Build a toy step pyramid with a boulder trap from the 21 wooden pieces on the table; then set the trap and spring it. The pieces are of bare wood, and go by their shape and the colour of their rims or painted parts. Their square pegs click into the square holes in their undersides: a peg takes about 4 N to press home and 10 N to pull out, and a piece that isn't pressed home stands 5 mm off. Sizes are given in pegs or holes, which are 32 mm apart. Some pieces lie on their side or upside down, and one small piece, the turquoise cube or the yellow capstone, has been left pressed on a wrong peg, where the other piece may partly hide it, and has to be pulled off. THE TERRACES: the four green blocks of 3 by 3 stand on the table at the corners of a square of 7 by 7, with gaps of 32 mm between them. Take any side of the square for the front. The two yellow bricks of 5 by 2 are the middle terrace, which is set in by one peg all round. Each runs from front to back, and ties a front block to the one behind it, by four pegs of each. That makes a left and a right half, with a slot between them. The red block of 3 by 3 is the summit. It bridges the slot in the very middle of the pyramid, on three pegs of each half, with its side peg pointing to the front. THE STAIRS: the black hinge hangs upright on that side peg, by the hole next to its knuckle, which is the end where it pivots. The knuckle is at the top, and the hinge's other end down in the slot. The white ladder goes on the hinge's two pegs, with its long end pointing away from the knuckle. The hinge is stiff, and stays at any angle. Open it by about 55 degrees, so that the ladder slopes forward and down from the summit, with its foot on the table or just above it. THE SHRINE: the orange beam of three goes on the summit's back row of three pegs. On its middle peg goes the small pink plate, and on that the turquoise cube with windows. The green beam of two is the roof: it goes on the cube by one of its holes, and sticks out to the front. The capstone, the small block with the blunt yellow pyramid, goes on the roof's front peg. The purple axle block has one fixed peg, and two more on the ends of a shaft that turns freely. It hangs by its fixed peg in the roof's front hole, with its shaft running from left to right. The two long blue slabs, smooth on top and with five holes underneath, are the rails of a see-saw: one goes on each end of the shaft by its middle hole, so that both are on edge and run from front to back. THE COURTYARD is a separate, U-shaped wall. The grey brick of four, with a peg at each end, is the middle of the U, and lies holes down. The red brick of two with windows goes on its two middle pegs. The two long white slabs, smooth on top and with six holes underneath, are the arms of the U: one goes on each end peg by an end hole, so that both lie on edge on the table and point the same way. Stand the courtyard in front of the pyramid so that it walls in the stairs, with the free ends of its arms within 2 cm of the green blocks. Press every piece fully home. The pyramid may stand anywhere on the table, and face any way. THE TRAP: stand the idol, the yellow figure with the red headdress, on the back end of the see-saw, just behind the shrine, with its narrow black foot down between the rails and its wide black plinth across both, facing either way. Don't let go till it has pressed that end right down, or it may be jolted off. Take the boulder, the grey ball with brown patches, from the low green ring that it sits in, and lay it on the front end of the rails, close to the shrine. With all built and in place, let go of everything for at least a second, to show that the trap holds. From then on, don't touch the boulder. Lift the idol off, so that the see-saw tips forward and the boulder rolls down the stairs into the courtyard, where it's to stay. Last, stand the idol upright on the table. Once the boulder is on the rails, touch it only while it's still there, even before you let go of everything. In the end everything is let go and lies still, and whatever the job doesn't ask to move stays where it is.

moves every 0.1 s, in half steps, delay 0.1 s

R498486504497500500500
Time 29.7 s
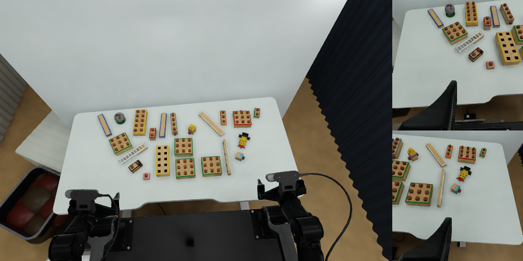C559 R567695319497565576599492511100 L418694304497565576600504500100

R497470510496500501500
R493456523491498502500
R490448533487498502500
R486448551482500503500
R481448564482500506500
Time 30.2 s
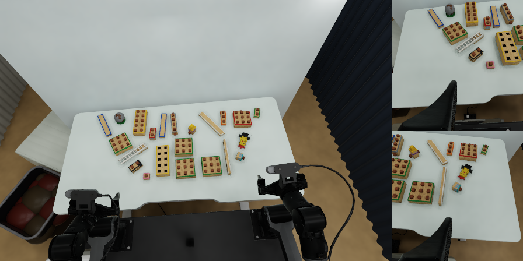C559 R566689323496572569599493513100 L418694304497565576600504500100

R478456580482500506490
R474464588481500504490
R472478596480500503484
R471488600480500503488
R471502605481500502483
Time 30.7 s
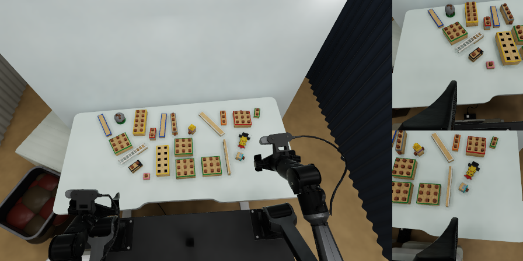C559 R560684339494583555599498513080 L418694304497565576600504500100

R467512608481500502488
R463526611480502503481
R461536610480502503486
R459552609480502503480
R457566608480502500486
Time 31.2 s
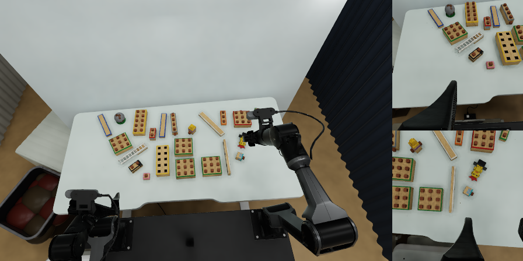C559 R555690359495592540599500513052 L418694304497565576600504500100

R456578604480502500484
R455590599480502500490
R456604591480502500495
R457614585480504500500
R458626574482504499500
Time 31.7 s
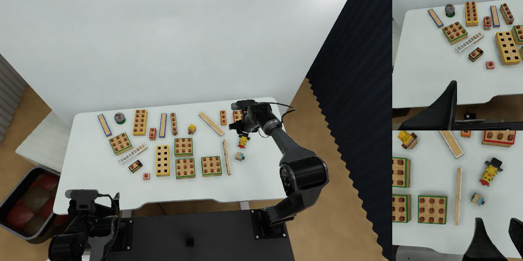C559 R546713379497598520599501512033 L418694304497565576600504500100

R460632566482504499500
R463638553482504499500
R464640545483504498500
R470642533485502496500
R473642523486502498500
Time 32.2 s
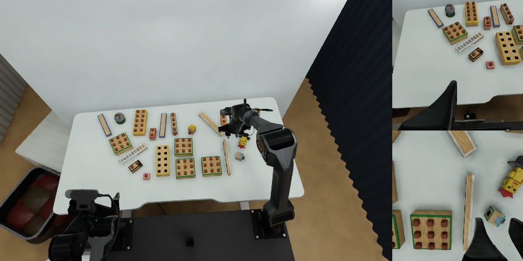C559 R539743388500600505600500509033 L418694304497565576600504500100

R479622516489502498500
R483604510492502499500
R489560508
R492526509
R493504510
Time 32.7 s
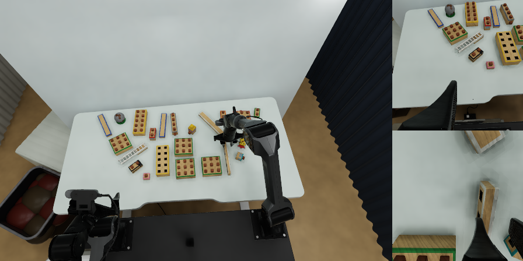C559 R537763388502600497600499509033 L418694304497565576600504500100

R493498510
R493498508
R495498506
R496500505
hold
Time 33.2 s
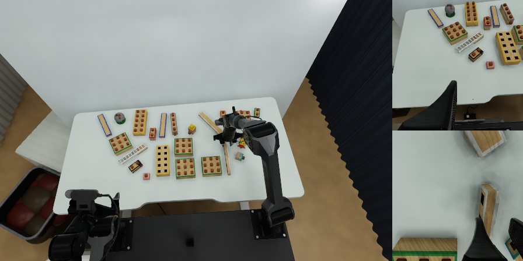C559 R536763390501600498600499509033 L418694304497565576600504500100

hold
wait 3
R498506504503500500500
R495514506
R495518506
R497522502
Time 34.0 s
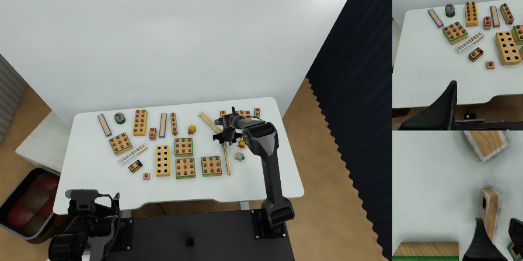C559 R536765391501600499600499508033 L418694304497565576600504500100

R498514501
R501512502
R501512502
R500516503
R501512502
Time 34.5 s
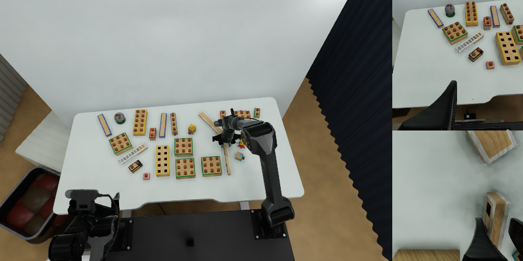C559 R535767391501600499600499508033 L418694304497565576600504500100

R501510502
R501510502
R501508502
R500504500
hold
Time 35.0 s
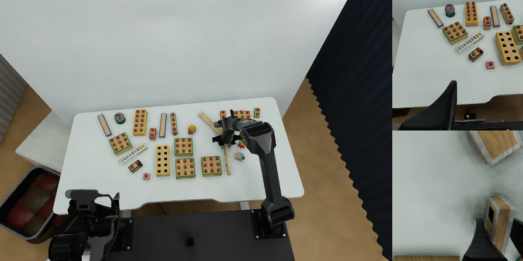C559 R536770391501600499600499508033 L418694304497565576600504500100

hold
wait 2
R500500500501500502468
R500500500501500502468
R502500499500500500483
R502500499500500500486
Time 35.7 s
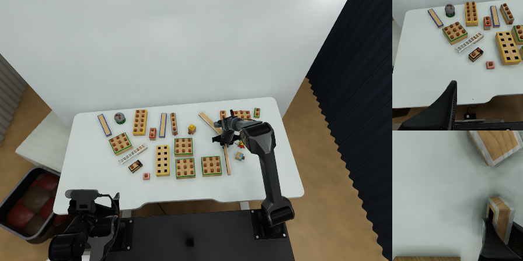C559 R535770391500600500600500508016 L418694304497565576600504500100

R502500499500500500486
R502500499500500500486
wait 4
R502494499
R502486499
R500480497
R500474500
R500470500 L502482516501508504500
R500468497 L503464530502514509500
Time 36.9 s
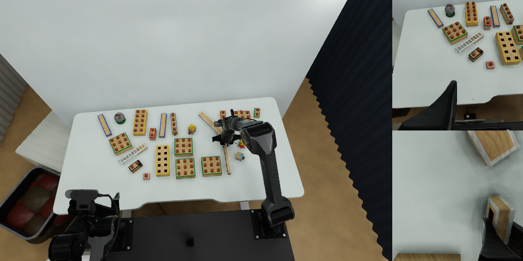C559 R535767392500600502600500508016 L418694305498565576600504500100

R502448486496512501490 L511448567506530518500
R503428478491526504490 L517438595511544527500
R503430468486546508490 L531444617514554535500
R502442463483558510490 L539450628515558536500
R505458456480568510490 L552464631516558538485
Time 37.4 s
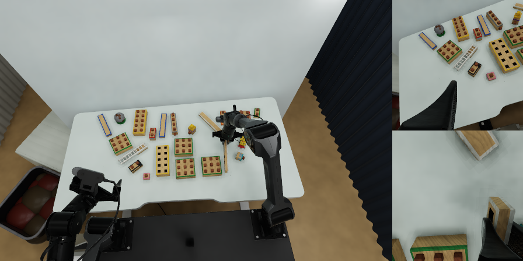C559 R534756389496600498599504489016 L422685322508563577593523472100

R504466452477572510490 L563472633519558536485
R501468452474572509490 L575486629521558534480
R499470453474572509490 L581496624523558537486
R498472454474572509490 L593508616522558536480
R495472454473572511490 L602518608524556535486
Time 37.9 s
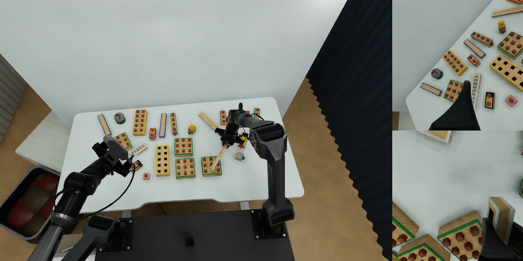C559 R534751380487598489581505442016 L436685348525560576564549441066

R493472455472572509490 L612530598527556532481
R491474454470572507490 L619538591529556531487
R489476456469570509490 L624546577530556533492
R487476457468570507490 L628554566530554530500
R487478460468568507490 L629560551532552529500
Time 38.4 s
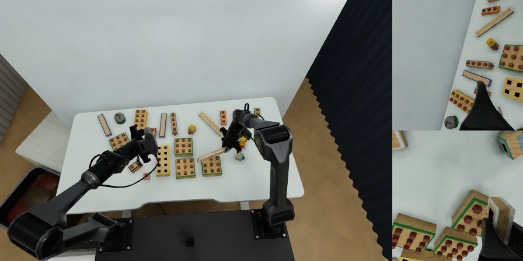C559 R531747373474595482543495410016 L460696365541556572524569432046

R485480461468564507490 L629568538532552529500
R486484465469558506490 L628574523533552527500
R486488468471552505490 L625578513533548523500
R488500474474544505490 L624582499534548522500
R489510476475540504490 L622586488536548521500
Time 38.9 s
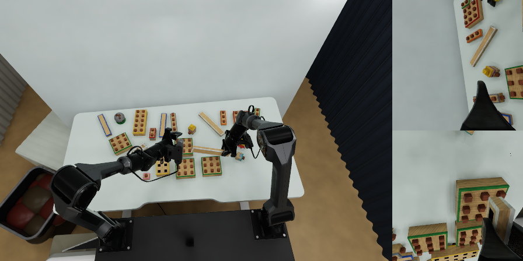C559 R529745368464591479505479402016 L486714369556553564485582446046

R494508482482526503490 L614588479534546519500
R497506490488514501490 L608590471534544519500
R501504494493506500490 L592578476531536514500
R501504494494502502490 L580568482526528511500
R501502494 L551536494515516504500
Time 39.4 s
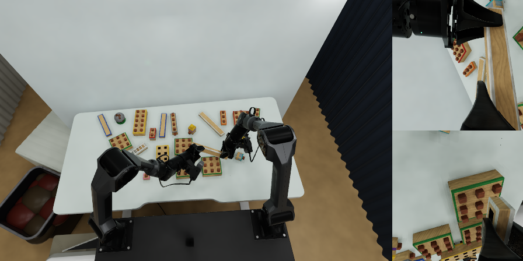C559 R528746366461589478495474404016 L506734363567549556460587471046

R502502496 L527512499508508501500
R502500496 L511500504
R501500494 L507498502
R499498496 L506500501
L506500501
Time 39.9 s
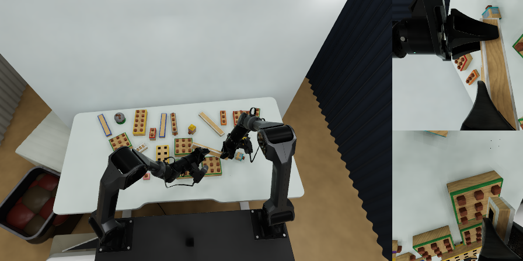C559 R528747366460588476494472404016 L509735363568548555459588475046

L506500501
hold
hold
hold
hold
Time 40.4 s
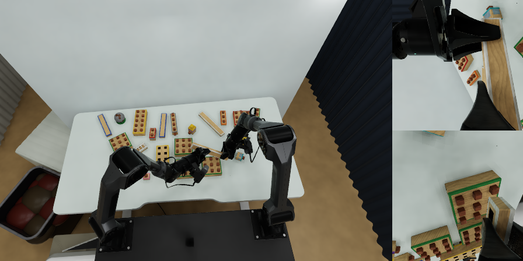C559 R528746365460588476494471404016 L510735363568547555459588475046

L507506502
L514512505499498498500
L517514510
L517512512
L514510515
L512510513
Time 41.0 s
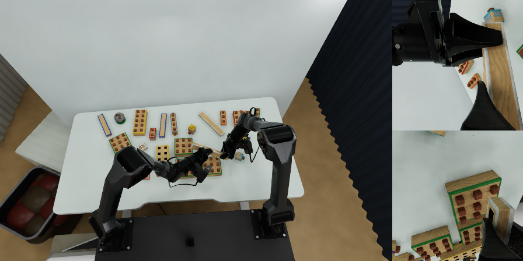C559 R528746365460588476494471404016 L513737365569547555460588476046

L510512513
L508512511
L503512508
L502512506
L502512506
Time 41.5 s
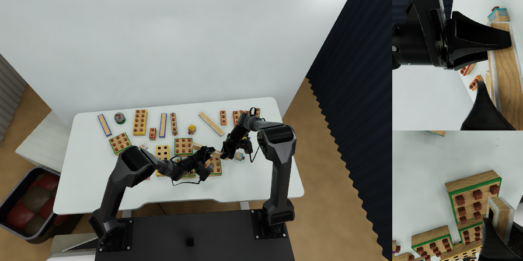C559 R528746365460588476494471404016 L516739367569546556460589477046

L501510504
L500508503
L497506500
L496506501
L496506501
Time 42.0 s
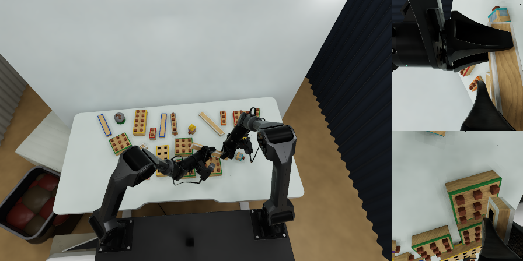C559 R528746365460588476494471404016 L517739367569546556460589476046

L496506501
L496506501497498502460
L497502500498500501460
L498502501498500501469
L498500501500500500470
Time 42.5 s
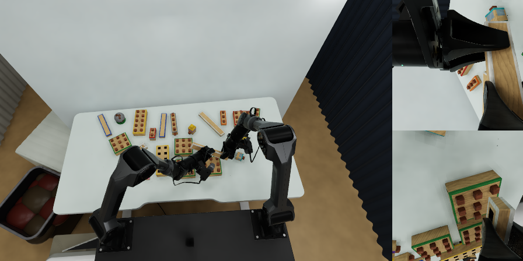C559 R528746365460588476494471404016 L516740367568547555459588475031

L498500501500500500470
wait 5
R500500500500500500514
R500500500502500499512
R500500500502500499509
hold
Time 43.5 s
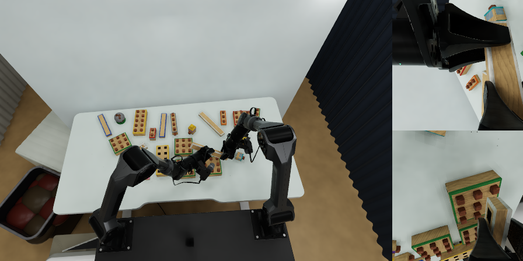C559 R528746365460588476494471404026 L516740367568548555459588474031

L502496499
hold
hold
hold
hold
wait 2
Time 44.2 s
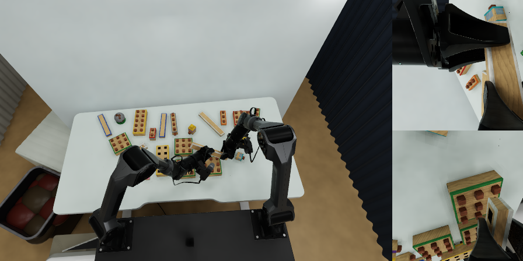C559 R528746366460588477494472404026 L516740367568548555459588474031

hold
R511478504
R520454510
R558432514512490499500
R592420518526482498500
R622424513538470494500 L512482503492496496490
R637434499543460490500 L524466509487494492490
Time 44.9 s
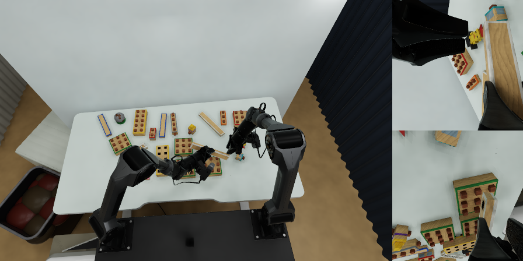C559 R540734369462591486500485401026 L516740367568548555460588474031

R643446480542454483500 L553468520469484486490
R643452470543450477500 L576478530456476478490
R638458460541450471500 L589500531443472475490
R634464459540450467500 L591522524436470476490
R628470451537448462500 L590542512433470478490
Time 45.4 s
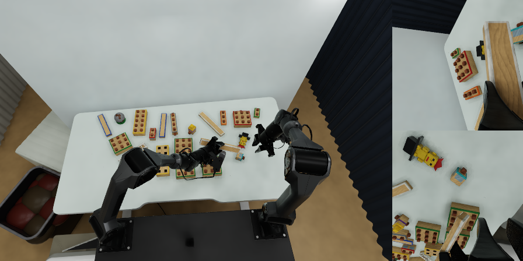C559 R568723363476597504532512406026 L531735373569552551479582446031

R623476444534448459500 L588550504433468481490
R613482437527446457500 L588552494434468480490
R606486432522446453500 L588552486434470480490
R592496430515448451500 L583556477436470481490
R585502430513450450500 L579560472434472482490
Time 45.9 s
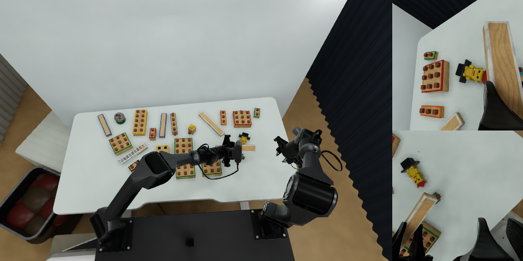C559 R590719348499598519567515427026 L550744373567561541505552415031

R567516442506458458500 L575564463436472486490
R553526455503466465500 L571568458438472487490
R533520477502478476500 L562574453442476489490
R521508494502488486500 L553580450446478491490
R512498503502496493500 L537584457458484494490
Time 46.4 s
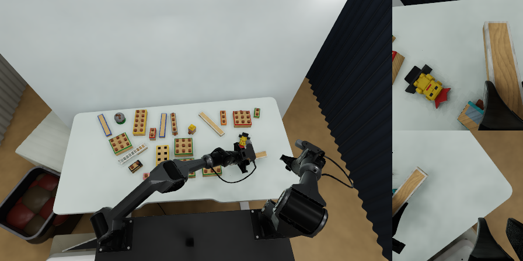C559 R599723339514596523582501443026 L565758365567568528526514404031

R511496504 L525584463466486495490
R508496504 L513562478480492497490
R508496504 L506538488489496498490
R507498502 L504516495
R505498504 L503506498
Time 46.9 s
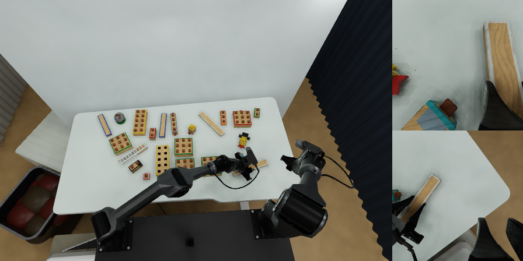C559 R599723339515596524583501444026 L567770361567571523532501405031

R504498502 L503502498
L503504498
L503504498
L500504497
L499506496
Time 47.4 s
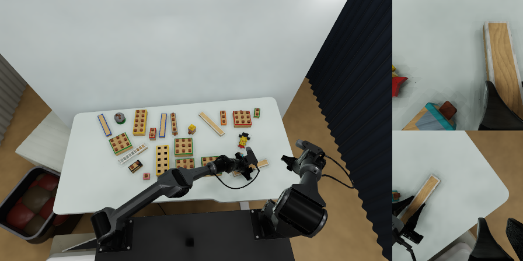C559 R600723339516596524583501444026 L568770361567570523532501405031

L499506496
L499506496497502502516
L500506497498502501516
L499504498498502501513
hold
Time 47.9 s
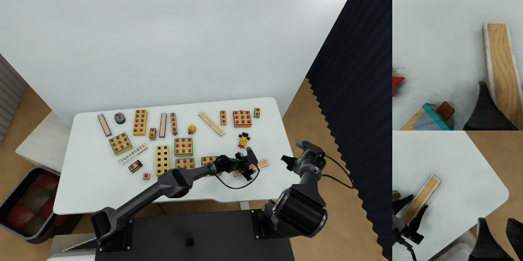C559 R600723339516596524583501444026 L568770360567570522532499405045

hold
hold
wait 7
L497498500
L494496499
L493496498
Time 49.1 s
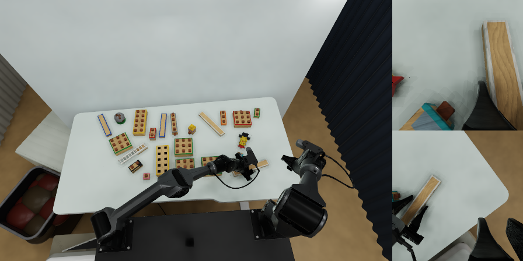C559 R600723339516596524583501444026 L567771360567571521531499405045

L493488500
L495480504
L496478505
L496478505
L495480504
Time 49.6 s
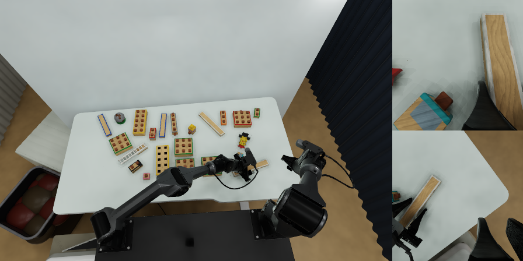C559 R600723339516596524583501444026 L566771359567572520531498405045

L494480502
L494478502
L492476503503498500500
L491476502
L483472500502500503500
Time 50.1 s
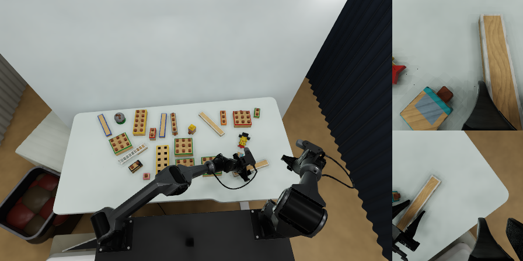C559 R600723339516596524583501444026 L564769359566572521531499405045

L476470498500504507500
L456464495499512518518
L437460493498518527518
L399458489496524541533
L372460489494528552525
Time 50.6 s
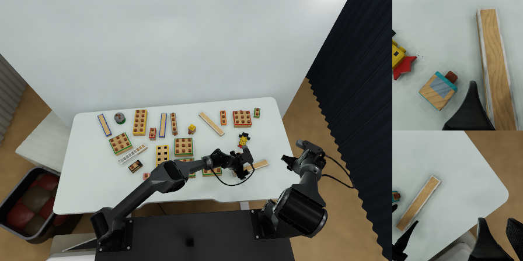C559 R600723339516596524583501444026 L554762358558581514524500403074

L351464495492524559525
L340468498494520562514
L336472502494516562507
L334476503494510562500
L332480507494506562500
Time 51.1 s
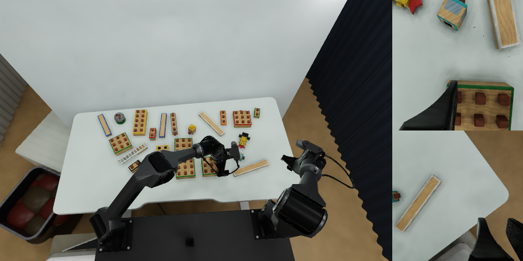C559 R600723339516596524583501444026 L524754358523597503509501400099

L330482508494502562500
L332492507494498562500
L335502504496496561500
L366528499495496549500
L397546493493496538500
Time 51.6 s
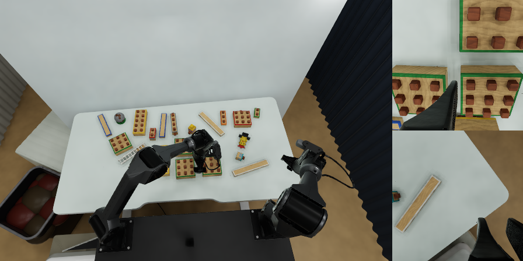C559 R600723339516596524583501444026 L493754360484599499508501400099

L440536493495498524500
L466524491495500514500
L481512492499500508500
L485506494499500506500
L485506494499500506500
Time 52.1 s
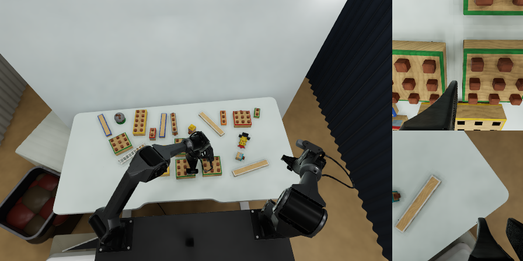C559 R600723339516596524583501444026 L488758360477597497509499400099

L487504492
L491504494
L495502496
L497500500
L500498500
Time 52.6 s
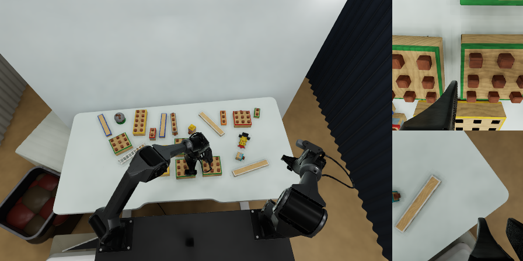C559 R600723339516596524583501444026 L486758359474597497509499400099

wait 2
L500508500
L496518498498500501500
L493528498
L492536499
L492530499
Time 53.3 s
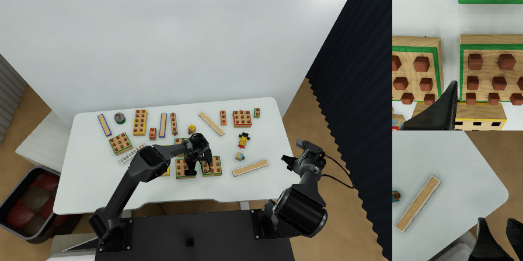C559 R600723339516596524583501444026 L485761359474596497508499400099

L493522500
L494514502
L497514502
L496516501
L496518501
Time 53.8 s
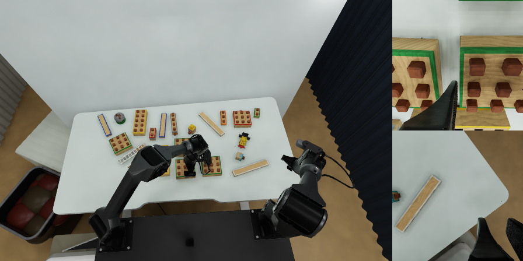C559 R600723339516596524583501444026 L485763359474596497508499400099

L493520500
L493522500
L493524500
L493526500
L493522500
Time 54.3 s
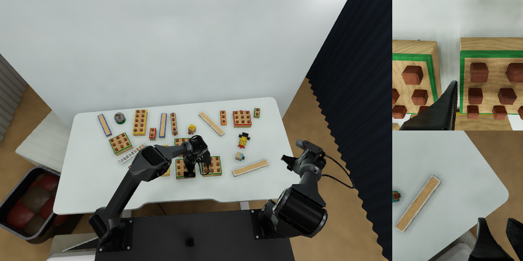C559 R600723339516596524583501444026 L484766359474596497508499400099

L492522499
L493522500
L494520499
L494518499
L494518499
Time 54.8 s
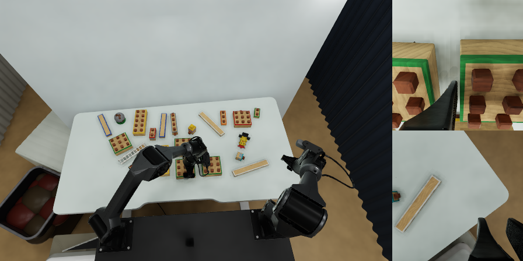C559 R600723339516596524583501444026 L483768359474596497509499400099

L494514499
L494512499
L496510501
L496508501
L497508500500500500460
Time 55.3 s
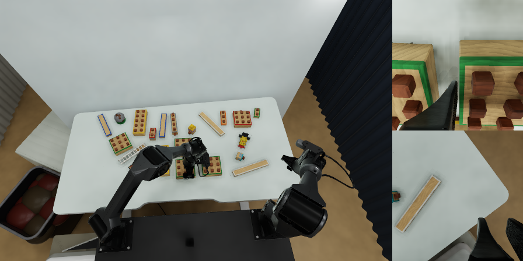C559 R600723339516596524583501444026 L483769358474596497509499400099

L498506501500500500460
L498506501500500500460
L497504500500500500460
L497504500500500500460
L497504500
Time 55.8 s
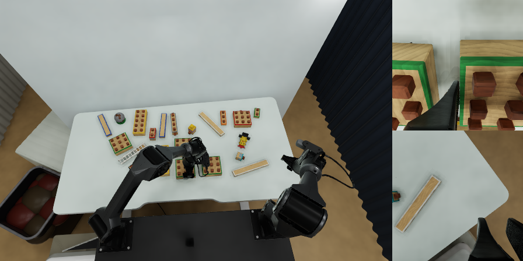C559 R600723339516596524583501444026 L483769358474596497509499400095

L497504500
L499504498
L499504498
L499504498
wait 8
L499496498
L499490498
L499484498
L499478498
L499474498
L500468500
L502450499
L503430498
L505440474502502499490
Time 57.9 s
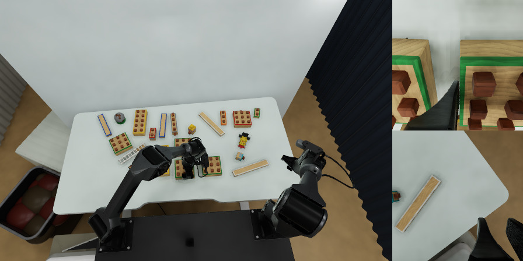C559 R600723339516596524583501444026 L481768357473596496509498400095

L506456455503506498490
L510474450503506498490
L515490461502506496490
L517492477504504495490
L518492487505502494490
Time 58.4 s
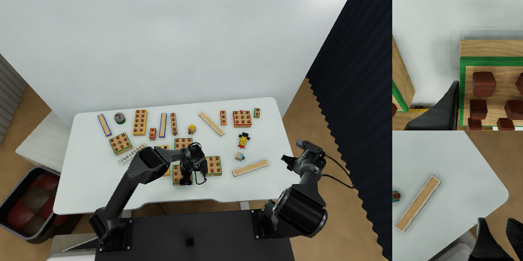C559 R600723339516596524583501444026 L480767348471596495506497400095

L516492491505502494490
L515490494504502495490
L516488495504502495490
L516490498
L516494498
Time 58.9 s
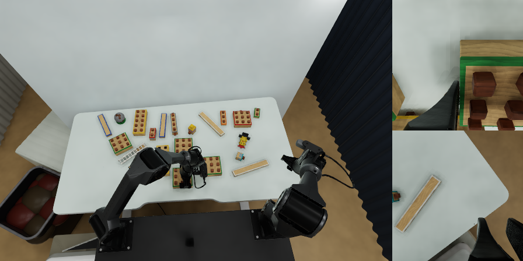C559 R600723339516596524583501444026 L480769346472596497506498400095

L516496498
L513496498
L513498498
L513498498
L513498498
L513498498
L513498498
L513498498
L512498499500502497514
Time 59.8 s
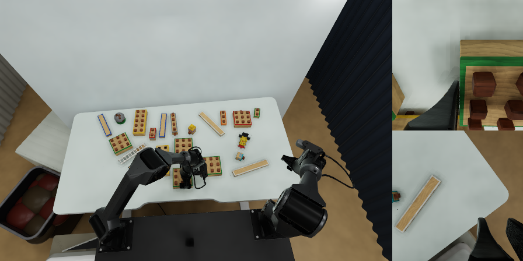C559 R600723339516596524583501444026 L480769346472596497506499400095

L512498499500502497505
L512498499500502497505
L503492500
L497490502
L497492502
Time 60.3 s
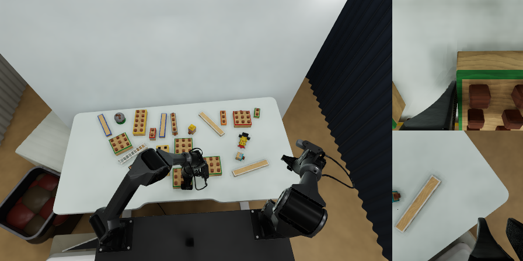C559 R600723339516596524583501444026 L482770346475597499504499400099

L497492502
L497492502
L498494504
L500494503
L501496504
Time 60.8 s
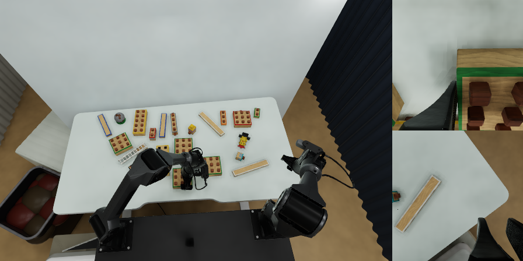C559 R600723339516596524583501444026 L481770346473596497505498400099

L504496505
L502498503
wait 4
L503494500
L504488502
L506482501
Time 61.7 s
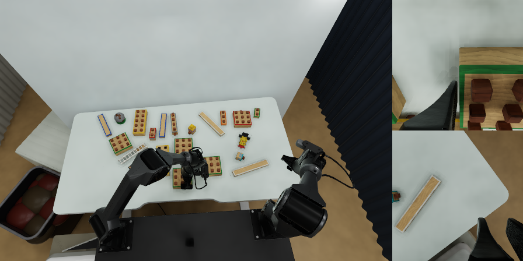C559 R600723339516596524583501444026 L482769346474597498505499400099

L506478501
L506478498
L506478498
L508478497
L509478496
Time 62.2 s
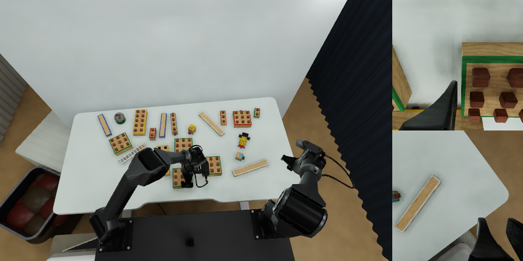C559 R600723339516596524583501444026 L482765347474597498506499400099

L509478496
L509478496
L508478497
L506476498
L502458516504488495500
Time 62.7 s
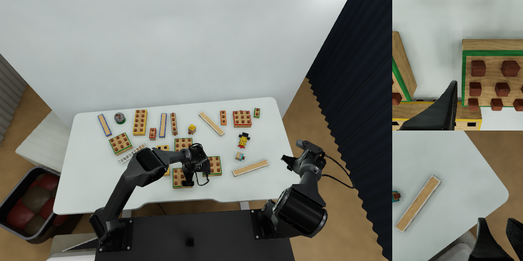C559 R600723339516596524583501444026 L483760347474597498506499400099

L497440532507478490500
L481434567513458480500
L466436594517444477500
L449448609521436474500
L446458614522434473500
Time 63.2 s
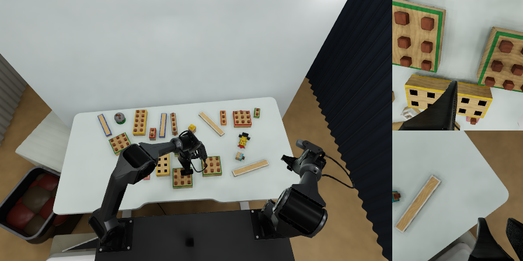C559 R600723339516596524583501444026 L478748360485599500533505406099

L440466616525434471491
L437470618525434471491
L425474620528434471489
L416476621528434474493
L405480620531436474492
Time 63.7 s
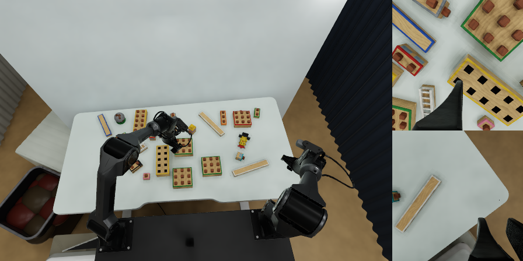C559 R600723339516596524583501444026 L462742384500599514574510433085

L399482619531436474494
L390490616532436476500
L385494613530438477500
L380514606530442480500
L377530599528444481500
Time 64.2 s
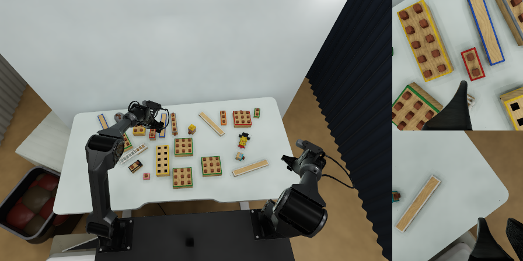C559 R600723339516596524583501444026 L438740407503593536596507474080

L386558589525450483500
L396576584524456485500
L431590565517472490500
L459594549512482493500
L486562528508492497500
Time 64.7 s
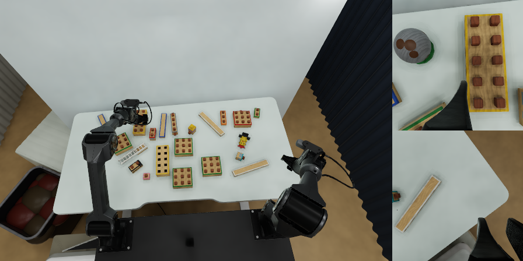C559 R600723339516596524583501444026 L418753420499588547600501500080

L499532516506496498500
L501508512
L501500512
L502502509
L502502509
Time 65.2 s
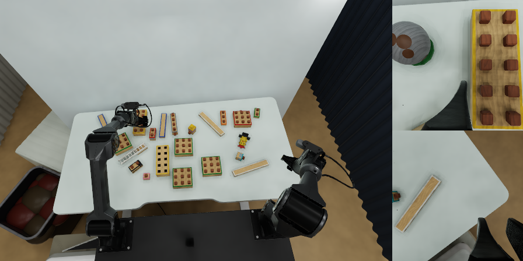C559 R600723339516596524583501444026 L417758422499587549600499503080

L502504506
L501504502
L503504500
hold
hold
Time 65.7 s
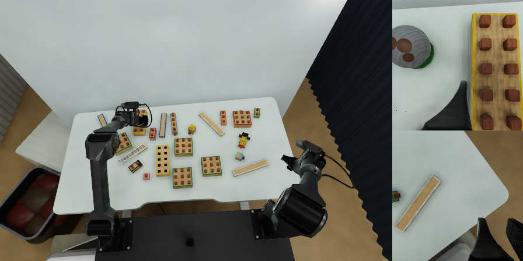C559 R600723339516596524583501444026 L417759423499587550600499504080

hold
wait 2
L502510509
L502520516
L500530520
L499534518
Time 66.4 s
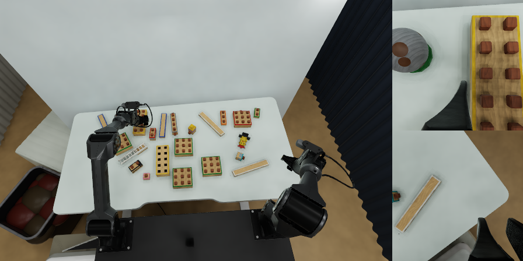C559 R600723339516596524583501444026 L418761425499586551600499503080

L498534514
L497528510
L498520504
L497518502
L497516502
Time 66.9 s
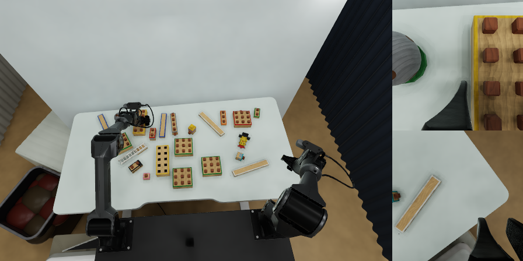C559 R600723339516596524583501444026 L418766428499586551600499503080

L498516504
L497516502
L497514502
L496514501
L496512498
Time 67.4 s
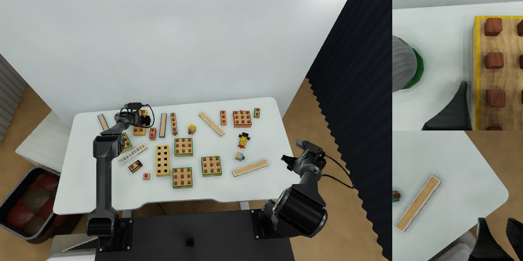C559 R600723339516596524583501444026 L418769430499586551600500503079

L496508495
L496504495
L496502495
L496502495
L496502495
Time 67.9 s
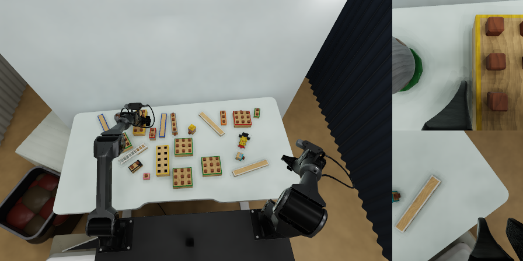C559 R600723339516596524583501444026 L418770430499586551600500503079

L496502495497500500460
L496502498499500498460
L497502500500500500460
L499500498500500500460
L499500498500500500460
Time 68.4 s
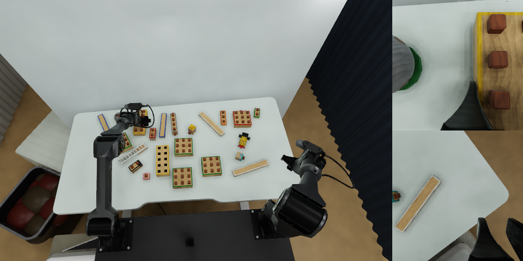C559 R600723339516596524583501444026 L418770430499587550600499503063

L499502498500500500460
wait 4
L499494498
L499488498
L500482497
L502476499
L501470502
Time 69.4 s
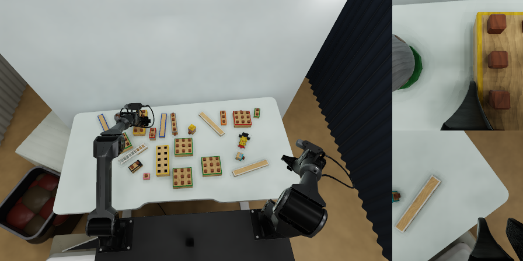C559 R600723339516596524583501444026 L418770429499587549600499503063

L500464503
L499450506
L499436508
L466410505508496507490
L433388501511492512490
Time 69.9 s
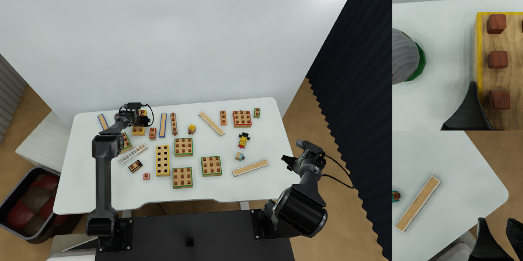C559 R600723339516596524583501444026 L417765427499588547600499503063

L402400494512488516490
L383420488512486519490
L371444479511486522490
L367456473513486523490
L366462466514490522490
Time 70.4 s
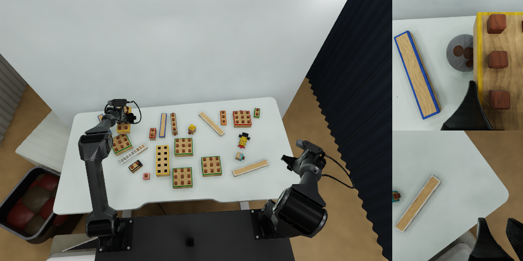C559 R600723339516596524583501444026 L394754421484586549599512512063

L365462461514492522490
L369470449514494519490
L373476438513498518490
L388490422511502512490
L401500409509506506490
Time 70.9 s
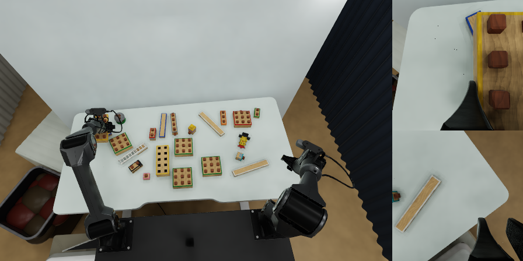C559 R600723339516596524583501444026 L367754406471581551596523518063

L433516395505510494490
L459526386504514485490
L492534383502514476490
L516536385499516468490
L530536407497514470490
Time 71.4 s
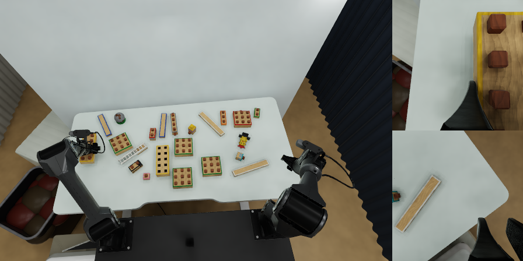C559 R600723339516596524583501444026 L358764379484585550599511511063

L536534428498512471490
L523520465502508483490
L516514491503504490490
L510510503
L504506505
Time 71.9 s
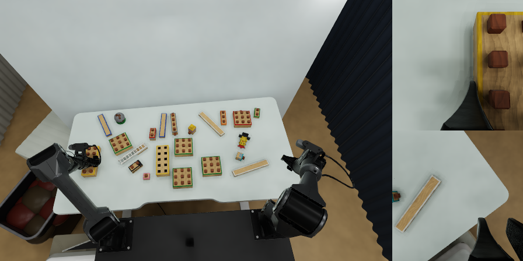C559 R600723339516596524583501444026 L363769369497587549600499507063

L502502506
L502502506
L502502506
L502502506
L502500506
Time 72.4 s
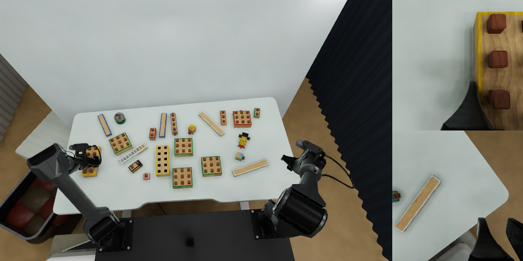C559 R600723339516596524583501444026 L363770370497587550600499507063

L501500504
L501500504502500499517
L501500504500502500517
L501500504500502500514
hold
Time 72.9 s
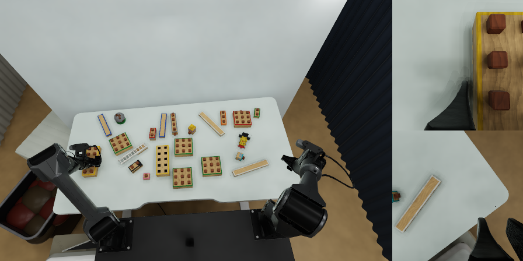C559 R600723339516596524583501444026 L363770370498587550600499506078

hold
hold
hold
hold
hold
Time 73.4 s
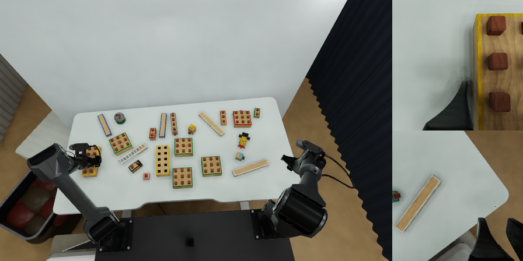C559 R600723339516596524583501444026 L363770370498587550600499506079

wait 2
L500484490
L501468482
L502454476501498502500
L502448473
L497438477504494502500
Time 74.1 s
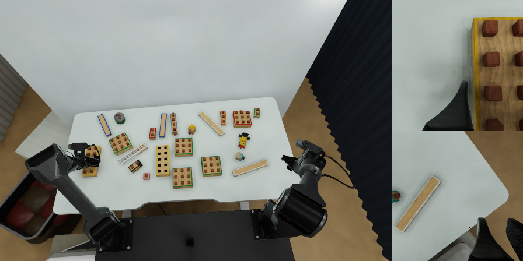C559 R600723339516596524583501444026 L363764368497586551600500506079

L496430481506492505500
L475408487509486516500
L456392488509480526500
L423390488506472538500
L404396485501466544500
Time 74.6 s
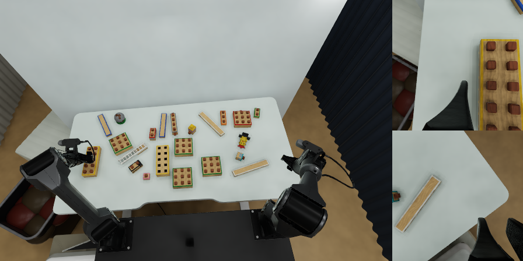C559 R600723339516596524583501444026 L356745368482581556598511515079

L411426482489468538500
L420446480481470532500
L445470487480476520500
L473484491480488507500
L488500491476490498500
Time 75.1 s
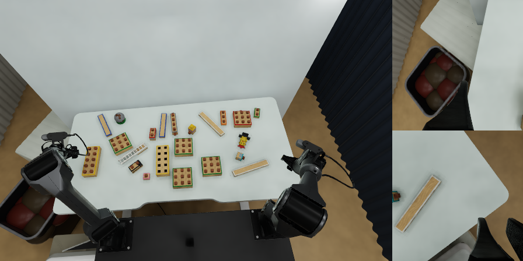C559 R600723339516596524583501444026 L341735365455579542589534530079

L512522499472498486500
L531540504469500476500
L560556520472510463500
L580564532475518457500
L596572548483526450500
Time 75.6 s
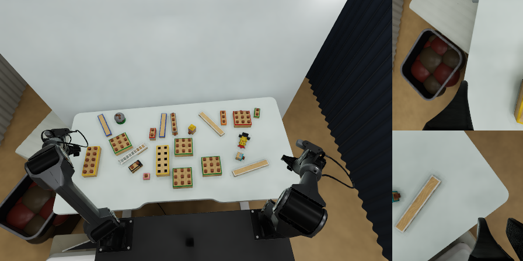C559 R600723339516596524583501444026 L347742367470591527594525523079

L605578559489530448500
L587578555494526459500
L567576545500520470500
L538548527500510483500
L520522513501506492500
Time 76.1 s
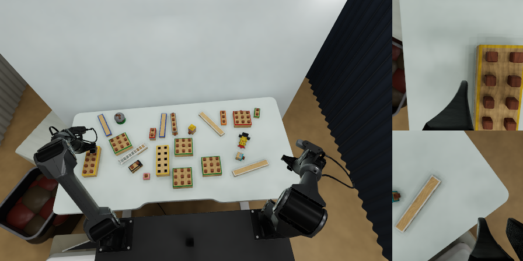C559 R600723339516596524583501444026 L362758377498597525600500507079

L509504506
L507500502
L504500502
L504498502
L503500500
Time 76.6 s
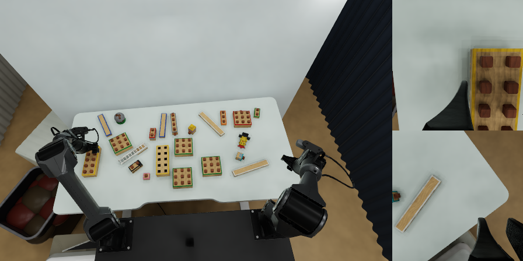C559 R600723339516596524583501444026 L362758378499597525600499507079

L503500500
hold
L500510503
L498522507
L499530508
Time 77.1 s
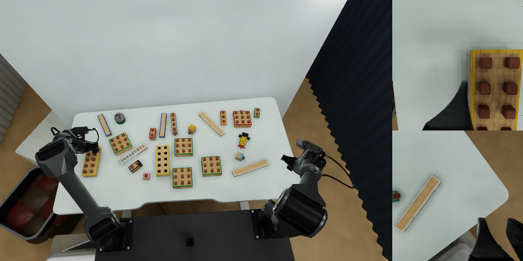C559 R600723339516596524583501444026 L362759378500597525600499506079

L499532508
L497522510
L496518511
L496516511
L496514508
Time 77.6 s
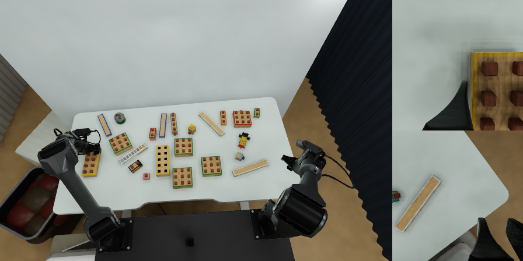C559 R600723339516596524583501444026 L362764379500597525600498506079

L498514507
L496514508
L497516510
L497516510
L497514510
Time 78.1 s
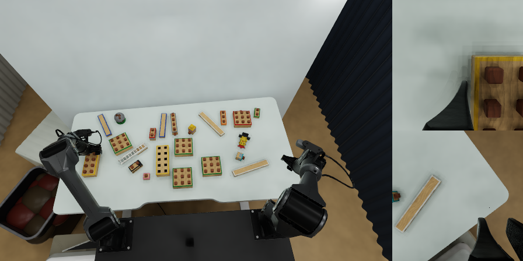C559 R600723339516596524583501444026 L362768380500597525600498506079

L496510508
L496504505
L496502505
L496500505
L498500504
L497500502
L497500502501498502460
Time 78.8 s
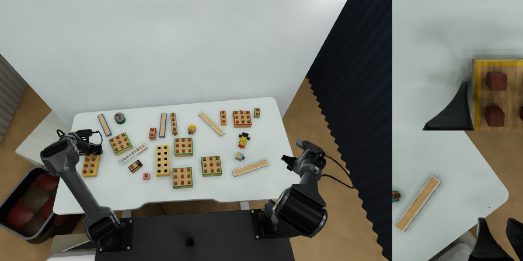C559 R600723339516596524583501444026 L362769381500597525600498506079

L498502501501498502460
L500502500500498500460
L500502500500500500460
L500502500500500500460
L500502500500500500460
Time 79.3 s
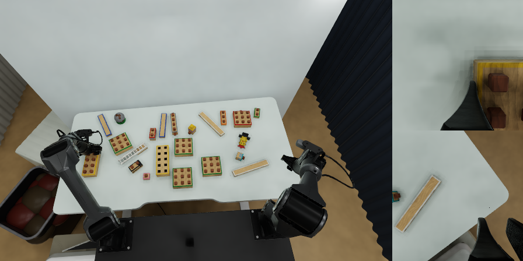C559 R600723339516596524583501444026 L362769381500597525600499506063

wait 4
L500494500
L502488499
L502482499
L502476499
L502470499
L502464499
L510444500498508501490
L518428501498516501490
L542416506497536500490
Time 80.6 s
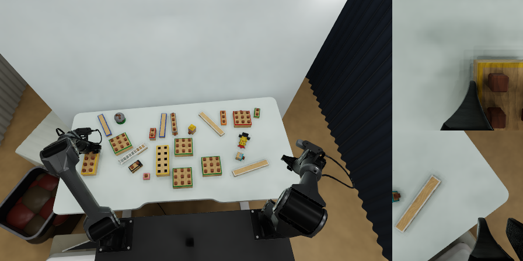C559 R600723339516596524583501444026 L363763382499596526600500505063

L562412508496554501490
L573424510496568501490
L575434513496572501490
L574446514497572500490
L572452516500570500490
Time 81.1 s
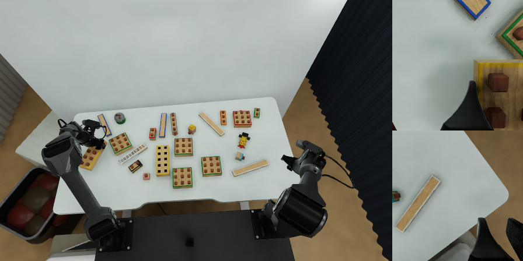C559 R600723339516596524583501444026 L374753384508597522595499468063

L572460516502570499490
L571468514502570499490
L568484514503568498490
L567500512503566498490
L553526507500550497490
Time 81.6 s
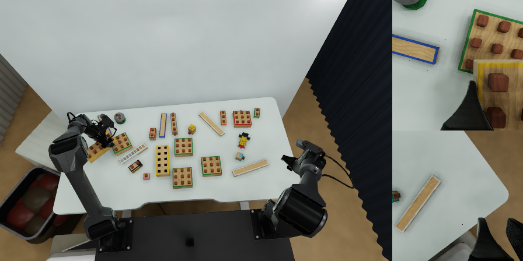C559 R600723339516596524583501444026 L388750388518597517569500427063

L541546504500538497490
L521530501500520497490
L507508502502510499490
L501490504
L500486503
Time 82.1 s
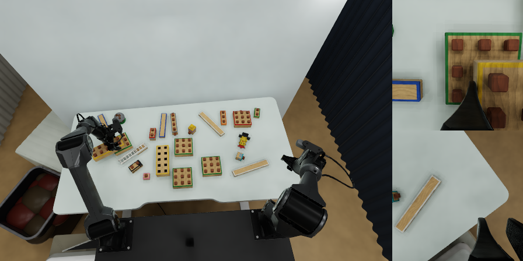C559 R600723339516596524583501444026 L395758388523597512552498415063

L500486503
L500486503
L500488503
L500488503
L500490503
L500490503
L500494500
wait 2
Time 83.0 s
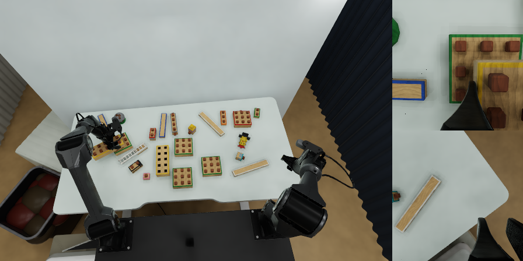C559 R600723339516596524583501444026 L395756389522597513552499414063

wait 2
L498504497
L496508495
L496508495
L499508496
L499508496
L499508496
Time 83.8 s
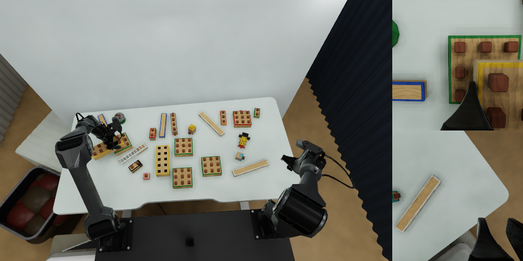C559 R600723339516596524583501444026 L395756389523597513551499414063

L499508496
L499508496
L499506496
L499506496
L499504498
hold
hold
hold
L498502501
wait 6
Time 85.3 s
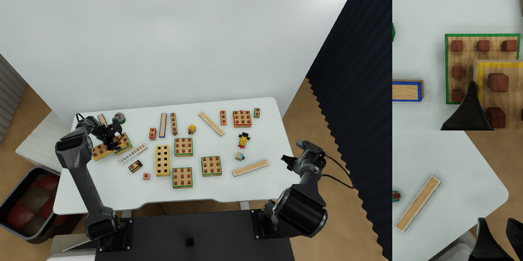C559 R600723339516596524583501444026 L395757388523597512551498414063

L498498504
L500498503
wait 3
L500502500
L499504498
L499506498
L500508500
L502512499
L502512499
L502508499
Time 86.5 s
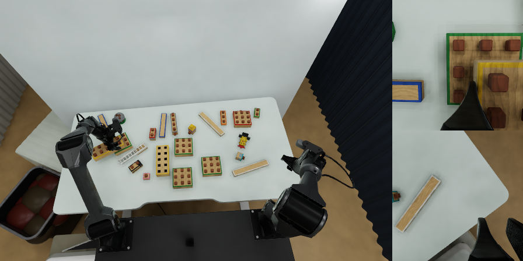C559 R600723339516596524583501444026 L395758389523597512552499414063

L502506499
L503504498
L503504498
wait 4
L504526482492502499490
L506550468487502500490
L508566454482504499490
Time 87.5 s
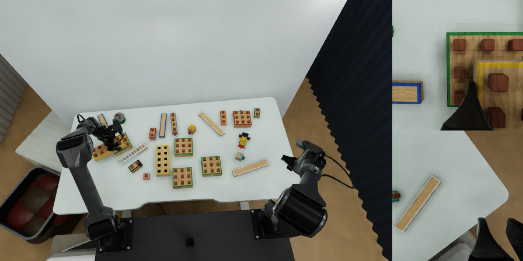C559 R600723339516596524583501444026 L395759389523597512551499414063

L511586439476504498490
L513598425470506497490
L516610412466506495490
L517616407464508495490
L518616401464508495490
L518614404464508495490
L518612404465508497490
L519604406466508495490
L500500500500500500490
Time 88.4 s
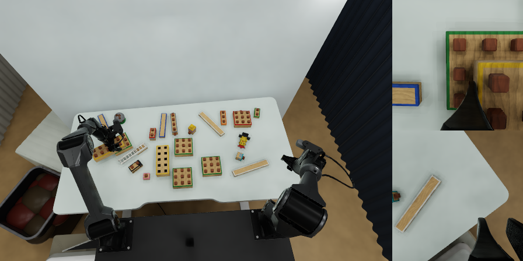C559 R600723339516596524583501444026 L395761389523597512551499414063

L500500500500500500490
L502518486
L502516486
L503512488
L504510489
L504510489
L502510489
L502510489
L501510492
L501510492
L501510492
L501508492
L501508492
L502508493
L502508493
L501508494
L501506494
L501506494
L501506494
L501506494
L501506494
L501506494
L501506494
L502500493
L502496493
L502488493
L502480493
L502476493
L502470493
L501472494
L502472496
L503474498
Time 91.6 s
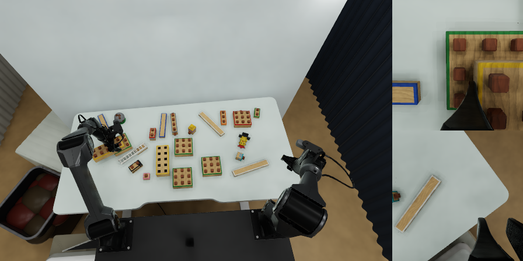C559 R600723339516596524583501444026 L395761388522597511551498414063

L502474499
L502474499
L503474500
L501476502
L499478508
L496482515506498501490
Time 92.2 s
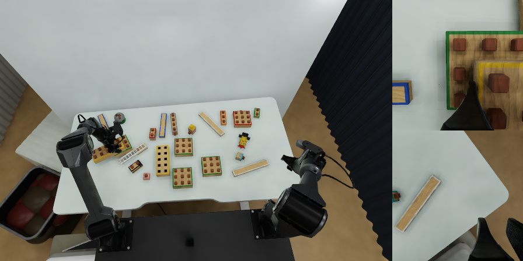C559 R600723339516596524583501444026 L396760385524597506550494414063

L494484519507498502490
L495488516507498502490
L495490516506498501490
L495494514
L497496510
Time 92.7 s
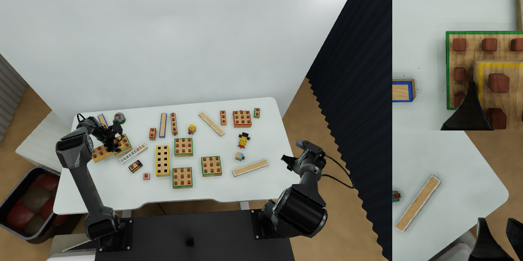C559 R600723339516596524583501444026 L395758387523597508551496414063

L499500506
hold
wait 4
L502478499
L503454498
L517418500501502502490
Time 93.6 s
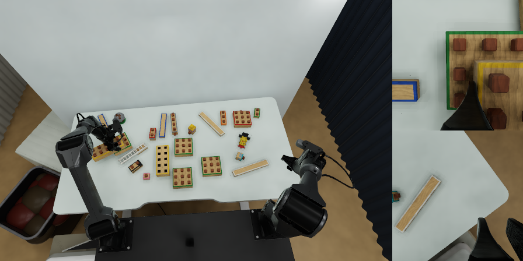C559 R600723339516596524583501444026 L395756388523597510551497414063

L530396497500506500490
L562388496498510501490
L590390497498514501490
L619408495497518502490
L634424494497520502490
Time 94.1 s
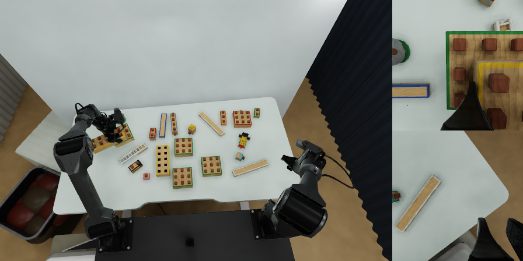C559 R600723339516596524583501444026 L408734389523597511546499411063

L641446491497520502490
L643458487497520502490
L644470481498520501490
L646476477500520503490
L644486471500520503490
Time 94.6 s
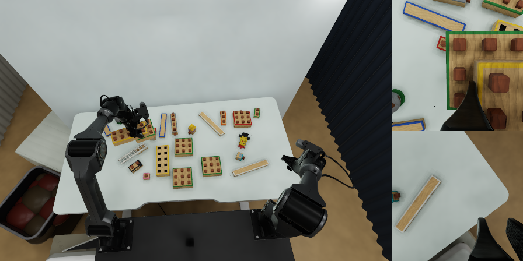C559 R600723339516596524583501444026 L439725387524597507532499405063

L645494466501522502490
L642502462501522502490
L640508456501520502490
L638520453503520500490
L635532450503520500490
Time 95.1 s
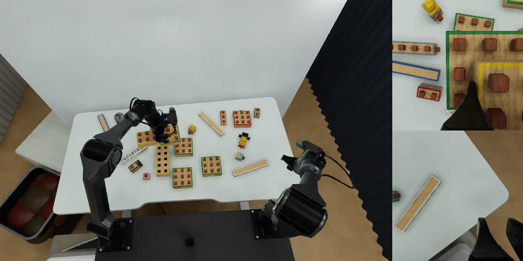C559 R600723339516596524583501444026 L469724379525597504517499401063

L625548446501518502490
L617562442498518501490
L585574450498514501490
L557582462498510504490
L527562479
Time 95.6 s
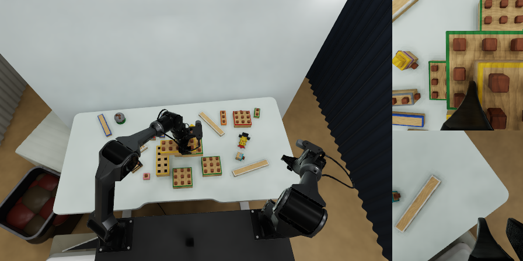C559 R600723339516596524583501444026 L492735369526596501504500400063

L510536490
L501518494
L499510496
L498510494
L498512494
L498510494
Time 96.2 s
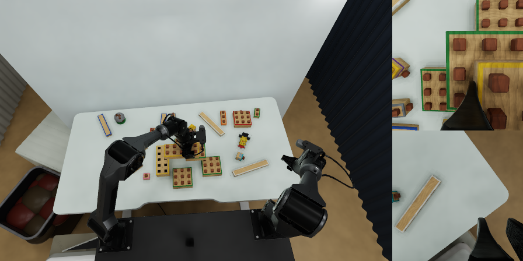C559 R600723339516596524583501444026 L493738368526597501504500400063

L498508497
L498506497
hold
hold
hold
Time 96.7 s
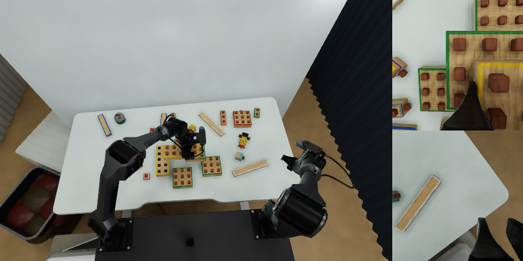C559 R600723339516596524583501444026 L493739368525597501504500400063

hold
L508486507
L514474515
L527474529
L536478541
L542496549500500497490
L545512553
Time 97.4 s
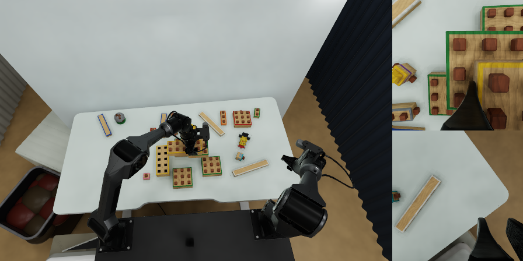C559 R600723339516596524583501444026 L498737374525597501504500400063

L545530553
L543538550
L527526532
L521526524
L520526520
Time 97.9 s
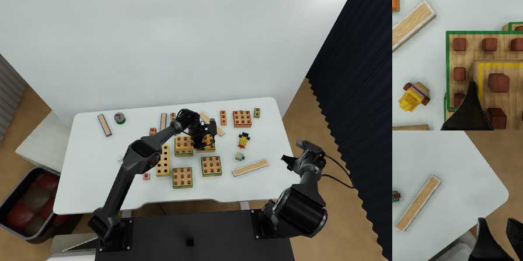C559 R600723339516596524583501444026 L505746383525597501504499400063

L521528521
L515518514
L510514510
L506510508
L506508508
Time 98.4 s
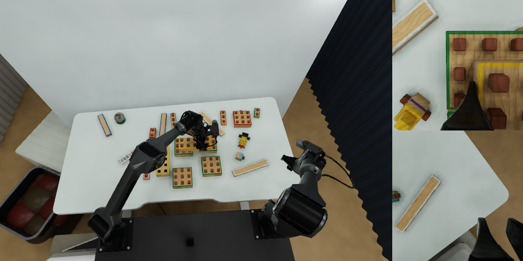C559 R600723339516596524583501444026 L508753385525597500504499400063

L506506508
L507504510
L507502510
L507502510
L507500510
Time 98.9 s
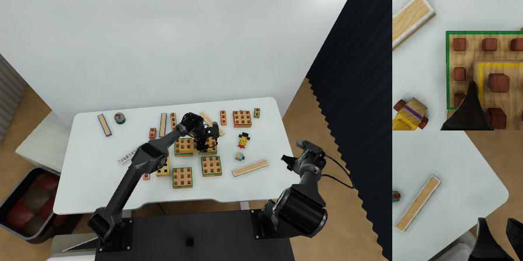C559 R600723339516596524583501444026 L508757385524597499504498400063

L508494511
L507490512
L506486511
L504484509
L506486508
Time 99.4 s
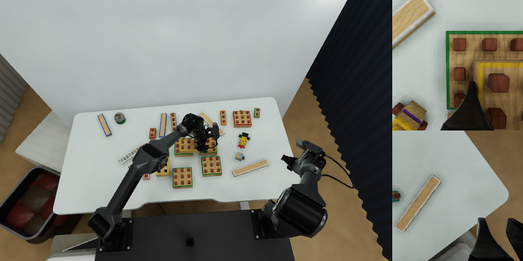C559 R600723339516596524583501444026 L509758385525597499504498400063

L504486509
L505486506
L502490503
L501492502
L501494502
L501494502
L501494502
L501494502
L501496502
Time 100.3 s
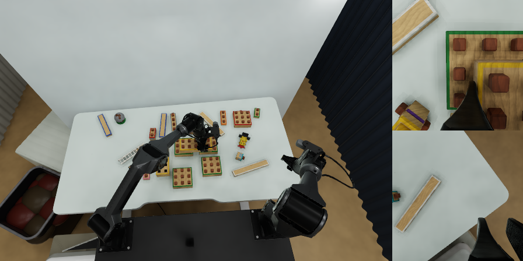C559 R600723339516596524583501444026 L509757386525597500504499400063

hold
hold
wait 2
L499502498498500501490
L496506498
L495508496
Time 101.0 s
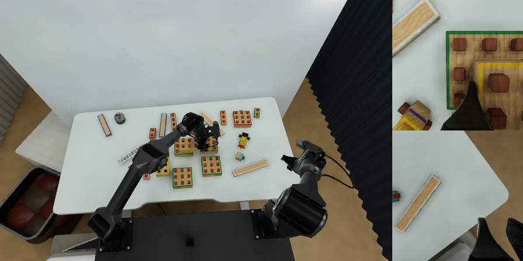C559 R600723339516596524583501444026 L509757387526597501504500400063

L495510496
L495510496
L495510496
L495510496
L495510496
L495508496
L496508498
L497506500
L499504498
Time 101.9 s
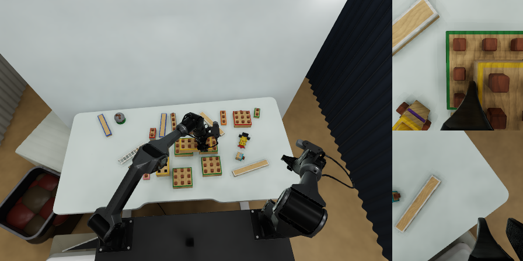C559 R600723339516596524583501444026 L509757386525597500504499400063

hold
hold
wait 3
L500502500
L499506498
L499508498
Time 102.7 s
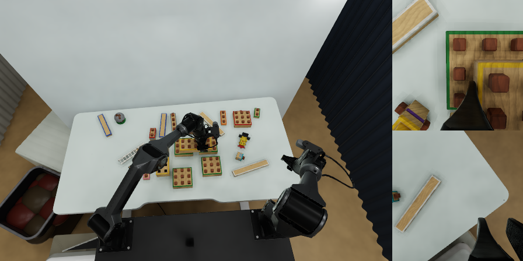C559 R600723339516596524583501444026 L509758386525597500504499400063

L500508500
L501508502
L501510502
L501510502
L501508502
L501508502
L501508502
L501508502
L501508502
L500508500
L499508498
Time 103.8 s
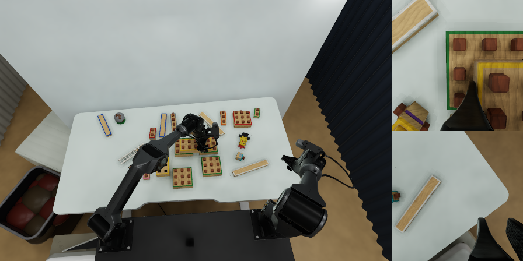C559 R600723339516596524583501444026 L509760386525597501505499400063

hold
hold
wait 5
L499498498498500501514
L499498498498500501513
L499498498498500501511
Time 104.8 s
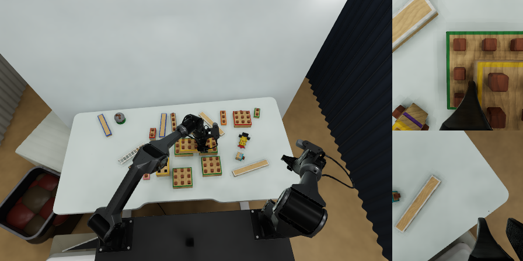C559 R600723339516596524583501444026 L509760386526597501504500400074

hold
hold
hold
hold
hold
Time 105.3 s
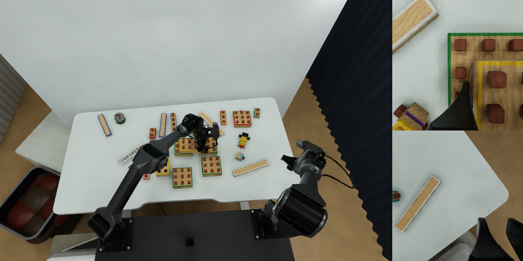C559 R600723339516596524583501444026 L509759386526597501504499400075

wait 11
L486496501
L470494500
L443494498500498503500
L431492502
L449490506
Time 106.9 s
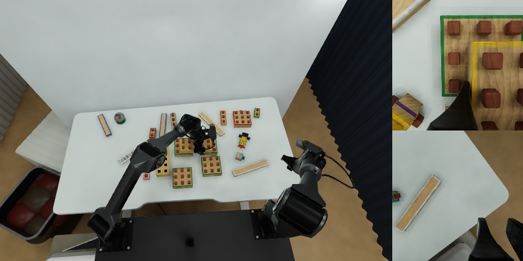C559 R600723339516596524583501444026 L503760384523597498504497400075

L452492506503500500500
L457492503
L457492500
L468492501
L474492502
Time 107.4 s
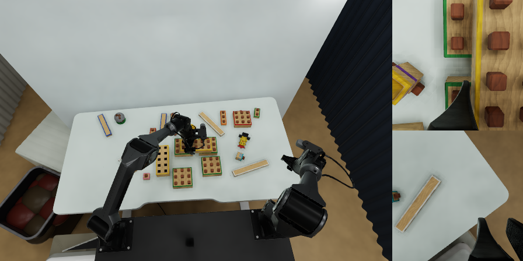C559 R600723339516596524583501444026 L491760385521598498504497400075

L478492501
L478492501
L481492502502498499500
L483492500
L488492501
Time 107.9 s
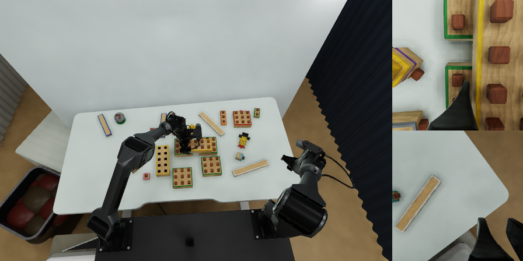C559 R600723339516596524583501444026 L487760385521598498505497400075

L488494501
L488496501
L491496502
L497496502
L500496503
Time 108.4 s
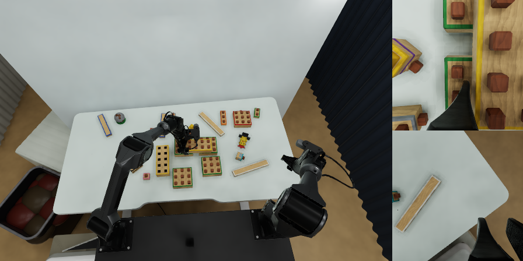C559 R600723339516596524583501444026 L485760385521598498505497400075

L501494502
L501494502
L501494502
L501494502
L501496502
L500496500502500499460
L500498500500500500460
L500500500500500500460
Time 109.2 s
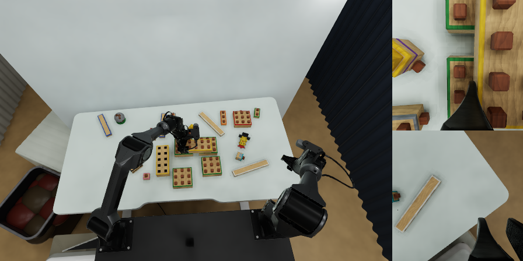C559 R600723339516596524583501444026 L485760385522598499505498400063

L500498500500500500460
L500498500500500500460
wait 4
L489528486494502502490
L478556471488502504490
L469580456482504509490
L460604437475506514490
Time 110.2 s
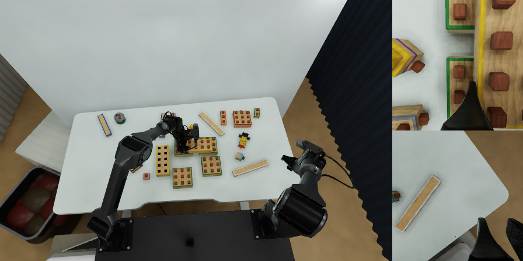C559 R600723339516596524583501444026 L485760385523597499505498400063

L452618423472506519490
L445632411467508523490
L440640405465508524490
L436648396461508525490
L437642400464508525490
L438638402465508524490
L439636403465508524490
L439636403465508524490
L438636402465508524490
L438636402465508524490
L457602430475506517490
L475568457484504509490
L485546474489502506490
L496524488496500501490
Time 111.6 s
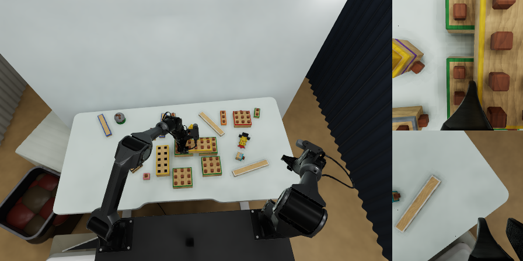C559 R600723339516596524583501444026 L485760385524597499505498400063

L499516496500500500490
L502506503502500499490
L501508502
L500510500
L500510500
L500510500
L500510500
L500510500
L500510500
L500510500
L500508500
L501508502
L501508502
L500508500
L501506502
L501506502
L501506502
L500506500
L500506500
L501506502
L501506502
L500506500
L501506502
L487538480492502506490
L473570461483504510490
L458598439476504515490
L446626418469506521490
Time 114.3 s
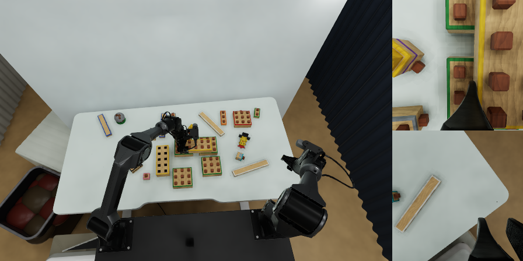C559 R600723339516596524583501444026 L485760385525597499505498400063

L438642402464508525490
L429654386459510529490
L423660375455510529490
L500500500500500500490
L500500500500500500490
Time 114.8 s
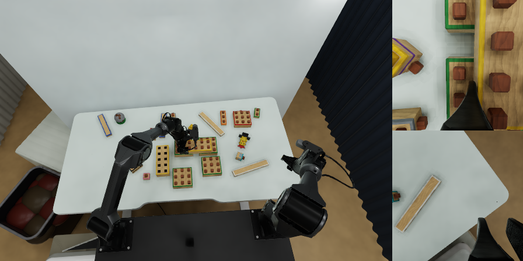C559 R600723339516596524583501444027 L485762385525597499505498400063

L494524489494502505490
L493522490494502505490
L492518493492500503490
L494512495494500502490
L492514493
L494514492
L494514492
L494514492
L494514492
L494514492
L494514492
L496514491
L496514491
L494514492
L494514492
L494514492
L494514492
L494514492
L494514492
L496514491494500502514
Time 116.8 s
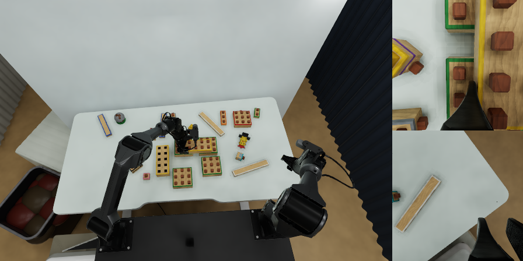C559 R600723339516596524583501444027 L485761385525597499504498400063

L494514492494500502513
L494514492494500502510
L498494497
L499494498
L499496498
L500496500
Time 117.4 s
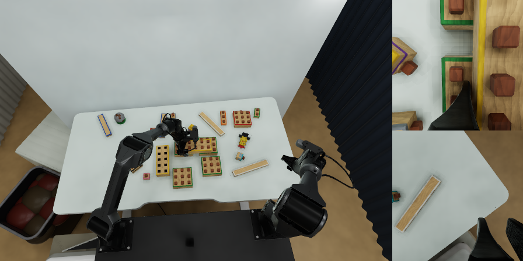C559 R600723339516596524583501444027 L484764384524597497505496400074

L500496500
L500496500
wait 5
L497490500
L496484501
L493478500
L494472502
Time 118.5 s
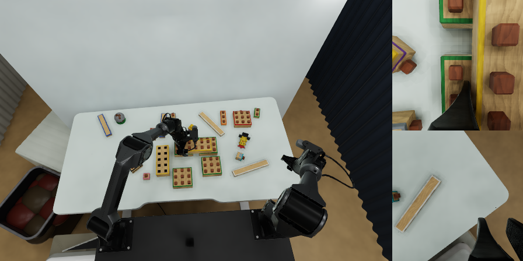C559 R600723339516596524583501444027 L483764384524597496505495400074

L494470502
L496470501
L497470500
L496470498
L494470499
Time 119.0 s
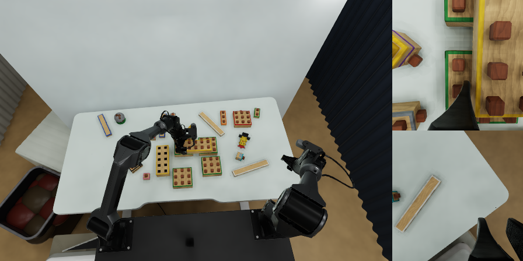C559 R600723339516596524583501444027 L483759384524597496505495400074

L493470498
L492470499
L493470498
L494468499
L494466499
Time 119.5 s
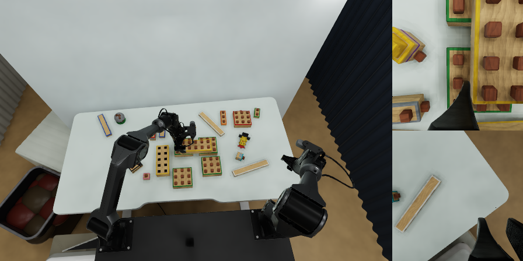C559 R600723339516596524583501444027 L482755385524597496505495400074

L513466490504492495500
L532464483506482488500
L555468471509468478500
L578470464508458471500
L579474458509446468500
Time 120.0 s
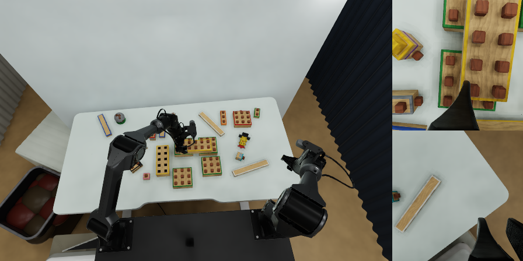C559 R600723339516596524583501444027 L486750380531595501518495402074

L573478454507438467500
L553484457507432470500
L537488462507430472500
L513492468507428477505
L497492470507428480505
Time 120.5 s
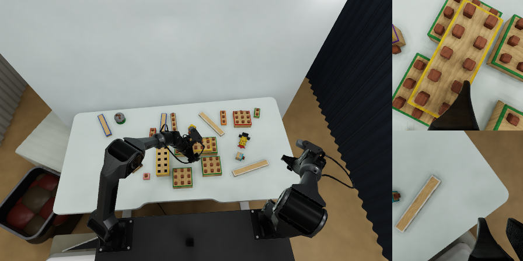C559 R600723339516596524583501444027 L496749369542588520557491419076

L474496472511428484500
L455498474512426486500
L433500475516424491500
L417502477518424494500
L396500481522426499500
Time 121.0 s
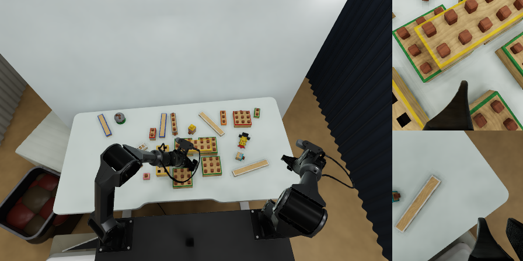C559 R600723339516596524583501444027 L485752361531584544589490456079

L381498482526426501500
L370496488531430504500
L364496493536434508500
L392510509532450509500
L420528520523464507500
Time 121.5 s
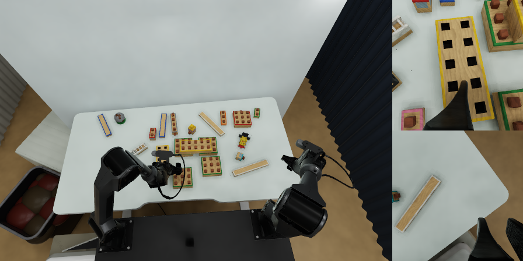C559 R600723339516596524583501444027 L460754358501575566600498500079

L458522517514482505500
L480508510510492503500
L493496508508498501500
L499492506506500501500
L501492504
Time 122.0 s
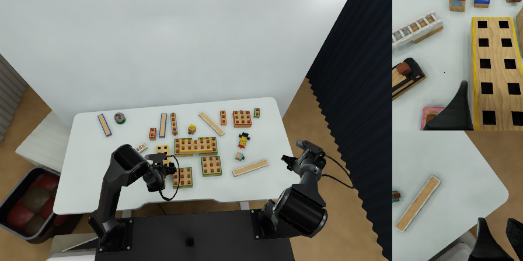C559 R600723339516596524583501444027 L455758360493572569600500509079

L501494504
L500494503
L501494502
hold
hold
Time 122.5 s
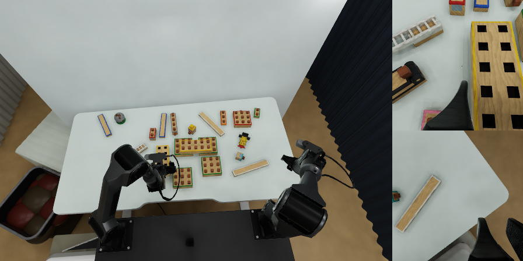C559 R600723339516596524583501444027 L455757360494571570600500509079

hold
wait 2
L497510510
L499518521502502499500
L496528528
L499530536
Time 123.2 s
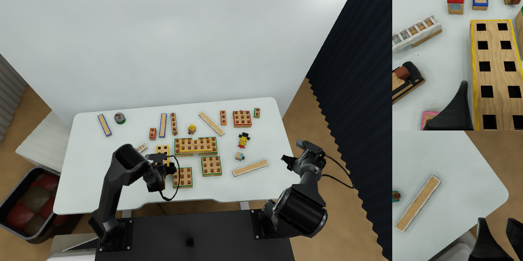C559 R600723339516596524583501444027 L455759361494571570600501507079

L502520529
L501514524
L501514522
L501516524
L501516524
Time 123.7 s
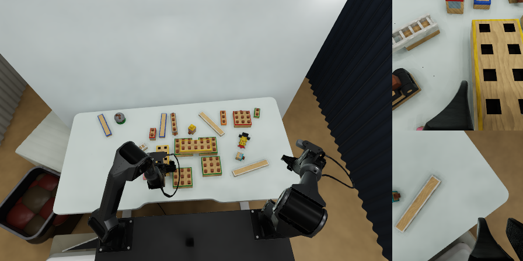C559 R600723339516596524583501444027 L455763365495571570600501507079

L500512520
L500512517
L499512518
L500512520
L500512520
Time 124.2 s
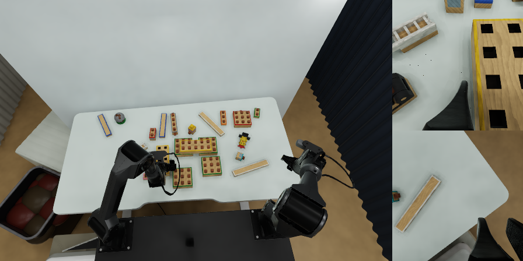C559 R600723339516596524583501444027 L454765367495571570600501507079

L499512518
L501508514
L501504512
L500502510
L500502510
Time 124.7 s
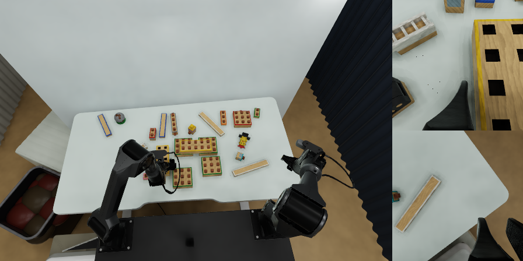C559 R600723339516596524583501444027 L454767369495571570600501507079

L500502510
L500502507
L500502503500498500460
L501500502500500500460
L500500500500500500460
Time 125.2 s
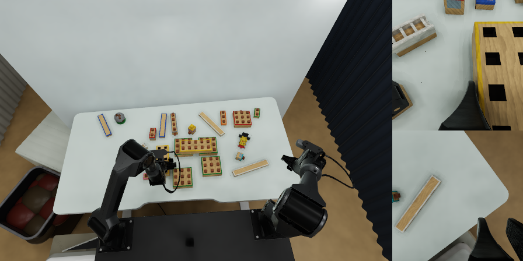C559 R600723339516596524583501444027 L454767370495571571600500508063

L500500500500500500460
L500500500500500500460
L500500500500500500460
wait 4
R507486510503494490500 L500494500
R515472516505488484500 L500488500
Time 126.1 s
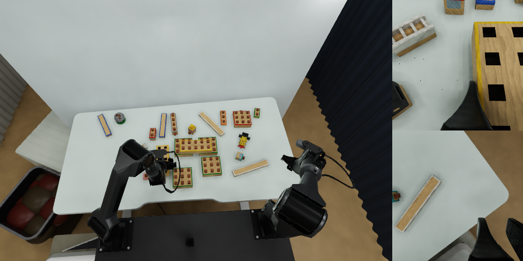C559 R600723339516596524583500444027 L454767370495571571600500508063

R525458536511476469510 L500484500
R533450553517468457510 L500478500
R527444572523460450514 L500474500
R519442581527456449510 L497472500
R500442586528452454514 L496470498
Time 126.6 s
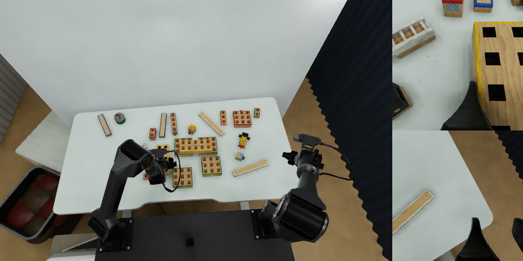C559 R605715349533586538591481463045 L455765370495571570600499508063

R484444588530448457510 L496468498
R461448585528446461514 L502450496498494491490
R446448584528442464510 L506436495495490484490
R426450578530440470516 L520432493490482467490
R413452574529438473512 L530436490483476455490
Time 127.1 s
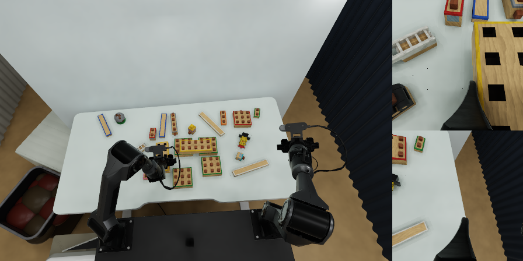C559 R599705367533567566592461493069 L456756370498573569599492512063

R394456563529436475508 L540440487479472446490
R384458555529434478500 L548438487477470440490
R370464541528432484500 L557430489477472437490
R360468531526432488500 L561424491477474437490
R350476514522430493500 L566416488476476435490
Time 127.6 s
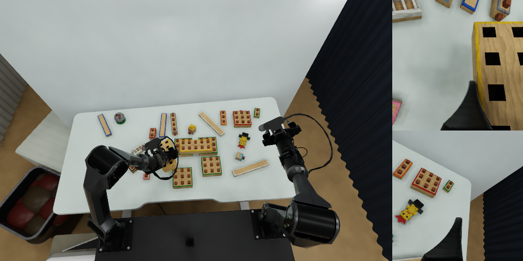C559 R576697378506549587581446524077 L465744367515581557585460535063

R346482502519432496500 L568410484473478435490
R344488483516430498500 L570400480473480435490
R341494470514430499500 L572394476472484433490
R344496450512428503500 L571382468470488435490
R344500437511428504500 L572374463469492433490
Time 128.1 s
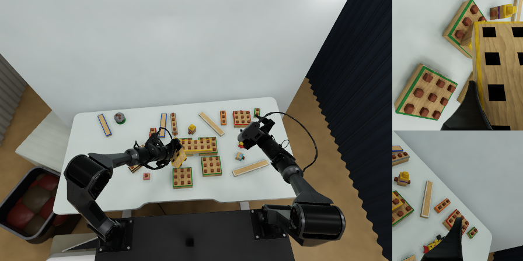C559 R545693376465538586560439552077 L479727363543578545555438556063

R351500422509428506500 L569362455469496433490
R356502409505428506500 L566356448469500433490
R367504397503428508500 L560350440468504434490
R374506390502430509500 L555348433467508437490
R393508403499440508500 L543372435472512446490
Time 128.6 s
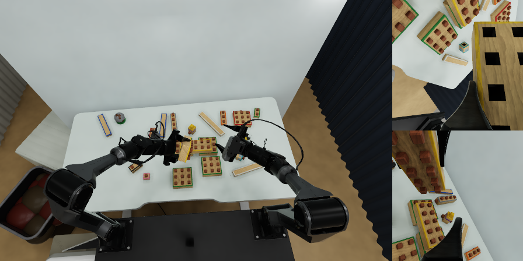C559 R517693359426531559531438572077 L490702354572562531525435572063

R410508418498450507500 L534398439475514454490
R444506449496470505500 L523434460486510468490
R472502473498484504500 L515456476494506482490
R489500488500494503500 L508470487500504490490
R492498493 L504476489500504493490
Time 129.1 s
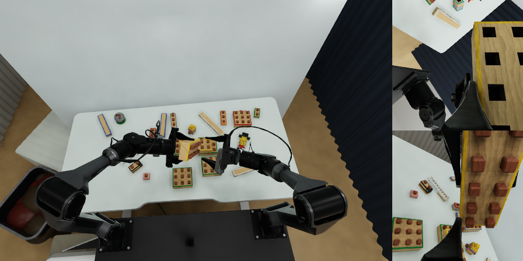C559 R506694349414530542517439578077 L494692348583552522517440578063

R495498496 L504476489501504492490
R496498495 L506476491501504492490
R498498497 L506480491501502494490
L504488495
L502492499
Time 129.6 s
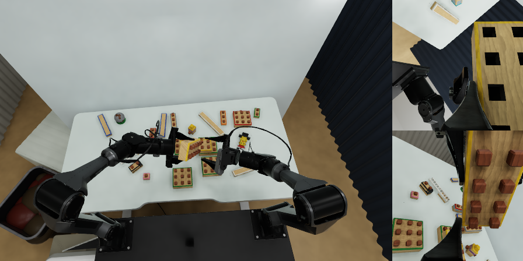C559 R505694349414529541517439578077 L494689347584550521516440578063

hold
hold
hold
hold
R490506503
R479510506
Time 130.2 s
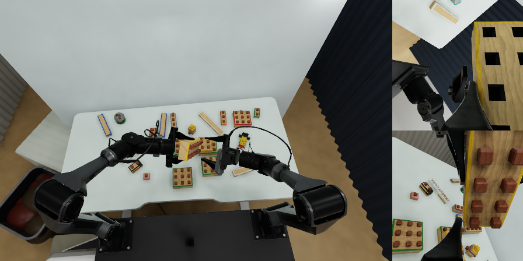C559 R505694349414529541517440578077 L494689347584549521516440578063

R473510511
R473510518
R483506518
R486504518
R485504516
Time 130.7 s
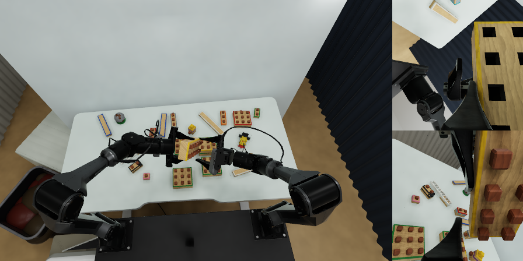C559 R500696350413529540517440579077 L494689347584549521516440578063

R488502514
R489502516
R488502514
R486502515
R491500514
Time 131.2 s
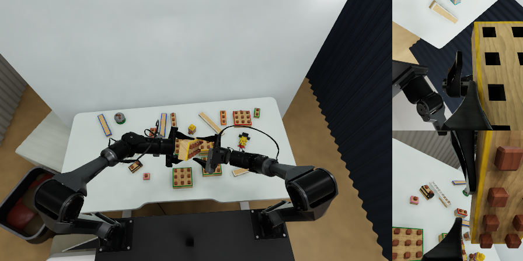C559 R497697351413529540516440578077 L494689347584549521516440578063

R492500513
R491502512
R493500510
R497500510
R499498508
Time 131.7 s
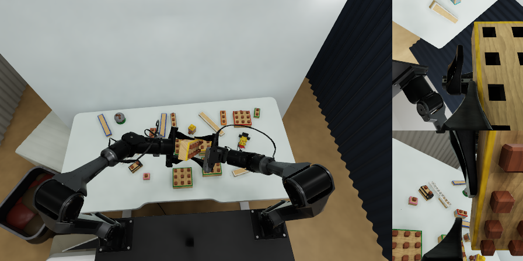C559 R495698352413529541517440578077 L494689347584549521516440578063

R500498507
R499498506
R499498506
R499498506502500499460
R501498504502500499460
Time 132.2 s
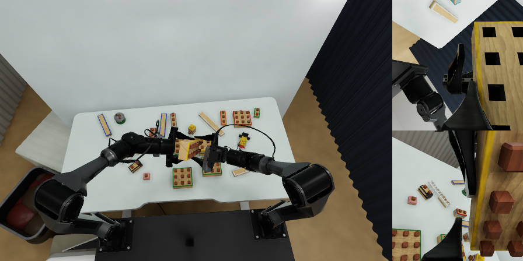C559 R495698353414529542517440578064 L494689346584549521516440578063

R500500500500500500460
R500502497500500500460
R500502497500500500460
hold
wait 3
L500500500500500500514
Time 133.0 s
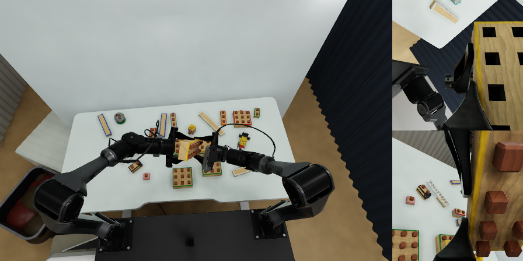C559 R495698353414529542517439578064 L494689347584549521516440578063

L500500500500500500512
L500500500500500500510
L499506498
R498496501 L499506498
R498496501 L497506500
L500506500
L500506500
L499504498
L500504500
L500504500
L500504500
L500504500
L500504500
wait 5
L476490495
L454478489
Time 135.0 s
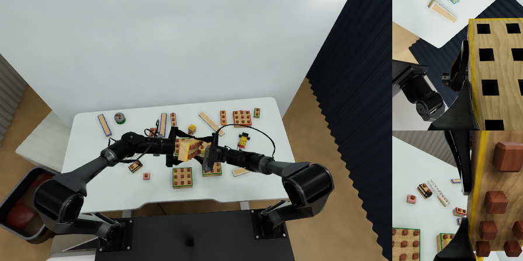C559 R495698353414530542517440578064 L494688347585549521516439578074

L414478485507502510500
L385484484513502520500
R505494514493508500490 L370522491522504539500
R511490527487516502490 L368556497525508553500
R520494550474530505490 L366578501527510562500
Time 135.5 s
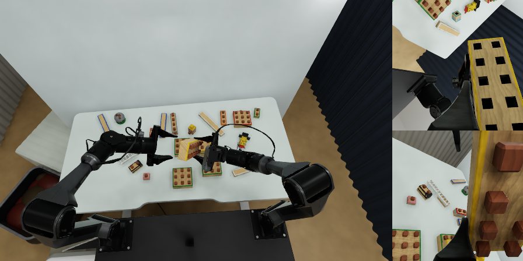C559 R495698354415531543519443580064 L473688346576560526527435570074

R528498567466540508490 L362584504528514567500
R537508575457548513490 L360580501525516569500
R541516577452554513490 L356576499522518569500
R546528573451556515490 L352570497518520570500
R548536569448556514490 L348566495516520571500
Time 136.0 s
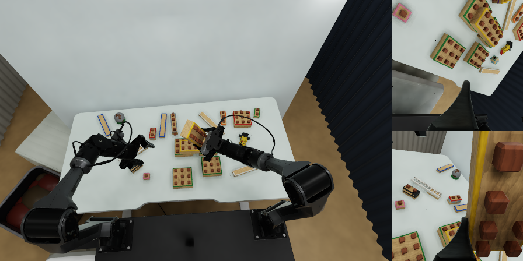C559 R502700368429539558549469581064 L445704347546584530564446555074

R547540562449554516490 L347558490513524570500
R547542555450554517490 L346554486510526570500
R548544547452554519490 L350548481505530569500
R547546542452554519490 L353546478501530567500
R547548535452554519490 L379548479499528556500
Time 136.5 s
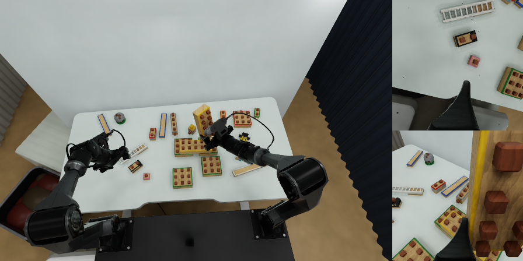C559 R511710378447554566579504561064 L415716344508595529591481537074

R545550529453554518490 L401554482497524545500
R543552520453554518490 L442540489498516527500
R542552513453552518490 L468520494498508514500
R539554505454552519490 L486506498
R536554501454552519490 L492504499
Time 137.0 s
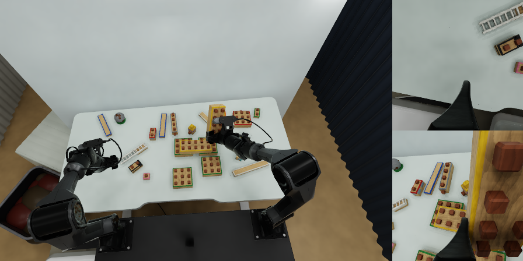C559 R518720381463569562593531520064 L404722341494596528596499526074

R534556495453552518490 L492504499
R530556490453554518490 L493504500
R527556482453552518490 L494502499
R523556477453552518490 L497502500
R518554471453554518490
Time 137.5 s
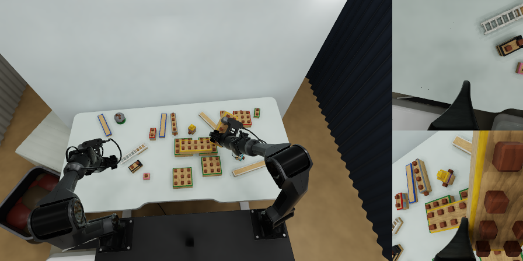C559 R523732379474583550585544471064 L403722341493596528596500526074

R516554468453554518490
R511552462452554516490
R507552457452552516490
R503550450451552515490
R499548448451552515490
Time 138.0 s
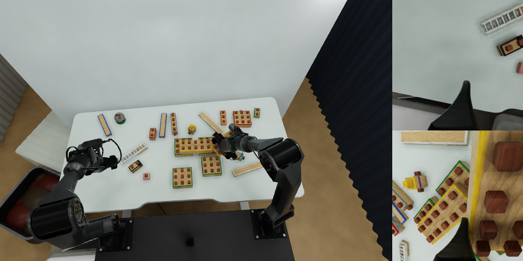C559 R524742372479593531558537428064 L403722341493596528597500526074

R493546445448552514490
R489544443448552514490
R484542442450550513490
R482540443451546512490
R484540449459538509490
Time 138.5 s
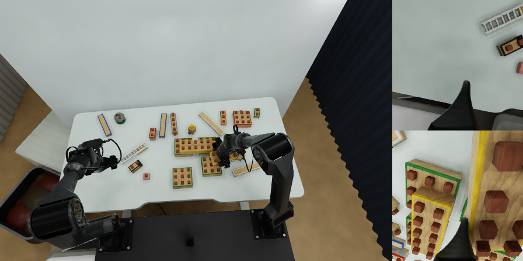C559 R522750364477597512525517405064 L403722341493596528597500526074

R486540455463530508490
R492526466475518504490
R496512475484506502490
R501502482490500500490
R502500483492496499490
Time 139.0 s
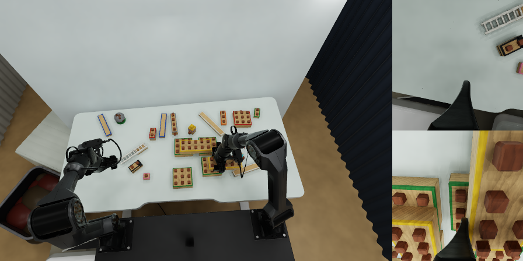C559 R519756361474597502507504400064 L403722341493596528596500526074

R504502482492496499490
R504502482492496499490
R504502485493496500490
R503500490
R504500495
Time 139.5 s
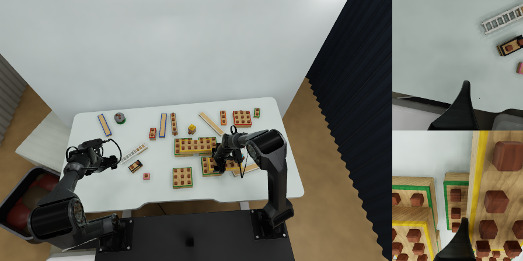C559 R519756359474597499508501400064 L403722341493596528596500526074

hold
hold
hold
hold
hold
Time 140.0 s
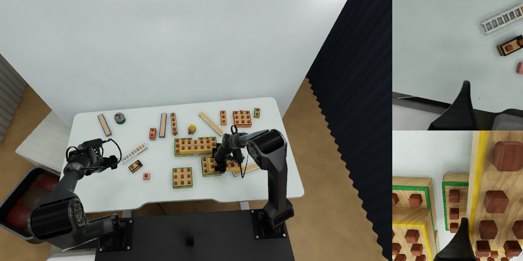C559 R519756359474597498508500400064 L403722341493596528596500526074

R502504496
R504508495499502498490
R504508495
R505508496
R503506498
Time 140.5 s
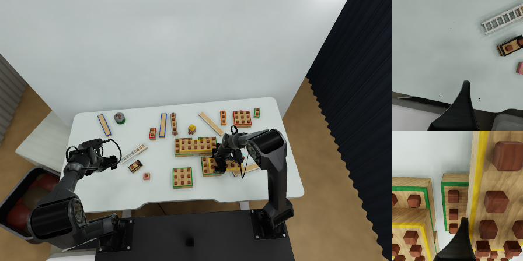C559 R519756358474597498508500400064 L403722341493596528596500526074

R503504498
R503504498
R504504499
hold
hold
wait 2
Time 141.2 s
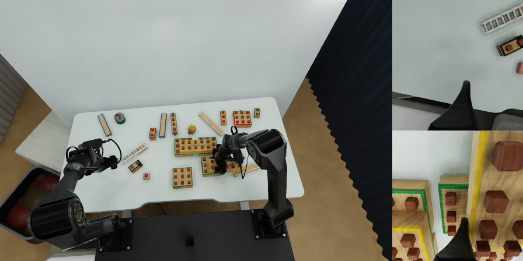C559 R520757358475597498508500400064 L403722341493596528596500526074

R498500501
R500500503
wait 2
R498498504
R498498504
R498498504
R498498504
R499498506
R498498504
hold
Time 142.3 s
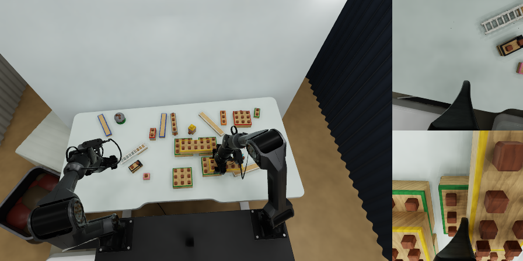C559 R520757358474597498507500400064 L403722341493596528596500526074

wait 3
R500502500
R500504500
R500506500
R500508500
R499510498
R500510500
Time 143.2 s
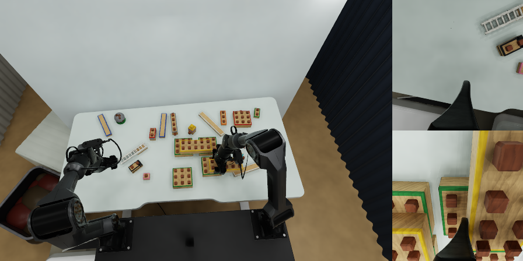C559 R520758358475597497508499400064 L403722341493596528596500526074

R500510500
R500508497
R500504497
R500502497
hold
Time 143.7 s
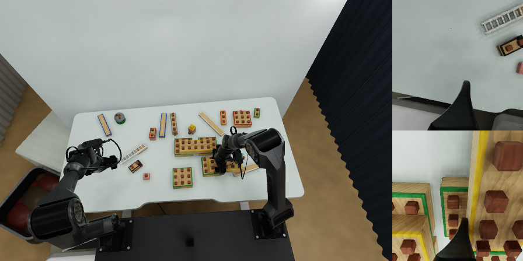C559 R520759358475597498508500400064 L403722341493596527596500526074

hold
hold
hold
hold
hold
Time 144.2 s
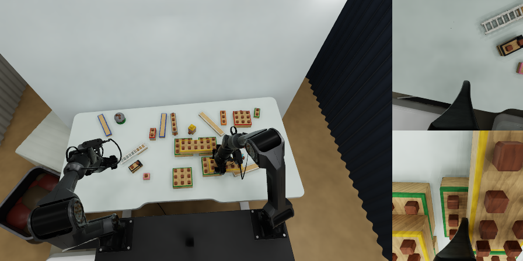C559 R520759358475597498508500400064 L403722341493596527596500526074

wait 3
R506516488496500498490
R513532480494498495490
R518540471490498493490
R524552462487496490490
R528558454483496488490
R533564450482496486490
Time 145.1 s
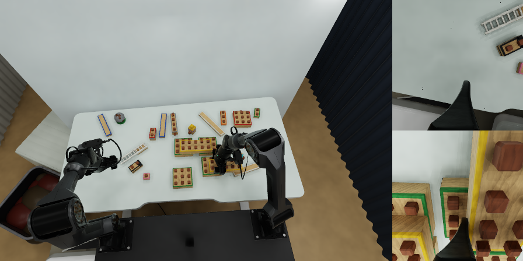C559 R520759358474597498508500400064 L403722341493596527596500526074

R533564447482496486490
R535564446482496486490
R535562446482496486490
R535560446482496486490
R533558445482496486490
R500500500500500500490
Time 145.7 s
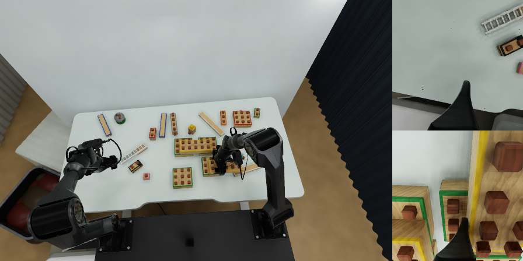C559 R520761358475597498508500400064 L403722341493596527596500526074

R500500500500500500490
R506510491
R507510490
R504508489
R503506490
R503508488
R503508490
R504508492
R503506490
R503506490
R504506492
R505506494
R505506494
R504506495
R504506495
R504506495
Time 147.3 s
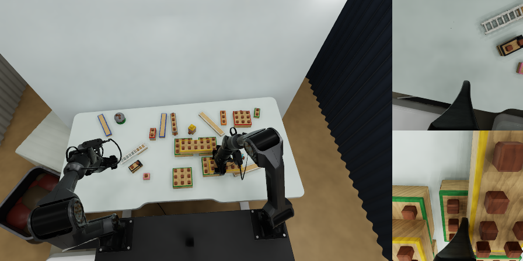C559 R520761358475597498507500400064 L403722341493596527596500526074

R504504495
R504504495
R502506493
R504506495
R504504495
R502504496
R502504496
R500504497
R500504497
R502504496
R502504496
R502504496
R500504497
R502504496
R502504496
R503498498
R503492498
R503484498
R502478496
R500472497
R498468497
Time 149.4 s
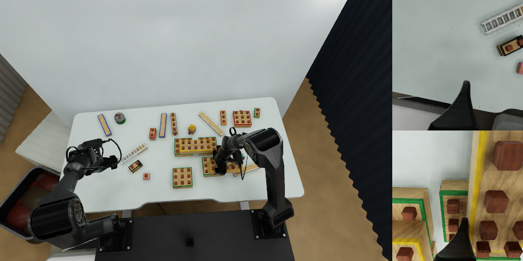C559 R521760357477597497507499400064 L403722341493596527596500526074

R496470498
R492474503
R490474510504498505490
R488474511505498504490
R488474511505498504490
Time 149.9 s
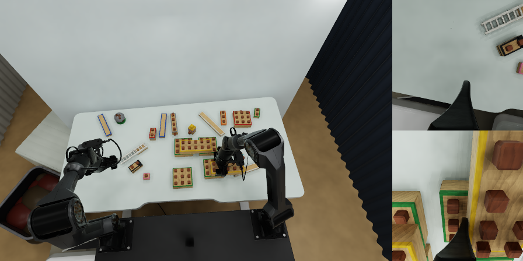C559 R522760356478597495508496400064 L403722341493596527596500526074

R488474511505500506490
R490478513505500506490
R490484513505500504490
R493490510
R496494508
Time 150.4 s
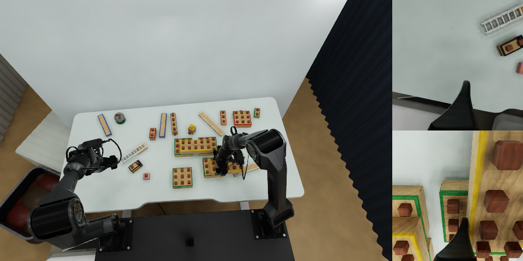C559 R521757356477597496508497400064 L403722341493596527596500526074

R496496508
R498498507
R496498505
R498500504
hold
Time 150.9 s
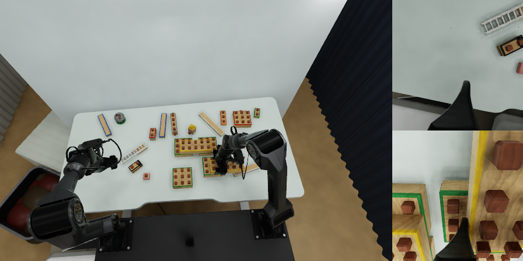C559 R521757357477597496508498400064 L403722341493596527596500526074

hold
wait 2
R499474498501496502490
R499446498501492502490
R495428494504470499490
R493424490508450497490
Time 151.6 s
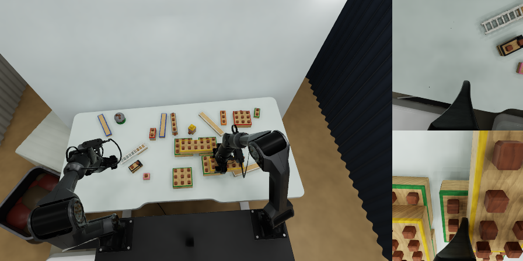C559 R520750357475597497512499401064 L403722341493596527596500526074

R492440489508434494490
R489454488510428493490
R489466488510426493490
R488472491510428493490
R488476494510426493490
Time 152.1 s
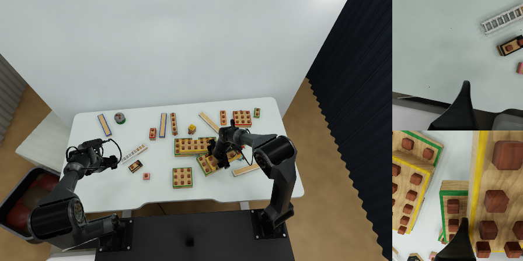C559 R518741356480598492551504414064 L403722341493596527596500526074

R486478495510424493490
R485480496510424493490
R486482498510424493490
R486486498510424493490
R486488498508424491490
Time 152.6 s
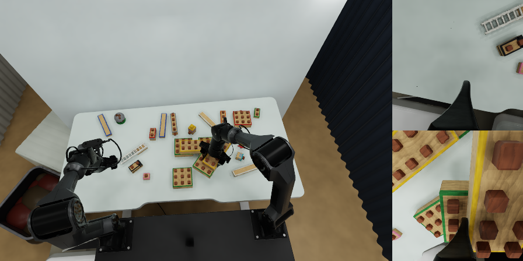C559 R514736355489599490589506454064 L403722341493596527596500526074

R483492498506424491490
R483494498506424491490
R483498498504424492490
R486498498504424492490
R484500499503424490490
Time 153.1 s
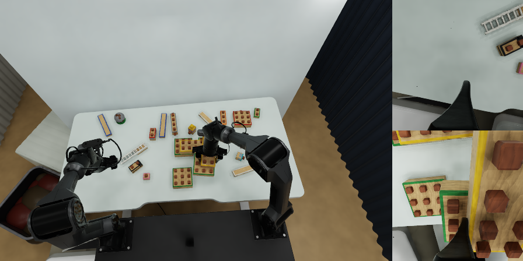C559 R510734354497599490600503504064 L403722341493596527596500526074

R483500498503422490490
R482502499503422490490
R480502497503424490490
R480502497502424489490
R480502497500424490490
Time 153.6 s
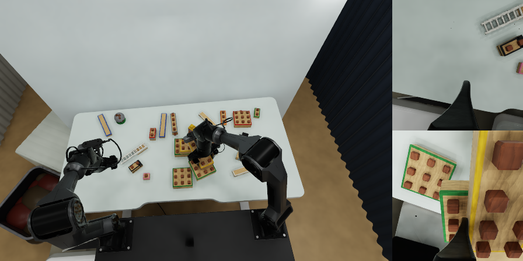C559 R506733353506600493584498554064 L403722341493596527596500526074

R480504497500424490490
R480506497498424491490
R479508496497424490490
R479508496497424490490
R481510494496428488490
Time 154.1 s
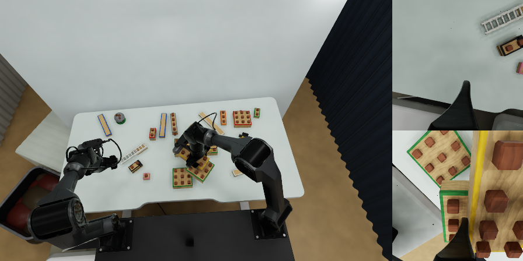C559 R501734352514599496547497588064 L403722341493596527596500526074

R482510493496432488490
R484512495496438488490
R486514495497444490490
R488520497496450491490
R489526496496454491490
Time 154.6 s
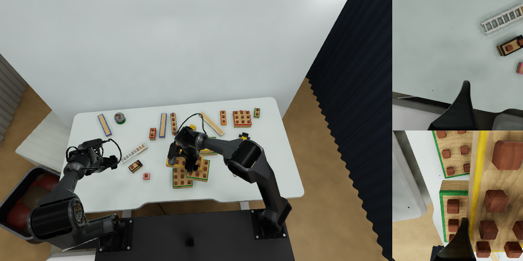C559 R497736351520598500507498600064 L403722341493596527596500526074

R494520499497470492490
R500512500499484496490
R501506502500492497490
R501504502
hold
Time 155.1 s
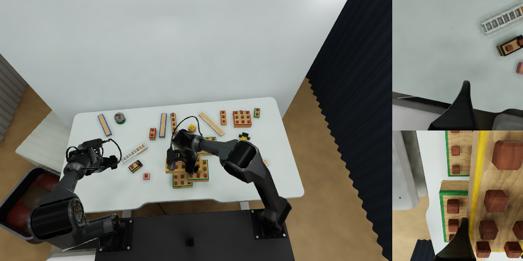C559 R497738351522598501496500600064 L403722341493596527596500526074

hold
hold
hold
hold
hold
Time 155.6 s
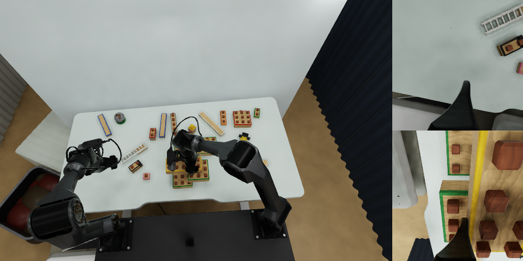C559 R497739351523597502494500600064 L403722341493596527596500526074

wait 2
R516504505
R532508509
R544532509
R552546509
R547550509
R538546507503502500490
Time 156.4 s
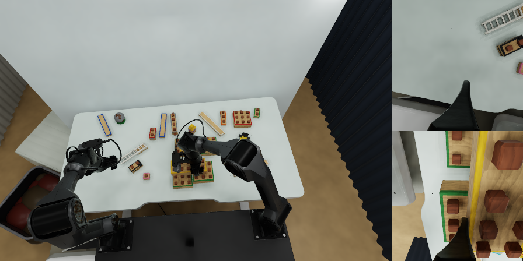C559 R504745352523597502493500600064 L403722341493596527596500526074

R525532506
R520530503
R517530500
R517530500
R517528500
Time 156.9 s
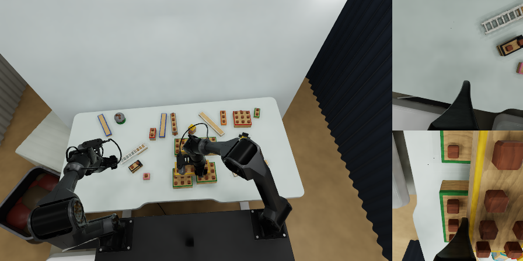C559 R506751352522598503491498600064 L403722341493596527596500526074

R516524498
R516522498
R516522498
R516522498
R516516498
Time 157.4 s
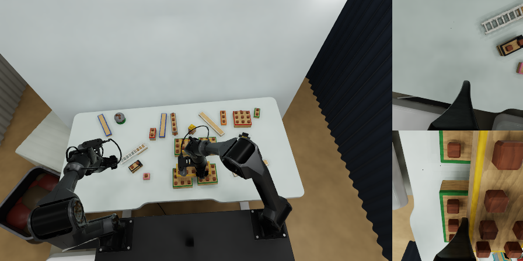C559 R507755352522598503491498600064 L403722341493596527596500526074

R513510498
R513506498
R512506499
R512506499
R512506499
R510504497
R506502498
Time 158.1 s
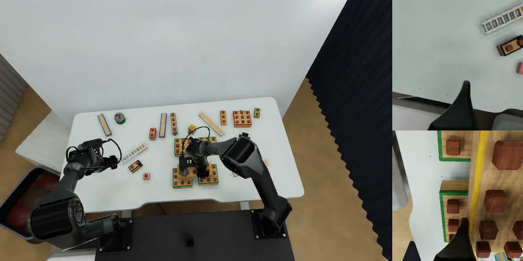C559 R509756352522597503493499600064 L403722341493596527596500526074

hold
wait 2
R503504500499498498490
R507506502
R504506502
R503502500
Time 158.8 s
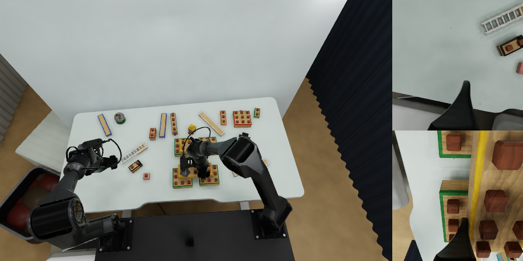C559 R509757352523597502493499600064 L403722341493596527596500526074

R500500500
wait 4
R500500500500496500490
hold
hold
hold
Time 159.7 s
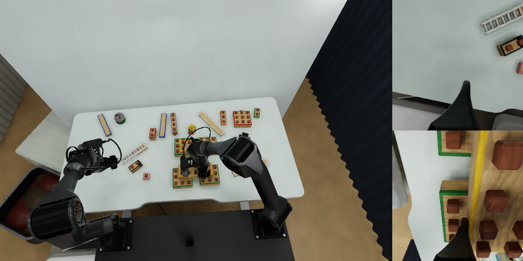C559 R510757352523597503492499600064 L403722341493596527596500526074

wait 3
R497500500
R497502500
R497504500
R498508501
R498510501
R498512501
R498508501
R500506500
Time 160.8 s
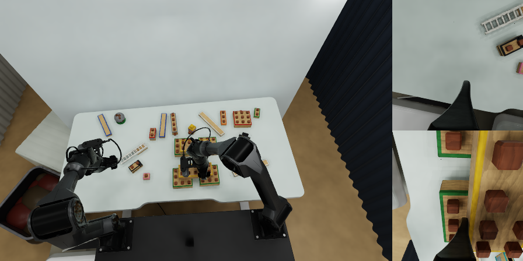C559 R509758353522597503491499600064 L403722341493596527596500526074

R502504499
R500504497
R500504497
R502504499
R502504499
R502504499
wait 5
R500502500499498498514
R500502500499498498513
R500500500500498500511
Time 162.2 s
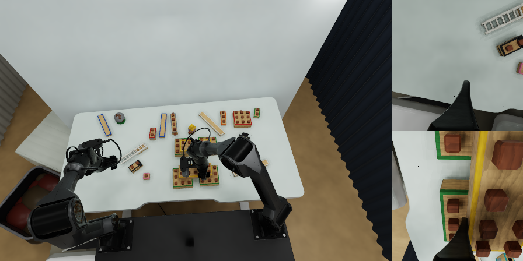C559 R510760352524597502492500600075 L403722341493596527596500526074

R497492502
R497492502
R497492502
R497494502
R498494501
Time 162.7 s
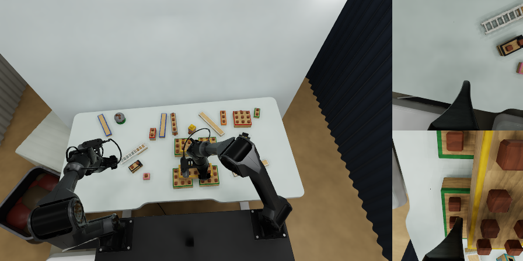C559 R510760352524597502491500600075 L403722341493596527596500526074

hold
hold
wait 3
R486498498
R470494497
R444492495
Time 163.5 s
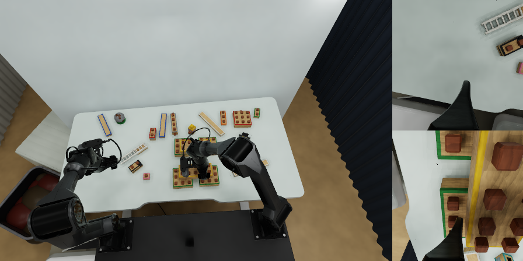C559 R508758353523597504490499600075 L403722341493596527596500526074

R426496491
R446504488
R452506486496504501500
R455506487496506501500
R452506489496506501500
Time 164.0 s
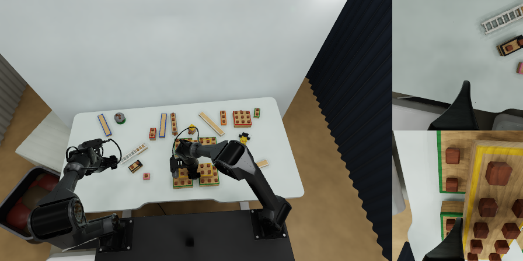C559 R496757353522597505488498599075 L403722341493596527596500526074

R462506489497506500500
R469506489
R474506489496504498500
R476506491
R478506491
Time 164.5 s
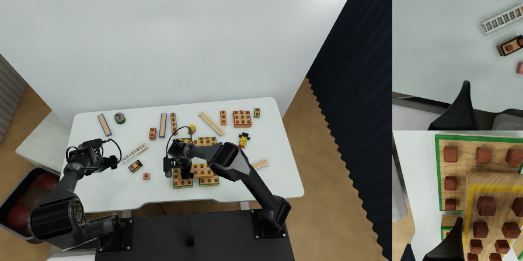C559 R489757352522598504489498599075 L403722341493596527596500526074

R480506490
R486506491
R486508491
R484510492
R488512491
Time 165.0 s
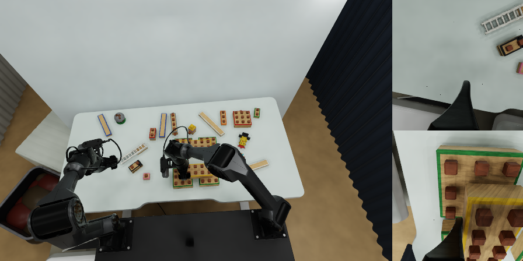C559 R487757352522597504489498599075 L403722341493596527596500526074

R491512492
R497510492
R497508492
R497506492
R498506494
R497508492
R496506495
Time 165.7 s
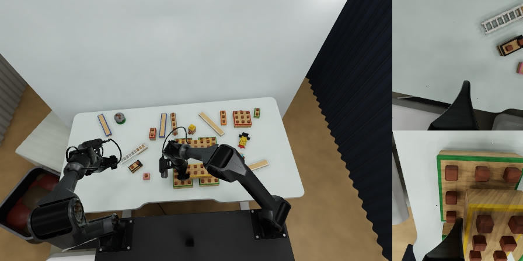C559 R486758351522597503490499599075 L403722341493596527596500526074

R498504497498504501460
R499502498500502500460
R500500500500500500460
R500500500500500500460
R500500500500500500460
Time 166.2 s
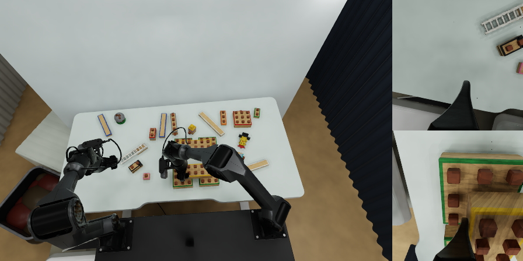C559 R486758351522597503491499600064 L403722341493596527596500526074

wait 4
R505520494498500494490
R512540486494500489490
R520558480493500488490
R525574473490500487490
R533584467489502486490
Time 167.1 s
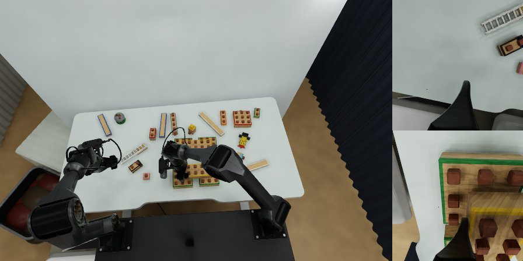C559 R486759351524597502491500600064 L403722341493596527596500526074

R539596463486502485490
R543602460486502485490
R546606458485500484490
R543600460486500485490
R538594461488502487490
R538594461488502487490
R539592463488502487490
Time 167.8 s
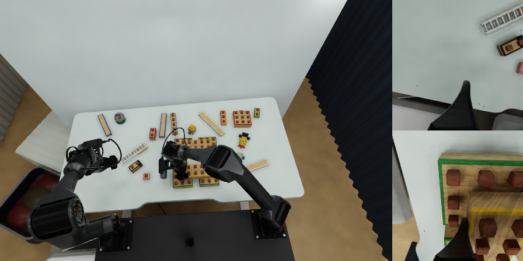C559 R486759351525597502491500600064 L403722341493596527596500526074

R539592463488502487490
R539592463488502487490
R527566472491500492490
R514540485496500495490
R508526491498500497490
R504516495499498498490
R505510496500498500490
R500504500503498500490
R502508499
R502508499
R500508497
R500510497
R500510497
R500508497
R500508497
R502508499
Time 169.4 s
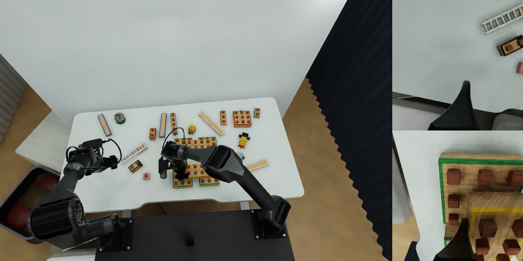C559 R486759351525597503491499600064 L403722341493596527596500526074

R502508499
R502506499
R502506499
R502506499
R502506499
R502506499
R502506499
R502506499
R502506499
R508528491495500496490
R517550482491500492490
R525570473489500488490
R535592466486500485490
R543606460485500484490
R549616453481502482490
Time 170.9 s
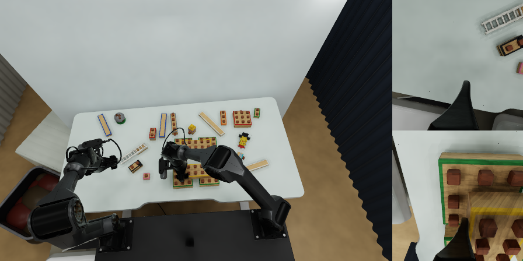C559 R486759351525597503491499600064 L403722341493596527596500526074

R549616453482502483490
R554614449481502482490
R553612450481502482490
R553610450481500482490
R554610452481500482490
R553610450481502482490
R553610450481502482490
R553610450481500482490
R536578465488500487490
R520548480491498492490
R512526489496498495490
R503506498499498498490
R503504498499498498490
R500494500499496498490
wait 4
R502500499499498498514
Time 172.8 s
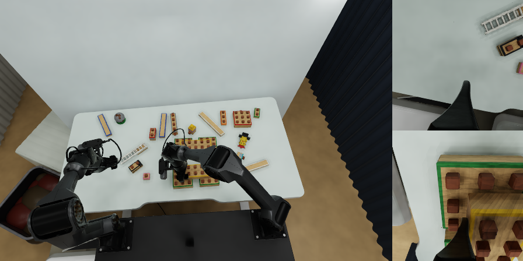C559 R485760351524597503492499600064 L403722341493596527596500526074

R500500500499498498513
R500500500499498498511
R500494503
R498488507
R499490506
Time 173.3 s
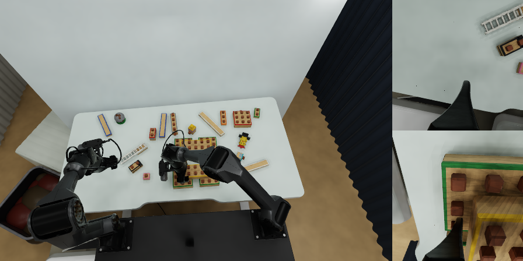C559 R486762350526597502489500599075 L403722341493596527596500526074

R499490506
R498492504
R498492504
R497494502
R498496501
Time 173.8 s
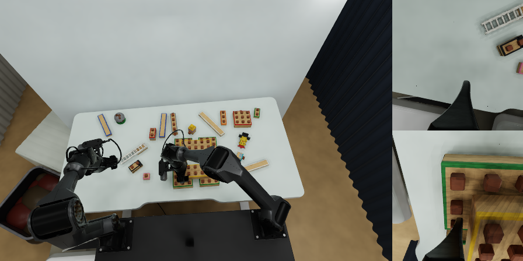C559 R485761350526597502489500599075 L403722341493596527596500526074

hold
hold
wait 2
R498492501 L504490515500510500500
R497484500 L507478530497520500500
R494476499 L516484561497542500500
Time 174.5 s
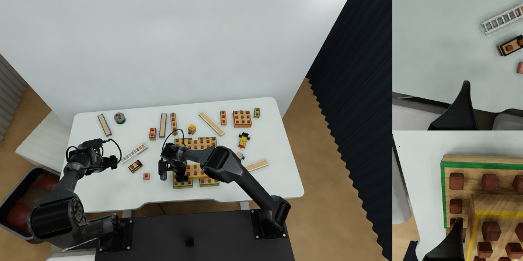C559 R485760350525597503490500599075 L402722343493596527597500523074

R493472500 L525496586496556498500
R494472499 L535520602496568498495
R493474498 L541536607496572498495
R493474498 L544556607499574498484
R493474498 L545570609502574499487
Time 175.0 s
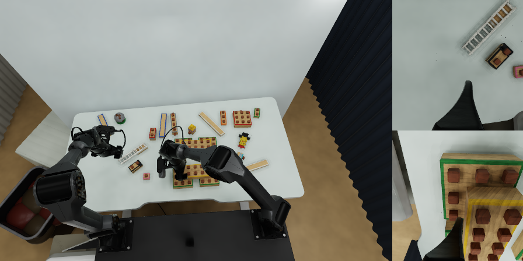C559 R484755351525597503491500600075 L408727361506597522598499479064

R497470502501502502500 L548588607506574498478
R500468507501504504500 L551600604506574498484
R523452527502518509500 L553610593507568500491
R547440545504530512500 L552616581507562500500
R584430564505546514500 L544606562507548500500
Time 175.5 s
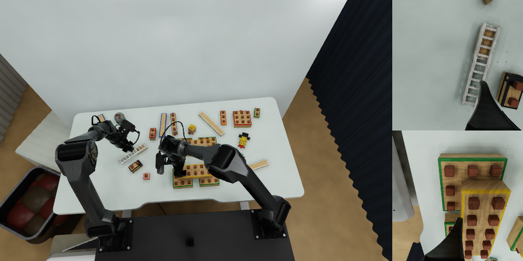C559 R485745354521598502498498600075 L417751380517597516575497434041

R606428573506554515500 L536592548507534500500
R618434569508558517500 L524552532506518498500
R621438564510560517500 L514520522504508499500
R629444551512562519500 L508498517
R634448541513564518500 L504492515
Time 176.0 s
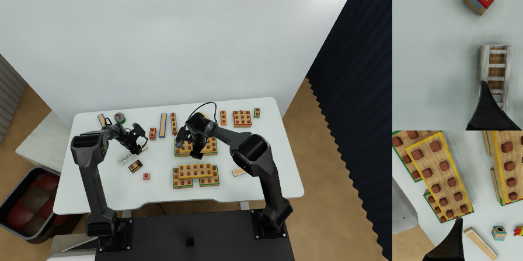C559 R510730368511599502539494592075 L421763384520597514565498424041

R639454528513566518500 L504492512
R640460519513566518500 L504494509
R639468505515568516500 L505496506
R639472495516568515500 L502496503
R634480481516568515500
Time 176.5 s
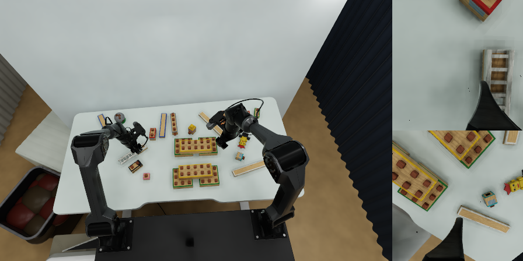C559 R537720371503600508575492566075 L422763386520597515564499424041

R629486472518568514500
R622496463518568514500
R617502456520568513500
R605510450520566513500
R597518446520564510500
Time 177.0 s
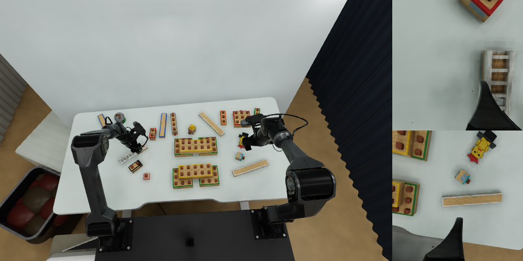C559 R565717362501598520599495516075 L422763386520597515564499424041

R577532452517554510500
R561540458515546506500
R536530478510526503500
R518516494506512501500
R505506504506504501500
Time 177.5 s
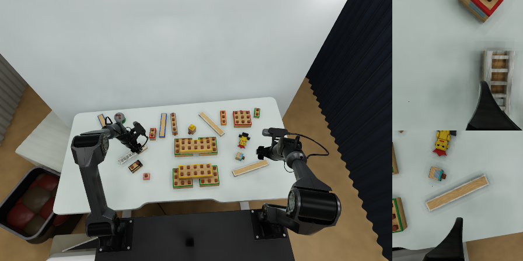C559 R576722353504596527599499488075 L422763386520597515565499424041

R502504503
R502504503
R502504503
R501504502
hold
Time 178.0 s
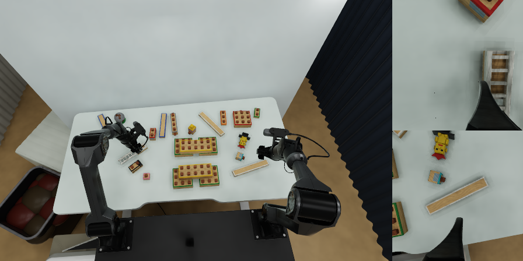C559 R577722354504596529599500487075 L422763386520597515565499424041

hold
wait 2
L502510503
L506518508
L506520505
L506520501
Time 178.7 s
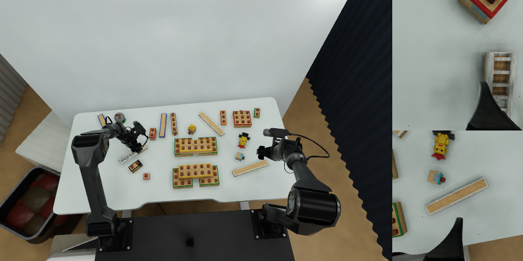C559 R577722354504596529599500487075 L422763387520597516565499424041

L506518498
L504516499
L506516501
L506518501
L507520500
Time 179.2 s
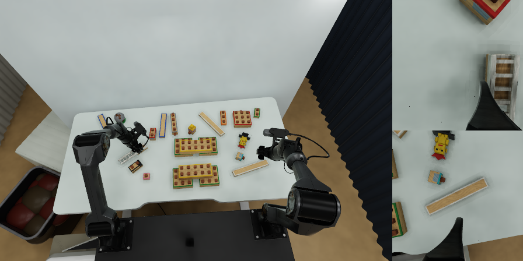C559 R577722354504596529599500487075 L422765387520597516565499424041

L507524500
L507526500
L506526501
L506522501
L506522501
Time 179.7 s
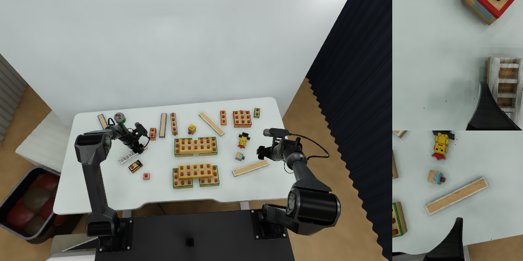C559 R577723354504596529599500487075 L423768387520597516565499424041

L507524500501502502500
L507520500
L506516498
L504514495
L504512495
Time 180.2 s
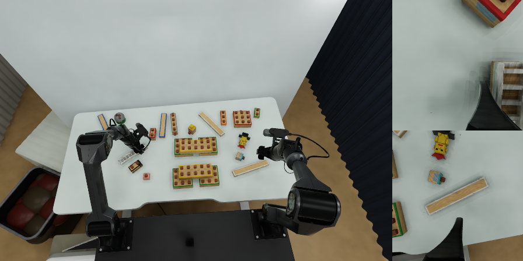C559 R577723354504596529599500487075 L423769388520597517565500424041

L504512495497502500460
L504510495499502498460
L502506496500502500470
L502506496500500500470
L500506497498500501470
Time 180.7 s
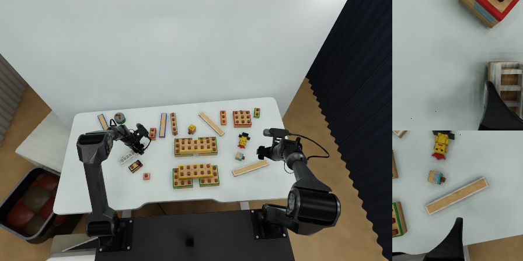C559 R577723354504596529599500487075 L424770388520596517564500423031

L499506496
L500506497
L500504497
L500504497
L500504497
L500504497
L500504497
L500504497
L500504497
L500504497
L500504497
L500504497
L500504497
L500498497
L500490497
L500484497
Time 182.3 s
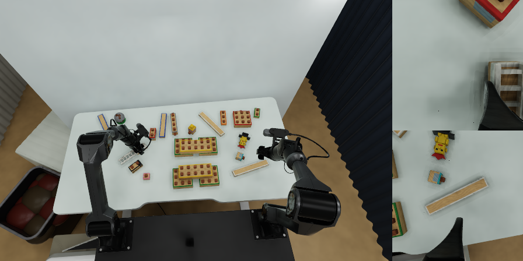C559 R577723354504596529599500487075 L424770388520597517564500423031

L499478496
L499470496
L498464497
L496430488500500497490
L495400476
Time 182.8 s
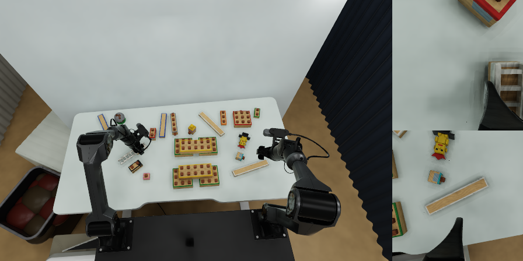C559 R577723354504596529599500487075 L424767387519597516564500423031

L491404452502498496490
L486424432
L486446428502496496490
L487464430
L487474442506496498490
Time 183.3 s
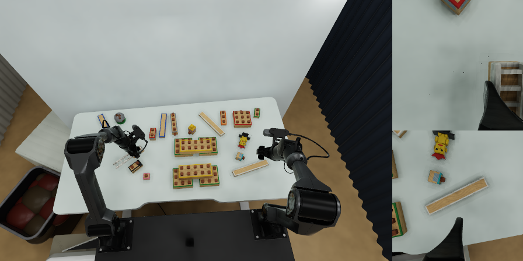C559 R577723354504596529599500487075 L423755374521597515564498424031

L488482451506496498490
L488484461504496499490
L491490472
L491494482
L493496488
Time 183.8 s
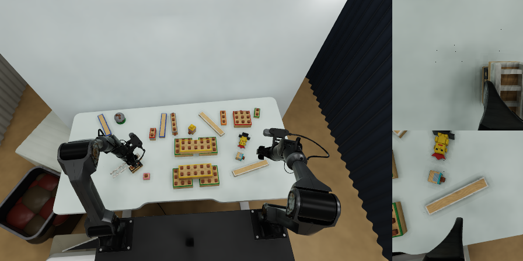C559 R577723354504596529599500487075 L422756364521596515565498424031

L494496492503498500490
L492496493
L494498492
L494500489
L494500489
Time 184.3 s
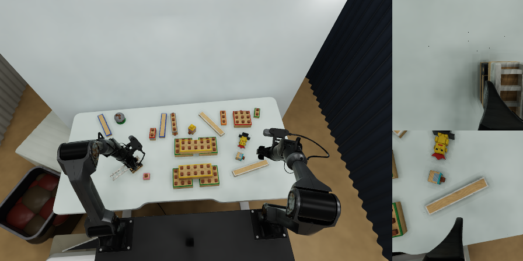C559 R577723354504596529599500487075 L422758362521596516565499424031

L495498494
L495496496
L496494498
L496492498
L496492498
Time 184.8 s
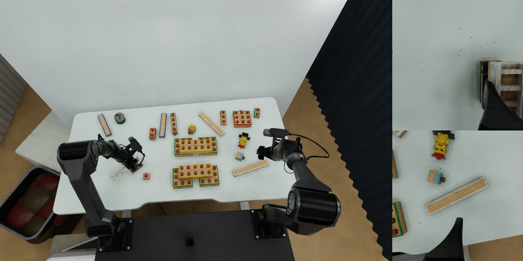C559 R577723354504596529599500487075 L422758362520596517566499424031

L496492498
L497494500
L498494501
L498492501
L501494502
L501496502
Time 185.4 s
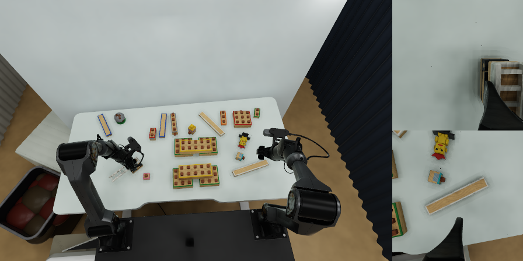C559 R577723354504596529599500487075 L421758362520596518566500425031

hold
hold
hold
hold
hold
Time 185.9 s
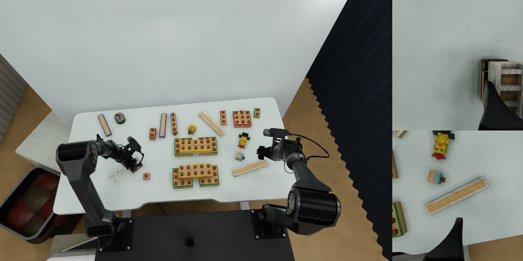C559 R577723354504596529599500487075 L421758362521596517566499425031

L500504500500500503490
L502508499
L499508498
L500506500
L500506497
L502506499
L502506499
L502506499
L499506498
L499506498
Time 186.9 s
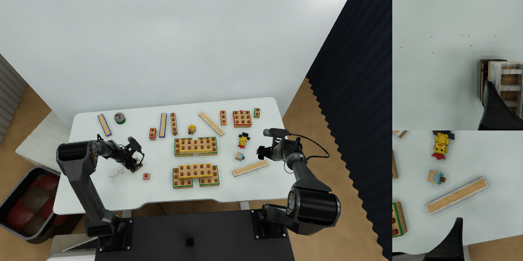C559 R577723354504596529599500487075 L421758362520596517566500425031

L499506498
L499504498
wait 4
L500502500
L500504500
L500506500
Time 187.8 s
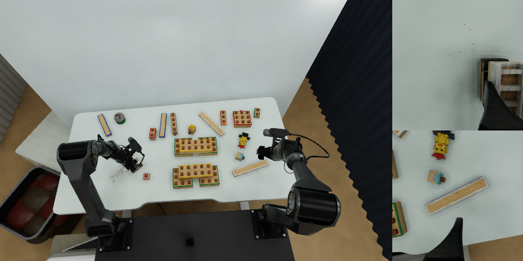C559 R577723354504596529599500487075 L421759361520597517566499425031

L501508502
L501508502
L500508500
L500506500
hold
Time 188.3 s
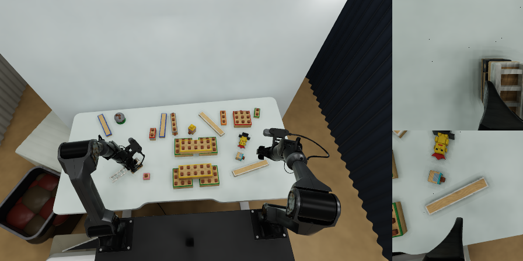C559 R577723354504596529599500487075 L421760361519597517566500425031

hold
hold
hold
L501508494
L502518489497500500490
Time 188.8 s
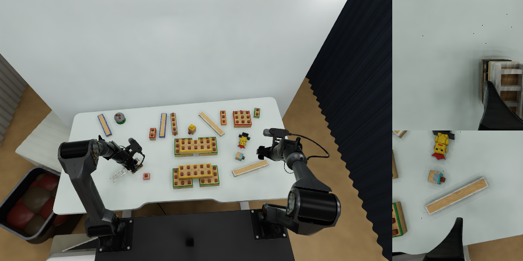C559 R577723354504596529599500487075 L421761361520597517566500425031

L501524482494500499490
L502530476490500500490
L502530473490502500490
L503530470489502498490
L501526472490502500490
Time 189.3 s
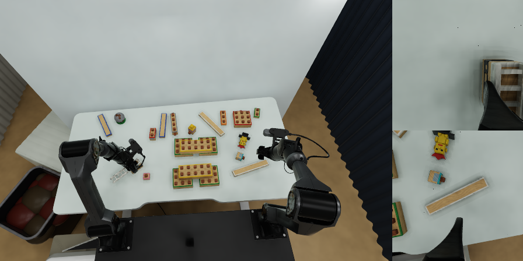C559 R577723354504596529599500487075 L421762361520597517566500425031

L504524472490502500490
L504524472490502500490
L502524473490502500490
L503524475490502500490
L503524475490502500490
L502516483493502500490
L501508492497500500490
L502504496497500500490
L501500502500500500490
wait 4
L502496499
L500488500500502500490
L500484500
L501480502
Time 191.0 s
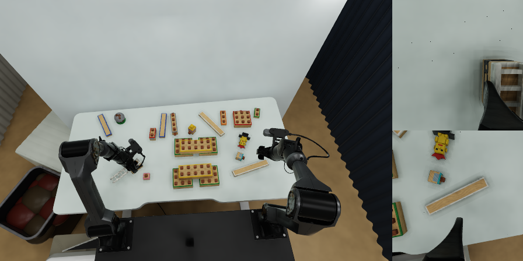C559 R577723354504596529599500487075 L421762361519597517567500426031

L502480503
L502482503
L502486503
L504488505
L504488505
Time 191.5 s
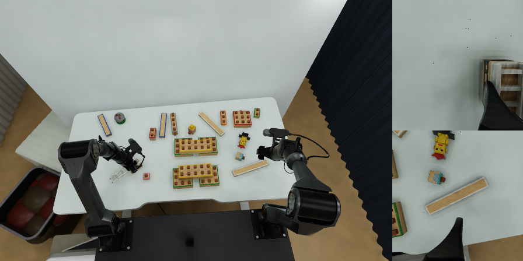C559 R577723354504596529599500487075 L421761361519597516566500425031

L504488505
L501490504
L500494503
L500496503
hold
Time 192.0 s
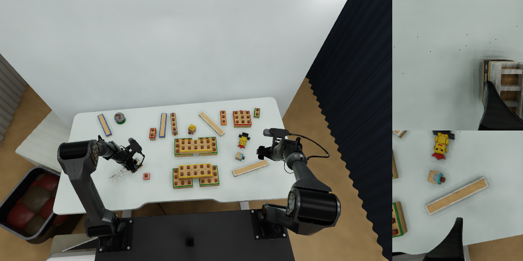C559 R577723354504596529599500487075 L421760361520597517566500425031

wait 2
R499484516 L495480504504500502490
R501468532 L492460506505500504490
R499456571500496500510 L463436523519498516490
R497454602500494500510 L436424538532498529490
R495466626500492500513 L425412554547498535490
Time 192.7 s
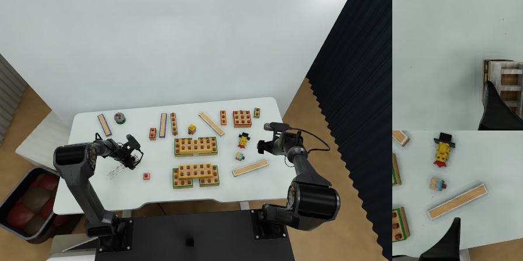C559 R577718364503596529599501488085 L418750365514596525565511425031

R493478636499490498509 L424404565556500538490
R486496641499490498511 L442392572561504531490
R483508643499492498507 L458384574565506526490
R479526641499492498500 L484374568566514518490
R477540638499492498500 L503370560567520512490
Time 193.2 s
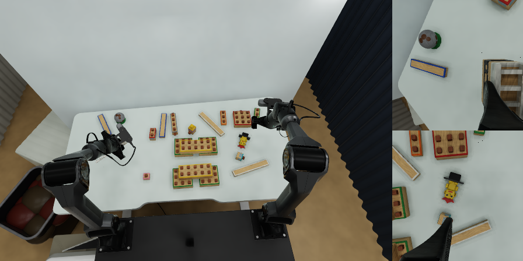C559 R575719394501596528600501493099 L407728379496578562556553436031

R472556632499492498500 L532368546565530503490
R468568627499492498500 L558368534563538497490
R464582618499492498500 L586376510556544491490
R462590609499492498500 L601384494549550485490
R461600595499492498500 L616404467537558482490
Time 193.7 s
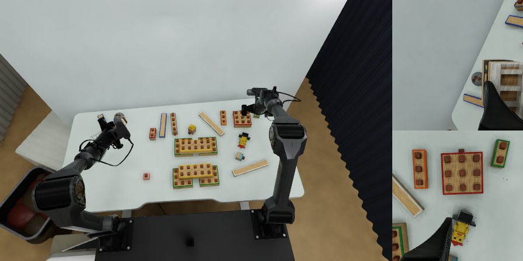C559 R568737420499596527600501498099 L417702384515547587541577451031

R460604583500492497500 L626420447528562481490
R467594563500494497500 L629444422516566481490
R475582549 L629462405507566482490
R485542534 L618486391495566484490
R493508520 L608504381486564485490
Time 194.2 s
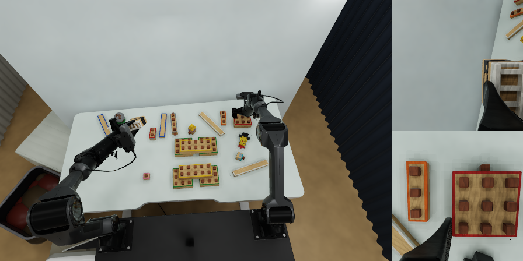C559 R562758430499597524600501502099 L439691372552534579528580447031

R496486515 L585522390483554488490
R498480514506498498500 L566534405483544490490
R498480514506498498500 L538524441487526492490
R498482511 L520510470492512493490
R498484511 L509500488497504492490
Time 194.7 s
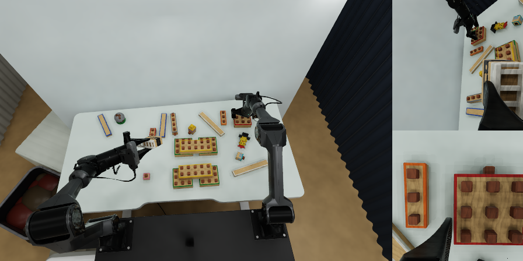C559 R562760431499597525600500502099 L453695355574538555512574433031

R499488508 L507498492498502494490
R498488507 L505498494498502494490
R498492504 L506498495498502494490
R498494501 L505498496498502494490
R498496501 L503498498
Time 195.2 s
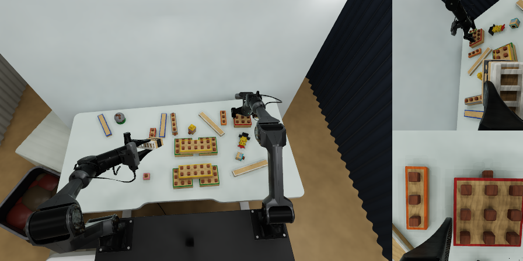C559 R562759432500597526600500502099 L454695354575537554512573433031

hold
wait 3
R500508500
R500514503
R499524506
R499534508
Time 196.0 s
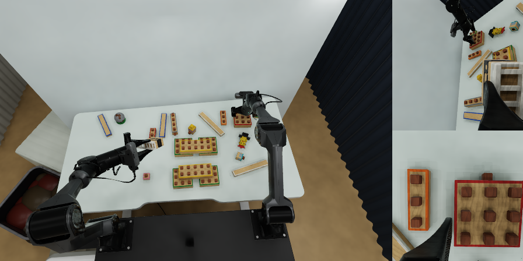C559 R562758433500596527600500502099 L454695354576537554513573433031

R500532503
R500526500
R500518500
R501514502
R500516500
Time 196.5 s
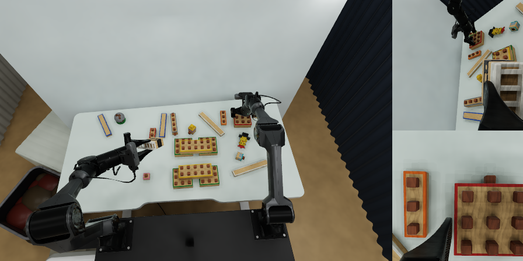C559 R562761434500596527600500502099 L454695354576537554513573433031

R500520500
R500522500
R500524500
R500524500
R501526502
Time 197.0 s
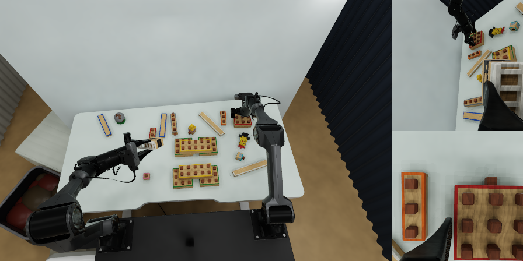C559 R562763435500596527600500502099 L454695354576537554513573433031

R500528503
R500530503
R501524502
R500518500
R500512497
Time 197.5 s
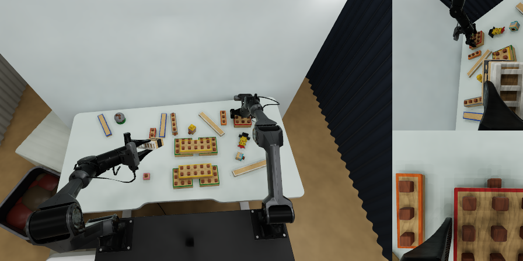C559 R562766436500596527600500502099 L454695354576537554513573433031

R500512497
R500512497498500501460
R500512497498500501460
R500510497498500501460
R500510497498500501460
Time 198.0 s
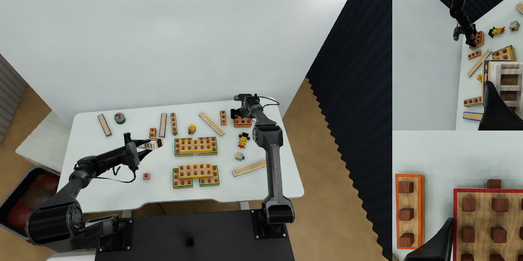C559 R562766436500596527600500502096 L454695354576537554513573433031

R500508497498500501460
R499508498
R499508498
R500508497
R499508496
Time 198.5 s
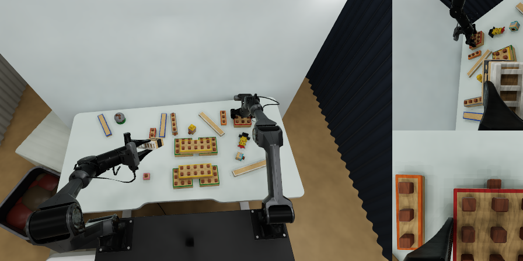C559 R562766436500596527600500502096 L454695354576537554513573433031

R498506497
R498506497
R500506497
R500506497
R499506498
R498506497
R499504498
R499504498
R500506497
R500504497
R500504497
R499498498 L497484512503500500490
R498492497 L493468523506500501490
R498486497 L483470558511504502490
R499480496 L476482584516506505490
R499474496 L472506599518508507490
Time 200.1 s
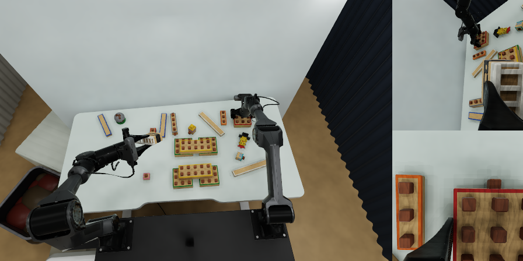C559 R562766436499596527600500503096 L452692361576535554513574434031

R499468496 L473522603520508507490
R500442497500500500490 L478534600519506506490
R500416500502500499490 L484540595518504507490
R498364517514496492490 L497538582515502506490
R496316538529492485490 L507534572514502505490
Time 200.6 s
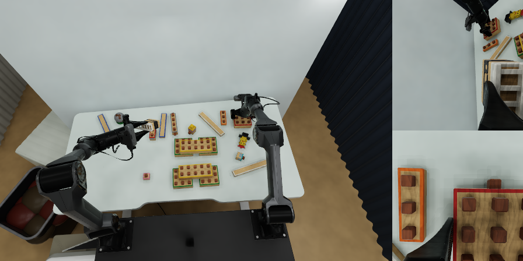C559 R561762434499597525600500504096 L447700381577532555509580441031

R495290549541486479490 L511520544511502504490
R493284550546484475490 L507506525508502504490
R492290546551482471490 L503498510505502504490
R490294543554480472490 L503494508505502504490
R481294542557476469490 L504494505
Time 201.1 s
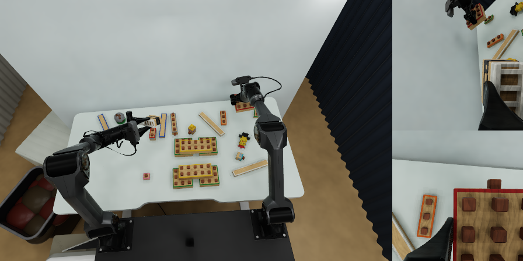C559 R559730443508586550597482515096 L448704386577531555509581443031

R475290539561474468490 L504494505
R462292536563468467490 L502496503
R451296532565464466490 L500496503
R435308524563460467490
R425320517561458468490
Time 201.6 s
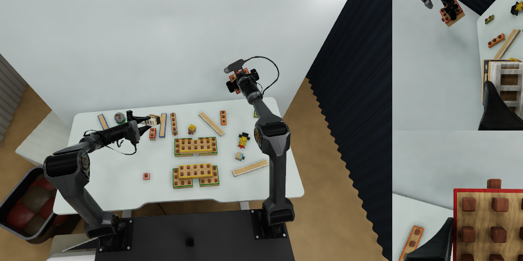C559 R550701451508561578586455526096 L448703387577531555507583444031

R410340508558454471490
R400354501557450472490
R387374490553446475490
R378390482551444474490
R369414469547440477490
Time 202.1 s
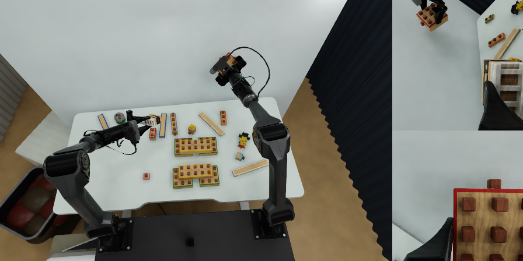C559 R529686453485536592563431537096 L448703387577531555507583444031

R361430460543438477490
R359456446537434482490
R359478436529432485490
R366506426522434489490
R373524418517436490490
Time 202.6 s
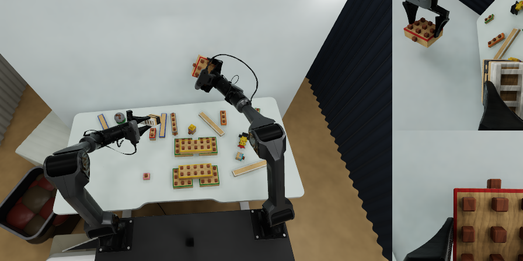C559 R501687444447522582533416544096 L448703387577531555507583444031

R384534410512436493490
R393538405511438494490
R405542398506440498490
R413546392504442499490
R424546387498444501490
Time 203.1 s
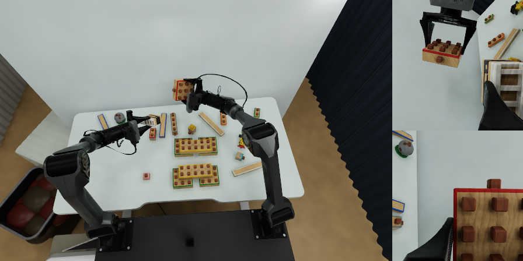C559 R479704425418524552508415552096 L448703387577531555507583444031

R430546385497446502490
R442528393496454505490
R449510403496464505490
R468486441501478504490
R484470472504490505490
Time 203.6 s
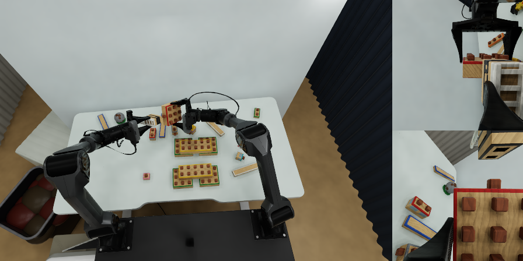C559 R468717403406525524493419558096 L448703387577531555507583444031

R494462492505496504490
R501462502
R500462503
R501462504
R501464504
R501468504
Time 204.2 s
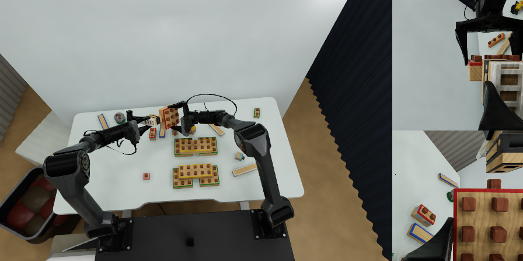C559 R467715402406525522492418557096 L448703387577531555507583444031

R501478504
R501488504
R501494504
R501498502
hold
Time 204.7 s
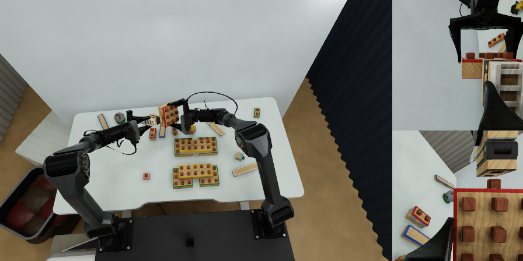C559 R467712402405524523493418556096 L448703387577531555507583444031

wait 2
L505504504498498501490
L508506507498496504490
L508506507
L504502505
L501498504
L501498504
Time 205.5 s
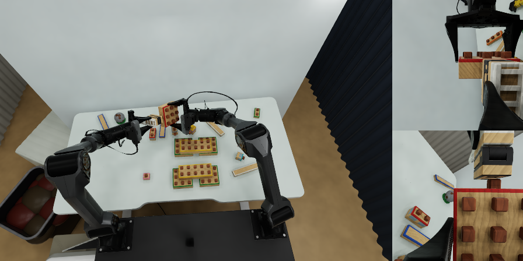C559 R467712402405524523493418556096 L449704387576533556505582443031

hold
hold
hold
hold
hold
hold
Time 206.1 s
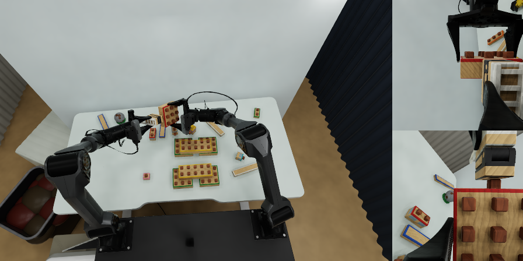C559 R467712402405524523493417556096 L449704388576533556506582444031

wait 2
L502502499
L503504500
L505504504
L504506505
L505508506
L504508505
L502508503
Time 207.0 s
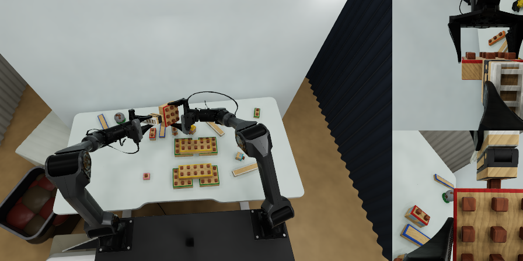C559 R467712403406524523493417556096 L450703388576532557507583444031

R496500498 L500508503
L500508503
L501508502
L500508500
L500508500
L499506498
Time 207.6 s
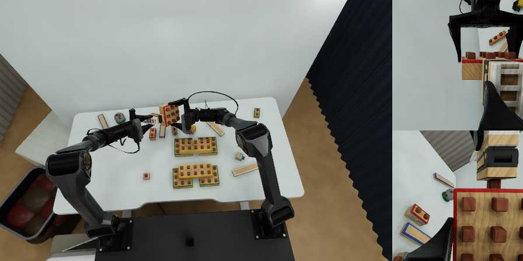C559 R467713403406524524493417556096 L450704389576532557506583444031

L499506498
hold
hold
hold
hold
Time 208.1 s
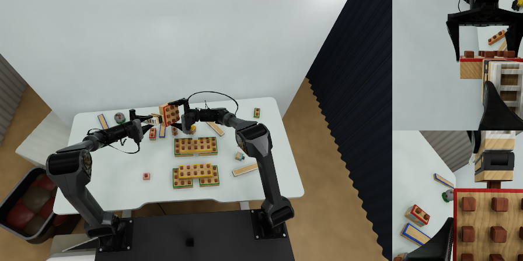C559 R467712403405523523493417556096 L450705389576533556506582444031

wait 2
R493494490501496502490 L501502502
R483486478501490504490 L504506505498498501490
R476478468502486506490 L505510506
R470470457503482508490 L506514508497498502490
R467468453504480509490 L504514509496500501490
R465464447504478512490 L503516510497502500490
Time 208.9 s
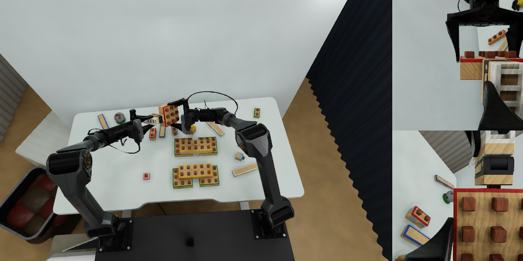C559 R467712402405524522492418556096 L451705389576533556506582444031

R464462449504480512490 L502512509496500501490
R464464449504480512490 L502508506495498504490
R463464448504480512490 L502508503496496505490
R464464449504480512490 L501508502496492505490
R464464449504480512490 L501510502498494504490
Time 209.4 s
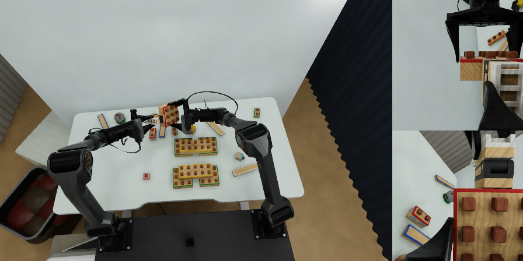C559 R467712402405524522492418556096 L451705390576533556506582443031

R463464448504480512490 L500512503498498501490
R476476465503486508490 L500508503
R489490486501494504490 L500502503
R500502500498500501490 L498500501500500500490
R510514517498508497490 L500496500
R509512516498506497490
R510510513498506497490
R508510514499506498490
R508510514498506497490
R510510513498506497490
R510510513499506498490
R510510513
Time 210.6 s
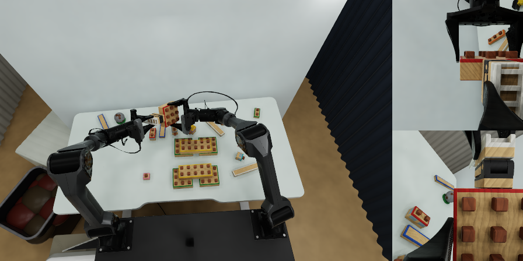C559 R467712402405523522492417556096 L451705389575533557507582443031

R508510511
R508510511
R508508511
R507510510
R507508510
R506508508
R506508508
R508506507
R506506505
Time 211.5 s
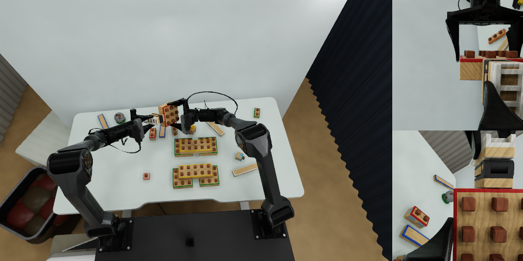C559 R467712403405523522493417556096 L451705390575533557506582443031

R502506503
R502506503
R502504503
R502504503
R502504503
R502504503
R502504503
R502504503
R502504503
R502504503
R502502503
R502504503
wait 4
R505498496501508494490 L500496497501492504490
R507496492500516490490 L502494496498482511490
R509494488501522484490 L504494495498476514490
R510490490502526483490 L504492495499474516490
R512490489504526482490 L504492495499474516490
R510488487502526483490 L504492495499474516490
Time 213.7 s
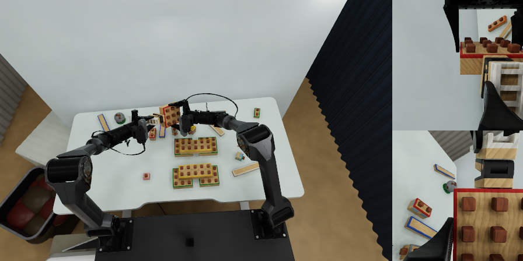C559 R469712401412532536493418556096 L451705389562542566506582443031

R510488487502524483490 L504492495499474516490
R509488486502524483490 L505492494499474516490
R506492488502516489490 L505492496500482510490
R506492488502516489490 L505492496500482510490
R508492487502520486490 L505490496501482512490
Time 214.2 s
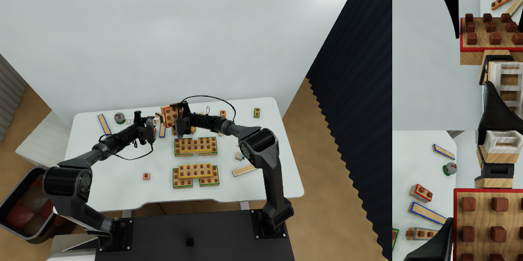C559 R471710399422540549493418556096 L452704388546549574506582443031

R506492488502516489490 L505490496502486509490
R501492492502508493490 L503492498501492504490
R501496494 L503492498
R499496496 L503494498
R499496496 L503492498
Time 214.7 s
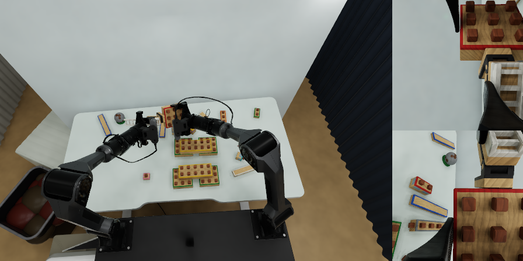C559 R472710398428543555493417556096 L452704387539551577506582443031

R499496496 L503492498
R499498496 L503494498
L503496498
hold
hold
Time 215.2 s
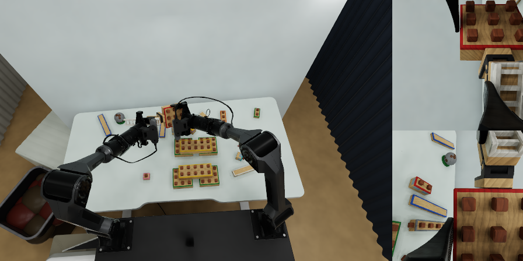C559 R472709398428543555493417556096 L452703387539550577506582443031

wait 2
L501498502502500499514
L501498502502500499514
L501498502500500500511
R495494496 L492506503
R491492494 L488508504
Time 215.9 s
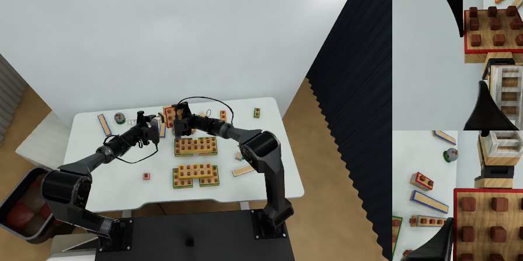C559 R473710399430545556492418556096 L454702387541549577506583444043

R491492494 L490508503
R491492494 L490506503
R491492494 L492506503
R494492495 L492506503
R495492496 L494504502
R496492498 L497504502
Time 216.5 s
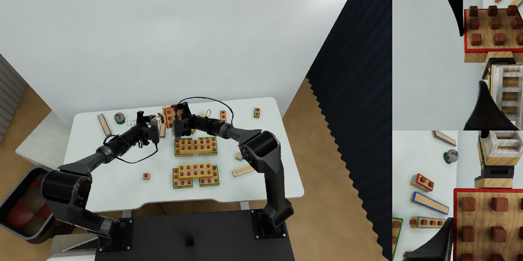C559 R472710398429544555492418556096 L453702387540550577506582444043

R497494500 L498504501
R498496501
R500496500
R500496500
R498496501
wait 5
R505472504501504502490 L488492484500498500500
R510446507503508500490 L476482468499496498500
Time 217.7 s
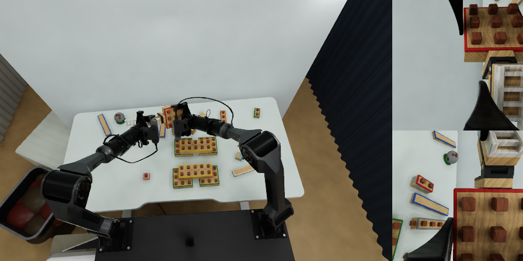C559 R472710398429544555492418556096 L453702387539550577506582444043

R541430527502528496490 L437486463490474493500
R569422548503546490490 L404498462482456489500
R592454548491558482490 L386514466474440482500
R606492540479560479490 L382522467470434477500
R601538511463554475490 L390526461471434475500
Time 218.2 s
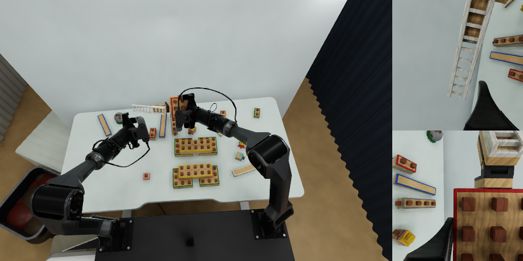C559 R485700405450550571501419558096 L435700382520555581529575441043

R595568486453544471490 L395528454469434473500
R571586451442530473490 L405532447471434472500
R553594427437520477490 L411534442470434470500
R527596407434508482490 L419536436471434469500
R509598393430500488490 L425536431471436469500
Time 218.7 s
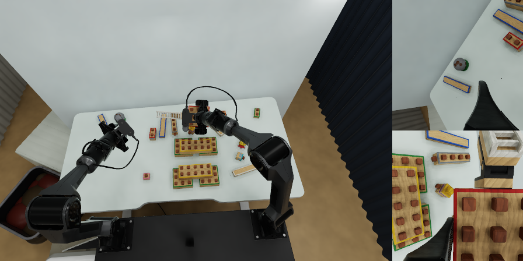C559 R500716396477581554504445583096 L414705374496569572567555451043

R489600380428490492490 L437536427473436468500
R478602371428484497490 L446536423473436465500
R468602379434482502490 L458536419473436465500
R463602388439482506490 L466538415472438463500
R470596417455486504490 L478538414472438463500
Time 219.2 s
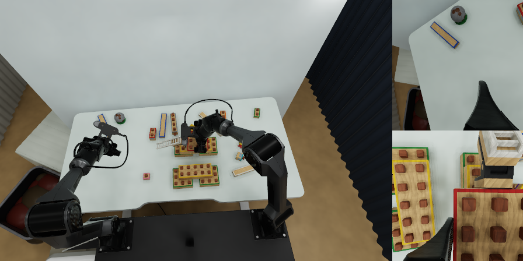C559 R496735374475596513497486599096 L403712360484583554593530480043

R481590442470490503490 L488538414473440461500
R492558463483494500490 L498538418474442462500
R499532476489496498490 L505538421475446464500
R501514482492498499490 L511544432479454469500
R502510483492498499490 L514548442481460474500
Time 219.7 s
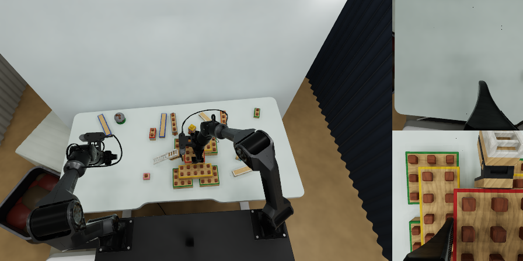C559 R494745369473596502494497600096 L401718346489594534599505516043

R502510483492498499490 L511536462487476482500
R502510483492498499490 L508524474490488490500
R504508485493498498490 L506516481494496495500
R503506488 L505514484493498498500
R503504490 L505514484493500498500
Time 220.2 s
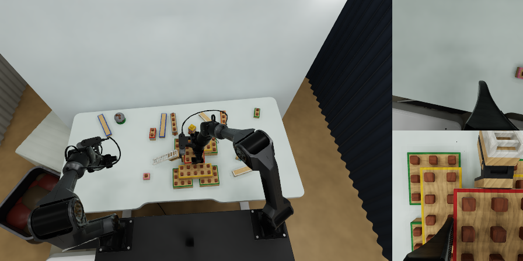C559 R494746368473596500494498600096 L402721343492595530596499527043

R502502493 L505512484494500499500
R501502494 L505510486
L503506490
L499502496
hold
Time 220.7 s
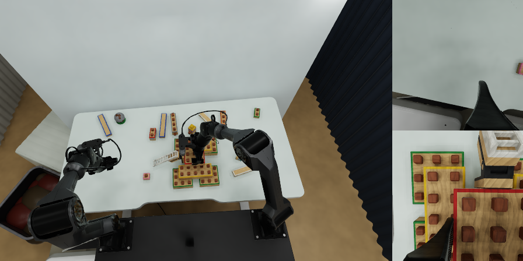C559 R494746367474597499493499600096 L402723341493596528596499527043

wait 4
R499500496
R500500490500498500490
R500500487
R500498487
R499492488
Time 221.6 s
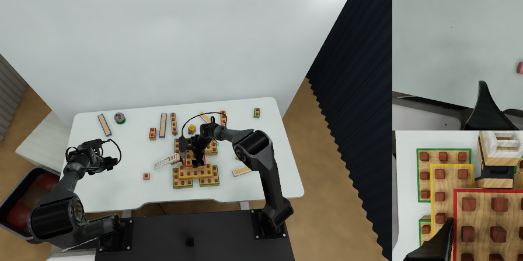C559 R495747364475597496492502600096 L402723341493596527596499527043

R497490492
R496492495
R496492498
R496492498
R496490498
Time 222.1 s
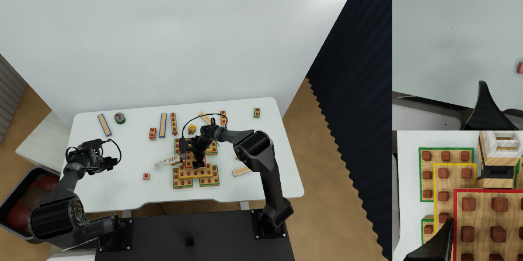C559 R495747363475597498493500600096 L402723341493596527596499527043

R496492498
R496492498
R497494500
hold
hold
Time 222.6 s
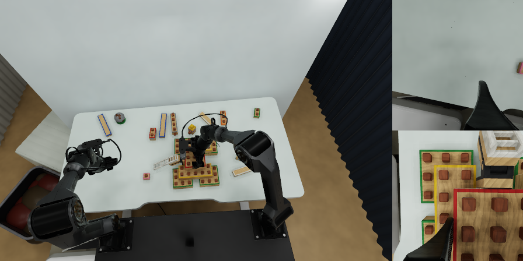C559 R494746363474597498492500600096 L402723341493596527596499527043

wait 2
R500502500
R500506500
R500508500
R499510498
R499512498
R500514497
R500518497
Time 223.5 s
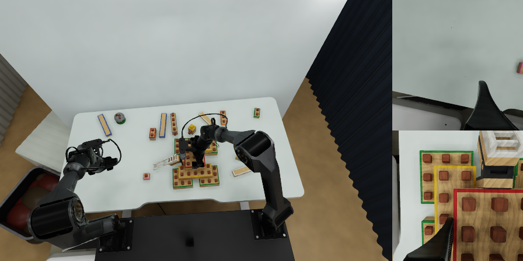C559 R494746363474596499492499600096 L402723341493596527596499527043

R502520499
R502518499
R502516499
R503516498
R503514498
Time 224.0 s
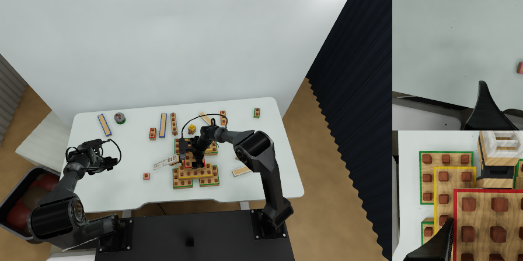C559 R494747363473596499492499600096 L402723341493596527596499527043

R503514498
R503512498
R503510498
R503508498
R503506498
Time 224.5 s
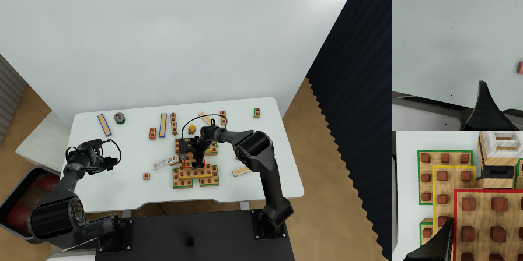C559 R494749363474596499492499600096 L402723341493596527596499527043

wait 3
R508516494498498497490
R514532489495496494490
R519544486493494490490
R526556481492494489490
R532564476490492487490
R535572471488492484490
R539576465487492482490
R542580463487490482490
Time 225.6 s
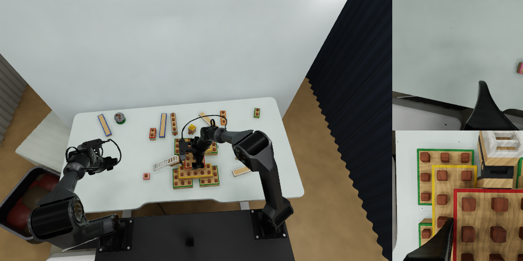C559 R494749363474596498491499600096 L402723341493596527596499527043

R542576466488490481490
R539572468490490483490
R539566468488490484490
R537566467488490484490
R537566467490490483490
R539566468490490483490
R527548477492494489490
R516530485494496492490
R510518490496496495490
R502508493498498497490
R500504497499498498490
R499498498498500501490
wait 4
R500494500
R500490503501500502490
R498484501
R498480501
R498482501
R498482501
R498482501
R498482501
R498482501
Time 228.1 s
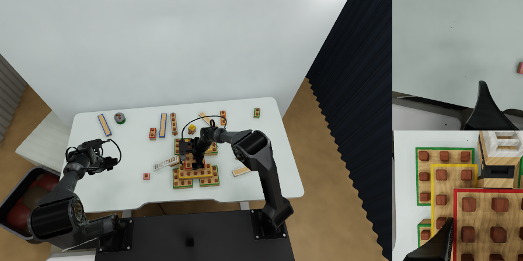C559 R494750363474597498492500600096 L402723341493596527596499527043

R497482502
R495484506
R493486510
R494488512
R494492509
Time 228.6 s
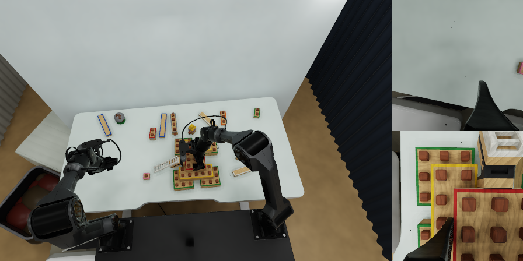C559 R495749362475597496490501600096 L402723341493596527596499527043

R494494509
R496496508
R496498508
R496498505
R496498505
R498498504
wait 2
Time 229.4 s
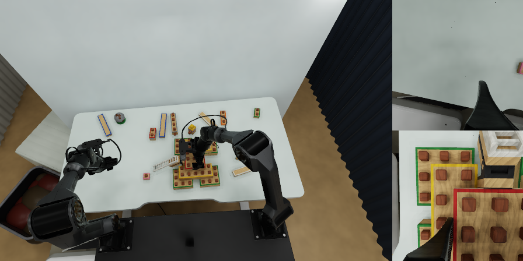C559 R494749362474597497491500600096 L402723341493596527596499527043

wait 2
R500486500
R500472500
R502470516
R507476525500502500490
R511484527
R511492522
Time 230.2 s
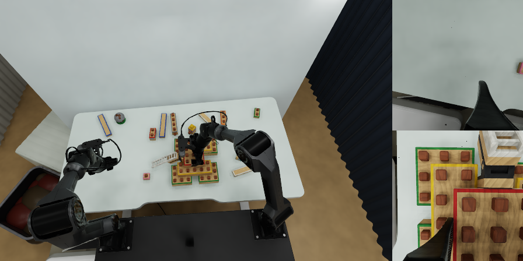C559 R493743366473596500492498600096 L402723341493596527596499527043

R512504516498502497490
R510512510
R512520509
R512522509495502496490
R513520510
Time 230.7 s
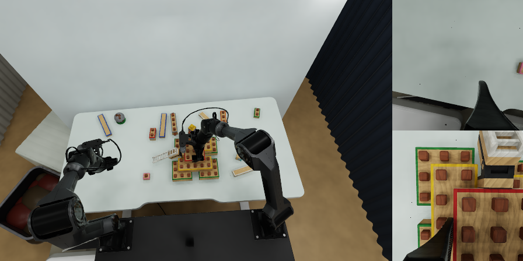C559 R494744370473596501493498600096 L402723341493596527596499527043

R510518510
R509514506
R507512500
R508510497
R506510495
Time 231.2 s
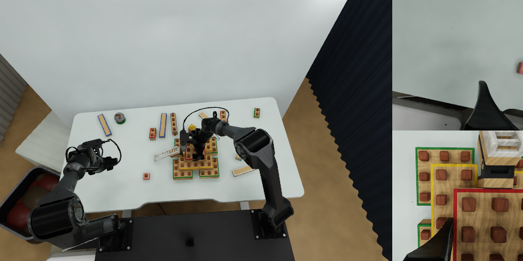C559 R495745372473596500495498600096 L402723341493596527596499527043

R506510495
R506510495
R505508496
R503504498
hold
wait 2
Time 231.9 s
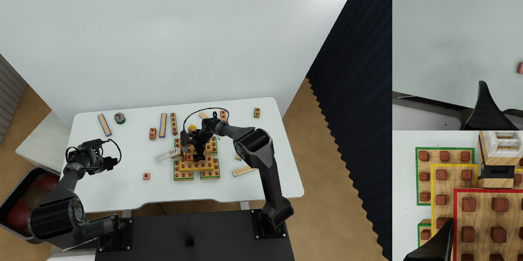C559 R496746371474597499494499600096 L402723341493596527596499527043

R502502506
R503506510
R505508514
R504506509
R501502504
hold
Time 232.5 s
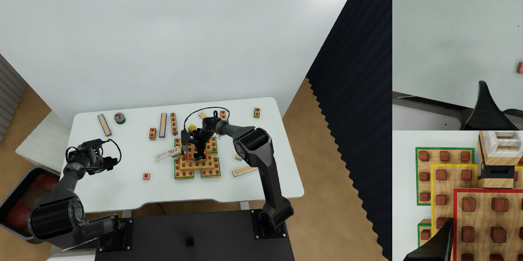C559 R496747373474597499494499600096 L402723341493596527596499527043

hold
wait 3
R499504498
R499506498
R499508498
R499508498
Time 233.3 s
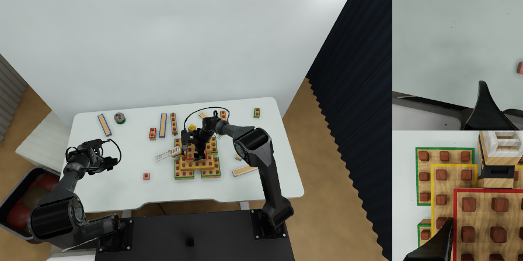C559 R496747373474597499494500600096 L402723341493596527596499527043

R498510501
R498510501
R498510501
R499510498
R499510498
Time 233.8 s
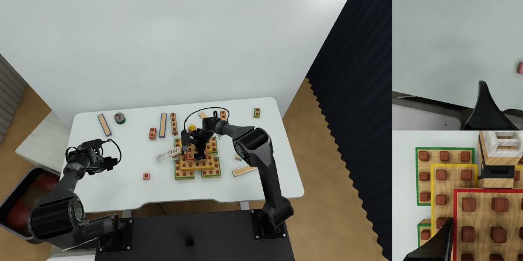C559 R496748373474597499493499600096 L402723341493596527596499527043

R499510498
R499510498
R500510497
R500508497
R500508497
R502508496
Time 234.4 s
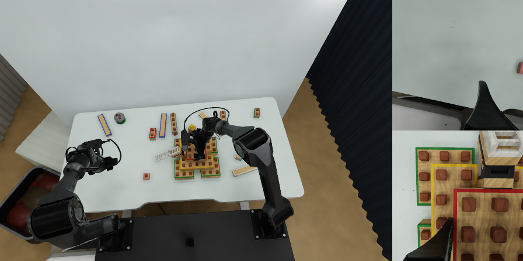C559 R496748373474596499494499600096 L402723341493596527596499527043

R502506496
R502506496
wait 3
R508518487495498496490
R515538476488498491490
R523554465484498489490
R532568456479498486490
R537578447477496483490
R543588437473496481490
R548592431470496477490
R552596426467496477490
R550594430469496479490
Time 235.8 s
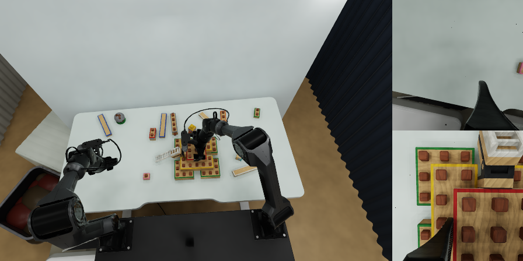C559 R496749374474597499494499600096 L402723341493596527596499527043

R548590431469496479490
R548588431469496479490
R547584429470496480490
R547584429471496479490
R547584429471496479490
R535562451478496484490
R523540470486498491490
R514526482491498494490
R507512490496498498490
R501506494499498498490
R499498498500498500490
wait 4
R502502499500500500514
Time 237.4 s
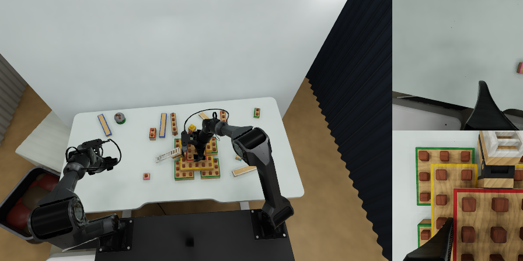C559 R496750373474597499494500600096 L402723341493596527596499527043

R500502497500500500506
R499502498500500500505
R502504499
R504506499
R504506499
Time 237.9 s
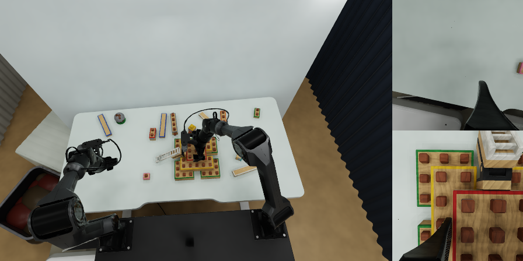C559 R496750373473596499494499600100 L402723341493596527596499527043

R504506499
R503506498
R502504499
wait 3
R504496502
R506490501
R506484501
R506478501
R506474501
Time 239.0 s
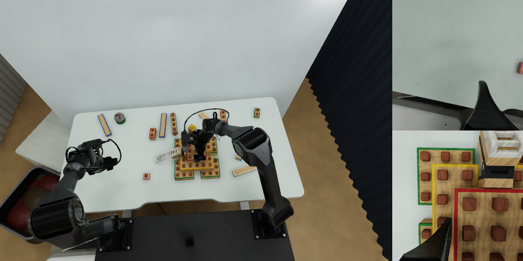C559 R496749373474597499494500600100 L402723341493596527596499527043

R508474501
R508474501
R508474501
R510468503
R511462504500502500500
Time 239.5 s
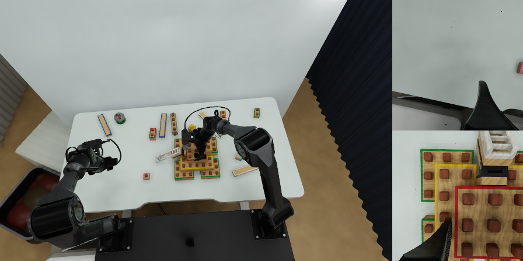C559 R497745373474596499493500600100 L402723341493596527596499527043

R510448530503518508500
R505438556505534514500
R499452588509550521500
R492468609508560527500
R490494623509564528473
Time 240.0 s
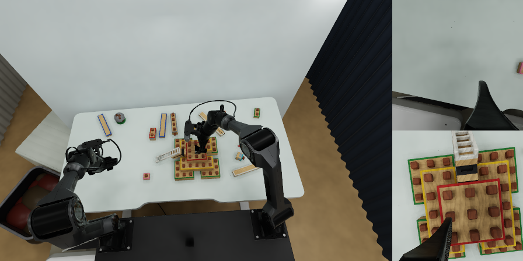C559 R499738383468594507515498599100 L402723341493596527596499527043

R492518632509566528473
R493544630508562527461
R494558628508560524474
R489562604506544518487
R485562579505532514500
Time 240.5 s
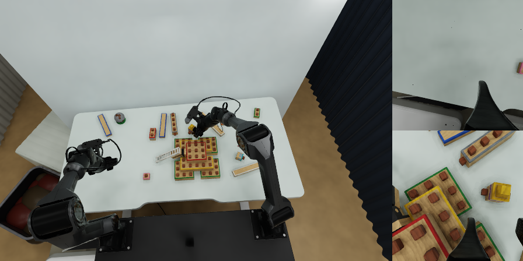C559 R497749406461589525554500584049 L402723341493596527596499527043

R487536550504516509500
R492510529505508506500
R494492519505504504500
R496486518507504502500
R496486518505504504500
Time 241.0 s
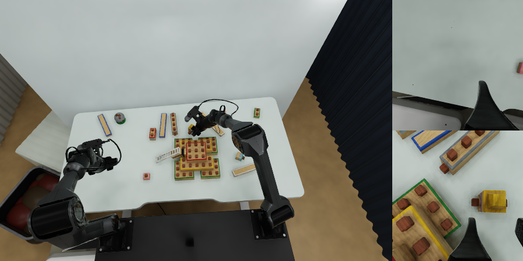C559 R496755410461588528559501581049 L402723341493596527596499527043

R496488515505502504500
R497490512
R500494507
R501498504
hold
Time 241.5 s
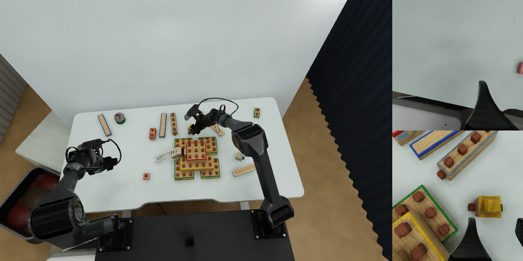C559 R495754412460587530560500580049 L402723341493596527596499527043

hold
hold
hold
R496508505
R493518510
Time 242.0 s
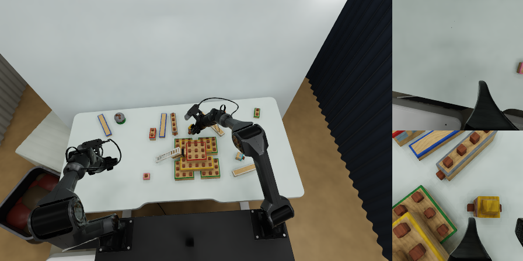C559 R495754412460586530560500580049 L402723341493596527596499527043

R490524510
R488528507
R491520502
R490518503
R490516503
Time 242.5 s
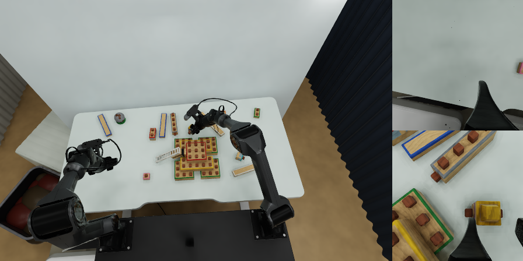C559 R494758414460586530560500580049 L402723341493596527596499527043

R488518501
R488518501
R490516500
R489514498
R488514497
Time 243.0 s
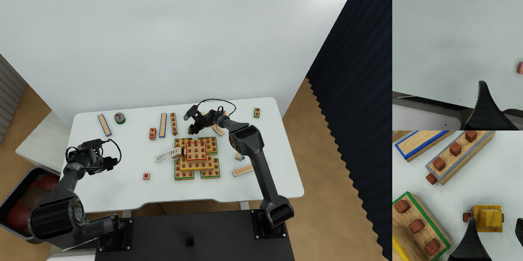C559 R493761416459586531561500580049 L402723341493596527596499527043

R490512497
R492508496
R492504496
R494504495
R494504495
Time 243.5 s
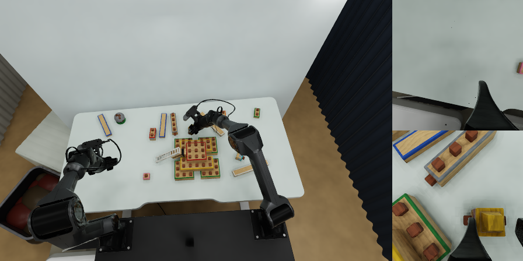C559 R493762417459586531561500579049 L402723341493596527596499527043

R494504492
R495504494500500497460
R496502495500500497460
R500502497500500500468
R502502499500500500471
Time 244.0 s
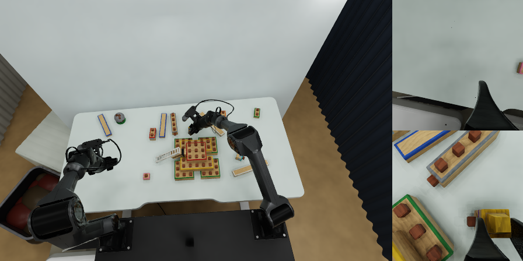C559 R492762416460586531561499580031 L402723341493596527596499527043

R502502499500500500471
R502502499500500500471
hold
hold
hold
hold
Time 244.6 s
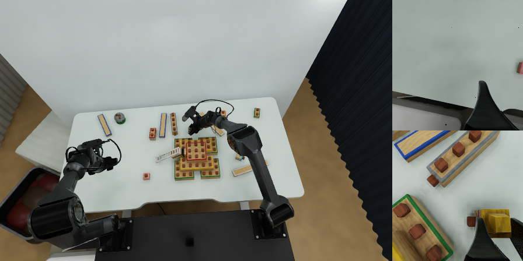C559 R492762416460586531560499580031 L402723341493596527596499527043

R500494497 L507490500501492494500
R500488497 L514480499500484490500
R500482497 L523478500500472480500
R500476497 L531480504501464474500
R499470498 L540484507500454467500
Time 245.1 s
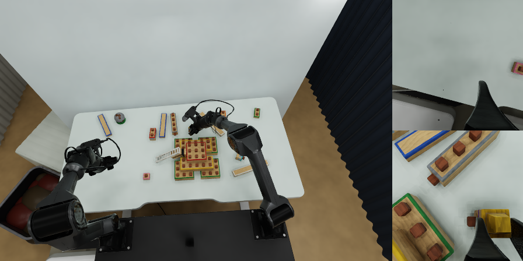C559 R492762415460586531561499580031 L405721340497596526592493538043

R498466501 L546488508499446463500
R493444498498500501490 L550490510498442461500
R488426491496500505490 L551490511497442460500
R463404465486506515490 L552490513496442458500
R438394439477510525490 L554492515495442456500
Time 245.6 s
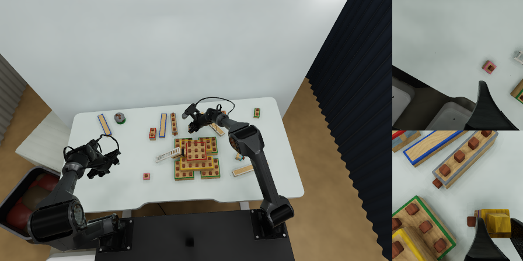C559 R491753414459586530562502579031 L414719341511596526566473570043

R419398413466514531490 L554494515492442456500
R410404398461514535490 L554494515489442456500
R414410390455514534490 L554496515485444456500
R417412387455514534490 L556496515483444455500
R420414385451512532490 L555496516481444454500
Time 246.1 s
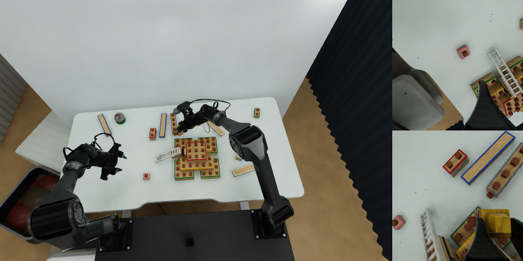C559 R475735395444582514566535566031 L423718344526592529524465591043

R423414382451512532490 L553494517481446454500
R428418379450510530490 L553494517478446454500
R431422376447508530490 L552494519478446454500
R441444392454504525490 L550494520476446455500
R450466407459502521490 L550494520475448454500
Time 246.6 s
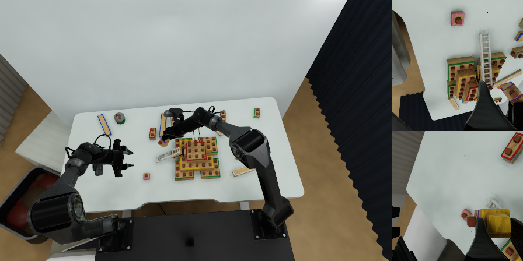C559 R460721373429571494562565544031 L433716348541586531478476595043

R469480443474502512490 L549498521473450455500
R484484469486500508490 L549500521472450456500
R492482486495498504490 L544502519471454459500
R496482491 L540504520474456462500
R497482492 L537512522476462468500
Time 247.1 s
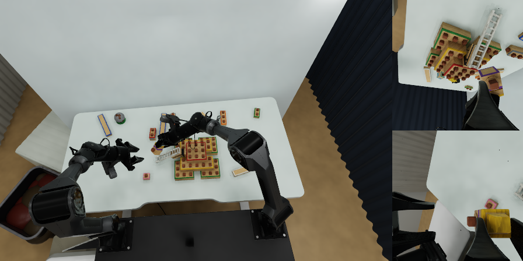C559 R457721366427567488560572535031 L441715353553578534444502583043

R498482494 L538520524478468471500
R498484497 L528518517484480482500
R498488497 L516512508490488490500
R497492500 L508508501494494495500
R497494502 L506506501496498495500
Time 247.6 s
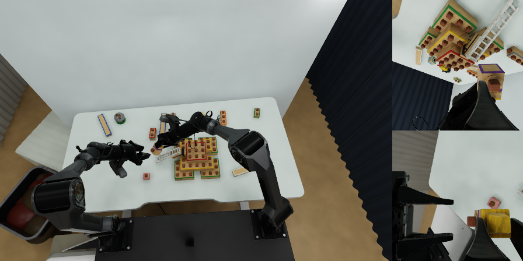C559 R457719365426566487559573535031 L445717356556575535434515574043

R498496504 L506506498
L506506498
L505504496
L503502498
hold
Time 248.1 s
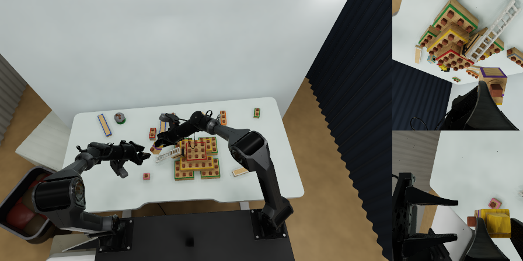C559 R456718365426566487558573536031 L445718356557575535434517573043

hold
hold
hold
hold
hold
hold
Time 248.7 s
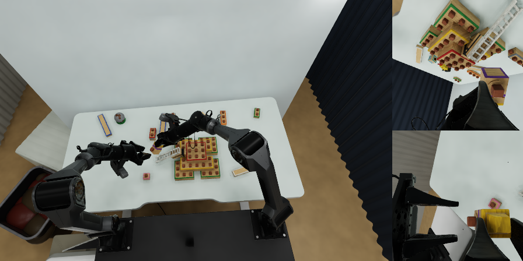C559 R456718365426566487558573536031 L446718356557574534434517573043

L505508504
L512518506500498503500
L517524510
L516526515
L512524516
L511520514
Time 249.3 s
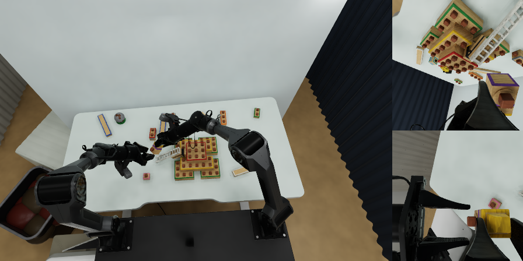C559 R456718365426566487558573536031 L449722357558575533434518573043

L506514511
L504512509
L504512509
L504514509
L504514509
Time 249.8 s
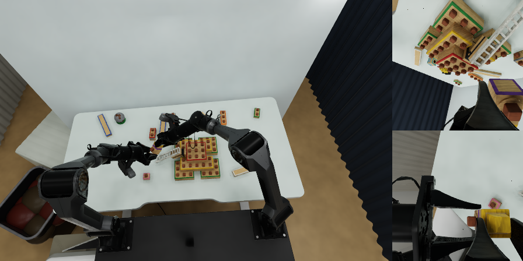C559 R456718365426566487558573536031 L451724358557575534434518573043

L504514509
L502510509
L499506506
L496502505
L496500505
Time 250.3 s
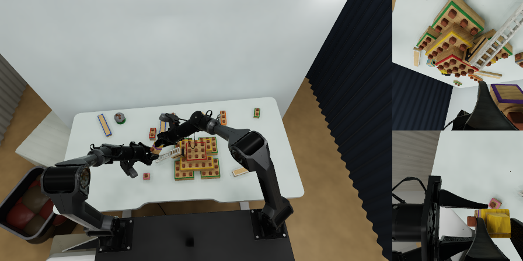C559 R456718365426566487558573536031 L452726359557575534434518573043

L498502504
L498502504
L497500502502500503460
L497500502501500502460
L500498500502502499470
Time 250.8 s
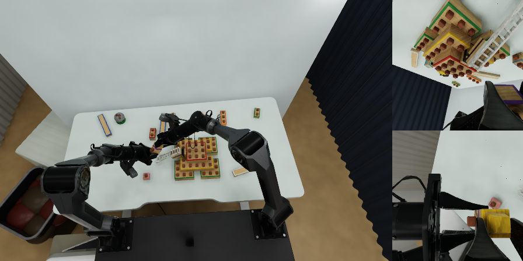C559 R456718365426566487558573536031 L452726359556575534433517573030

L500498500502502499470
L500498500502502499470
hold
hold
hold
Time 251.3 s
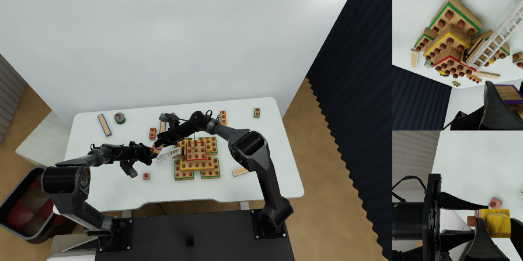C559 R456718365426566487558573536031 L452726360556575535434516573030

hold
hold
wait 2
R502494509501504502490 L499506496498500501490
R503486518504504502490 L496512491498502504490
R503480528506508505490 L492520486495502506490
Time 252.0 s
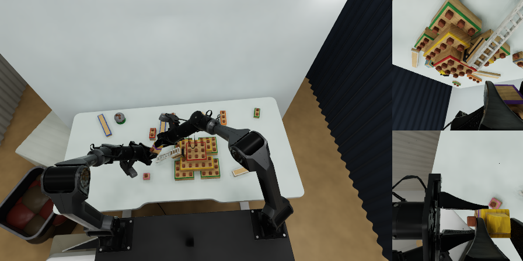C559 R456718365426566487558573536031 L452726360556575535434516573030

R505470536509510506490 L488526481493502508490
R508466544510512507490 L485532476492502509490
R509460551512514509490 L482538473490502510490
R511456557513516508490 L480542467488504511490
R511450564514518509490 L479546466487502512490
R514448568514520509490 L477550463488502514490
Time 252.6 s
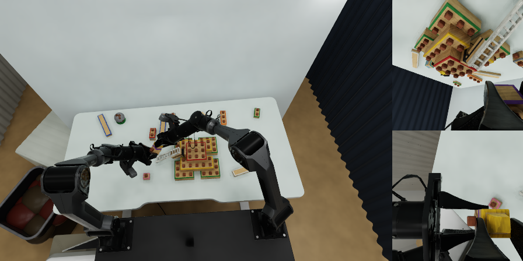C559 R456718365426566487558573536031 L452726360557575535434515574030

R514446572516520511490 L473554458486502515490
R514450565514518509490 L471554459487502512490
R512456559513516508490 L473552458488500511490
R510468543509512506490 L475544464490500507490
R507480530508506504490 L480538470492498506490
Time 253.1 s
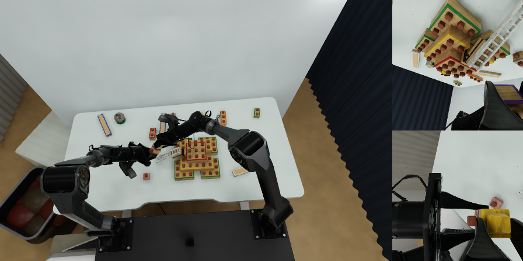C559 R456719364426566486558573535031 L451727359558574535435515574030

R506490515504502502490 L485530476495498504490
R506502501500498500490 L488522484498498501490
R505498504 L485522484
R509494508 L485522484495498504490
R511492514 L488522484494500505490
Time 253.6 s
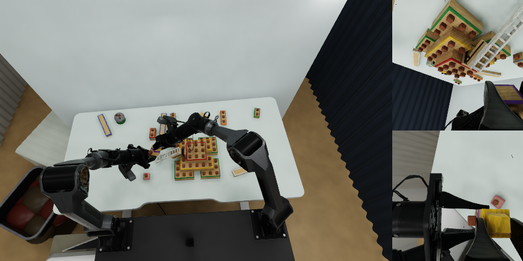C559 R455720362426566485558573536031 L450728357559572536434516574030

R511492514 L489522486494500505490
R511492514 L488520487494500505490
R511492514 L488520487495500506490
R511492514 L488520487495500506490
R509492516 L489520488495498506490
R508492514 L488516491496498505490
R508492514 L488516491496498505490
R508492514 L488516491496498505490
R508492514 L488516491495498506490
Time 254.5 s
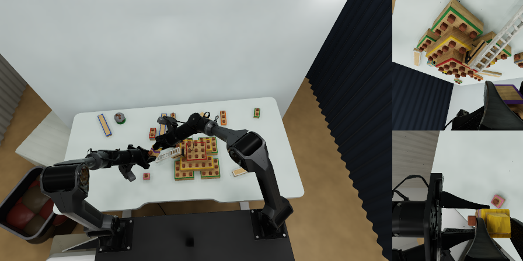C559 R455720362427566484558573535031 L450728357559572536435517574030

R508494514 L488516491495498506490
R508494514 L487516492495498506490
R508492514 L487516492495498506490
R508492514 L487516492495498506490
R508492514 L487516492495498506490
R508494514 L487518492495498506490
R508492514 L493510500495498506490
R508492514 L498504504495498506490
R506492515 L500500507496498508490
R504494512 L500498510498498507490
R502494509 L500496510499498506490
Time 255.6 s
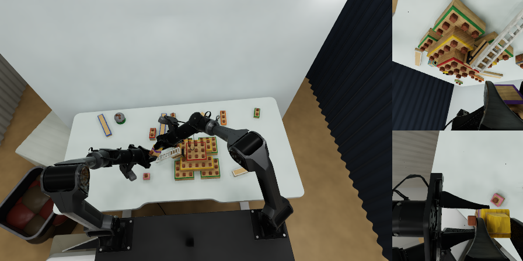C559 R456719363426566484558574535031 L452728357559573535435518573030

R499494506 L501494512
R498496504 L501492512
R496498501 L502490513
R494500499 L500492510
R495500496 L499494508
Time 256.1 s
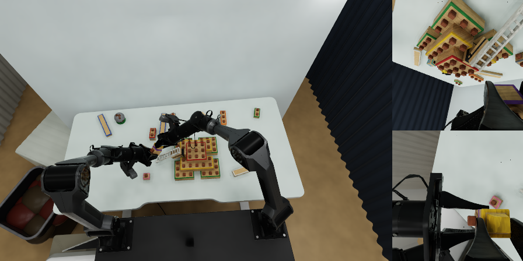C559 R457719364426566485558573536031 L452727359558574534434518573030

R494500495 L499494506
R495500496 L499494506
R496500495 L499494506
R496500495 L499494506
R496500495 L499494506
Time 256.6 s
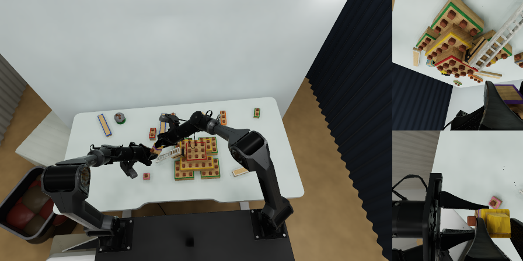C559 R457719365426566486558573536031 L452727359557574534434518573030

R498500497 L499496506
R498502497 L501496504
R498502497 L501496504
R496502495
R498502494
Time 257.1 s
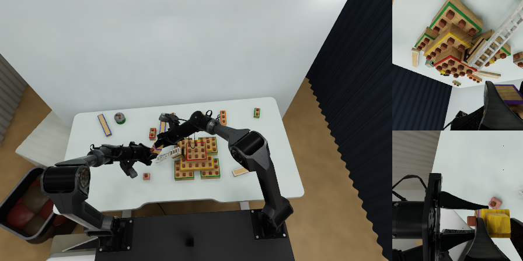C559 R456718365426566486558573536031 L452726359557575535434517573030

R498502494
R498502494
R502494509501502502490 L496506495500502503490
R504484522505506504490 L493516488496502505490
R507474535509510506490 L490524483493502508490
R509464548512514506490 L486532478492504509490
R512458559513516508490 L481540472491504512490
R514450568514520509490 L479546466490504513490
R516444574516520511490 L479550459487506512490
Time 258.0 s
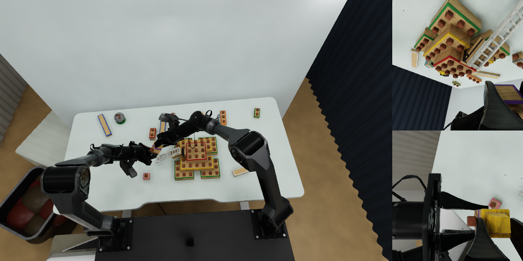C559 R456718365426566487558573537031 L452726360556575535434516573030

R519438581518522511490 L475554457485506514490
R520434585518524511490 L473560451486506515490
R520432590520526513490 L469564446485506516490
R519438581518524511490 L470562447485504514490
R517446572516520511490 L471560449486500511490
R513462553510514507490 L475552454488500507490
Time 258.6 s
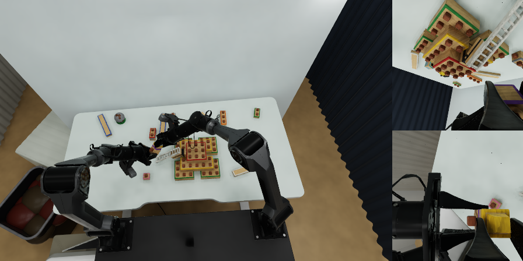C559 R456718365426566487558573537031 L451726360556575535435514574030

R511476534506510505490 L479544459490498503490
R503498500498500501490 L494518479496498495490
R493540445485484494490 L510482510508498487490
R491544439484482492490 L510482510506498485490
R495540451487486492490 L505490504504498489490
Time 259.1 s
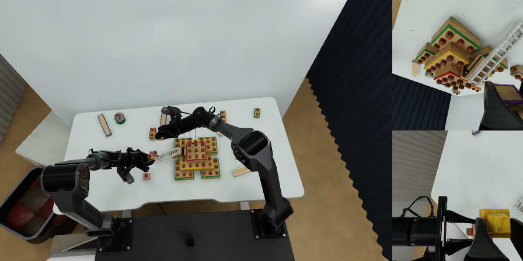C559 R456714370423564493557573538031 L448731355555577534433516573030

R502534466490492493490 L503494500502500493490
R503530475491494494490 L503498498
R505530476491494494490 L504500495
R505530476491494494490 L505500496
R503526478492496496490 L505500496
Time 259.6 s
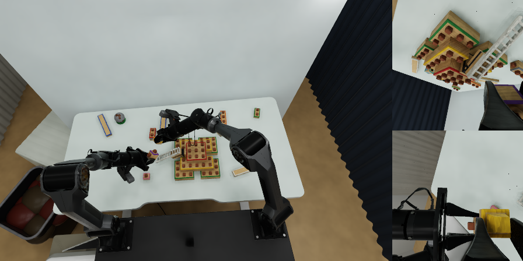C559 R456715368424565491557572538031 L448731355556575535434515573030

R502518483493498498490 L503500498
R501508492
hold
hold
hold
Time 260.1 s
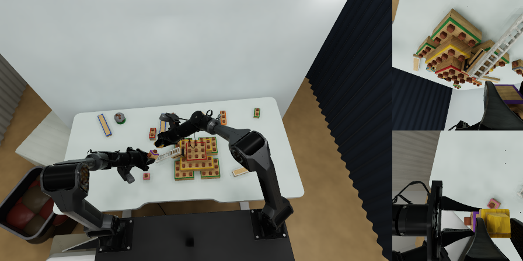C559 R457718366426566487558573536031 L449731355557575534434517573030

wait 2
R516488521502502499490 L490512487
R530478540 L481524474501502502490
R557494572506510491490 L477520470509518508490
R580514605511518482490 L480508470518534517490
R597536622513526475490 L482496473525548523490
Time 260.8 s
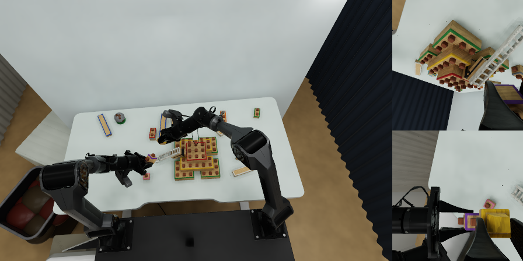C559 R463717373428568491562570535031 L445734351557575533438513577030

R604550624514528472490 L482490473529556528490
R610552625514530472490 L482484476532560529490
R613550625515530471490 L480482480533560530490
R619548621515530471490 L475480487534562532490
R622546618517532472490 L470478490535562533490
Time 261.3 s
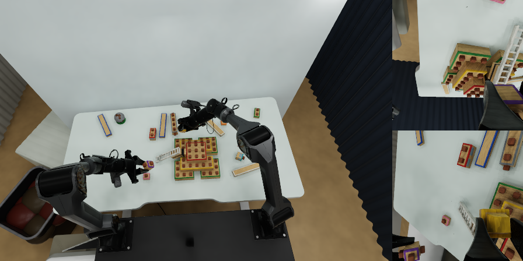C559 R485729395443582506580554526031 L442733345555580525473488596030

R629542613517532472490 L464480492534562535490
R632540611518530474490 L461480495533560537490
R637538607518530474490 L456480495532560539490
R640536605518530474490 L452480496530560540490
R645532598518530474490 L446480498529560541490
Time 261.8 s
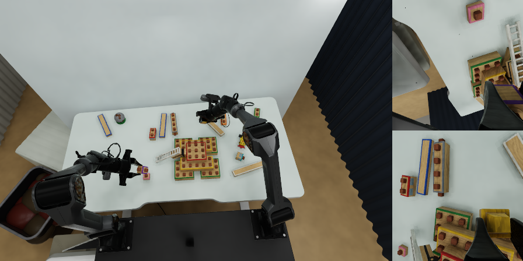C559 R508739412459589520591539514031 L436731341546586520514470594030

R647530594519528473490 L440480500530558543490
R650528589519528473490 L435478504528558544490
R652526585521526474490 L432476506528558547490
R656524580521526474490 L427472510525556549490
R658522576521526474490 L424470510523556550490
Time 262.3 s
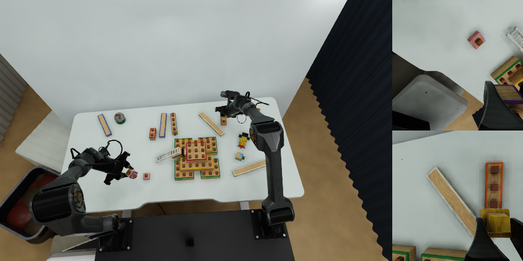C559 R540749428482592534598519498031 L424728339528594519562468571030

R660520569521524474490 L420468513521554551490
R661520564521522474490 L418466514521554551490
R659522558521520474490 L422466519520550550490
R655524553522520476490 L424466522519546548490
R628528543520516480490 L434476525517538542490
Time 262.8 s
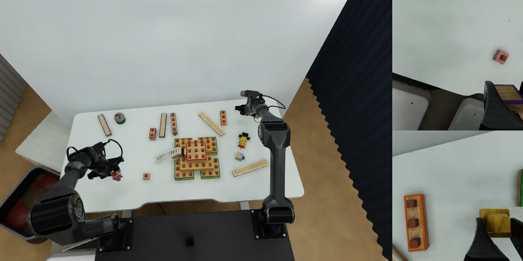C559 R571758438504590543599503485031 L410725337505598520590487541030

R603528537516512485490 L441484528516532538490
R560512530513506490490 L461486527514520525490
R531496524511502494490 L477486523512512516490
R514490519509500496490 L488488517509506508490
R512488516508500497490 L490488517509502506490
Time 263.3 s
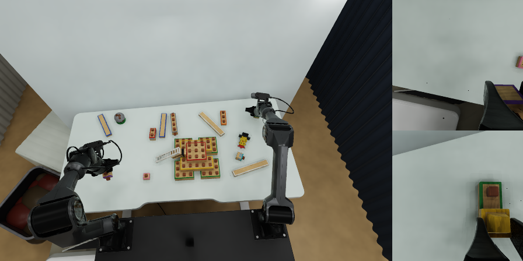C559 R583763440511588546598498480031 L404724339495597523596498528030

R511488514508500497490 L492488516509502506490
R509488516508500497490 L492488516509502506490
R508490514506500498490 L494490515508502504490
R507490510 L496492511507500502490
R504492505 L498494507
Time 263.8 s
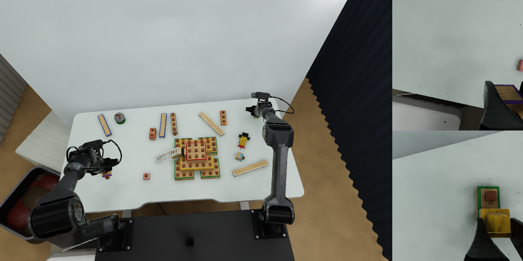C559 R584762442512587548598497480031 L403723341493596526596499527030

R501496502 L498496504
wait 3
R500502500
R499506498
R499506498
R499506498
R499508496
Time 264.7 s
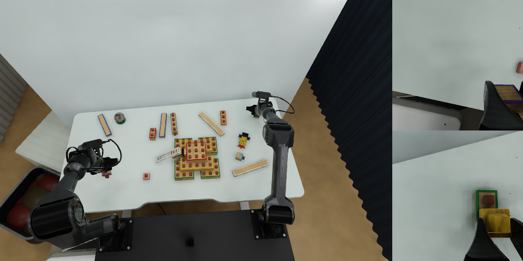C559 R584762443512586549598498480031 L403723341493596527596499527030

R499508496
R499508496
R499508496
R499508496
R499508496
R499506496
R499504498
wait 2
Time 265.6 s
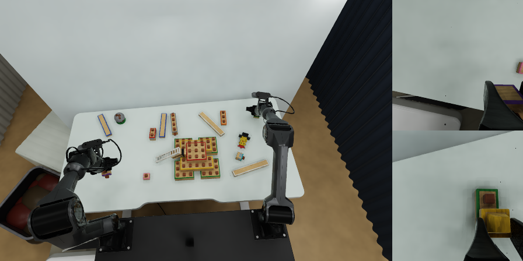C559 R584763442512586549598498480031 L403723341493596527596499527030

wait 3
R498500501
hold
R498504501
R498506501
R498508501
R498510501
R498510501
R498510501
R498510501
R498510501
R500510500
R499510498
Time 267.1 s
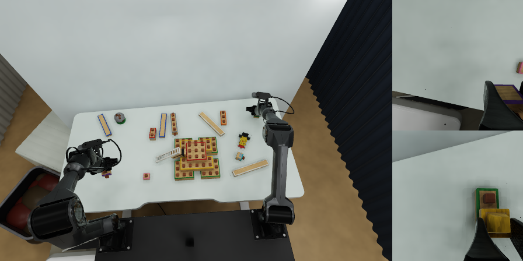C559 R585763443512586550598498480031 L403723341493596527596499527030

R498510497
R499510496
R499508496
R501508494
R501508494
R499508496
R499508496
R500498500
R498490504501500502490
R498490501
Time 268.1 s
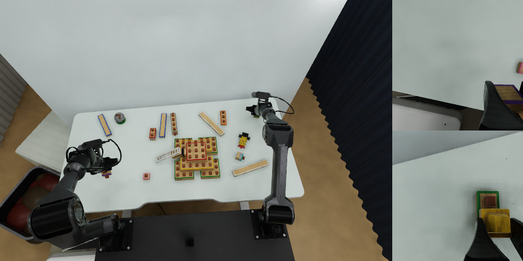C559 R585763443512586550598498480031 L403723341493596527596499527030

R498490501
R498490501
R498490501
R498490501
R498490501
R500490500
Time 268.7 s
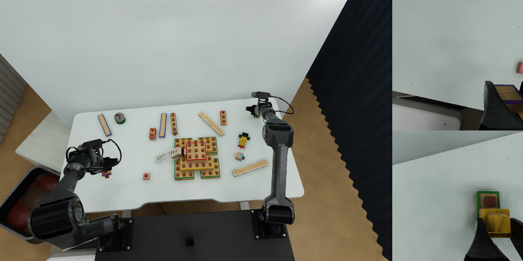C559 R584763443512586550598498480031 L403723341493596527596499527030

R500490500
R500492500
R501492502
R501492502
R501492502
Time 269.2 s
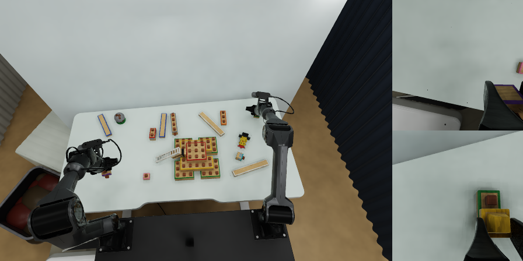C559 R584763443512586550598498480031 L403723341493596527596499527030

R501492502
R500494503
R501494504
R501494504
R501494504
R501494504
R501494504
R501496502
R502498496502496499490
hold
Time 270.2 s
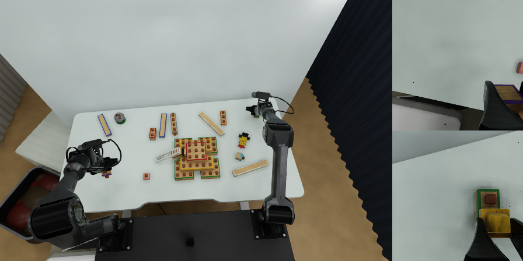C559 R584763442512586549598498481031 L403723341493596527596499527030

hold
R504498502
R505498504
R502498503
hold
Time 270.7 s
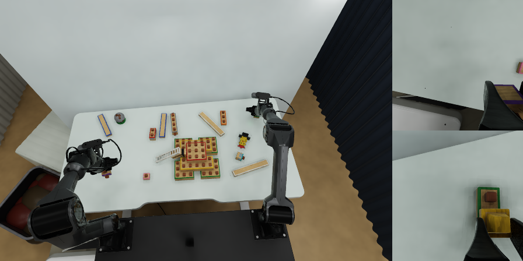C559 R584763442511586550598498482031 L403723341493596527596499527030

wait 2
R500502500
R498504501
R498506501
R498508501
R498512501
R498514501
R500514500
R500514500
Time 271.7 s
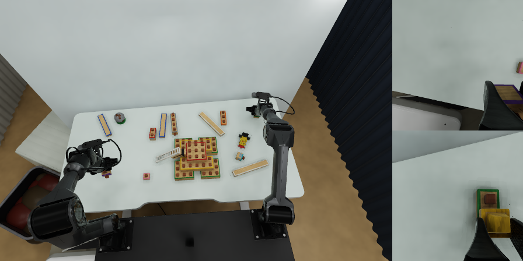C559 R584763443511586551598498482031 L403723341493596527596499527030

R500512500
R500512500
R500510500
R500510500
R499510498
R500510497
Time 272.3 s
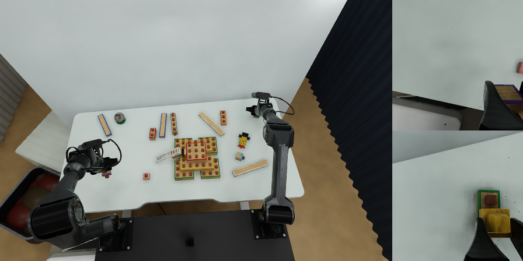C559 R584763443511585551598498482031 L403723341493596527596499527030

R499508496
R499508496
R499508496
R499508496
R499508496
R499506496
R499506496
R499506496
R499506496
R499506496
R500506497
R500504497
R499504496
R500504497
R500504497
R500504497
R500504497
hold
R499504498
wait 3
R498496501
R498488507503500500490
R498488504
R498486504
R498488504
R498488504
R498488504
R498486504
R498488504
R498488504
R498490504
R500490503
R500490503
R501492504
R499492506
R499492506
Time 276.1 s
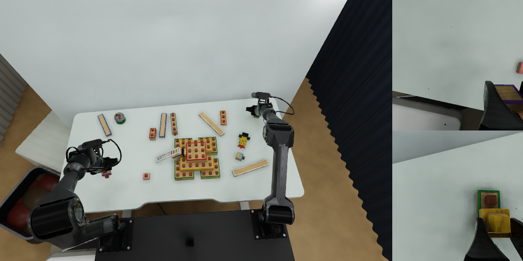C559 R584763443511585551598498482031 L403723341493596527596499527030

R501492504
R501492504
R501492504
R500494503
R500494503
R500494503
R500494503
R500494503
R500494503
R500496503
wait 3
R500500497499502498490
R500502493
R500502493
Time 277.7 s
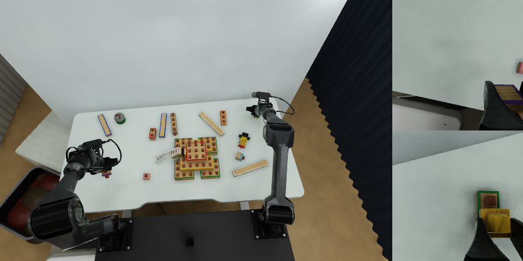C559 R585763443512585551598499480031 L403723341493596527596499527030

R499502496
hold
hold
hold
hold
hold
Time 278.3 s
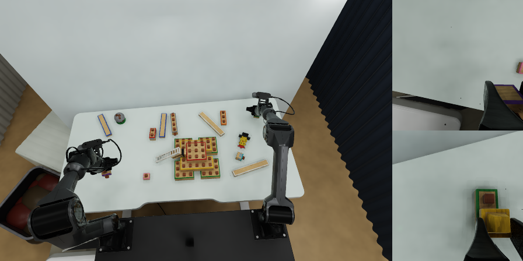C559 R585763442512585551598498480031 L403723341493596527596499527030

hold
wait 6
R500502500
R498504501
R498506501
R500510500
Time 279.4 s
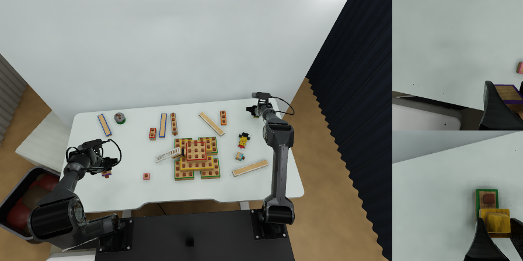C559 R584763442512585551598498480031 L403723341493596527596499527030

R500512500
R500514500
R500516500
R500516497
R502512499
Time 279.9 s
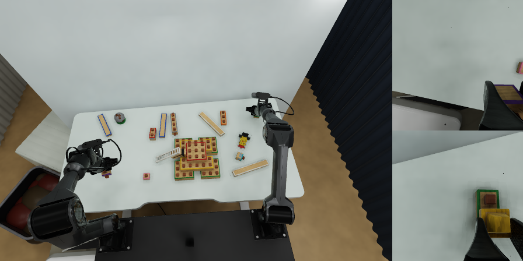C559 R584763443512585551598498480031 L403723341493596527596499527030

R500510500
R500510500
R500510500
R500510497
R500510497
R499508496
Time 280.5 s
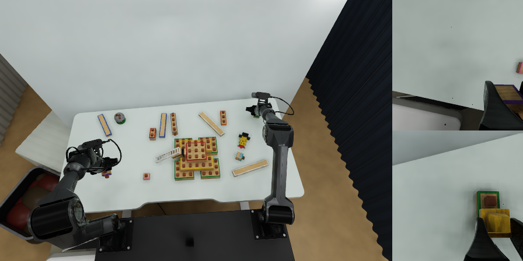C559 R584763443512585552598498480031 L403723341493596527596499527030

R501508494
R501508494
R499508496
R499508496
R499506496
R499506496
R499506496
R499506496
R500506497
R500506497
R500504497
R500504497
R500504497
R500504497
R500504497
R500504497
R500504497
R500504497
R500504497
hold
hold
hold
hold
R498494501
R499488506503500500490
R499486506
R499486506
R499486506
R499486506
R499486506
R499486506
R501488504
R500488503
R500488503
R500490503
R500490503
R500490503
R500492503
R500492503
R501492504
R501492504
R501494504
R501494504
R501494504
R501494504
R500494503
R500494503
R500494503
R500496503
R500496503
R500498503
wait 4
R502500499498500501490
R502500493497500500490
R501500494
R501500494
R501504494
R502506493
R504506495
R504506495
R502504496
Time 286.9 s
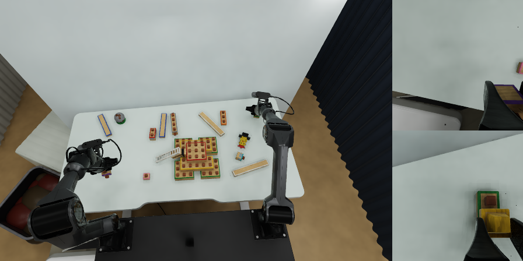C559 R584762443512585551598498480031 L403723341493596527596499527030

R500504497
hold
hold
hold
hold
R502502499
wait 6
R498502501
R498504501
R498506501
R501508502
R501512502
R500512503
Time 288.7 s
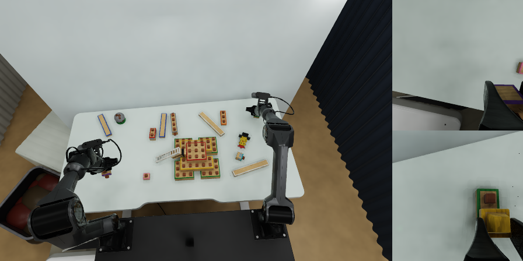C559 R584763442512586550598497481031 L403723341493596527596499527030

R500508503
R500508503
R501504504
R499502506
R499500506
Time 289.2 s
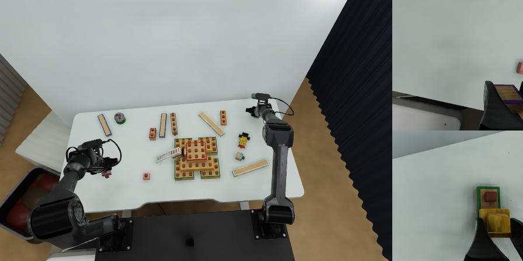C559 R584765442512586550598497480031 L403723341493596527596499527030

R501500504
R501500504
R501500504
hold
hold
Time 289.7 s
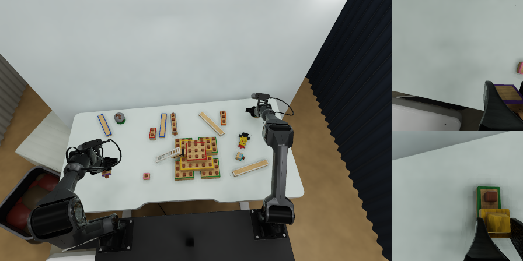C559 R584765443512585551598497481031 L403723341493596527596499527030

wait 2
R498514494497500500490
R498528487493500500490
R499540478490500500490
R500552470486500501490
R499558466486502501490
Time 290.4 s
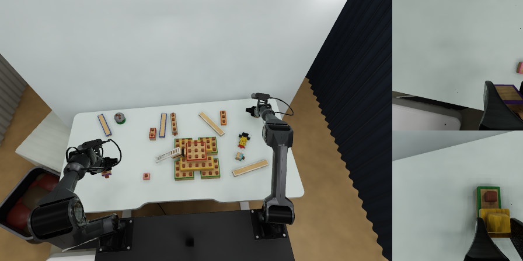C559 R584765443512585551598497481031 L403723341493596527596499527030

R500562460487502500490
R500556460484502499490
R499554463482502499490
R499554463478500501490
R499554463477500503490
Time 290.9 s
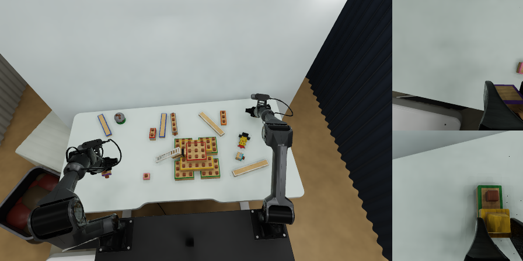C559 R584766443513585551598497480031 L403723341493596527596499527030

R498554461481500504490
R497554462486502505490
R497538472491500502490
R496520485496500501490
R497510492498500501490
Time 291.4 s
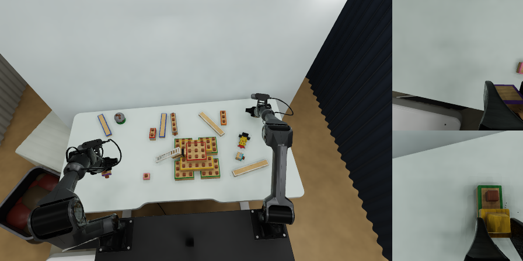C559 R584766443512586550598497481031 L403723341493596527596499527030

R499500498500500500490
hold
R499504496
R499504496
R499504496
R499504496
R499504496
R499504496
R500502497
R500502497
R500502497
R500502497
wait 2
R500498497
R499492498500502503490
R500488497
R499484498
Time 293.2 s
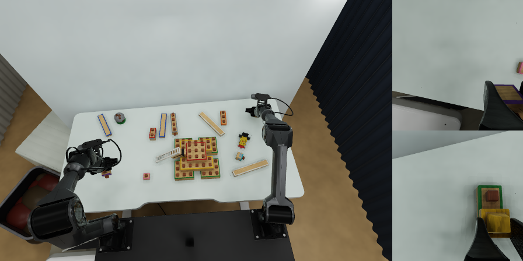C559 R584766443512586550598497480031 L403723341493596527596499527030

R500484500
R500484503
R500484503
R499484506
R499484506
R499484506
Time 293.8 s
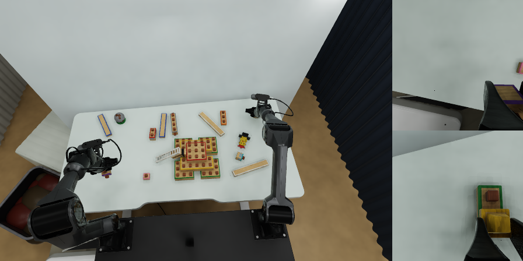C559 R584766442512586549598498480031 L403723341493596527596499527030

R499484506
R500486507
R500490507
R501494504
R501494504
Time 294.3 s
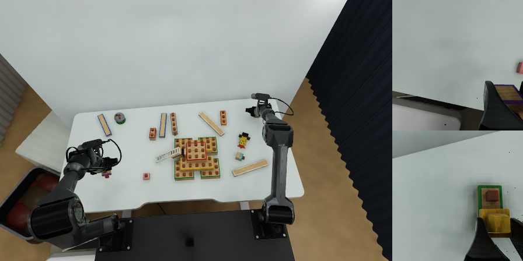C559 R584765442512586549598498480031 L403723341493596527596499527030

R501496504
R501496504
R500496503
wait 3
R494478499
R486456498502500503490
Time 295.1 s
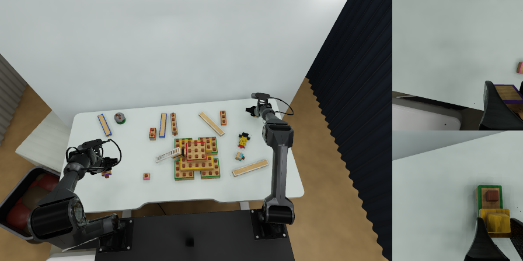C559 R584764442512586550598498480031 L403723341493596527596499527030

R451438485508498517490
R415434471513496530490
R406442458517502532490
R412450454520508530490
R444462442519518521490
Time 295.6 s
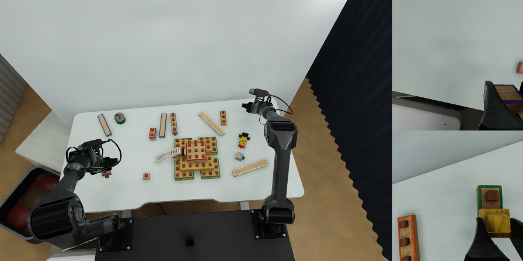C559 R570749438498582558596517480031 L403723341493596527596499527030

R471474432514524515490
R505494411506536505490
R525510401500538500490
R528514424496530495490
R541532409486534488490
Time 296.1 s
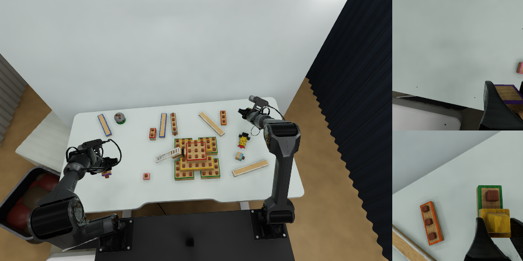C559 R568745422506578562589524461031 L403723341493596527596499527030

R553546385480538483490
R557570364470538480490
R560584357466538481490
R546588392470528483490
R534594422474520485490
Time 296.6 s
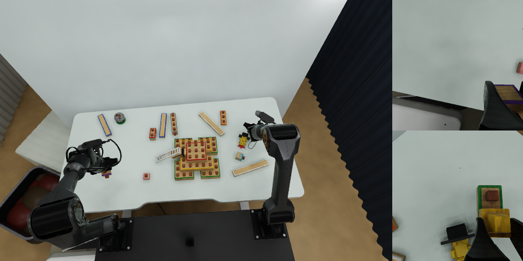C559 R578755400529584545578507438031 L403723341493596527596499527030

R518576451481510492490
R509554468489504496490
R506534481493502498490
R505526486
R505524486495500496490
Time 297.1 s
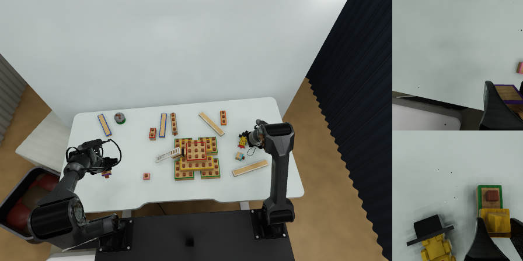C559 R580764395533586538575501434031 L403723341493596527596499527030

R503520488
R504516489
R504514489
R504514489
R504514489
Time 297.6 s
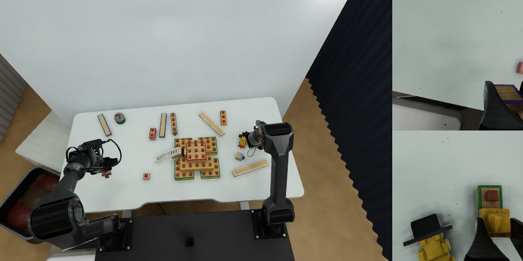C559 R580765395533586538575500434031 L403723341493596527596499527030

R503512490496500498516
R501508492497500500516
R501504494499500498513
R501504494
R501504494
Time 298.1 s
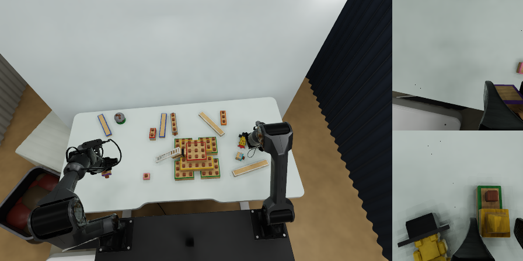C559 R580766394534586538575499434045 L403723341493596527596499527030

R499504496
hold
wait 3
R495488494 L518488507500494493490
R490476487 L532476513501488484490
R486464485 L567474525499478468490
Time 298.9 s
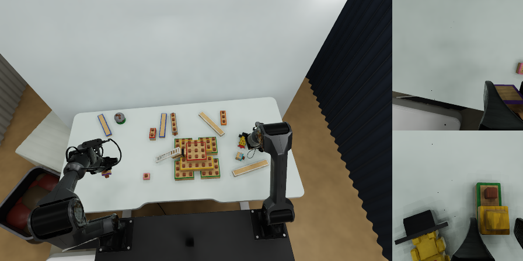C559 R579766392534587536576497435045 L404721342494596528596497529030

R483454488 L596478530496468455490
R484444499506492498500 L618486533491464444490
R484436509511484494500 L625496533485460441490
R477418533522470486500 L630498529480462440490
R469402551530458480500 L633498527478462441490
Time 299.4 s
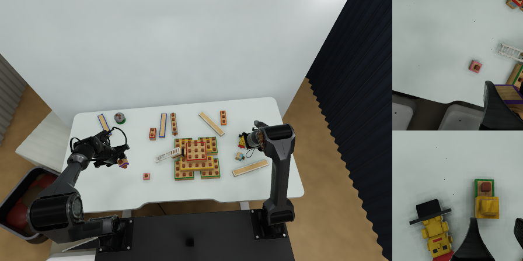C559 R577757391534585540578498438045 L422717349517595527583471548030

R454390565537450479500 L634496524474462442490
R445384569540446480500 L634494521469462443490
R433384564540444483500 L633494517466464445490
R422386556541442484500 L632492513462466446490
R408390544540440487500 L630494509459466449490
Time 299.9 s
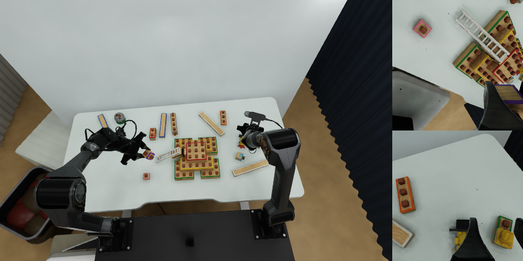C559 R565736404522566572596497474045 L450716356548586520549455574030

R398392535539440488500 L629496508457466450490
R387396520536438491500 L625500506455468454490
R382398509535438493500 L619504505453470455490
R376406491532436496500 L599516505458474464490
R373412478529434495500 L582526503463478471490
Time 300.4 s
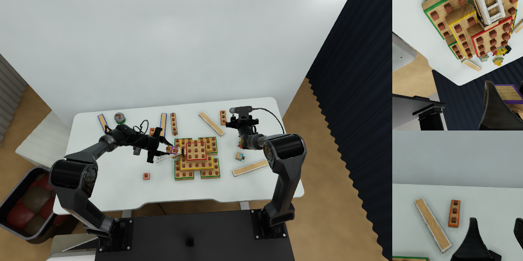C559 R545720408493549587599493512045 L472716359567574512521466592030

R371422459526432495500 L552522499477488483490
R372430447524432495500 L529512498487494490490
R374440430519432496500 L513504498494498495490
R378448419516432495500 L509502498
R388462405512430493500 L508502497
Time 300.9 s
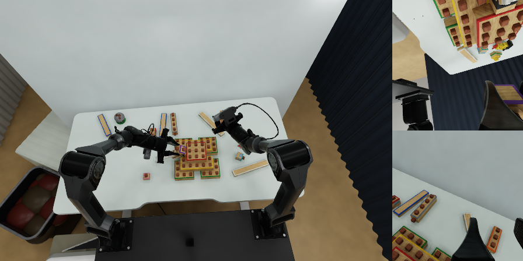C559 R517707396450537578579484559045 L479719359572568509511476596030

R395472394510430493500 L508502497
R406484383506430488500 L506502495
R415492374503432488500 L506500495
R431506372501434484500 L504500495
R442514371498436481500 L502498496
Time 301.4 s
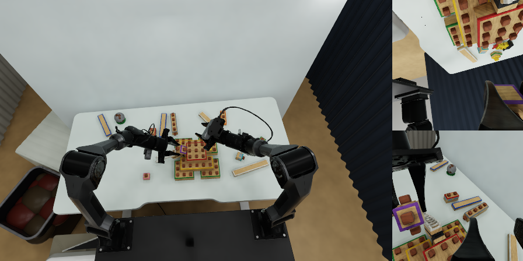C559 R498706372421541546540478589045 L480719359573568508511477597030

R455520391498446481500
R460524410500454483500
R474512449500472490500
R487500480502488496500
R496492501
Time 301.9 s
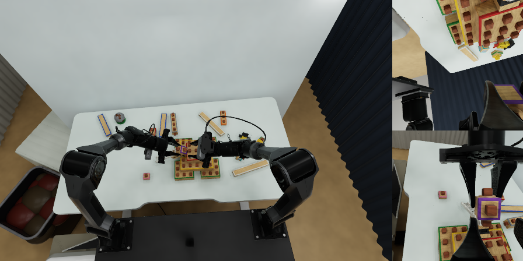C559 R491711354416551520510477597045 L480719359573568508511477597030

R496490508
R497490510
R497490510
R497490510
R498492507
R498496504
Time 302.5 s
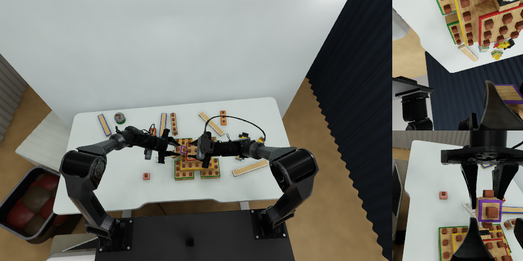C559 R491710355416550521510477597045 L480719359573568507511477597030

R501498502
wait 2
R491502504
R482506506501502502500
R476510508
R476518508
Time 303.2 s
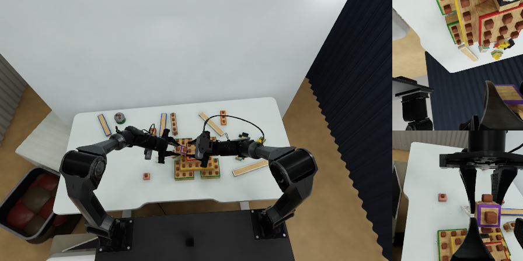C559 R488710356416549522511477597045 L480719359573568507511477597030

R485516506
R485514506
R485514506
R485514506
R485514506
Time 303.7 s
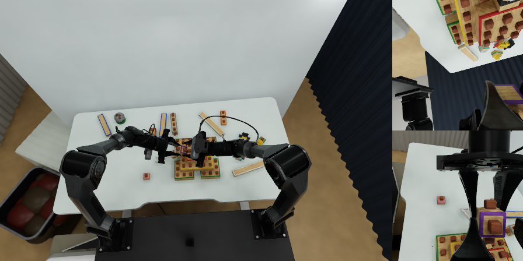C559 R485712357416549522511477597045 L480719359573568507511477597030

R489512506
R489512506
R489514506
R492512503
R497510502
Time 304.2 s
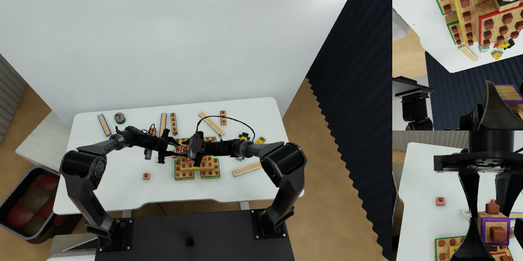C559 R482713357416549522511477597045 L480719359573568507511477597030

R498508501
R498508501
R500506500
R500506500
R500506500500500500460
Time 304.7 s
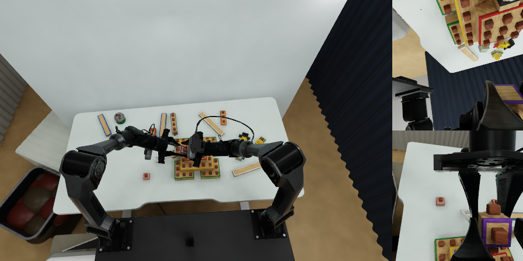C559 R482714358416549522511476597045 L480719359573568507511477597030

R500504500500500500460
R500502500500500500470
R501502502500500500470
R501502502500500500470
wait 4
L500500500500500500514
L502500499500500500512
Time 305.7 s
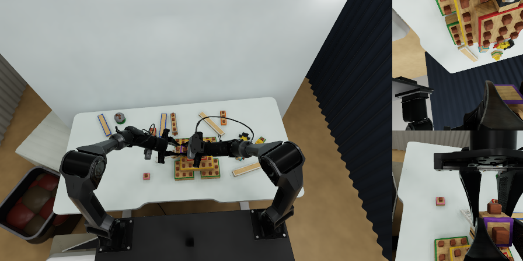C559 R482714358416549522511476596031 L480719359573568508511477597031

L502500499500500500510
hold
R499496498
R499496498
R500496500
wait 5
R506500491496502501490 L482484499
R511500484490504500490 L463468498
R515518476483506500490 L443480508508510514500
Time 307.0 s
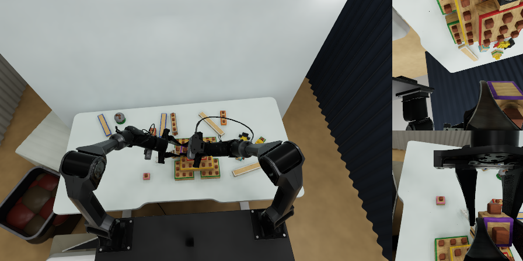C559 R482714357416549522512477597031 L479717359573568508511477597041

R518534471479508499490 L430502520518522527500
R515532476484504499490 L432530539526532538500
R508518487490502500490 L436548551531536544500
R502510493494502502490 L440562563532540549500
R502510493 L440568573533540550500
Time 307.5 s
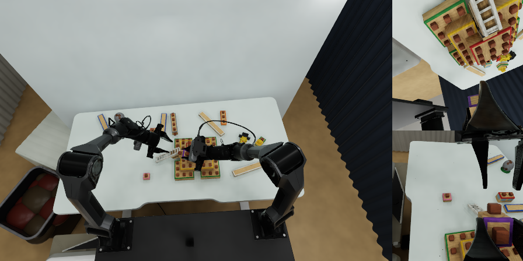C559 R484717354417551521514484598031 L467721366557582507535468588041

R502510493 L443564583536542551500
R502510493 L445562587536542548500
R501508494 L448558594538542547500
R500506497 L452556599538544547500
R500504497 L457554605538546547500
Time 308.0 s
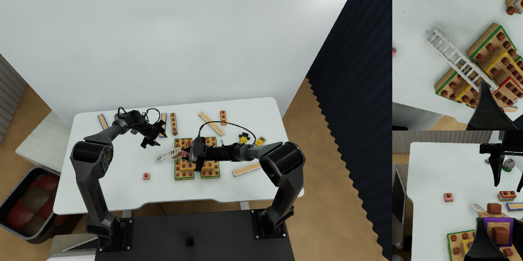C559 R485718353417551520515486598031 L457733380534593513565467568041

L461552607538546547500
L466550611539546545500
L471548615538548544500
L481550617538548544500
L487552618537550542500
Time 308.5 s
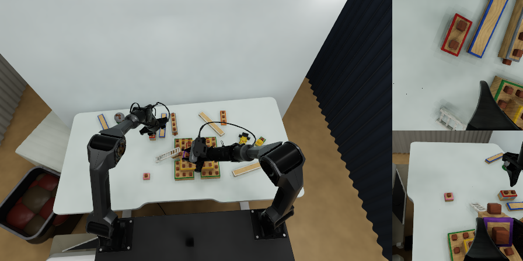C559 R485718353417551520515486598031 L450745403510595531592479533041

L494564618536548541500
L500574616535548539500
L503578593527536529500
L503576570520526520500
L503546543513516510500
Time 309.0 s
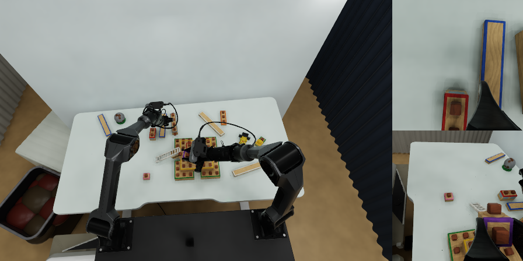C559 R485718353417551520515486598031 L450762423500589546600498504041

L501518524509510506500
L500498517507506502500
L501492514506504501500
L500494513506504501500
L498496511
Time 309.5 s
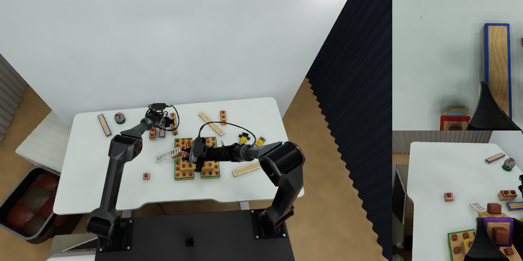C559 R485718353417551520515486598031 L450765424500588548600499501041

L499498508
L498498507
L497500502
L496502501
hold
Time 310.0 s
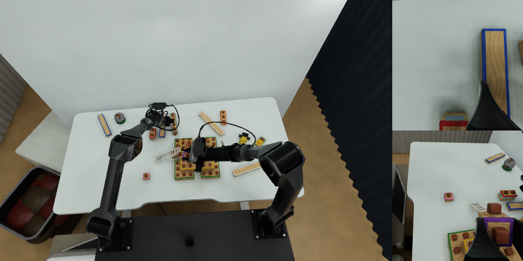C559 R485718353417551520515486598031 L450764426501587550600499500041

hold
hold
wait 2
L499510506
L498518511
L497518512
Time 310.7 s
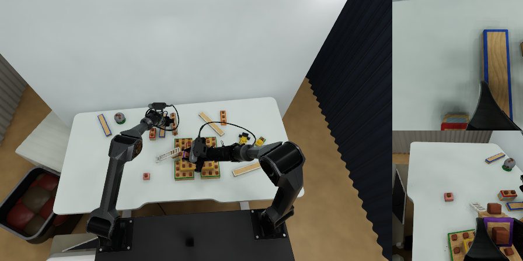C559 R485718353417551520515486598031 L450766427501587550600500499041

L498512507
L498506504
L500502503
L501502502
L501504502
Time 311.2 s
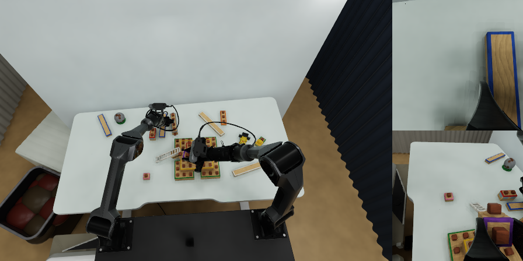C559 R485718353417551520515486598031 L450768428501586551600500499041

L501506502
L500510503
L501512504
L499512506
L498512504
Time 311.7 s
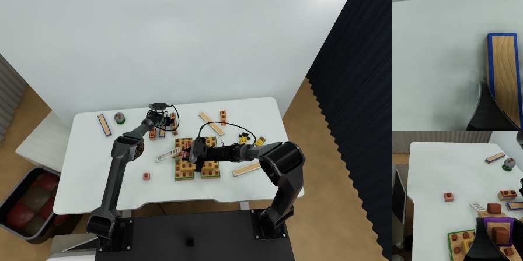C559 R485718353417551520515486598031 L450770430501586551600500499041

L500506503
hold
hold
hold
L500498497499498498460
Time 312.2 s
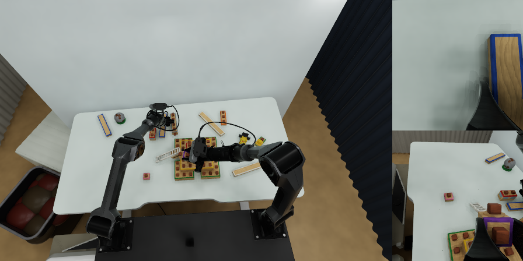C559 R485718353417551520515486598031 L450771430501586550600500499041

L500500497500498500460
L500500497500498500470
L500500497500498500470
L500500497500500500470
hold
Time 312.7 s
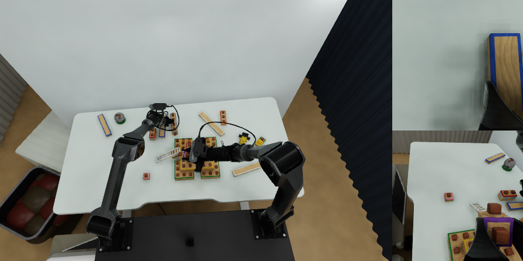C559 R485718353417551520515486598031 L450771430501587550600499500031

hold
hold
hold
hold
R511496504494506502490 L503492500
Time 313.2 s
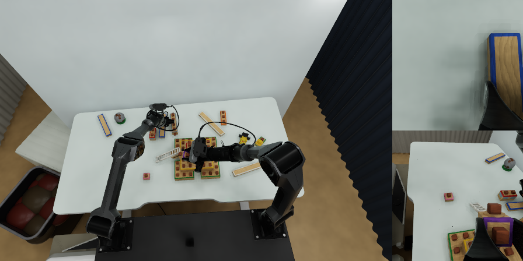C559 R485718353417551520515486598031 L449771430501587550600500500031

R520490507488512504490 L503486500
R536498515476524508490 L503480500
R547504519470532510490 L503474500
R551510524467536513490 L504468502
R551512527465538514490 L505466504
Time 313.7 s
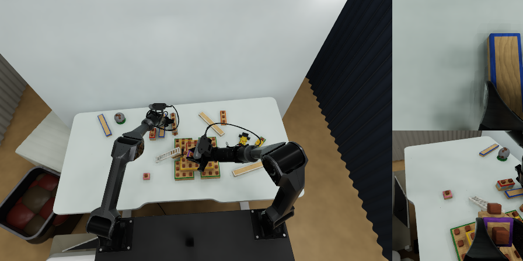C559 R492720355418552525531502595031 L449769429500587550600500500031

R540502530471536515490 L509444496498500497490
R530498530475532514490 L512422489496500495490
R516496521484520509490 L533402457486502485490
R507496512492510506490 L552392433478506474490
R504498505 L571394408470512467490
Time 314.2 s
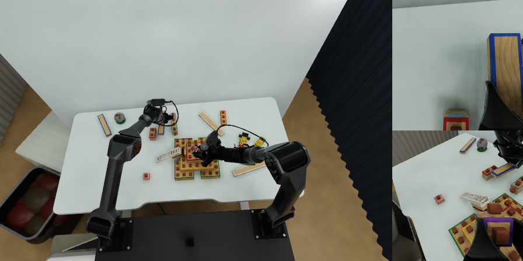C559 R497721360420551532547519586031 L452755424505590544600494500031

R502498503 L581398398469516463490
R502498503 L587404394471520462490
L592406393474522459490
L592404393479524459490
L592402393482526456490
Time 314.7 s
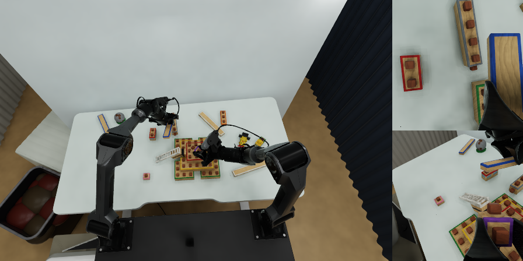C559 R497720360420550533548520586031 L468735403533591524594468493031

L590398394483528455490
L590396394488528454490
L589398395489528453490
L589398395491526452490
L582420406493522458490
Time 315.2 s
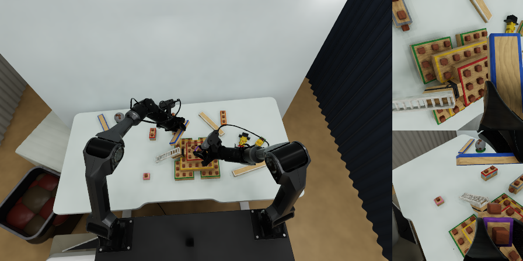C559 R497720360420550533548520585031 L485716382561579508579440483031

L574438416496520465490
L549464448499512478490
L526478475500508487490
L512484493501504492490
L508486497502502493490
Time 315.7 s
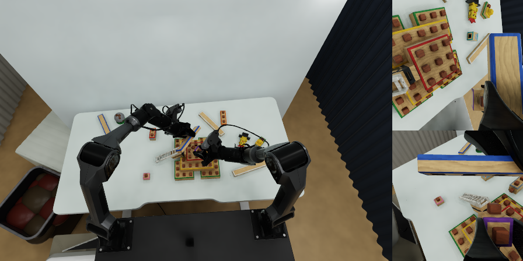C559 R497720360420550533548520585031 L493710372571570502569430480031

L506488498501502494490
L506488498
L506488501
L503490500
L503492500
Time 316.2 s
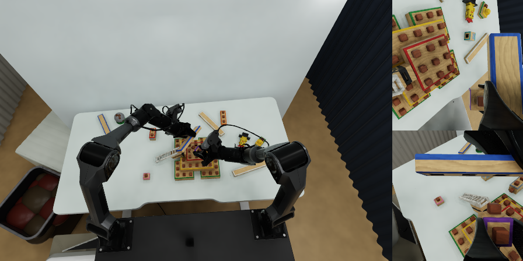C559 R497720360420550533548520585031 L494709371573569501567429479031

L501494502
L501496504
L500496503
hold
hold
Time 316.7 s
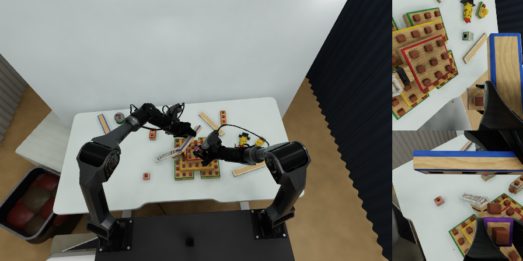C559 R497720360420550533548520585031 L494708371573568501567429479031

hold
L500512497503504498490
L501522494506508495490
L501528492507510492490
L500530493504506495490
L499532496503504498490
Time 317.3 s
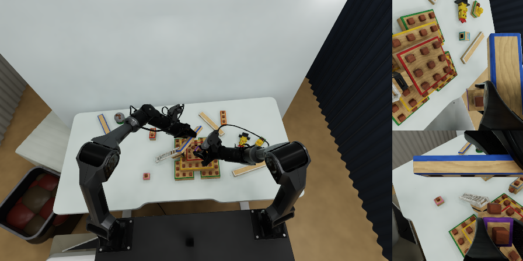C559 R497720360420550533548520585031 L495709370576565500562427471031

L499536496502502499490
L498538494502504499490
L498540494500504497490
L498540494500504497490
L496534495
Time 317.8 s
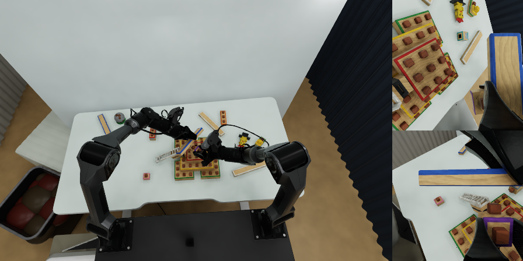C559 R497720360420550533548520585031 L495712370578562500558426466031

L498528497
L498524497
L498522497
L498524497
L498524497
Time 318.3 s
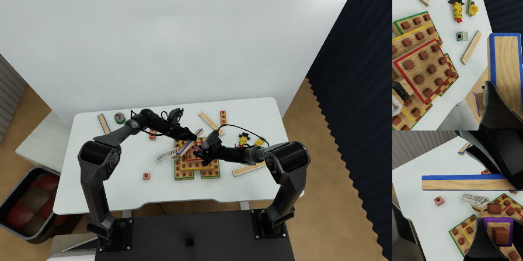C559 R497720360420550533548520585031 L495713370579562500558426465031

L498520497
L499510498
L499504498
hold
hold
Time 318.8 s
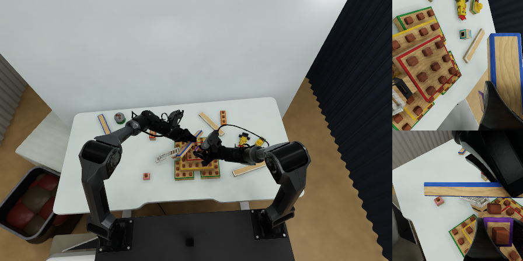C559 R497720360420550533548520585031 L494715369578562499559426467031

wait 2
L503502498
L508506494
L508506494
L506504495
L505500496
L505500496
L505500496
L505500496
L503500498
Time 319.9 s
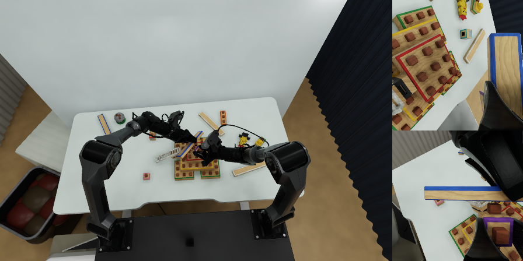C559 R497720360420550533548520585031 L495716369578562499559426467031

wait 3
L502502499
hold
L503504498
L503506498
L504508495
L505508494
L504506495
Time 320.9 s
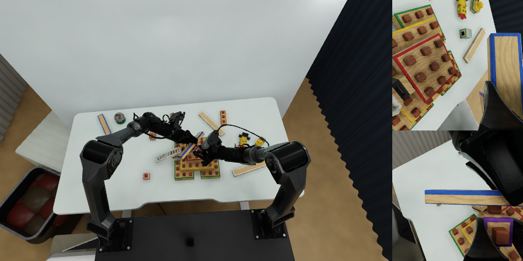C559 R497720360420550533548520586031 L496717368578562500559426467031

L504506495
L502504496
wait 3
R495490504502500503490 L506508491498502501490
R493480508505500506490 L510514483497504502490
R490470513506500511490 L512520476495506504490
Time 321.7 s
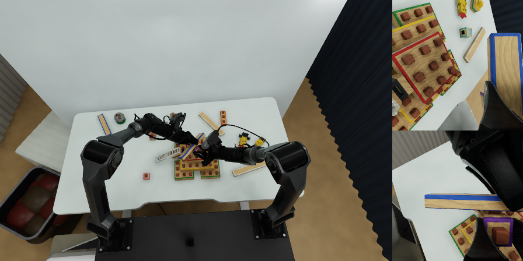C559 R497720360420550533548520586031 L497718368578562499559426467031

R486460515508500514490 L513526468494508502490
R483452518509500516490 L513526465494508502490
R482446519510500517490 L511526462493506500490
R482448519510500517490 L509524466491508502490
R482448519510502517490 L510522467490512503490
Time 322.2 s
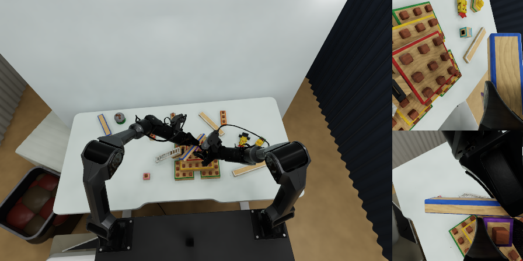C559 R498721360420551532547520586031 L497719367579562500559426467031

R482446519509502518490 L509520468489514506490
R482446519509502518490 L509520468488514507490
R482446519509502518490 L509520466492512506490
R482448519510500517490 L509520466494510505490
R488466511508500511490 L506514475497508502490
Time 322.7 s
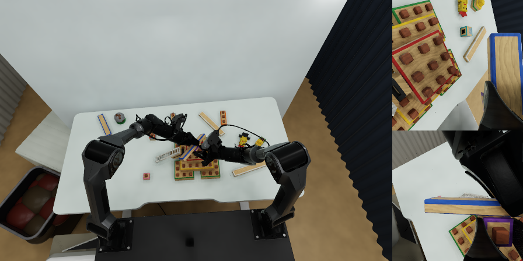C559 R498720360420550533548521585031 L497719367578563499559426468031

R494486505504500505490 L504508485498504501490
R500504497499498498490 L501502494500502500490
R508522491496498491490 L500498503502498499490
R508522491497498492490
R506520491497498492490
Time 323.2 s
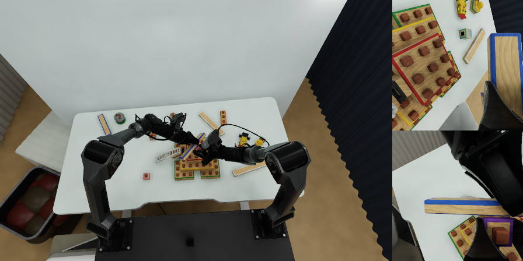C559 R498720361420549534548520585031 L497718368579562500559426467031

R507520490497498492490
R507520490495498494490
R507520490495498494490
R507520490495498494490
R504520489495498494490
R506518491496498495490
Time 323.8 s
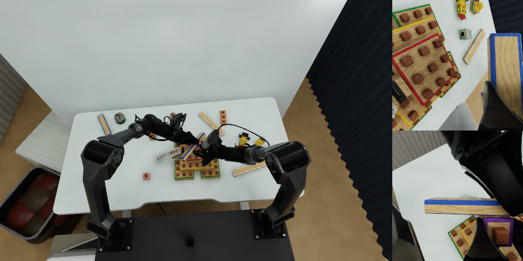C559 R498720361420550533548520586031 L497718368579562500559426467031

R504516492496500495490
R505514494
R505514494
R505512496
R505512496
R505512496
R505510496
R503510498
R503508498 L498496501
R504508499 L498496501
R503508498 L498498501
R503508498
R504508499
R504506499 L500498503
R503506500 L500496503
R502506499 L500498503
R502506499 L500498503
R503506500
R503504500 L500496503
R503504500 L500496503
L501496502
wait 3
L500498500500500500514
L500496500500500500512
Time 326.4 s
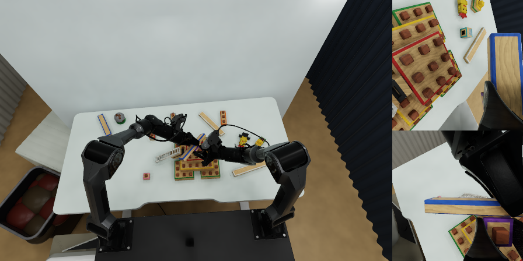C559 R498721360420550533548520585031 L497719367578562500559426467032

L498496501502500499510
R494484502504498505490 L499500498
R488474504506496508490 L499502496
R488474504506496508490 L499504496
R488476504506498508490 L499504496
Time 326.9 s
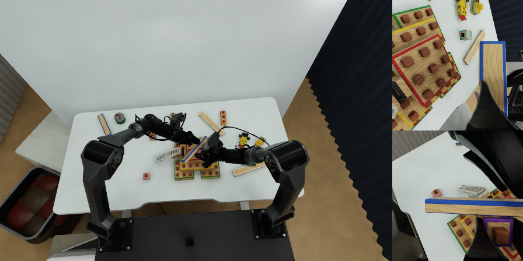C559 R499724359422554532549521584031 L497718368579562501559426467042

R492480506506498505490 L499504496
R495486506 L499504496
R498490507 L499504496
R498496501
hold
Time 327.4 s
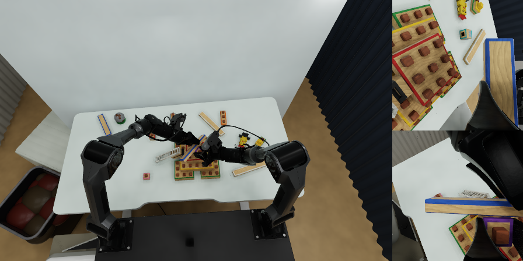C559 R498722360421552532548520585031 L497718367578562501559426467042

hold
hold
hold
R503490518497512500490 L478492507500498503500
R505478534494522499490 L454484512499496506500
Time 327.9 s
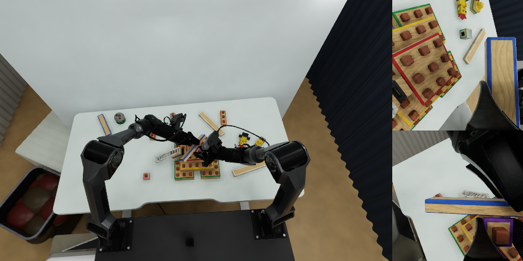C559 R498721360421551533548519585031 L497718367579562501559426467042

R509472556486538501490 L415506540496486518500
R513470570480552500490 L387532563495476529500
R517468572474560505490 L370554581495470536500
R521470567470564507490 L366562591497466540500
R523472553466562511490 L363566594497464540500
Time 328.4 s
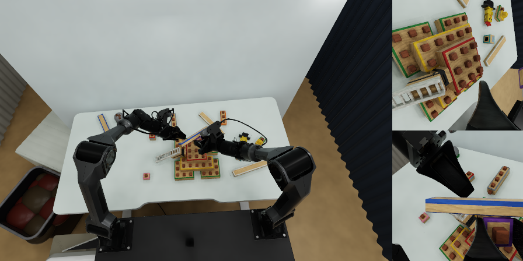C559 R500714373434555551572529563031 L476722378566574509574436478042

R521474541464562515490 L360566594497462540500
R519478528460560517490 L356562589499462538500
R516480518460556520490 L352560587502462539500
R512484503457554523490 L350556584505462536500
R507486492455552524490 L346552582507462535500
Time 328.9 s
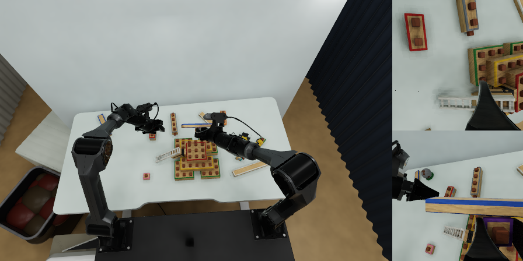C559 R502708379450562561585549521031 L448733394542588521591458499042

R501490479453550523490 L344550578505462534500
R499492468450548523490 L341546575508462534500
R493496455448544524490 L339544569510462533500
R488498444445542524490 L337542566511462532500
R484500436447536523490 L337542563511464532500
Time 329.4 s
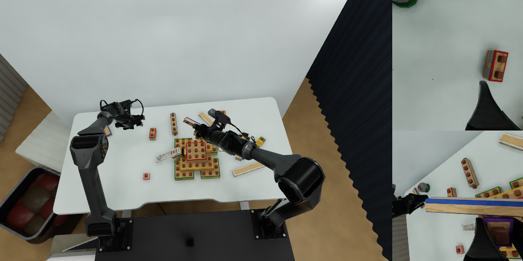C559 R500705373457572554574562475031 L417743407515594531595478521042

R482502433447534520490 L335540560513464530500
R482510436454528515490 L334542556516466531500
R482516440460522513490 L334544553516466531500
R491514462473514508490 L342552550516470528500
R499508478484508502490 L348558548518472527500
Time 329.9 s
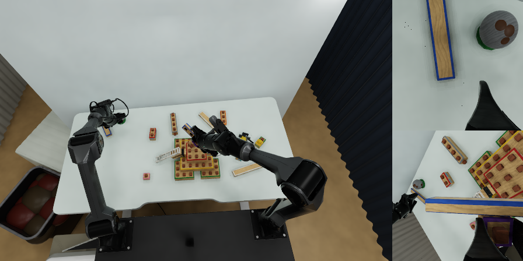C559 R496706361457581540559559445031 L385752416488592538591495542042

R503504490493504500490 L380566541516480521500
R502502493 L411572538514486515500
R501502494 L449548526509494508500
R502504496 L477522520506498505500
R502504496 L489502516506500505500
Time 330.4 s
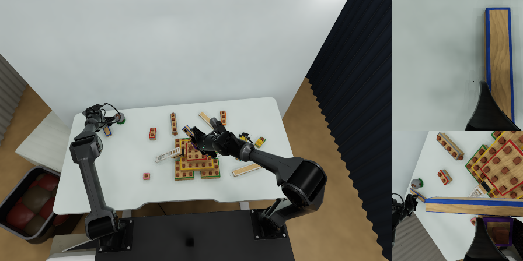C559 R496706361457581539558558443031 L369765420477589540586500550042

R502502496 L490494517508500504500
L494496515507500502500
L494496515507500502500
L494498509
L496500505
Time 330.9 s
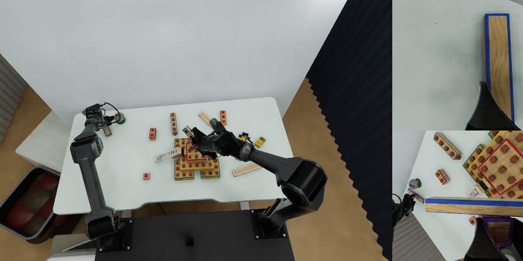C559 R497706360457582538558557442031 L368764422476587543587499550042

hold
hold
hold
hold
hold
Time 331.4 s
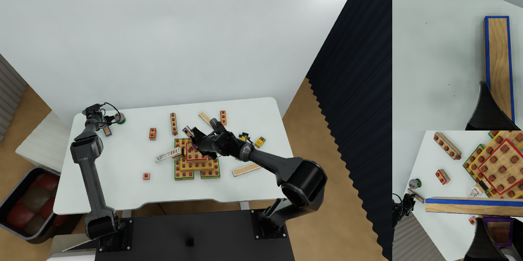C559 R496706360457582538558557442031 L368765422476587543586499550042

L496508508
L494514515
L495516514
L498514504
L500512497
L502508496
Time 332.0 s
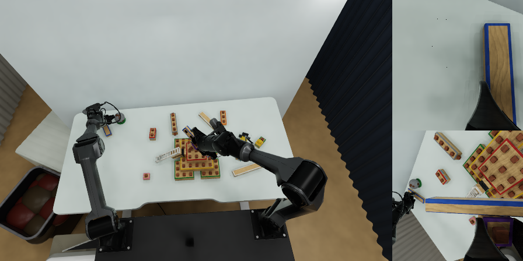C559 R496706360457582538558558442031 L366767425475586545586499550042

L502508496
L500510497
L502512499
L500514500
L499514498
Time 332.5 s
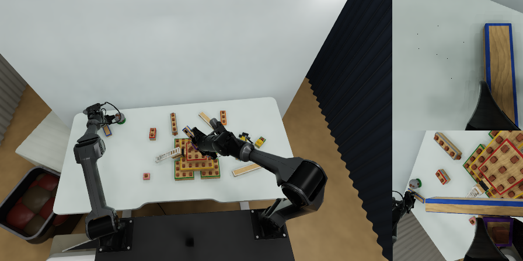C559 R496706360457582538558558442031 L366768426475586545586499550042

L498516501
L497516500
L498512497
L501508494
L501504494
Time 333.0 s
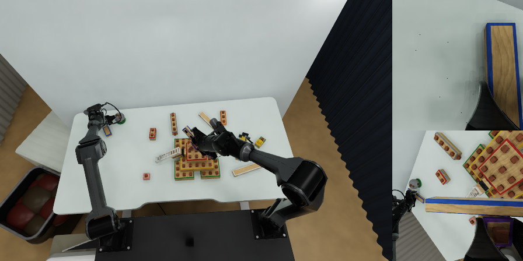C559 R497706360457582538558558442031 L366770427475586545587499550042

L501502494
L501502494499500498460
L502504493499500498460
L501504494499500498470
L501504494497500500470
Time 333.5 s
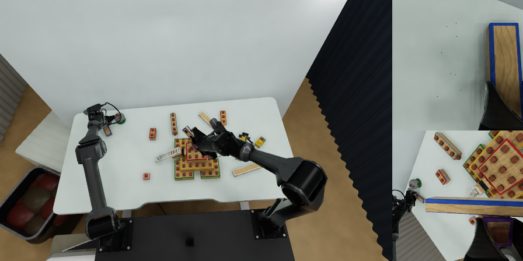C559 R497706360457582538558558442031 L366770427475586545587499550031

L501504494497500500470
L502502496
L502502496
L501502494
L502502496
L502502496
L500502497
L500502497
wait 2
R506498511498502497490
R511496522494506495490
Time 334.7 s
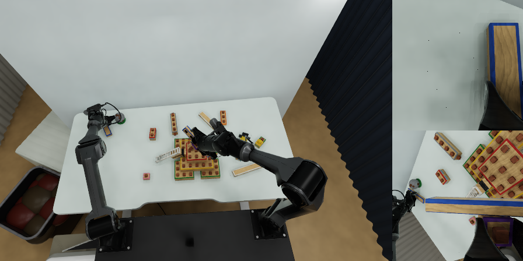C559 R496706360457582538558557442031 L366770427475586544587499550031

R516504531491510492490
R520520533488512491490
R521530527486512491490
R518530524487510492490
R514526519488508494490
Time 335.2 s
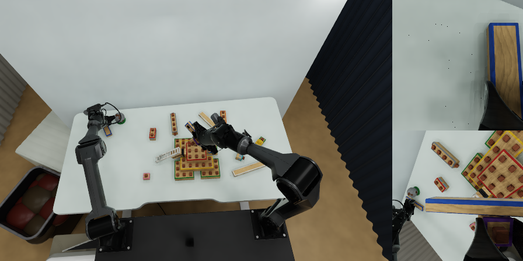C559 R499706366463585537557552436031 L366770427475586544587499550031

R510520513492506496490
R509520508492506496490
R506522508489508496490
R508526511488510494490
R508528511487510492490
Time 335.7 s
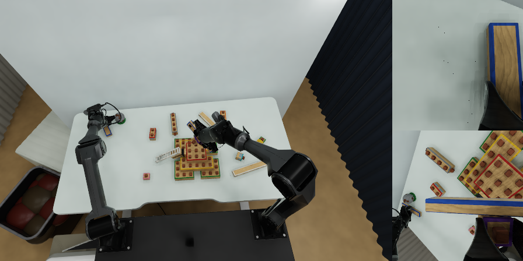C559 R500708368466588534555548432031 L366770427475586544587499550031

R509524508489506496490
R509518506492504496490
R507514502
R503512500
R503512500
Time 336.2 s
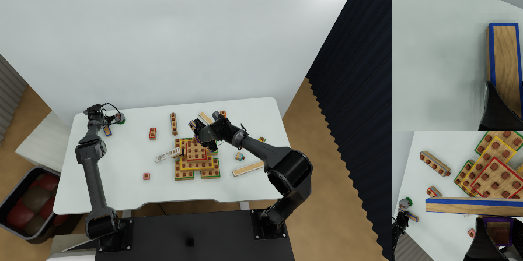C559 R500709369468589533555545429031 L366770427475586544587499550031

R504514499
R504512499
R503508500
R502504499
hold
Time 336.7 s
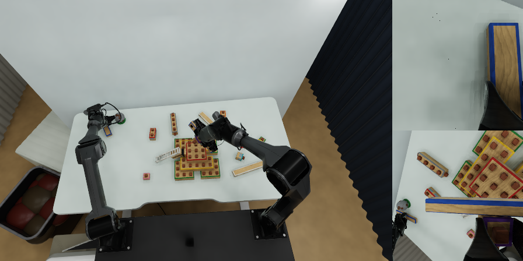C559 R501711369469590531554544428031 L366770427475586544587499550031

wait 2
L500494500
L503488500
L502482499
L501476502
L498470504
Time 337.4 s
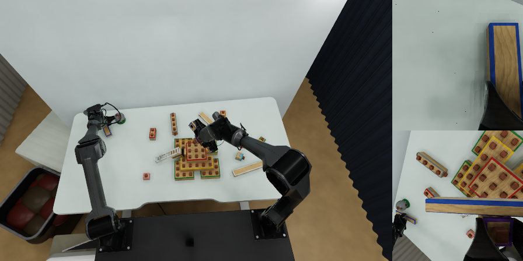C559 R501711369469590531555543428031 L366770425475587542586500550031

L497464510
L494438509506498501490
L490410510508498504490
L476370498508492511490
L463342488508488517490
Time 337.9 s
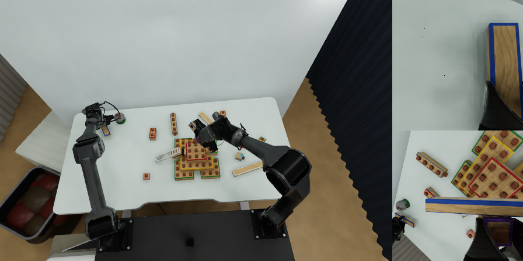C559 R501711369469590531555543428031 L366763423475589539586502551031

L454330472510484523490
L452330463509484526490
L455334457510486530490
L457336453511488532490
L467334453514494535490
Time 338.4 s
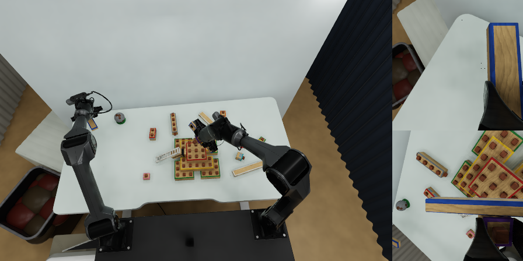C559 R501711369469590531555543428031 L358730413456582536579516559031

L475332454515500536490
L489332456516510541490
L504330459517518545490
L531336471516532548490
L551340481517544550490
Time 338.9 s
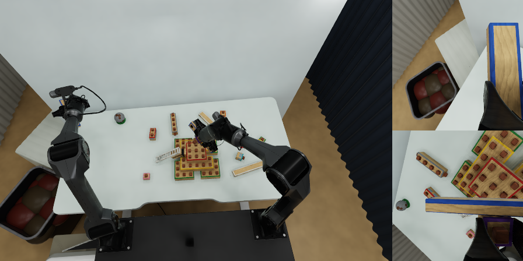C559 R501711369469590531555543428031 L355700400438566543575535556031

L574364494515556546490
L587386502510562543490
L598412511505566539490
L606430515502568539490
L616448517499570536490
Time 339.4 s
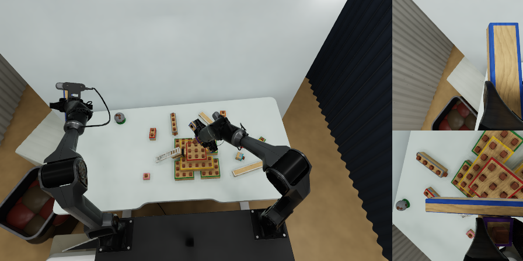C559 R501711369469590531555543428031 L370681397444548568578557526031

L620458517498570534490
L626470515497570532490
L628478511497572532490
L633486507497572532490
L635492503496572531490
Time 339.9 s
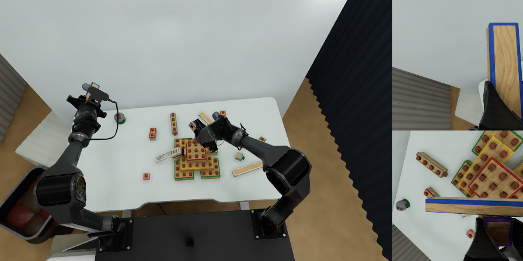C559 R501711369469590531555543428031 L393679398470543585566573487031

L638498496497572530490
L640500492497572530490
L641506484499572526490
L640508479501572527490
L639510472502574526490
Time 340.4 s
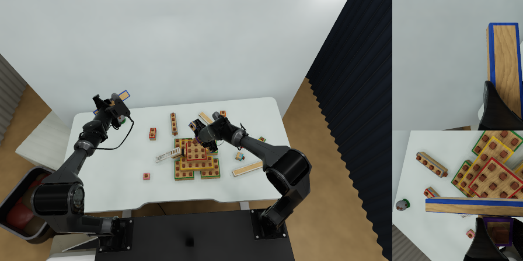C559 R501711369469590531555543428031 L418684395503546589536583456031

L640512466504574525490
L638514460506574521490
L636514454506574518490
L636512447509574516490
L635512443509574516490
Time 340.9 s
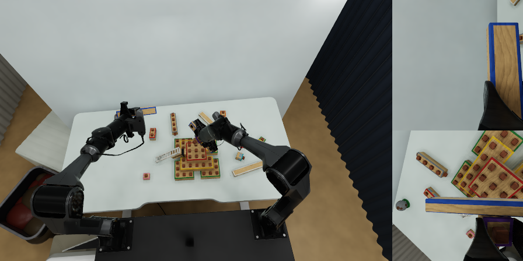C559 R501711369469590531555543428031 L444690387537550579496585448031

L632516435514576515490
L626518432514576512490
L621522428514574509490
L618520428514572505490
L614518426516572501490
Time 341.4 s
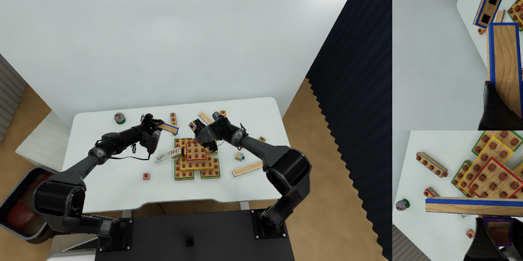C559 R501711369469590531555543428031 L467696374565550557464586465031

L610518424519570498490
L609524425522570493490
L608528428522568489490
L594536452518554487490
L577544472513540488490
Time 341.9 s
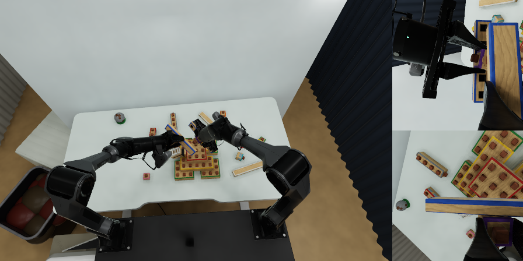C559 R501711369469590531555543428031 L487705360585546527454588495031

L548524491509522488490
L530498500507510490490
L521480504504504489490
L518476504503504490490
L515478504503504490490
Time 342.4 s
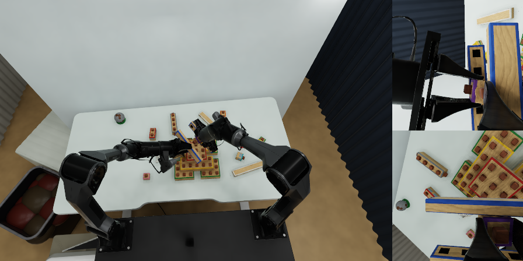C559 R501711369469590531555543428031 L491711358587545521454589501031

L515478504503504490490
L511482502502504493490
L508488501
L504496502
L502500499
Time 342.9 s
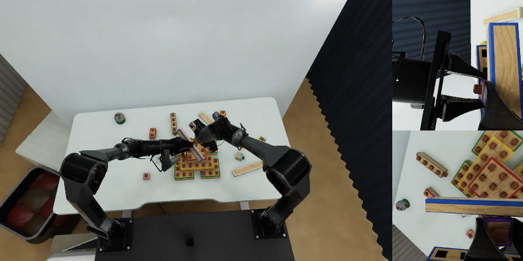C559 R501711369469590531555543428031 L493708359589541520458590504031

L500500500
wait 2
L504502505496498498490
L509502508495496496490
L511504512492496493490
L509502508495496494490
L505500506
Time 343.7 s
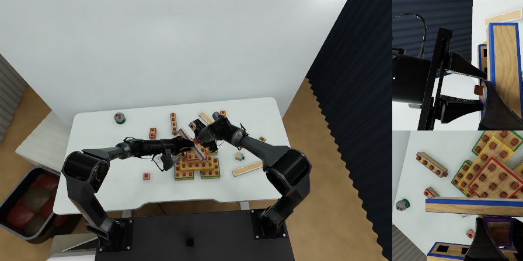C559 R501711369469590531555543428031 L494709360590539520460592500031

hold
hold
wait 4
L501502502
L502502503
L504502505
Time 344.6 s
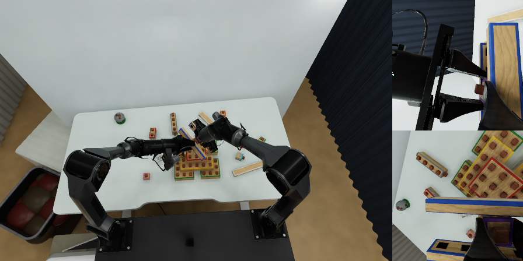C559 R501711369469590531555543428031 L495709360590539521461592500031

L506502505
L506502505
L504502505
hold
hold
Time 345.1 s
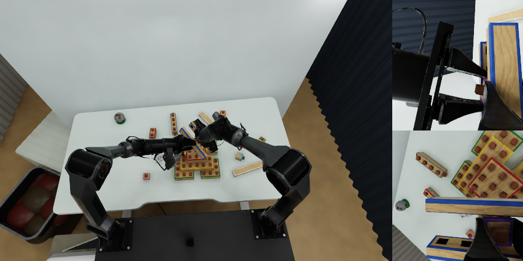C559 R501711369470590531555543428031 L496710361590538521461592499031

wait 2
R495498496 L504502505
R490496493498500504490 L506502511498498501490
R484494489498500507490 L506504515
R479492486498498507490 L505504516498494501490
R475492484498498507490 L502504516498496501490
R473490481499496508490 L499504516
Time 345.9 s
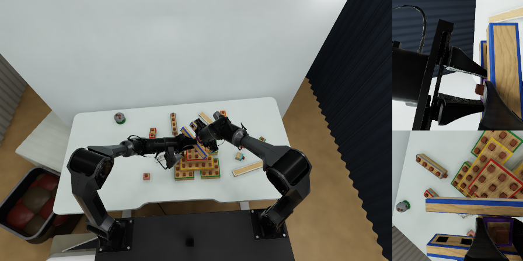C559 R501711370469590531553543427031 L497710362590538521461592499031

R473490481498496507490 L498504514497496502490
R474490482498496507490 L497502512498492504490
R474490482498496507490 L498502511501492502490
R474490482498498507490 L498502511504490502490
R472490483499498508490 L496502511504494502490
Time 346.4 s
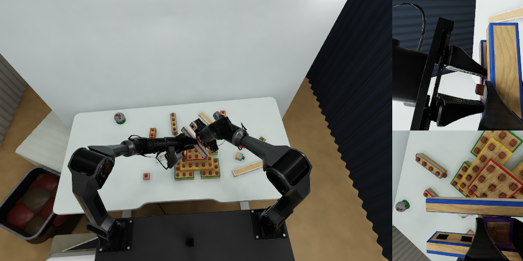C559 R502711370470590531554543428031 L498710363590538521461592499031

R471490482497498510490 L493502510502498499490
R480494487499498506490 L495500506
R490496493501498502490 L496500501498500501490
R497500500502500499490 L496500498500502503490
R506502505502500496490 L497500492
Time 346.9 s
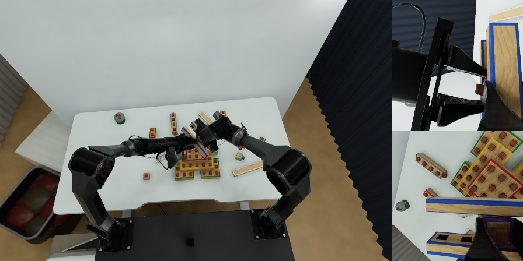C559 R502711370470590531554543428031 L498710363590538521461592499031

R505502504 L496500495
R502502503 L496500495
R502502503 L496500495
R502500503 L496500495
R502502503 L496500495
R502502503 L496500495
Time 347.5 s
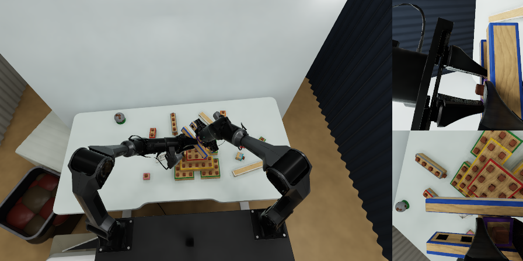C559 R502711369470590531554543428031 L498710362590538521461592499031

R502500503 L496500495
R502500503 L498500497
R504500505
R504500505
R504500505
R502500503
R502502503
hold
L499500498499502498514
L499500498499502498512
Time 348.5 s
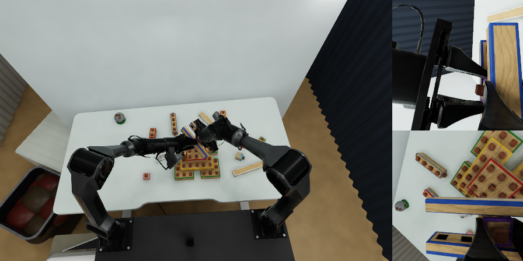C559 R501711369470590531555543428031 L497710362590539521460592499032

L499500498499502498510
hold
hold
hold
hold
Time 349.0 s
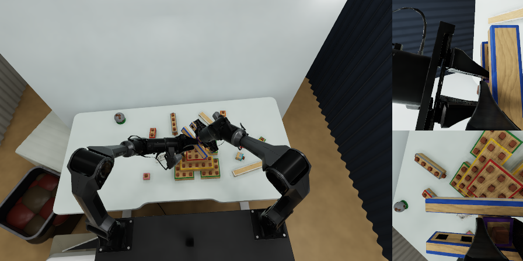C559 R502711369471590531555542428031 L497710362590539520461592500042

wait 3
R517486510502504499490 L477492503500496500500
R536472521502508496490 L454484505498492501500
R574484542502516489490 L429480532494472502500
R607500555500522483490 L413480558488454501500
R629522558499528478490 L404484575484438502500
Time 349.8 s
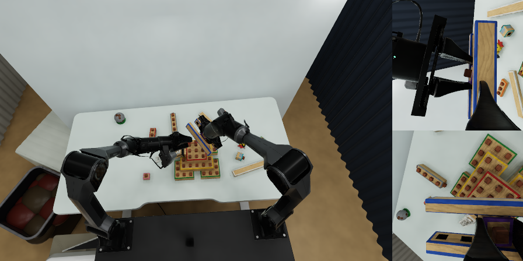C559 R511710376477591533551541424031 L488707366587539529461592493042

R637536554497528477490 L396488584481430502500
R638550546495528476490 L391490578479428499500
R642560535490528477490 L386492571478428497500
R644566524489528478490 L383494561478430494500
R644568518489526478490 L380496553477430493500
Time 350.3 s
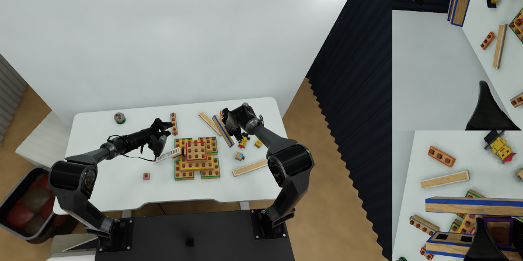C559 R540718387498594534540532414031 L466705381566545561472589464042

R644568508490526480490 L380498541477430490500
R644570501488524481490 L379500532476430488500
R642572488487524482490 L379502519476430485500
R638574480487522482490 L379504509475430484500
R637576469485522484490 L382508497477430483500
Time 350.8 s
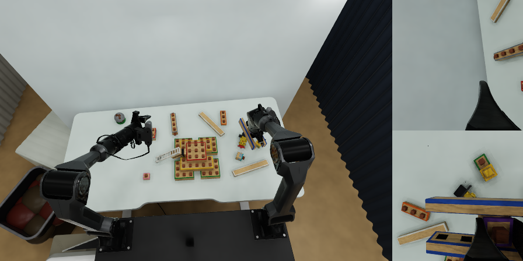C559 R570731388516595526527521406031 L442704388536552578502583444042

R634578461484522485490 L384510490476432481500
R628582451482520489490 L390512478476432478500
R622586443481520492490 L394512470476434478500
R610592434481518494490 L401516459476434475500
R600594429482516496490 L407518453475434474500
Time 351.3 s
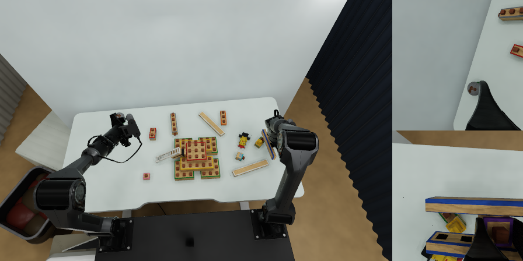C559 R597747380527596512513509401031 L420706385507561579540570442042

R571592438484512499490 L415522444475434471500
R548588451486508501490 L423522438475436471500
R521560469491504502490 L434524432477436470500
R507532480494502502490 L440526428476438468500
R499512486 L451528422477438467500
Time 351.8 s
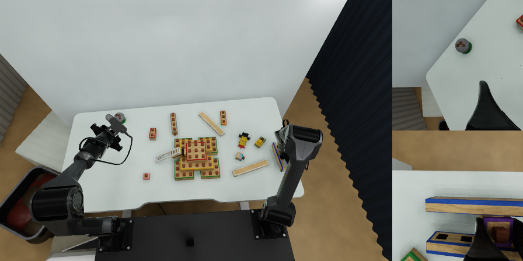C559 R608761373527596504507503400031 L406709375489572568573553456042

R498506487 L461528419476440465500
R498506487 L473528415475440464500
R498506487 L480528415475440464500
R498506487 L494530412474442462500
R496504488 L502530413475442461500
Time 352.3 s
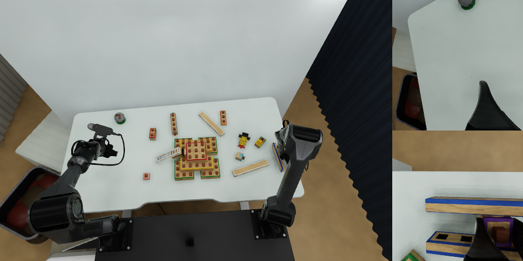C559 R608761373527596504507502400031 L399715358482586548596525490042

R498504491 L512528416477446463500
R498502494 L518528421477450463500
L522532433480458467500
L524536442481464472500
L519524463488478481500
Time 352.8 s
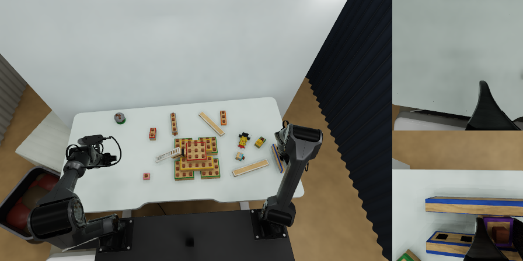C559 R608762372527596503507501400031 L401721344490595531598503522042

L513512478493490490500
L508506487495496496500
L504504489
L504504489
L504504489
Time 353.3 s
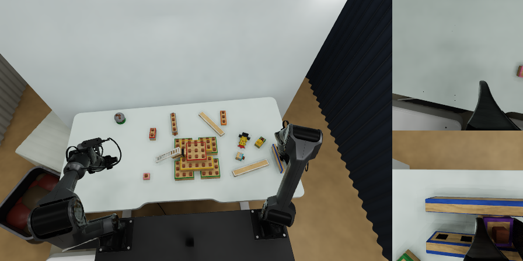C559 R608762371527596503507501400031 L402722342492595529596500527042

L504504492
L504502495
hold
hold
hold
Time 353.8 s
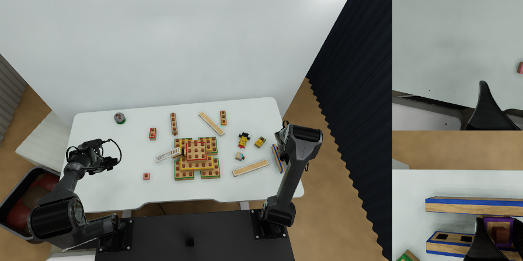C559 R608762371527596503507501400031 L402723341492596527596500527042

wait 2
R500508500
R500516500
R498518501500498500490
R500518503
R500518507
R500518507
R499516508
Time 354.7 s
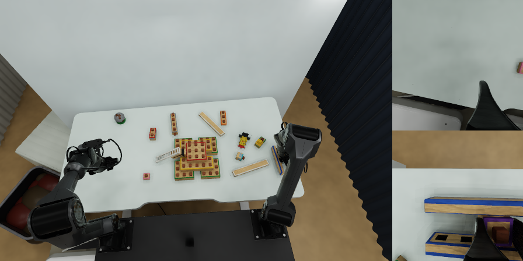C559 R608765370527596501506499400031 L403723341492596527596500527042

R499512508
R499510508
R500508510
R499506508
R499504508
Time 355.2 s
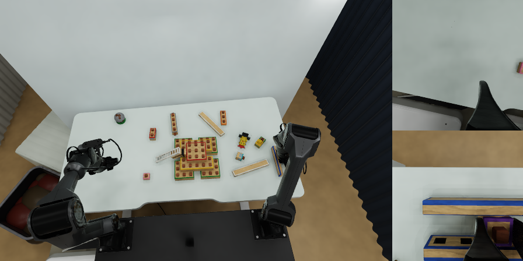C559 R608767370527596501506499400031 L403723341492596527596500527042

R499502508
R499502508
R499502508
R499500508
R500500507
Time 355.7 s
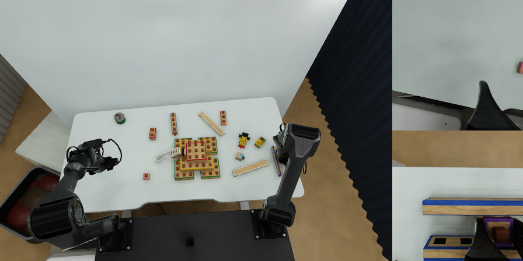C559 R608767370527596502507500400031 L403723341492596527596500527042

R499502506
R499500506
R500500503
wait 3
R500500503500498500516
R500500503500498500516
R500500503500500500513
hold
R504498495
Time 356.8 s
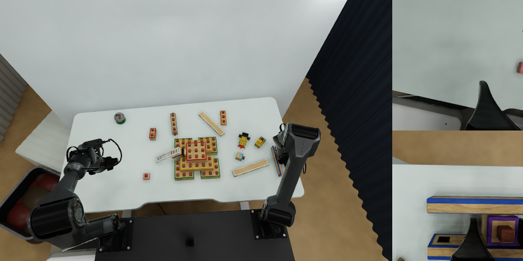C559 R607768372526596504508502400046 L403723341492596527596500527042

R502500493
R502500493
R502500496
hold
hold
hold
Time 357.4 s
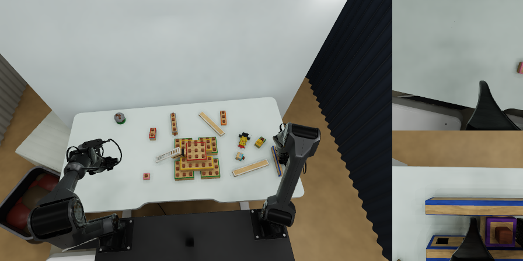C559 R608768371527596503507501400046 L403723341492596527596500527042

hold
R497490500
R494480499
R492472499
R490466500
R489462498
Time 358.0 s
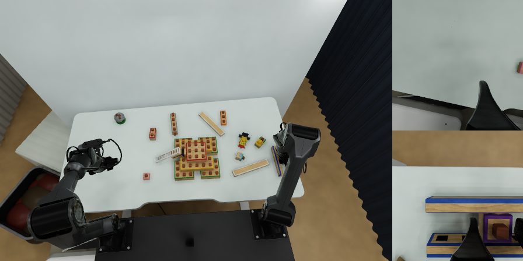C559 R607765371527596502507500400046 L403723341492596527596500527042

R488460497
R481456504502492499500
R474452515502484499500
R452452549503464498500
R434452582503446498500
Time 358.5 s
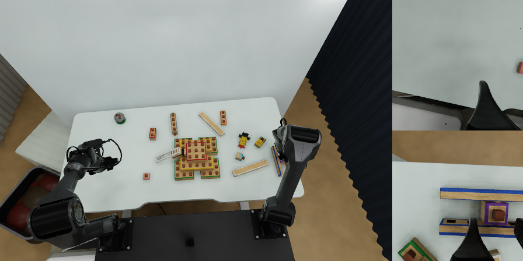C559 R603757374527596505515501401046 L403723341492596527596500527042

R419456609508434497500
R412462619510430497500
R405472617510430497500
R401482615509430496500
R393492611508430494500
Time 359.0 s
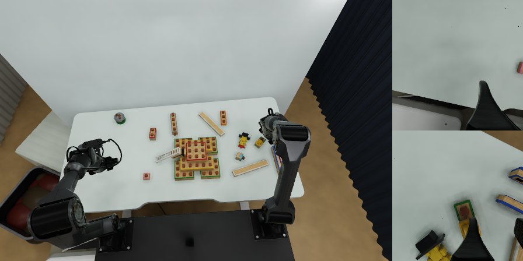C559 R585751397523595522559504419046 L403723341492596527596500527042

R388494607510430493500
R382498602511428492495
R377500603514428492495
R371504601517430492500
R367506599518432491500
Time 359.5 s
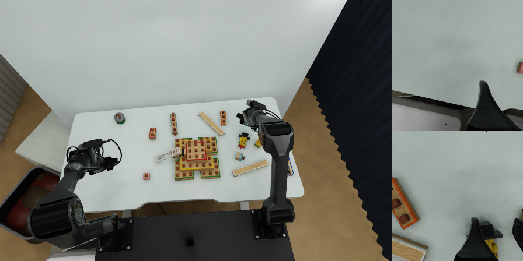C559 R562752418513593536591503458042 L403723341492596527596500527042

R366514591520434490500
R368522587522436489500
R395534577520450493500
R421540565516464495500
R454524542512480499500
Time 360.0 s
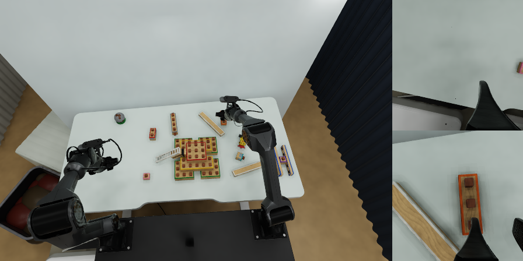C559 R538761433502588547600499497042 L403723341492596527596500527042

R479506526508492501500
R490490517507496502500
R492484516508498504500
R492486513507498502500
R494486512507498502500
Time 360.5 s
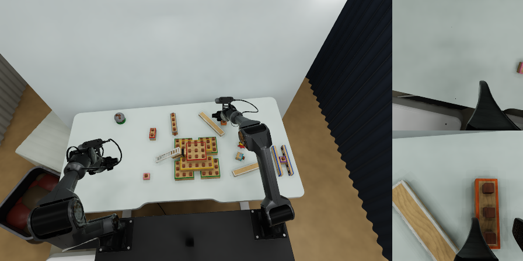C559 R536763435501588548600499500042 L403723341492596527596500527042

R496488511507498502500
R496490508
R499492506
R501496502
R503496500
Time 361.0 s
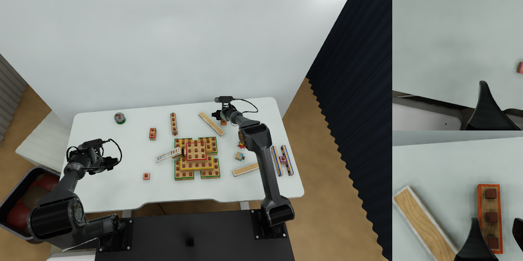C559 R535763436499586550600500501042 L403723341492596527596500527042

R503496500
hold
hold
hold
hold
hold
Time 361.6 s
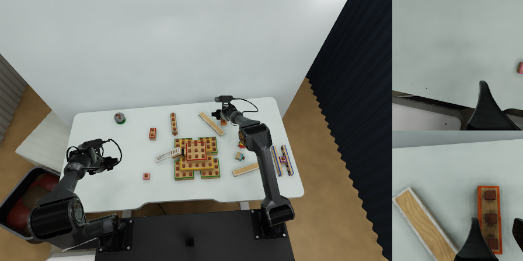C559 R535762436500586550600500501042 L403723341492596527596500527042

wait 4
R499508506
R499512508
R500514513
R501520512
R503524510
R502526509
R500522507497504502500
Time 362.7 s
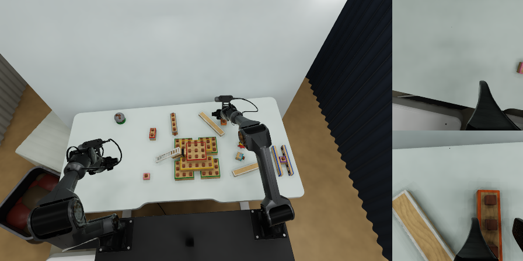C559 R536764439499586552600499502042 L403723341492596527596500527042

R500516503
R500512500
R500510497
R500512497
R500512497
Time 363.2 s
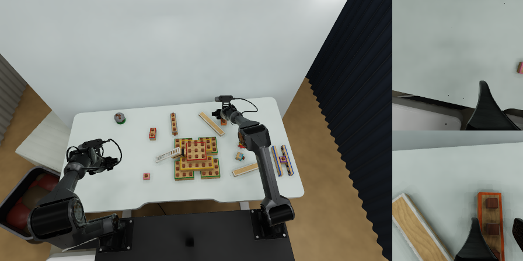C559 R536765439499586551600500502042 L403723341492596527596500527042

R500510497
R500506497
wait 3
R498504501
R497506502
R498508504
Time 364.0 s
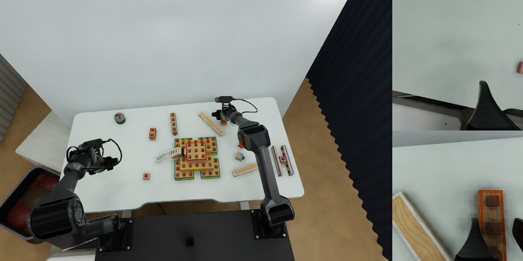C559 R536767439500586550600500501042 L403723341492596527596500527042

R498506504
R500506503
R501506504
R502510506
R500512507
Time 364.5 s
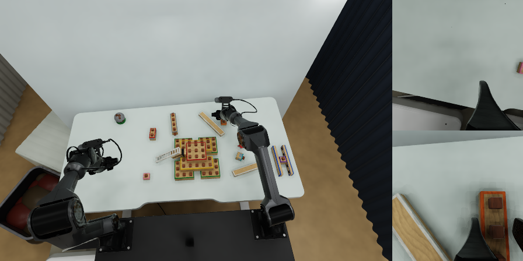C559 R536768440499586550600500500042 L403723341492596527596500527042

R500512507
R500512507
R501508504
R501504502
hold
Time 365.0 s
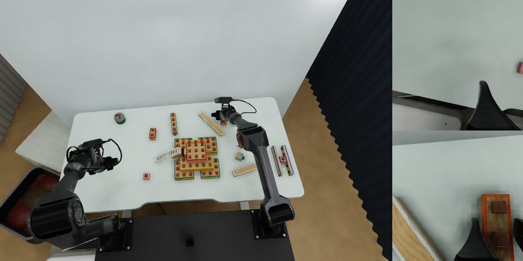C559 R536770441500587550600500500042 L403723341492596527596500527042

hold
R501498502500500497460
R501498502500500497460
R501500502500500500470
R498500501500500500470
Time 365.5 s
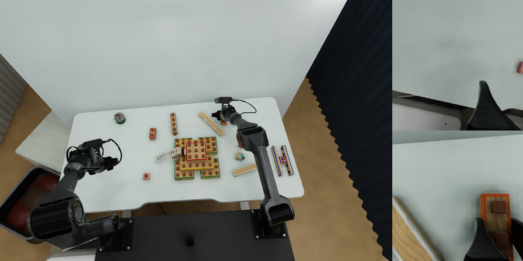C559 R536770441500587550600500501031 L403723341492596527596500527042

R498498501500500500470
hold
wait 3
R498492501
R500486500
R500482500
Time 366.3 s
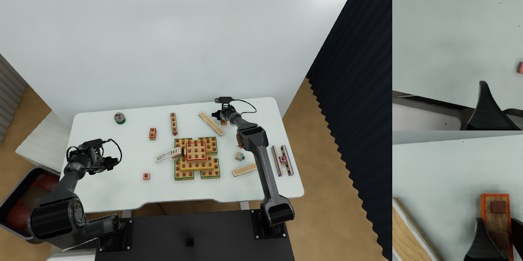C559 R536770441500587550600500500031 L403723341492596527596500527042

R498476501
R500470500
R500466500
R491452492501496502490
R482438483499494506490
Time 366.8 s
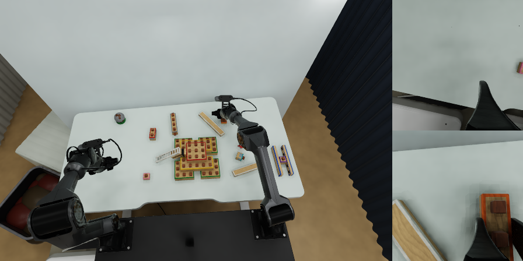C559 R536767441500587550600500500031 L403723341492596527596500527042

R463442465500492513490
R447450453499488518490
R444462452500488520490
R441466445504490522490
R443464438507492522490
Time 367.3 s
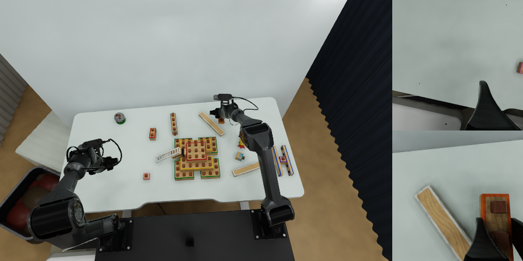C559 R528757433488587548599511505031 L403723341492596527596500527042

R459470456508496517490
R474472452508500514490
R485474444510506513490
R504482429509512506490
R519492426508516501490
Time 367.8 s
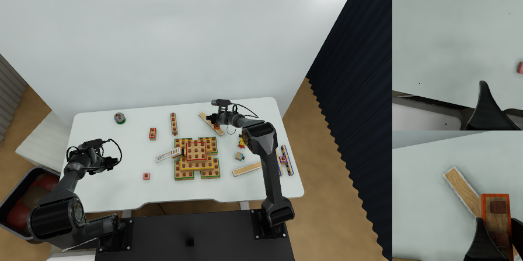C559 R523753420479584550597522503031 L403723341492596527596500527042

R520494447506512498490
R531502451505514494490
R540510450503516490490
R550518440501520484490
R539514455500514487490
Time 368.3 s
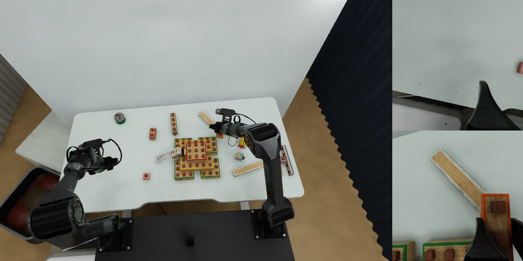C559 R530755408488584553598518493031 L403723341492596527596500527042

R542520456498514484490
R545528456497512482490
R548534454497512480490
R543532457497510482490
R531536469496508485490
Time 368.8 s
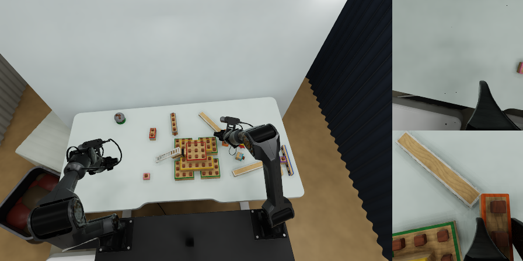C559 R538760400502585552598508484031 L403723341492596527596500527042

R522540476494506489490
R518540481496504491490
R515534484496502491490
R513526488497502492490
R509522488498500494490
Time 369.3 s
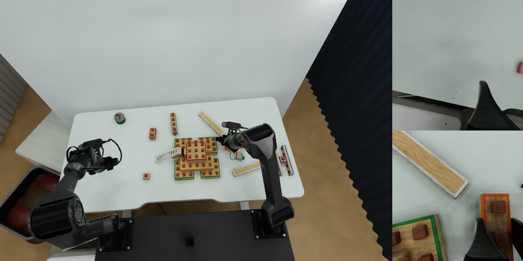C559 R541766397507587549598503480031 L403723341492596527596500527042

R507516492
R505514494
R505516496
R503514498
R503512498
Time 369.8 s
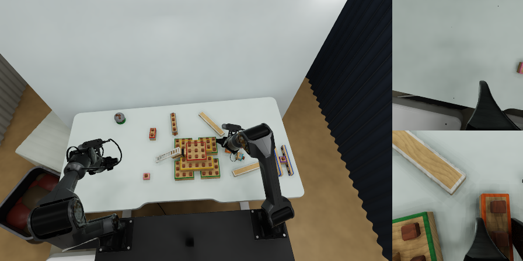C559 R542770396508587548598502480031 L403723341492596527596500527042

R502508499
R501506502
hold
hold
hold
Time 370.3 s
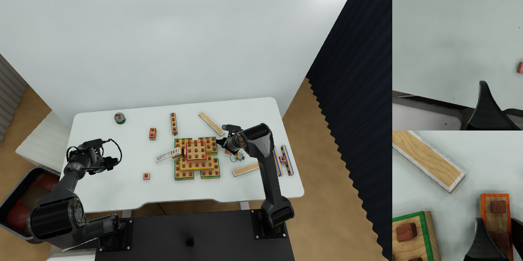C559 R542770396508587548598502480031 L403723341492596527596500527042

hold
R502502499500500497514
R500500497500500497511
R500500497499500498508
hold
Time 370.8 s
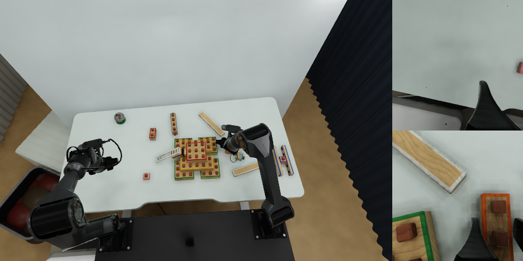C559 R541771396509587549598501481042 L403723341492596527596500527042

hold
hold
hold
hold
hold
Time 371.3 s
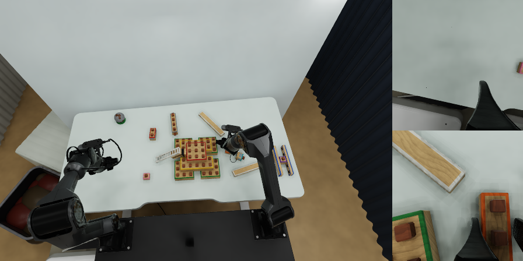C559 R542771396510587548598500480042 L403723341492596527596500527042

hold
R499492496
R497482490
R498474484
R497470480
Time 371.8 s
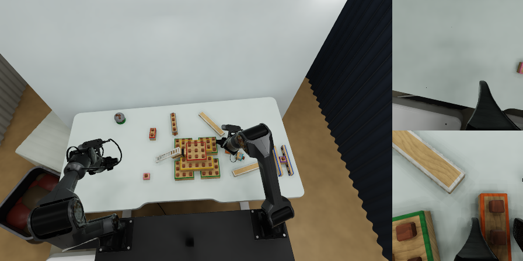C559 R542769395510587549598500480042 L403723341492596527596500527042

R497470477
R495468476
R493454478500496503510
R491442479504492505510
R470416483503474508532
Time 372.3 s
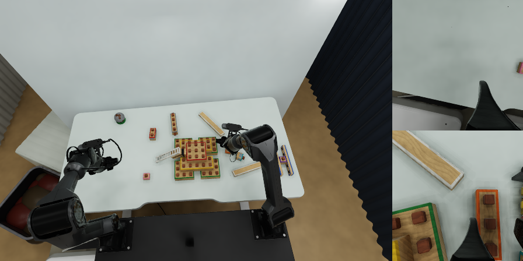C559 R541760393508586550598502481050 L403723341492596527596500527042

R448396487506456511527
R429404496503438508534
R423422498501430504522
R432448499499426498512
R436458501499424496500
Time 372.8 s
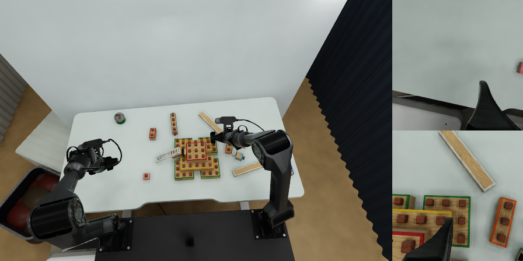C559 R527743392483585550598508520098 L403723341492596527596500527042

R448470501499424488500
R460480497498426484500
R479494496494428479500
R494510492491428474500
R517528490487430470500
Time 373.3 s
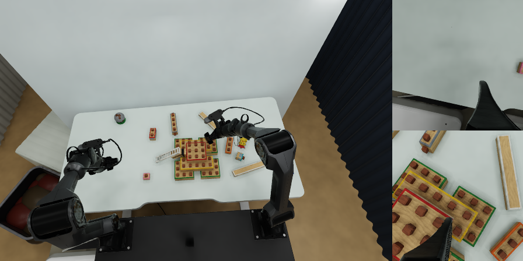C559 R519739393468588535576501565099 L403723341492596527596500527042

R533536487485432464500
R554546492483438460500
R570554492480440457500
R589568498478444454500
R602578498475448451500
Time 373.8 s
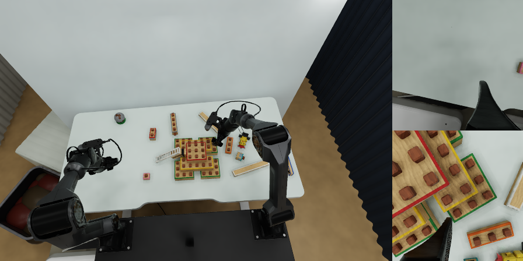C559 R528748392481597513539495592099 L403723341492596527596500527042

R590584500479460459500
R572586498483472468500
R543558497488484481500
R523528497494492492500
R513508498
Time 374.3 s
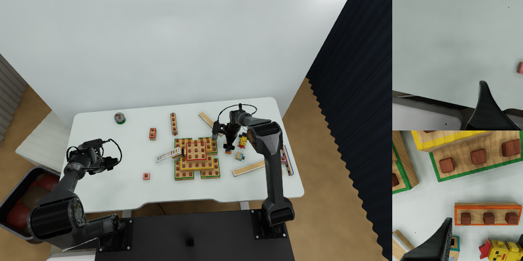C559 R540762393499600501519499598099 L403723341492596527596500527042

R510500500
R509500498
R509500498
R506500498
R504500499
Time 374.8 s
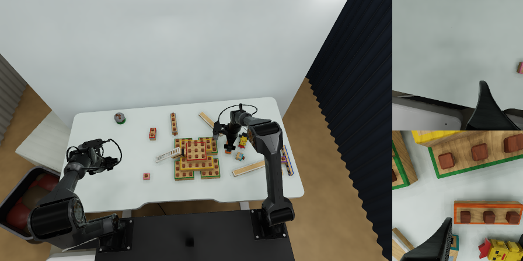C559 R541762393499600501519499598099 L403723341492596527596500527042

hold
hold
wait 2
R500508500
R500514500
R498518501
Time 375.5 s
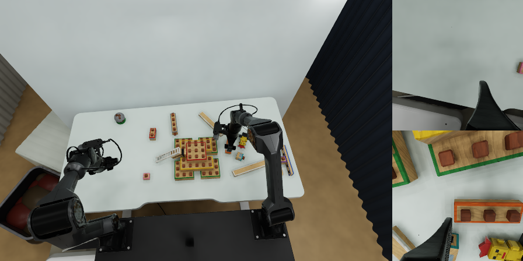C559 R542763392500600500519500598099 L403723341492596527596500527042

R500518503
R500518503
R499518506
R498512507
R498508504
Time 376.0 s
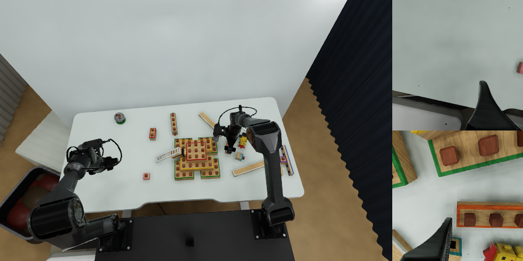C559 R542766392500600499519501598099 L403723341492596527596500527042

R498504504
R498502507
R498502504
R498502504
R498502504
hold
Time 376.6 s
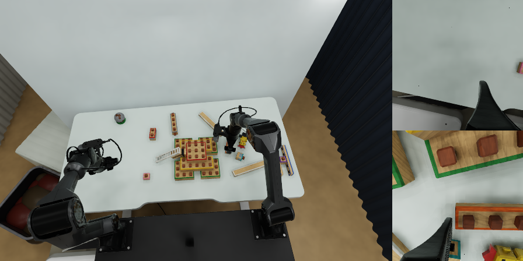C559 R542766392500600500519500598099 L403723341492596527596500527042

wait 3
R500504500
R500506500
R500508500
R500506503
R500506503
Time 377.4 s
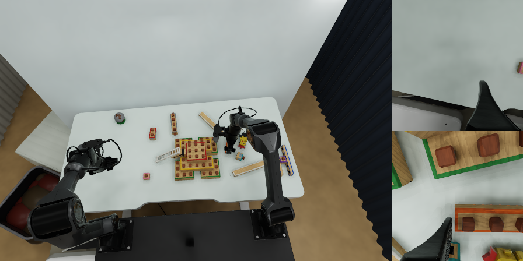C559 R542768392500600500519500598099 L403723341492596527596500527042

R500508503
R498510504
R500512503
R500510503
R499508506
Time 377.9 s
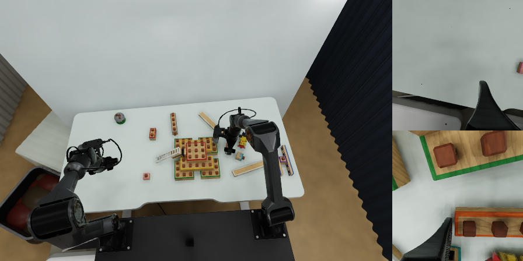C559 R542770392500600500518500598099 L403723341492596527596500527042

R499504506
R499500506
R498498504
R498498504
R498498504502500499460
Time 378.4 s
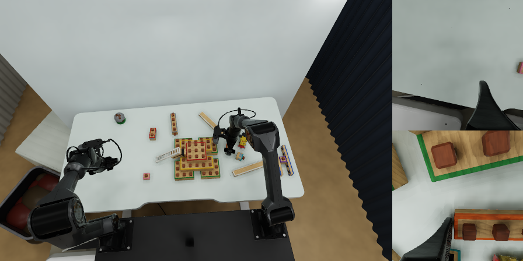C559 R542771392500600500518500598099 L403723341492596527596500527042

R500498503502500499460
R498500501502500499460
R498500501502500499460
R499500498500500500460
hold
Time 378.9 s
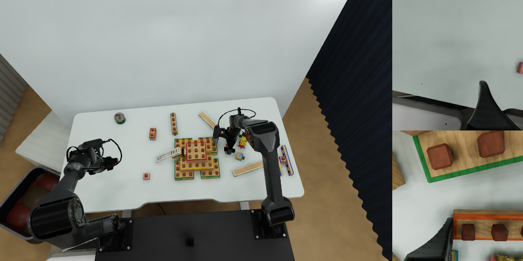C559 R542771393500600501518499598095 L403723341492596527596500527042

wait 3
R500494497
R500486497
R500482497
R499476498
R499474496
R501474494
R500458493
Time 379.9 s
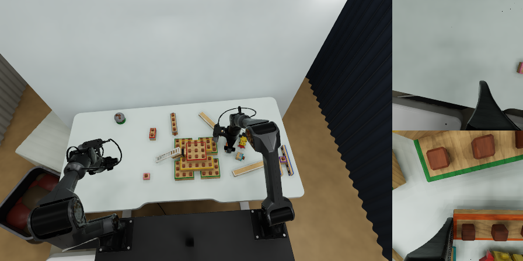C559 R542768394500600502518498598095 L403723341492596527596500527042

R500442490
R477412483499496498490
R453390475499490498490
R424388460497484500490
R407394450496482501490
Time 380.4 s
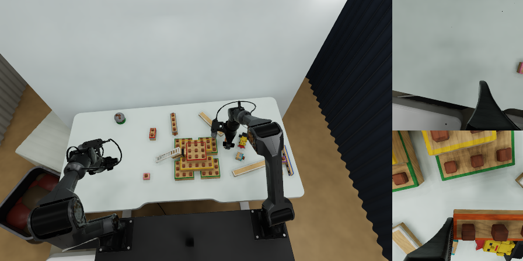C559 R537754392500600502516498599095 L403723341492596527596500527042

R395408441498480501490
R389420436498480501490
R387446430498478501490
R390470428497478502490
R419506446498484501490
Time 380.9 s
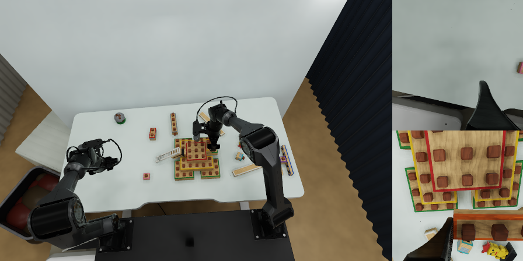C559 R513739378499600500498499600095 L403723341492596527596500527042

R446534465497490500490
R474530485
R492524493
R498510497
R499504498
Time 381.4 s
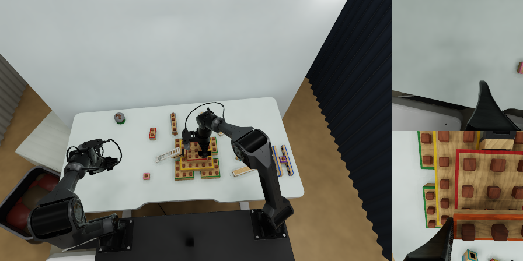C559 R506742374500600500492500600095 L403723341492596527596500527042

R499504498
R500504497
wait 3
R500506497498502501490
R502510499
R502508499
R503504500
hold
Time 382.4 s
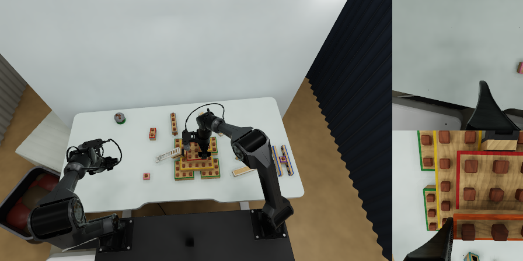C559 R506744373499600499493501600095 L403723341492596527596500527042

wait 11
R498500501
R498502501
R500504500
R500508500
R500510500
R500512500
R502510499
R500508497
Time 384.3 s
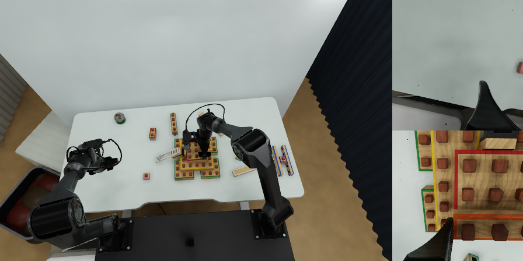C559 R506745374499600499494501600095 L403723341492596527596500527042

R500506497
R500504497
R500504497
R500504497
R500504497
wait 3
R506518491495500496490
R512534486492500493490
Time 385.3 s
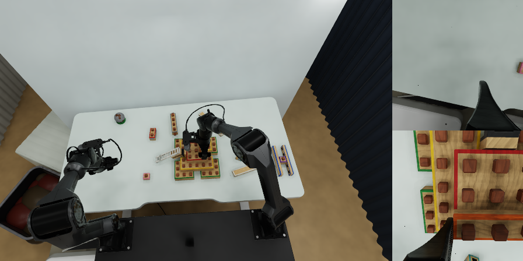C559 R506746374499600499494501600095 L403723341492596527596500527042

R517546480490500493490
R521558474487500490490
R527566467485498486490
R531574461482498486490
R533576457481498484490
R535574456481500484490
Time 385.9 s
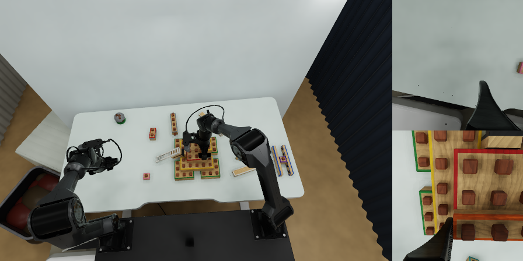C559 R506747374499600499494501600095 L403723341492596527596500527042

R535572456481500484490
R533570457481500484490
R533570457481498484490
R533570457481498484490
R533570457481498484490
R533570457481498484490
R524552469487500490490
R514532482492500493490
R509520488495500496490
R502508496499500498490
R502504496499500498490
R500498500500500500490
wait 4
R500500500500500500514
R500500500500500500506
R500500500500500500505
hold
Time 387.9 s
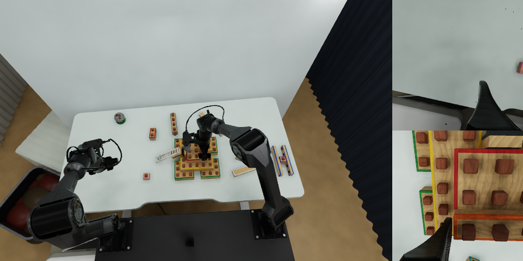C559 R506747374499600499494501600100 L403723341492596527596500527042

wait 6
R500492500 L520494510502506493500
R500486500 L540490520505512486500
R500480500 L581502537510522477500
R500474500 L610514552514528469500
R500468503 L628534559516528468500
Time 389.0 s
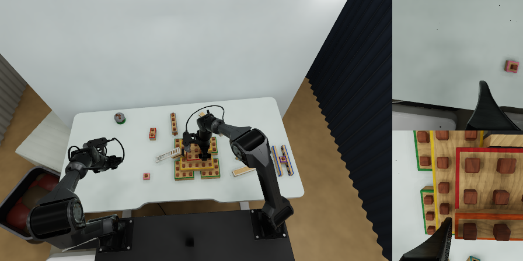C559 R506747374500600498494502600100 L411722344502595530598492519042

R498462504 L629550558516524468500
R498460504 L617568545513516478500
R498460504 L601580534511510484500
R504456505503504500500 L571598514503504500500
R509452508504506502500 L546612498498500514500
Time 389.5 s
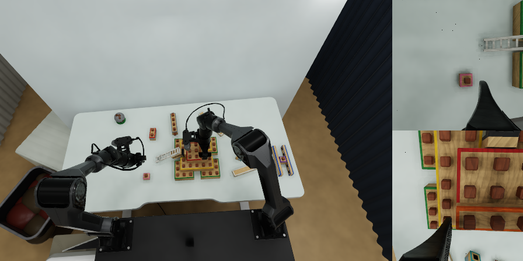C559 R507742373500600498494502600100 L437736354524590536596473502042

R539436515506524505500 L512622476489496528500
R568422524509540506500 L487626460485496539500
R599418521510558507500 L474606462483496538500
R615424513510568507500 L471588472484498532500
R621434504510572507500 L480552483489498521500
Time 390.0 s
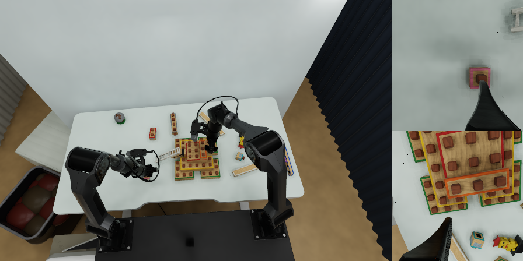C559 R520729376497600503522498597100 L437759347504596528600495504042

R620442499510574507500 L489526496493498510500
R615448493513574508500 L496508505
R614454489514574509500 L499504506
R610462479514572509500 L501504504
R609468475514572509500 L501504504
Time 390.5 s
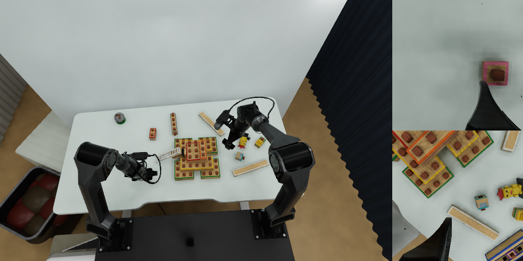C559 R545720373497599511569495573100 L436762346500597525600499505042

R603476467514572509500 L500502503
R599482462517574510500
R592490456517574510500
R588494454517574510500
R581502451517570510500
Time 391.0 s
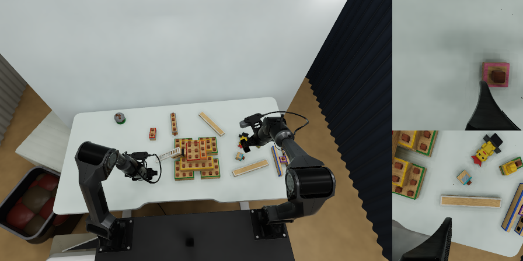C559 R565717363499598520596495528100 L435762347499597525600499505042

R575510450517568510500
R561522458516558508500
R547532467515550506500
R528520484511530504500
R514504499508516501500
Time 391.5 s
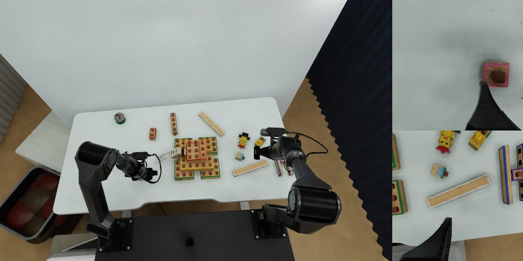C559 R576723352504597525599499488100 L435762347499597525600499505042

R506494508507504500500
R504492509506502498500
R503492508506500498500
R503492508
R502494506
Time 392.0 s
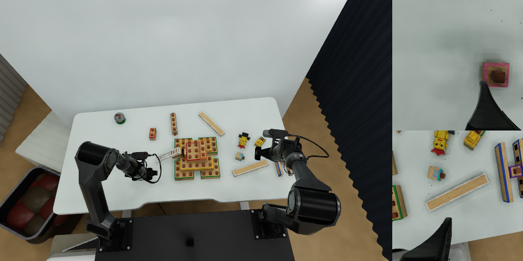C559 R576723353504596527599500487100 L435762347499597525600499505042

R502496503
hold
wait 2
L499508506503500500500
L499516508
L498524511
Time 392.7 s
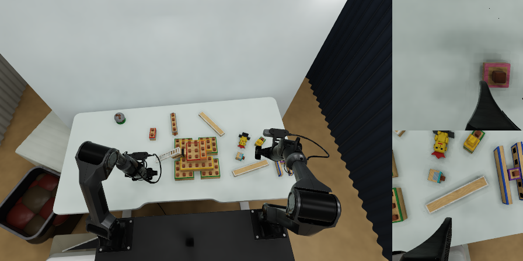C559 R577723353504596528599500487100 L435763347499597525600500505042

L500526510
L499520508
L498512507
L496506505
L496506505
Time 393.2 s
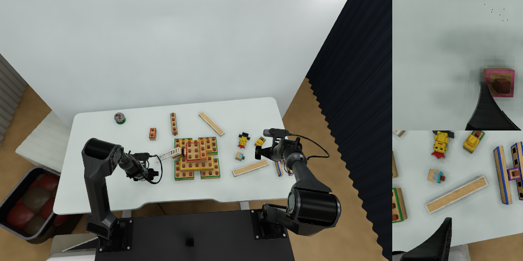C559 R577722353504596528599500486100 L436767348499597526600500504042

L495506504
L495508504
L495510504
L495512506
L495512506
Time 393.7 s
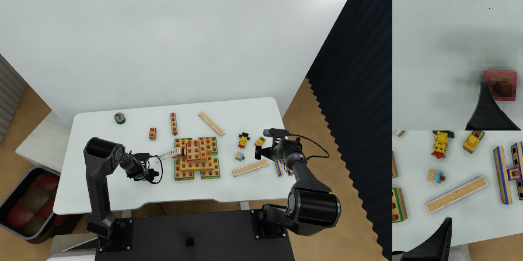C559 R577722353504596528599500486100 L436769348499597525600500504042

L495512506
L496510505
L496506505
L495502504
L495502504
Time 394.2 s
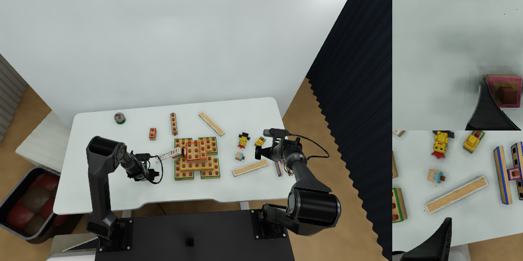C559 R577722353504596528599500486100 L436771349499597526600500504042

L496500501
L496500501500500500460
L496500501500500500460
L497500500500500500470
L498500501500500500470
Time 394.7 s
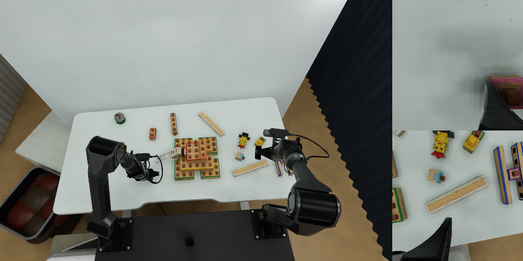C559 R577722353504596528599500486100 L436771349499597526600500504031

L497500500500500500470
hold
hold
hold
hold
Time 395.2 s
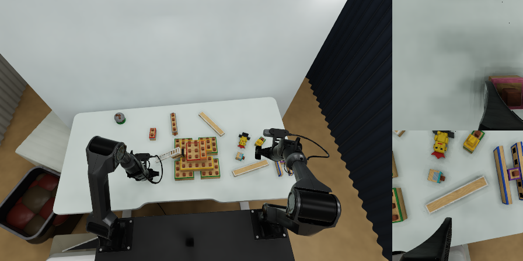C559 R577722353504596528599500486100 L436771349500597526600499504031

L499498498
L499496498
L500492500
L500490500
L502488499
L504488499
L505488496
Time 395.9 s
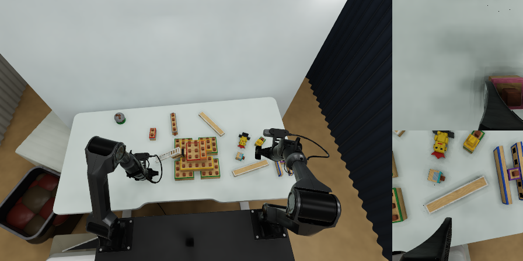C559 R577722353504596528599500486100 L435770350498596526600500505031

L506488495
L506488495
L505488494
L507490492
L507490492
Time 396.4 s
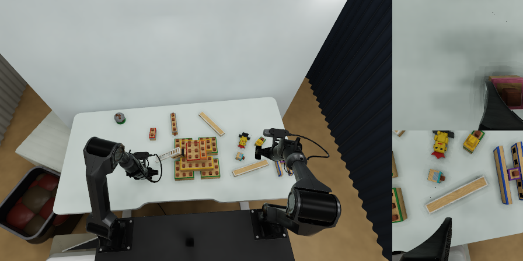C559 R577722353504596528599500486100 L435768350498596527600500505031

L507488492
L507486492
L508476491501502494490
L510468493502502493490
L534436499507506482490
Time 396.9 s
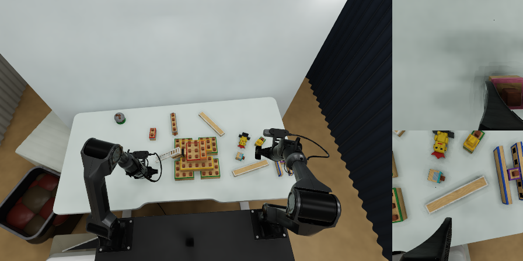C559 R577722353504596528599500486100 L435765351499596528600499504031

L559406505512510473490
L592396518511516464490
L614400524508520461490
L633406530501524462490
L643408532499526463490
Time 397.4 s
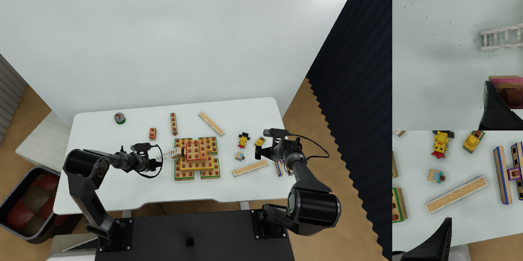C559 R577722353504596528599500486100 L451747356523591535597477496031

L645414526491526469490
L646418520486528475490
L637430512482526486490
L624446501478524497490
L606464497476516508490
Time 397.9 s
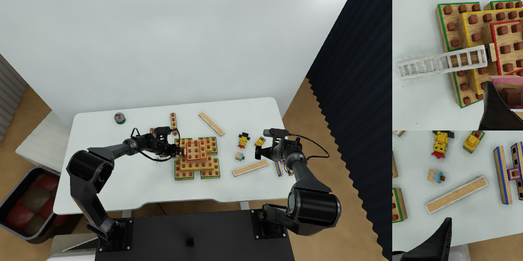C559 R577722353504596528599500486100 L479731364542588523591462482031

L592474498479510516490
L578486504484502525490
L569492508487498530490
L561502514494488535490
L554506519501482537490
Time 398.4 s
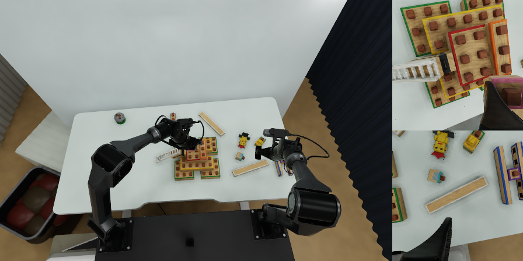C559 R577722353504596528599500486100 L495728368528595514595474485031

L551516524509474538490
L546524528515470536490
L537542522515472529490
L528554517514478522490
L516540505508488514490
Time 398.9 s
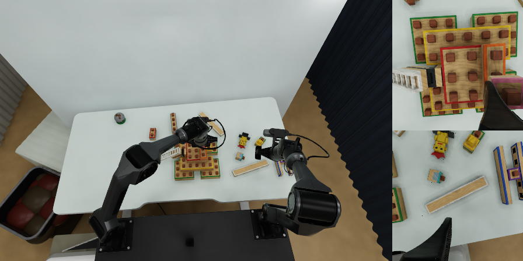C559 R577722353504596528599500486100 L504736374502597525600497501031

L509516498503494508490
L506496495
L508488494
L507490492
L507492492
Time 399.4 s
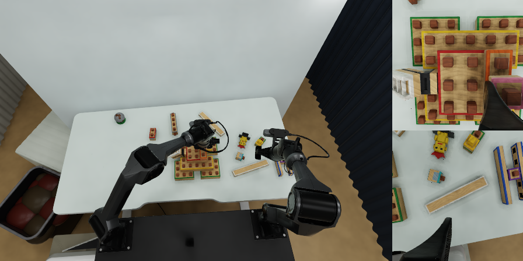C559 R577722353504596528599500486100 L505739375499596527600500504031

L505494494
L505496496
L502496499
hold
hold
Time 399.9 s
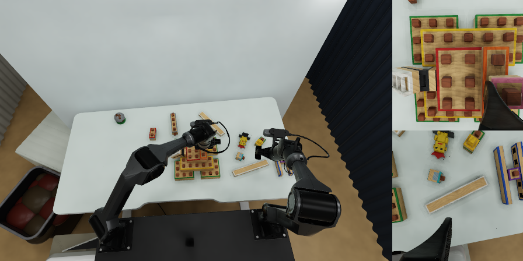C559 R577722353504596528599500486100 L506739374499596527600500504031

hold
L497504500503500500490
L496508498
L495508496
L498504497
hold
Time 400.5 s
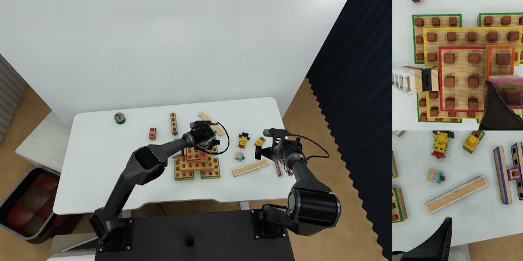C559 R577722353504596528599500486100 L505740374497596527600502504031

hold
hold
hold
hold
hold
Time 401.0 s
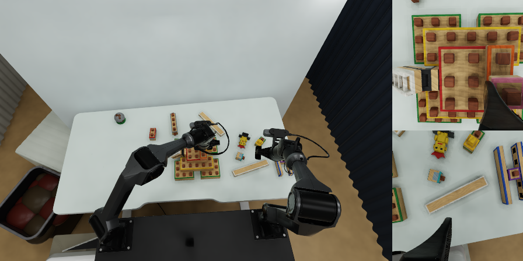C559 R577722353504596528599500486100 L505740374498596527600501504031

hold
L501500502501502502490
L501500502503504500490
L501498502
hold
hold
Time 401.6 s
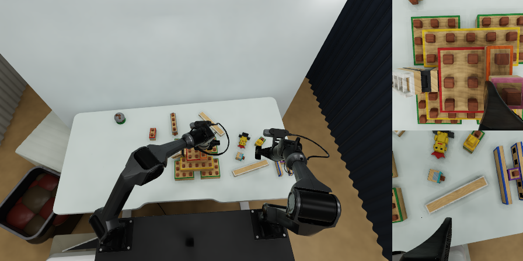C559 R577722353504596528599500486100 L505740374498596528600501503030

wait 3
L500502500
hold
L500506500
L500508500
L500512500
L498514501
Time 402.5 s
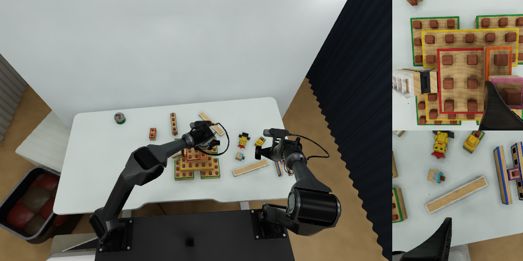C559 R577722353504596528599500486100 L505740374499596529600500503030

L499512498
L497512500
L497512500
L497510500
L497510500
L497510500
L497510500
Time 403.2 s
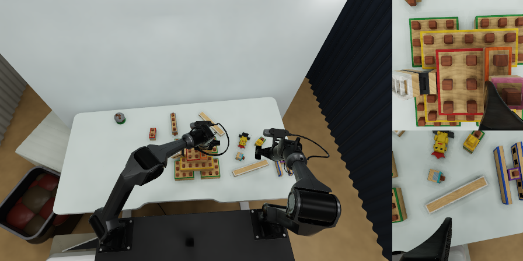C559 R577722353504596528599500486100 L505740374499596529600500502030

L497506500
hold
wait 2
L498512497497498502490
L495522494
L493528490494498505490
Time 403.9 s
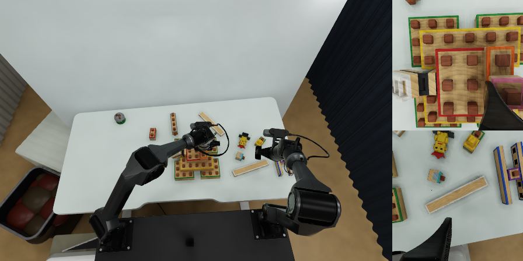C559 R577722353504596528599500486100 L505742374499596529600501502030

L492534489494498505490
L489536486495498506490
L488538484496498508490
L488534484494498505490
L488530484491498504490
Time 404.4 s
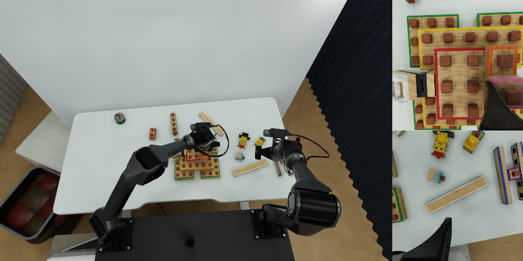C559 R577722353504596528599500486100 L505743374498596529600501503030

L488530484488498507490
L489530486486498508490
L489530486489498508490
L490530487494500509490
L493520490498500504490
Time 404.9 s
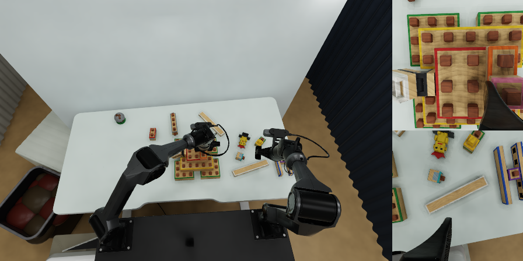C559 R577722353504596528599500486100 L505743374498596528600501503030

L498510494500500500490
L498504497
L500498500502500499490
hold
hold
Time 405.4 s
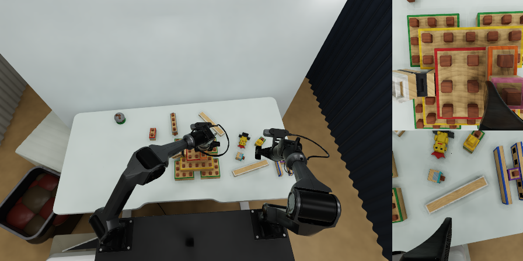C559 R577722353504596528599500486100 L505743374498596528600501503030

hold
hold
L500500500500500500516
L500500500500500500516
L500500500500500500513
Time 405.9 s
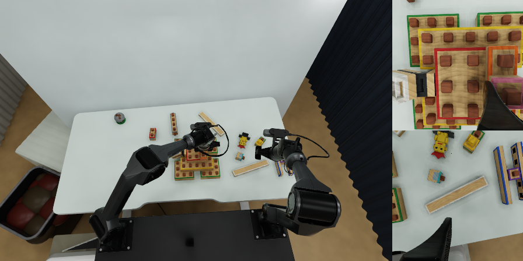C559 R577722353504596528599500486100 L505743374498596528600501503044

hold
L503496500
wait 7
L502484496
L501470492
L500458490
L500452490
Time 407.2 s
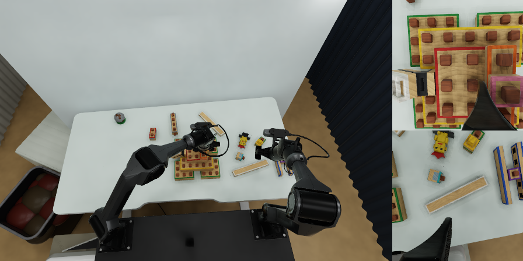C559 R577722353504596528599500486100 L505741374499596529600500502045

L488452501501498502500
L481452514503498500500
L463464543507496500500
L444478572512494499500
L423498601514490499500
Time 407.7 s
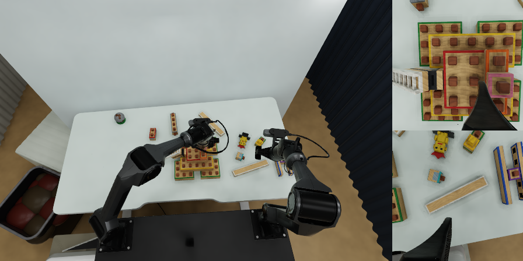C559 R577722353504596528599500486100 L501734377498595531600501505045

L413512616517490500500
L409528619518492501500
L408544617517494502500
L411556610517496502500
L411560608515498504500
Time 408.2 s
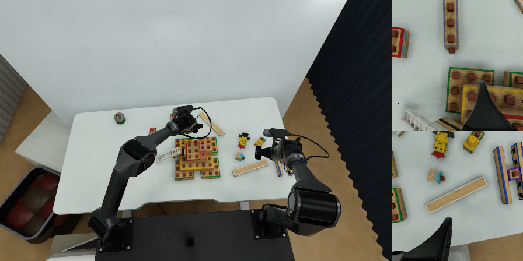C559 R577722353504596528599500486100 L482740401495591541599500513045

L415568600515498504500
L420572593512500503500
L440572576511500502500
L457570563508502501500
L479544539506502501500
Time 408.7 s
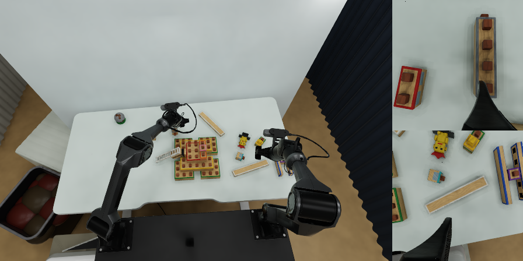C559 R577722353504596528599500486100 L467756417493588548599500516045

L491518522
L498502511
L499496508
L498498507
L498498507
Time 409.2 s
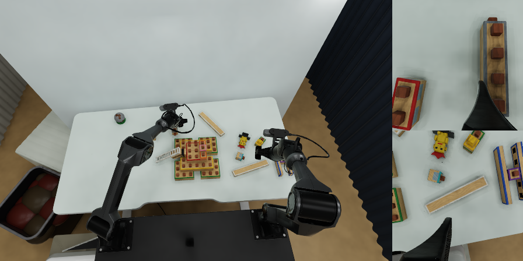C559 R577722353504596528599500486100 L466758419493587548599500515045

L498500504
L497500502
hold
hold
hold
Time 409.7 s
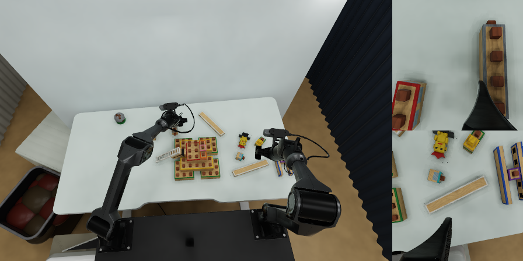C559 R577722353504596528599500486100 L466758420493587549599500514045

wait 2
L499512506
L500524513
L497532520
L497534520
L497522512
L497520510
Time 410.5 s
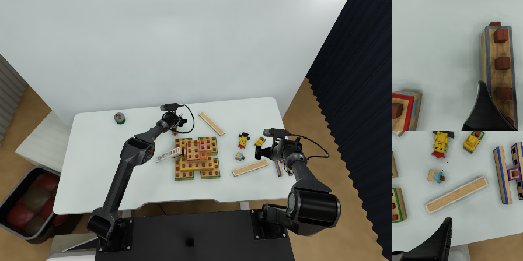C559 R577722353504596528599500486100 L466764424493586550599501513045

L499518508
L499514508
L498514504
L498514504
L498514504
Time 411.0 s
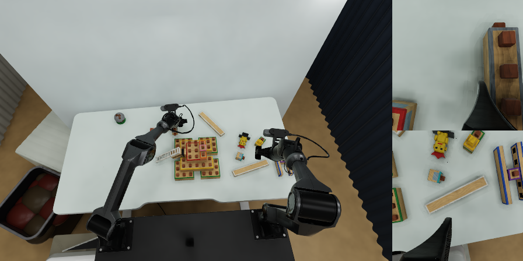C559 R577722353504596528599500486100 L466767426493586550599500513045

L498514504
L498514504
L498512504
L498508501
L499504498
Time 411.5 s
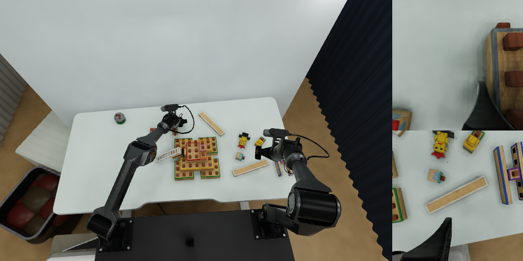C559 R577722353504596528599500486100 L465770427493586550599500513045

L499500496
L499500496
L499500496
L499498496
L499498496499498498460
L500498497499500498460
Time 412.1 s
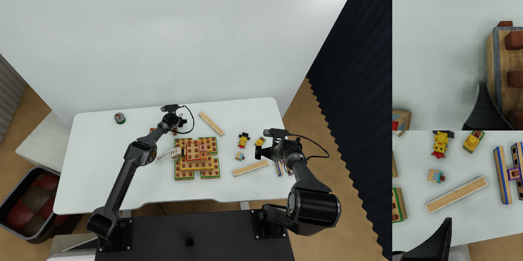C559 R577722353504596528599500486100 L465771427493587549599500514031

L499498498500500500469
L500498500500500500470
L500498500500500500470
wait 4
R497486512500498500500 L500492500
R494472525497494500500 L498484501
R485464554494484499500 L498478501
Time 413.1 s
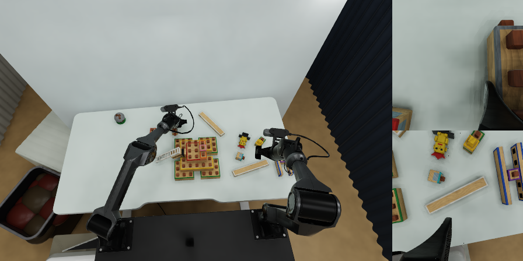C559 R577721354504596529599500487100 L465770426493587549599500514031

R478466577490476497500 L500474503
R467478595488470497500 L501470504
R461488605485466496500 L501470504
R451506607485466496483 L488446501
R445518607484464495483 L477422500500500500490
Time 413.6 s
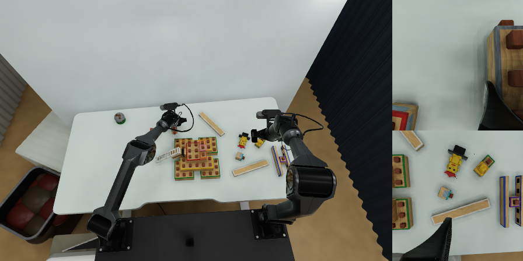C559 R571715376501597524600498506092 L465765426493587548599500514031

R439534604484464495477 L442398493497498502490
R435544602484464495484 L416386488497496502490
R427560596484464495476 L392388474494494502490
R422570589484462495483 L384394463492494503490
R416584578485462496488 L386404446491496502490
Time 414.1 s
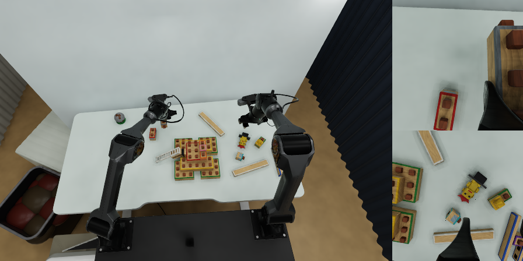C559 R558725398499599515595496531053 L448743422490589545598502517031

R413594571485462496495 L389410433491498502490
R413606558485464496500 L395418421490498500490
R411612548486466495500 L399422413492498499490
R416616531486468495500 L403432402492498499490
R420618523486470495500 L409438393492498499490
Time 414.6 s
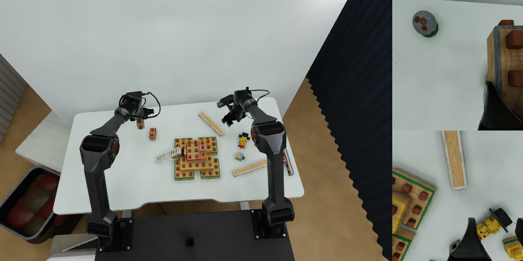C559 R540747411499600506584498554049 L425726405489592538598503520031

R438608512489476496500 L419448383492498499490
R454596502490482497500 L423456375493496498490
R475560497493490498500 L434468367493496498490
R488528497496494498500 L442476363493498498490
R494506499 L452488361495498496490
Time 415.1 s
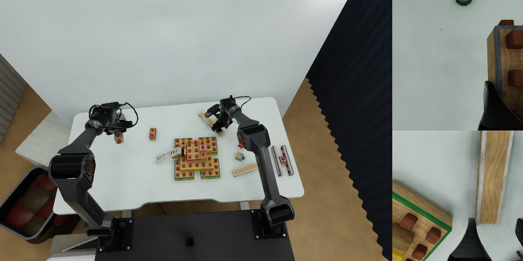C559 R532765413500600501577500564049 L409716377490594531597503523031

R496498498 L460498357496498495490
R496500495 L473514362496498495490
R496502495 L483524368498496494490
R499502496 L491536396
L497542420500498497490
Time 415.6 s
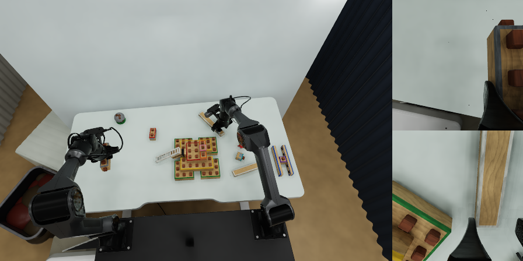C559 R532764413500600501577499564049 L403719346493596526596500527031

L498528461
L498512491
L498500507
L497498510
L499498508
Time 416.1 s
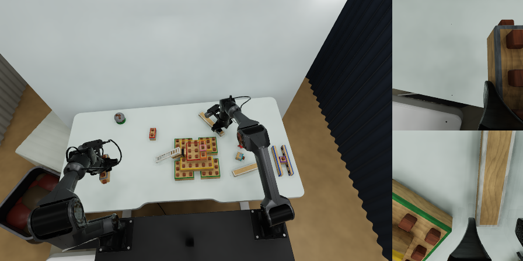C559 R532764413500600501577500564049 L403723340493596526596500527031

L499498508
L498500507
L499500506
hold
hold
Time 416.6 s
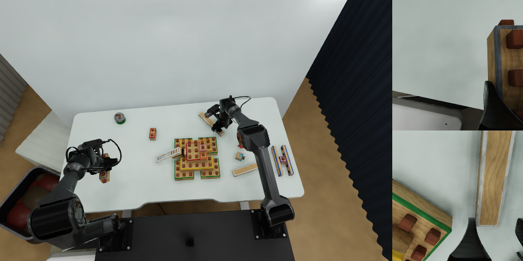C559 R532764413500600501577500564049 L403722341493596527596500527031

hold
R499506498
R498514497
R496520498
R498522497
R497522500
R497520502
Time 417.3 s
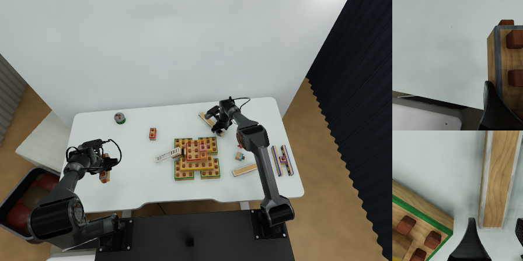C559 R532767412501600499577500564049 L403723341493596527596500527031

R498518504
R496516505
R496514505
R496508508
R496504508
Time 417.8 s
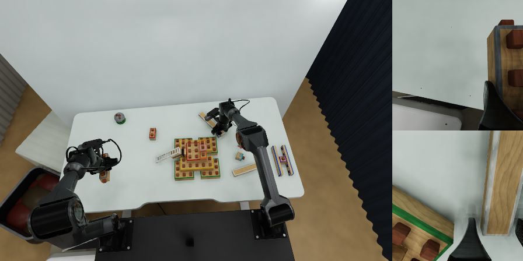C559 R532771411501600499577500564049 L403723341493596527596500527031

R498500507
R496498505
R496500505
R496500505
R498500504501500502460
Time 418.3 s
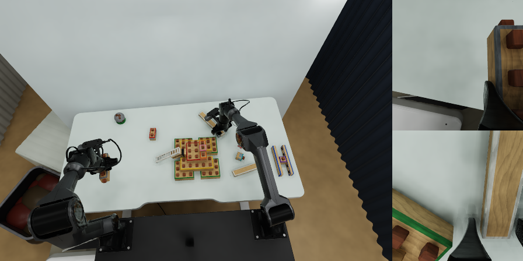C559 R532771412500600500577500564049 L402723341493596527596500527031

R498500501501500502460
R498500501500500500467
R498500501500500500470
R499500498500500500470
R499500498500500500470
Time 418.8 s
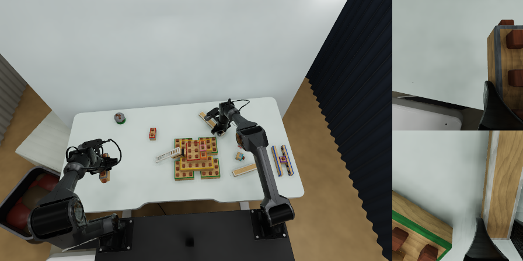C559 R532771412500600500577500564032 L402723341493596527596500527031

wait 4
R499492498 L508488507501492494490
R499486498 L514478515500484487490
R499480498 L529480528501470474490
R500474500 L542490536498460464490
R501466502 L553502543495450456490
R502464499 L559506548492446453490
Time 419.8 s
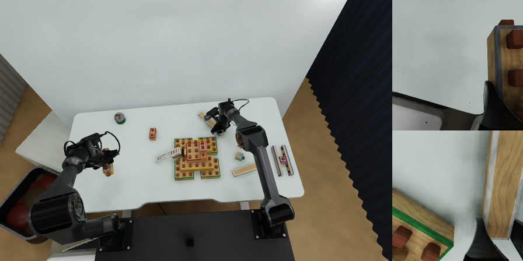C559 R531769413500600501576499565032 L407720348503596528588484545031

R488438497500504503490 L561510551491444452490
R471412495502508506490 L563512553489442453490
R433392491504514512490 L561514554487442452490
R400386488508518517490 L561514554485442454490
R376388479507520522490 L561516554483442455490
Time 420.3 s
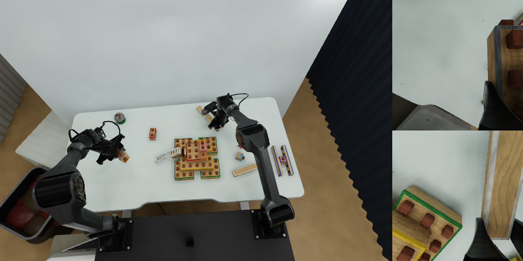C559 R523754412497600503579500561032 L418722361522594527554465577031

R365390474509522526490 L560516552482444453490
R365390467509522528490 L558516554481444454490
R367390463507522530490 L557514555481444454490
R371394455503520530490 L556510551479446459490
R373398451501520532490 L556508548480448460490
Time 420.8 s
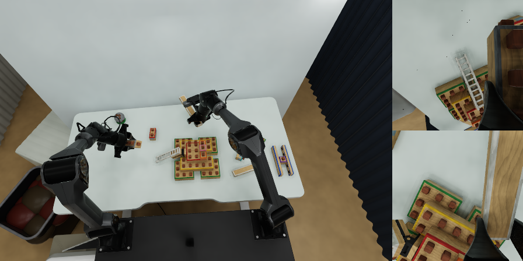C559 R495735405482598510586511550031 L429726373538588528509467594031

R375396444500518533490 L555496539482456466490
R376392439500518533490 L553486530483464470490
R378392432498518534490 L536484518490478480490
R379392426497516535490 L520490507494488489490
R382398421492516536490 L512496499496496495490
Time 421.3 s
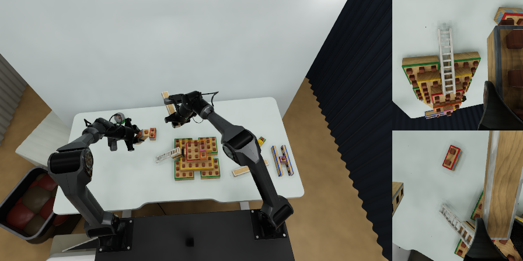C559 R469718391465593511587528540031 L436726380545584530481476595031

R386402419489514536490 L509498496
R398422429491512532490 L508498497
R410442440491510527490 L508498497
R443460468496508518490 L506498498
R473472491498506511490 L505498496
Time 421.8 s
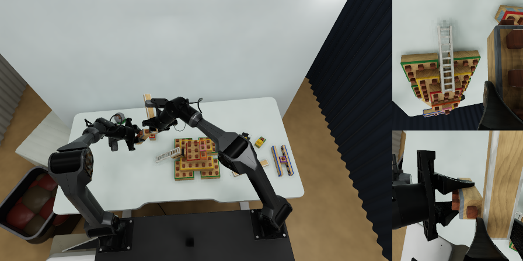C559 R450707376451587508584544532031 L437726379545584530480476595031

R491484502500504507490 L503498498
R498486511502502506490 L503498498
R500486510 L503498498
R502488509
R502488509
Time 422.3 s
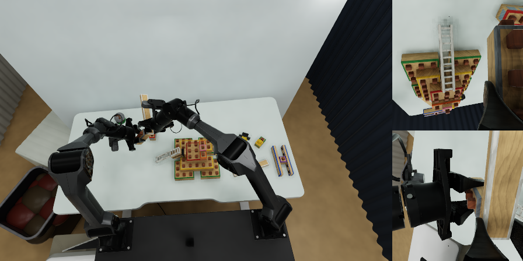C559 R448705375448585508583547530032 L437726379546584530480477595031

R502490506
R500492503
R498492501
R500494500
R500496500
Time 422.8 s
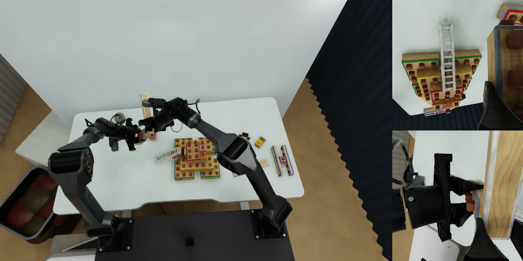C559 R448705376448585509582548530032 L437726379546584529480477595031

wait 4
R496506501
R494510502
R490514503502498499490
R491516502
R493516500
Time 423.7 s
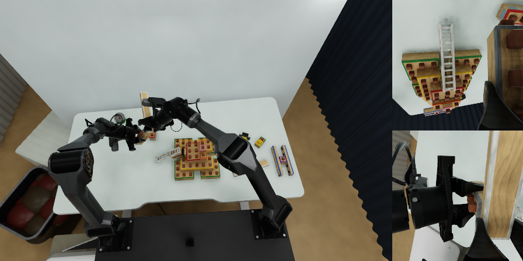C559 R447704376447584510582548531032 L437726379546584529480477595031

R494516499
R496514498
R496514498
R496512498
R497512500
R499508498
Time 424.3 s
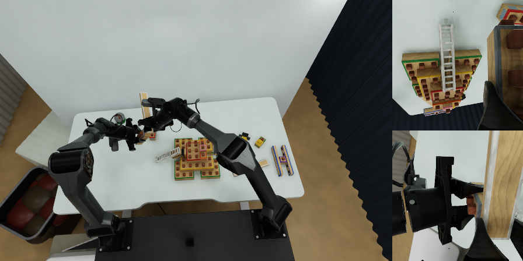C559 R447706377447585509582548531032 L437726379546584529480477595031

hold
hold
hold
R499498498499502498490
hold
hold
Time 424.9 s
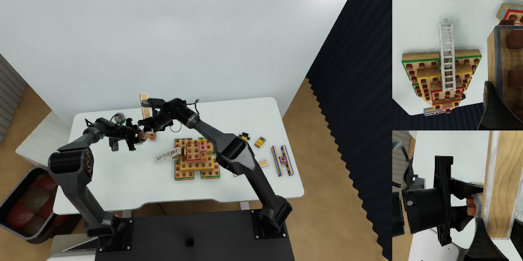C559 R446706377447584510582548531032 L437726379546584529480477595031

R502502496
R502504496
hold
hold
hold
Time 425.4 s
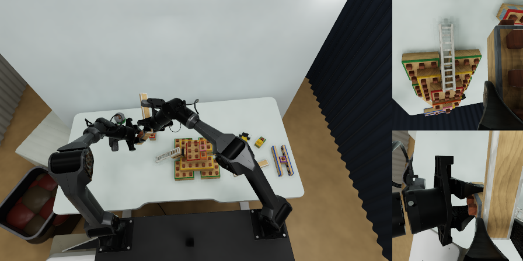C559 R447706376448585509583547530032 L437725379546584530480477595031

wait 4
R497502500
R497504500
R496504501
R494506502
R494506502
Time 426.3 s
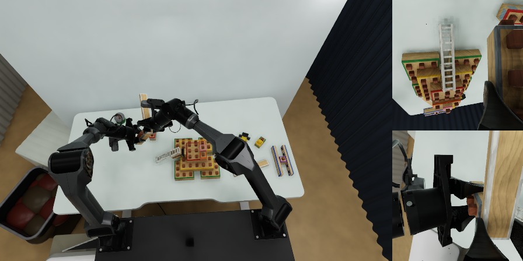C559 R446707376448585509583547530032 L437725379546584530480477595031

R497506502
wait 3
R497514500499500498490 L504494499500500497490
R495526496 L510488500
R494536495495498496490 L514484502501502494490
R493548490494498495490 L520478503502502493490
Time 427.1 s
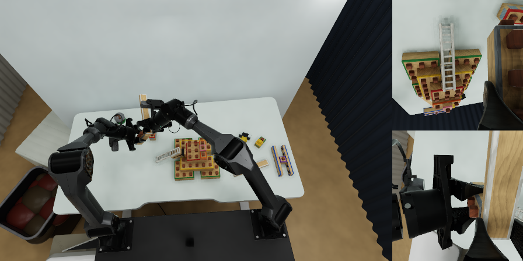C559 R446707376448585509583547530032 L438725379546584529480478595031

R494552489495500494490 L522474503504502492490
R498554487497500492490 L526472501503504490490
R499550486494498492490 L523474500504504492490
R499548486493496490490 L524474499503502490490
R499548486490494490490 L526474498501502492490
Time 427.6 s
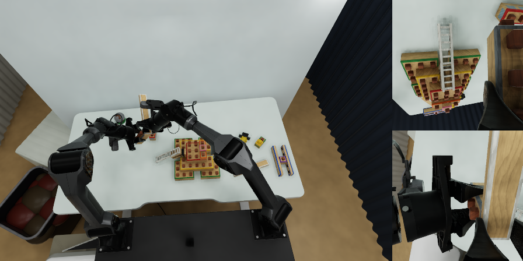C559 R445708377448585510583547530031 L437725379546584530480477595031

R499548486488494491490 L526474498501502492490
R501550484490496493490 L526476498501504492490
R501550484492498496490 L526476498501504492490
R502536489495498496490 L518486497501504494490
R500522493498500497490 L508496497500502497490
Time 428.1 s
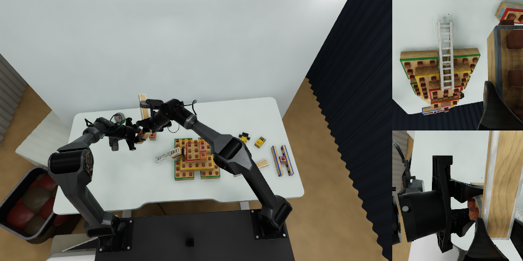C559 R445708377448585509583547530031 L438724380546583530479477595031

R498510497500500500490 L498508497498502501490
R498498501501500502490 L488518494496500505490
L489518496
R497504500 L489516496
R497504500 L489516496
R497504500 L489516496
R497504500 L489516496
R497504500 L489516496
R497504500 L491516494
L492514496
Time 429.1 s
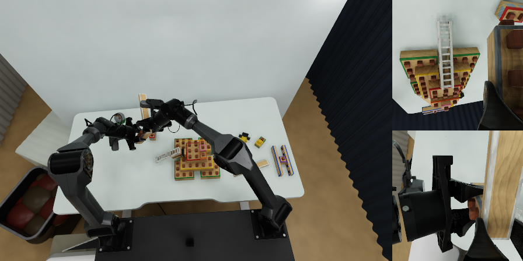C559 R445707377448585510583547530031 L438724379546583530480477595031

L493514498
L495512496
L496510498
L496510498
L496508498
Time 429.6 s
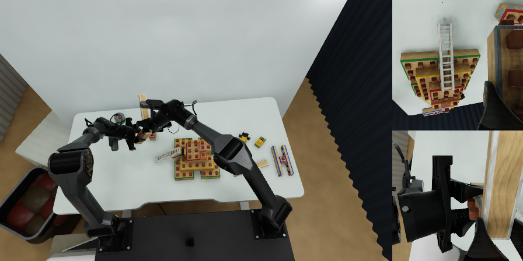C559 R445708377448585509583547530031 L437725379546584530480477595031

L496508498
L496506498
L496506498
L496506498
L497504500
R501496502 L497504500
R501496502 L497502500
R501496502
R500496500
R500496500500500500514
R500496500500500500512
R500496500500500500510
L498496504
L499492506
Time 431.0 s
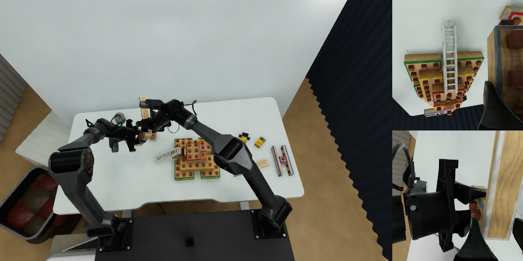C559 R445708377447584510582547533042 L437727378546584528480479596031

L500492507
L499492506
L499492506
L499494506
L499494506
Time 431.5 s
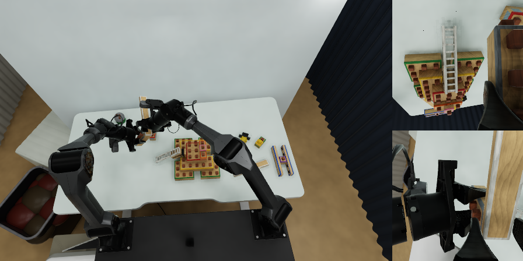C559 R445708377448585509583548530042 L437727378546584528480479596031

L499494506
L501494504
L501494504
L500494503
L500496503
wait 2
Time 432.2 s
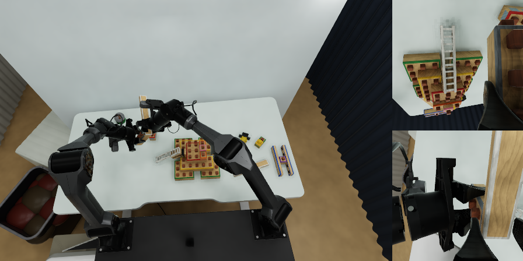C559 R445708376448585509583548530042 L437726379545584529480478595031

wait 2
R518486504 L496496498503506508490
R535472506499504498500 L489492496508510514490
R573488533496516495500 L481494494512518526490
R604508564493530490500 L477502493515524534490
R626534583490540487500 L474512492519530541490
R632550591490544487500 L470516490521536547490
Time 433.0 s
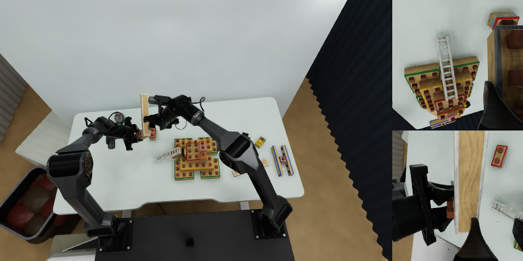C559 R456706381451587511586546521042 L434724379537587532492468594031

R634554581492544489500 L468516494523540550490
R636554573492542489500 L468514497525544553490
R638554563493542490505 L472508503528546554490
R641554556493542490505 L478504507528548554490
R643556547492542489500 L483498510529550551490
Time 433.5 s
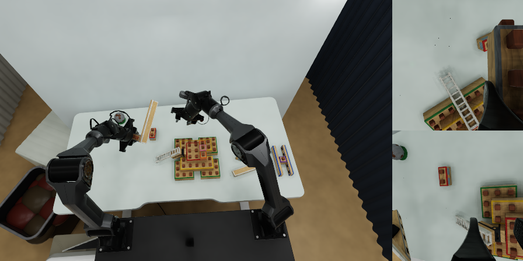C559 R487719397465592517592537487047 L428725380515589543535455582031

R646556540492542489500 L488492514527550549490
R649558528492542489500 L496488515529552548490
R650558519492542489500 L505486516531554547490
R649558508493542490500 L512482516531556544490
R650558499491542492500 L519480516531556544490
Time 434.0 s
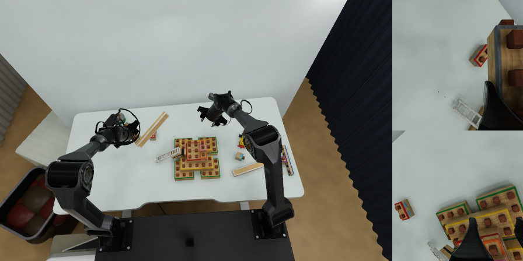C559 R517731403479596518587527458047 L426722384506582557573458553031

R649558488491542492500 L531478514531556541490
R649558478490542490500 L538476514533558540490
R646558464490542490500 L547476509532560539490
R645558456488540491500 L553474507533560537490
R641558444488540491500 L561474501532560536490
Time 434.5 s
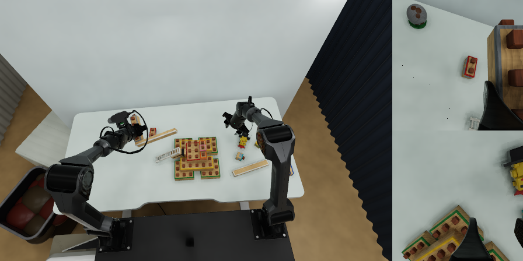C559 R547744397490599514572517432047 L433717387510570571596474512031

R636558434488542491500 L566474498533562533490
R628558421487542492500 L573476490533562530490
R622558413488542494500 L580478482532562529490
R612558403486540495500 L585480473532564526490
R603560397486540495500 L589482468532566526490
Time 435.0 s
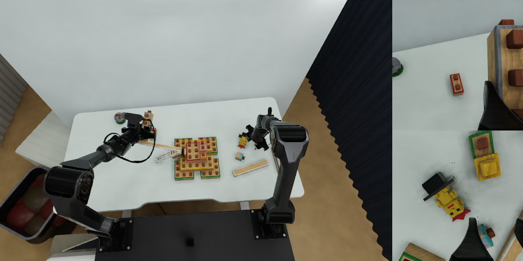C559 R571754383497600506552507415047 L444712386526559577596495472031

R580558407489534496500 L593484457533566523490
R560558420490528497500 L597486449533566523490
R534542449494516499500 L596490438531568521490
R514526469497508500500 L594492432532568519490
R505514484 L592496420529570515490
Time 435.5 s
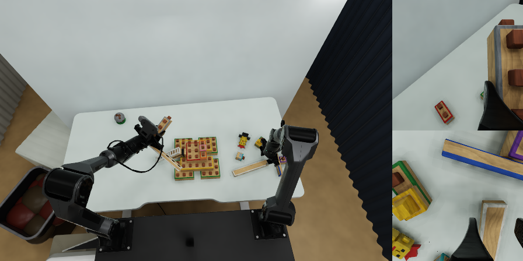C559 R584763369500600501534501406047 L461709378550548572573521435031

R500510487 L594500412528570514490
R501510484 L589504402527570509490
R501510484 L583508394526568508490
R500508487 L569516400521560504490
R501506492 L557526409515554504490
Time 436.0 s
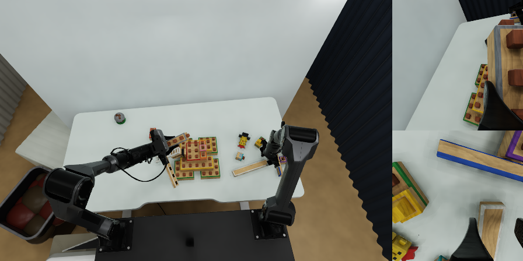C559 R585764368500600501533501406047 L478708363575541552535542416031

R501502494 L536524438507534502490
L521522461500520500490
L512516476496510501490
L508516481494506499490
L507514482494504499490
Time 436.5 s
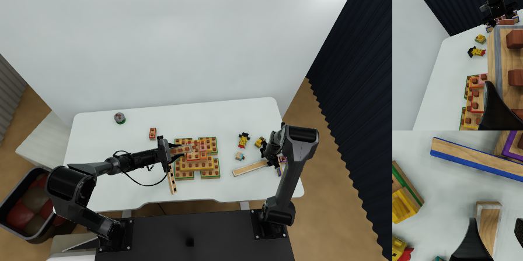C559 R585765367500600500533500406047 L483709355582539541520549415031

L505514484494504499490
L505512486494504499490
L503508490
L501504494
hold
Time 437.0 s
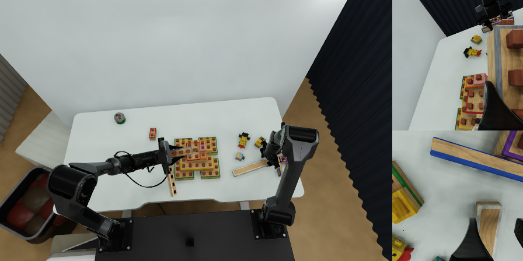C559 R585765367500600500533500406047 L484711353583540539518547414031

hold
hold
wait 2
R500506503
R501512504
R500518503
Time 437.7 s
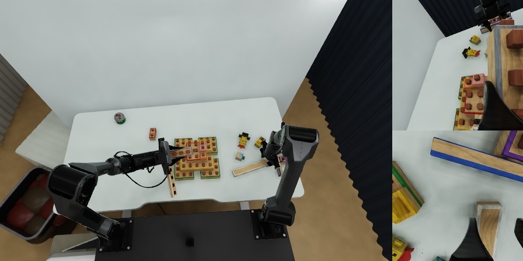C559 R585765367500600500533500406047 L484711353583540538518546413031

R500520503
R501520504
R499520506
R499516506
R500514507
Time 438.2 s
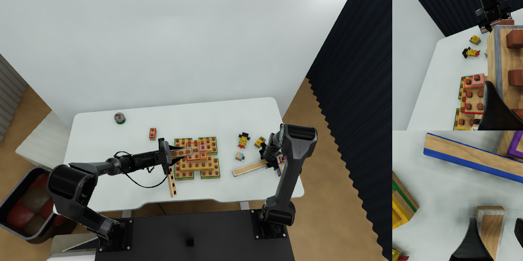C559 R585769367500600500533500406047 L484711353583540538518546413031

R500514507
R500510507
R500506510
R500502510
R500500510
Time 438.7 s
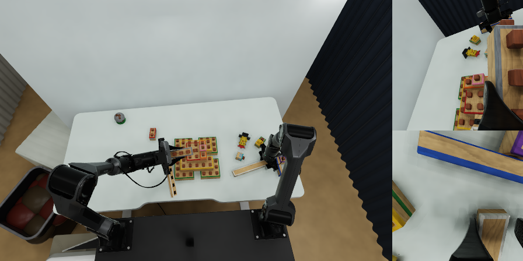C559 R585771366500600500533500406047 L484711353583540538518546413031

R500500510
R500500510
R500500507501500502460
R499500506500500500460
R498500501500500500469
R500500500500500500470
R499500498500500500470
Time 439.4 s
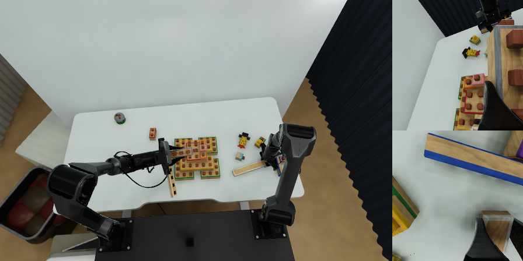C559 R585771368500600500533500406031 L484711353583540538518546413031

R499500498500500500470
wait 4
R499494498 L494496499494498495490
R499486498 L489490498489496488490
R499480498 L482488496481494482490
R499474498 L478488494479492479490
R499472496 L482486493476492478490
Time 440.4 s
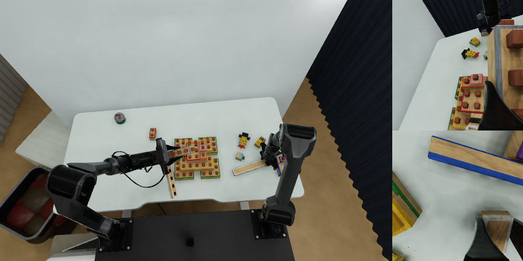C559 R585769368501600502533501406031 L481710353585536538524537410031

R500470493 L488484494477494477490
R484442495498492504490 L493488498486496485490
R467414500499482506490 L498492497494498492490
R429398506501464514490
R397394510503448520490
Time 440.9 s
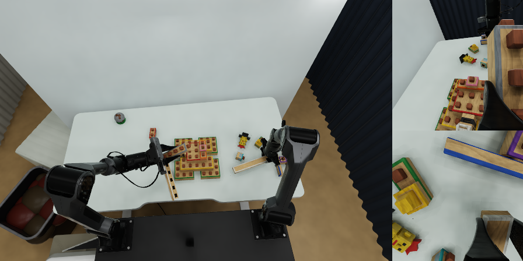C559 R581757369498600502540503408031 L479708352587532537530525408031

R374396513508438527490
R365398514513434530490
R363400508516434531490
R362402504517434532490
R365402494521434534490
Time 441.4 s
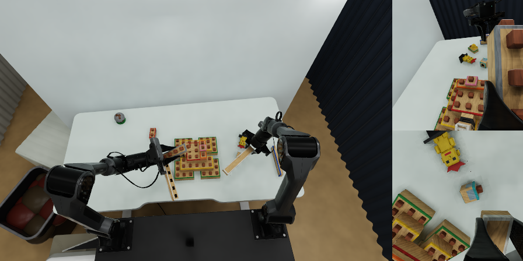C559 R555738371477597504573520435031 L479708352587532537530525408031

R366402489524434535490
R368400482527436535490
R370398478527436535490
R373396471529438535490
R376396466531438537490
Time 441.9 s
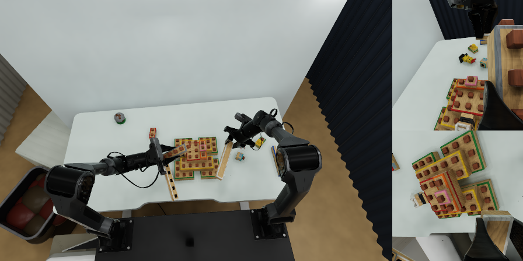C559 R529720368453588503585547475031 L479708352587532537530525408031

R380394458532440539490
R384392453533440537490
R387390447535442539490
R389392443536444541490
R401410445532452536490
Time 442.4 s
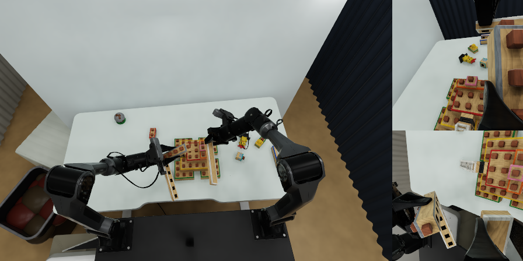C559 R508703360434575498574566515031 L479708352587532537530525408031

R410428450529460531490
R443452468519474521490
R470468483510486513490
R488476494506494508490
R493480498504496505490
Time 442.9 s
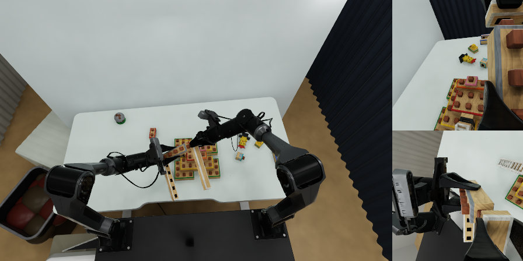C559 R495695353424565492558572538031 L479708352587532537530525408031

R495480496504498505490
R495482496504498505490
R498486497
R499490498
R499494498
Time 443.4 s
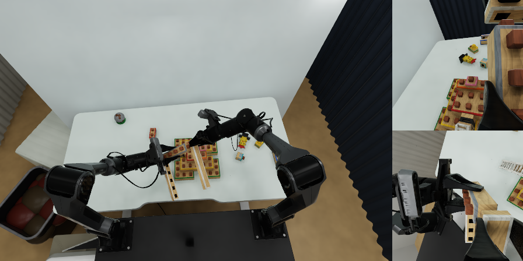C559 R495693353423564493557573539031 L479708352587532537530525408031

R499496498
hold
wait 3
R496504498
R492508496
R489512496500498500490
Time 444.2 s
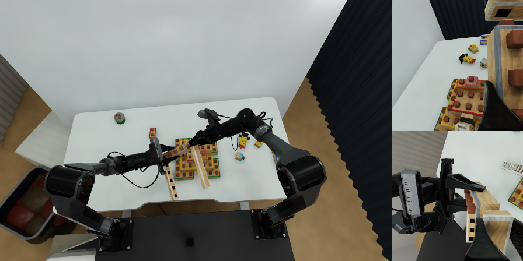C559 R494692353423563492556573539031 L479708352587532537530525408031

R492512499
R496514501
R498514501
R500514503
R500516503
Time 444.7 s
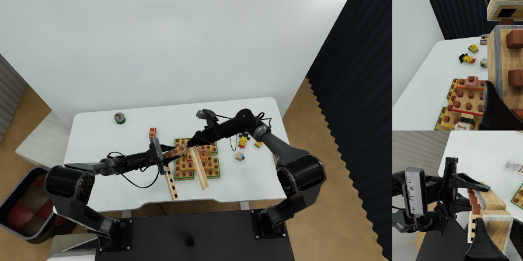C559 R493692352422563492555573541031 L479708352587532537530525408031

R501516502
R501514502
R502510499
R500506500
hold
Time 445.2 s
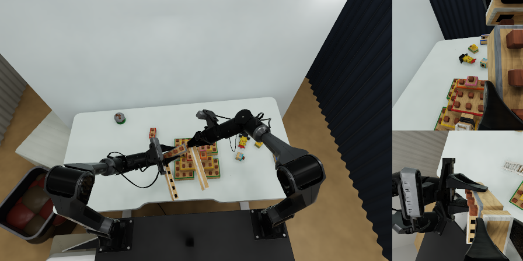C559 R493693352423563492556573540031 L479708352587532537530525408031

hold
hold
hold
hold
R502500499500500497490
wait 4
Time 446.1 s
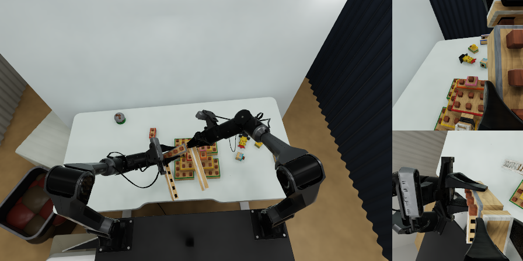C559 R493694352423564492556573540031 L479708352587532537530525408031

hold
hold
R500496500
R498496501
R498496501
R498496501
R500496503
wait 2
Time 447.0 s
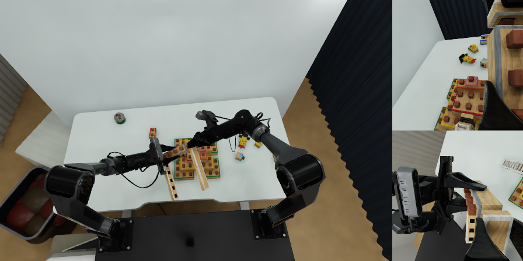C559 R493694352424564492557572540031 L479708352587532537530525408031

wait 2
R500500500
R499502498
R499504498
R496506498
R493508498
R492510496
R495510496
R496508498
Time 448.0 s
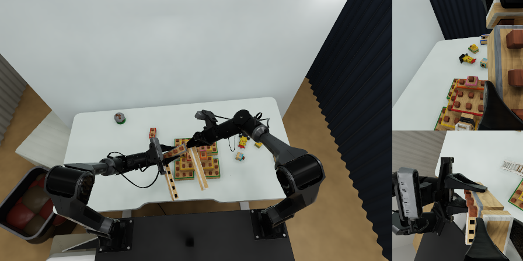C559 R492694352424564493557572541031 L479708352587532538531525408031

R496508495
R496508495
R498508497
R498508497
R498506497
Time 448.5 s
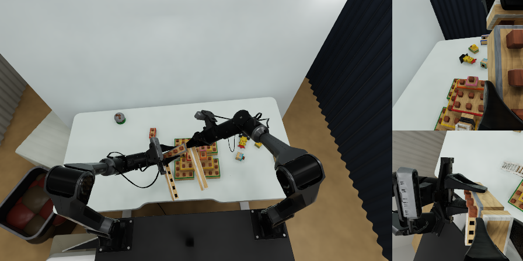C559 R492694352424564493557572541031 L479708352587532538531525408031

R499506498
R500504497
R500504497
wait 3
R496506498497498500490 L503492500500502497490
R492510496 L509484498504502495490
R490514493496498498490 L512474499506504491490
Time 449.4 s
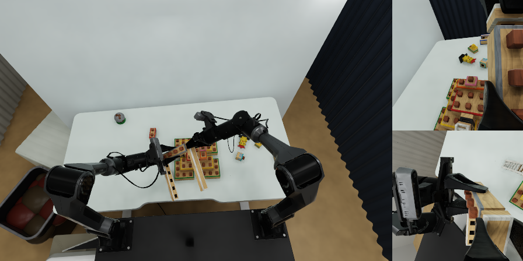C559 R491695352424564492556572540031 L479708352587532537530525408031

R488516491 L516466498508504487490
R490516490 L519460498509506486490
R492516489 L520454497509506486490
R493514490 L519456498509506486490
R494512492496496495490 L520458500509506486490
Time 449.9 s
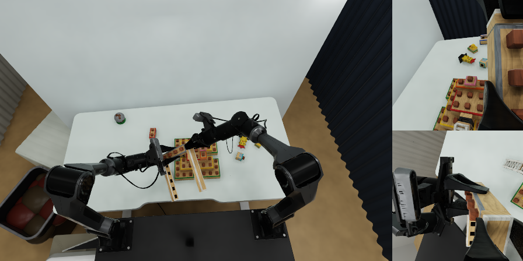C559 R491696352423564492556572540031 L479708351587532537530525408031

R494512492494494495490 L520456500509506486490
R494512492492492496490 L520456500509506486490
R494512492493494498490 L520456500509506486490
R496514491496498501490 L520458500510508487490
R498508494499500498490 L514472499508506491490
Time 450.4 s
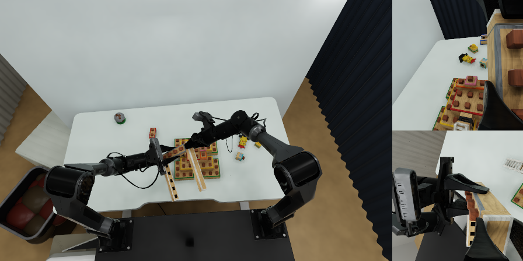C559 R490696352424564491556573540031 L479708352587532538531524408031

R499504496 L508484501505504496490
R500500500502502499490 L501500502500500500490
R502496503 L496512501498498504490
R501496502 L496512501
L496510501
L496510501
L496510501
L496510501
L496510501
L494510502
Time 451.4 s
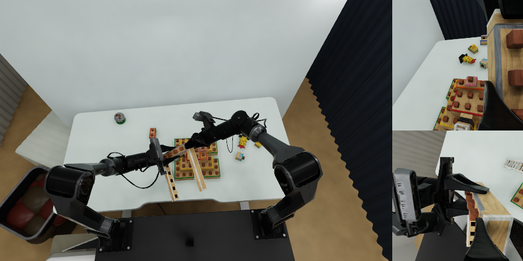C559 R491696352424564491556573539032 L479708352587532538531524408031

L494510502
L494510502
L496508501
L496508501
L496508501
L496508501
L496508501
L496508501
L496508501
L496506501
L496506501
L498506501
L498506501
L498506501
L498506501
L498506501
L498506501
L498504501
L498504501
L498504501
L498504501
L498504501
R501500502501500502514 L498504501
R501500502501500502512 L498504501
R500500500501500502510 L498504501
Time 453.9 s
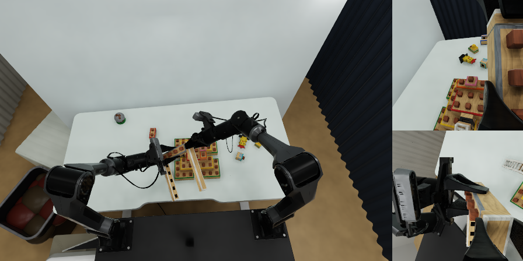C559 R490696352424564492557572540042 L479710352586534538531525408031

L502494499
L503492498
L503492498
L503492498
L503494498
L503494498
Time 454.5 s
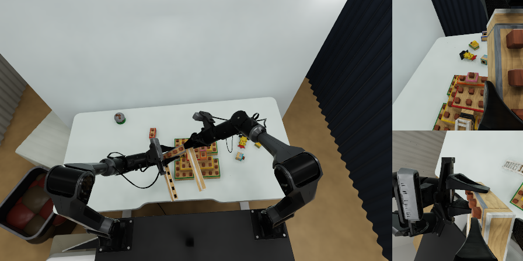C559 R490696352424564492556572540043 L479710352586534538531525408031

L503494498
L502496499
hold
hold
hold
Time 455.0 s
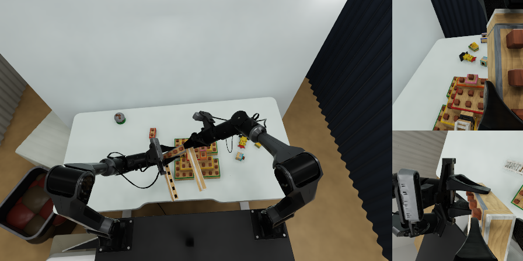C559 R490695352423564492556573540043 L479709352586533538531525408031

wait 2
R522490503500502497500 L489496506493494498490
R546478508501502494500 L480492510485488494490
R589496515501514482500 L460502523473476491490
R621518524501524472500 L444512532465468487490
R642542528501532462500 L429528542458456484490
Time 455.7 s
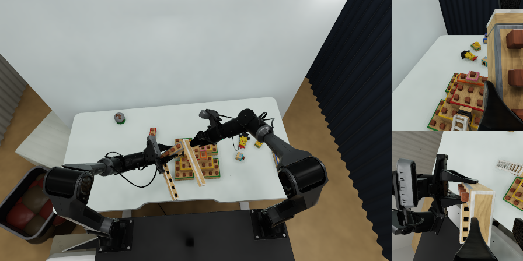C559 R502694354428569498563568538043 L474709355584533543542511410031

R649558525500536457500 L419540546454450482490
R653562520501538454500 L410552550454444482490
R656560520504540452500 L401556555458438484490
R658558516504542452500 L389560556462434489490
R660556512507542452500 L384566555464432492490
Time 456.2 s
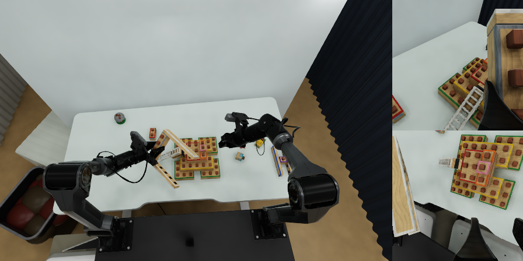C559 R532705357454588513588544520043 L456717366568538563572481433031

R661552504507542452500 L375572550467430500490
R662550498508540454500 L370576543469430506490
R660548492508538454500 L367582533469430516490
R658546486511536454500 L367588523469434521490
R628548486508530461500 L383590508465444529490
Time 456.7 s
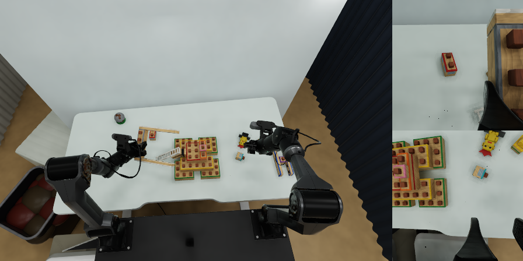C559 R561715355485596524599516498043 L434730374535553577593473476031

R602552488507524470500 L403590498460452533490
R560534497506514481500 L443594488455470534490
R532516503506508491500 L480600477452484529490
R515504506502504496500 L515608476454498522490
R509502508 L534612479459506519490
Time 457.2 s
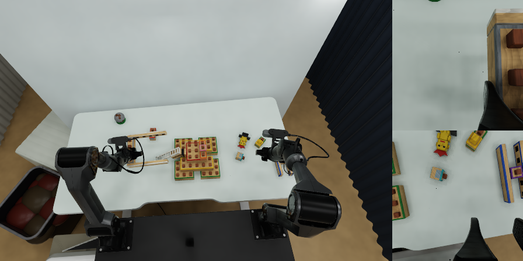C559 R576722353503596528599500487043 L420751372500579561599493508031

R508502507 L532592486471508512490
R508502507 L524570492482508509490
R505502506 L512552496489506506490
R505500506 L510546500492506503490
R504498505 L507528502
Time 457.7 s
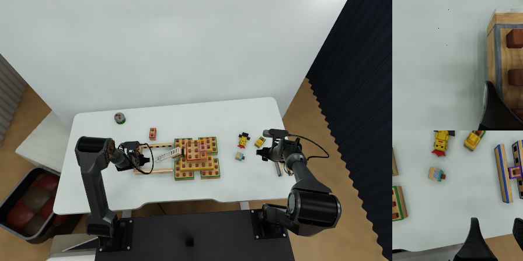C559 R576723353504596528599500486043 L424767370497587550600500506031

R501498504 L505514504
L505504504
L507500502
L507500502
L506500501
L506502501
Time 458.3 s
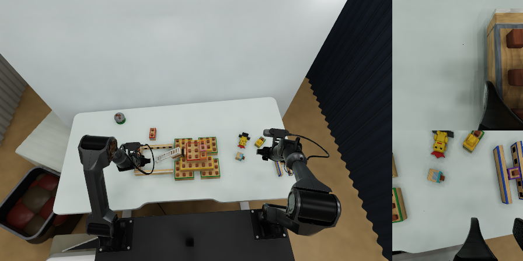C559 R577723353504596528599500486043 L424768370497587550600500506031

L504502499
L503502498
L502502496
L500502497
hold
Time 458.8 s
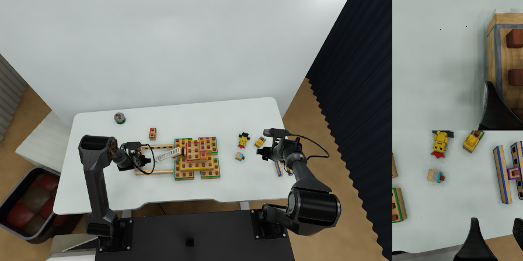C559 R577722353504596528599500486043 L424768370497587549600500505031

hold
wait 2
L504504499
L508508501
L508508501
L504506502
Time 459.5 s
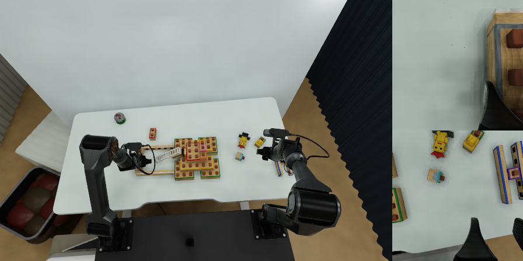C559 R577722353504596528599500486043 L425769370498588548600500504031

L502504503
L501504504
L501504504
L501504504
L502504503
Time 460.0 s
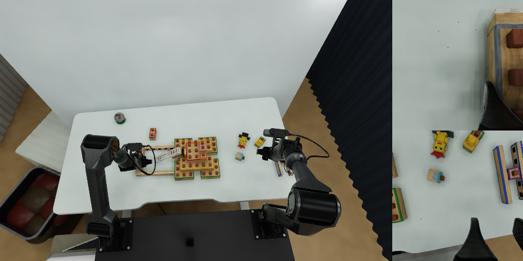C559 R577722353504596528599500486043 L425770370498587548600500504031

hold
hold
hold
hold
hold
hold
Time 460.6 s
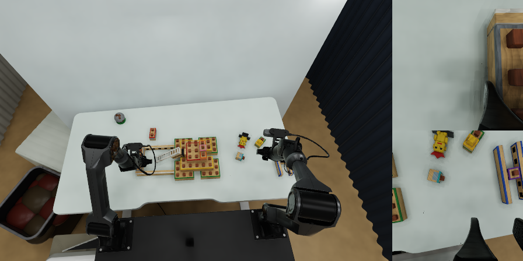C559 R577722353504596528599500486043 L425770371498587549600500504031

hold
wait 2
L500500497500500500516
L500500497500500500516
L500500497500500500513
L496498501
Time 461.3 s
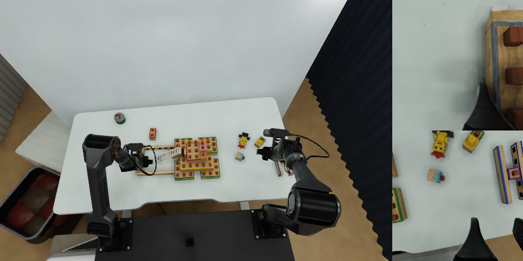C559 R577722353504596528599500486043 L426771370498587549600500504045

L493498500
L493498500
L494498499
L497498500
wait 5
L499492496
L500486490
L499480486
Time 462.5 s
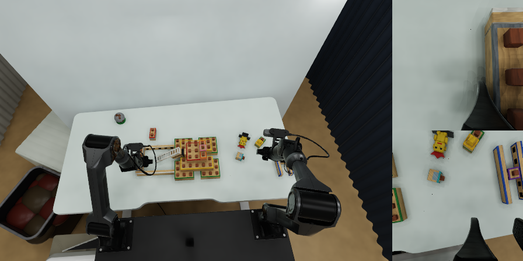C559 R577722353504596528599500486043 L426770370498587550600500504045

L500480483
L500478483
L501480482
L501478479
L503478478
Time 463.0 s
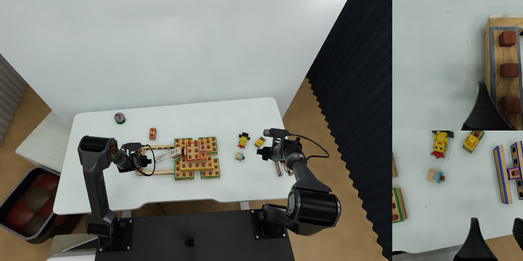C559 R577722353504596528599500486043 L425765368497586551600500505045

L507476480
L508476481496502498500
L513478488495504496500
L517478492494504495500
L524480502492506493500
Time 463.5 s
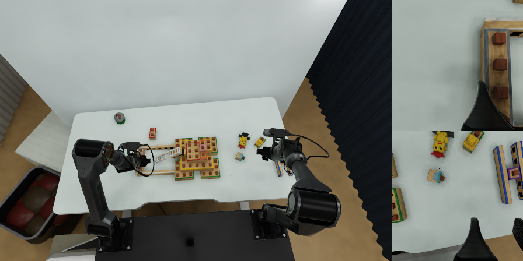C559 R577722353504596528599500486043 L426760366499587550600499505045

L531480511494508492500
L540476533494508489500
L548474547493510488500
L550472560490512487500
L552472566487512490500
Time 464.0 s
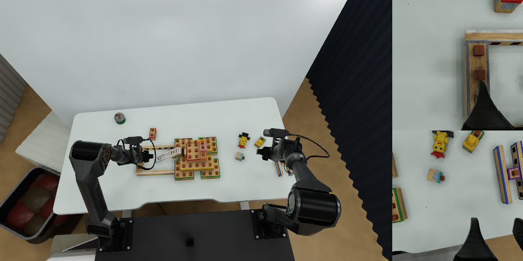C559 R577722353504596528599500486043 L432756372506588546600493502045

L540480550488510491500
L535486549485508496500
L531490554482508499500
L527490565480508503500
L518490567481506504500
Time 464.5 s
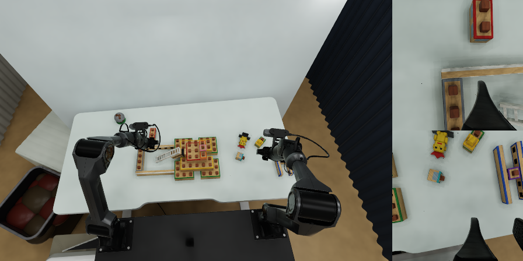C559 R577722353504596528599500486043 L439750387512591539599488497045

L507496562482502509500
L501502557481500512500
L499506536486500511500
L497512530488500511500
L496516528490498510500
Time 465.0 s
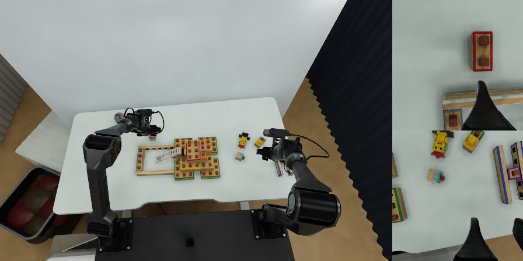C559 R577722353504596528599500486043 L439750399507595530600494498045

L495518529492498509500
L496520521493498508500
L500522513494500505500
L500522510495500504500
L500520507
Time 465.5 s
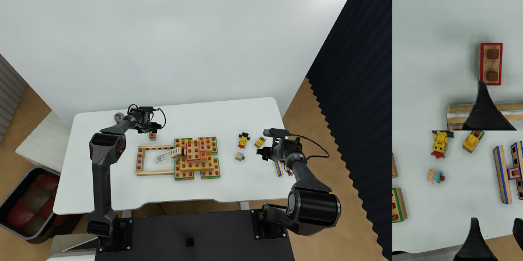C559 R577722353504596528599500486043 L437754404502596527600498500045

L500518507
L500516507497500502500
L499516508496500505500
L499512506
L500508503
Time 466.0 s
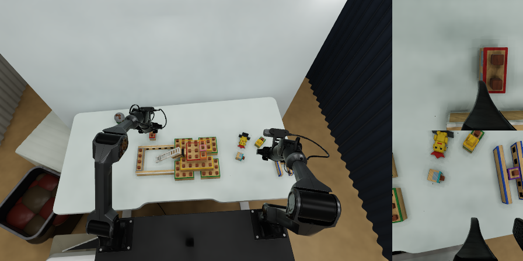C559 R577722353504596528599500486043 L437757406501596526600499500045

L502504499
L504502499
L504502499
L503502498
L503502498
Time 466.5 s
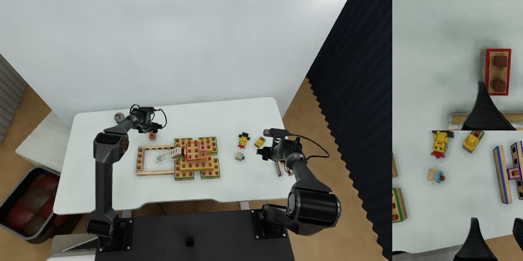C559 R577722353504596528599500486043 L437757406500597526600500500045

L504502499
hold
hold
hold
hold
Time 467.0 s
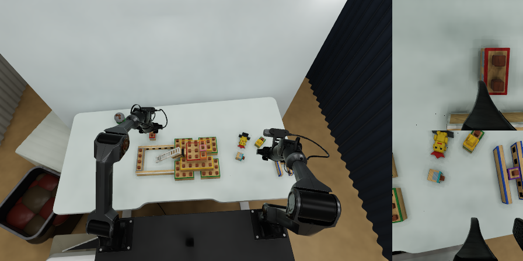C559 R577722353504596528599500486043 L437757406500597525600500499045

hold
L500512503500498497500
L500524507
L501532512
L499534516
L498522514
L498518514
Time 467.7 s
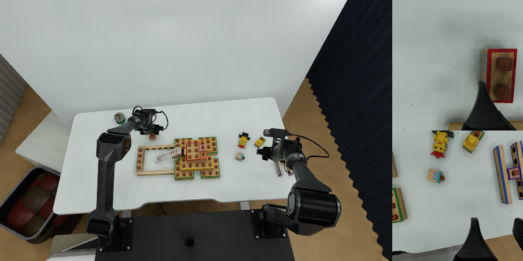C559 R577722353504596528599500486043 L438764407500597524600500499045

L498518514
L497514512
L496514511
L496512511
L495514514
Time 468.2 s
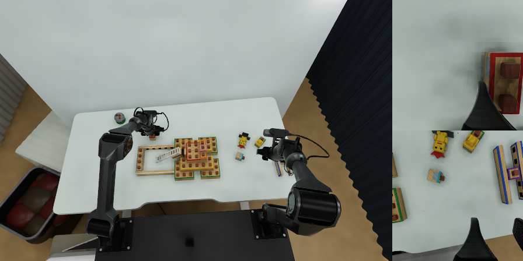C559 R577722353504596528599500486043 L438767407500597524600500499045

L497510512
L496510511
L496510511
L496506511
L496504508
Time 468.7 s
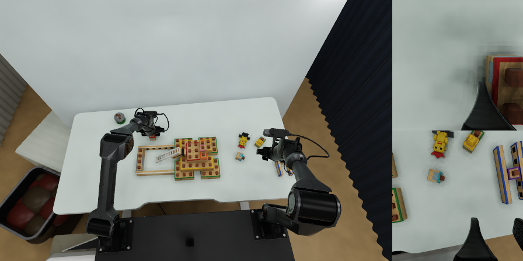C559 R577722353504596528599500486043 L438770408500597524600500499045

L496500508
L496498508
L496498508
L496498508
L498498507504500499460
L498500504502500499460
L498500501500500500469
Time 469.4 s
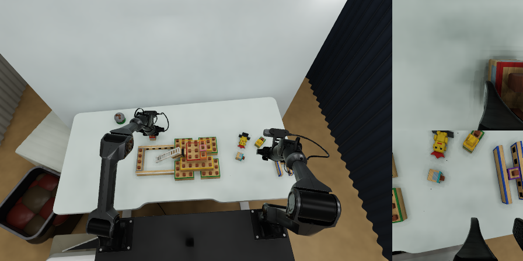C559 R577722353504596528599500486043 L437769410501597526600499500031

L499500498500500500470
L500500497500500500470
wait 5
L500494497
L498488497
L499482498
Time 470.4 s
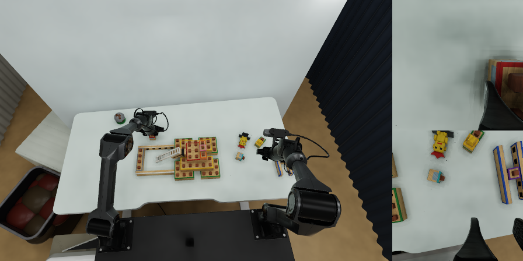C559 R577722353504596528599500486043 L437769409501597526600499500031

L500476500
L498470501
L499466498
L491452479498498501490
L484438462
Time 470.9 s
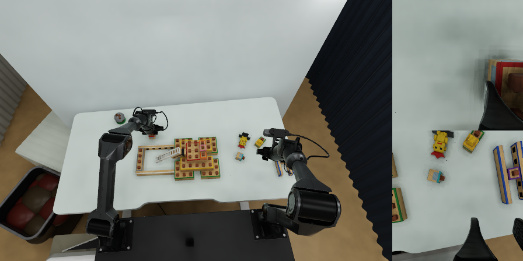C559 R577722353504596528599500486043 L437765408501597526600499500031

L475438444500496503490
L472444436501496504490
L479464459
L477472457504496502490
L475474447504496502490
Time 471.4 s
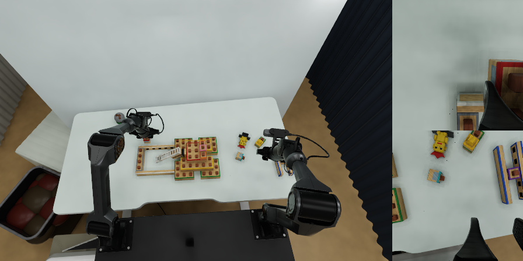C559 R577722353504596528599500486043 L433756396499597524600501502031

L480478457
L482482453
L481484444503496500490
L482486446
L483492448
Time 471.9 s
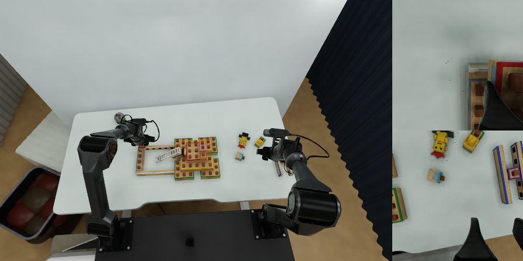C559 R577722353504596528599500486043 L429754383498597524600501504031

L485496454
L487498457
L489498466
L492502476
L494506482502498499490
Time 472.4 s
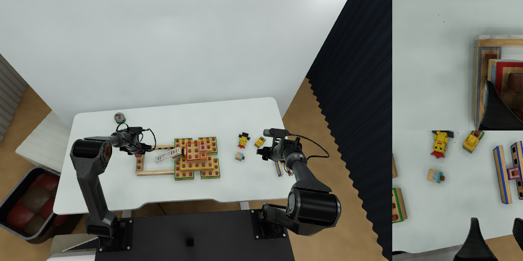C559 R577722353504596528599500486043 L426754373498597524600501505031

L496508488
L496506491
L497506492
L497508492
L496508491
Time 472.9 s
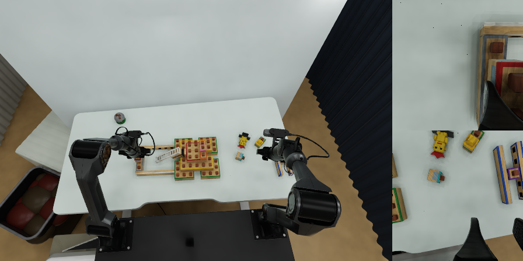C559 R577722353504596528599500486043 L426756370498597524600500505031

L497506492
L498502497
hold
hold
hold
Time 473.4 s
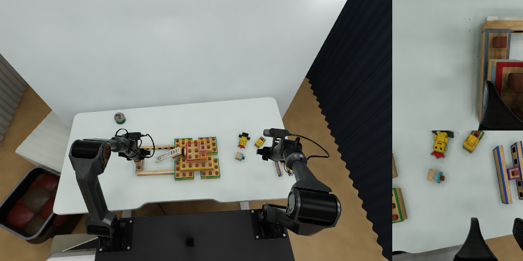C559 R577722353504596528599500486043 L426757369498597525600501506031

hold
hold
L500502503
L498506504
L500506503
L498506501
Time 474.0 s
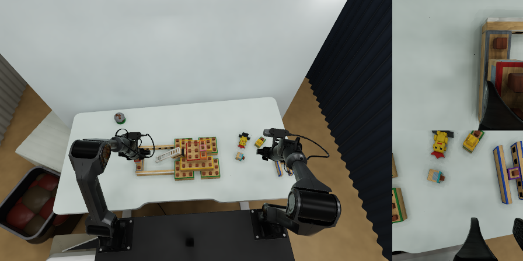C559 R577722353504596528599500486043 L425757370498597526600501506031

L500506500
L500506500
L500506497
L500506497
L500506500
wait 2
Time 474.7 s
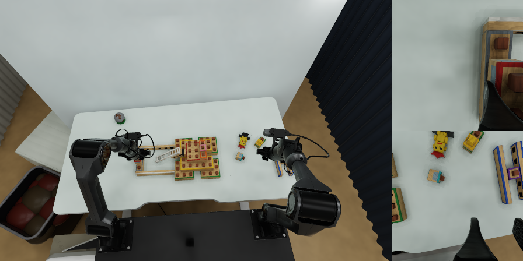C559 R577722353504596528599500486043 L425758369498597525600501506031

hold
hold
hold
hold
L500498503
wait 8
L500502500
L500504500
L500506500
L500510500
L500510500
L500508500
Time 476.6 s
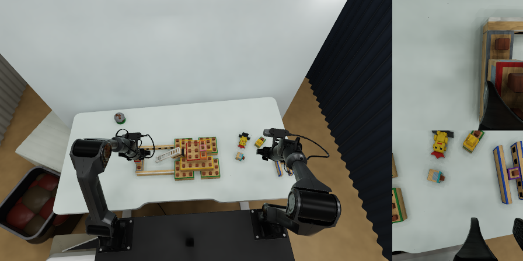C559 R577722353504596528599500486043 L425759370498597525600501505031

L500506497
L500504497
hold
hold
hold
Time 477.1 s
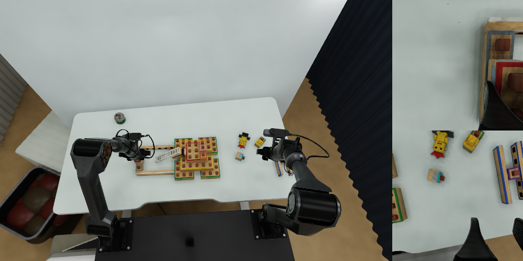C559 R577722353504596528599500486043 L425759370498597525600501505031

L500512490497500500490
L497522482493500500490
L495530474491500502490
L495536466487500502490
L494538462484498502490
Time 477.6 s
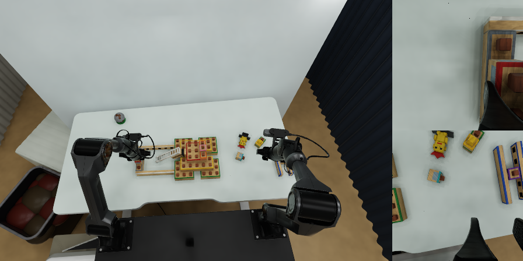C559 R577722353504596528599500486043 L425761370498597525600501505031

L493540455482498503490
L492536456484498502490
L494532459484498502490
L493532458484498502490
L493534458484498502490
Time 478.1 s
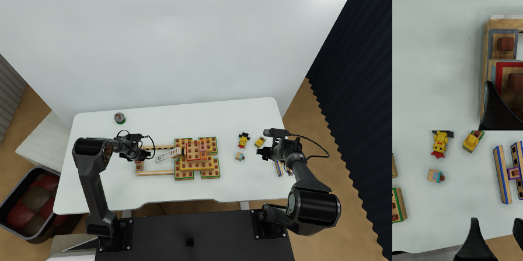C559 R577722353504596528599500486043 L425761370498597525600501505031

L493532458484498502490
L493532458484498502490
L495522471488500501490
L498512484494500499490
L500506493497500500490
L501498502502500499490
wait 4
L500500500500500500516
L500500500500498500516
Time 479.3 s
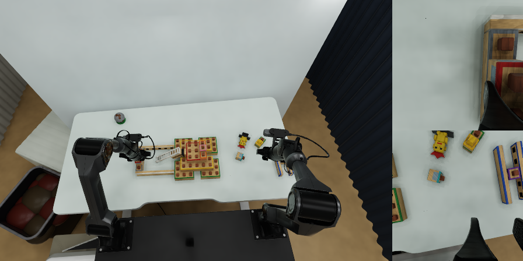C559 R577722353504596528599500486043 L425761370498597525600501505032

L500500500500498500513
hold
L499502496
L499502496
L499502496
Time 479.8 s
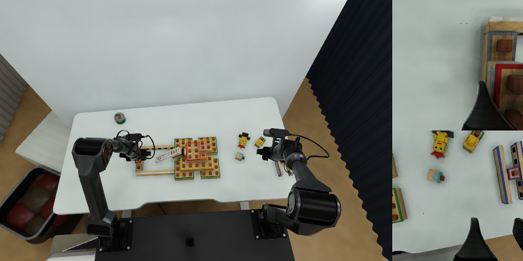C559 R577722353504596528599500486043 L425761370498597526600500506045

L499502496
L499502496
L498502497
L498502497
L499502496
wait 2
R496496498499506506500 L500486493
R493492498496510511500 L500472490
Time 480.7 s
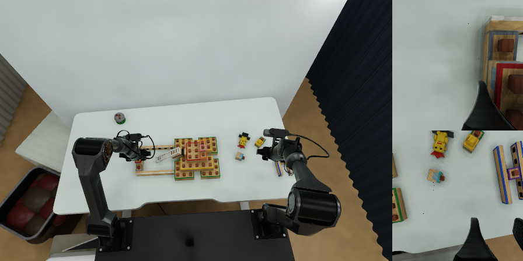C559 R577722353504596528599500486043 L425761370498597525600501506045

R486498498492518519500 L500460490
R480506497487526525500 L502450493
R473520498483534533500 L498448494
R470528500480540540500 L494450495504498499500
R465532504478546544500 L481440492504496502500
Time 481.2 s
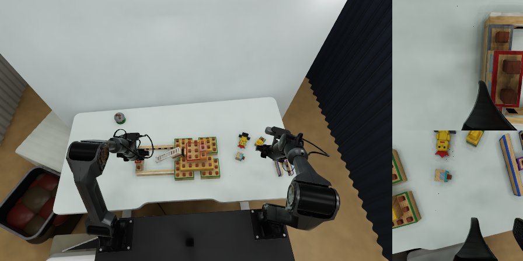C559 R573724354493598520594513469043 L424754367497597524600501506045

R460534507477550545500 L470430487504492502500
R461534512477552545505 L451410472504488502500
R461534515477552545505 L439396459504484502500
R463534518475554544500 L432392441503484500500
R464534522475554544500 L432394431503484498500
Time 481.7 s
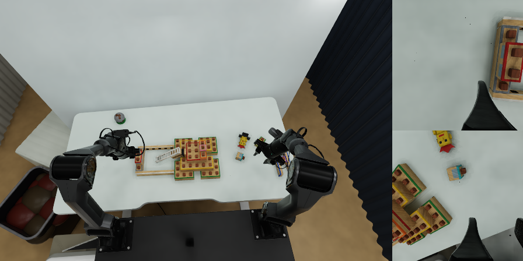C559 R566732357470595512570530435047 L414736360493596526599503515045

R467534523475554544500 L441406419503484498500
R469534526477554543500 L450416410504486495500
R473534528476556541500 L463452418504488495500
R475534529476556541500 L476484428504492495500
R479536531477558540500 L490498460502496496500
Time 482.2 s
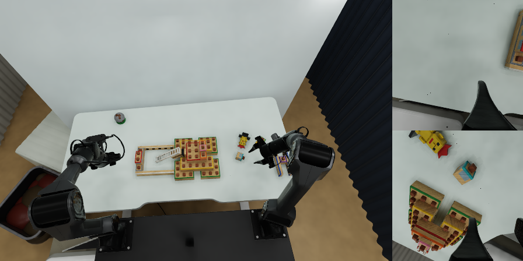C559 R561741363451586512531530410047 L403723343492596526597501526045

R481536534476558538500 L498496487
R487540535475558537500 L500492503
R491544537475558537500 L501490504506500501500
R491548534475556534500 L502490506
R491548534477554533500 L502492506
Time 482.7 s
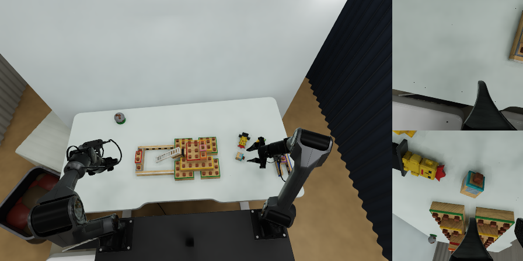C559 R559752369439577519488515402047 L402723341493596525596500526045

R487548532481548527500 L501494504
R484550532483542523500 L501496504
R487530522489526516500 L501498504
R492512513496514508500
R495498506501506504500
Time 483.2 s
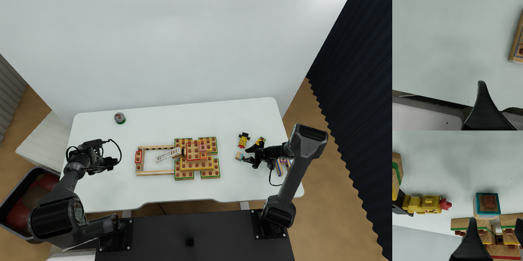C559 R558761374436572527463501407047 L402723341492596526596500526045

R494496502
R494496502
R494496499
R493496498
R493498498
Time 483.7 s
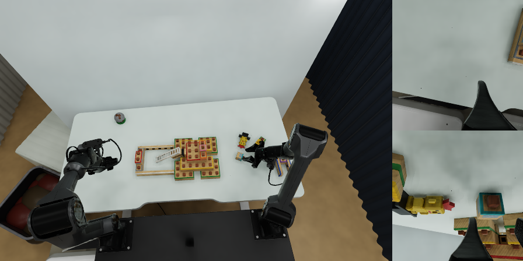C559 R558761375436571528461502408047 L402722341492596527596500526045

R495498496
R495498496
R495498496
R498500497
hold
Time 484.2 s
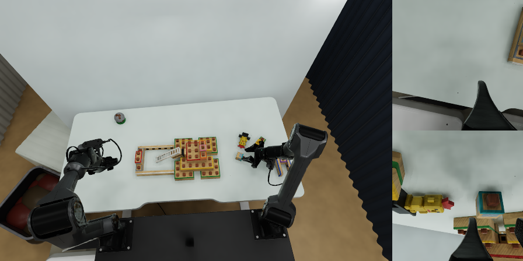C559 R558760374435571528461501408047 L402722341492596527597500526045

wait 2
R492506503
R486512508
R482518509
R481522512
R485520514
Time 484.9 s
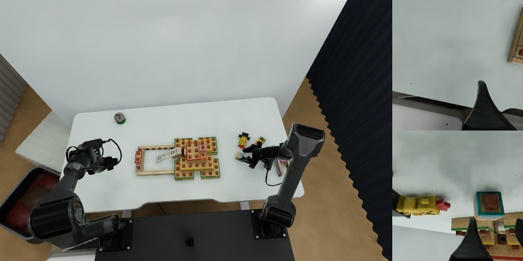C559 R554762374434570527462500408047 L402723341492596527596500526045

R489518516
R495516516
R498516517
R499514516
R499514516
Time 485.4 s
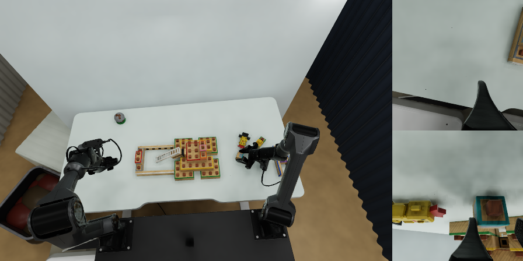C559 R551765375434570527461499408047 L402723341492596527596500526045

R499514516
R502510513
R507506512
R508504511
R508504511
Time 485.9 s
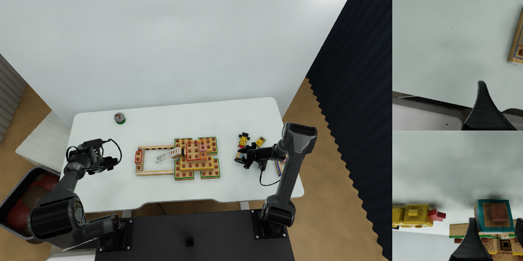C559 R550767376434570527461499408047 L402723341492596527596500526045

R508504511
R507504510
R506502508500500497460
R504502505499500498460
R501500502500500500468
R500500500500500500470
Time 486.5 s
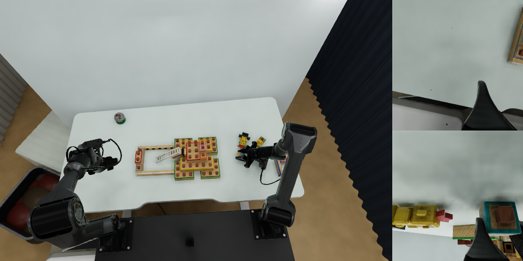C559 R551767378435571528461501408031 L402723341492596527596500526045

R500500497500498500470
R500500497498500501470
hold
hold
hold
hold
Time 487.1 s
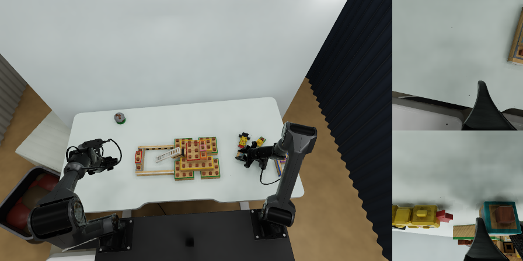C559 R551767377435571528461501408031 L402723341492596527596500526045

R499494498
R496488498
R497482500
R499476498
R500472500
R499470498
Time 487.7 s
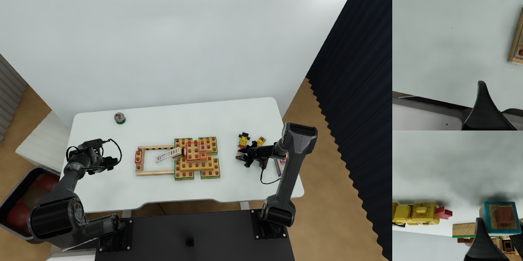C559 R551765378435571528462501408031 L402723341492596527596500526045

R494458499505494494490
R490446500509490488490
R480452507519476476490
R474464512528466464490
R468474514533460457490
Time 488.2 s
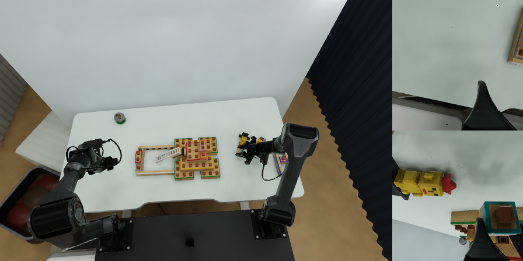C559 R548757379440575527473512405031 L402723341492596527596500526045

R468478514535458453490
R468478514535458453490
R469476516536458455490
R468472517536456455490
R466470515536456455490
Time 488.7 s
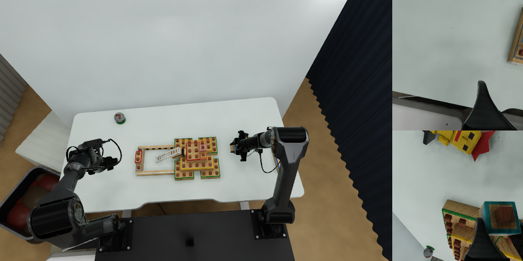C559 R540754381456585528513537408031 L402723341492596527596500526045

R464466512536456455490
R463462511536456455490
R462460509536458458490
R460458507536458458490
R460454503536456455490
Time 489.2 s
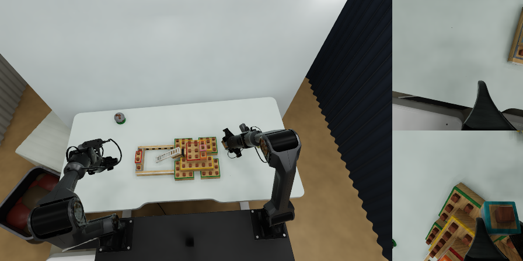C559 R530748383470588537554547430031 L402723341492596527596500526045

R457450500536456455490
R458448497538458454490
R457446493538456454490
R456444488537456452490
R455442484537458452490
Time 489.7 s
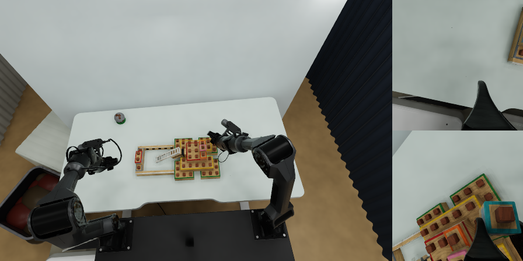C559 R519739382482584550585539465031 L402723341492596527596500526045

R456444478537460452490
R456444475538462451490
R455452471537464452490
R457462470535466453490
R469494476527478462490
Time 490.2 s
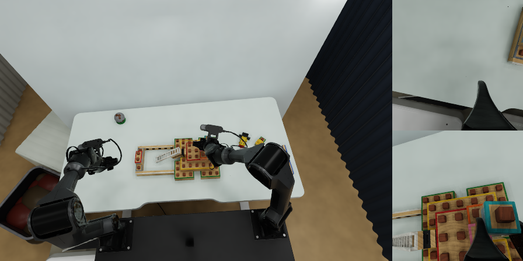C559 R508732376490576564599516496031 L402723341492596527596500526045

R482526483517486470490
R495528494510496483490
R501510502507500492490
R505494506506502498490
R506490508506502498490
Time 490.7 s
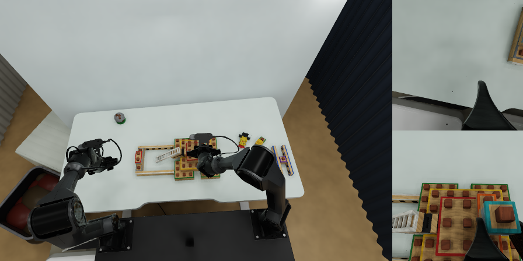C559 R504735372494572569600501507031 L402723341492596527596500526045

R505492506
R506492505
R505494504
R502496503
hold
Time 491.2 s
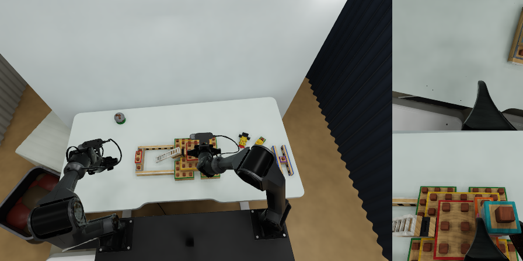C559 R505735373496571570600500506031 L402723341492596527596500526045

hold
hold
R500504497
R502508496498500501490
R502508496
R502508496
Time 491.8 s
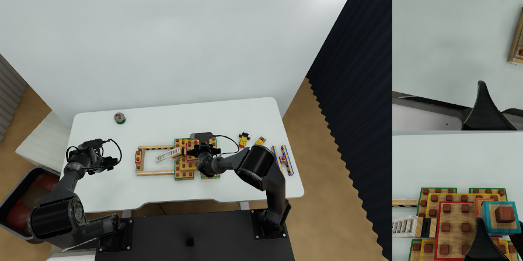C559 R505734373495570571600501506031 L402723341492596527596500526045

R504510495
R505510496
R505508496
R505508496
R503506498
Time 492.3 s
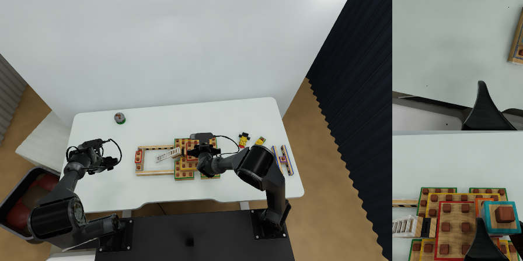C559 R505735373495571571600501506031 L402723341492596527596500526045

R500506497
R500504497
hold
hold
hold
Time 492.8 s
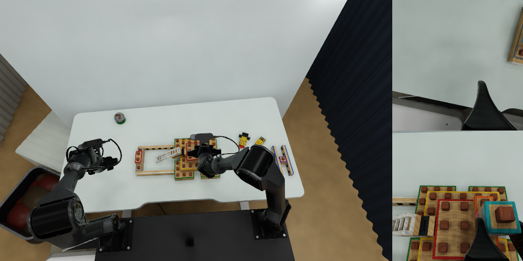C559 R505735373495571570600500506031 L402723341492596527596500526045

hold
R500500500
R501502502
R501504502
R500506500
R500508500
R500510500
R500508500
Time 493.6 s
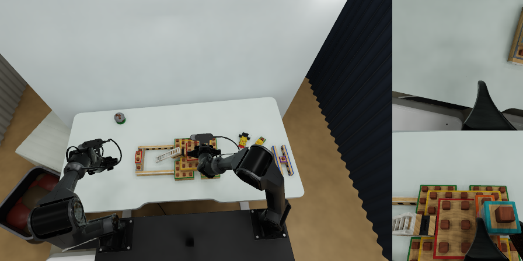C559 R505736373495571570600501506031 L402723341492596527596500526045

R503508500
R502508499
R502508499
R502508499
R502508499
R502508499
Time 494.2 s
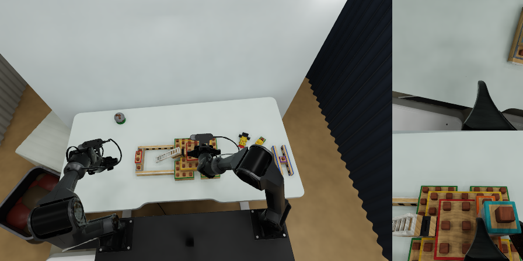C559 R505736373494571571600501507031 L402723341492596527596500526045

R502508499
R502506499
R502506499
R502506496
R500506497
R500506497
R500506497
R502504499
R500504497
R500504497
R500504497
R500504497
R502504499
R502504499
R502504499
R502504499
R498496501
R497490502503498500490
R497488502
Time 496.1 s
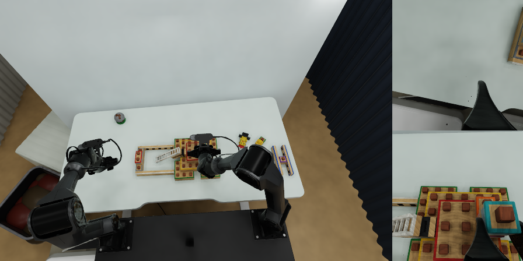C559 R505736373495570571600501507031 L402723341492596527596500526045

R497486502
R496488501
R497488502
R497488502
R496488501
R496488501
R496488501
R497488502
R498488501
R498490501
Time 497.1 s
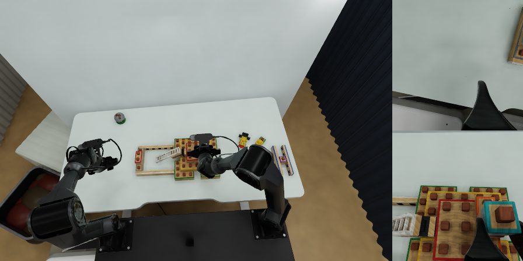C559 R505736373495570571600500507031 L402723341492596527596500526045

R498490501
R498490501
R500492503
R501492504
R501492504
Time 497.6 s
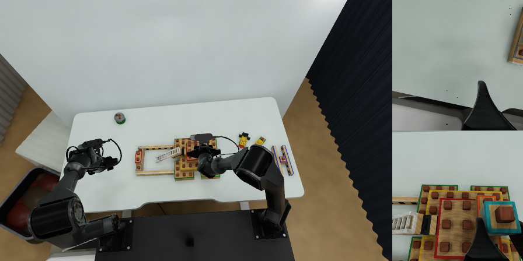C559 R504736373494571570600501508031 L402723341492596527596500526045

R501492504
R501494504
R501496504
R501496504
hold
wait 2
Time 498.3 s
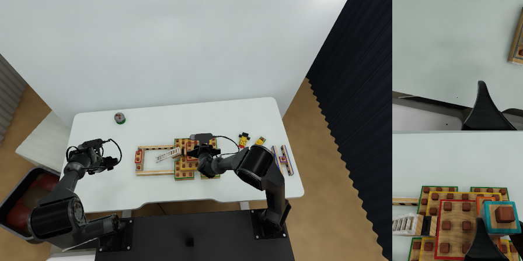C559 R505735373494570571600501508031 L402723341492596527596500526045

hold
R500500500497502500490
R502502499496504501490
hold
hold
hold
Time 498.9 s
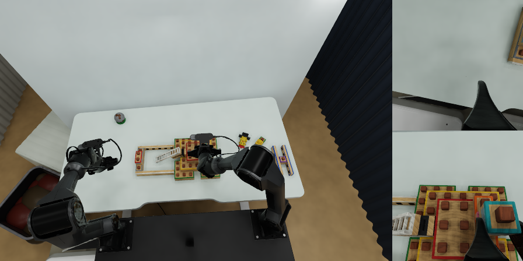C559 R505736373496571570600500506031 L402723341492596527596500526045

hold
hold
hold
hold
hold
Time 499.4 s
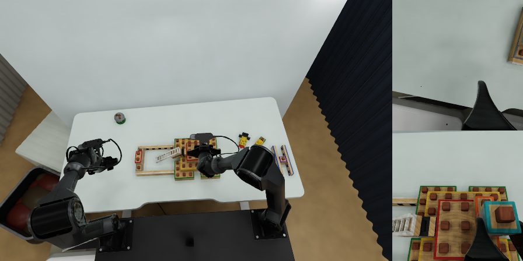C559 R505735373495571570600501506031 L402723341492596527596500526045

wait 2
R503502500
R503504500502500499490
R502506499
R502508499
R503512500
R503514500
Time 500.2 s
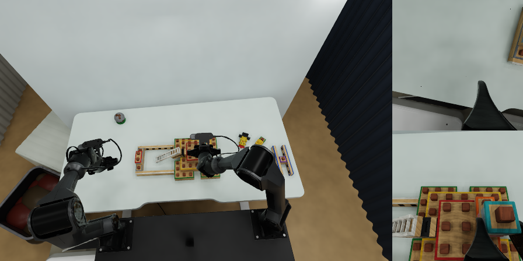C559 R505735373495571570600502506031 L402723341492596527596500526045

R504514499
R506514498
R506512498
R506512498
R506510498
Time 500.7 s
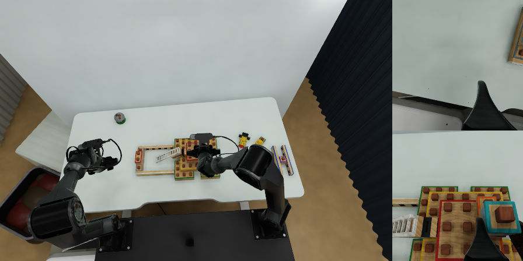C559 R504736373494571570600502506031 L402723341492596527596500526045

R506508498
R505508496
R505508496
R505508496
R504506495
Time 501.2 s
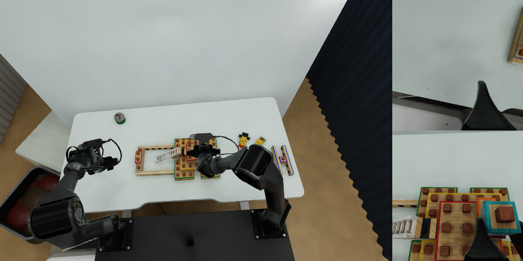C559 R504736374495570571600501506031 L402723341492596527596500526045

R505506496
R505506496
R502506496
R502506496
R502506496
R502504496
R502504496
R502504496
R500504497
R502504499
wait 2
R497496500
R494488502503498500490
R494488502
R494486502
R495486504
R497488502
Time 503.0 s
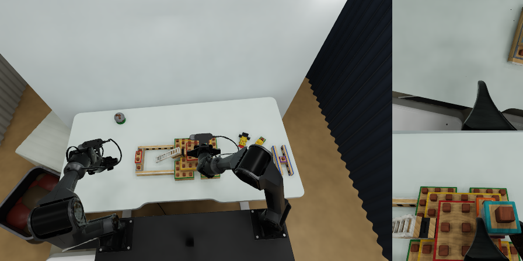C559 R505736374495570571600500507031 L402723341492596527596500526045

R495488504
R495488504
R495488504
R495488504
R495488504
R495490504
R495490504
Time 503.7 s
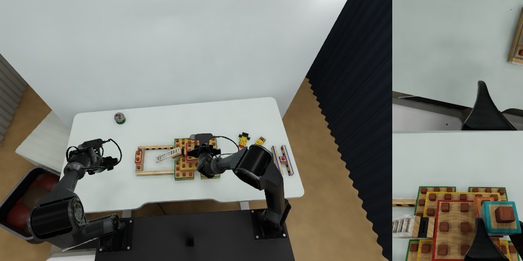C559 R505736373496570571600500506031 L402723341492596527596500526045

R495490504
R495490504
R495490504
R496492505
R496494505
R498494504
R497494502
R497496502
R498498504
R498498504
R498498504
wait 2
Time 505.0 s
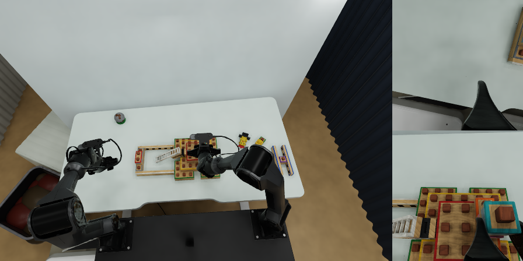C559 R505735374495570571600501506031 L402723341492596527596500526045

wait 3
R505502496497502500490
R508504491494502499490
R507504492
R505502494
R502502493
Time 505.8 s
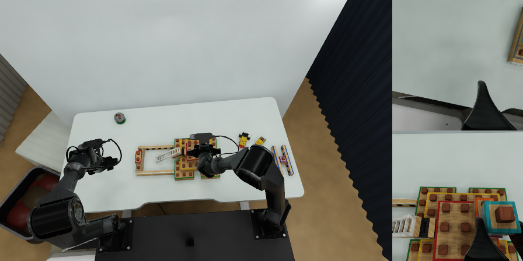C559 R505735373496570571600500506031 L402723341492596527596500526045

R502504493
R502504493
R501504494
R501504494
R502504496
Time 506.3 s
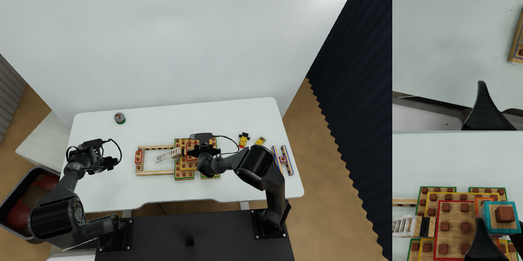C559 R505735373496571570600500506031 L402723341492596527596500526045

R503502498
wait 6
R500502500
R498504501
R498506501
R498508501
R498512501
R498514501
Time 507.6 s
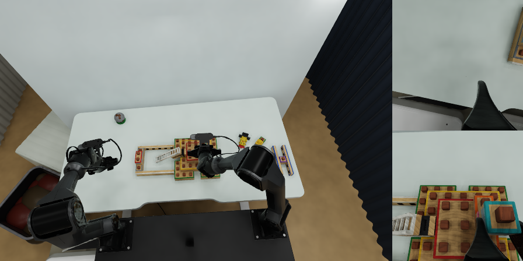C559 R505735373495571570600501506031 L402723341492596527596500526045

R500514500
R501512502
R501510502
R500508500
R500508500
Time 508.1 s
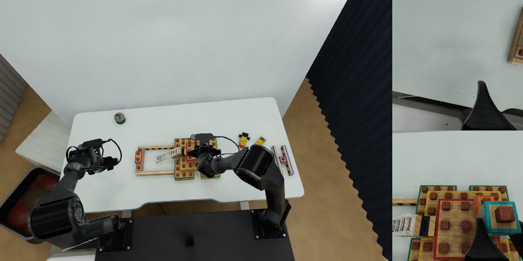C559 R505736373495571570600501506031 L402723341492596527596500526045

R500508500
R500508500
R500508500
R499506498
hold
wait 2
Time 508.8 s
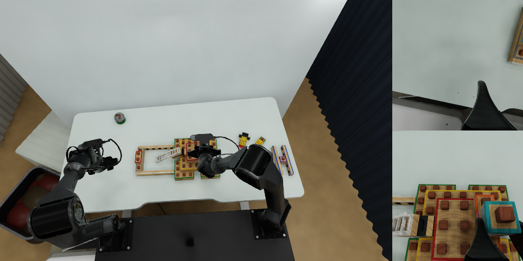C559 R505737373496571570600500506031 L402723341492596527596500526045

R502510496497500500490
R502520493494500499490
R504528489492500499490
R504534485492500499490
R504536482492500499490
R506536481493498498490
R507530482492498496490
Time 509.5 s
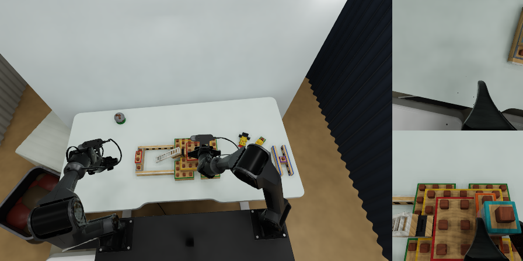C559 R505739373496571570600501506031 L402723341492596527596500526045

R508530484486500495490
R508528484485500496490
R506526485483500498490
R507528482486500501490
R507528482490500503490
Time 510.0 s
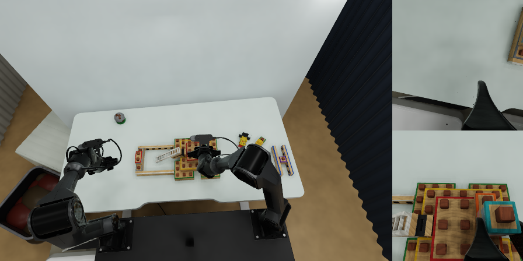C559 R505739373496572569600500506031 L402723341492596527596500526045

R504520489494500502490
R502510493497500500490
R502504496499500498490
R500498500500500500490
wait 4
R500500500500500500516
R500500500500500500516
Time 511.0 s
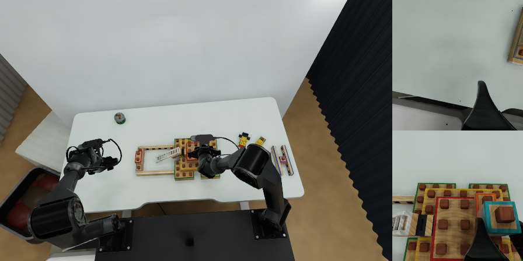C559 R505739373495572570600500506032 L402723341492596527596500526045

R500500500500500500513
hold
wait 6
R502488489
R503476478
R505464471
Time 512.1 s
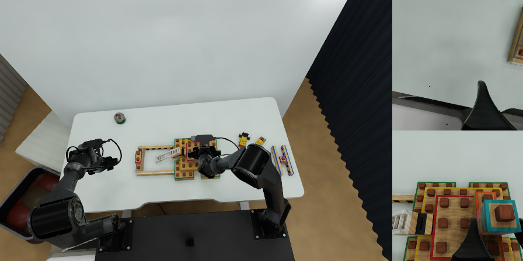C559 R506739372496572569600500506046 L402723341492596527596500526045

R503456470
R498448481506494501500
R494444492507488500500
R490430523510476500500
R486418548510464500500
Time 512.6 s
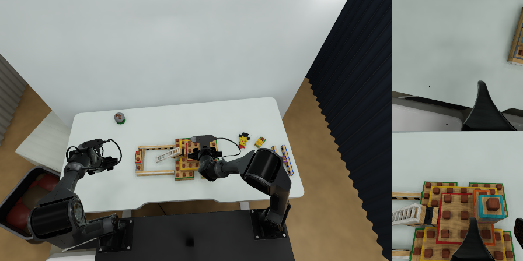C559 R505729369492570571599501511046 L402723341492596527596500526045

R499424581509456496500
R509432604510450490500
R532450611509450486500
R551466607506452481500
R580488592500456477495
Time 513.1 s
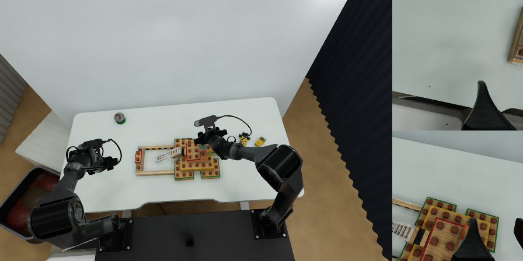C559 R511719388476570568592495538046 L402723341492596527596500526045

R598506583495458474495
R618530563488462471495
R631542547483466470500
R639550525478470471500
R644554511476472475500
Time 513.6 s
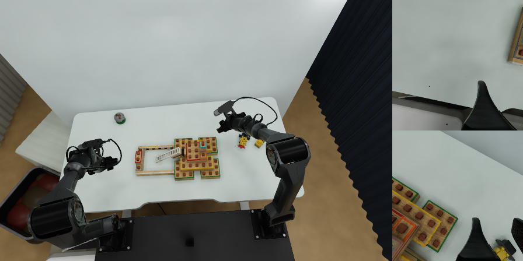C559 R537726401475580555580485558039 L402723341492596527596500526045

R643558497473476478500
R642562485471480482500
R639566472471482485500
R637570462469482486500
R626576455470484490500
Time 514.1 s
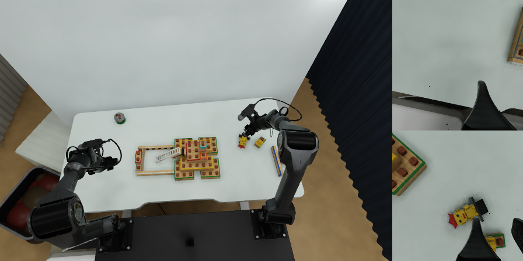C559 R567740398480592535571489570039 L402723341492596527596500526045

R619584452470486493500
R587588462475488497500
R556586475482492499500
R524552489492494499500
R509522498
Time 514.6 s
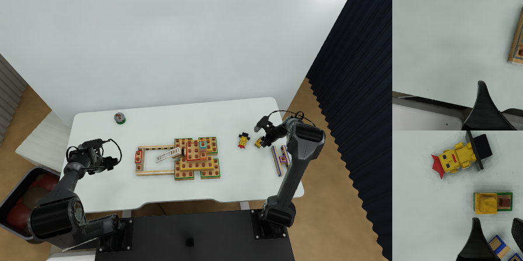C559 R584758390481597517567501574039 L402723341492596527596500526045

R505500506
R506494508
R506494508
R506494508
R504496505
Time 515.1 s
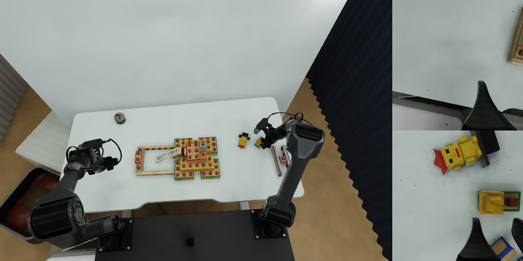C559 R584758390481597517566500575039 L402723341492596527596500526045

R504498502
hold
hold
hold
hold
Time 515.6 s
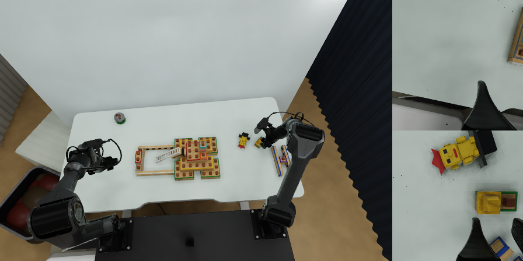C559 R584758391481597517566499575039 L402723341492596527596500526045

hold
R498508504
R496518508
R493528508
R490532507
R489524506
R491514504
R491508504
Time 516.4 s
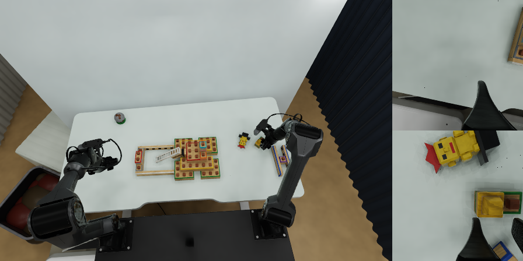C559 R585763391482597517566499575039 L402723341492596527596500526045

R491506504
R490506503
R488508504
R488510504
R488514504
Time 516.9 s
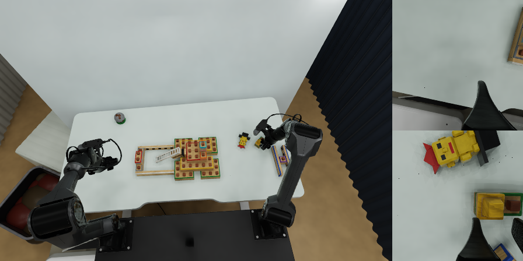C559 R585764392482597517566499575039 L402723341492596527596500526045

R488516504
R489518506
R488518507
R489514506
R490510503
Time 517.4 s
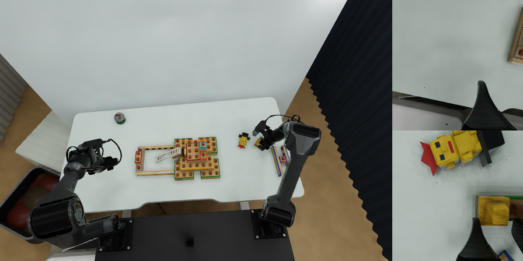C559 R584767392482597517566499575039 L402723341492596527596500526045

R490506503
R490504503
R490502503
R491502502501500502461
R491502502501500502461
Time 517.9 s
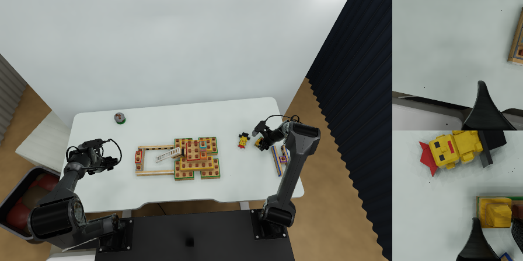C559 R584767392482597517566499575031 L402723341492596527596500526045

R493502500500500503470
R494502499498500501470
R496502498498500501470
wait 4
R497494500
R497488500
R499482498
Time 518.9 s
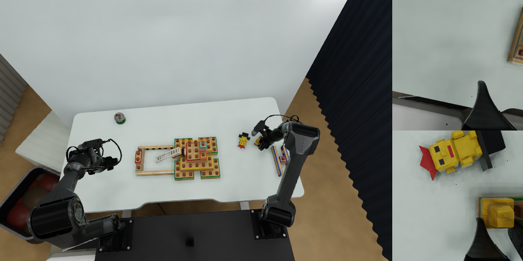C559 R583767393481597518566499575031 L402723341492596527596500526045

R500476497
R502468499
R503460500
R507444492499510498490
R510432487494522499490
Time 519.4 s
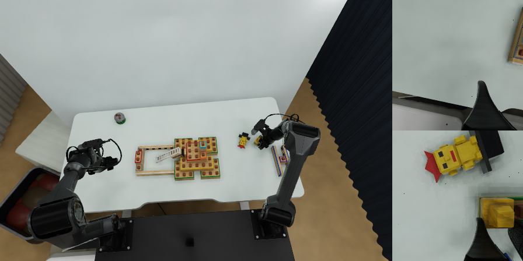C559 R583763393481597518567500574031 L402723341492596527596500526045

R513440475486542498490
R518458464480556500490
R521474459479564499490
R523480457479566496490
R525482461482566493490
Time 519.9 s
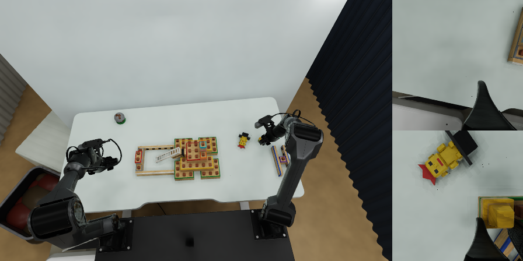C559 R586755388488599512590505544031 L402723341492596527596500526045

R525484463485566494490
R525486463487566492490
R525486466490564493490
R526486468491564492490
R527486469493564490490
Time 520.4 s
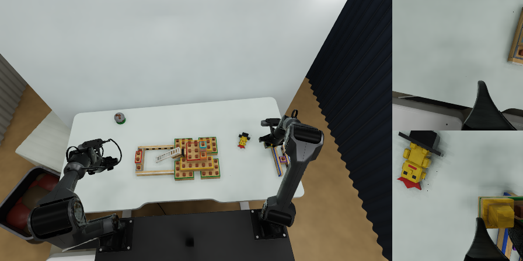C559 R590754382497600505600503499031 L402723341492596527596500526045

R529486468494566489490
R529486468496568488490
R527486469499568488490
R527486472500568487490
R529486475503566488490
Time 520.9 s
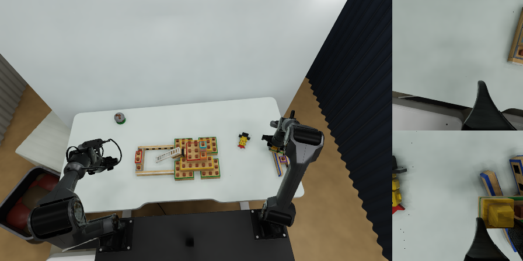C559 R594753377506600500588494453031 L402723341492596527596500526045

R529486478506566488490
R527488479508564487490
R526488481509564486490
R527488482512564486490
R525490483515564486490
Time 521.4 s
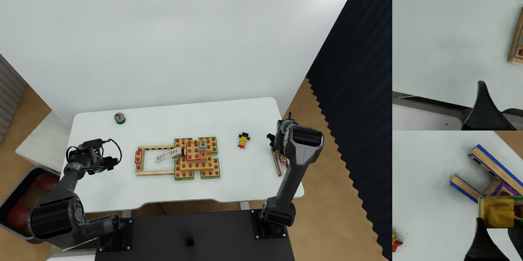C559 R598752373515599497557489419031 L402723341492596527596500526045

R525492486516560488490
R522494486516558488490
R520494490516552488490
R518498491514548489490
R515506494514538492490
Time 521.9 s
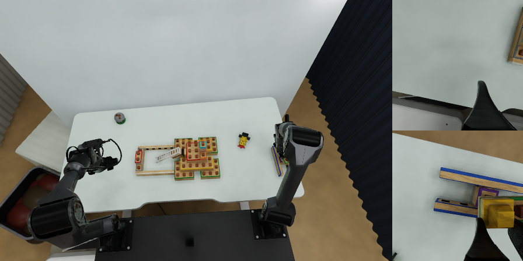C559 R602753371523597499519494402031 L402723341492596527596500526045

R512516493512532493490
R508514491508520497490
R506510491503510498490
R506502491
R506500491
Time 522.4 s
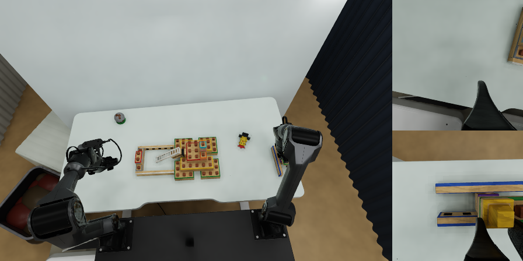C559 R603755371525597502504501400031 L402723341492596527596500526045

R504500492
R504500492
R505500494
R502500496
hold
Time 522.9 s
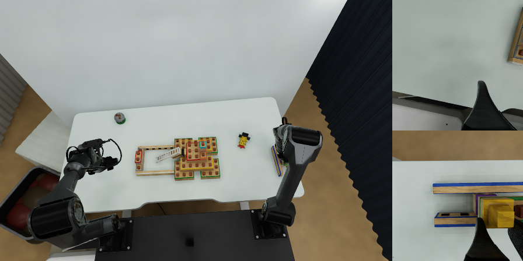C559 R603755370525597501505500400031 L402723341492596527596500526045

hold
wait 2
R500502500500500503490
R500506497
R500506497
R500506497
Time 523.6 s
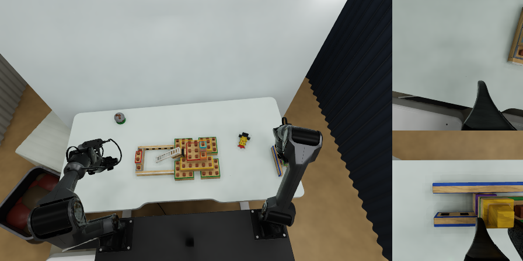C559 R603755370525597501505500400031 L402723341492596527596500526045

R500506497
R500504497
R502504496
R502504496
R502504496
R500504497
hold
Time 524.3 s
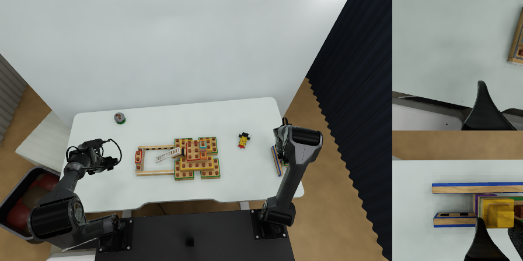C559 R603756370525597501505500400031 L402723341492596527596500526045

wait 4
R500502503
R500504503
R500506503
R500506503
R500508503
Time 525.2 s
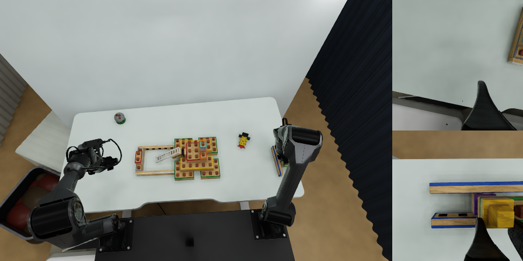C559 R603756370524597500505499400031 L402723341492596527596500526045

R500508503
R501508502
R500506500
R500506500
R500506500
hold
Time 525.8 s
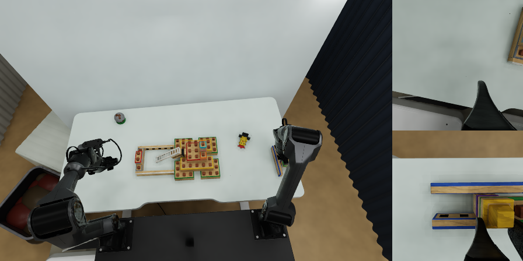C559 R603758370524597501505500400031 L402723341492596527596500526045

hold
hold
hold
R499504498
R499512496500500503490
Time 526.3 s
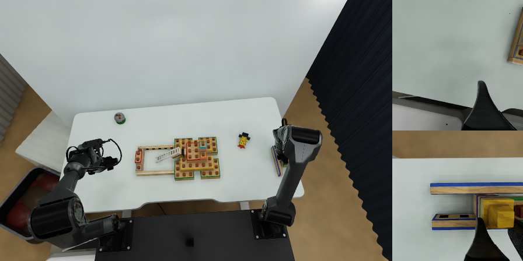C559 R603758370524597501505500400031 L402723341492596527596500526045

R497516492
R496520491497500502490
R493520488
R493520488496502498490
R493516488496502501490
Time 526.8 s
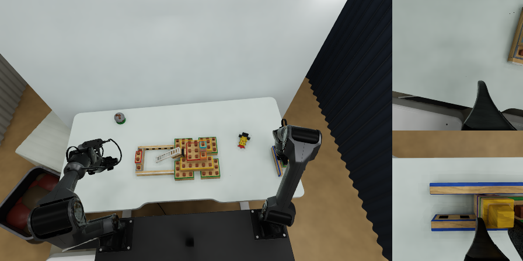C559 R603759370524597501504500400031 L402723341492596527596500526045

R494512489494502505490
R494512489496500508490
R497512490497500510490
R496512488499500506490
R493512488498500501490
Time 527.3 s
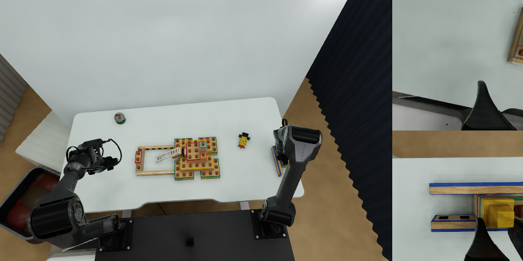C559 R603759370523597501505500400031 L402723341492596527596500526045

R494510492
R496504495497500500490
R498502497
R498498501500498500490
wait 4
R500494500499498498490
R503490500499496498490
R503484500
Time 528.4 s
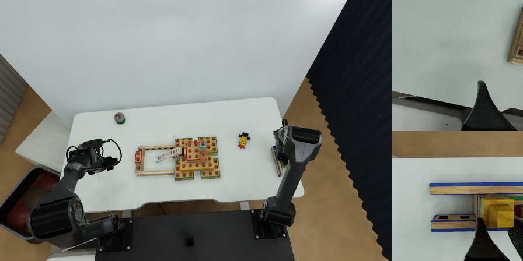C559 R603759370523597501505500400031 L402723341492596527596500526045

R502480499
R503480500
R501484502
R500488503
R500488503
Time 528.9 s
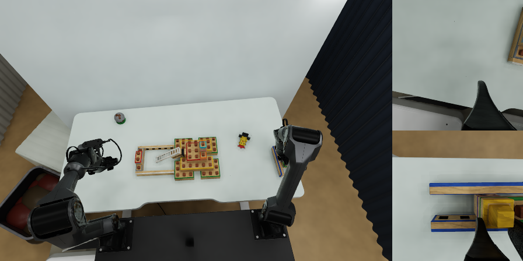C559 R603758369524597500507498400031 L402723341492596527596500526045

R500488503
R501488502
R501492502
R501496502
hold
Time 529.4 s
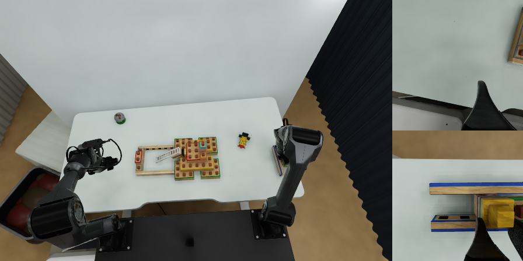C559 R603757370524597501506499400031 L402723341492596527596500526045

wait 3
R500474500
R500448500
R473422521500484497490
R445410544500470497490
R411414565502456496490
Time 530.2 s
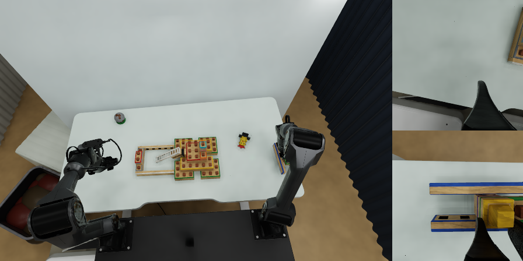C559 R600746372525597502512499401031 L402723341492596527596500526045

R390422573502448496490
R375432567500444497490
R369436559500442497490
R365438547499442498490
R361440538500444500490
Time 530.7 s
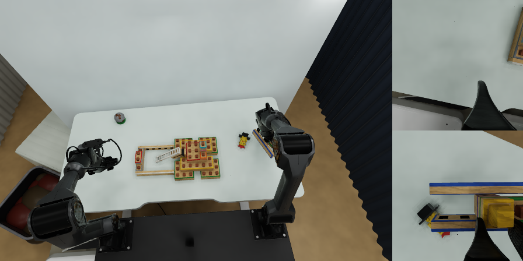C559 R575732385524596512550498414031 L402723341492596527596500526045

R357440526500444500490
R355442517502444499490
R354444506502442499490
R352444497503444500490
R354446486501444502490
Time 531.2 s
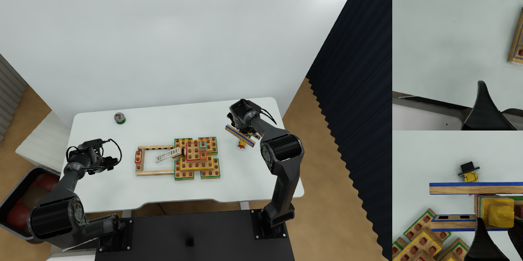C559 R544721387517597520581498441031 L402723341492596527596500526045

R355446477501444502490
R359450466501444502490
R362452457501444502490
R366458446501444502490
R367460440501444502490
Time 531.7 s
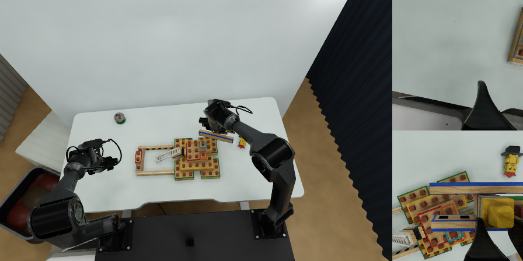C559 R515712379508597523597498478031 L402723341492596527596500526045

R387476443502452503490
R404492450502460503490
R442500473501476502490
R471500495504488502490
R488500507
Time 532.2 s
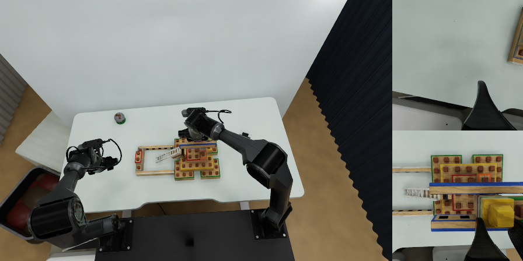C559 R498709368501597523600498503031 L402723341492596527596500526045

R492502509
R493502510
R493502510
R494502509
R496502508
R499500506
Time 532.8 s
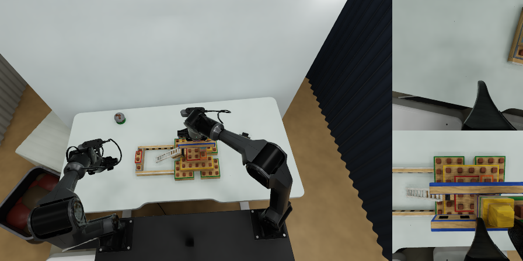C559 R498709369500597524600499504031 L402723341492596527596500526045

hold
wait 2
R498504501
R497508502
R498516504
R500524503
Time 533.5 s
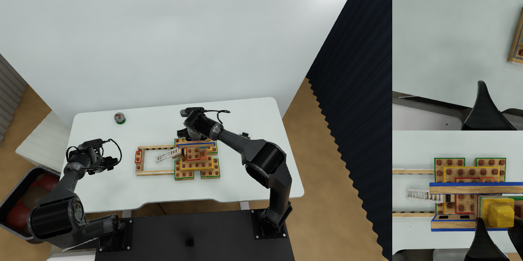C559 R497710370500597525600499504031 L402723341492596527596500526045

R502528499
R505532496
R505534496
R505534496
R504534495
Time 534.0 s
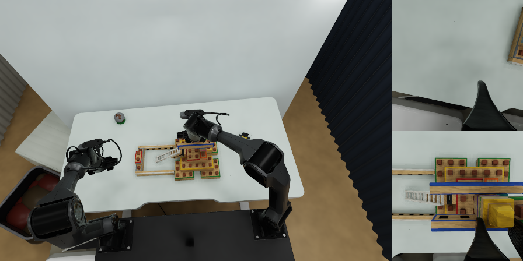C559 R497715370499597526600499505031 L402723341492596527596500526045

R504532495
R505524496
R505522496
R505520496
R505522496
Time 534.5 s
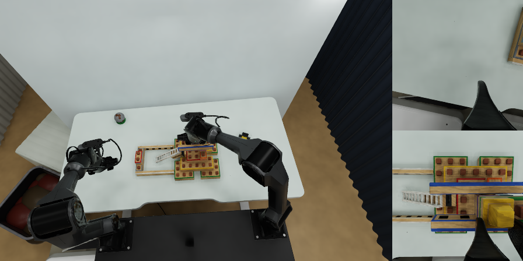C559 R497719370499597526600499505031 L402723341492596527596500526045

R504524495
R504524495
R506518495
R506514495
R506510495
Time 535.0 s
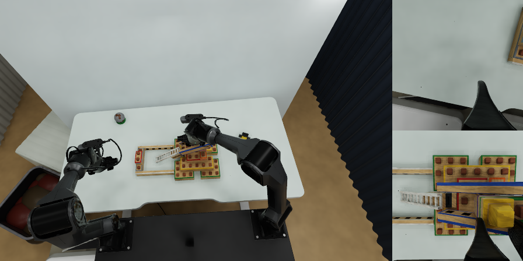C559 R496722370499597526600500504031 L402723341492596527596500526045

R506508495
R506508495
R506508495
R506506495
R505504496
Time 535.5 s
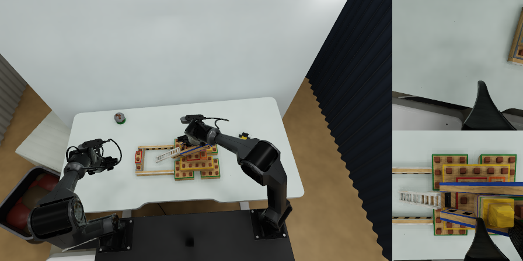C559 R497723370500597525600499504031 L402723341492596527596500526045

hold
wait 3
R500502500
R500504497
R500504497
hold
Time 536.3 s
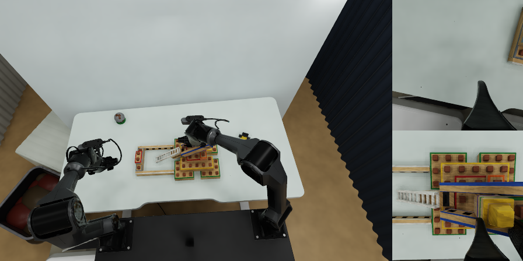C559 R497724369500597525600499504031 L402723341492596527596500526045

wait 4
R502502499
R502504499
R500506500
R500508500
R500510500
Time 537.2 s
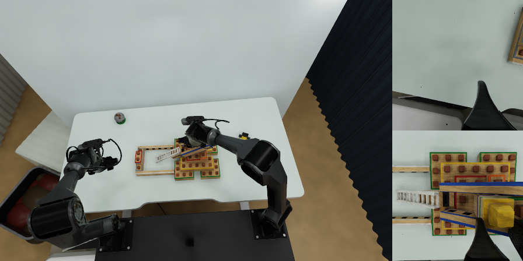C559 R498724369500597525600499504031 L402723341492596527596500526045

R500512500
R500510500
R500508500
R502506499
R502506499
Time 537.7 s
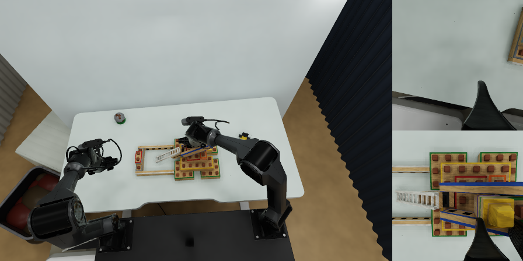C559 R497725369500597526600499504031 L402723341492596527596500526045

R502504499
hold
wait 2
R502510496499500498490
R504518495496502498490
R504524492495502496490
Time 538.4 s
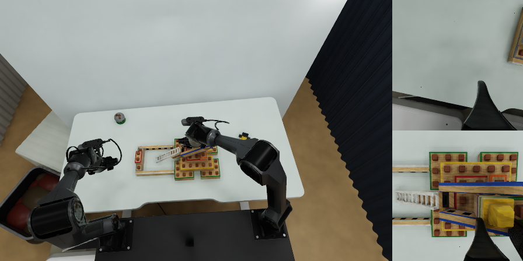C559 R497726369500597525600499504031 L402723341492596527596500526045

R507528490492502496490
R508530487494504495490
R509532486496504495490
R509528486494504495490
R508524487490502493490
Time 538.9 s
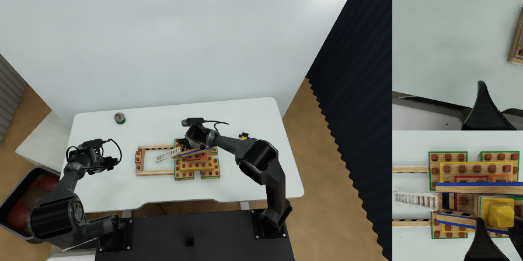C559 R497727369500597526600499503031 L402723341492596527596500526045

R510524487488502494490
R509522488485502496490
R506522485489500498490
R508522487493500498490
R504516489496500498490
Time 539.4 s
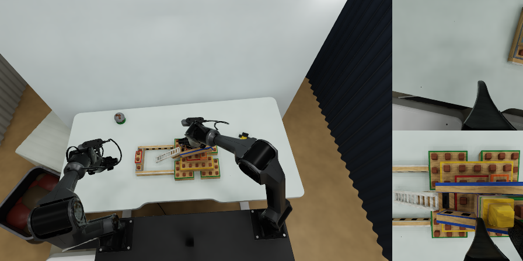C559 R497727370500597525600499504031 L402723341492596527596500526045

R504508492498500497490
R502504496499500498490
R502500499502500499490
hold
hold
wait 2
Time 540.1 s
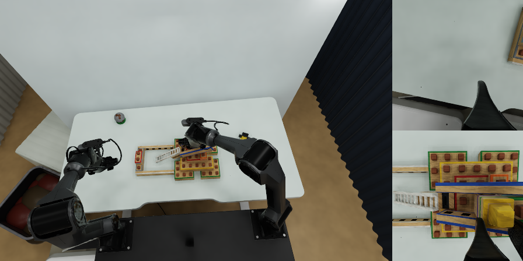C559 R497727370500597525600499503031 L402723341492596527596500526045

R502500499499498498514
R502500499499498498514
R502500499500500500511
hold
hold
R497496502
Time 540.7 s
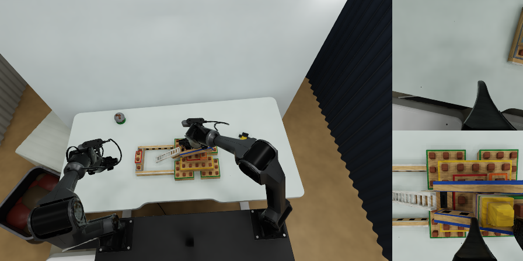C559 R498728369501597525600498503043 L402723341492596527596500526045

R497496502
R497496502
R498496501
R498496501
R498498501
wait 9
R499492498
R500486497
R501482494
R502478493
R502476493
R501476492
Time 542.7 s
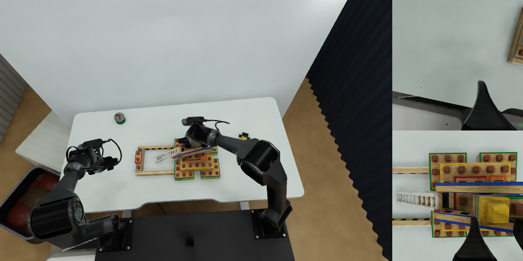C559 R498724369500597526600499503043 L402723341492596527596500526045

R503474490
R503470490
R508460491501500502500
R512450493501502504500
R528420494506504511500
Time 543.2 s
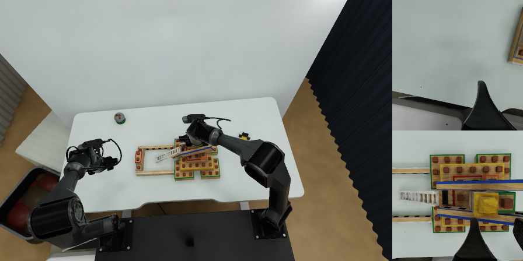C559 R498717368499596527600501503043 L402723341492596527596500526045

R544398492508506517500
R558380497515506529500
R566378498517504540500
R545422516522500546500
R518462537525496549500
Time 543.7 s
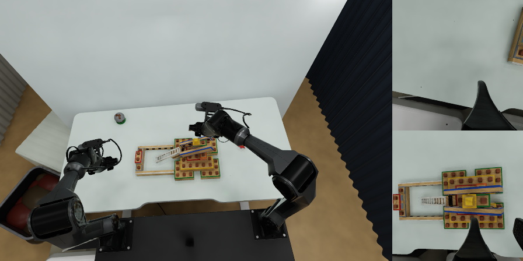C559 R508693369478589539597524501043 L402723341492596527596500526045

R500518560524500542500
R496550574524504535500
R508578584521514524500
R523602593519520516500
R546620588515528504500
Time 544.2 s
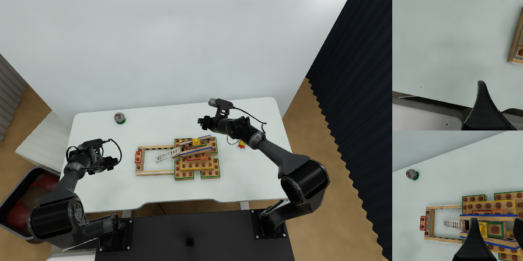C559 R509702383460575553589546502043 L402723341492596527596500526045

R564628582515532494500
R581628567512532486500
R589628555510532480500
R599624538508532474500
R605620526505530471500
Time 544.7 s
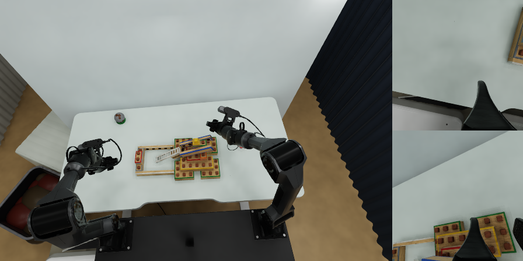C559 R524728396479572566591539486043 L402723341492596527596500526045

R612616513503528465500
R618616503503528460500
R624616491500526457500
R630614482498524454500
R612600483497518460500
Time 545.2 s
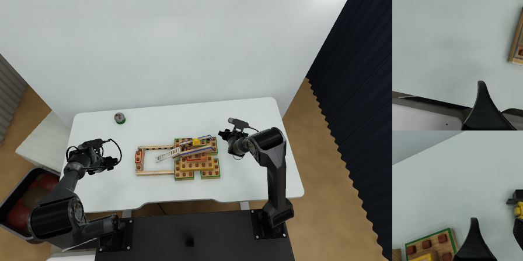C559 R547751397510572569594515471043 L402723341492596527596500526045

R594586489496514465500
R560554492496508478500
R533528497499504488500
R514510502
R508504504
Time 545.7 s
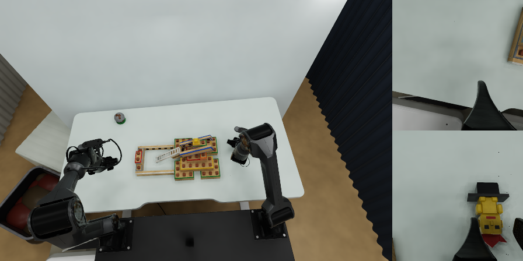C559 R558761395524571567594501466043 L402723341492596527596500526045

R507506502
R506506501
R506506501
R503504500
hold
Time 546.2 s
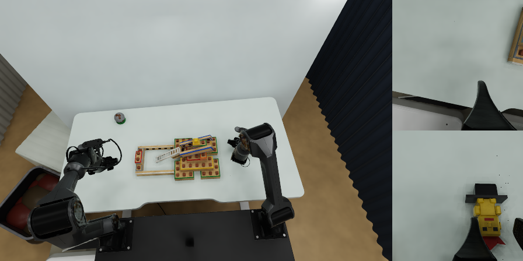C559 R559762395525570567594500465043 L402723341492596527596500526045

hold
hold
R502506509
R505514516
R509520521
R509522521
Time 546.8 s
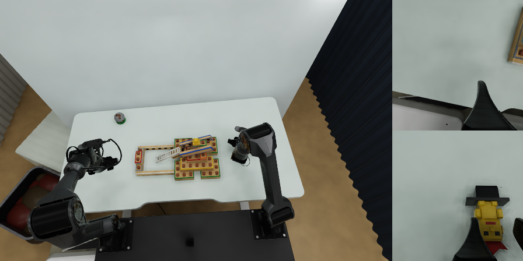C559 R560764397525570567594500465043 L402723341492596527596500526045

R505516514
R502510506
R500508503
R500506503
R501508504
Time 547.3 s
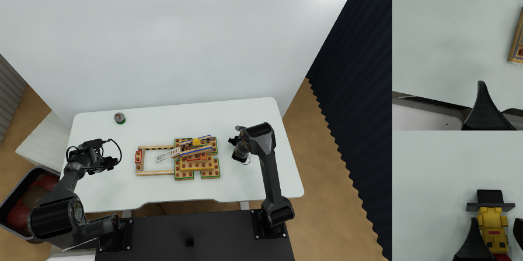C559 R560766399525570567594500465043 L402723341492596527596500526045

R501508504
R502512506
R502512506
R503514508
R503514508
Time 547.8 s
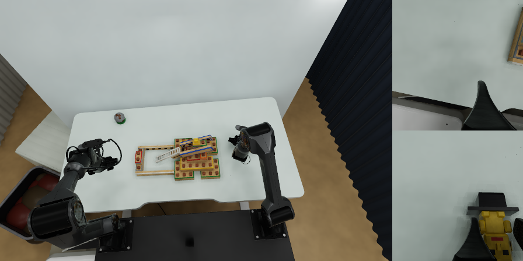C559 R561767401525570567594500465043 L402723341492596527596500526045

R501512504
R501512504
R500512503
R500510500
R499508498
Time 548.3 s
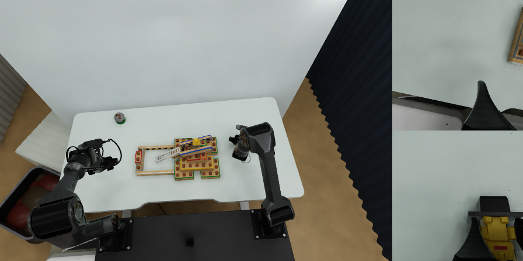C559 R562769403525569568594500465043 L402723341492596527596500526045

R499506498
R498504497
R498504497497500500460
R498504497497500500460
R498504497497500500463
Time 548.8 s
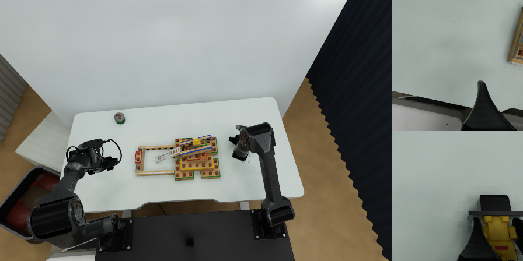C559 R562769403525570567594500465038 L402723341492596527596500526045

R498504497497500500463
R499504496497500500463
R499504496
R499504496
R498502497
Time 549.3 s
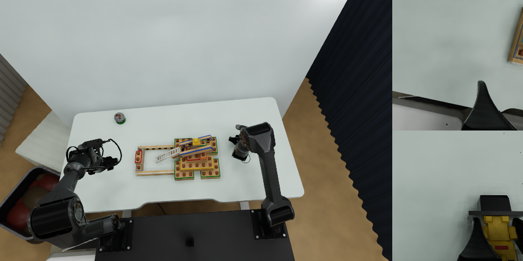C559 R562769403525570567594500465038 L402723341492596527596500526045

R499502496
R500502497
hold
R500502497
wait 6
R500496497
R500488497
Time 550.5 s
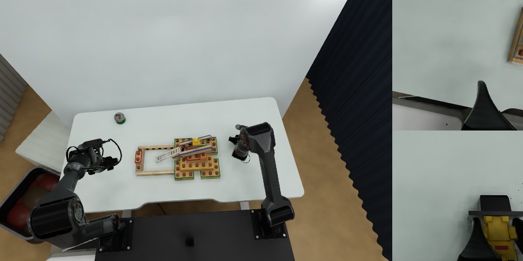C559 R562769403525570567594500465038 L402723341492596527596500526045

R500482497
R502476499
R504470502
R503464508507504502490
R494438515508512517490
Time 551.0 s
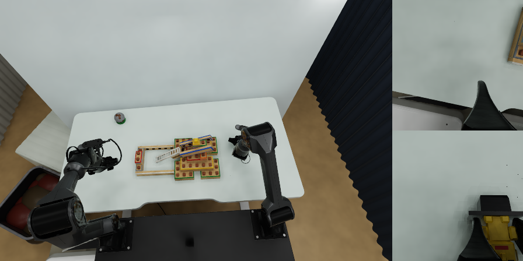C559 R561769400524574563594498466038 L402723341492596527596500526045

R485412524511518532490
R473398531511526547490
R468398534511532557490
R460406530506536564490
R454406532504536568490
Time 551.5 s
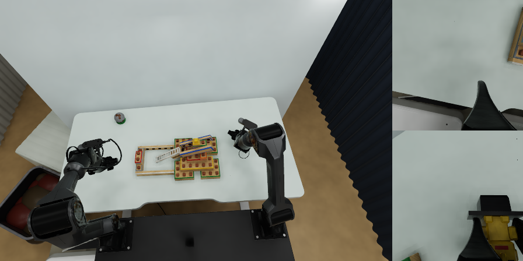C559 R554757401509582557584524452038 L402723341492596527596500526045

R449404531501536567490
R448400527498536567490
R446396521494534568490
R444394515491534567490
R442390506485532566490
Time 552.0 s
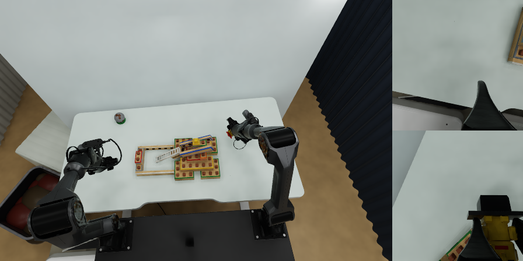C559 R542744401484585549556549433038 L402723341492596527596500526045

R442386499481530564490
R443382488476524561490
R443380481473524561490
R443380468468522560490
R444380459462518559490
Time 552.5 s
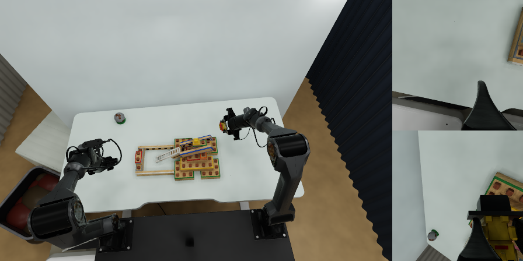C559 R527723394452581533518546413038 L402723341492596527596500526045

R446386448457514555490
R448392439451510552490
R454420432448504547490
R458444431445500544490
R469492449457498533490
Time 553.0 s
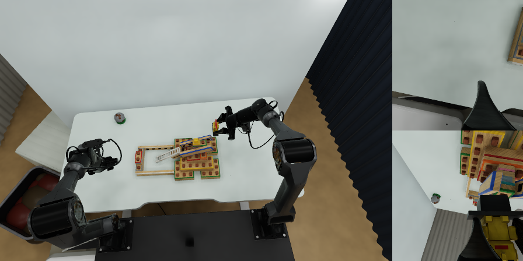C559 R517708378427568506505514401038 L402723341492596527596500526045

R476536468469496521490
R488538491484500512490
R497522502492504506490
R499500508498506504490
R500490513500506503490
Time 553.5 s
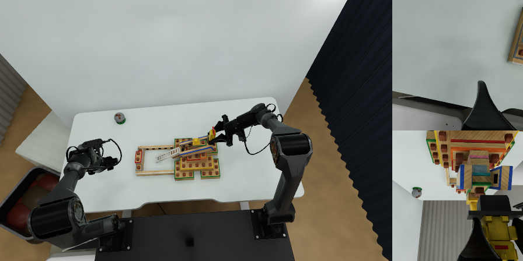C559 R514713373422562493508500400038 L402723341492596527596500526045

R501490512501506502490
R501492512501506502490
R500492510
R500494510
R500496507
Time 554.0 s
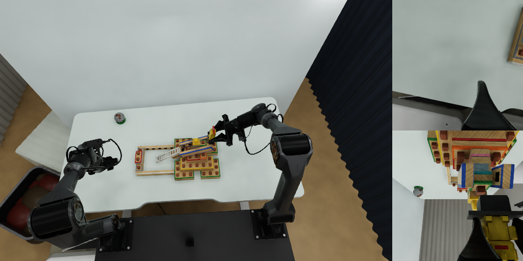C559 R514713374421561494507500400038 L402723341492596527596500526045

R502496506
R501496504
R501496504
R500496503
R500496503
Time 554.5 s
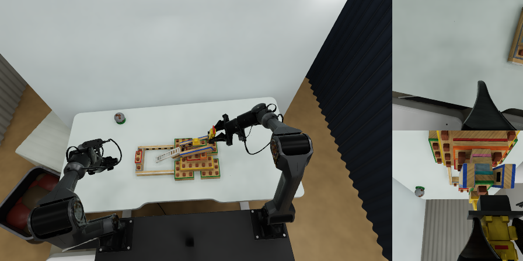C559 R514713374421561495506500400038 L402723341492596527596500526045

hold
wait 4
R500506500
R500512500
R500514500
R500514500
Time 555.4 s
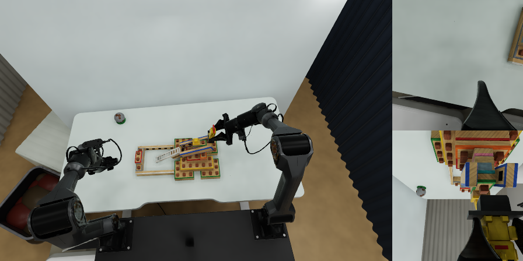C559 R514712375421561497505501400038 L402723341492596527596500526045

R500514497
R499514496
R501514494
R501514494
R501514494
R501512494
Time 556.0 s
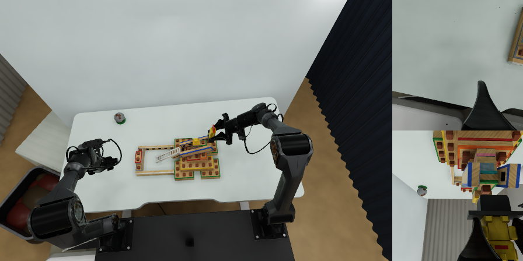C559 R514713375421561497505502400038 L402723341492596527596500526045

R501508494
R500504497
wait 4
R500504500
R500508500
R500514500
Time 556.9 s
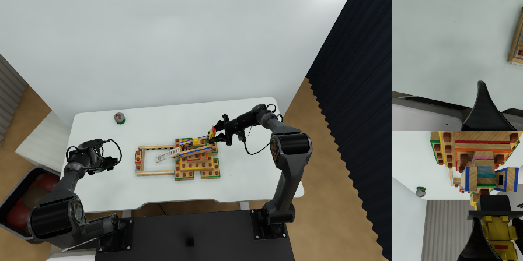C559 R514714375421561496506500400038 L402723341492596527596500526045

R500516500
R500518500
R500518500
R500516500
R500516500
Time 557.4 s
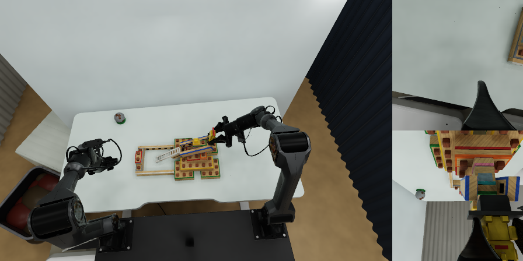C559 R514718375421561496506500400038 L402723341492596527596500526045

R500516500
R500516500
R500518500
R500518500
R500516500
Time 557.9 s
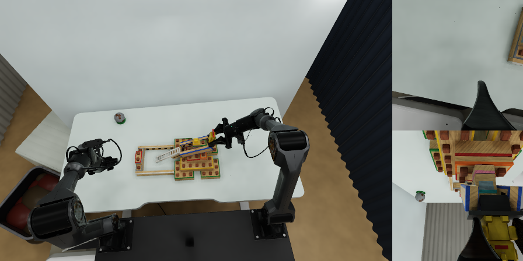C559 R514721375421561496506500400038 L402723341492596527596500526045

R500516500
R500516500
R500518500
R499518498
R499516498
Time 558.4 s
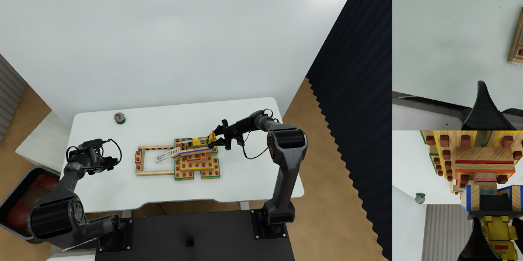C559 R514725375421561496505500400038 L402723341492596527596500526045

R499516498
R499516498
R499518498
R499518498
R499518498
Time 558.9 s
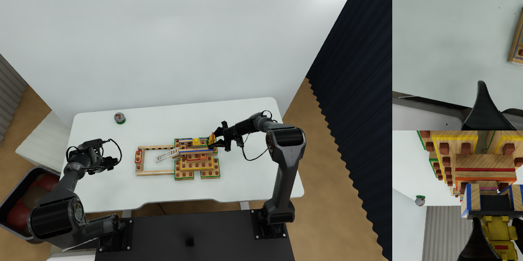C559 R514728375421561496505500400038 L402723341492596527596500526045

R499518498
R499512498
R500508497
R500506497
R499506498
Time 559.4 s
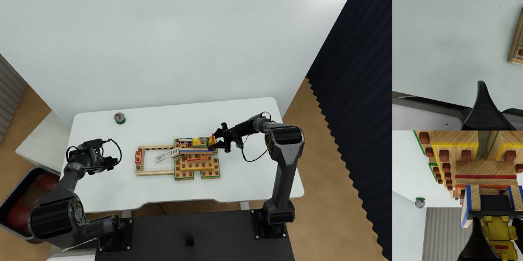C559 R514731375421561496505501400038 L402723341492596527596500526045

R499506498
R500502497
hold
hold
R500502497
R500502497
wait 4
R499502498500500500514
R499502498500500500513
R499502498500500500511
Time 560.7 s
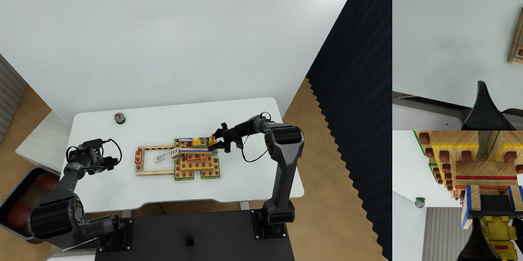C559 R514731375421561496505501400049 L402723341492596527596500526045

hold
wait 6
R508496501 L503486520504506495500
R514492502 L509472541506510491500
R518488501 L515472586512522486513
R523482500 L518478620514530482513
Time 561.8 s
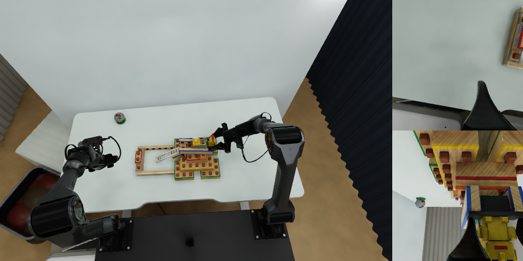C559 R515731375421561497505501400050 L404719347498595530598496521051

R524476499 L513494643520534483517
R526472498 L508502652525534483512
R529470498 L496514654528530487510
R532470499505496496500 L487520655531528491505
R537470492511490492500 L475530652532524496500
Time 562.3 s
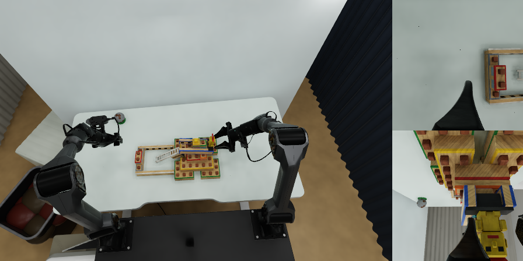C559 R520728375421561496504500400050 L405722377517589542598483497072

R542472489517486490500 L467538648534520499500
R556474478527476479500 L458550640534514502500
R569476465537468472500 L450558636532512506500
R579482458542460463500 L443568626530508510500
R587488459546458458500 L438576617528506514500
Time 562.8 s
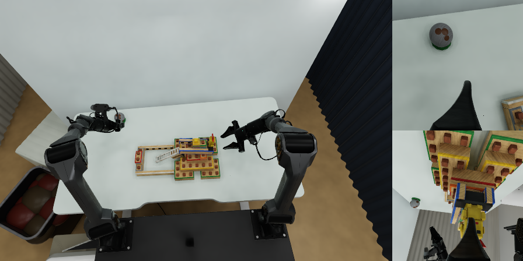C559 R530723370430572496521516404050 L398734406523579557597486481072

R589492465546458458500 L437586603524502515500
R590494467546456455500 L436592591522500516500
R590494470543456455500 L448584574518498514500
R591492474542454453500 L459572561514498512500
R590492477541454451500 L475540539508498507500
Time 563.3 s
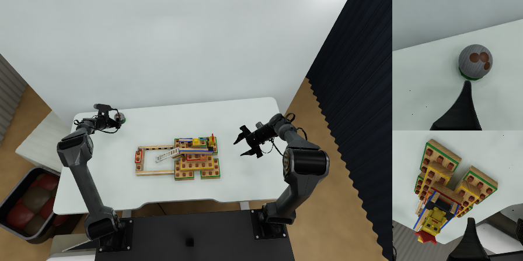C559 R547722362453588502555531422050 L388754423516573567598498479072

R591490478541452451500 L484512522505498504500
R588490481538452451500 L491496512
R588490484537452449500 L493492508
R585488486534452449500 L495494506
R583488487533452447500 L495494506
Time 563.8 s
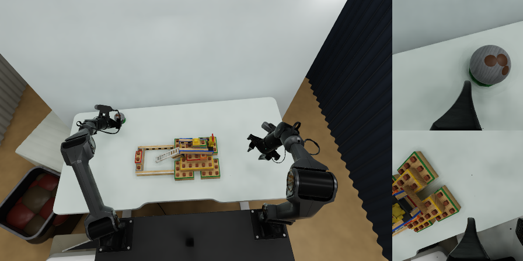C559 R563721356479597513585524453050 L386757425515572568598499480072

R576488490528454451500 L496496505
R568490494526458455500 L498498504
R556500501521464461500
R547510502519468466500
R532506506513478478500
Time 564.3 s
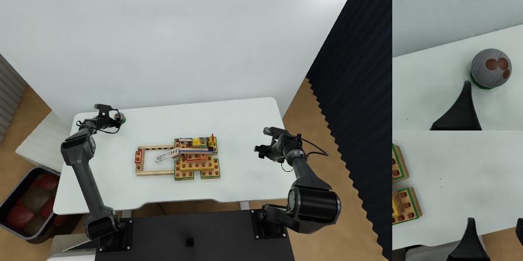C559 R574723352500597524598505481050 L386756426515571569598499480072

R520498510510488487500
R512490513510494493500
R511490512508498494500
R510490510506498495500
R509490508506498495500
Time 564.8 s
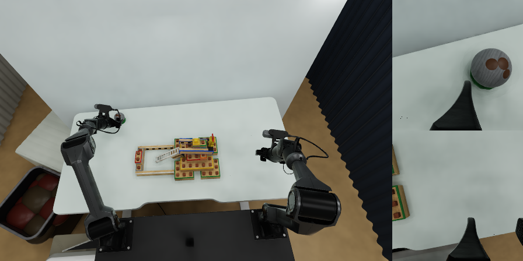C559 R576723352503596526599501485050 L386756426515571569598499480072

R508492507505498496500
R505494506
R502496503
R501498502
R500498503
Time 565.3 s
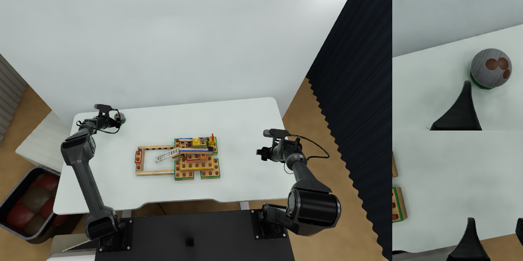C559 R577723353504596528599500486050 L386756426515571569598499480072

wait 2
L500510510
L503520523
L505528529
L509532528
L513522518
L514516515
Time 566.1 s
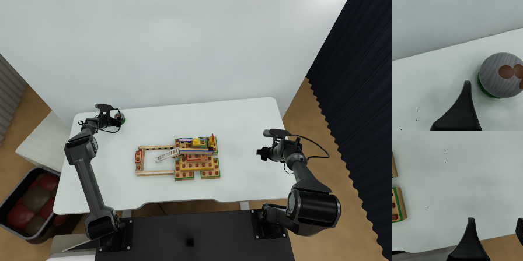C559 R577723353504596528599500486050 L385761430514571569598500481072

L514514515
L512514516
L514516515
L513512510
L513510510
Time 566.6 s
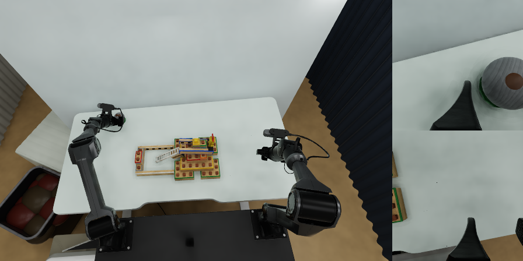C559 R577722353504596528599500486050 L386764433513571569598500481072

L513510510
L514510512
L514512509
L514512509
L515508506
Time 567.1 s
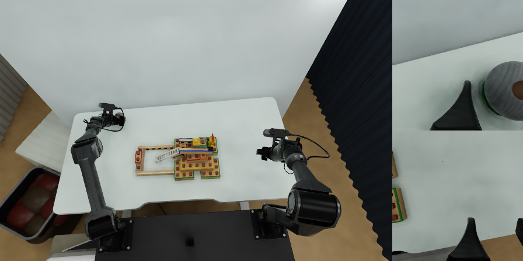C559 R577722353504596528599500486050 L386766435513571570598501481072

L514504502
L513502500
L513500500
L514500499
L514500499
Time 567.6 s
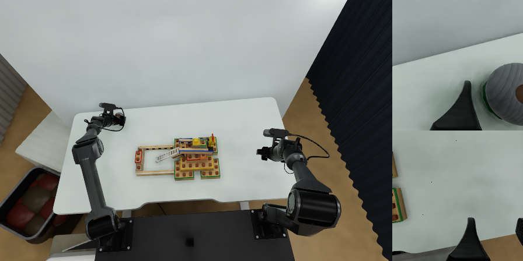C559 R577722353504596528599500486050 L386767436513571569598501481072

L512500499500502500460
L507500500500502500460
L504500499500502500460
L502500499500500500460
L500500497500500500460
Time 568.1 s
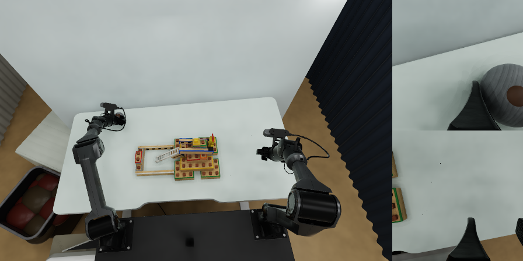C559 R577722353504596528599500486050 L387767436514571569598500480057

L500500497500500500460
hold
hold
hold
hold
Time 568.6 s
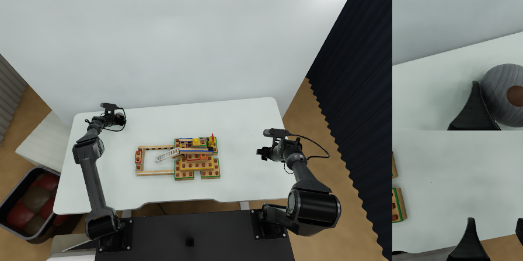C559 R577722353504596528599500486050 L387767436514571569598500480057

L500498500
L500494500
L500488500
L500484500
L501474502
L498466504
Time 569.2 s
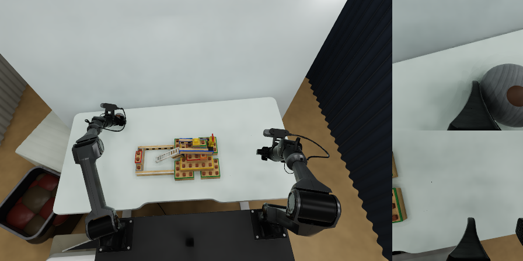C559 R577722353504596528599500486050 L388766435514572568598500480057

L498468507
L498474507
L499484506
L499488506
L499486506
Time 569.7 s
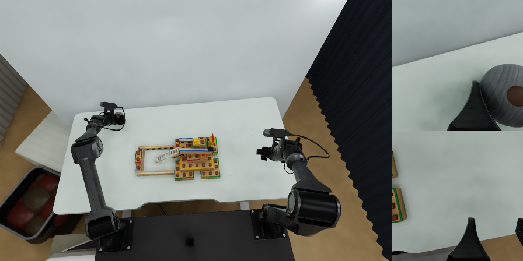C559 R577722353504596528599500486050 L388764435514572568598500480057

L499486506
L499488506
L499490506
L498494504
L498494504
L498494504
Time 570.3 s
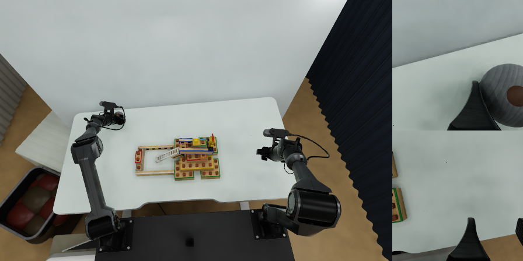C559 R577722353504596528599500486050 L388763435514572568598500480057

L498494504
L498496504
L498498501
L498500501
hold
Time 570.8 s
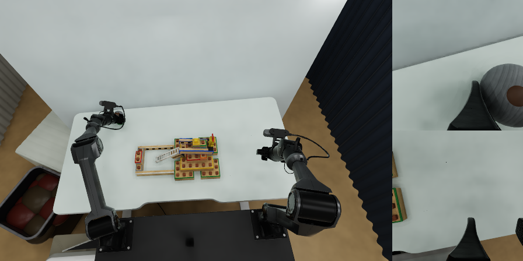C559 R577722353504596528599500486050 L388762436514571569598500480057

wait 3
L500482500
L497460502502498499490
L487416510508496497490
L476382515515492496490
L466362515518488494490
L458354511518486494490
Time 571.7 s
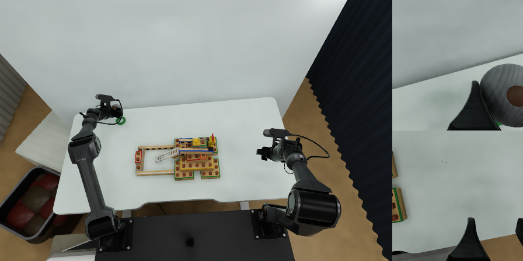C559 R577722353504596528599500486050 L386744439514565574598501481057

L458352504518486491490
L461352502520488493490
L466346498520488493490
L469344496521488494490
L472340489522490493490
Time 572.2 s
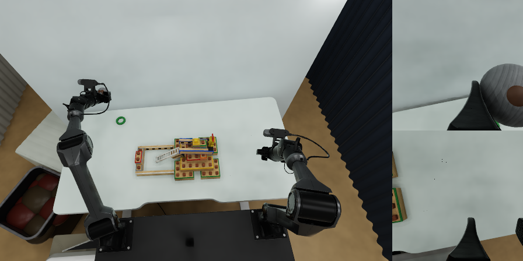C559 R577722353504596528599500486050 L379713441510554584599497490057

L475340484522492493490
L477342477521492494490
L484342472522492493490
L489342466521492494490
L493344460521494494490
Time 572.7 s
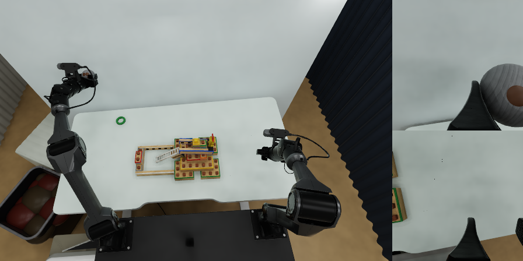C559 R577722353504596528599500486050 L376680437508540591600495494057

L498346454521494494490
L500348450520494497490
L506350445520496497490
L511352439520496497490
L518358434519498496490
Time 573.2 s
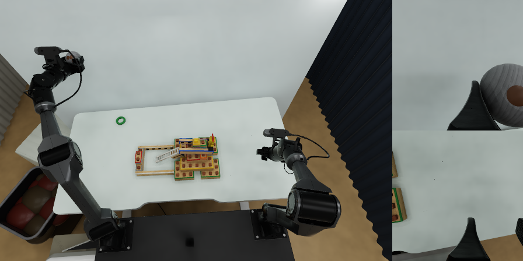C559 R577722353504596528599500486050 L378648427507526596600494495057

L522360430518498497490
L529366425519498498490
L534370419517498500490
L542376416517500500490
L545384413514500499490
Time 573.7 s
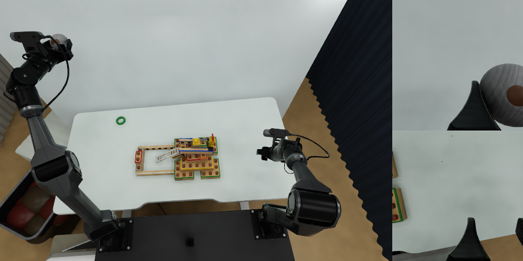C559 R577722353504596528599500486050 L386619411507513599600494493057

L551392409513502500490
L554396406513502500490
L565406403511504502490
L571412401511506502490
L581426398508508504490
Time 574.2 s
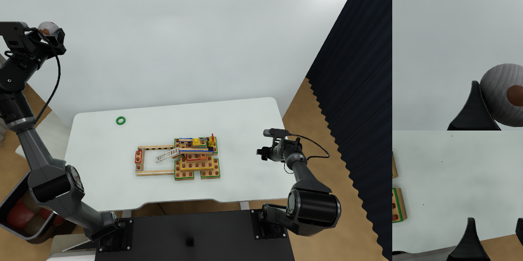C559 R577722353504596528599500486050 L399596391510505599599496490057

L588438398505510506490
L600472407496516511490
L610500417486522515490
L605556463473528521490
L596598508464530525490
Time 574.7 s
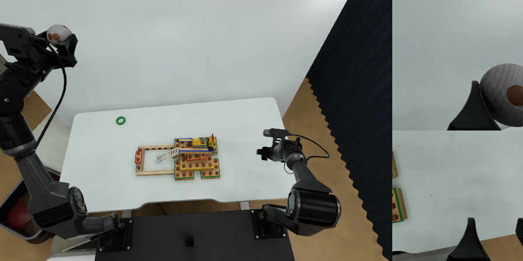C559 R577722353504596528599500486050 L420589372522507597597504478057

L582626546462530529490
L572642566460530530490
L571650577461530532490
L572652576463530531490
L576652568466530531490
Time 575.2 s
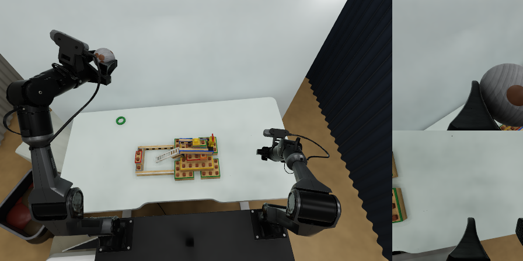C559 R577722353504596528599500486050 L438611377539536585587514454057

L578650559469530531490
L580652550471532532490
L581652544471532532490
L581654534474534532490
L581654527474534532490
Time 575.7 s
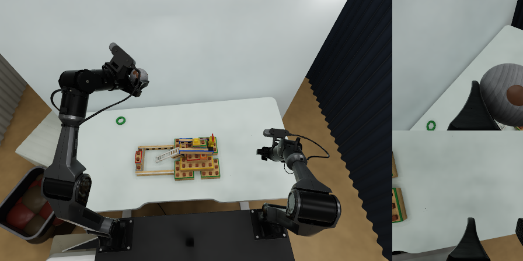C559 R577722353504596528599500486050 L456642387546563562568520430057

L579656515476534531490
L579658508476534531490
L577660499477536530490
L574658494477536530490
L570658487479536529490
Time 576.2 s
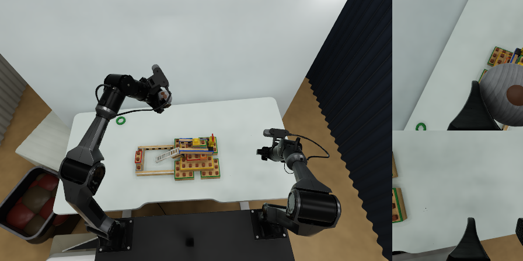C559 R577722353504596528599500486050 L472672386544582538544517412057

L566658480479536529490
L558660471481536527490
L552662466481536527490
L541648464483532523490
L531634464483528520490
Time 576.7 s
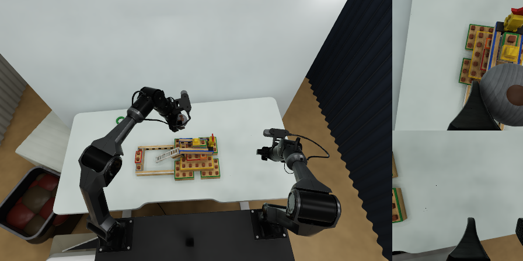C559 R577722353504596528599500486050 L484702379534593515518509402057

L518606471486520515490
L511584479488516511490
L505568484492510509490
L504560485493508508490
L502554486495506506490
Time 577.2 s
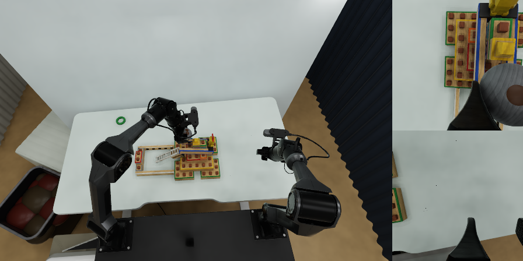C559 R577722353504596528599500486050 L486716375528596505508502400057

L500548487494506505490
L500542490494506505490
L498542491494504505490
L498534491495504504490
L500528493
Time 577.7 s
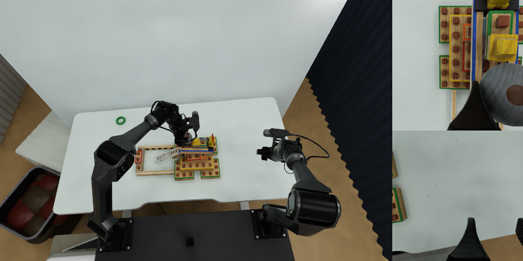C559 R577722353504596528599500486050 L486720374526596502506500400057

L500524493
L501522494
L499522496
L501522494
L501518494
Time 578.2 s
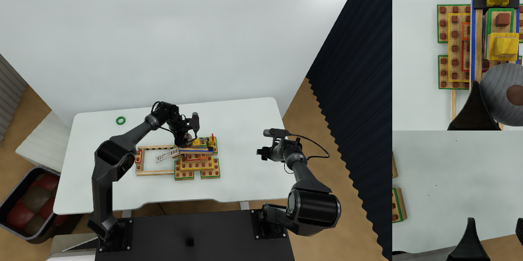C559 R577722353504596528599500486050 L486722373526597501505500400057

L500512497
L500504500
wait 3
L500506500
L498512501
L497516500
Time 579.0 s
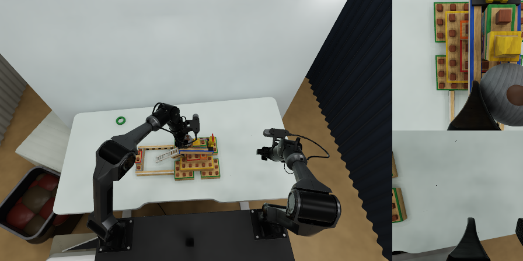C559 R577722353504596528599500486050 L486724373526597500504499400057

L497514500
L497512500
L498510501
L498510501
L498508501
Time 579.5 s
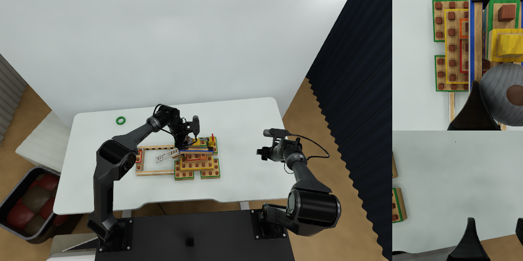C559 R577722353504596528599500486050 L486726373525597500504500400057

L498506501
L498504501
hold
hold
hold
hold
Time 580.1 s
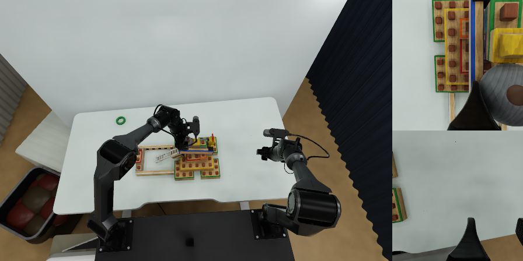C559 R577722353504596528599500486050 L486727373525597500504499400057

L497502500500498500517
L498502501500498500517
L500500500500498500514
hold
hold
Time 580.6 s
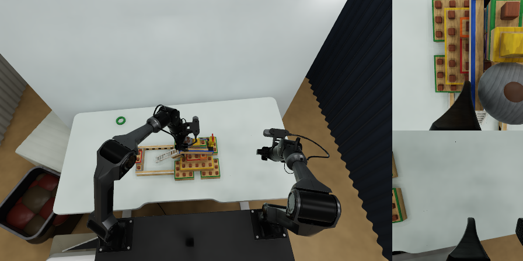C559 R577722353504596528599500486050 L486727373526597500504499400073

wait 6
R487478510501498502500 L494482499
R473456521 L490468500
R434440542500492507500 L487454500
R402432557500488510500 L486444501
R375442557498484511500 L484440502
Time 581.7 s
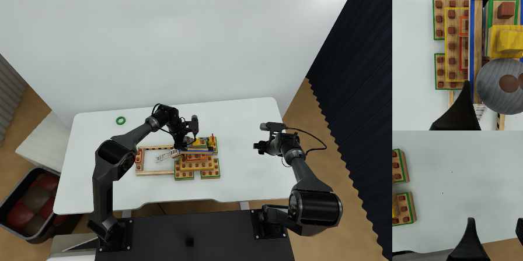C559 R568713361500595531600503491050 L485723373526597500505499400073

R360456551496484511500 L481440502
R352474537493486510492 L459444506501488502500
R348484528493488510492 L439448509501476502500
R348496515493488510493 L406454511501456502500
R349504509492488509500 L378462507501442504500
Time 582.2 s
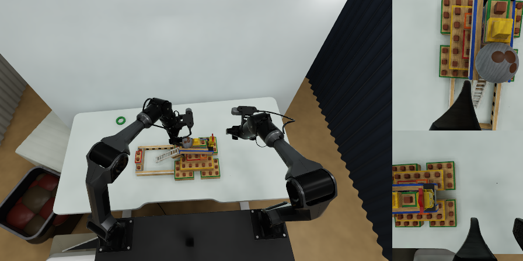C559 R536707370489595529599511503041 L477713374526596504517499401073

R374522503492492506500 L367472500499436506500
R400536501494494505500 L368478497501432504500
R444530499 L371484492501432502500
R475516504 L374490485501432502500
R492502503 L377494477502432503500
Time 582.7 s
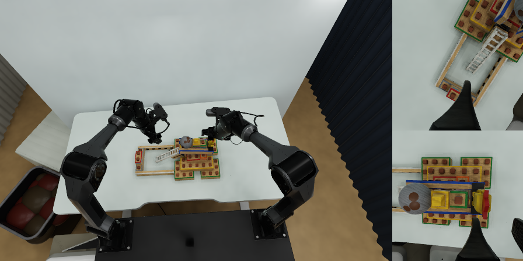C559 R518712370485596524599514507040 L449709371520597513561498421073

R497498502 L381498469504432502500
L387502463504432502500
L390506458504432502500
L395512451506432501500
L399514446506432501500
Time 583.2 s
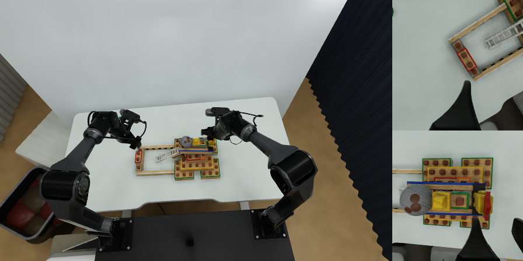C559 R517712371485596524599514507040 L426710362510597521591499459073

L405520441506432501500
L409524436507432502500
L416532433507434502500
L422536431508436501500
L440544440506446501500
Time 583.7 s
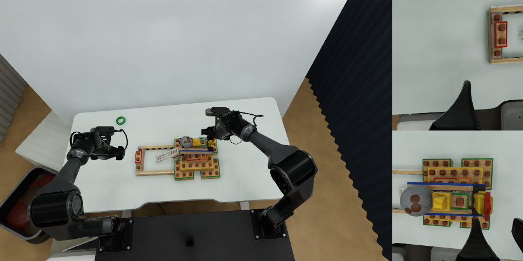C559 R517711371485596525599514507040 L408717347499597525600499507073

L454548452506456501500
L471530475504474502500
L484512492505490504500
L491498502505498504500
L494496505
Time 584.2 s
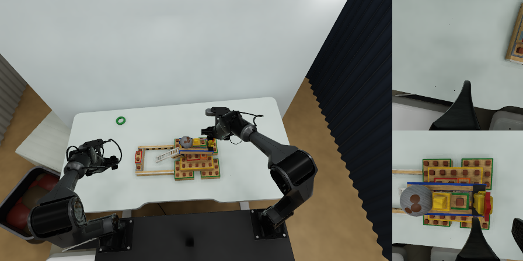C559 R517711371485596525599514507040 L403723341494596526596499527073

L494498502
L494498502
L496498501
hold
hold
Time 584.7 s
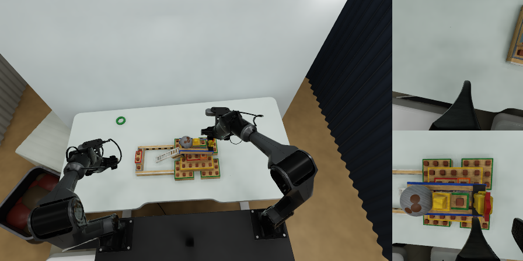C559 R517711371485596525599514507040 L403723341493596527596499527073

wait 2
R496514505500500497500
R492528509
R491540512
R491544512
R495540506
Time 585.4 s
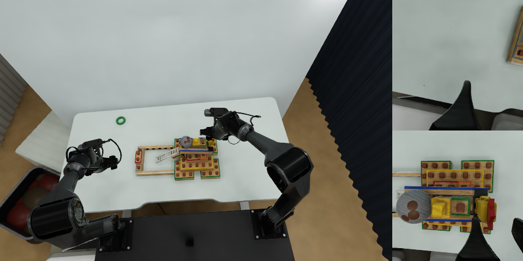C559 R516716374485595526599513506040 L403723341493596527596499527073

R498536501
R499534498
R499530498
R502524496
R502522496
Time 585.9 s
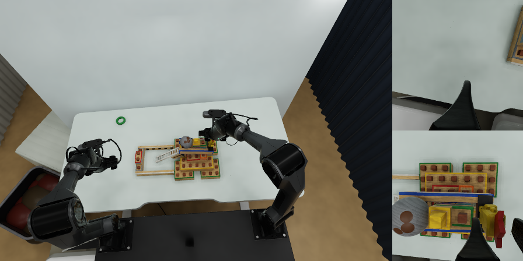C559 R515721375485595526599513506040 L403723341493596527596499527073

R502524496
R502524496
R502524496
R504524495
R502518493
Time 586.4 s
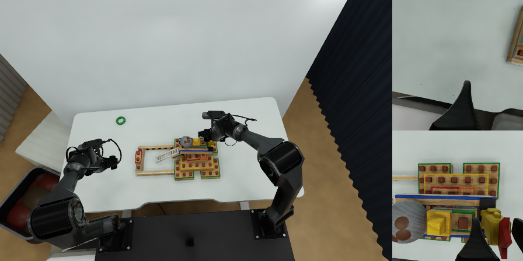C559 R514724376485595526599513506040 L403723341493596527596499527073

R504514492
R504510492
R506510491
R506510491
R506510491
R504508492499500498461
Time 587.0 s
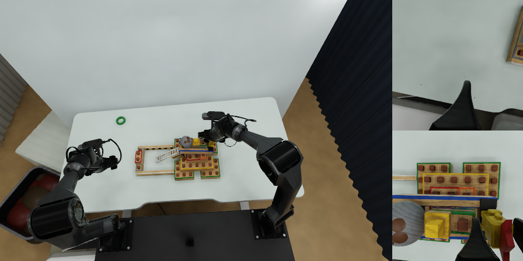C559 R515725376486596525599513506040 L403723341493596527596499527073

R502504496500500500461
R500502497500500500476
R499500498500500500477
R499500498500500500477
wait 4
R500496500
R501490502
R501480502
R502472499
R502458499
R500442503
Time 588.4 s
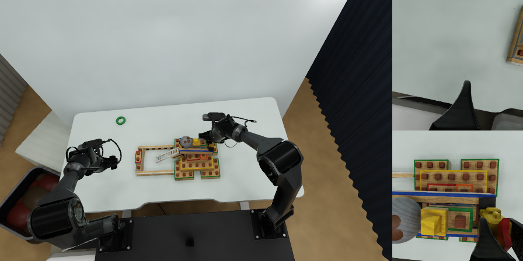C559 R515725375487596525599512506025 L403723341493596527596499527073

R500430503
R501424502
R501422502
R501422502
R500430503
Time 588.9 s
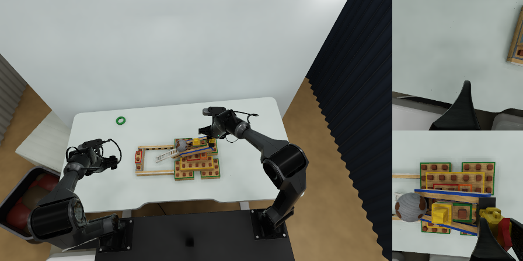C559 R515714375487596524599512506025 L403723341493596527596499527073

R500436503
R500450503
R500462503
R496470505
R496470508
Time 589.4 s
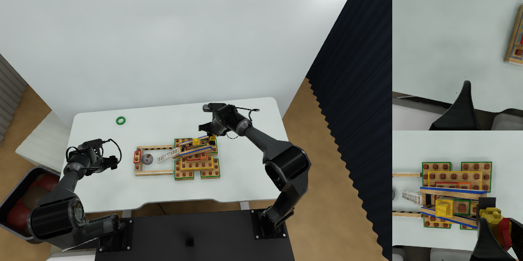C559 R516710374488597523599511506025 L403723341493596527596499527073

R496470508505500504490
R496472508505500504490
R498476507
R498486504
R498494501
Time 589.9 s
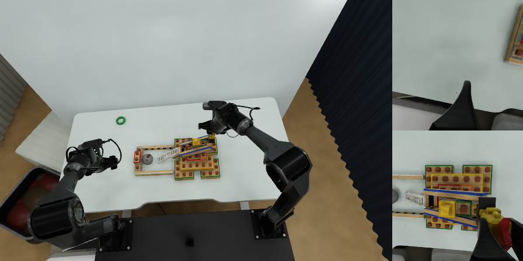C559 R515706375487596525599512506025 L403723341493596527596499527073

hold
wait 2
R516490511502510499490
R530480520502518496490
R559520538501534492490
R586564558503548488490
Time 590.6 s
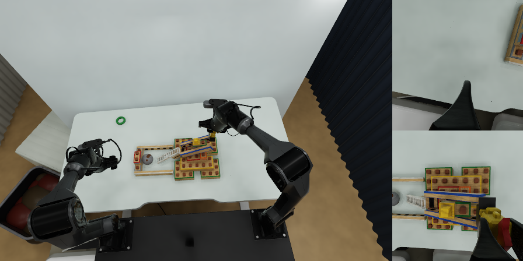C559 R518704377489596527599511500025 L403723341493596527596499527073

R598610559502550486490
R597640552501548484490
R591652534499542488490
R585654523498536491490
R574656512496530495490
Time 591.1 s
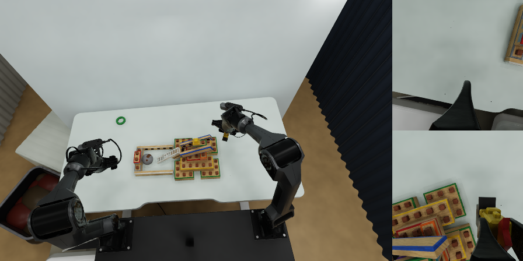C559 R535726386506596528595503470025 L403723341493596527596499527073

R566656500495524496490
R545640493494516499490
R532624489494510502490
R518578491496504501490
R511542492
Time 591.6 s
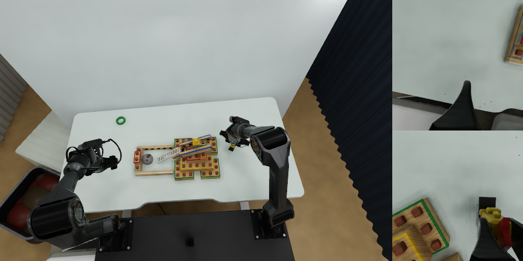C559 R545754387510596524590501456025 L403723341493596527596499527073

R508520491
R507516490
R507516490
R509516488
R507514490
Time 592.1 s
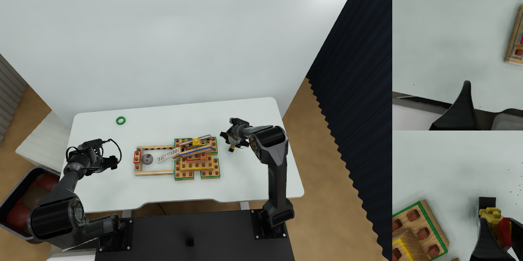C559 R545755387510596525590501457025 L403723341493596527596499527073

R506510491
R504506495
hold
hold
hold
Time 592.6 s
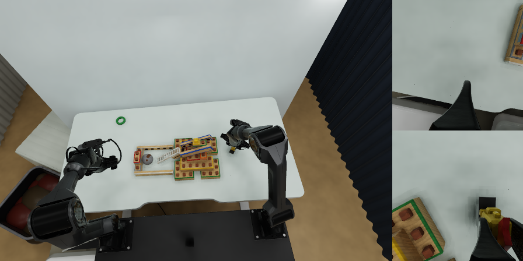C559 R546756386511597524590500457025 L403723341493596527596499527073

R500504500
R500508503501502502490
R500510503
R500508500
R500508500
R500506500
R500504500
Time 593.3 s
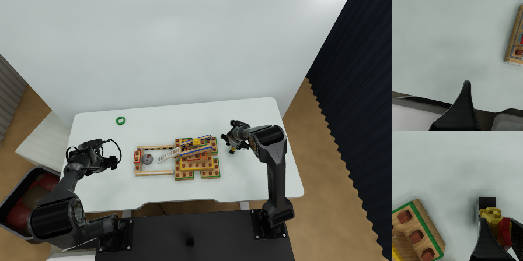C559 R546758386510597524590501456025 L403723341493596527596499527073

hold
hold
hold
R500500500500500500516
R500500500500500500516
R500500500500500500513
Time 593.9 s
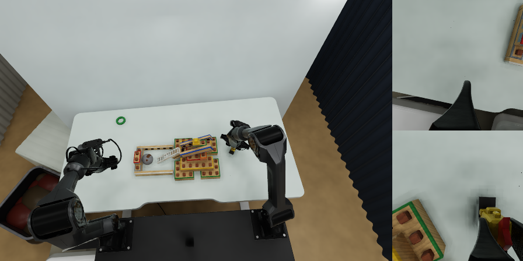C559 R546758386510596524590501456038 L403723341493596527596499527073

hold
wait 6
R500482493
R499464488
R496448485
R497442482
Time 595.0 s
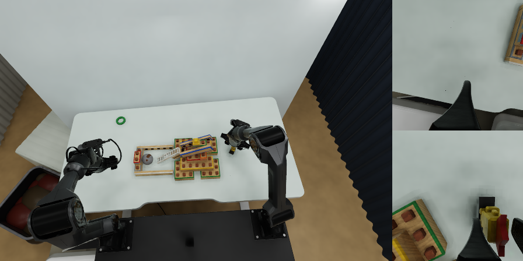C559 R546754386510596526590503456039 L403723341493596527596499527073

R503434478
R509428473498496497500
R533410460498492497500
R553396447496488495500
R578396431495482496500
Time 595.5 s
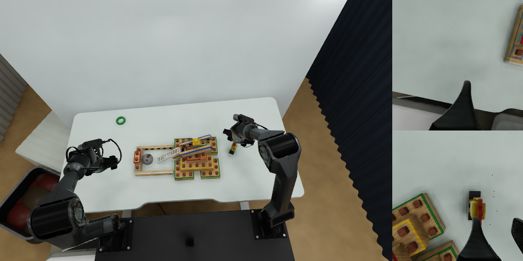C559 R550737382510596527591502459039 L403723341493596527596499527073

R594404419493480498500
R596428408493474498500
R589444402496470498500
R574468406499470498500
R562482413500470497500
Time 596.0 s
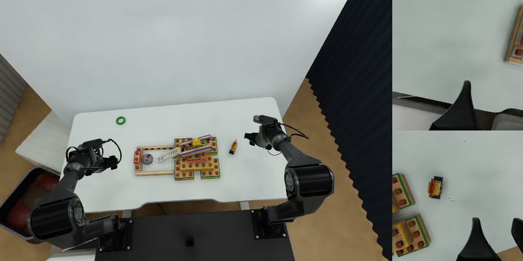C559 R570720364507596527596500473039 L403723341493596527596499527073

R544506429500474497500
R532522443502478496500
R516520468502486499500
R506508491504492499500
R499496506506496501500
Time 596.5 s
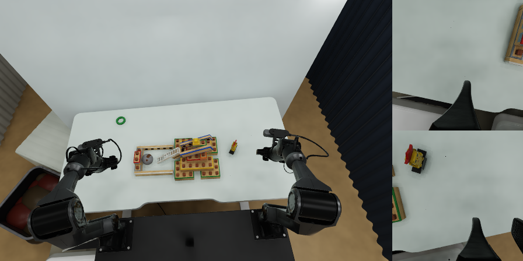C559 R577723353506596526599498485039 L403723341493596527596499527073

R498494507
R496496505
R496496505
R497498502
hold
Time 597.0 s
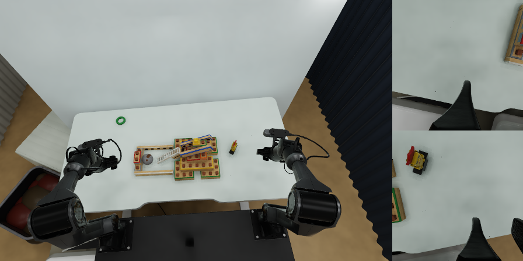C559 R577722353505596528599499486039 L403723341493596527596499527073

hold
hold
hold
hold
hold
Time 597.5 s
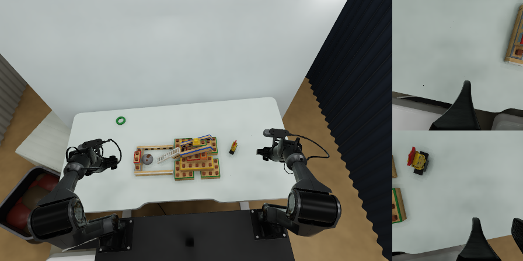C559 R577722353505596529599499486039 L403723341493596527596499527073

hold
hold
hold
hold
hold
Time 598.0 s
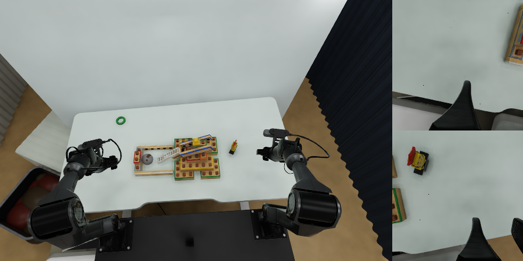C559 R577722353505596529599499486039 L403723341493596527596499527073

hold
hold
hold
hold
hold
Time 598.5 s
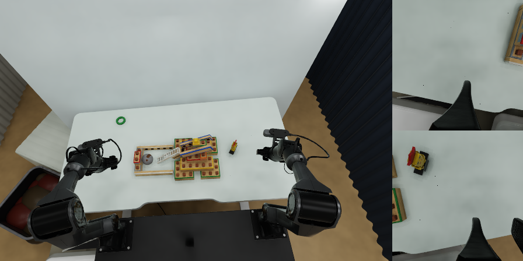C559 R577722353505596529599499486039 L403723341493596527596499527073

done
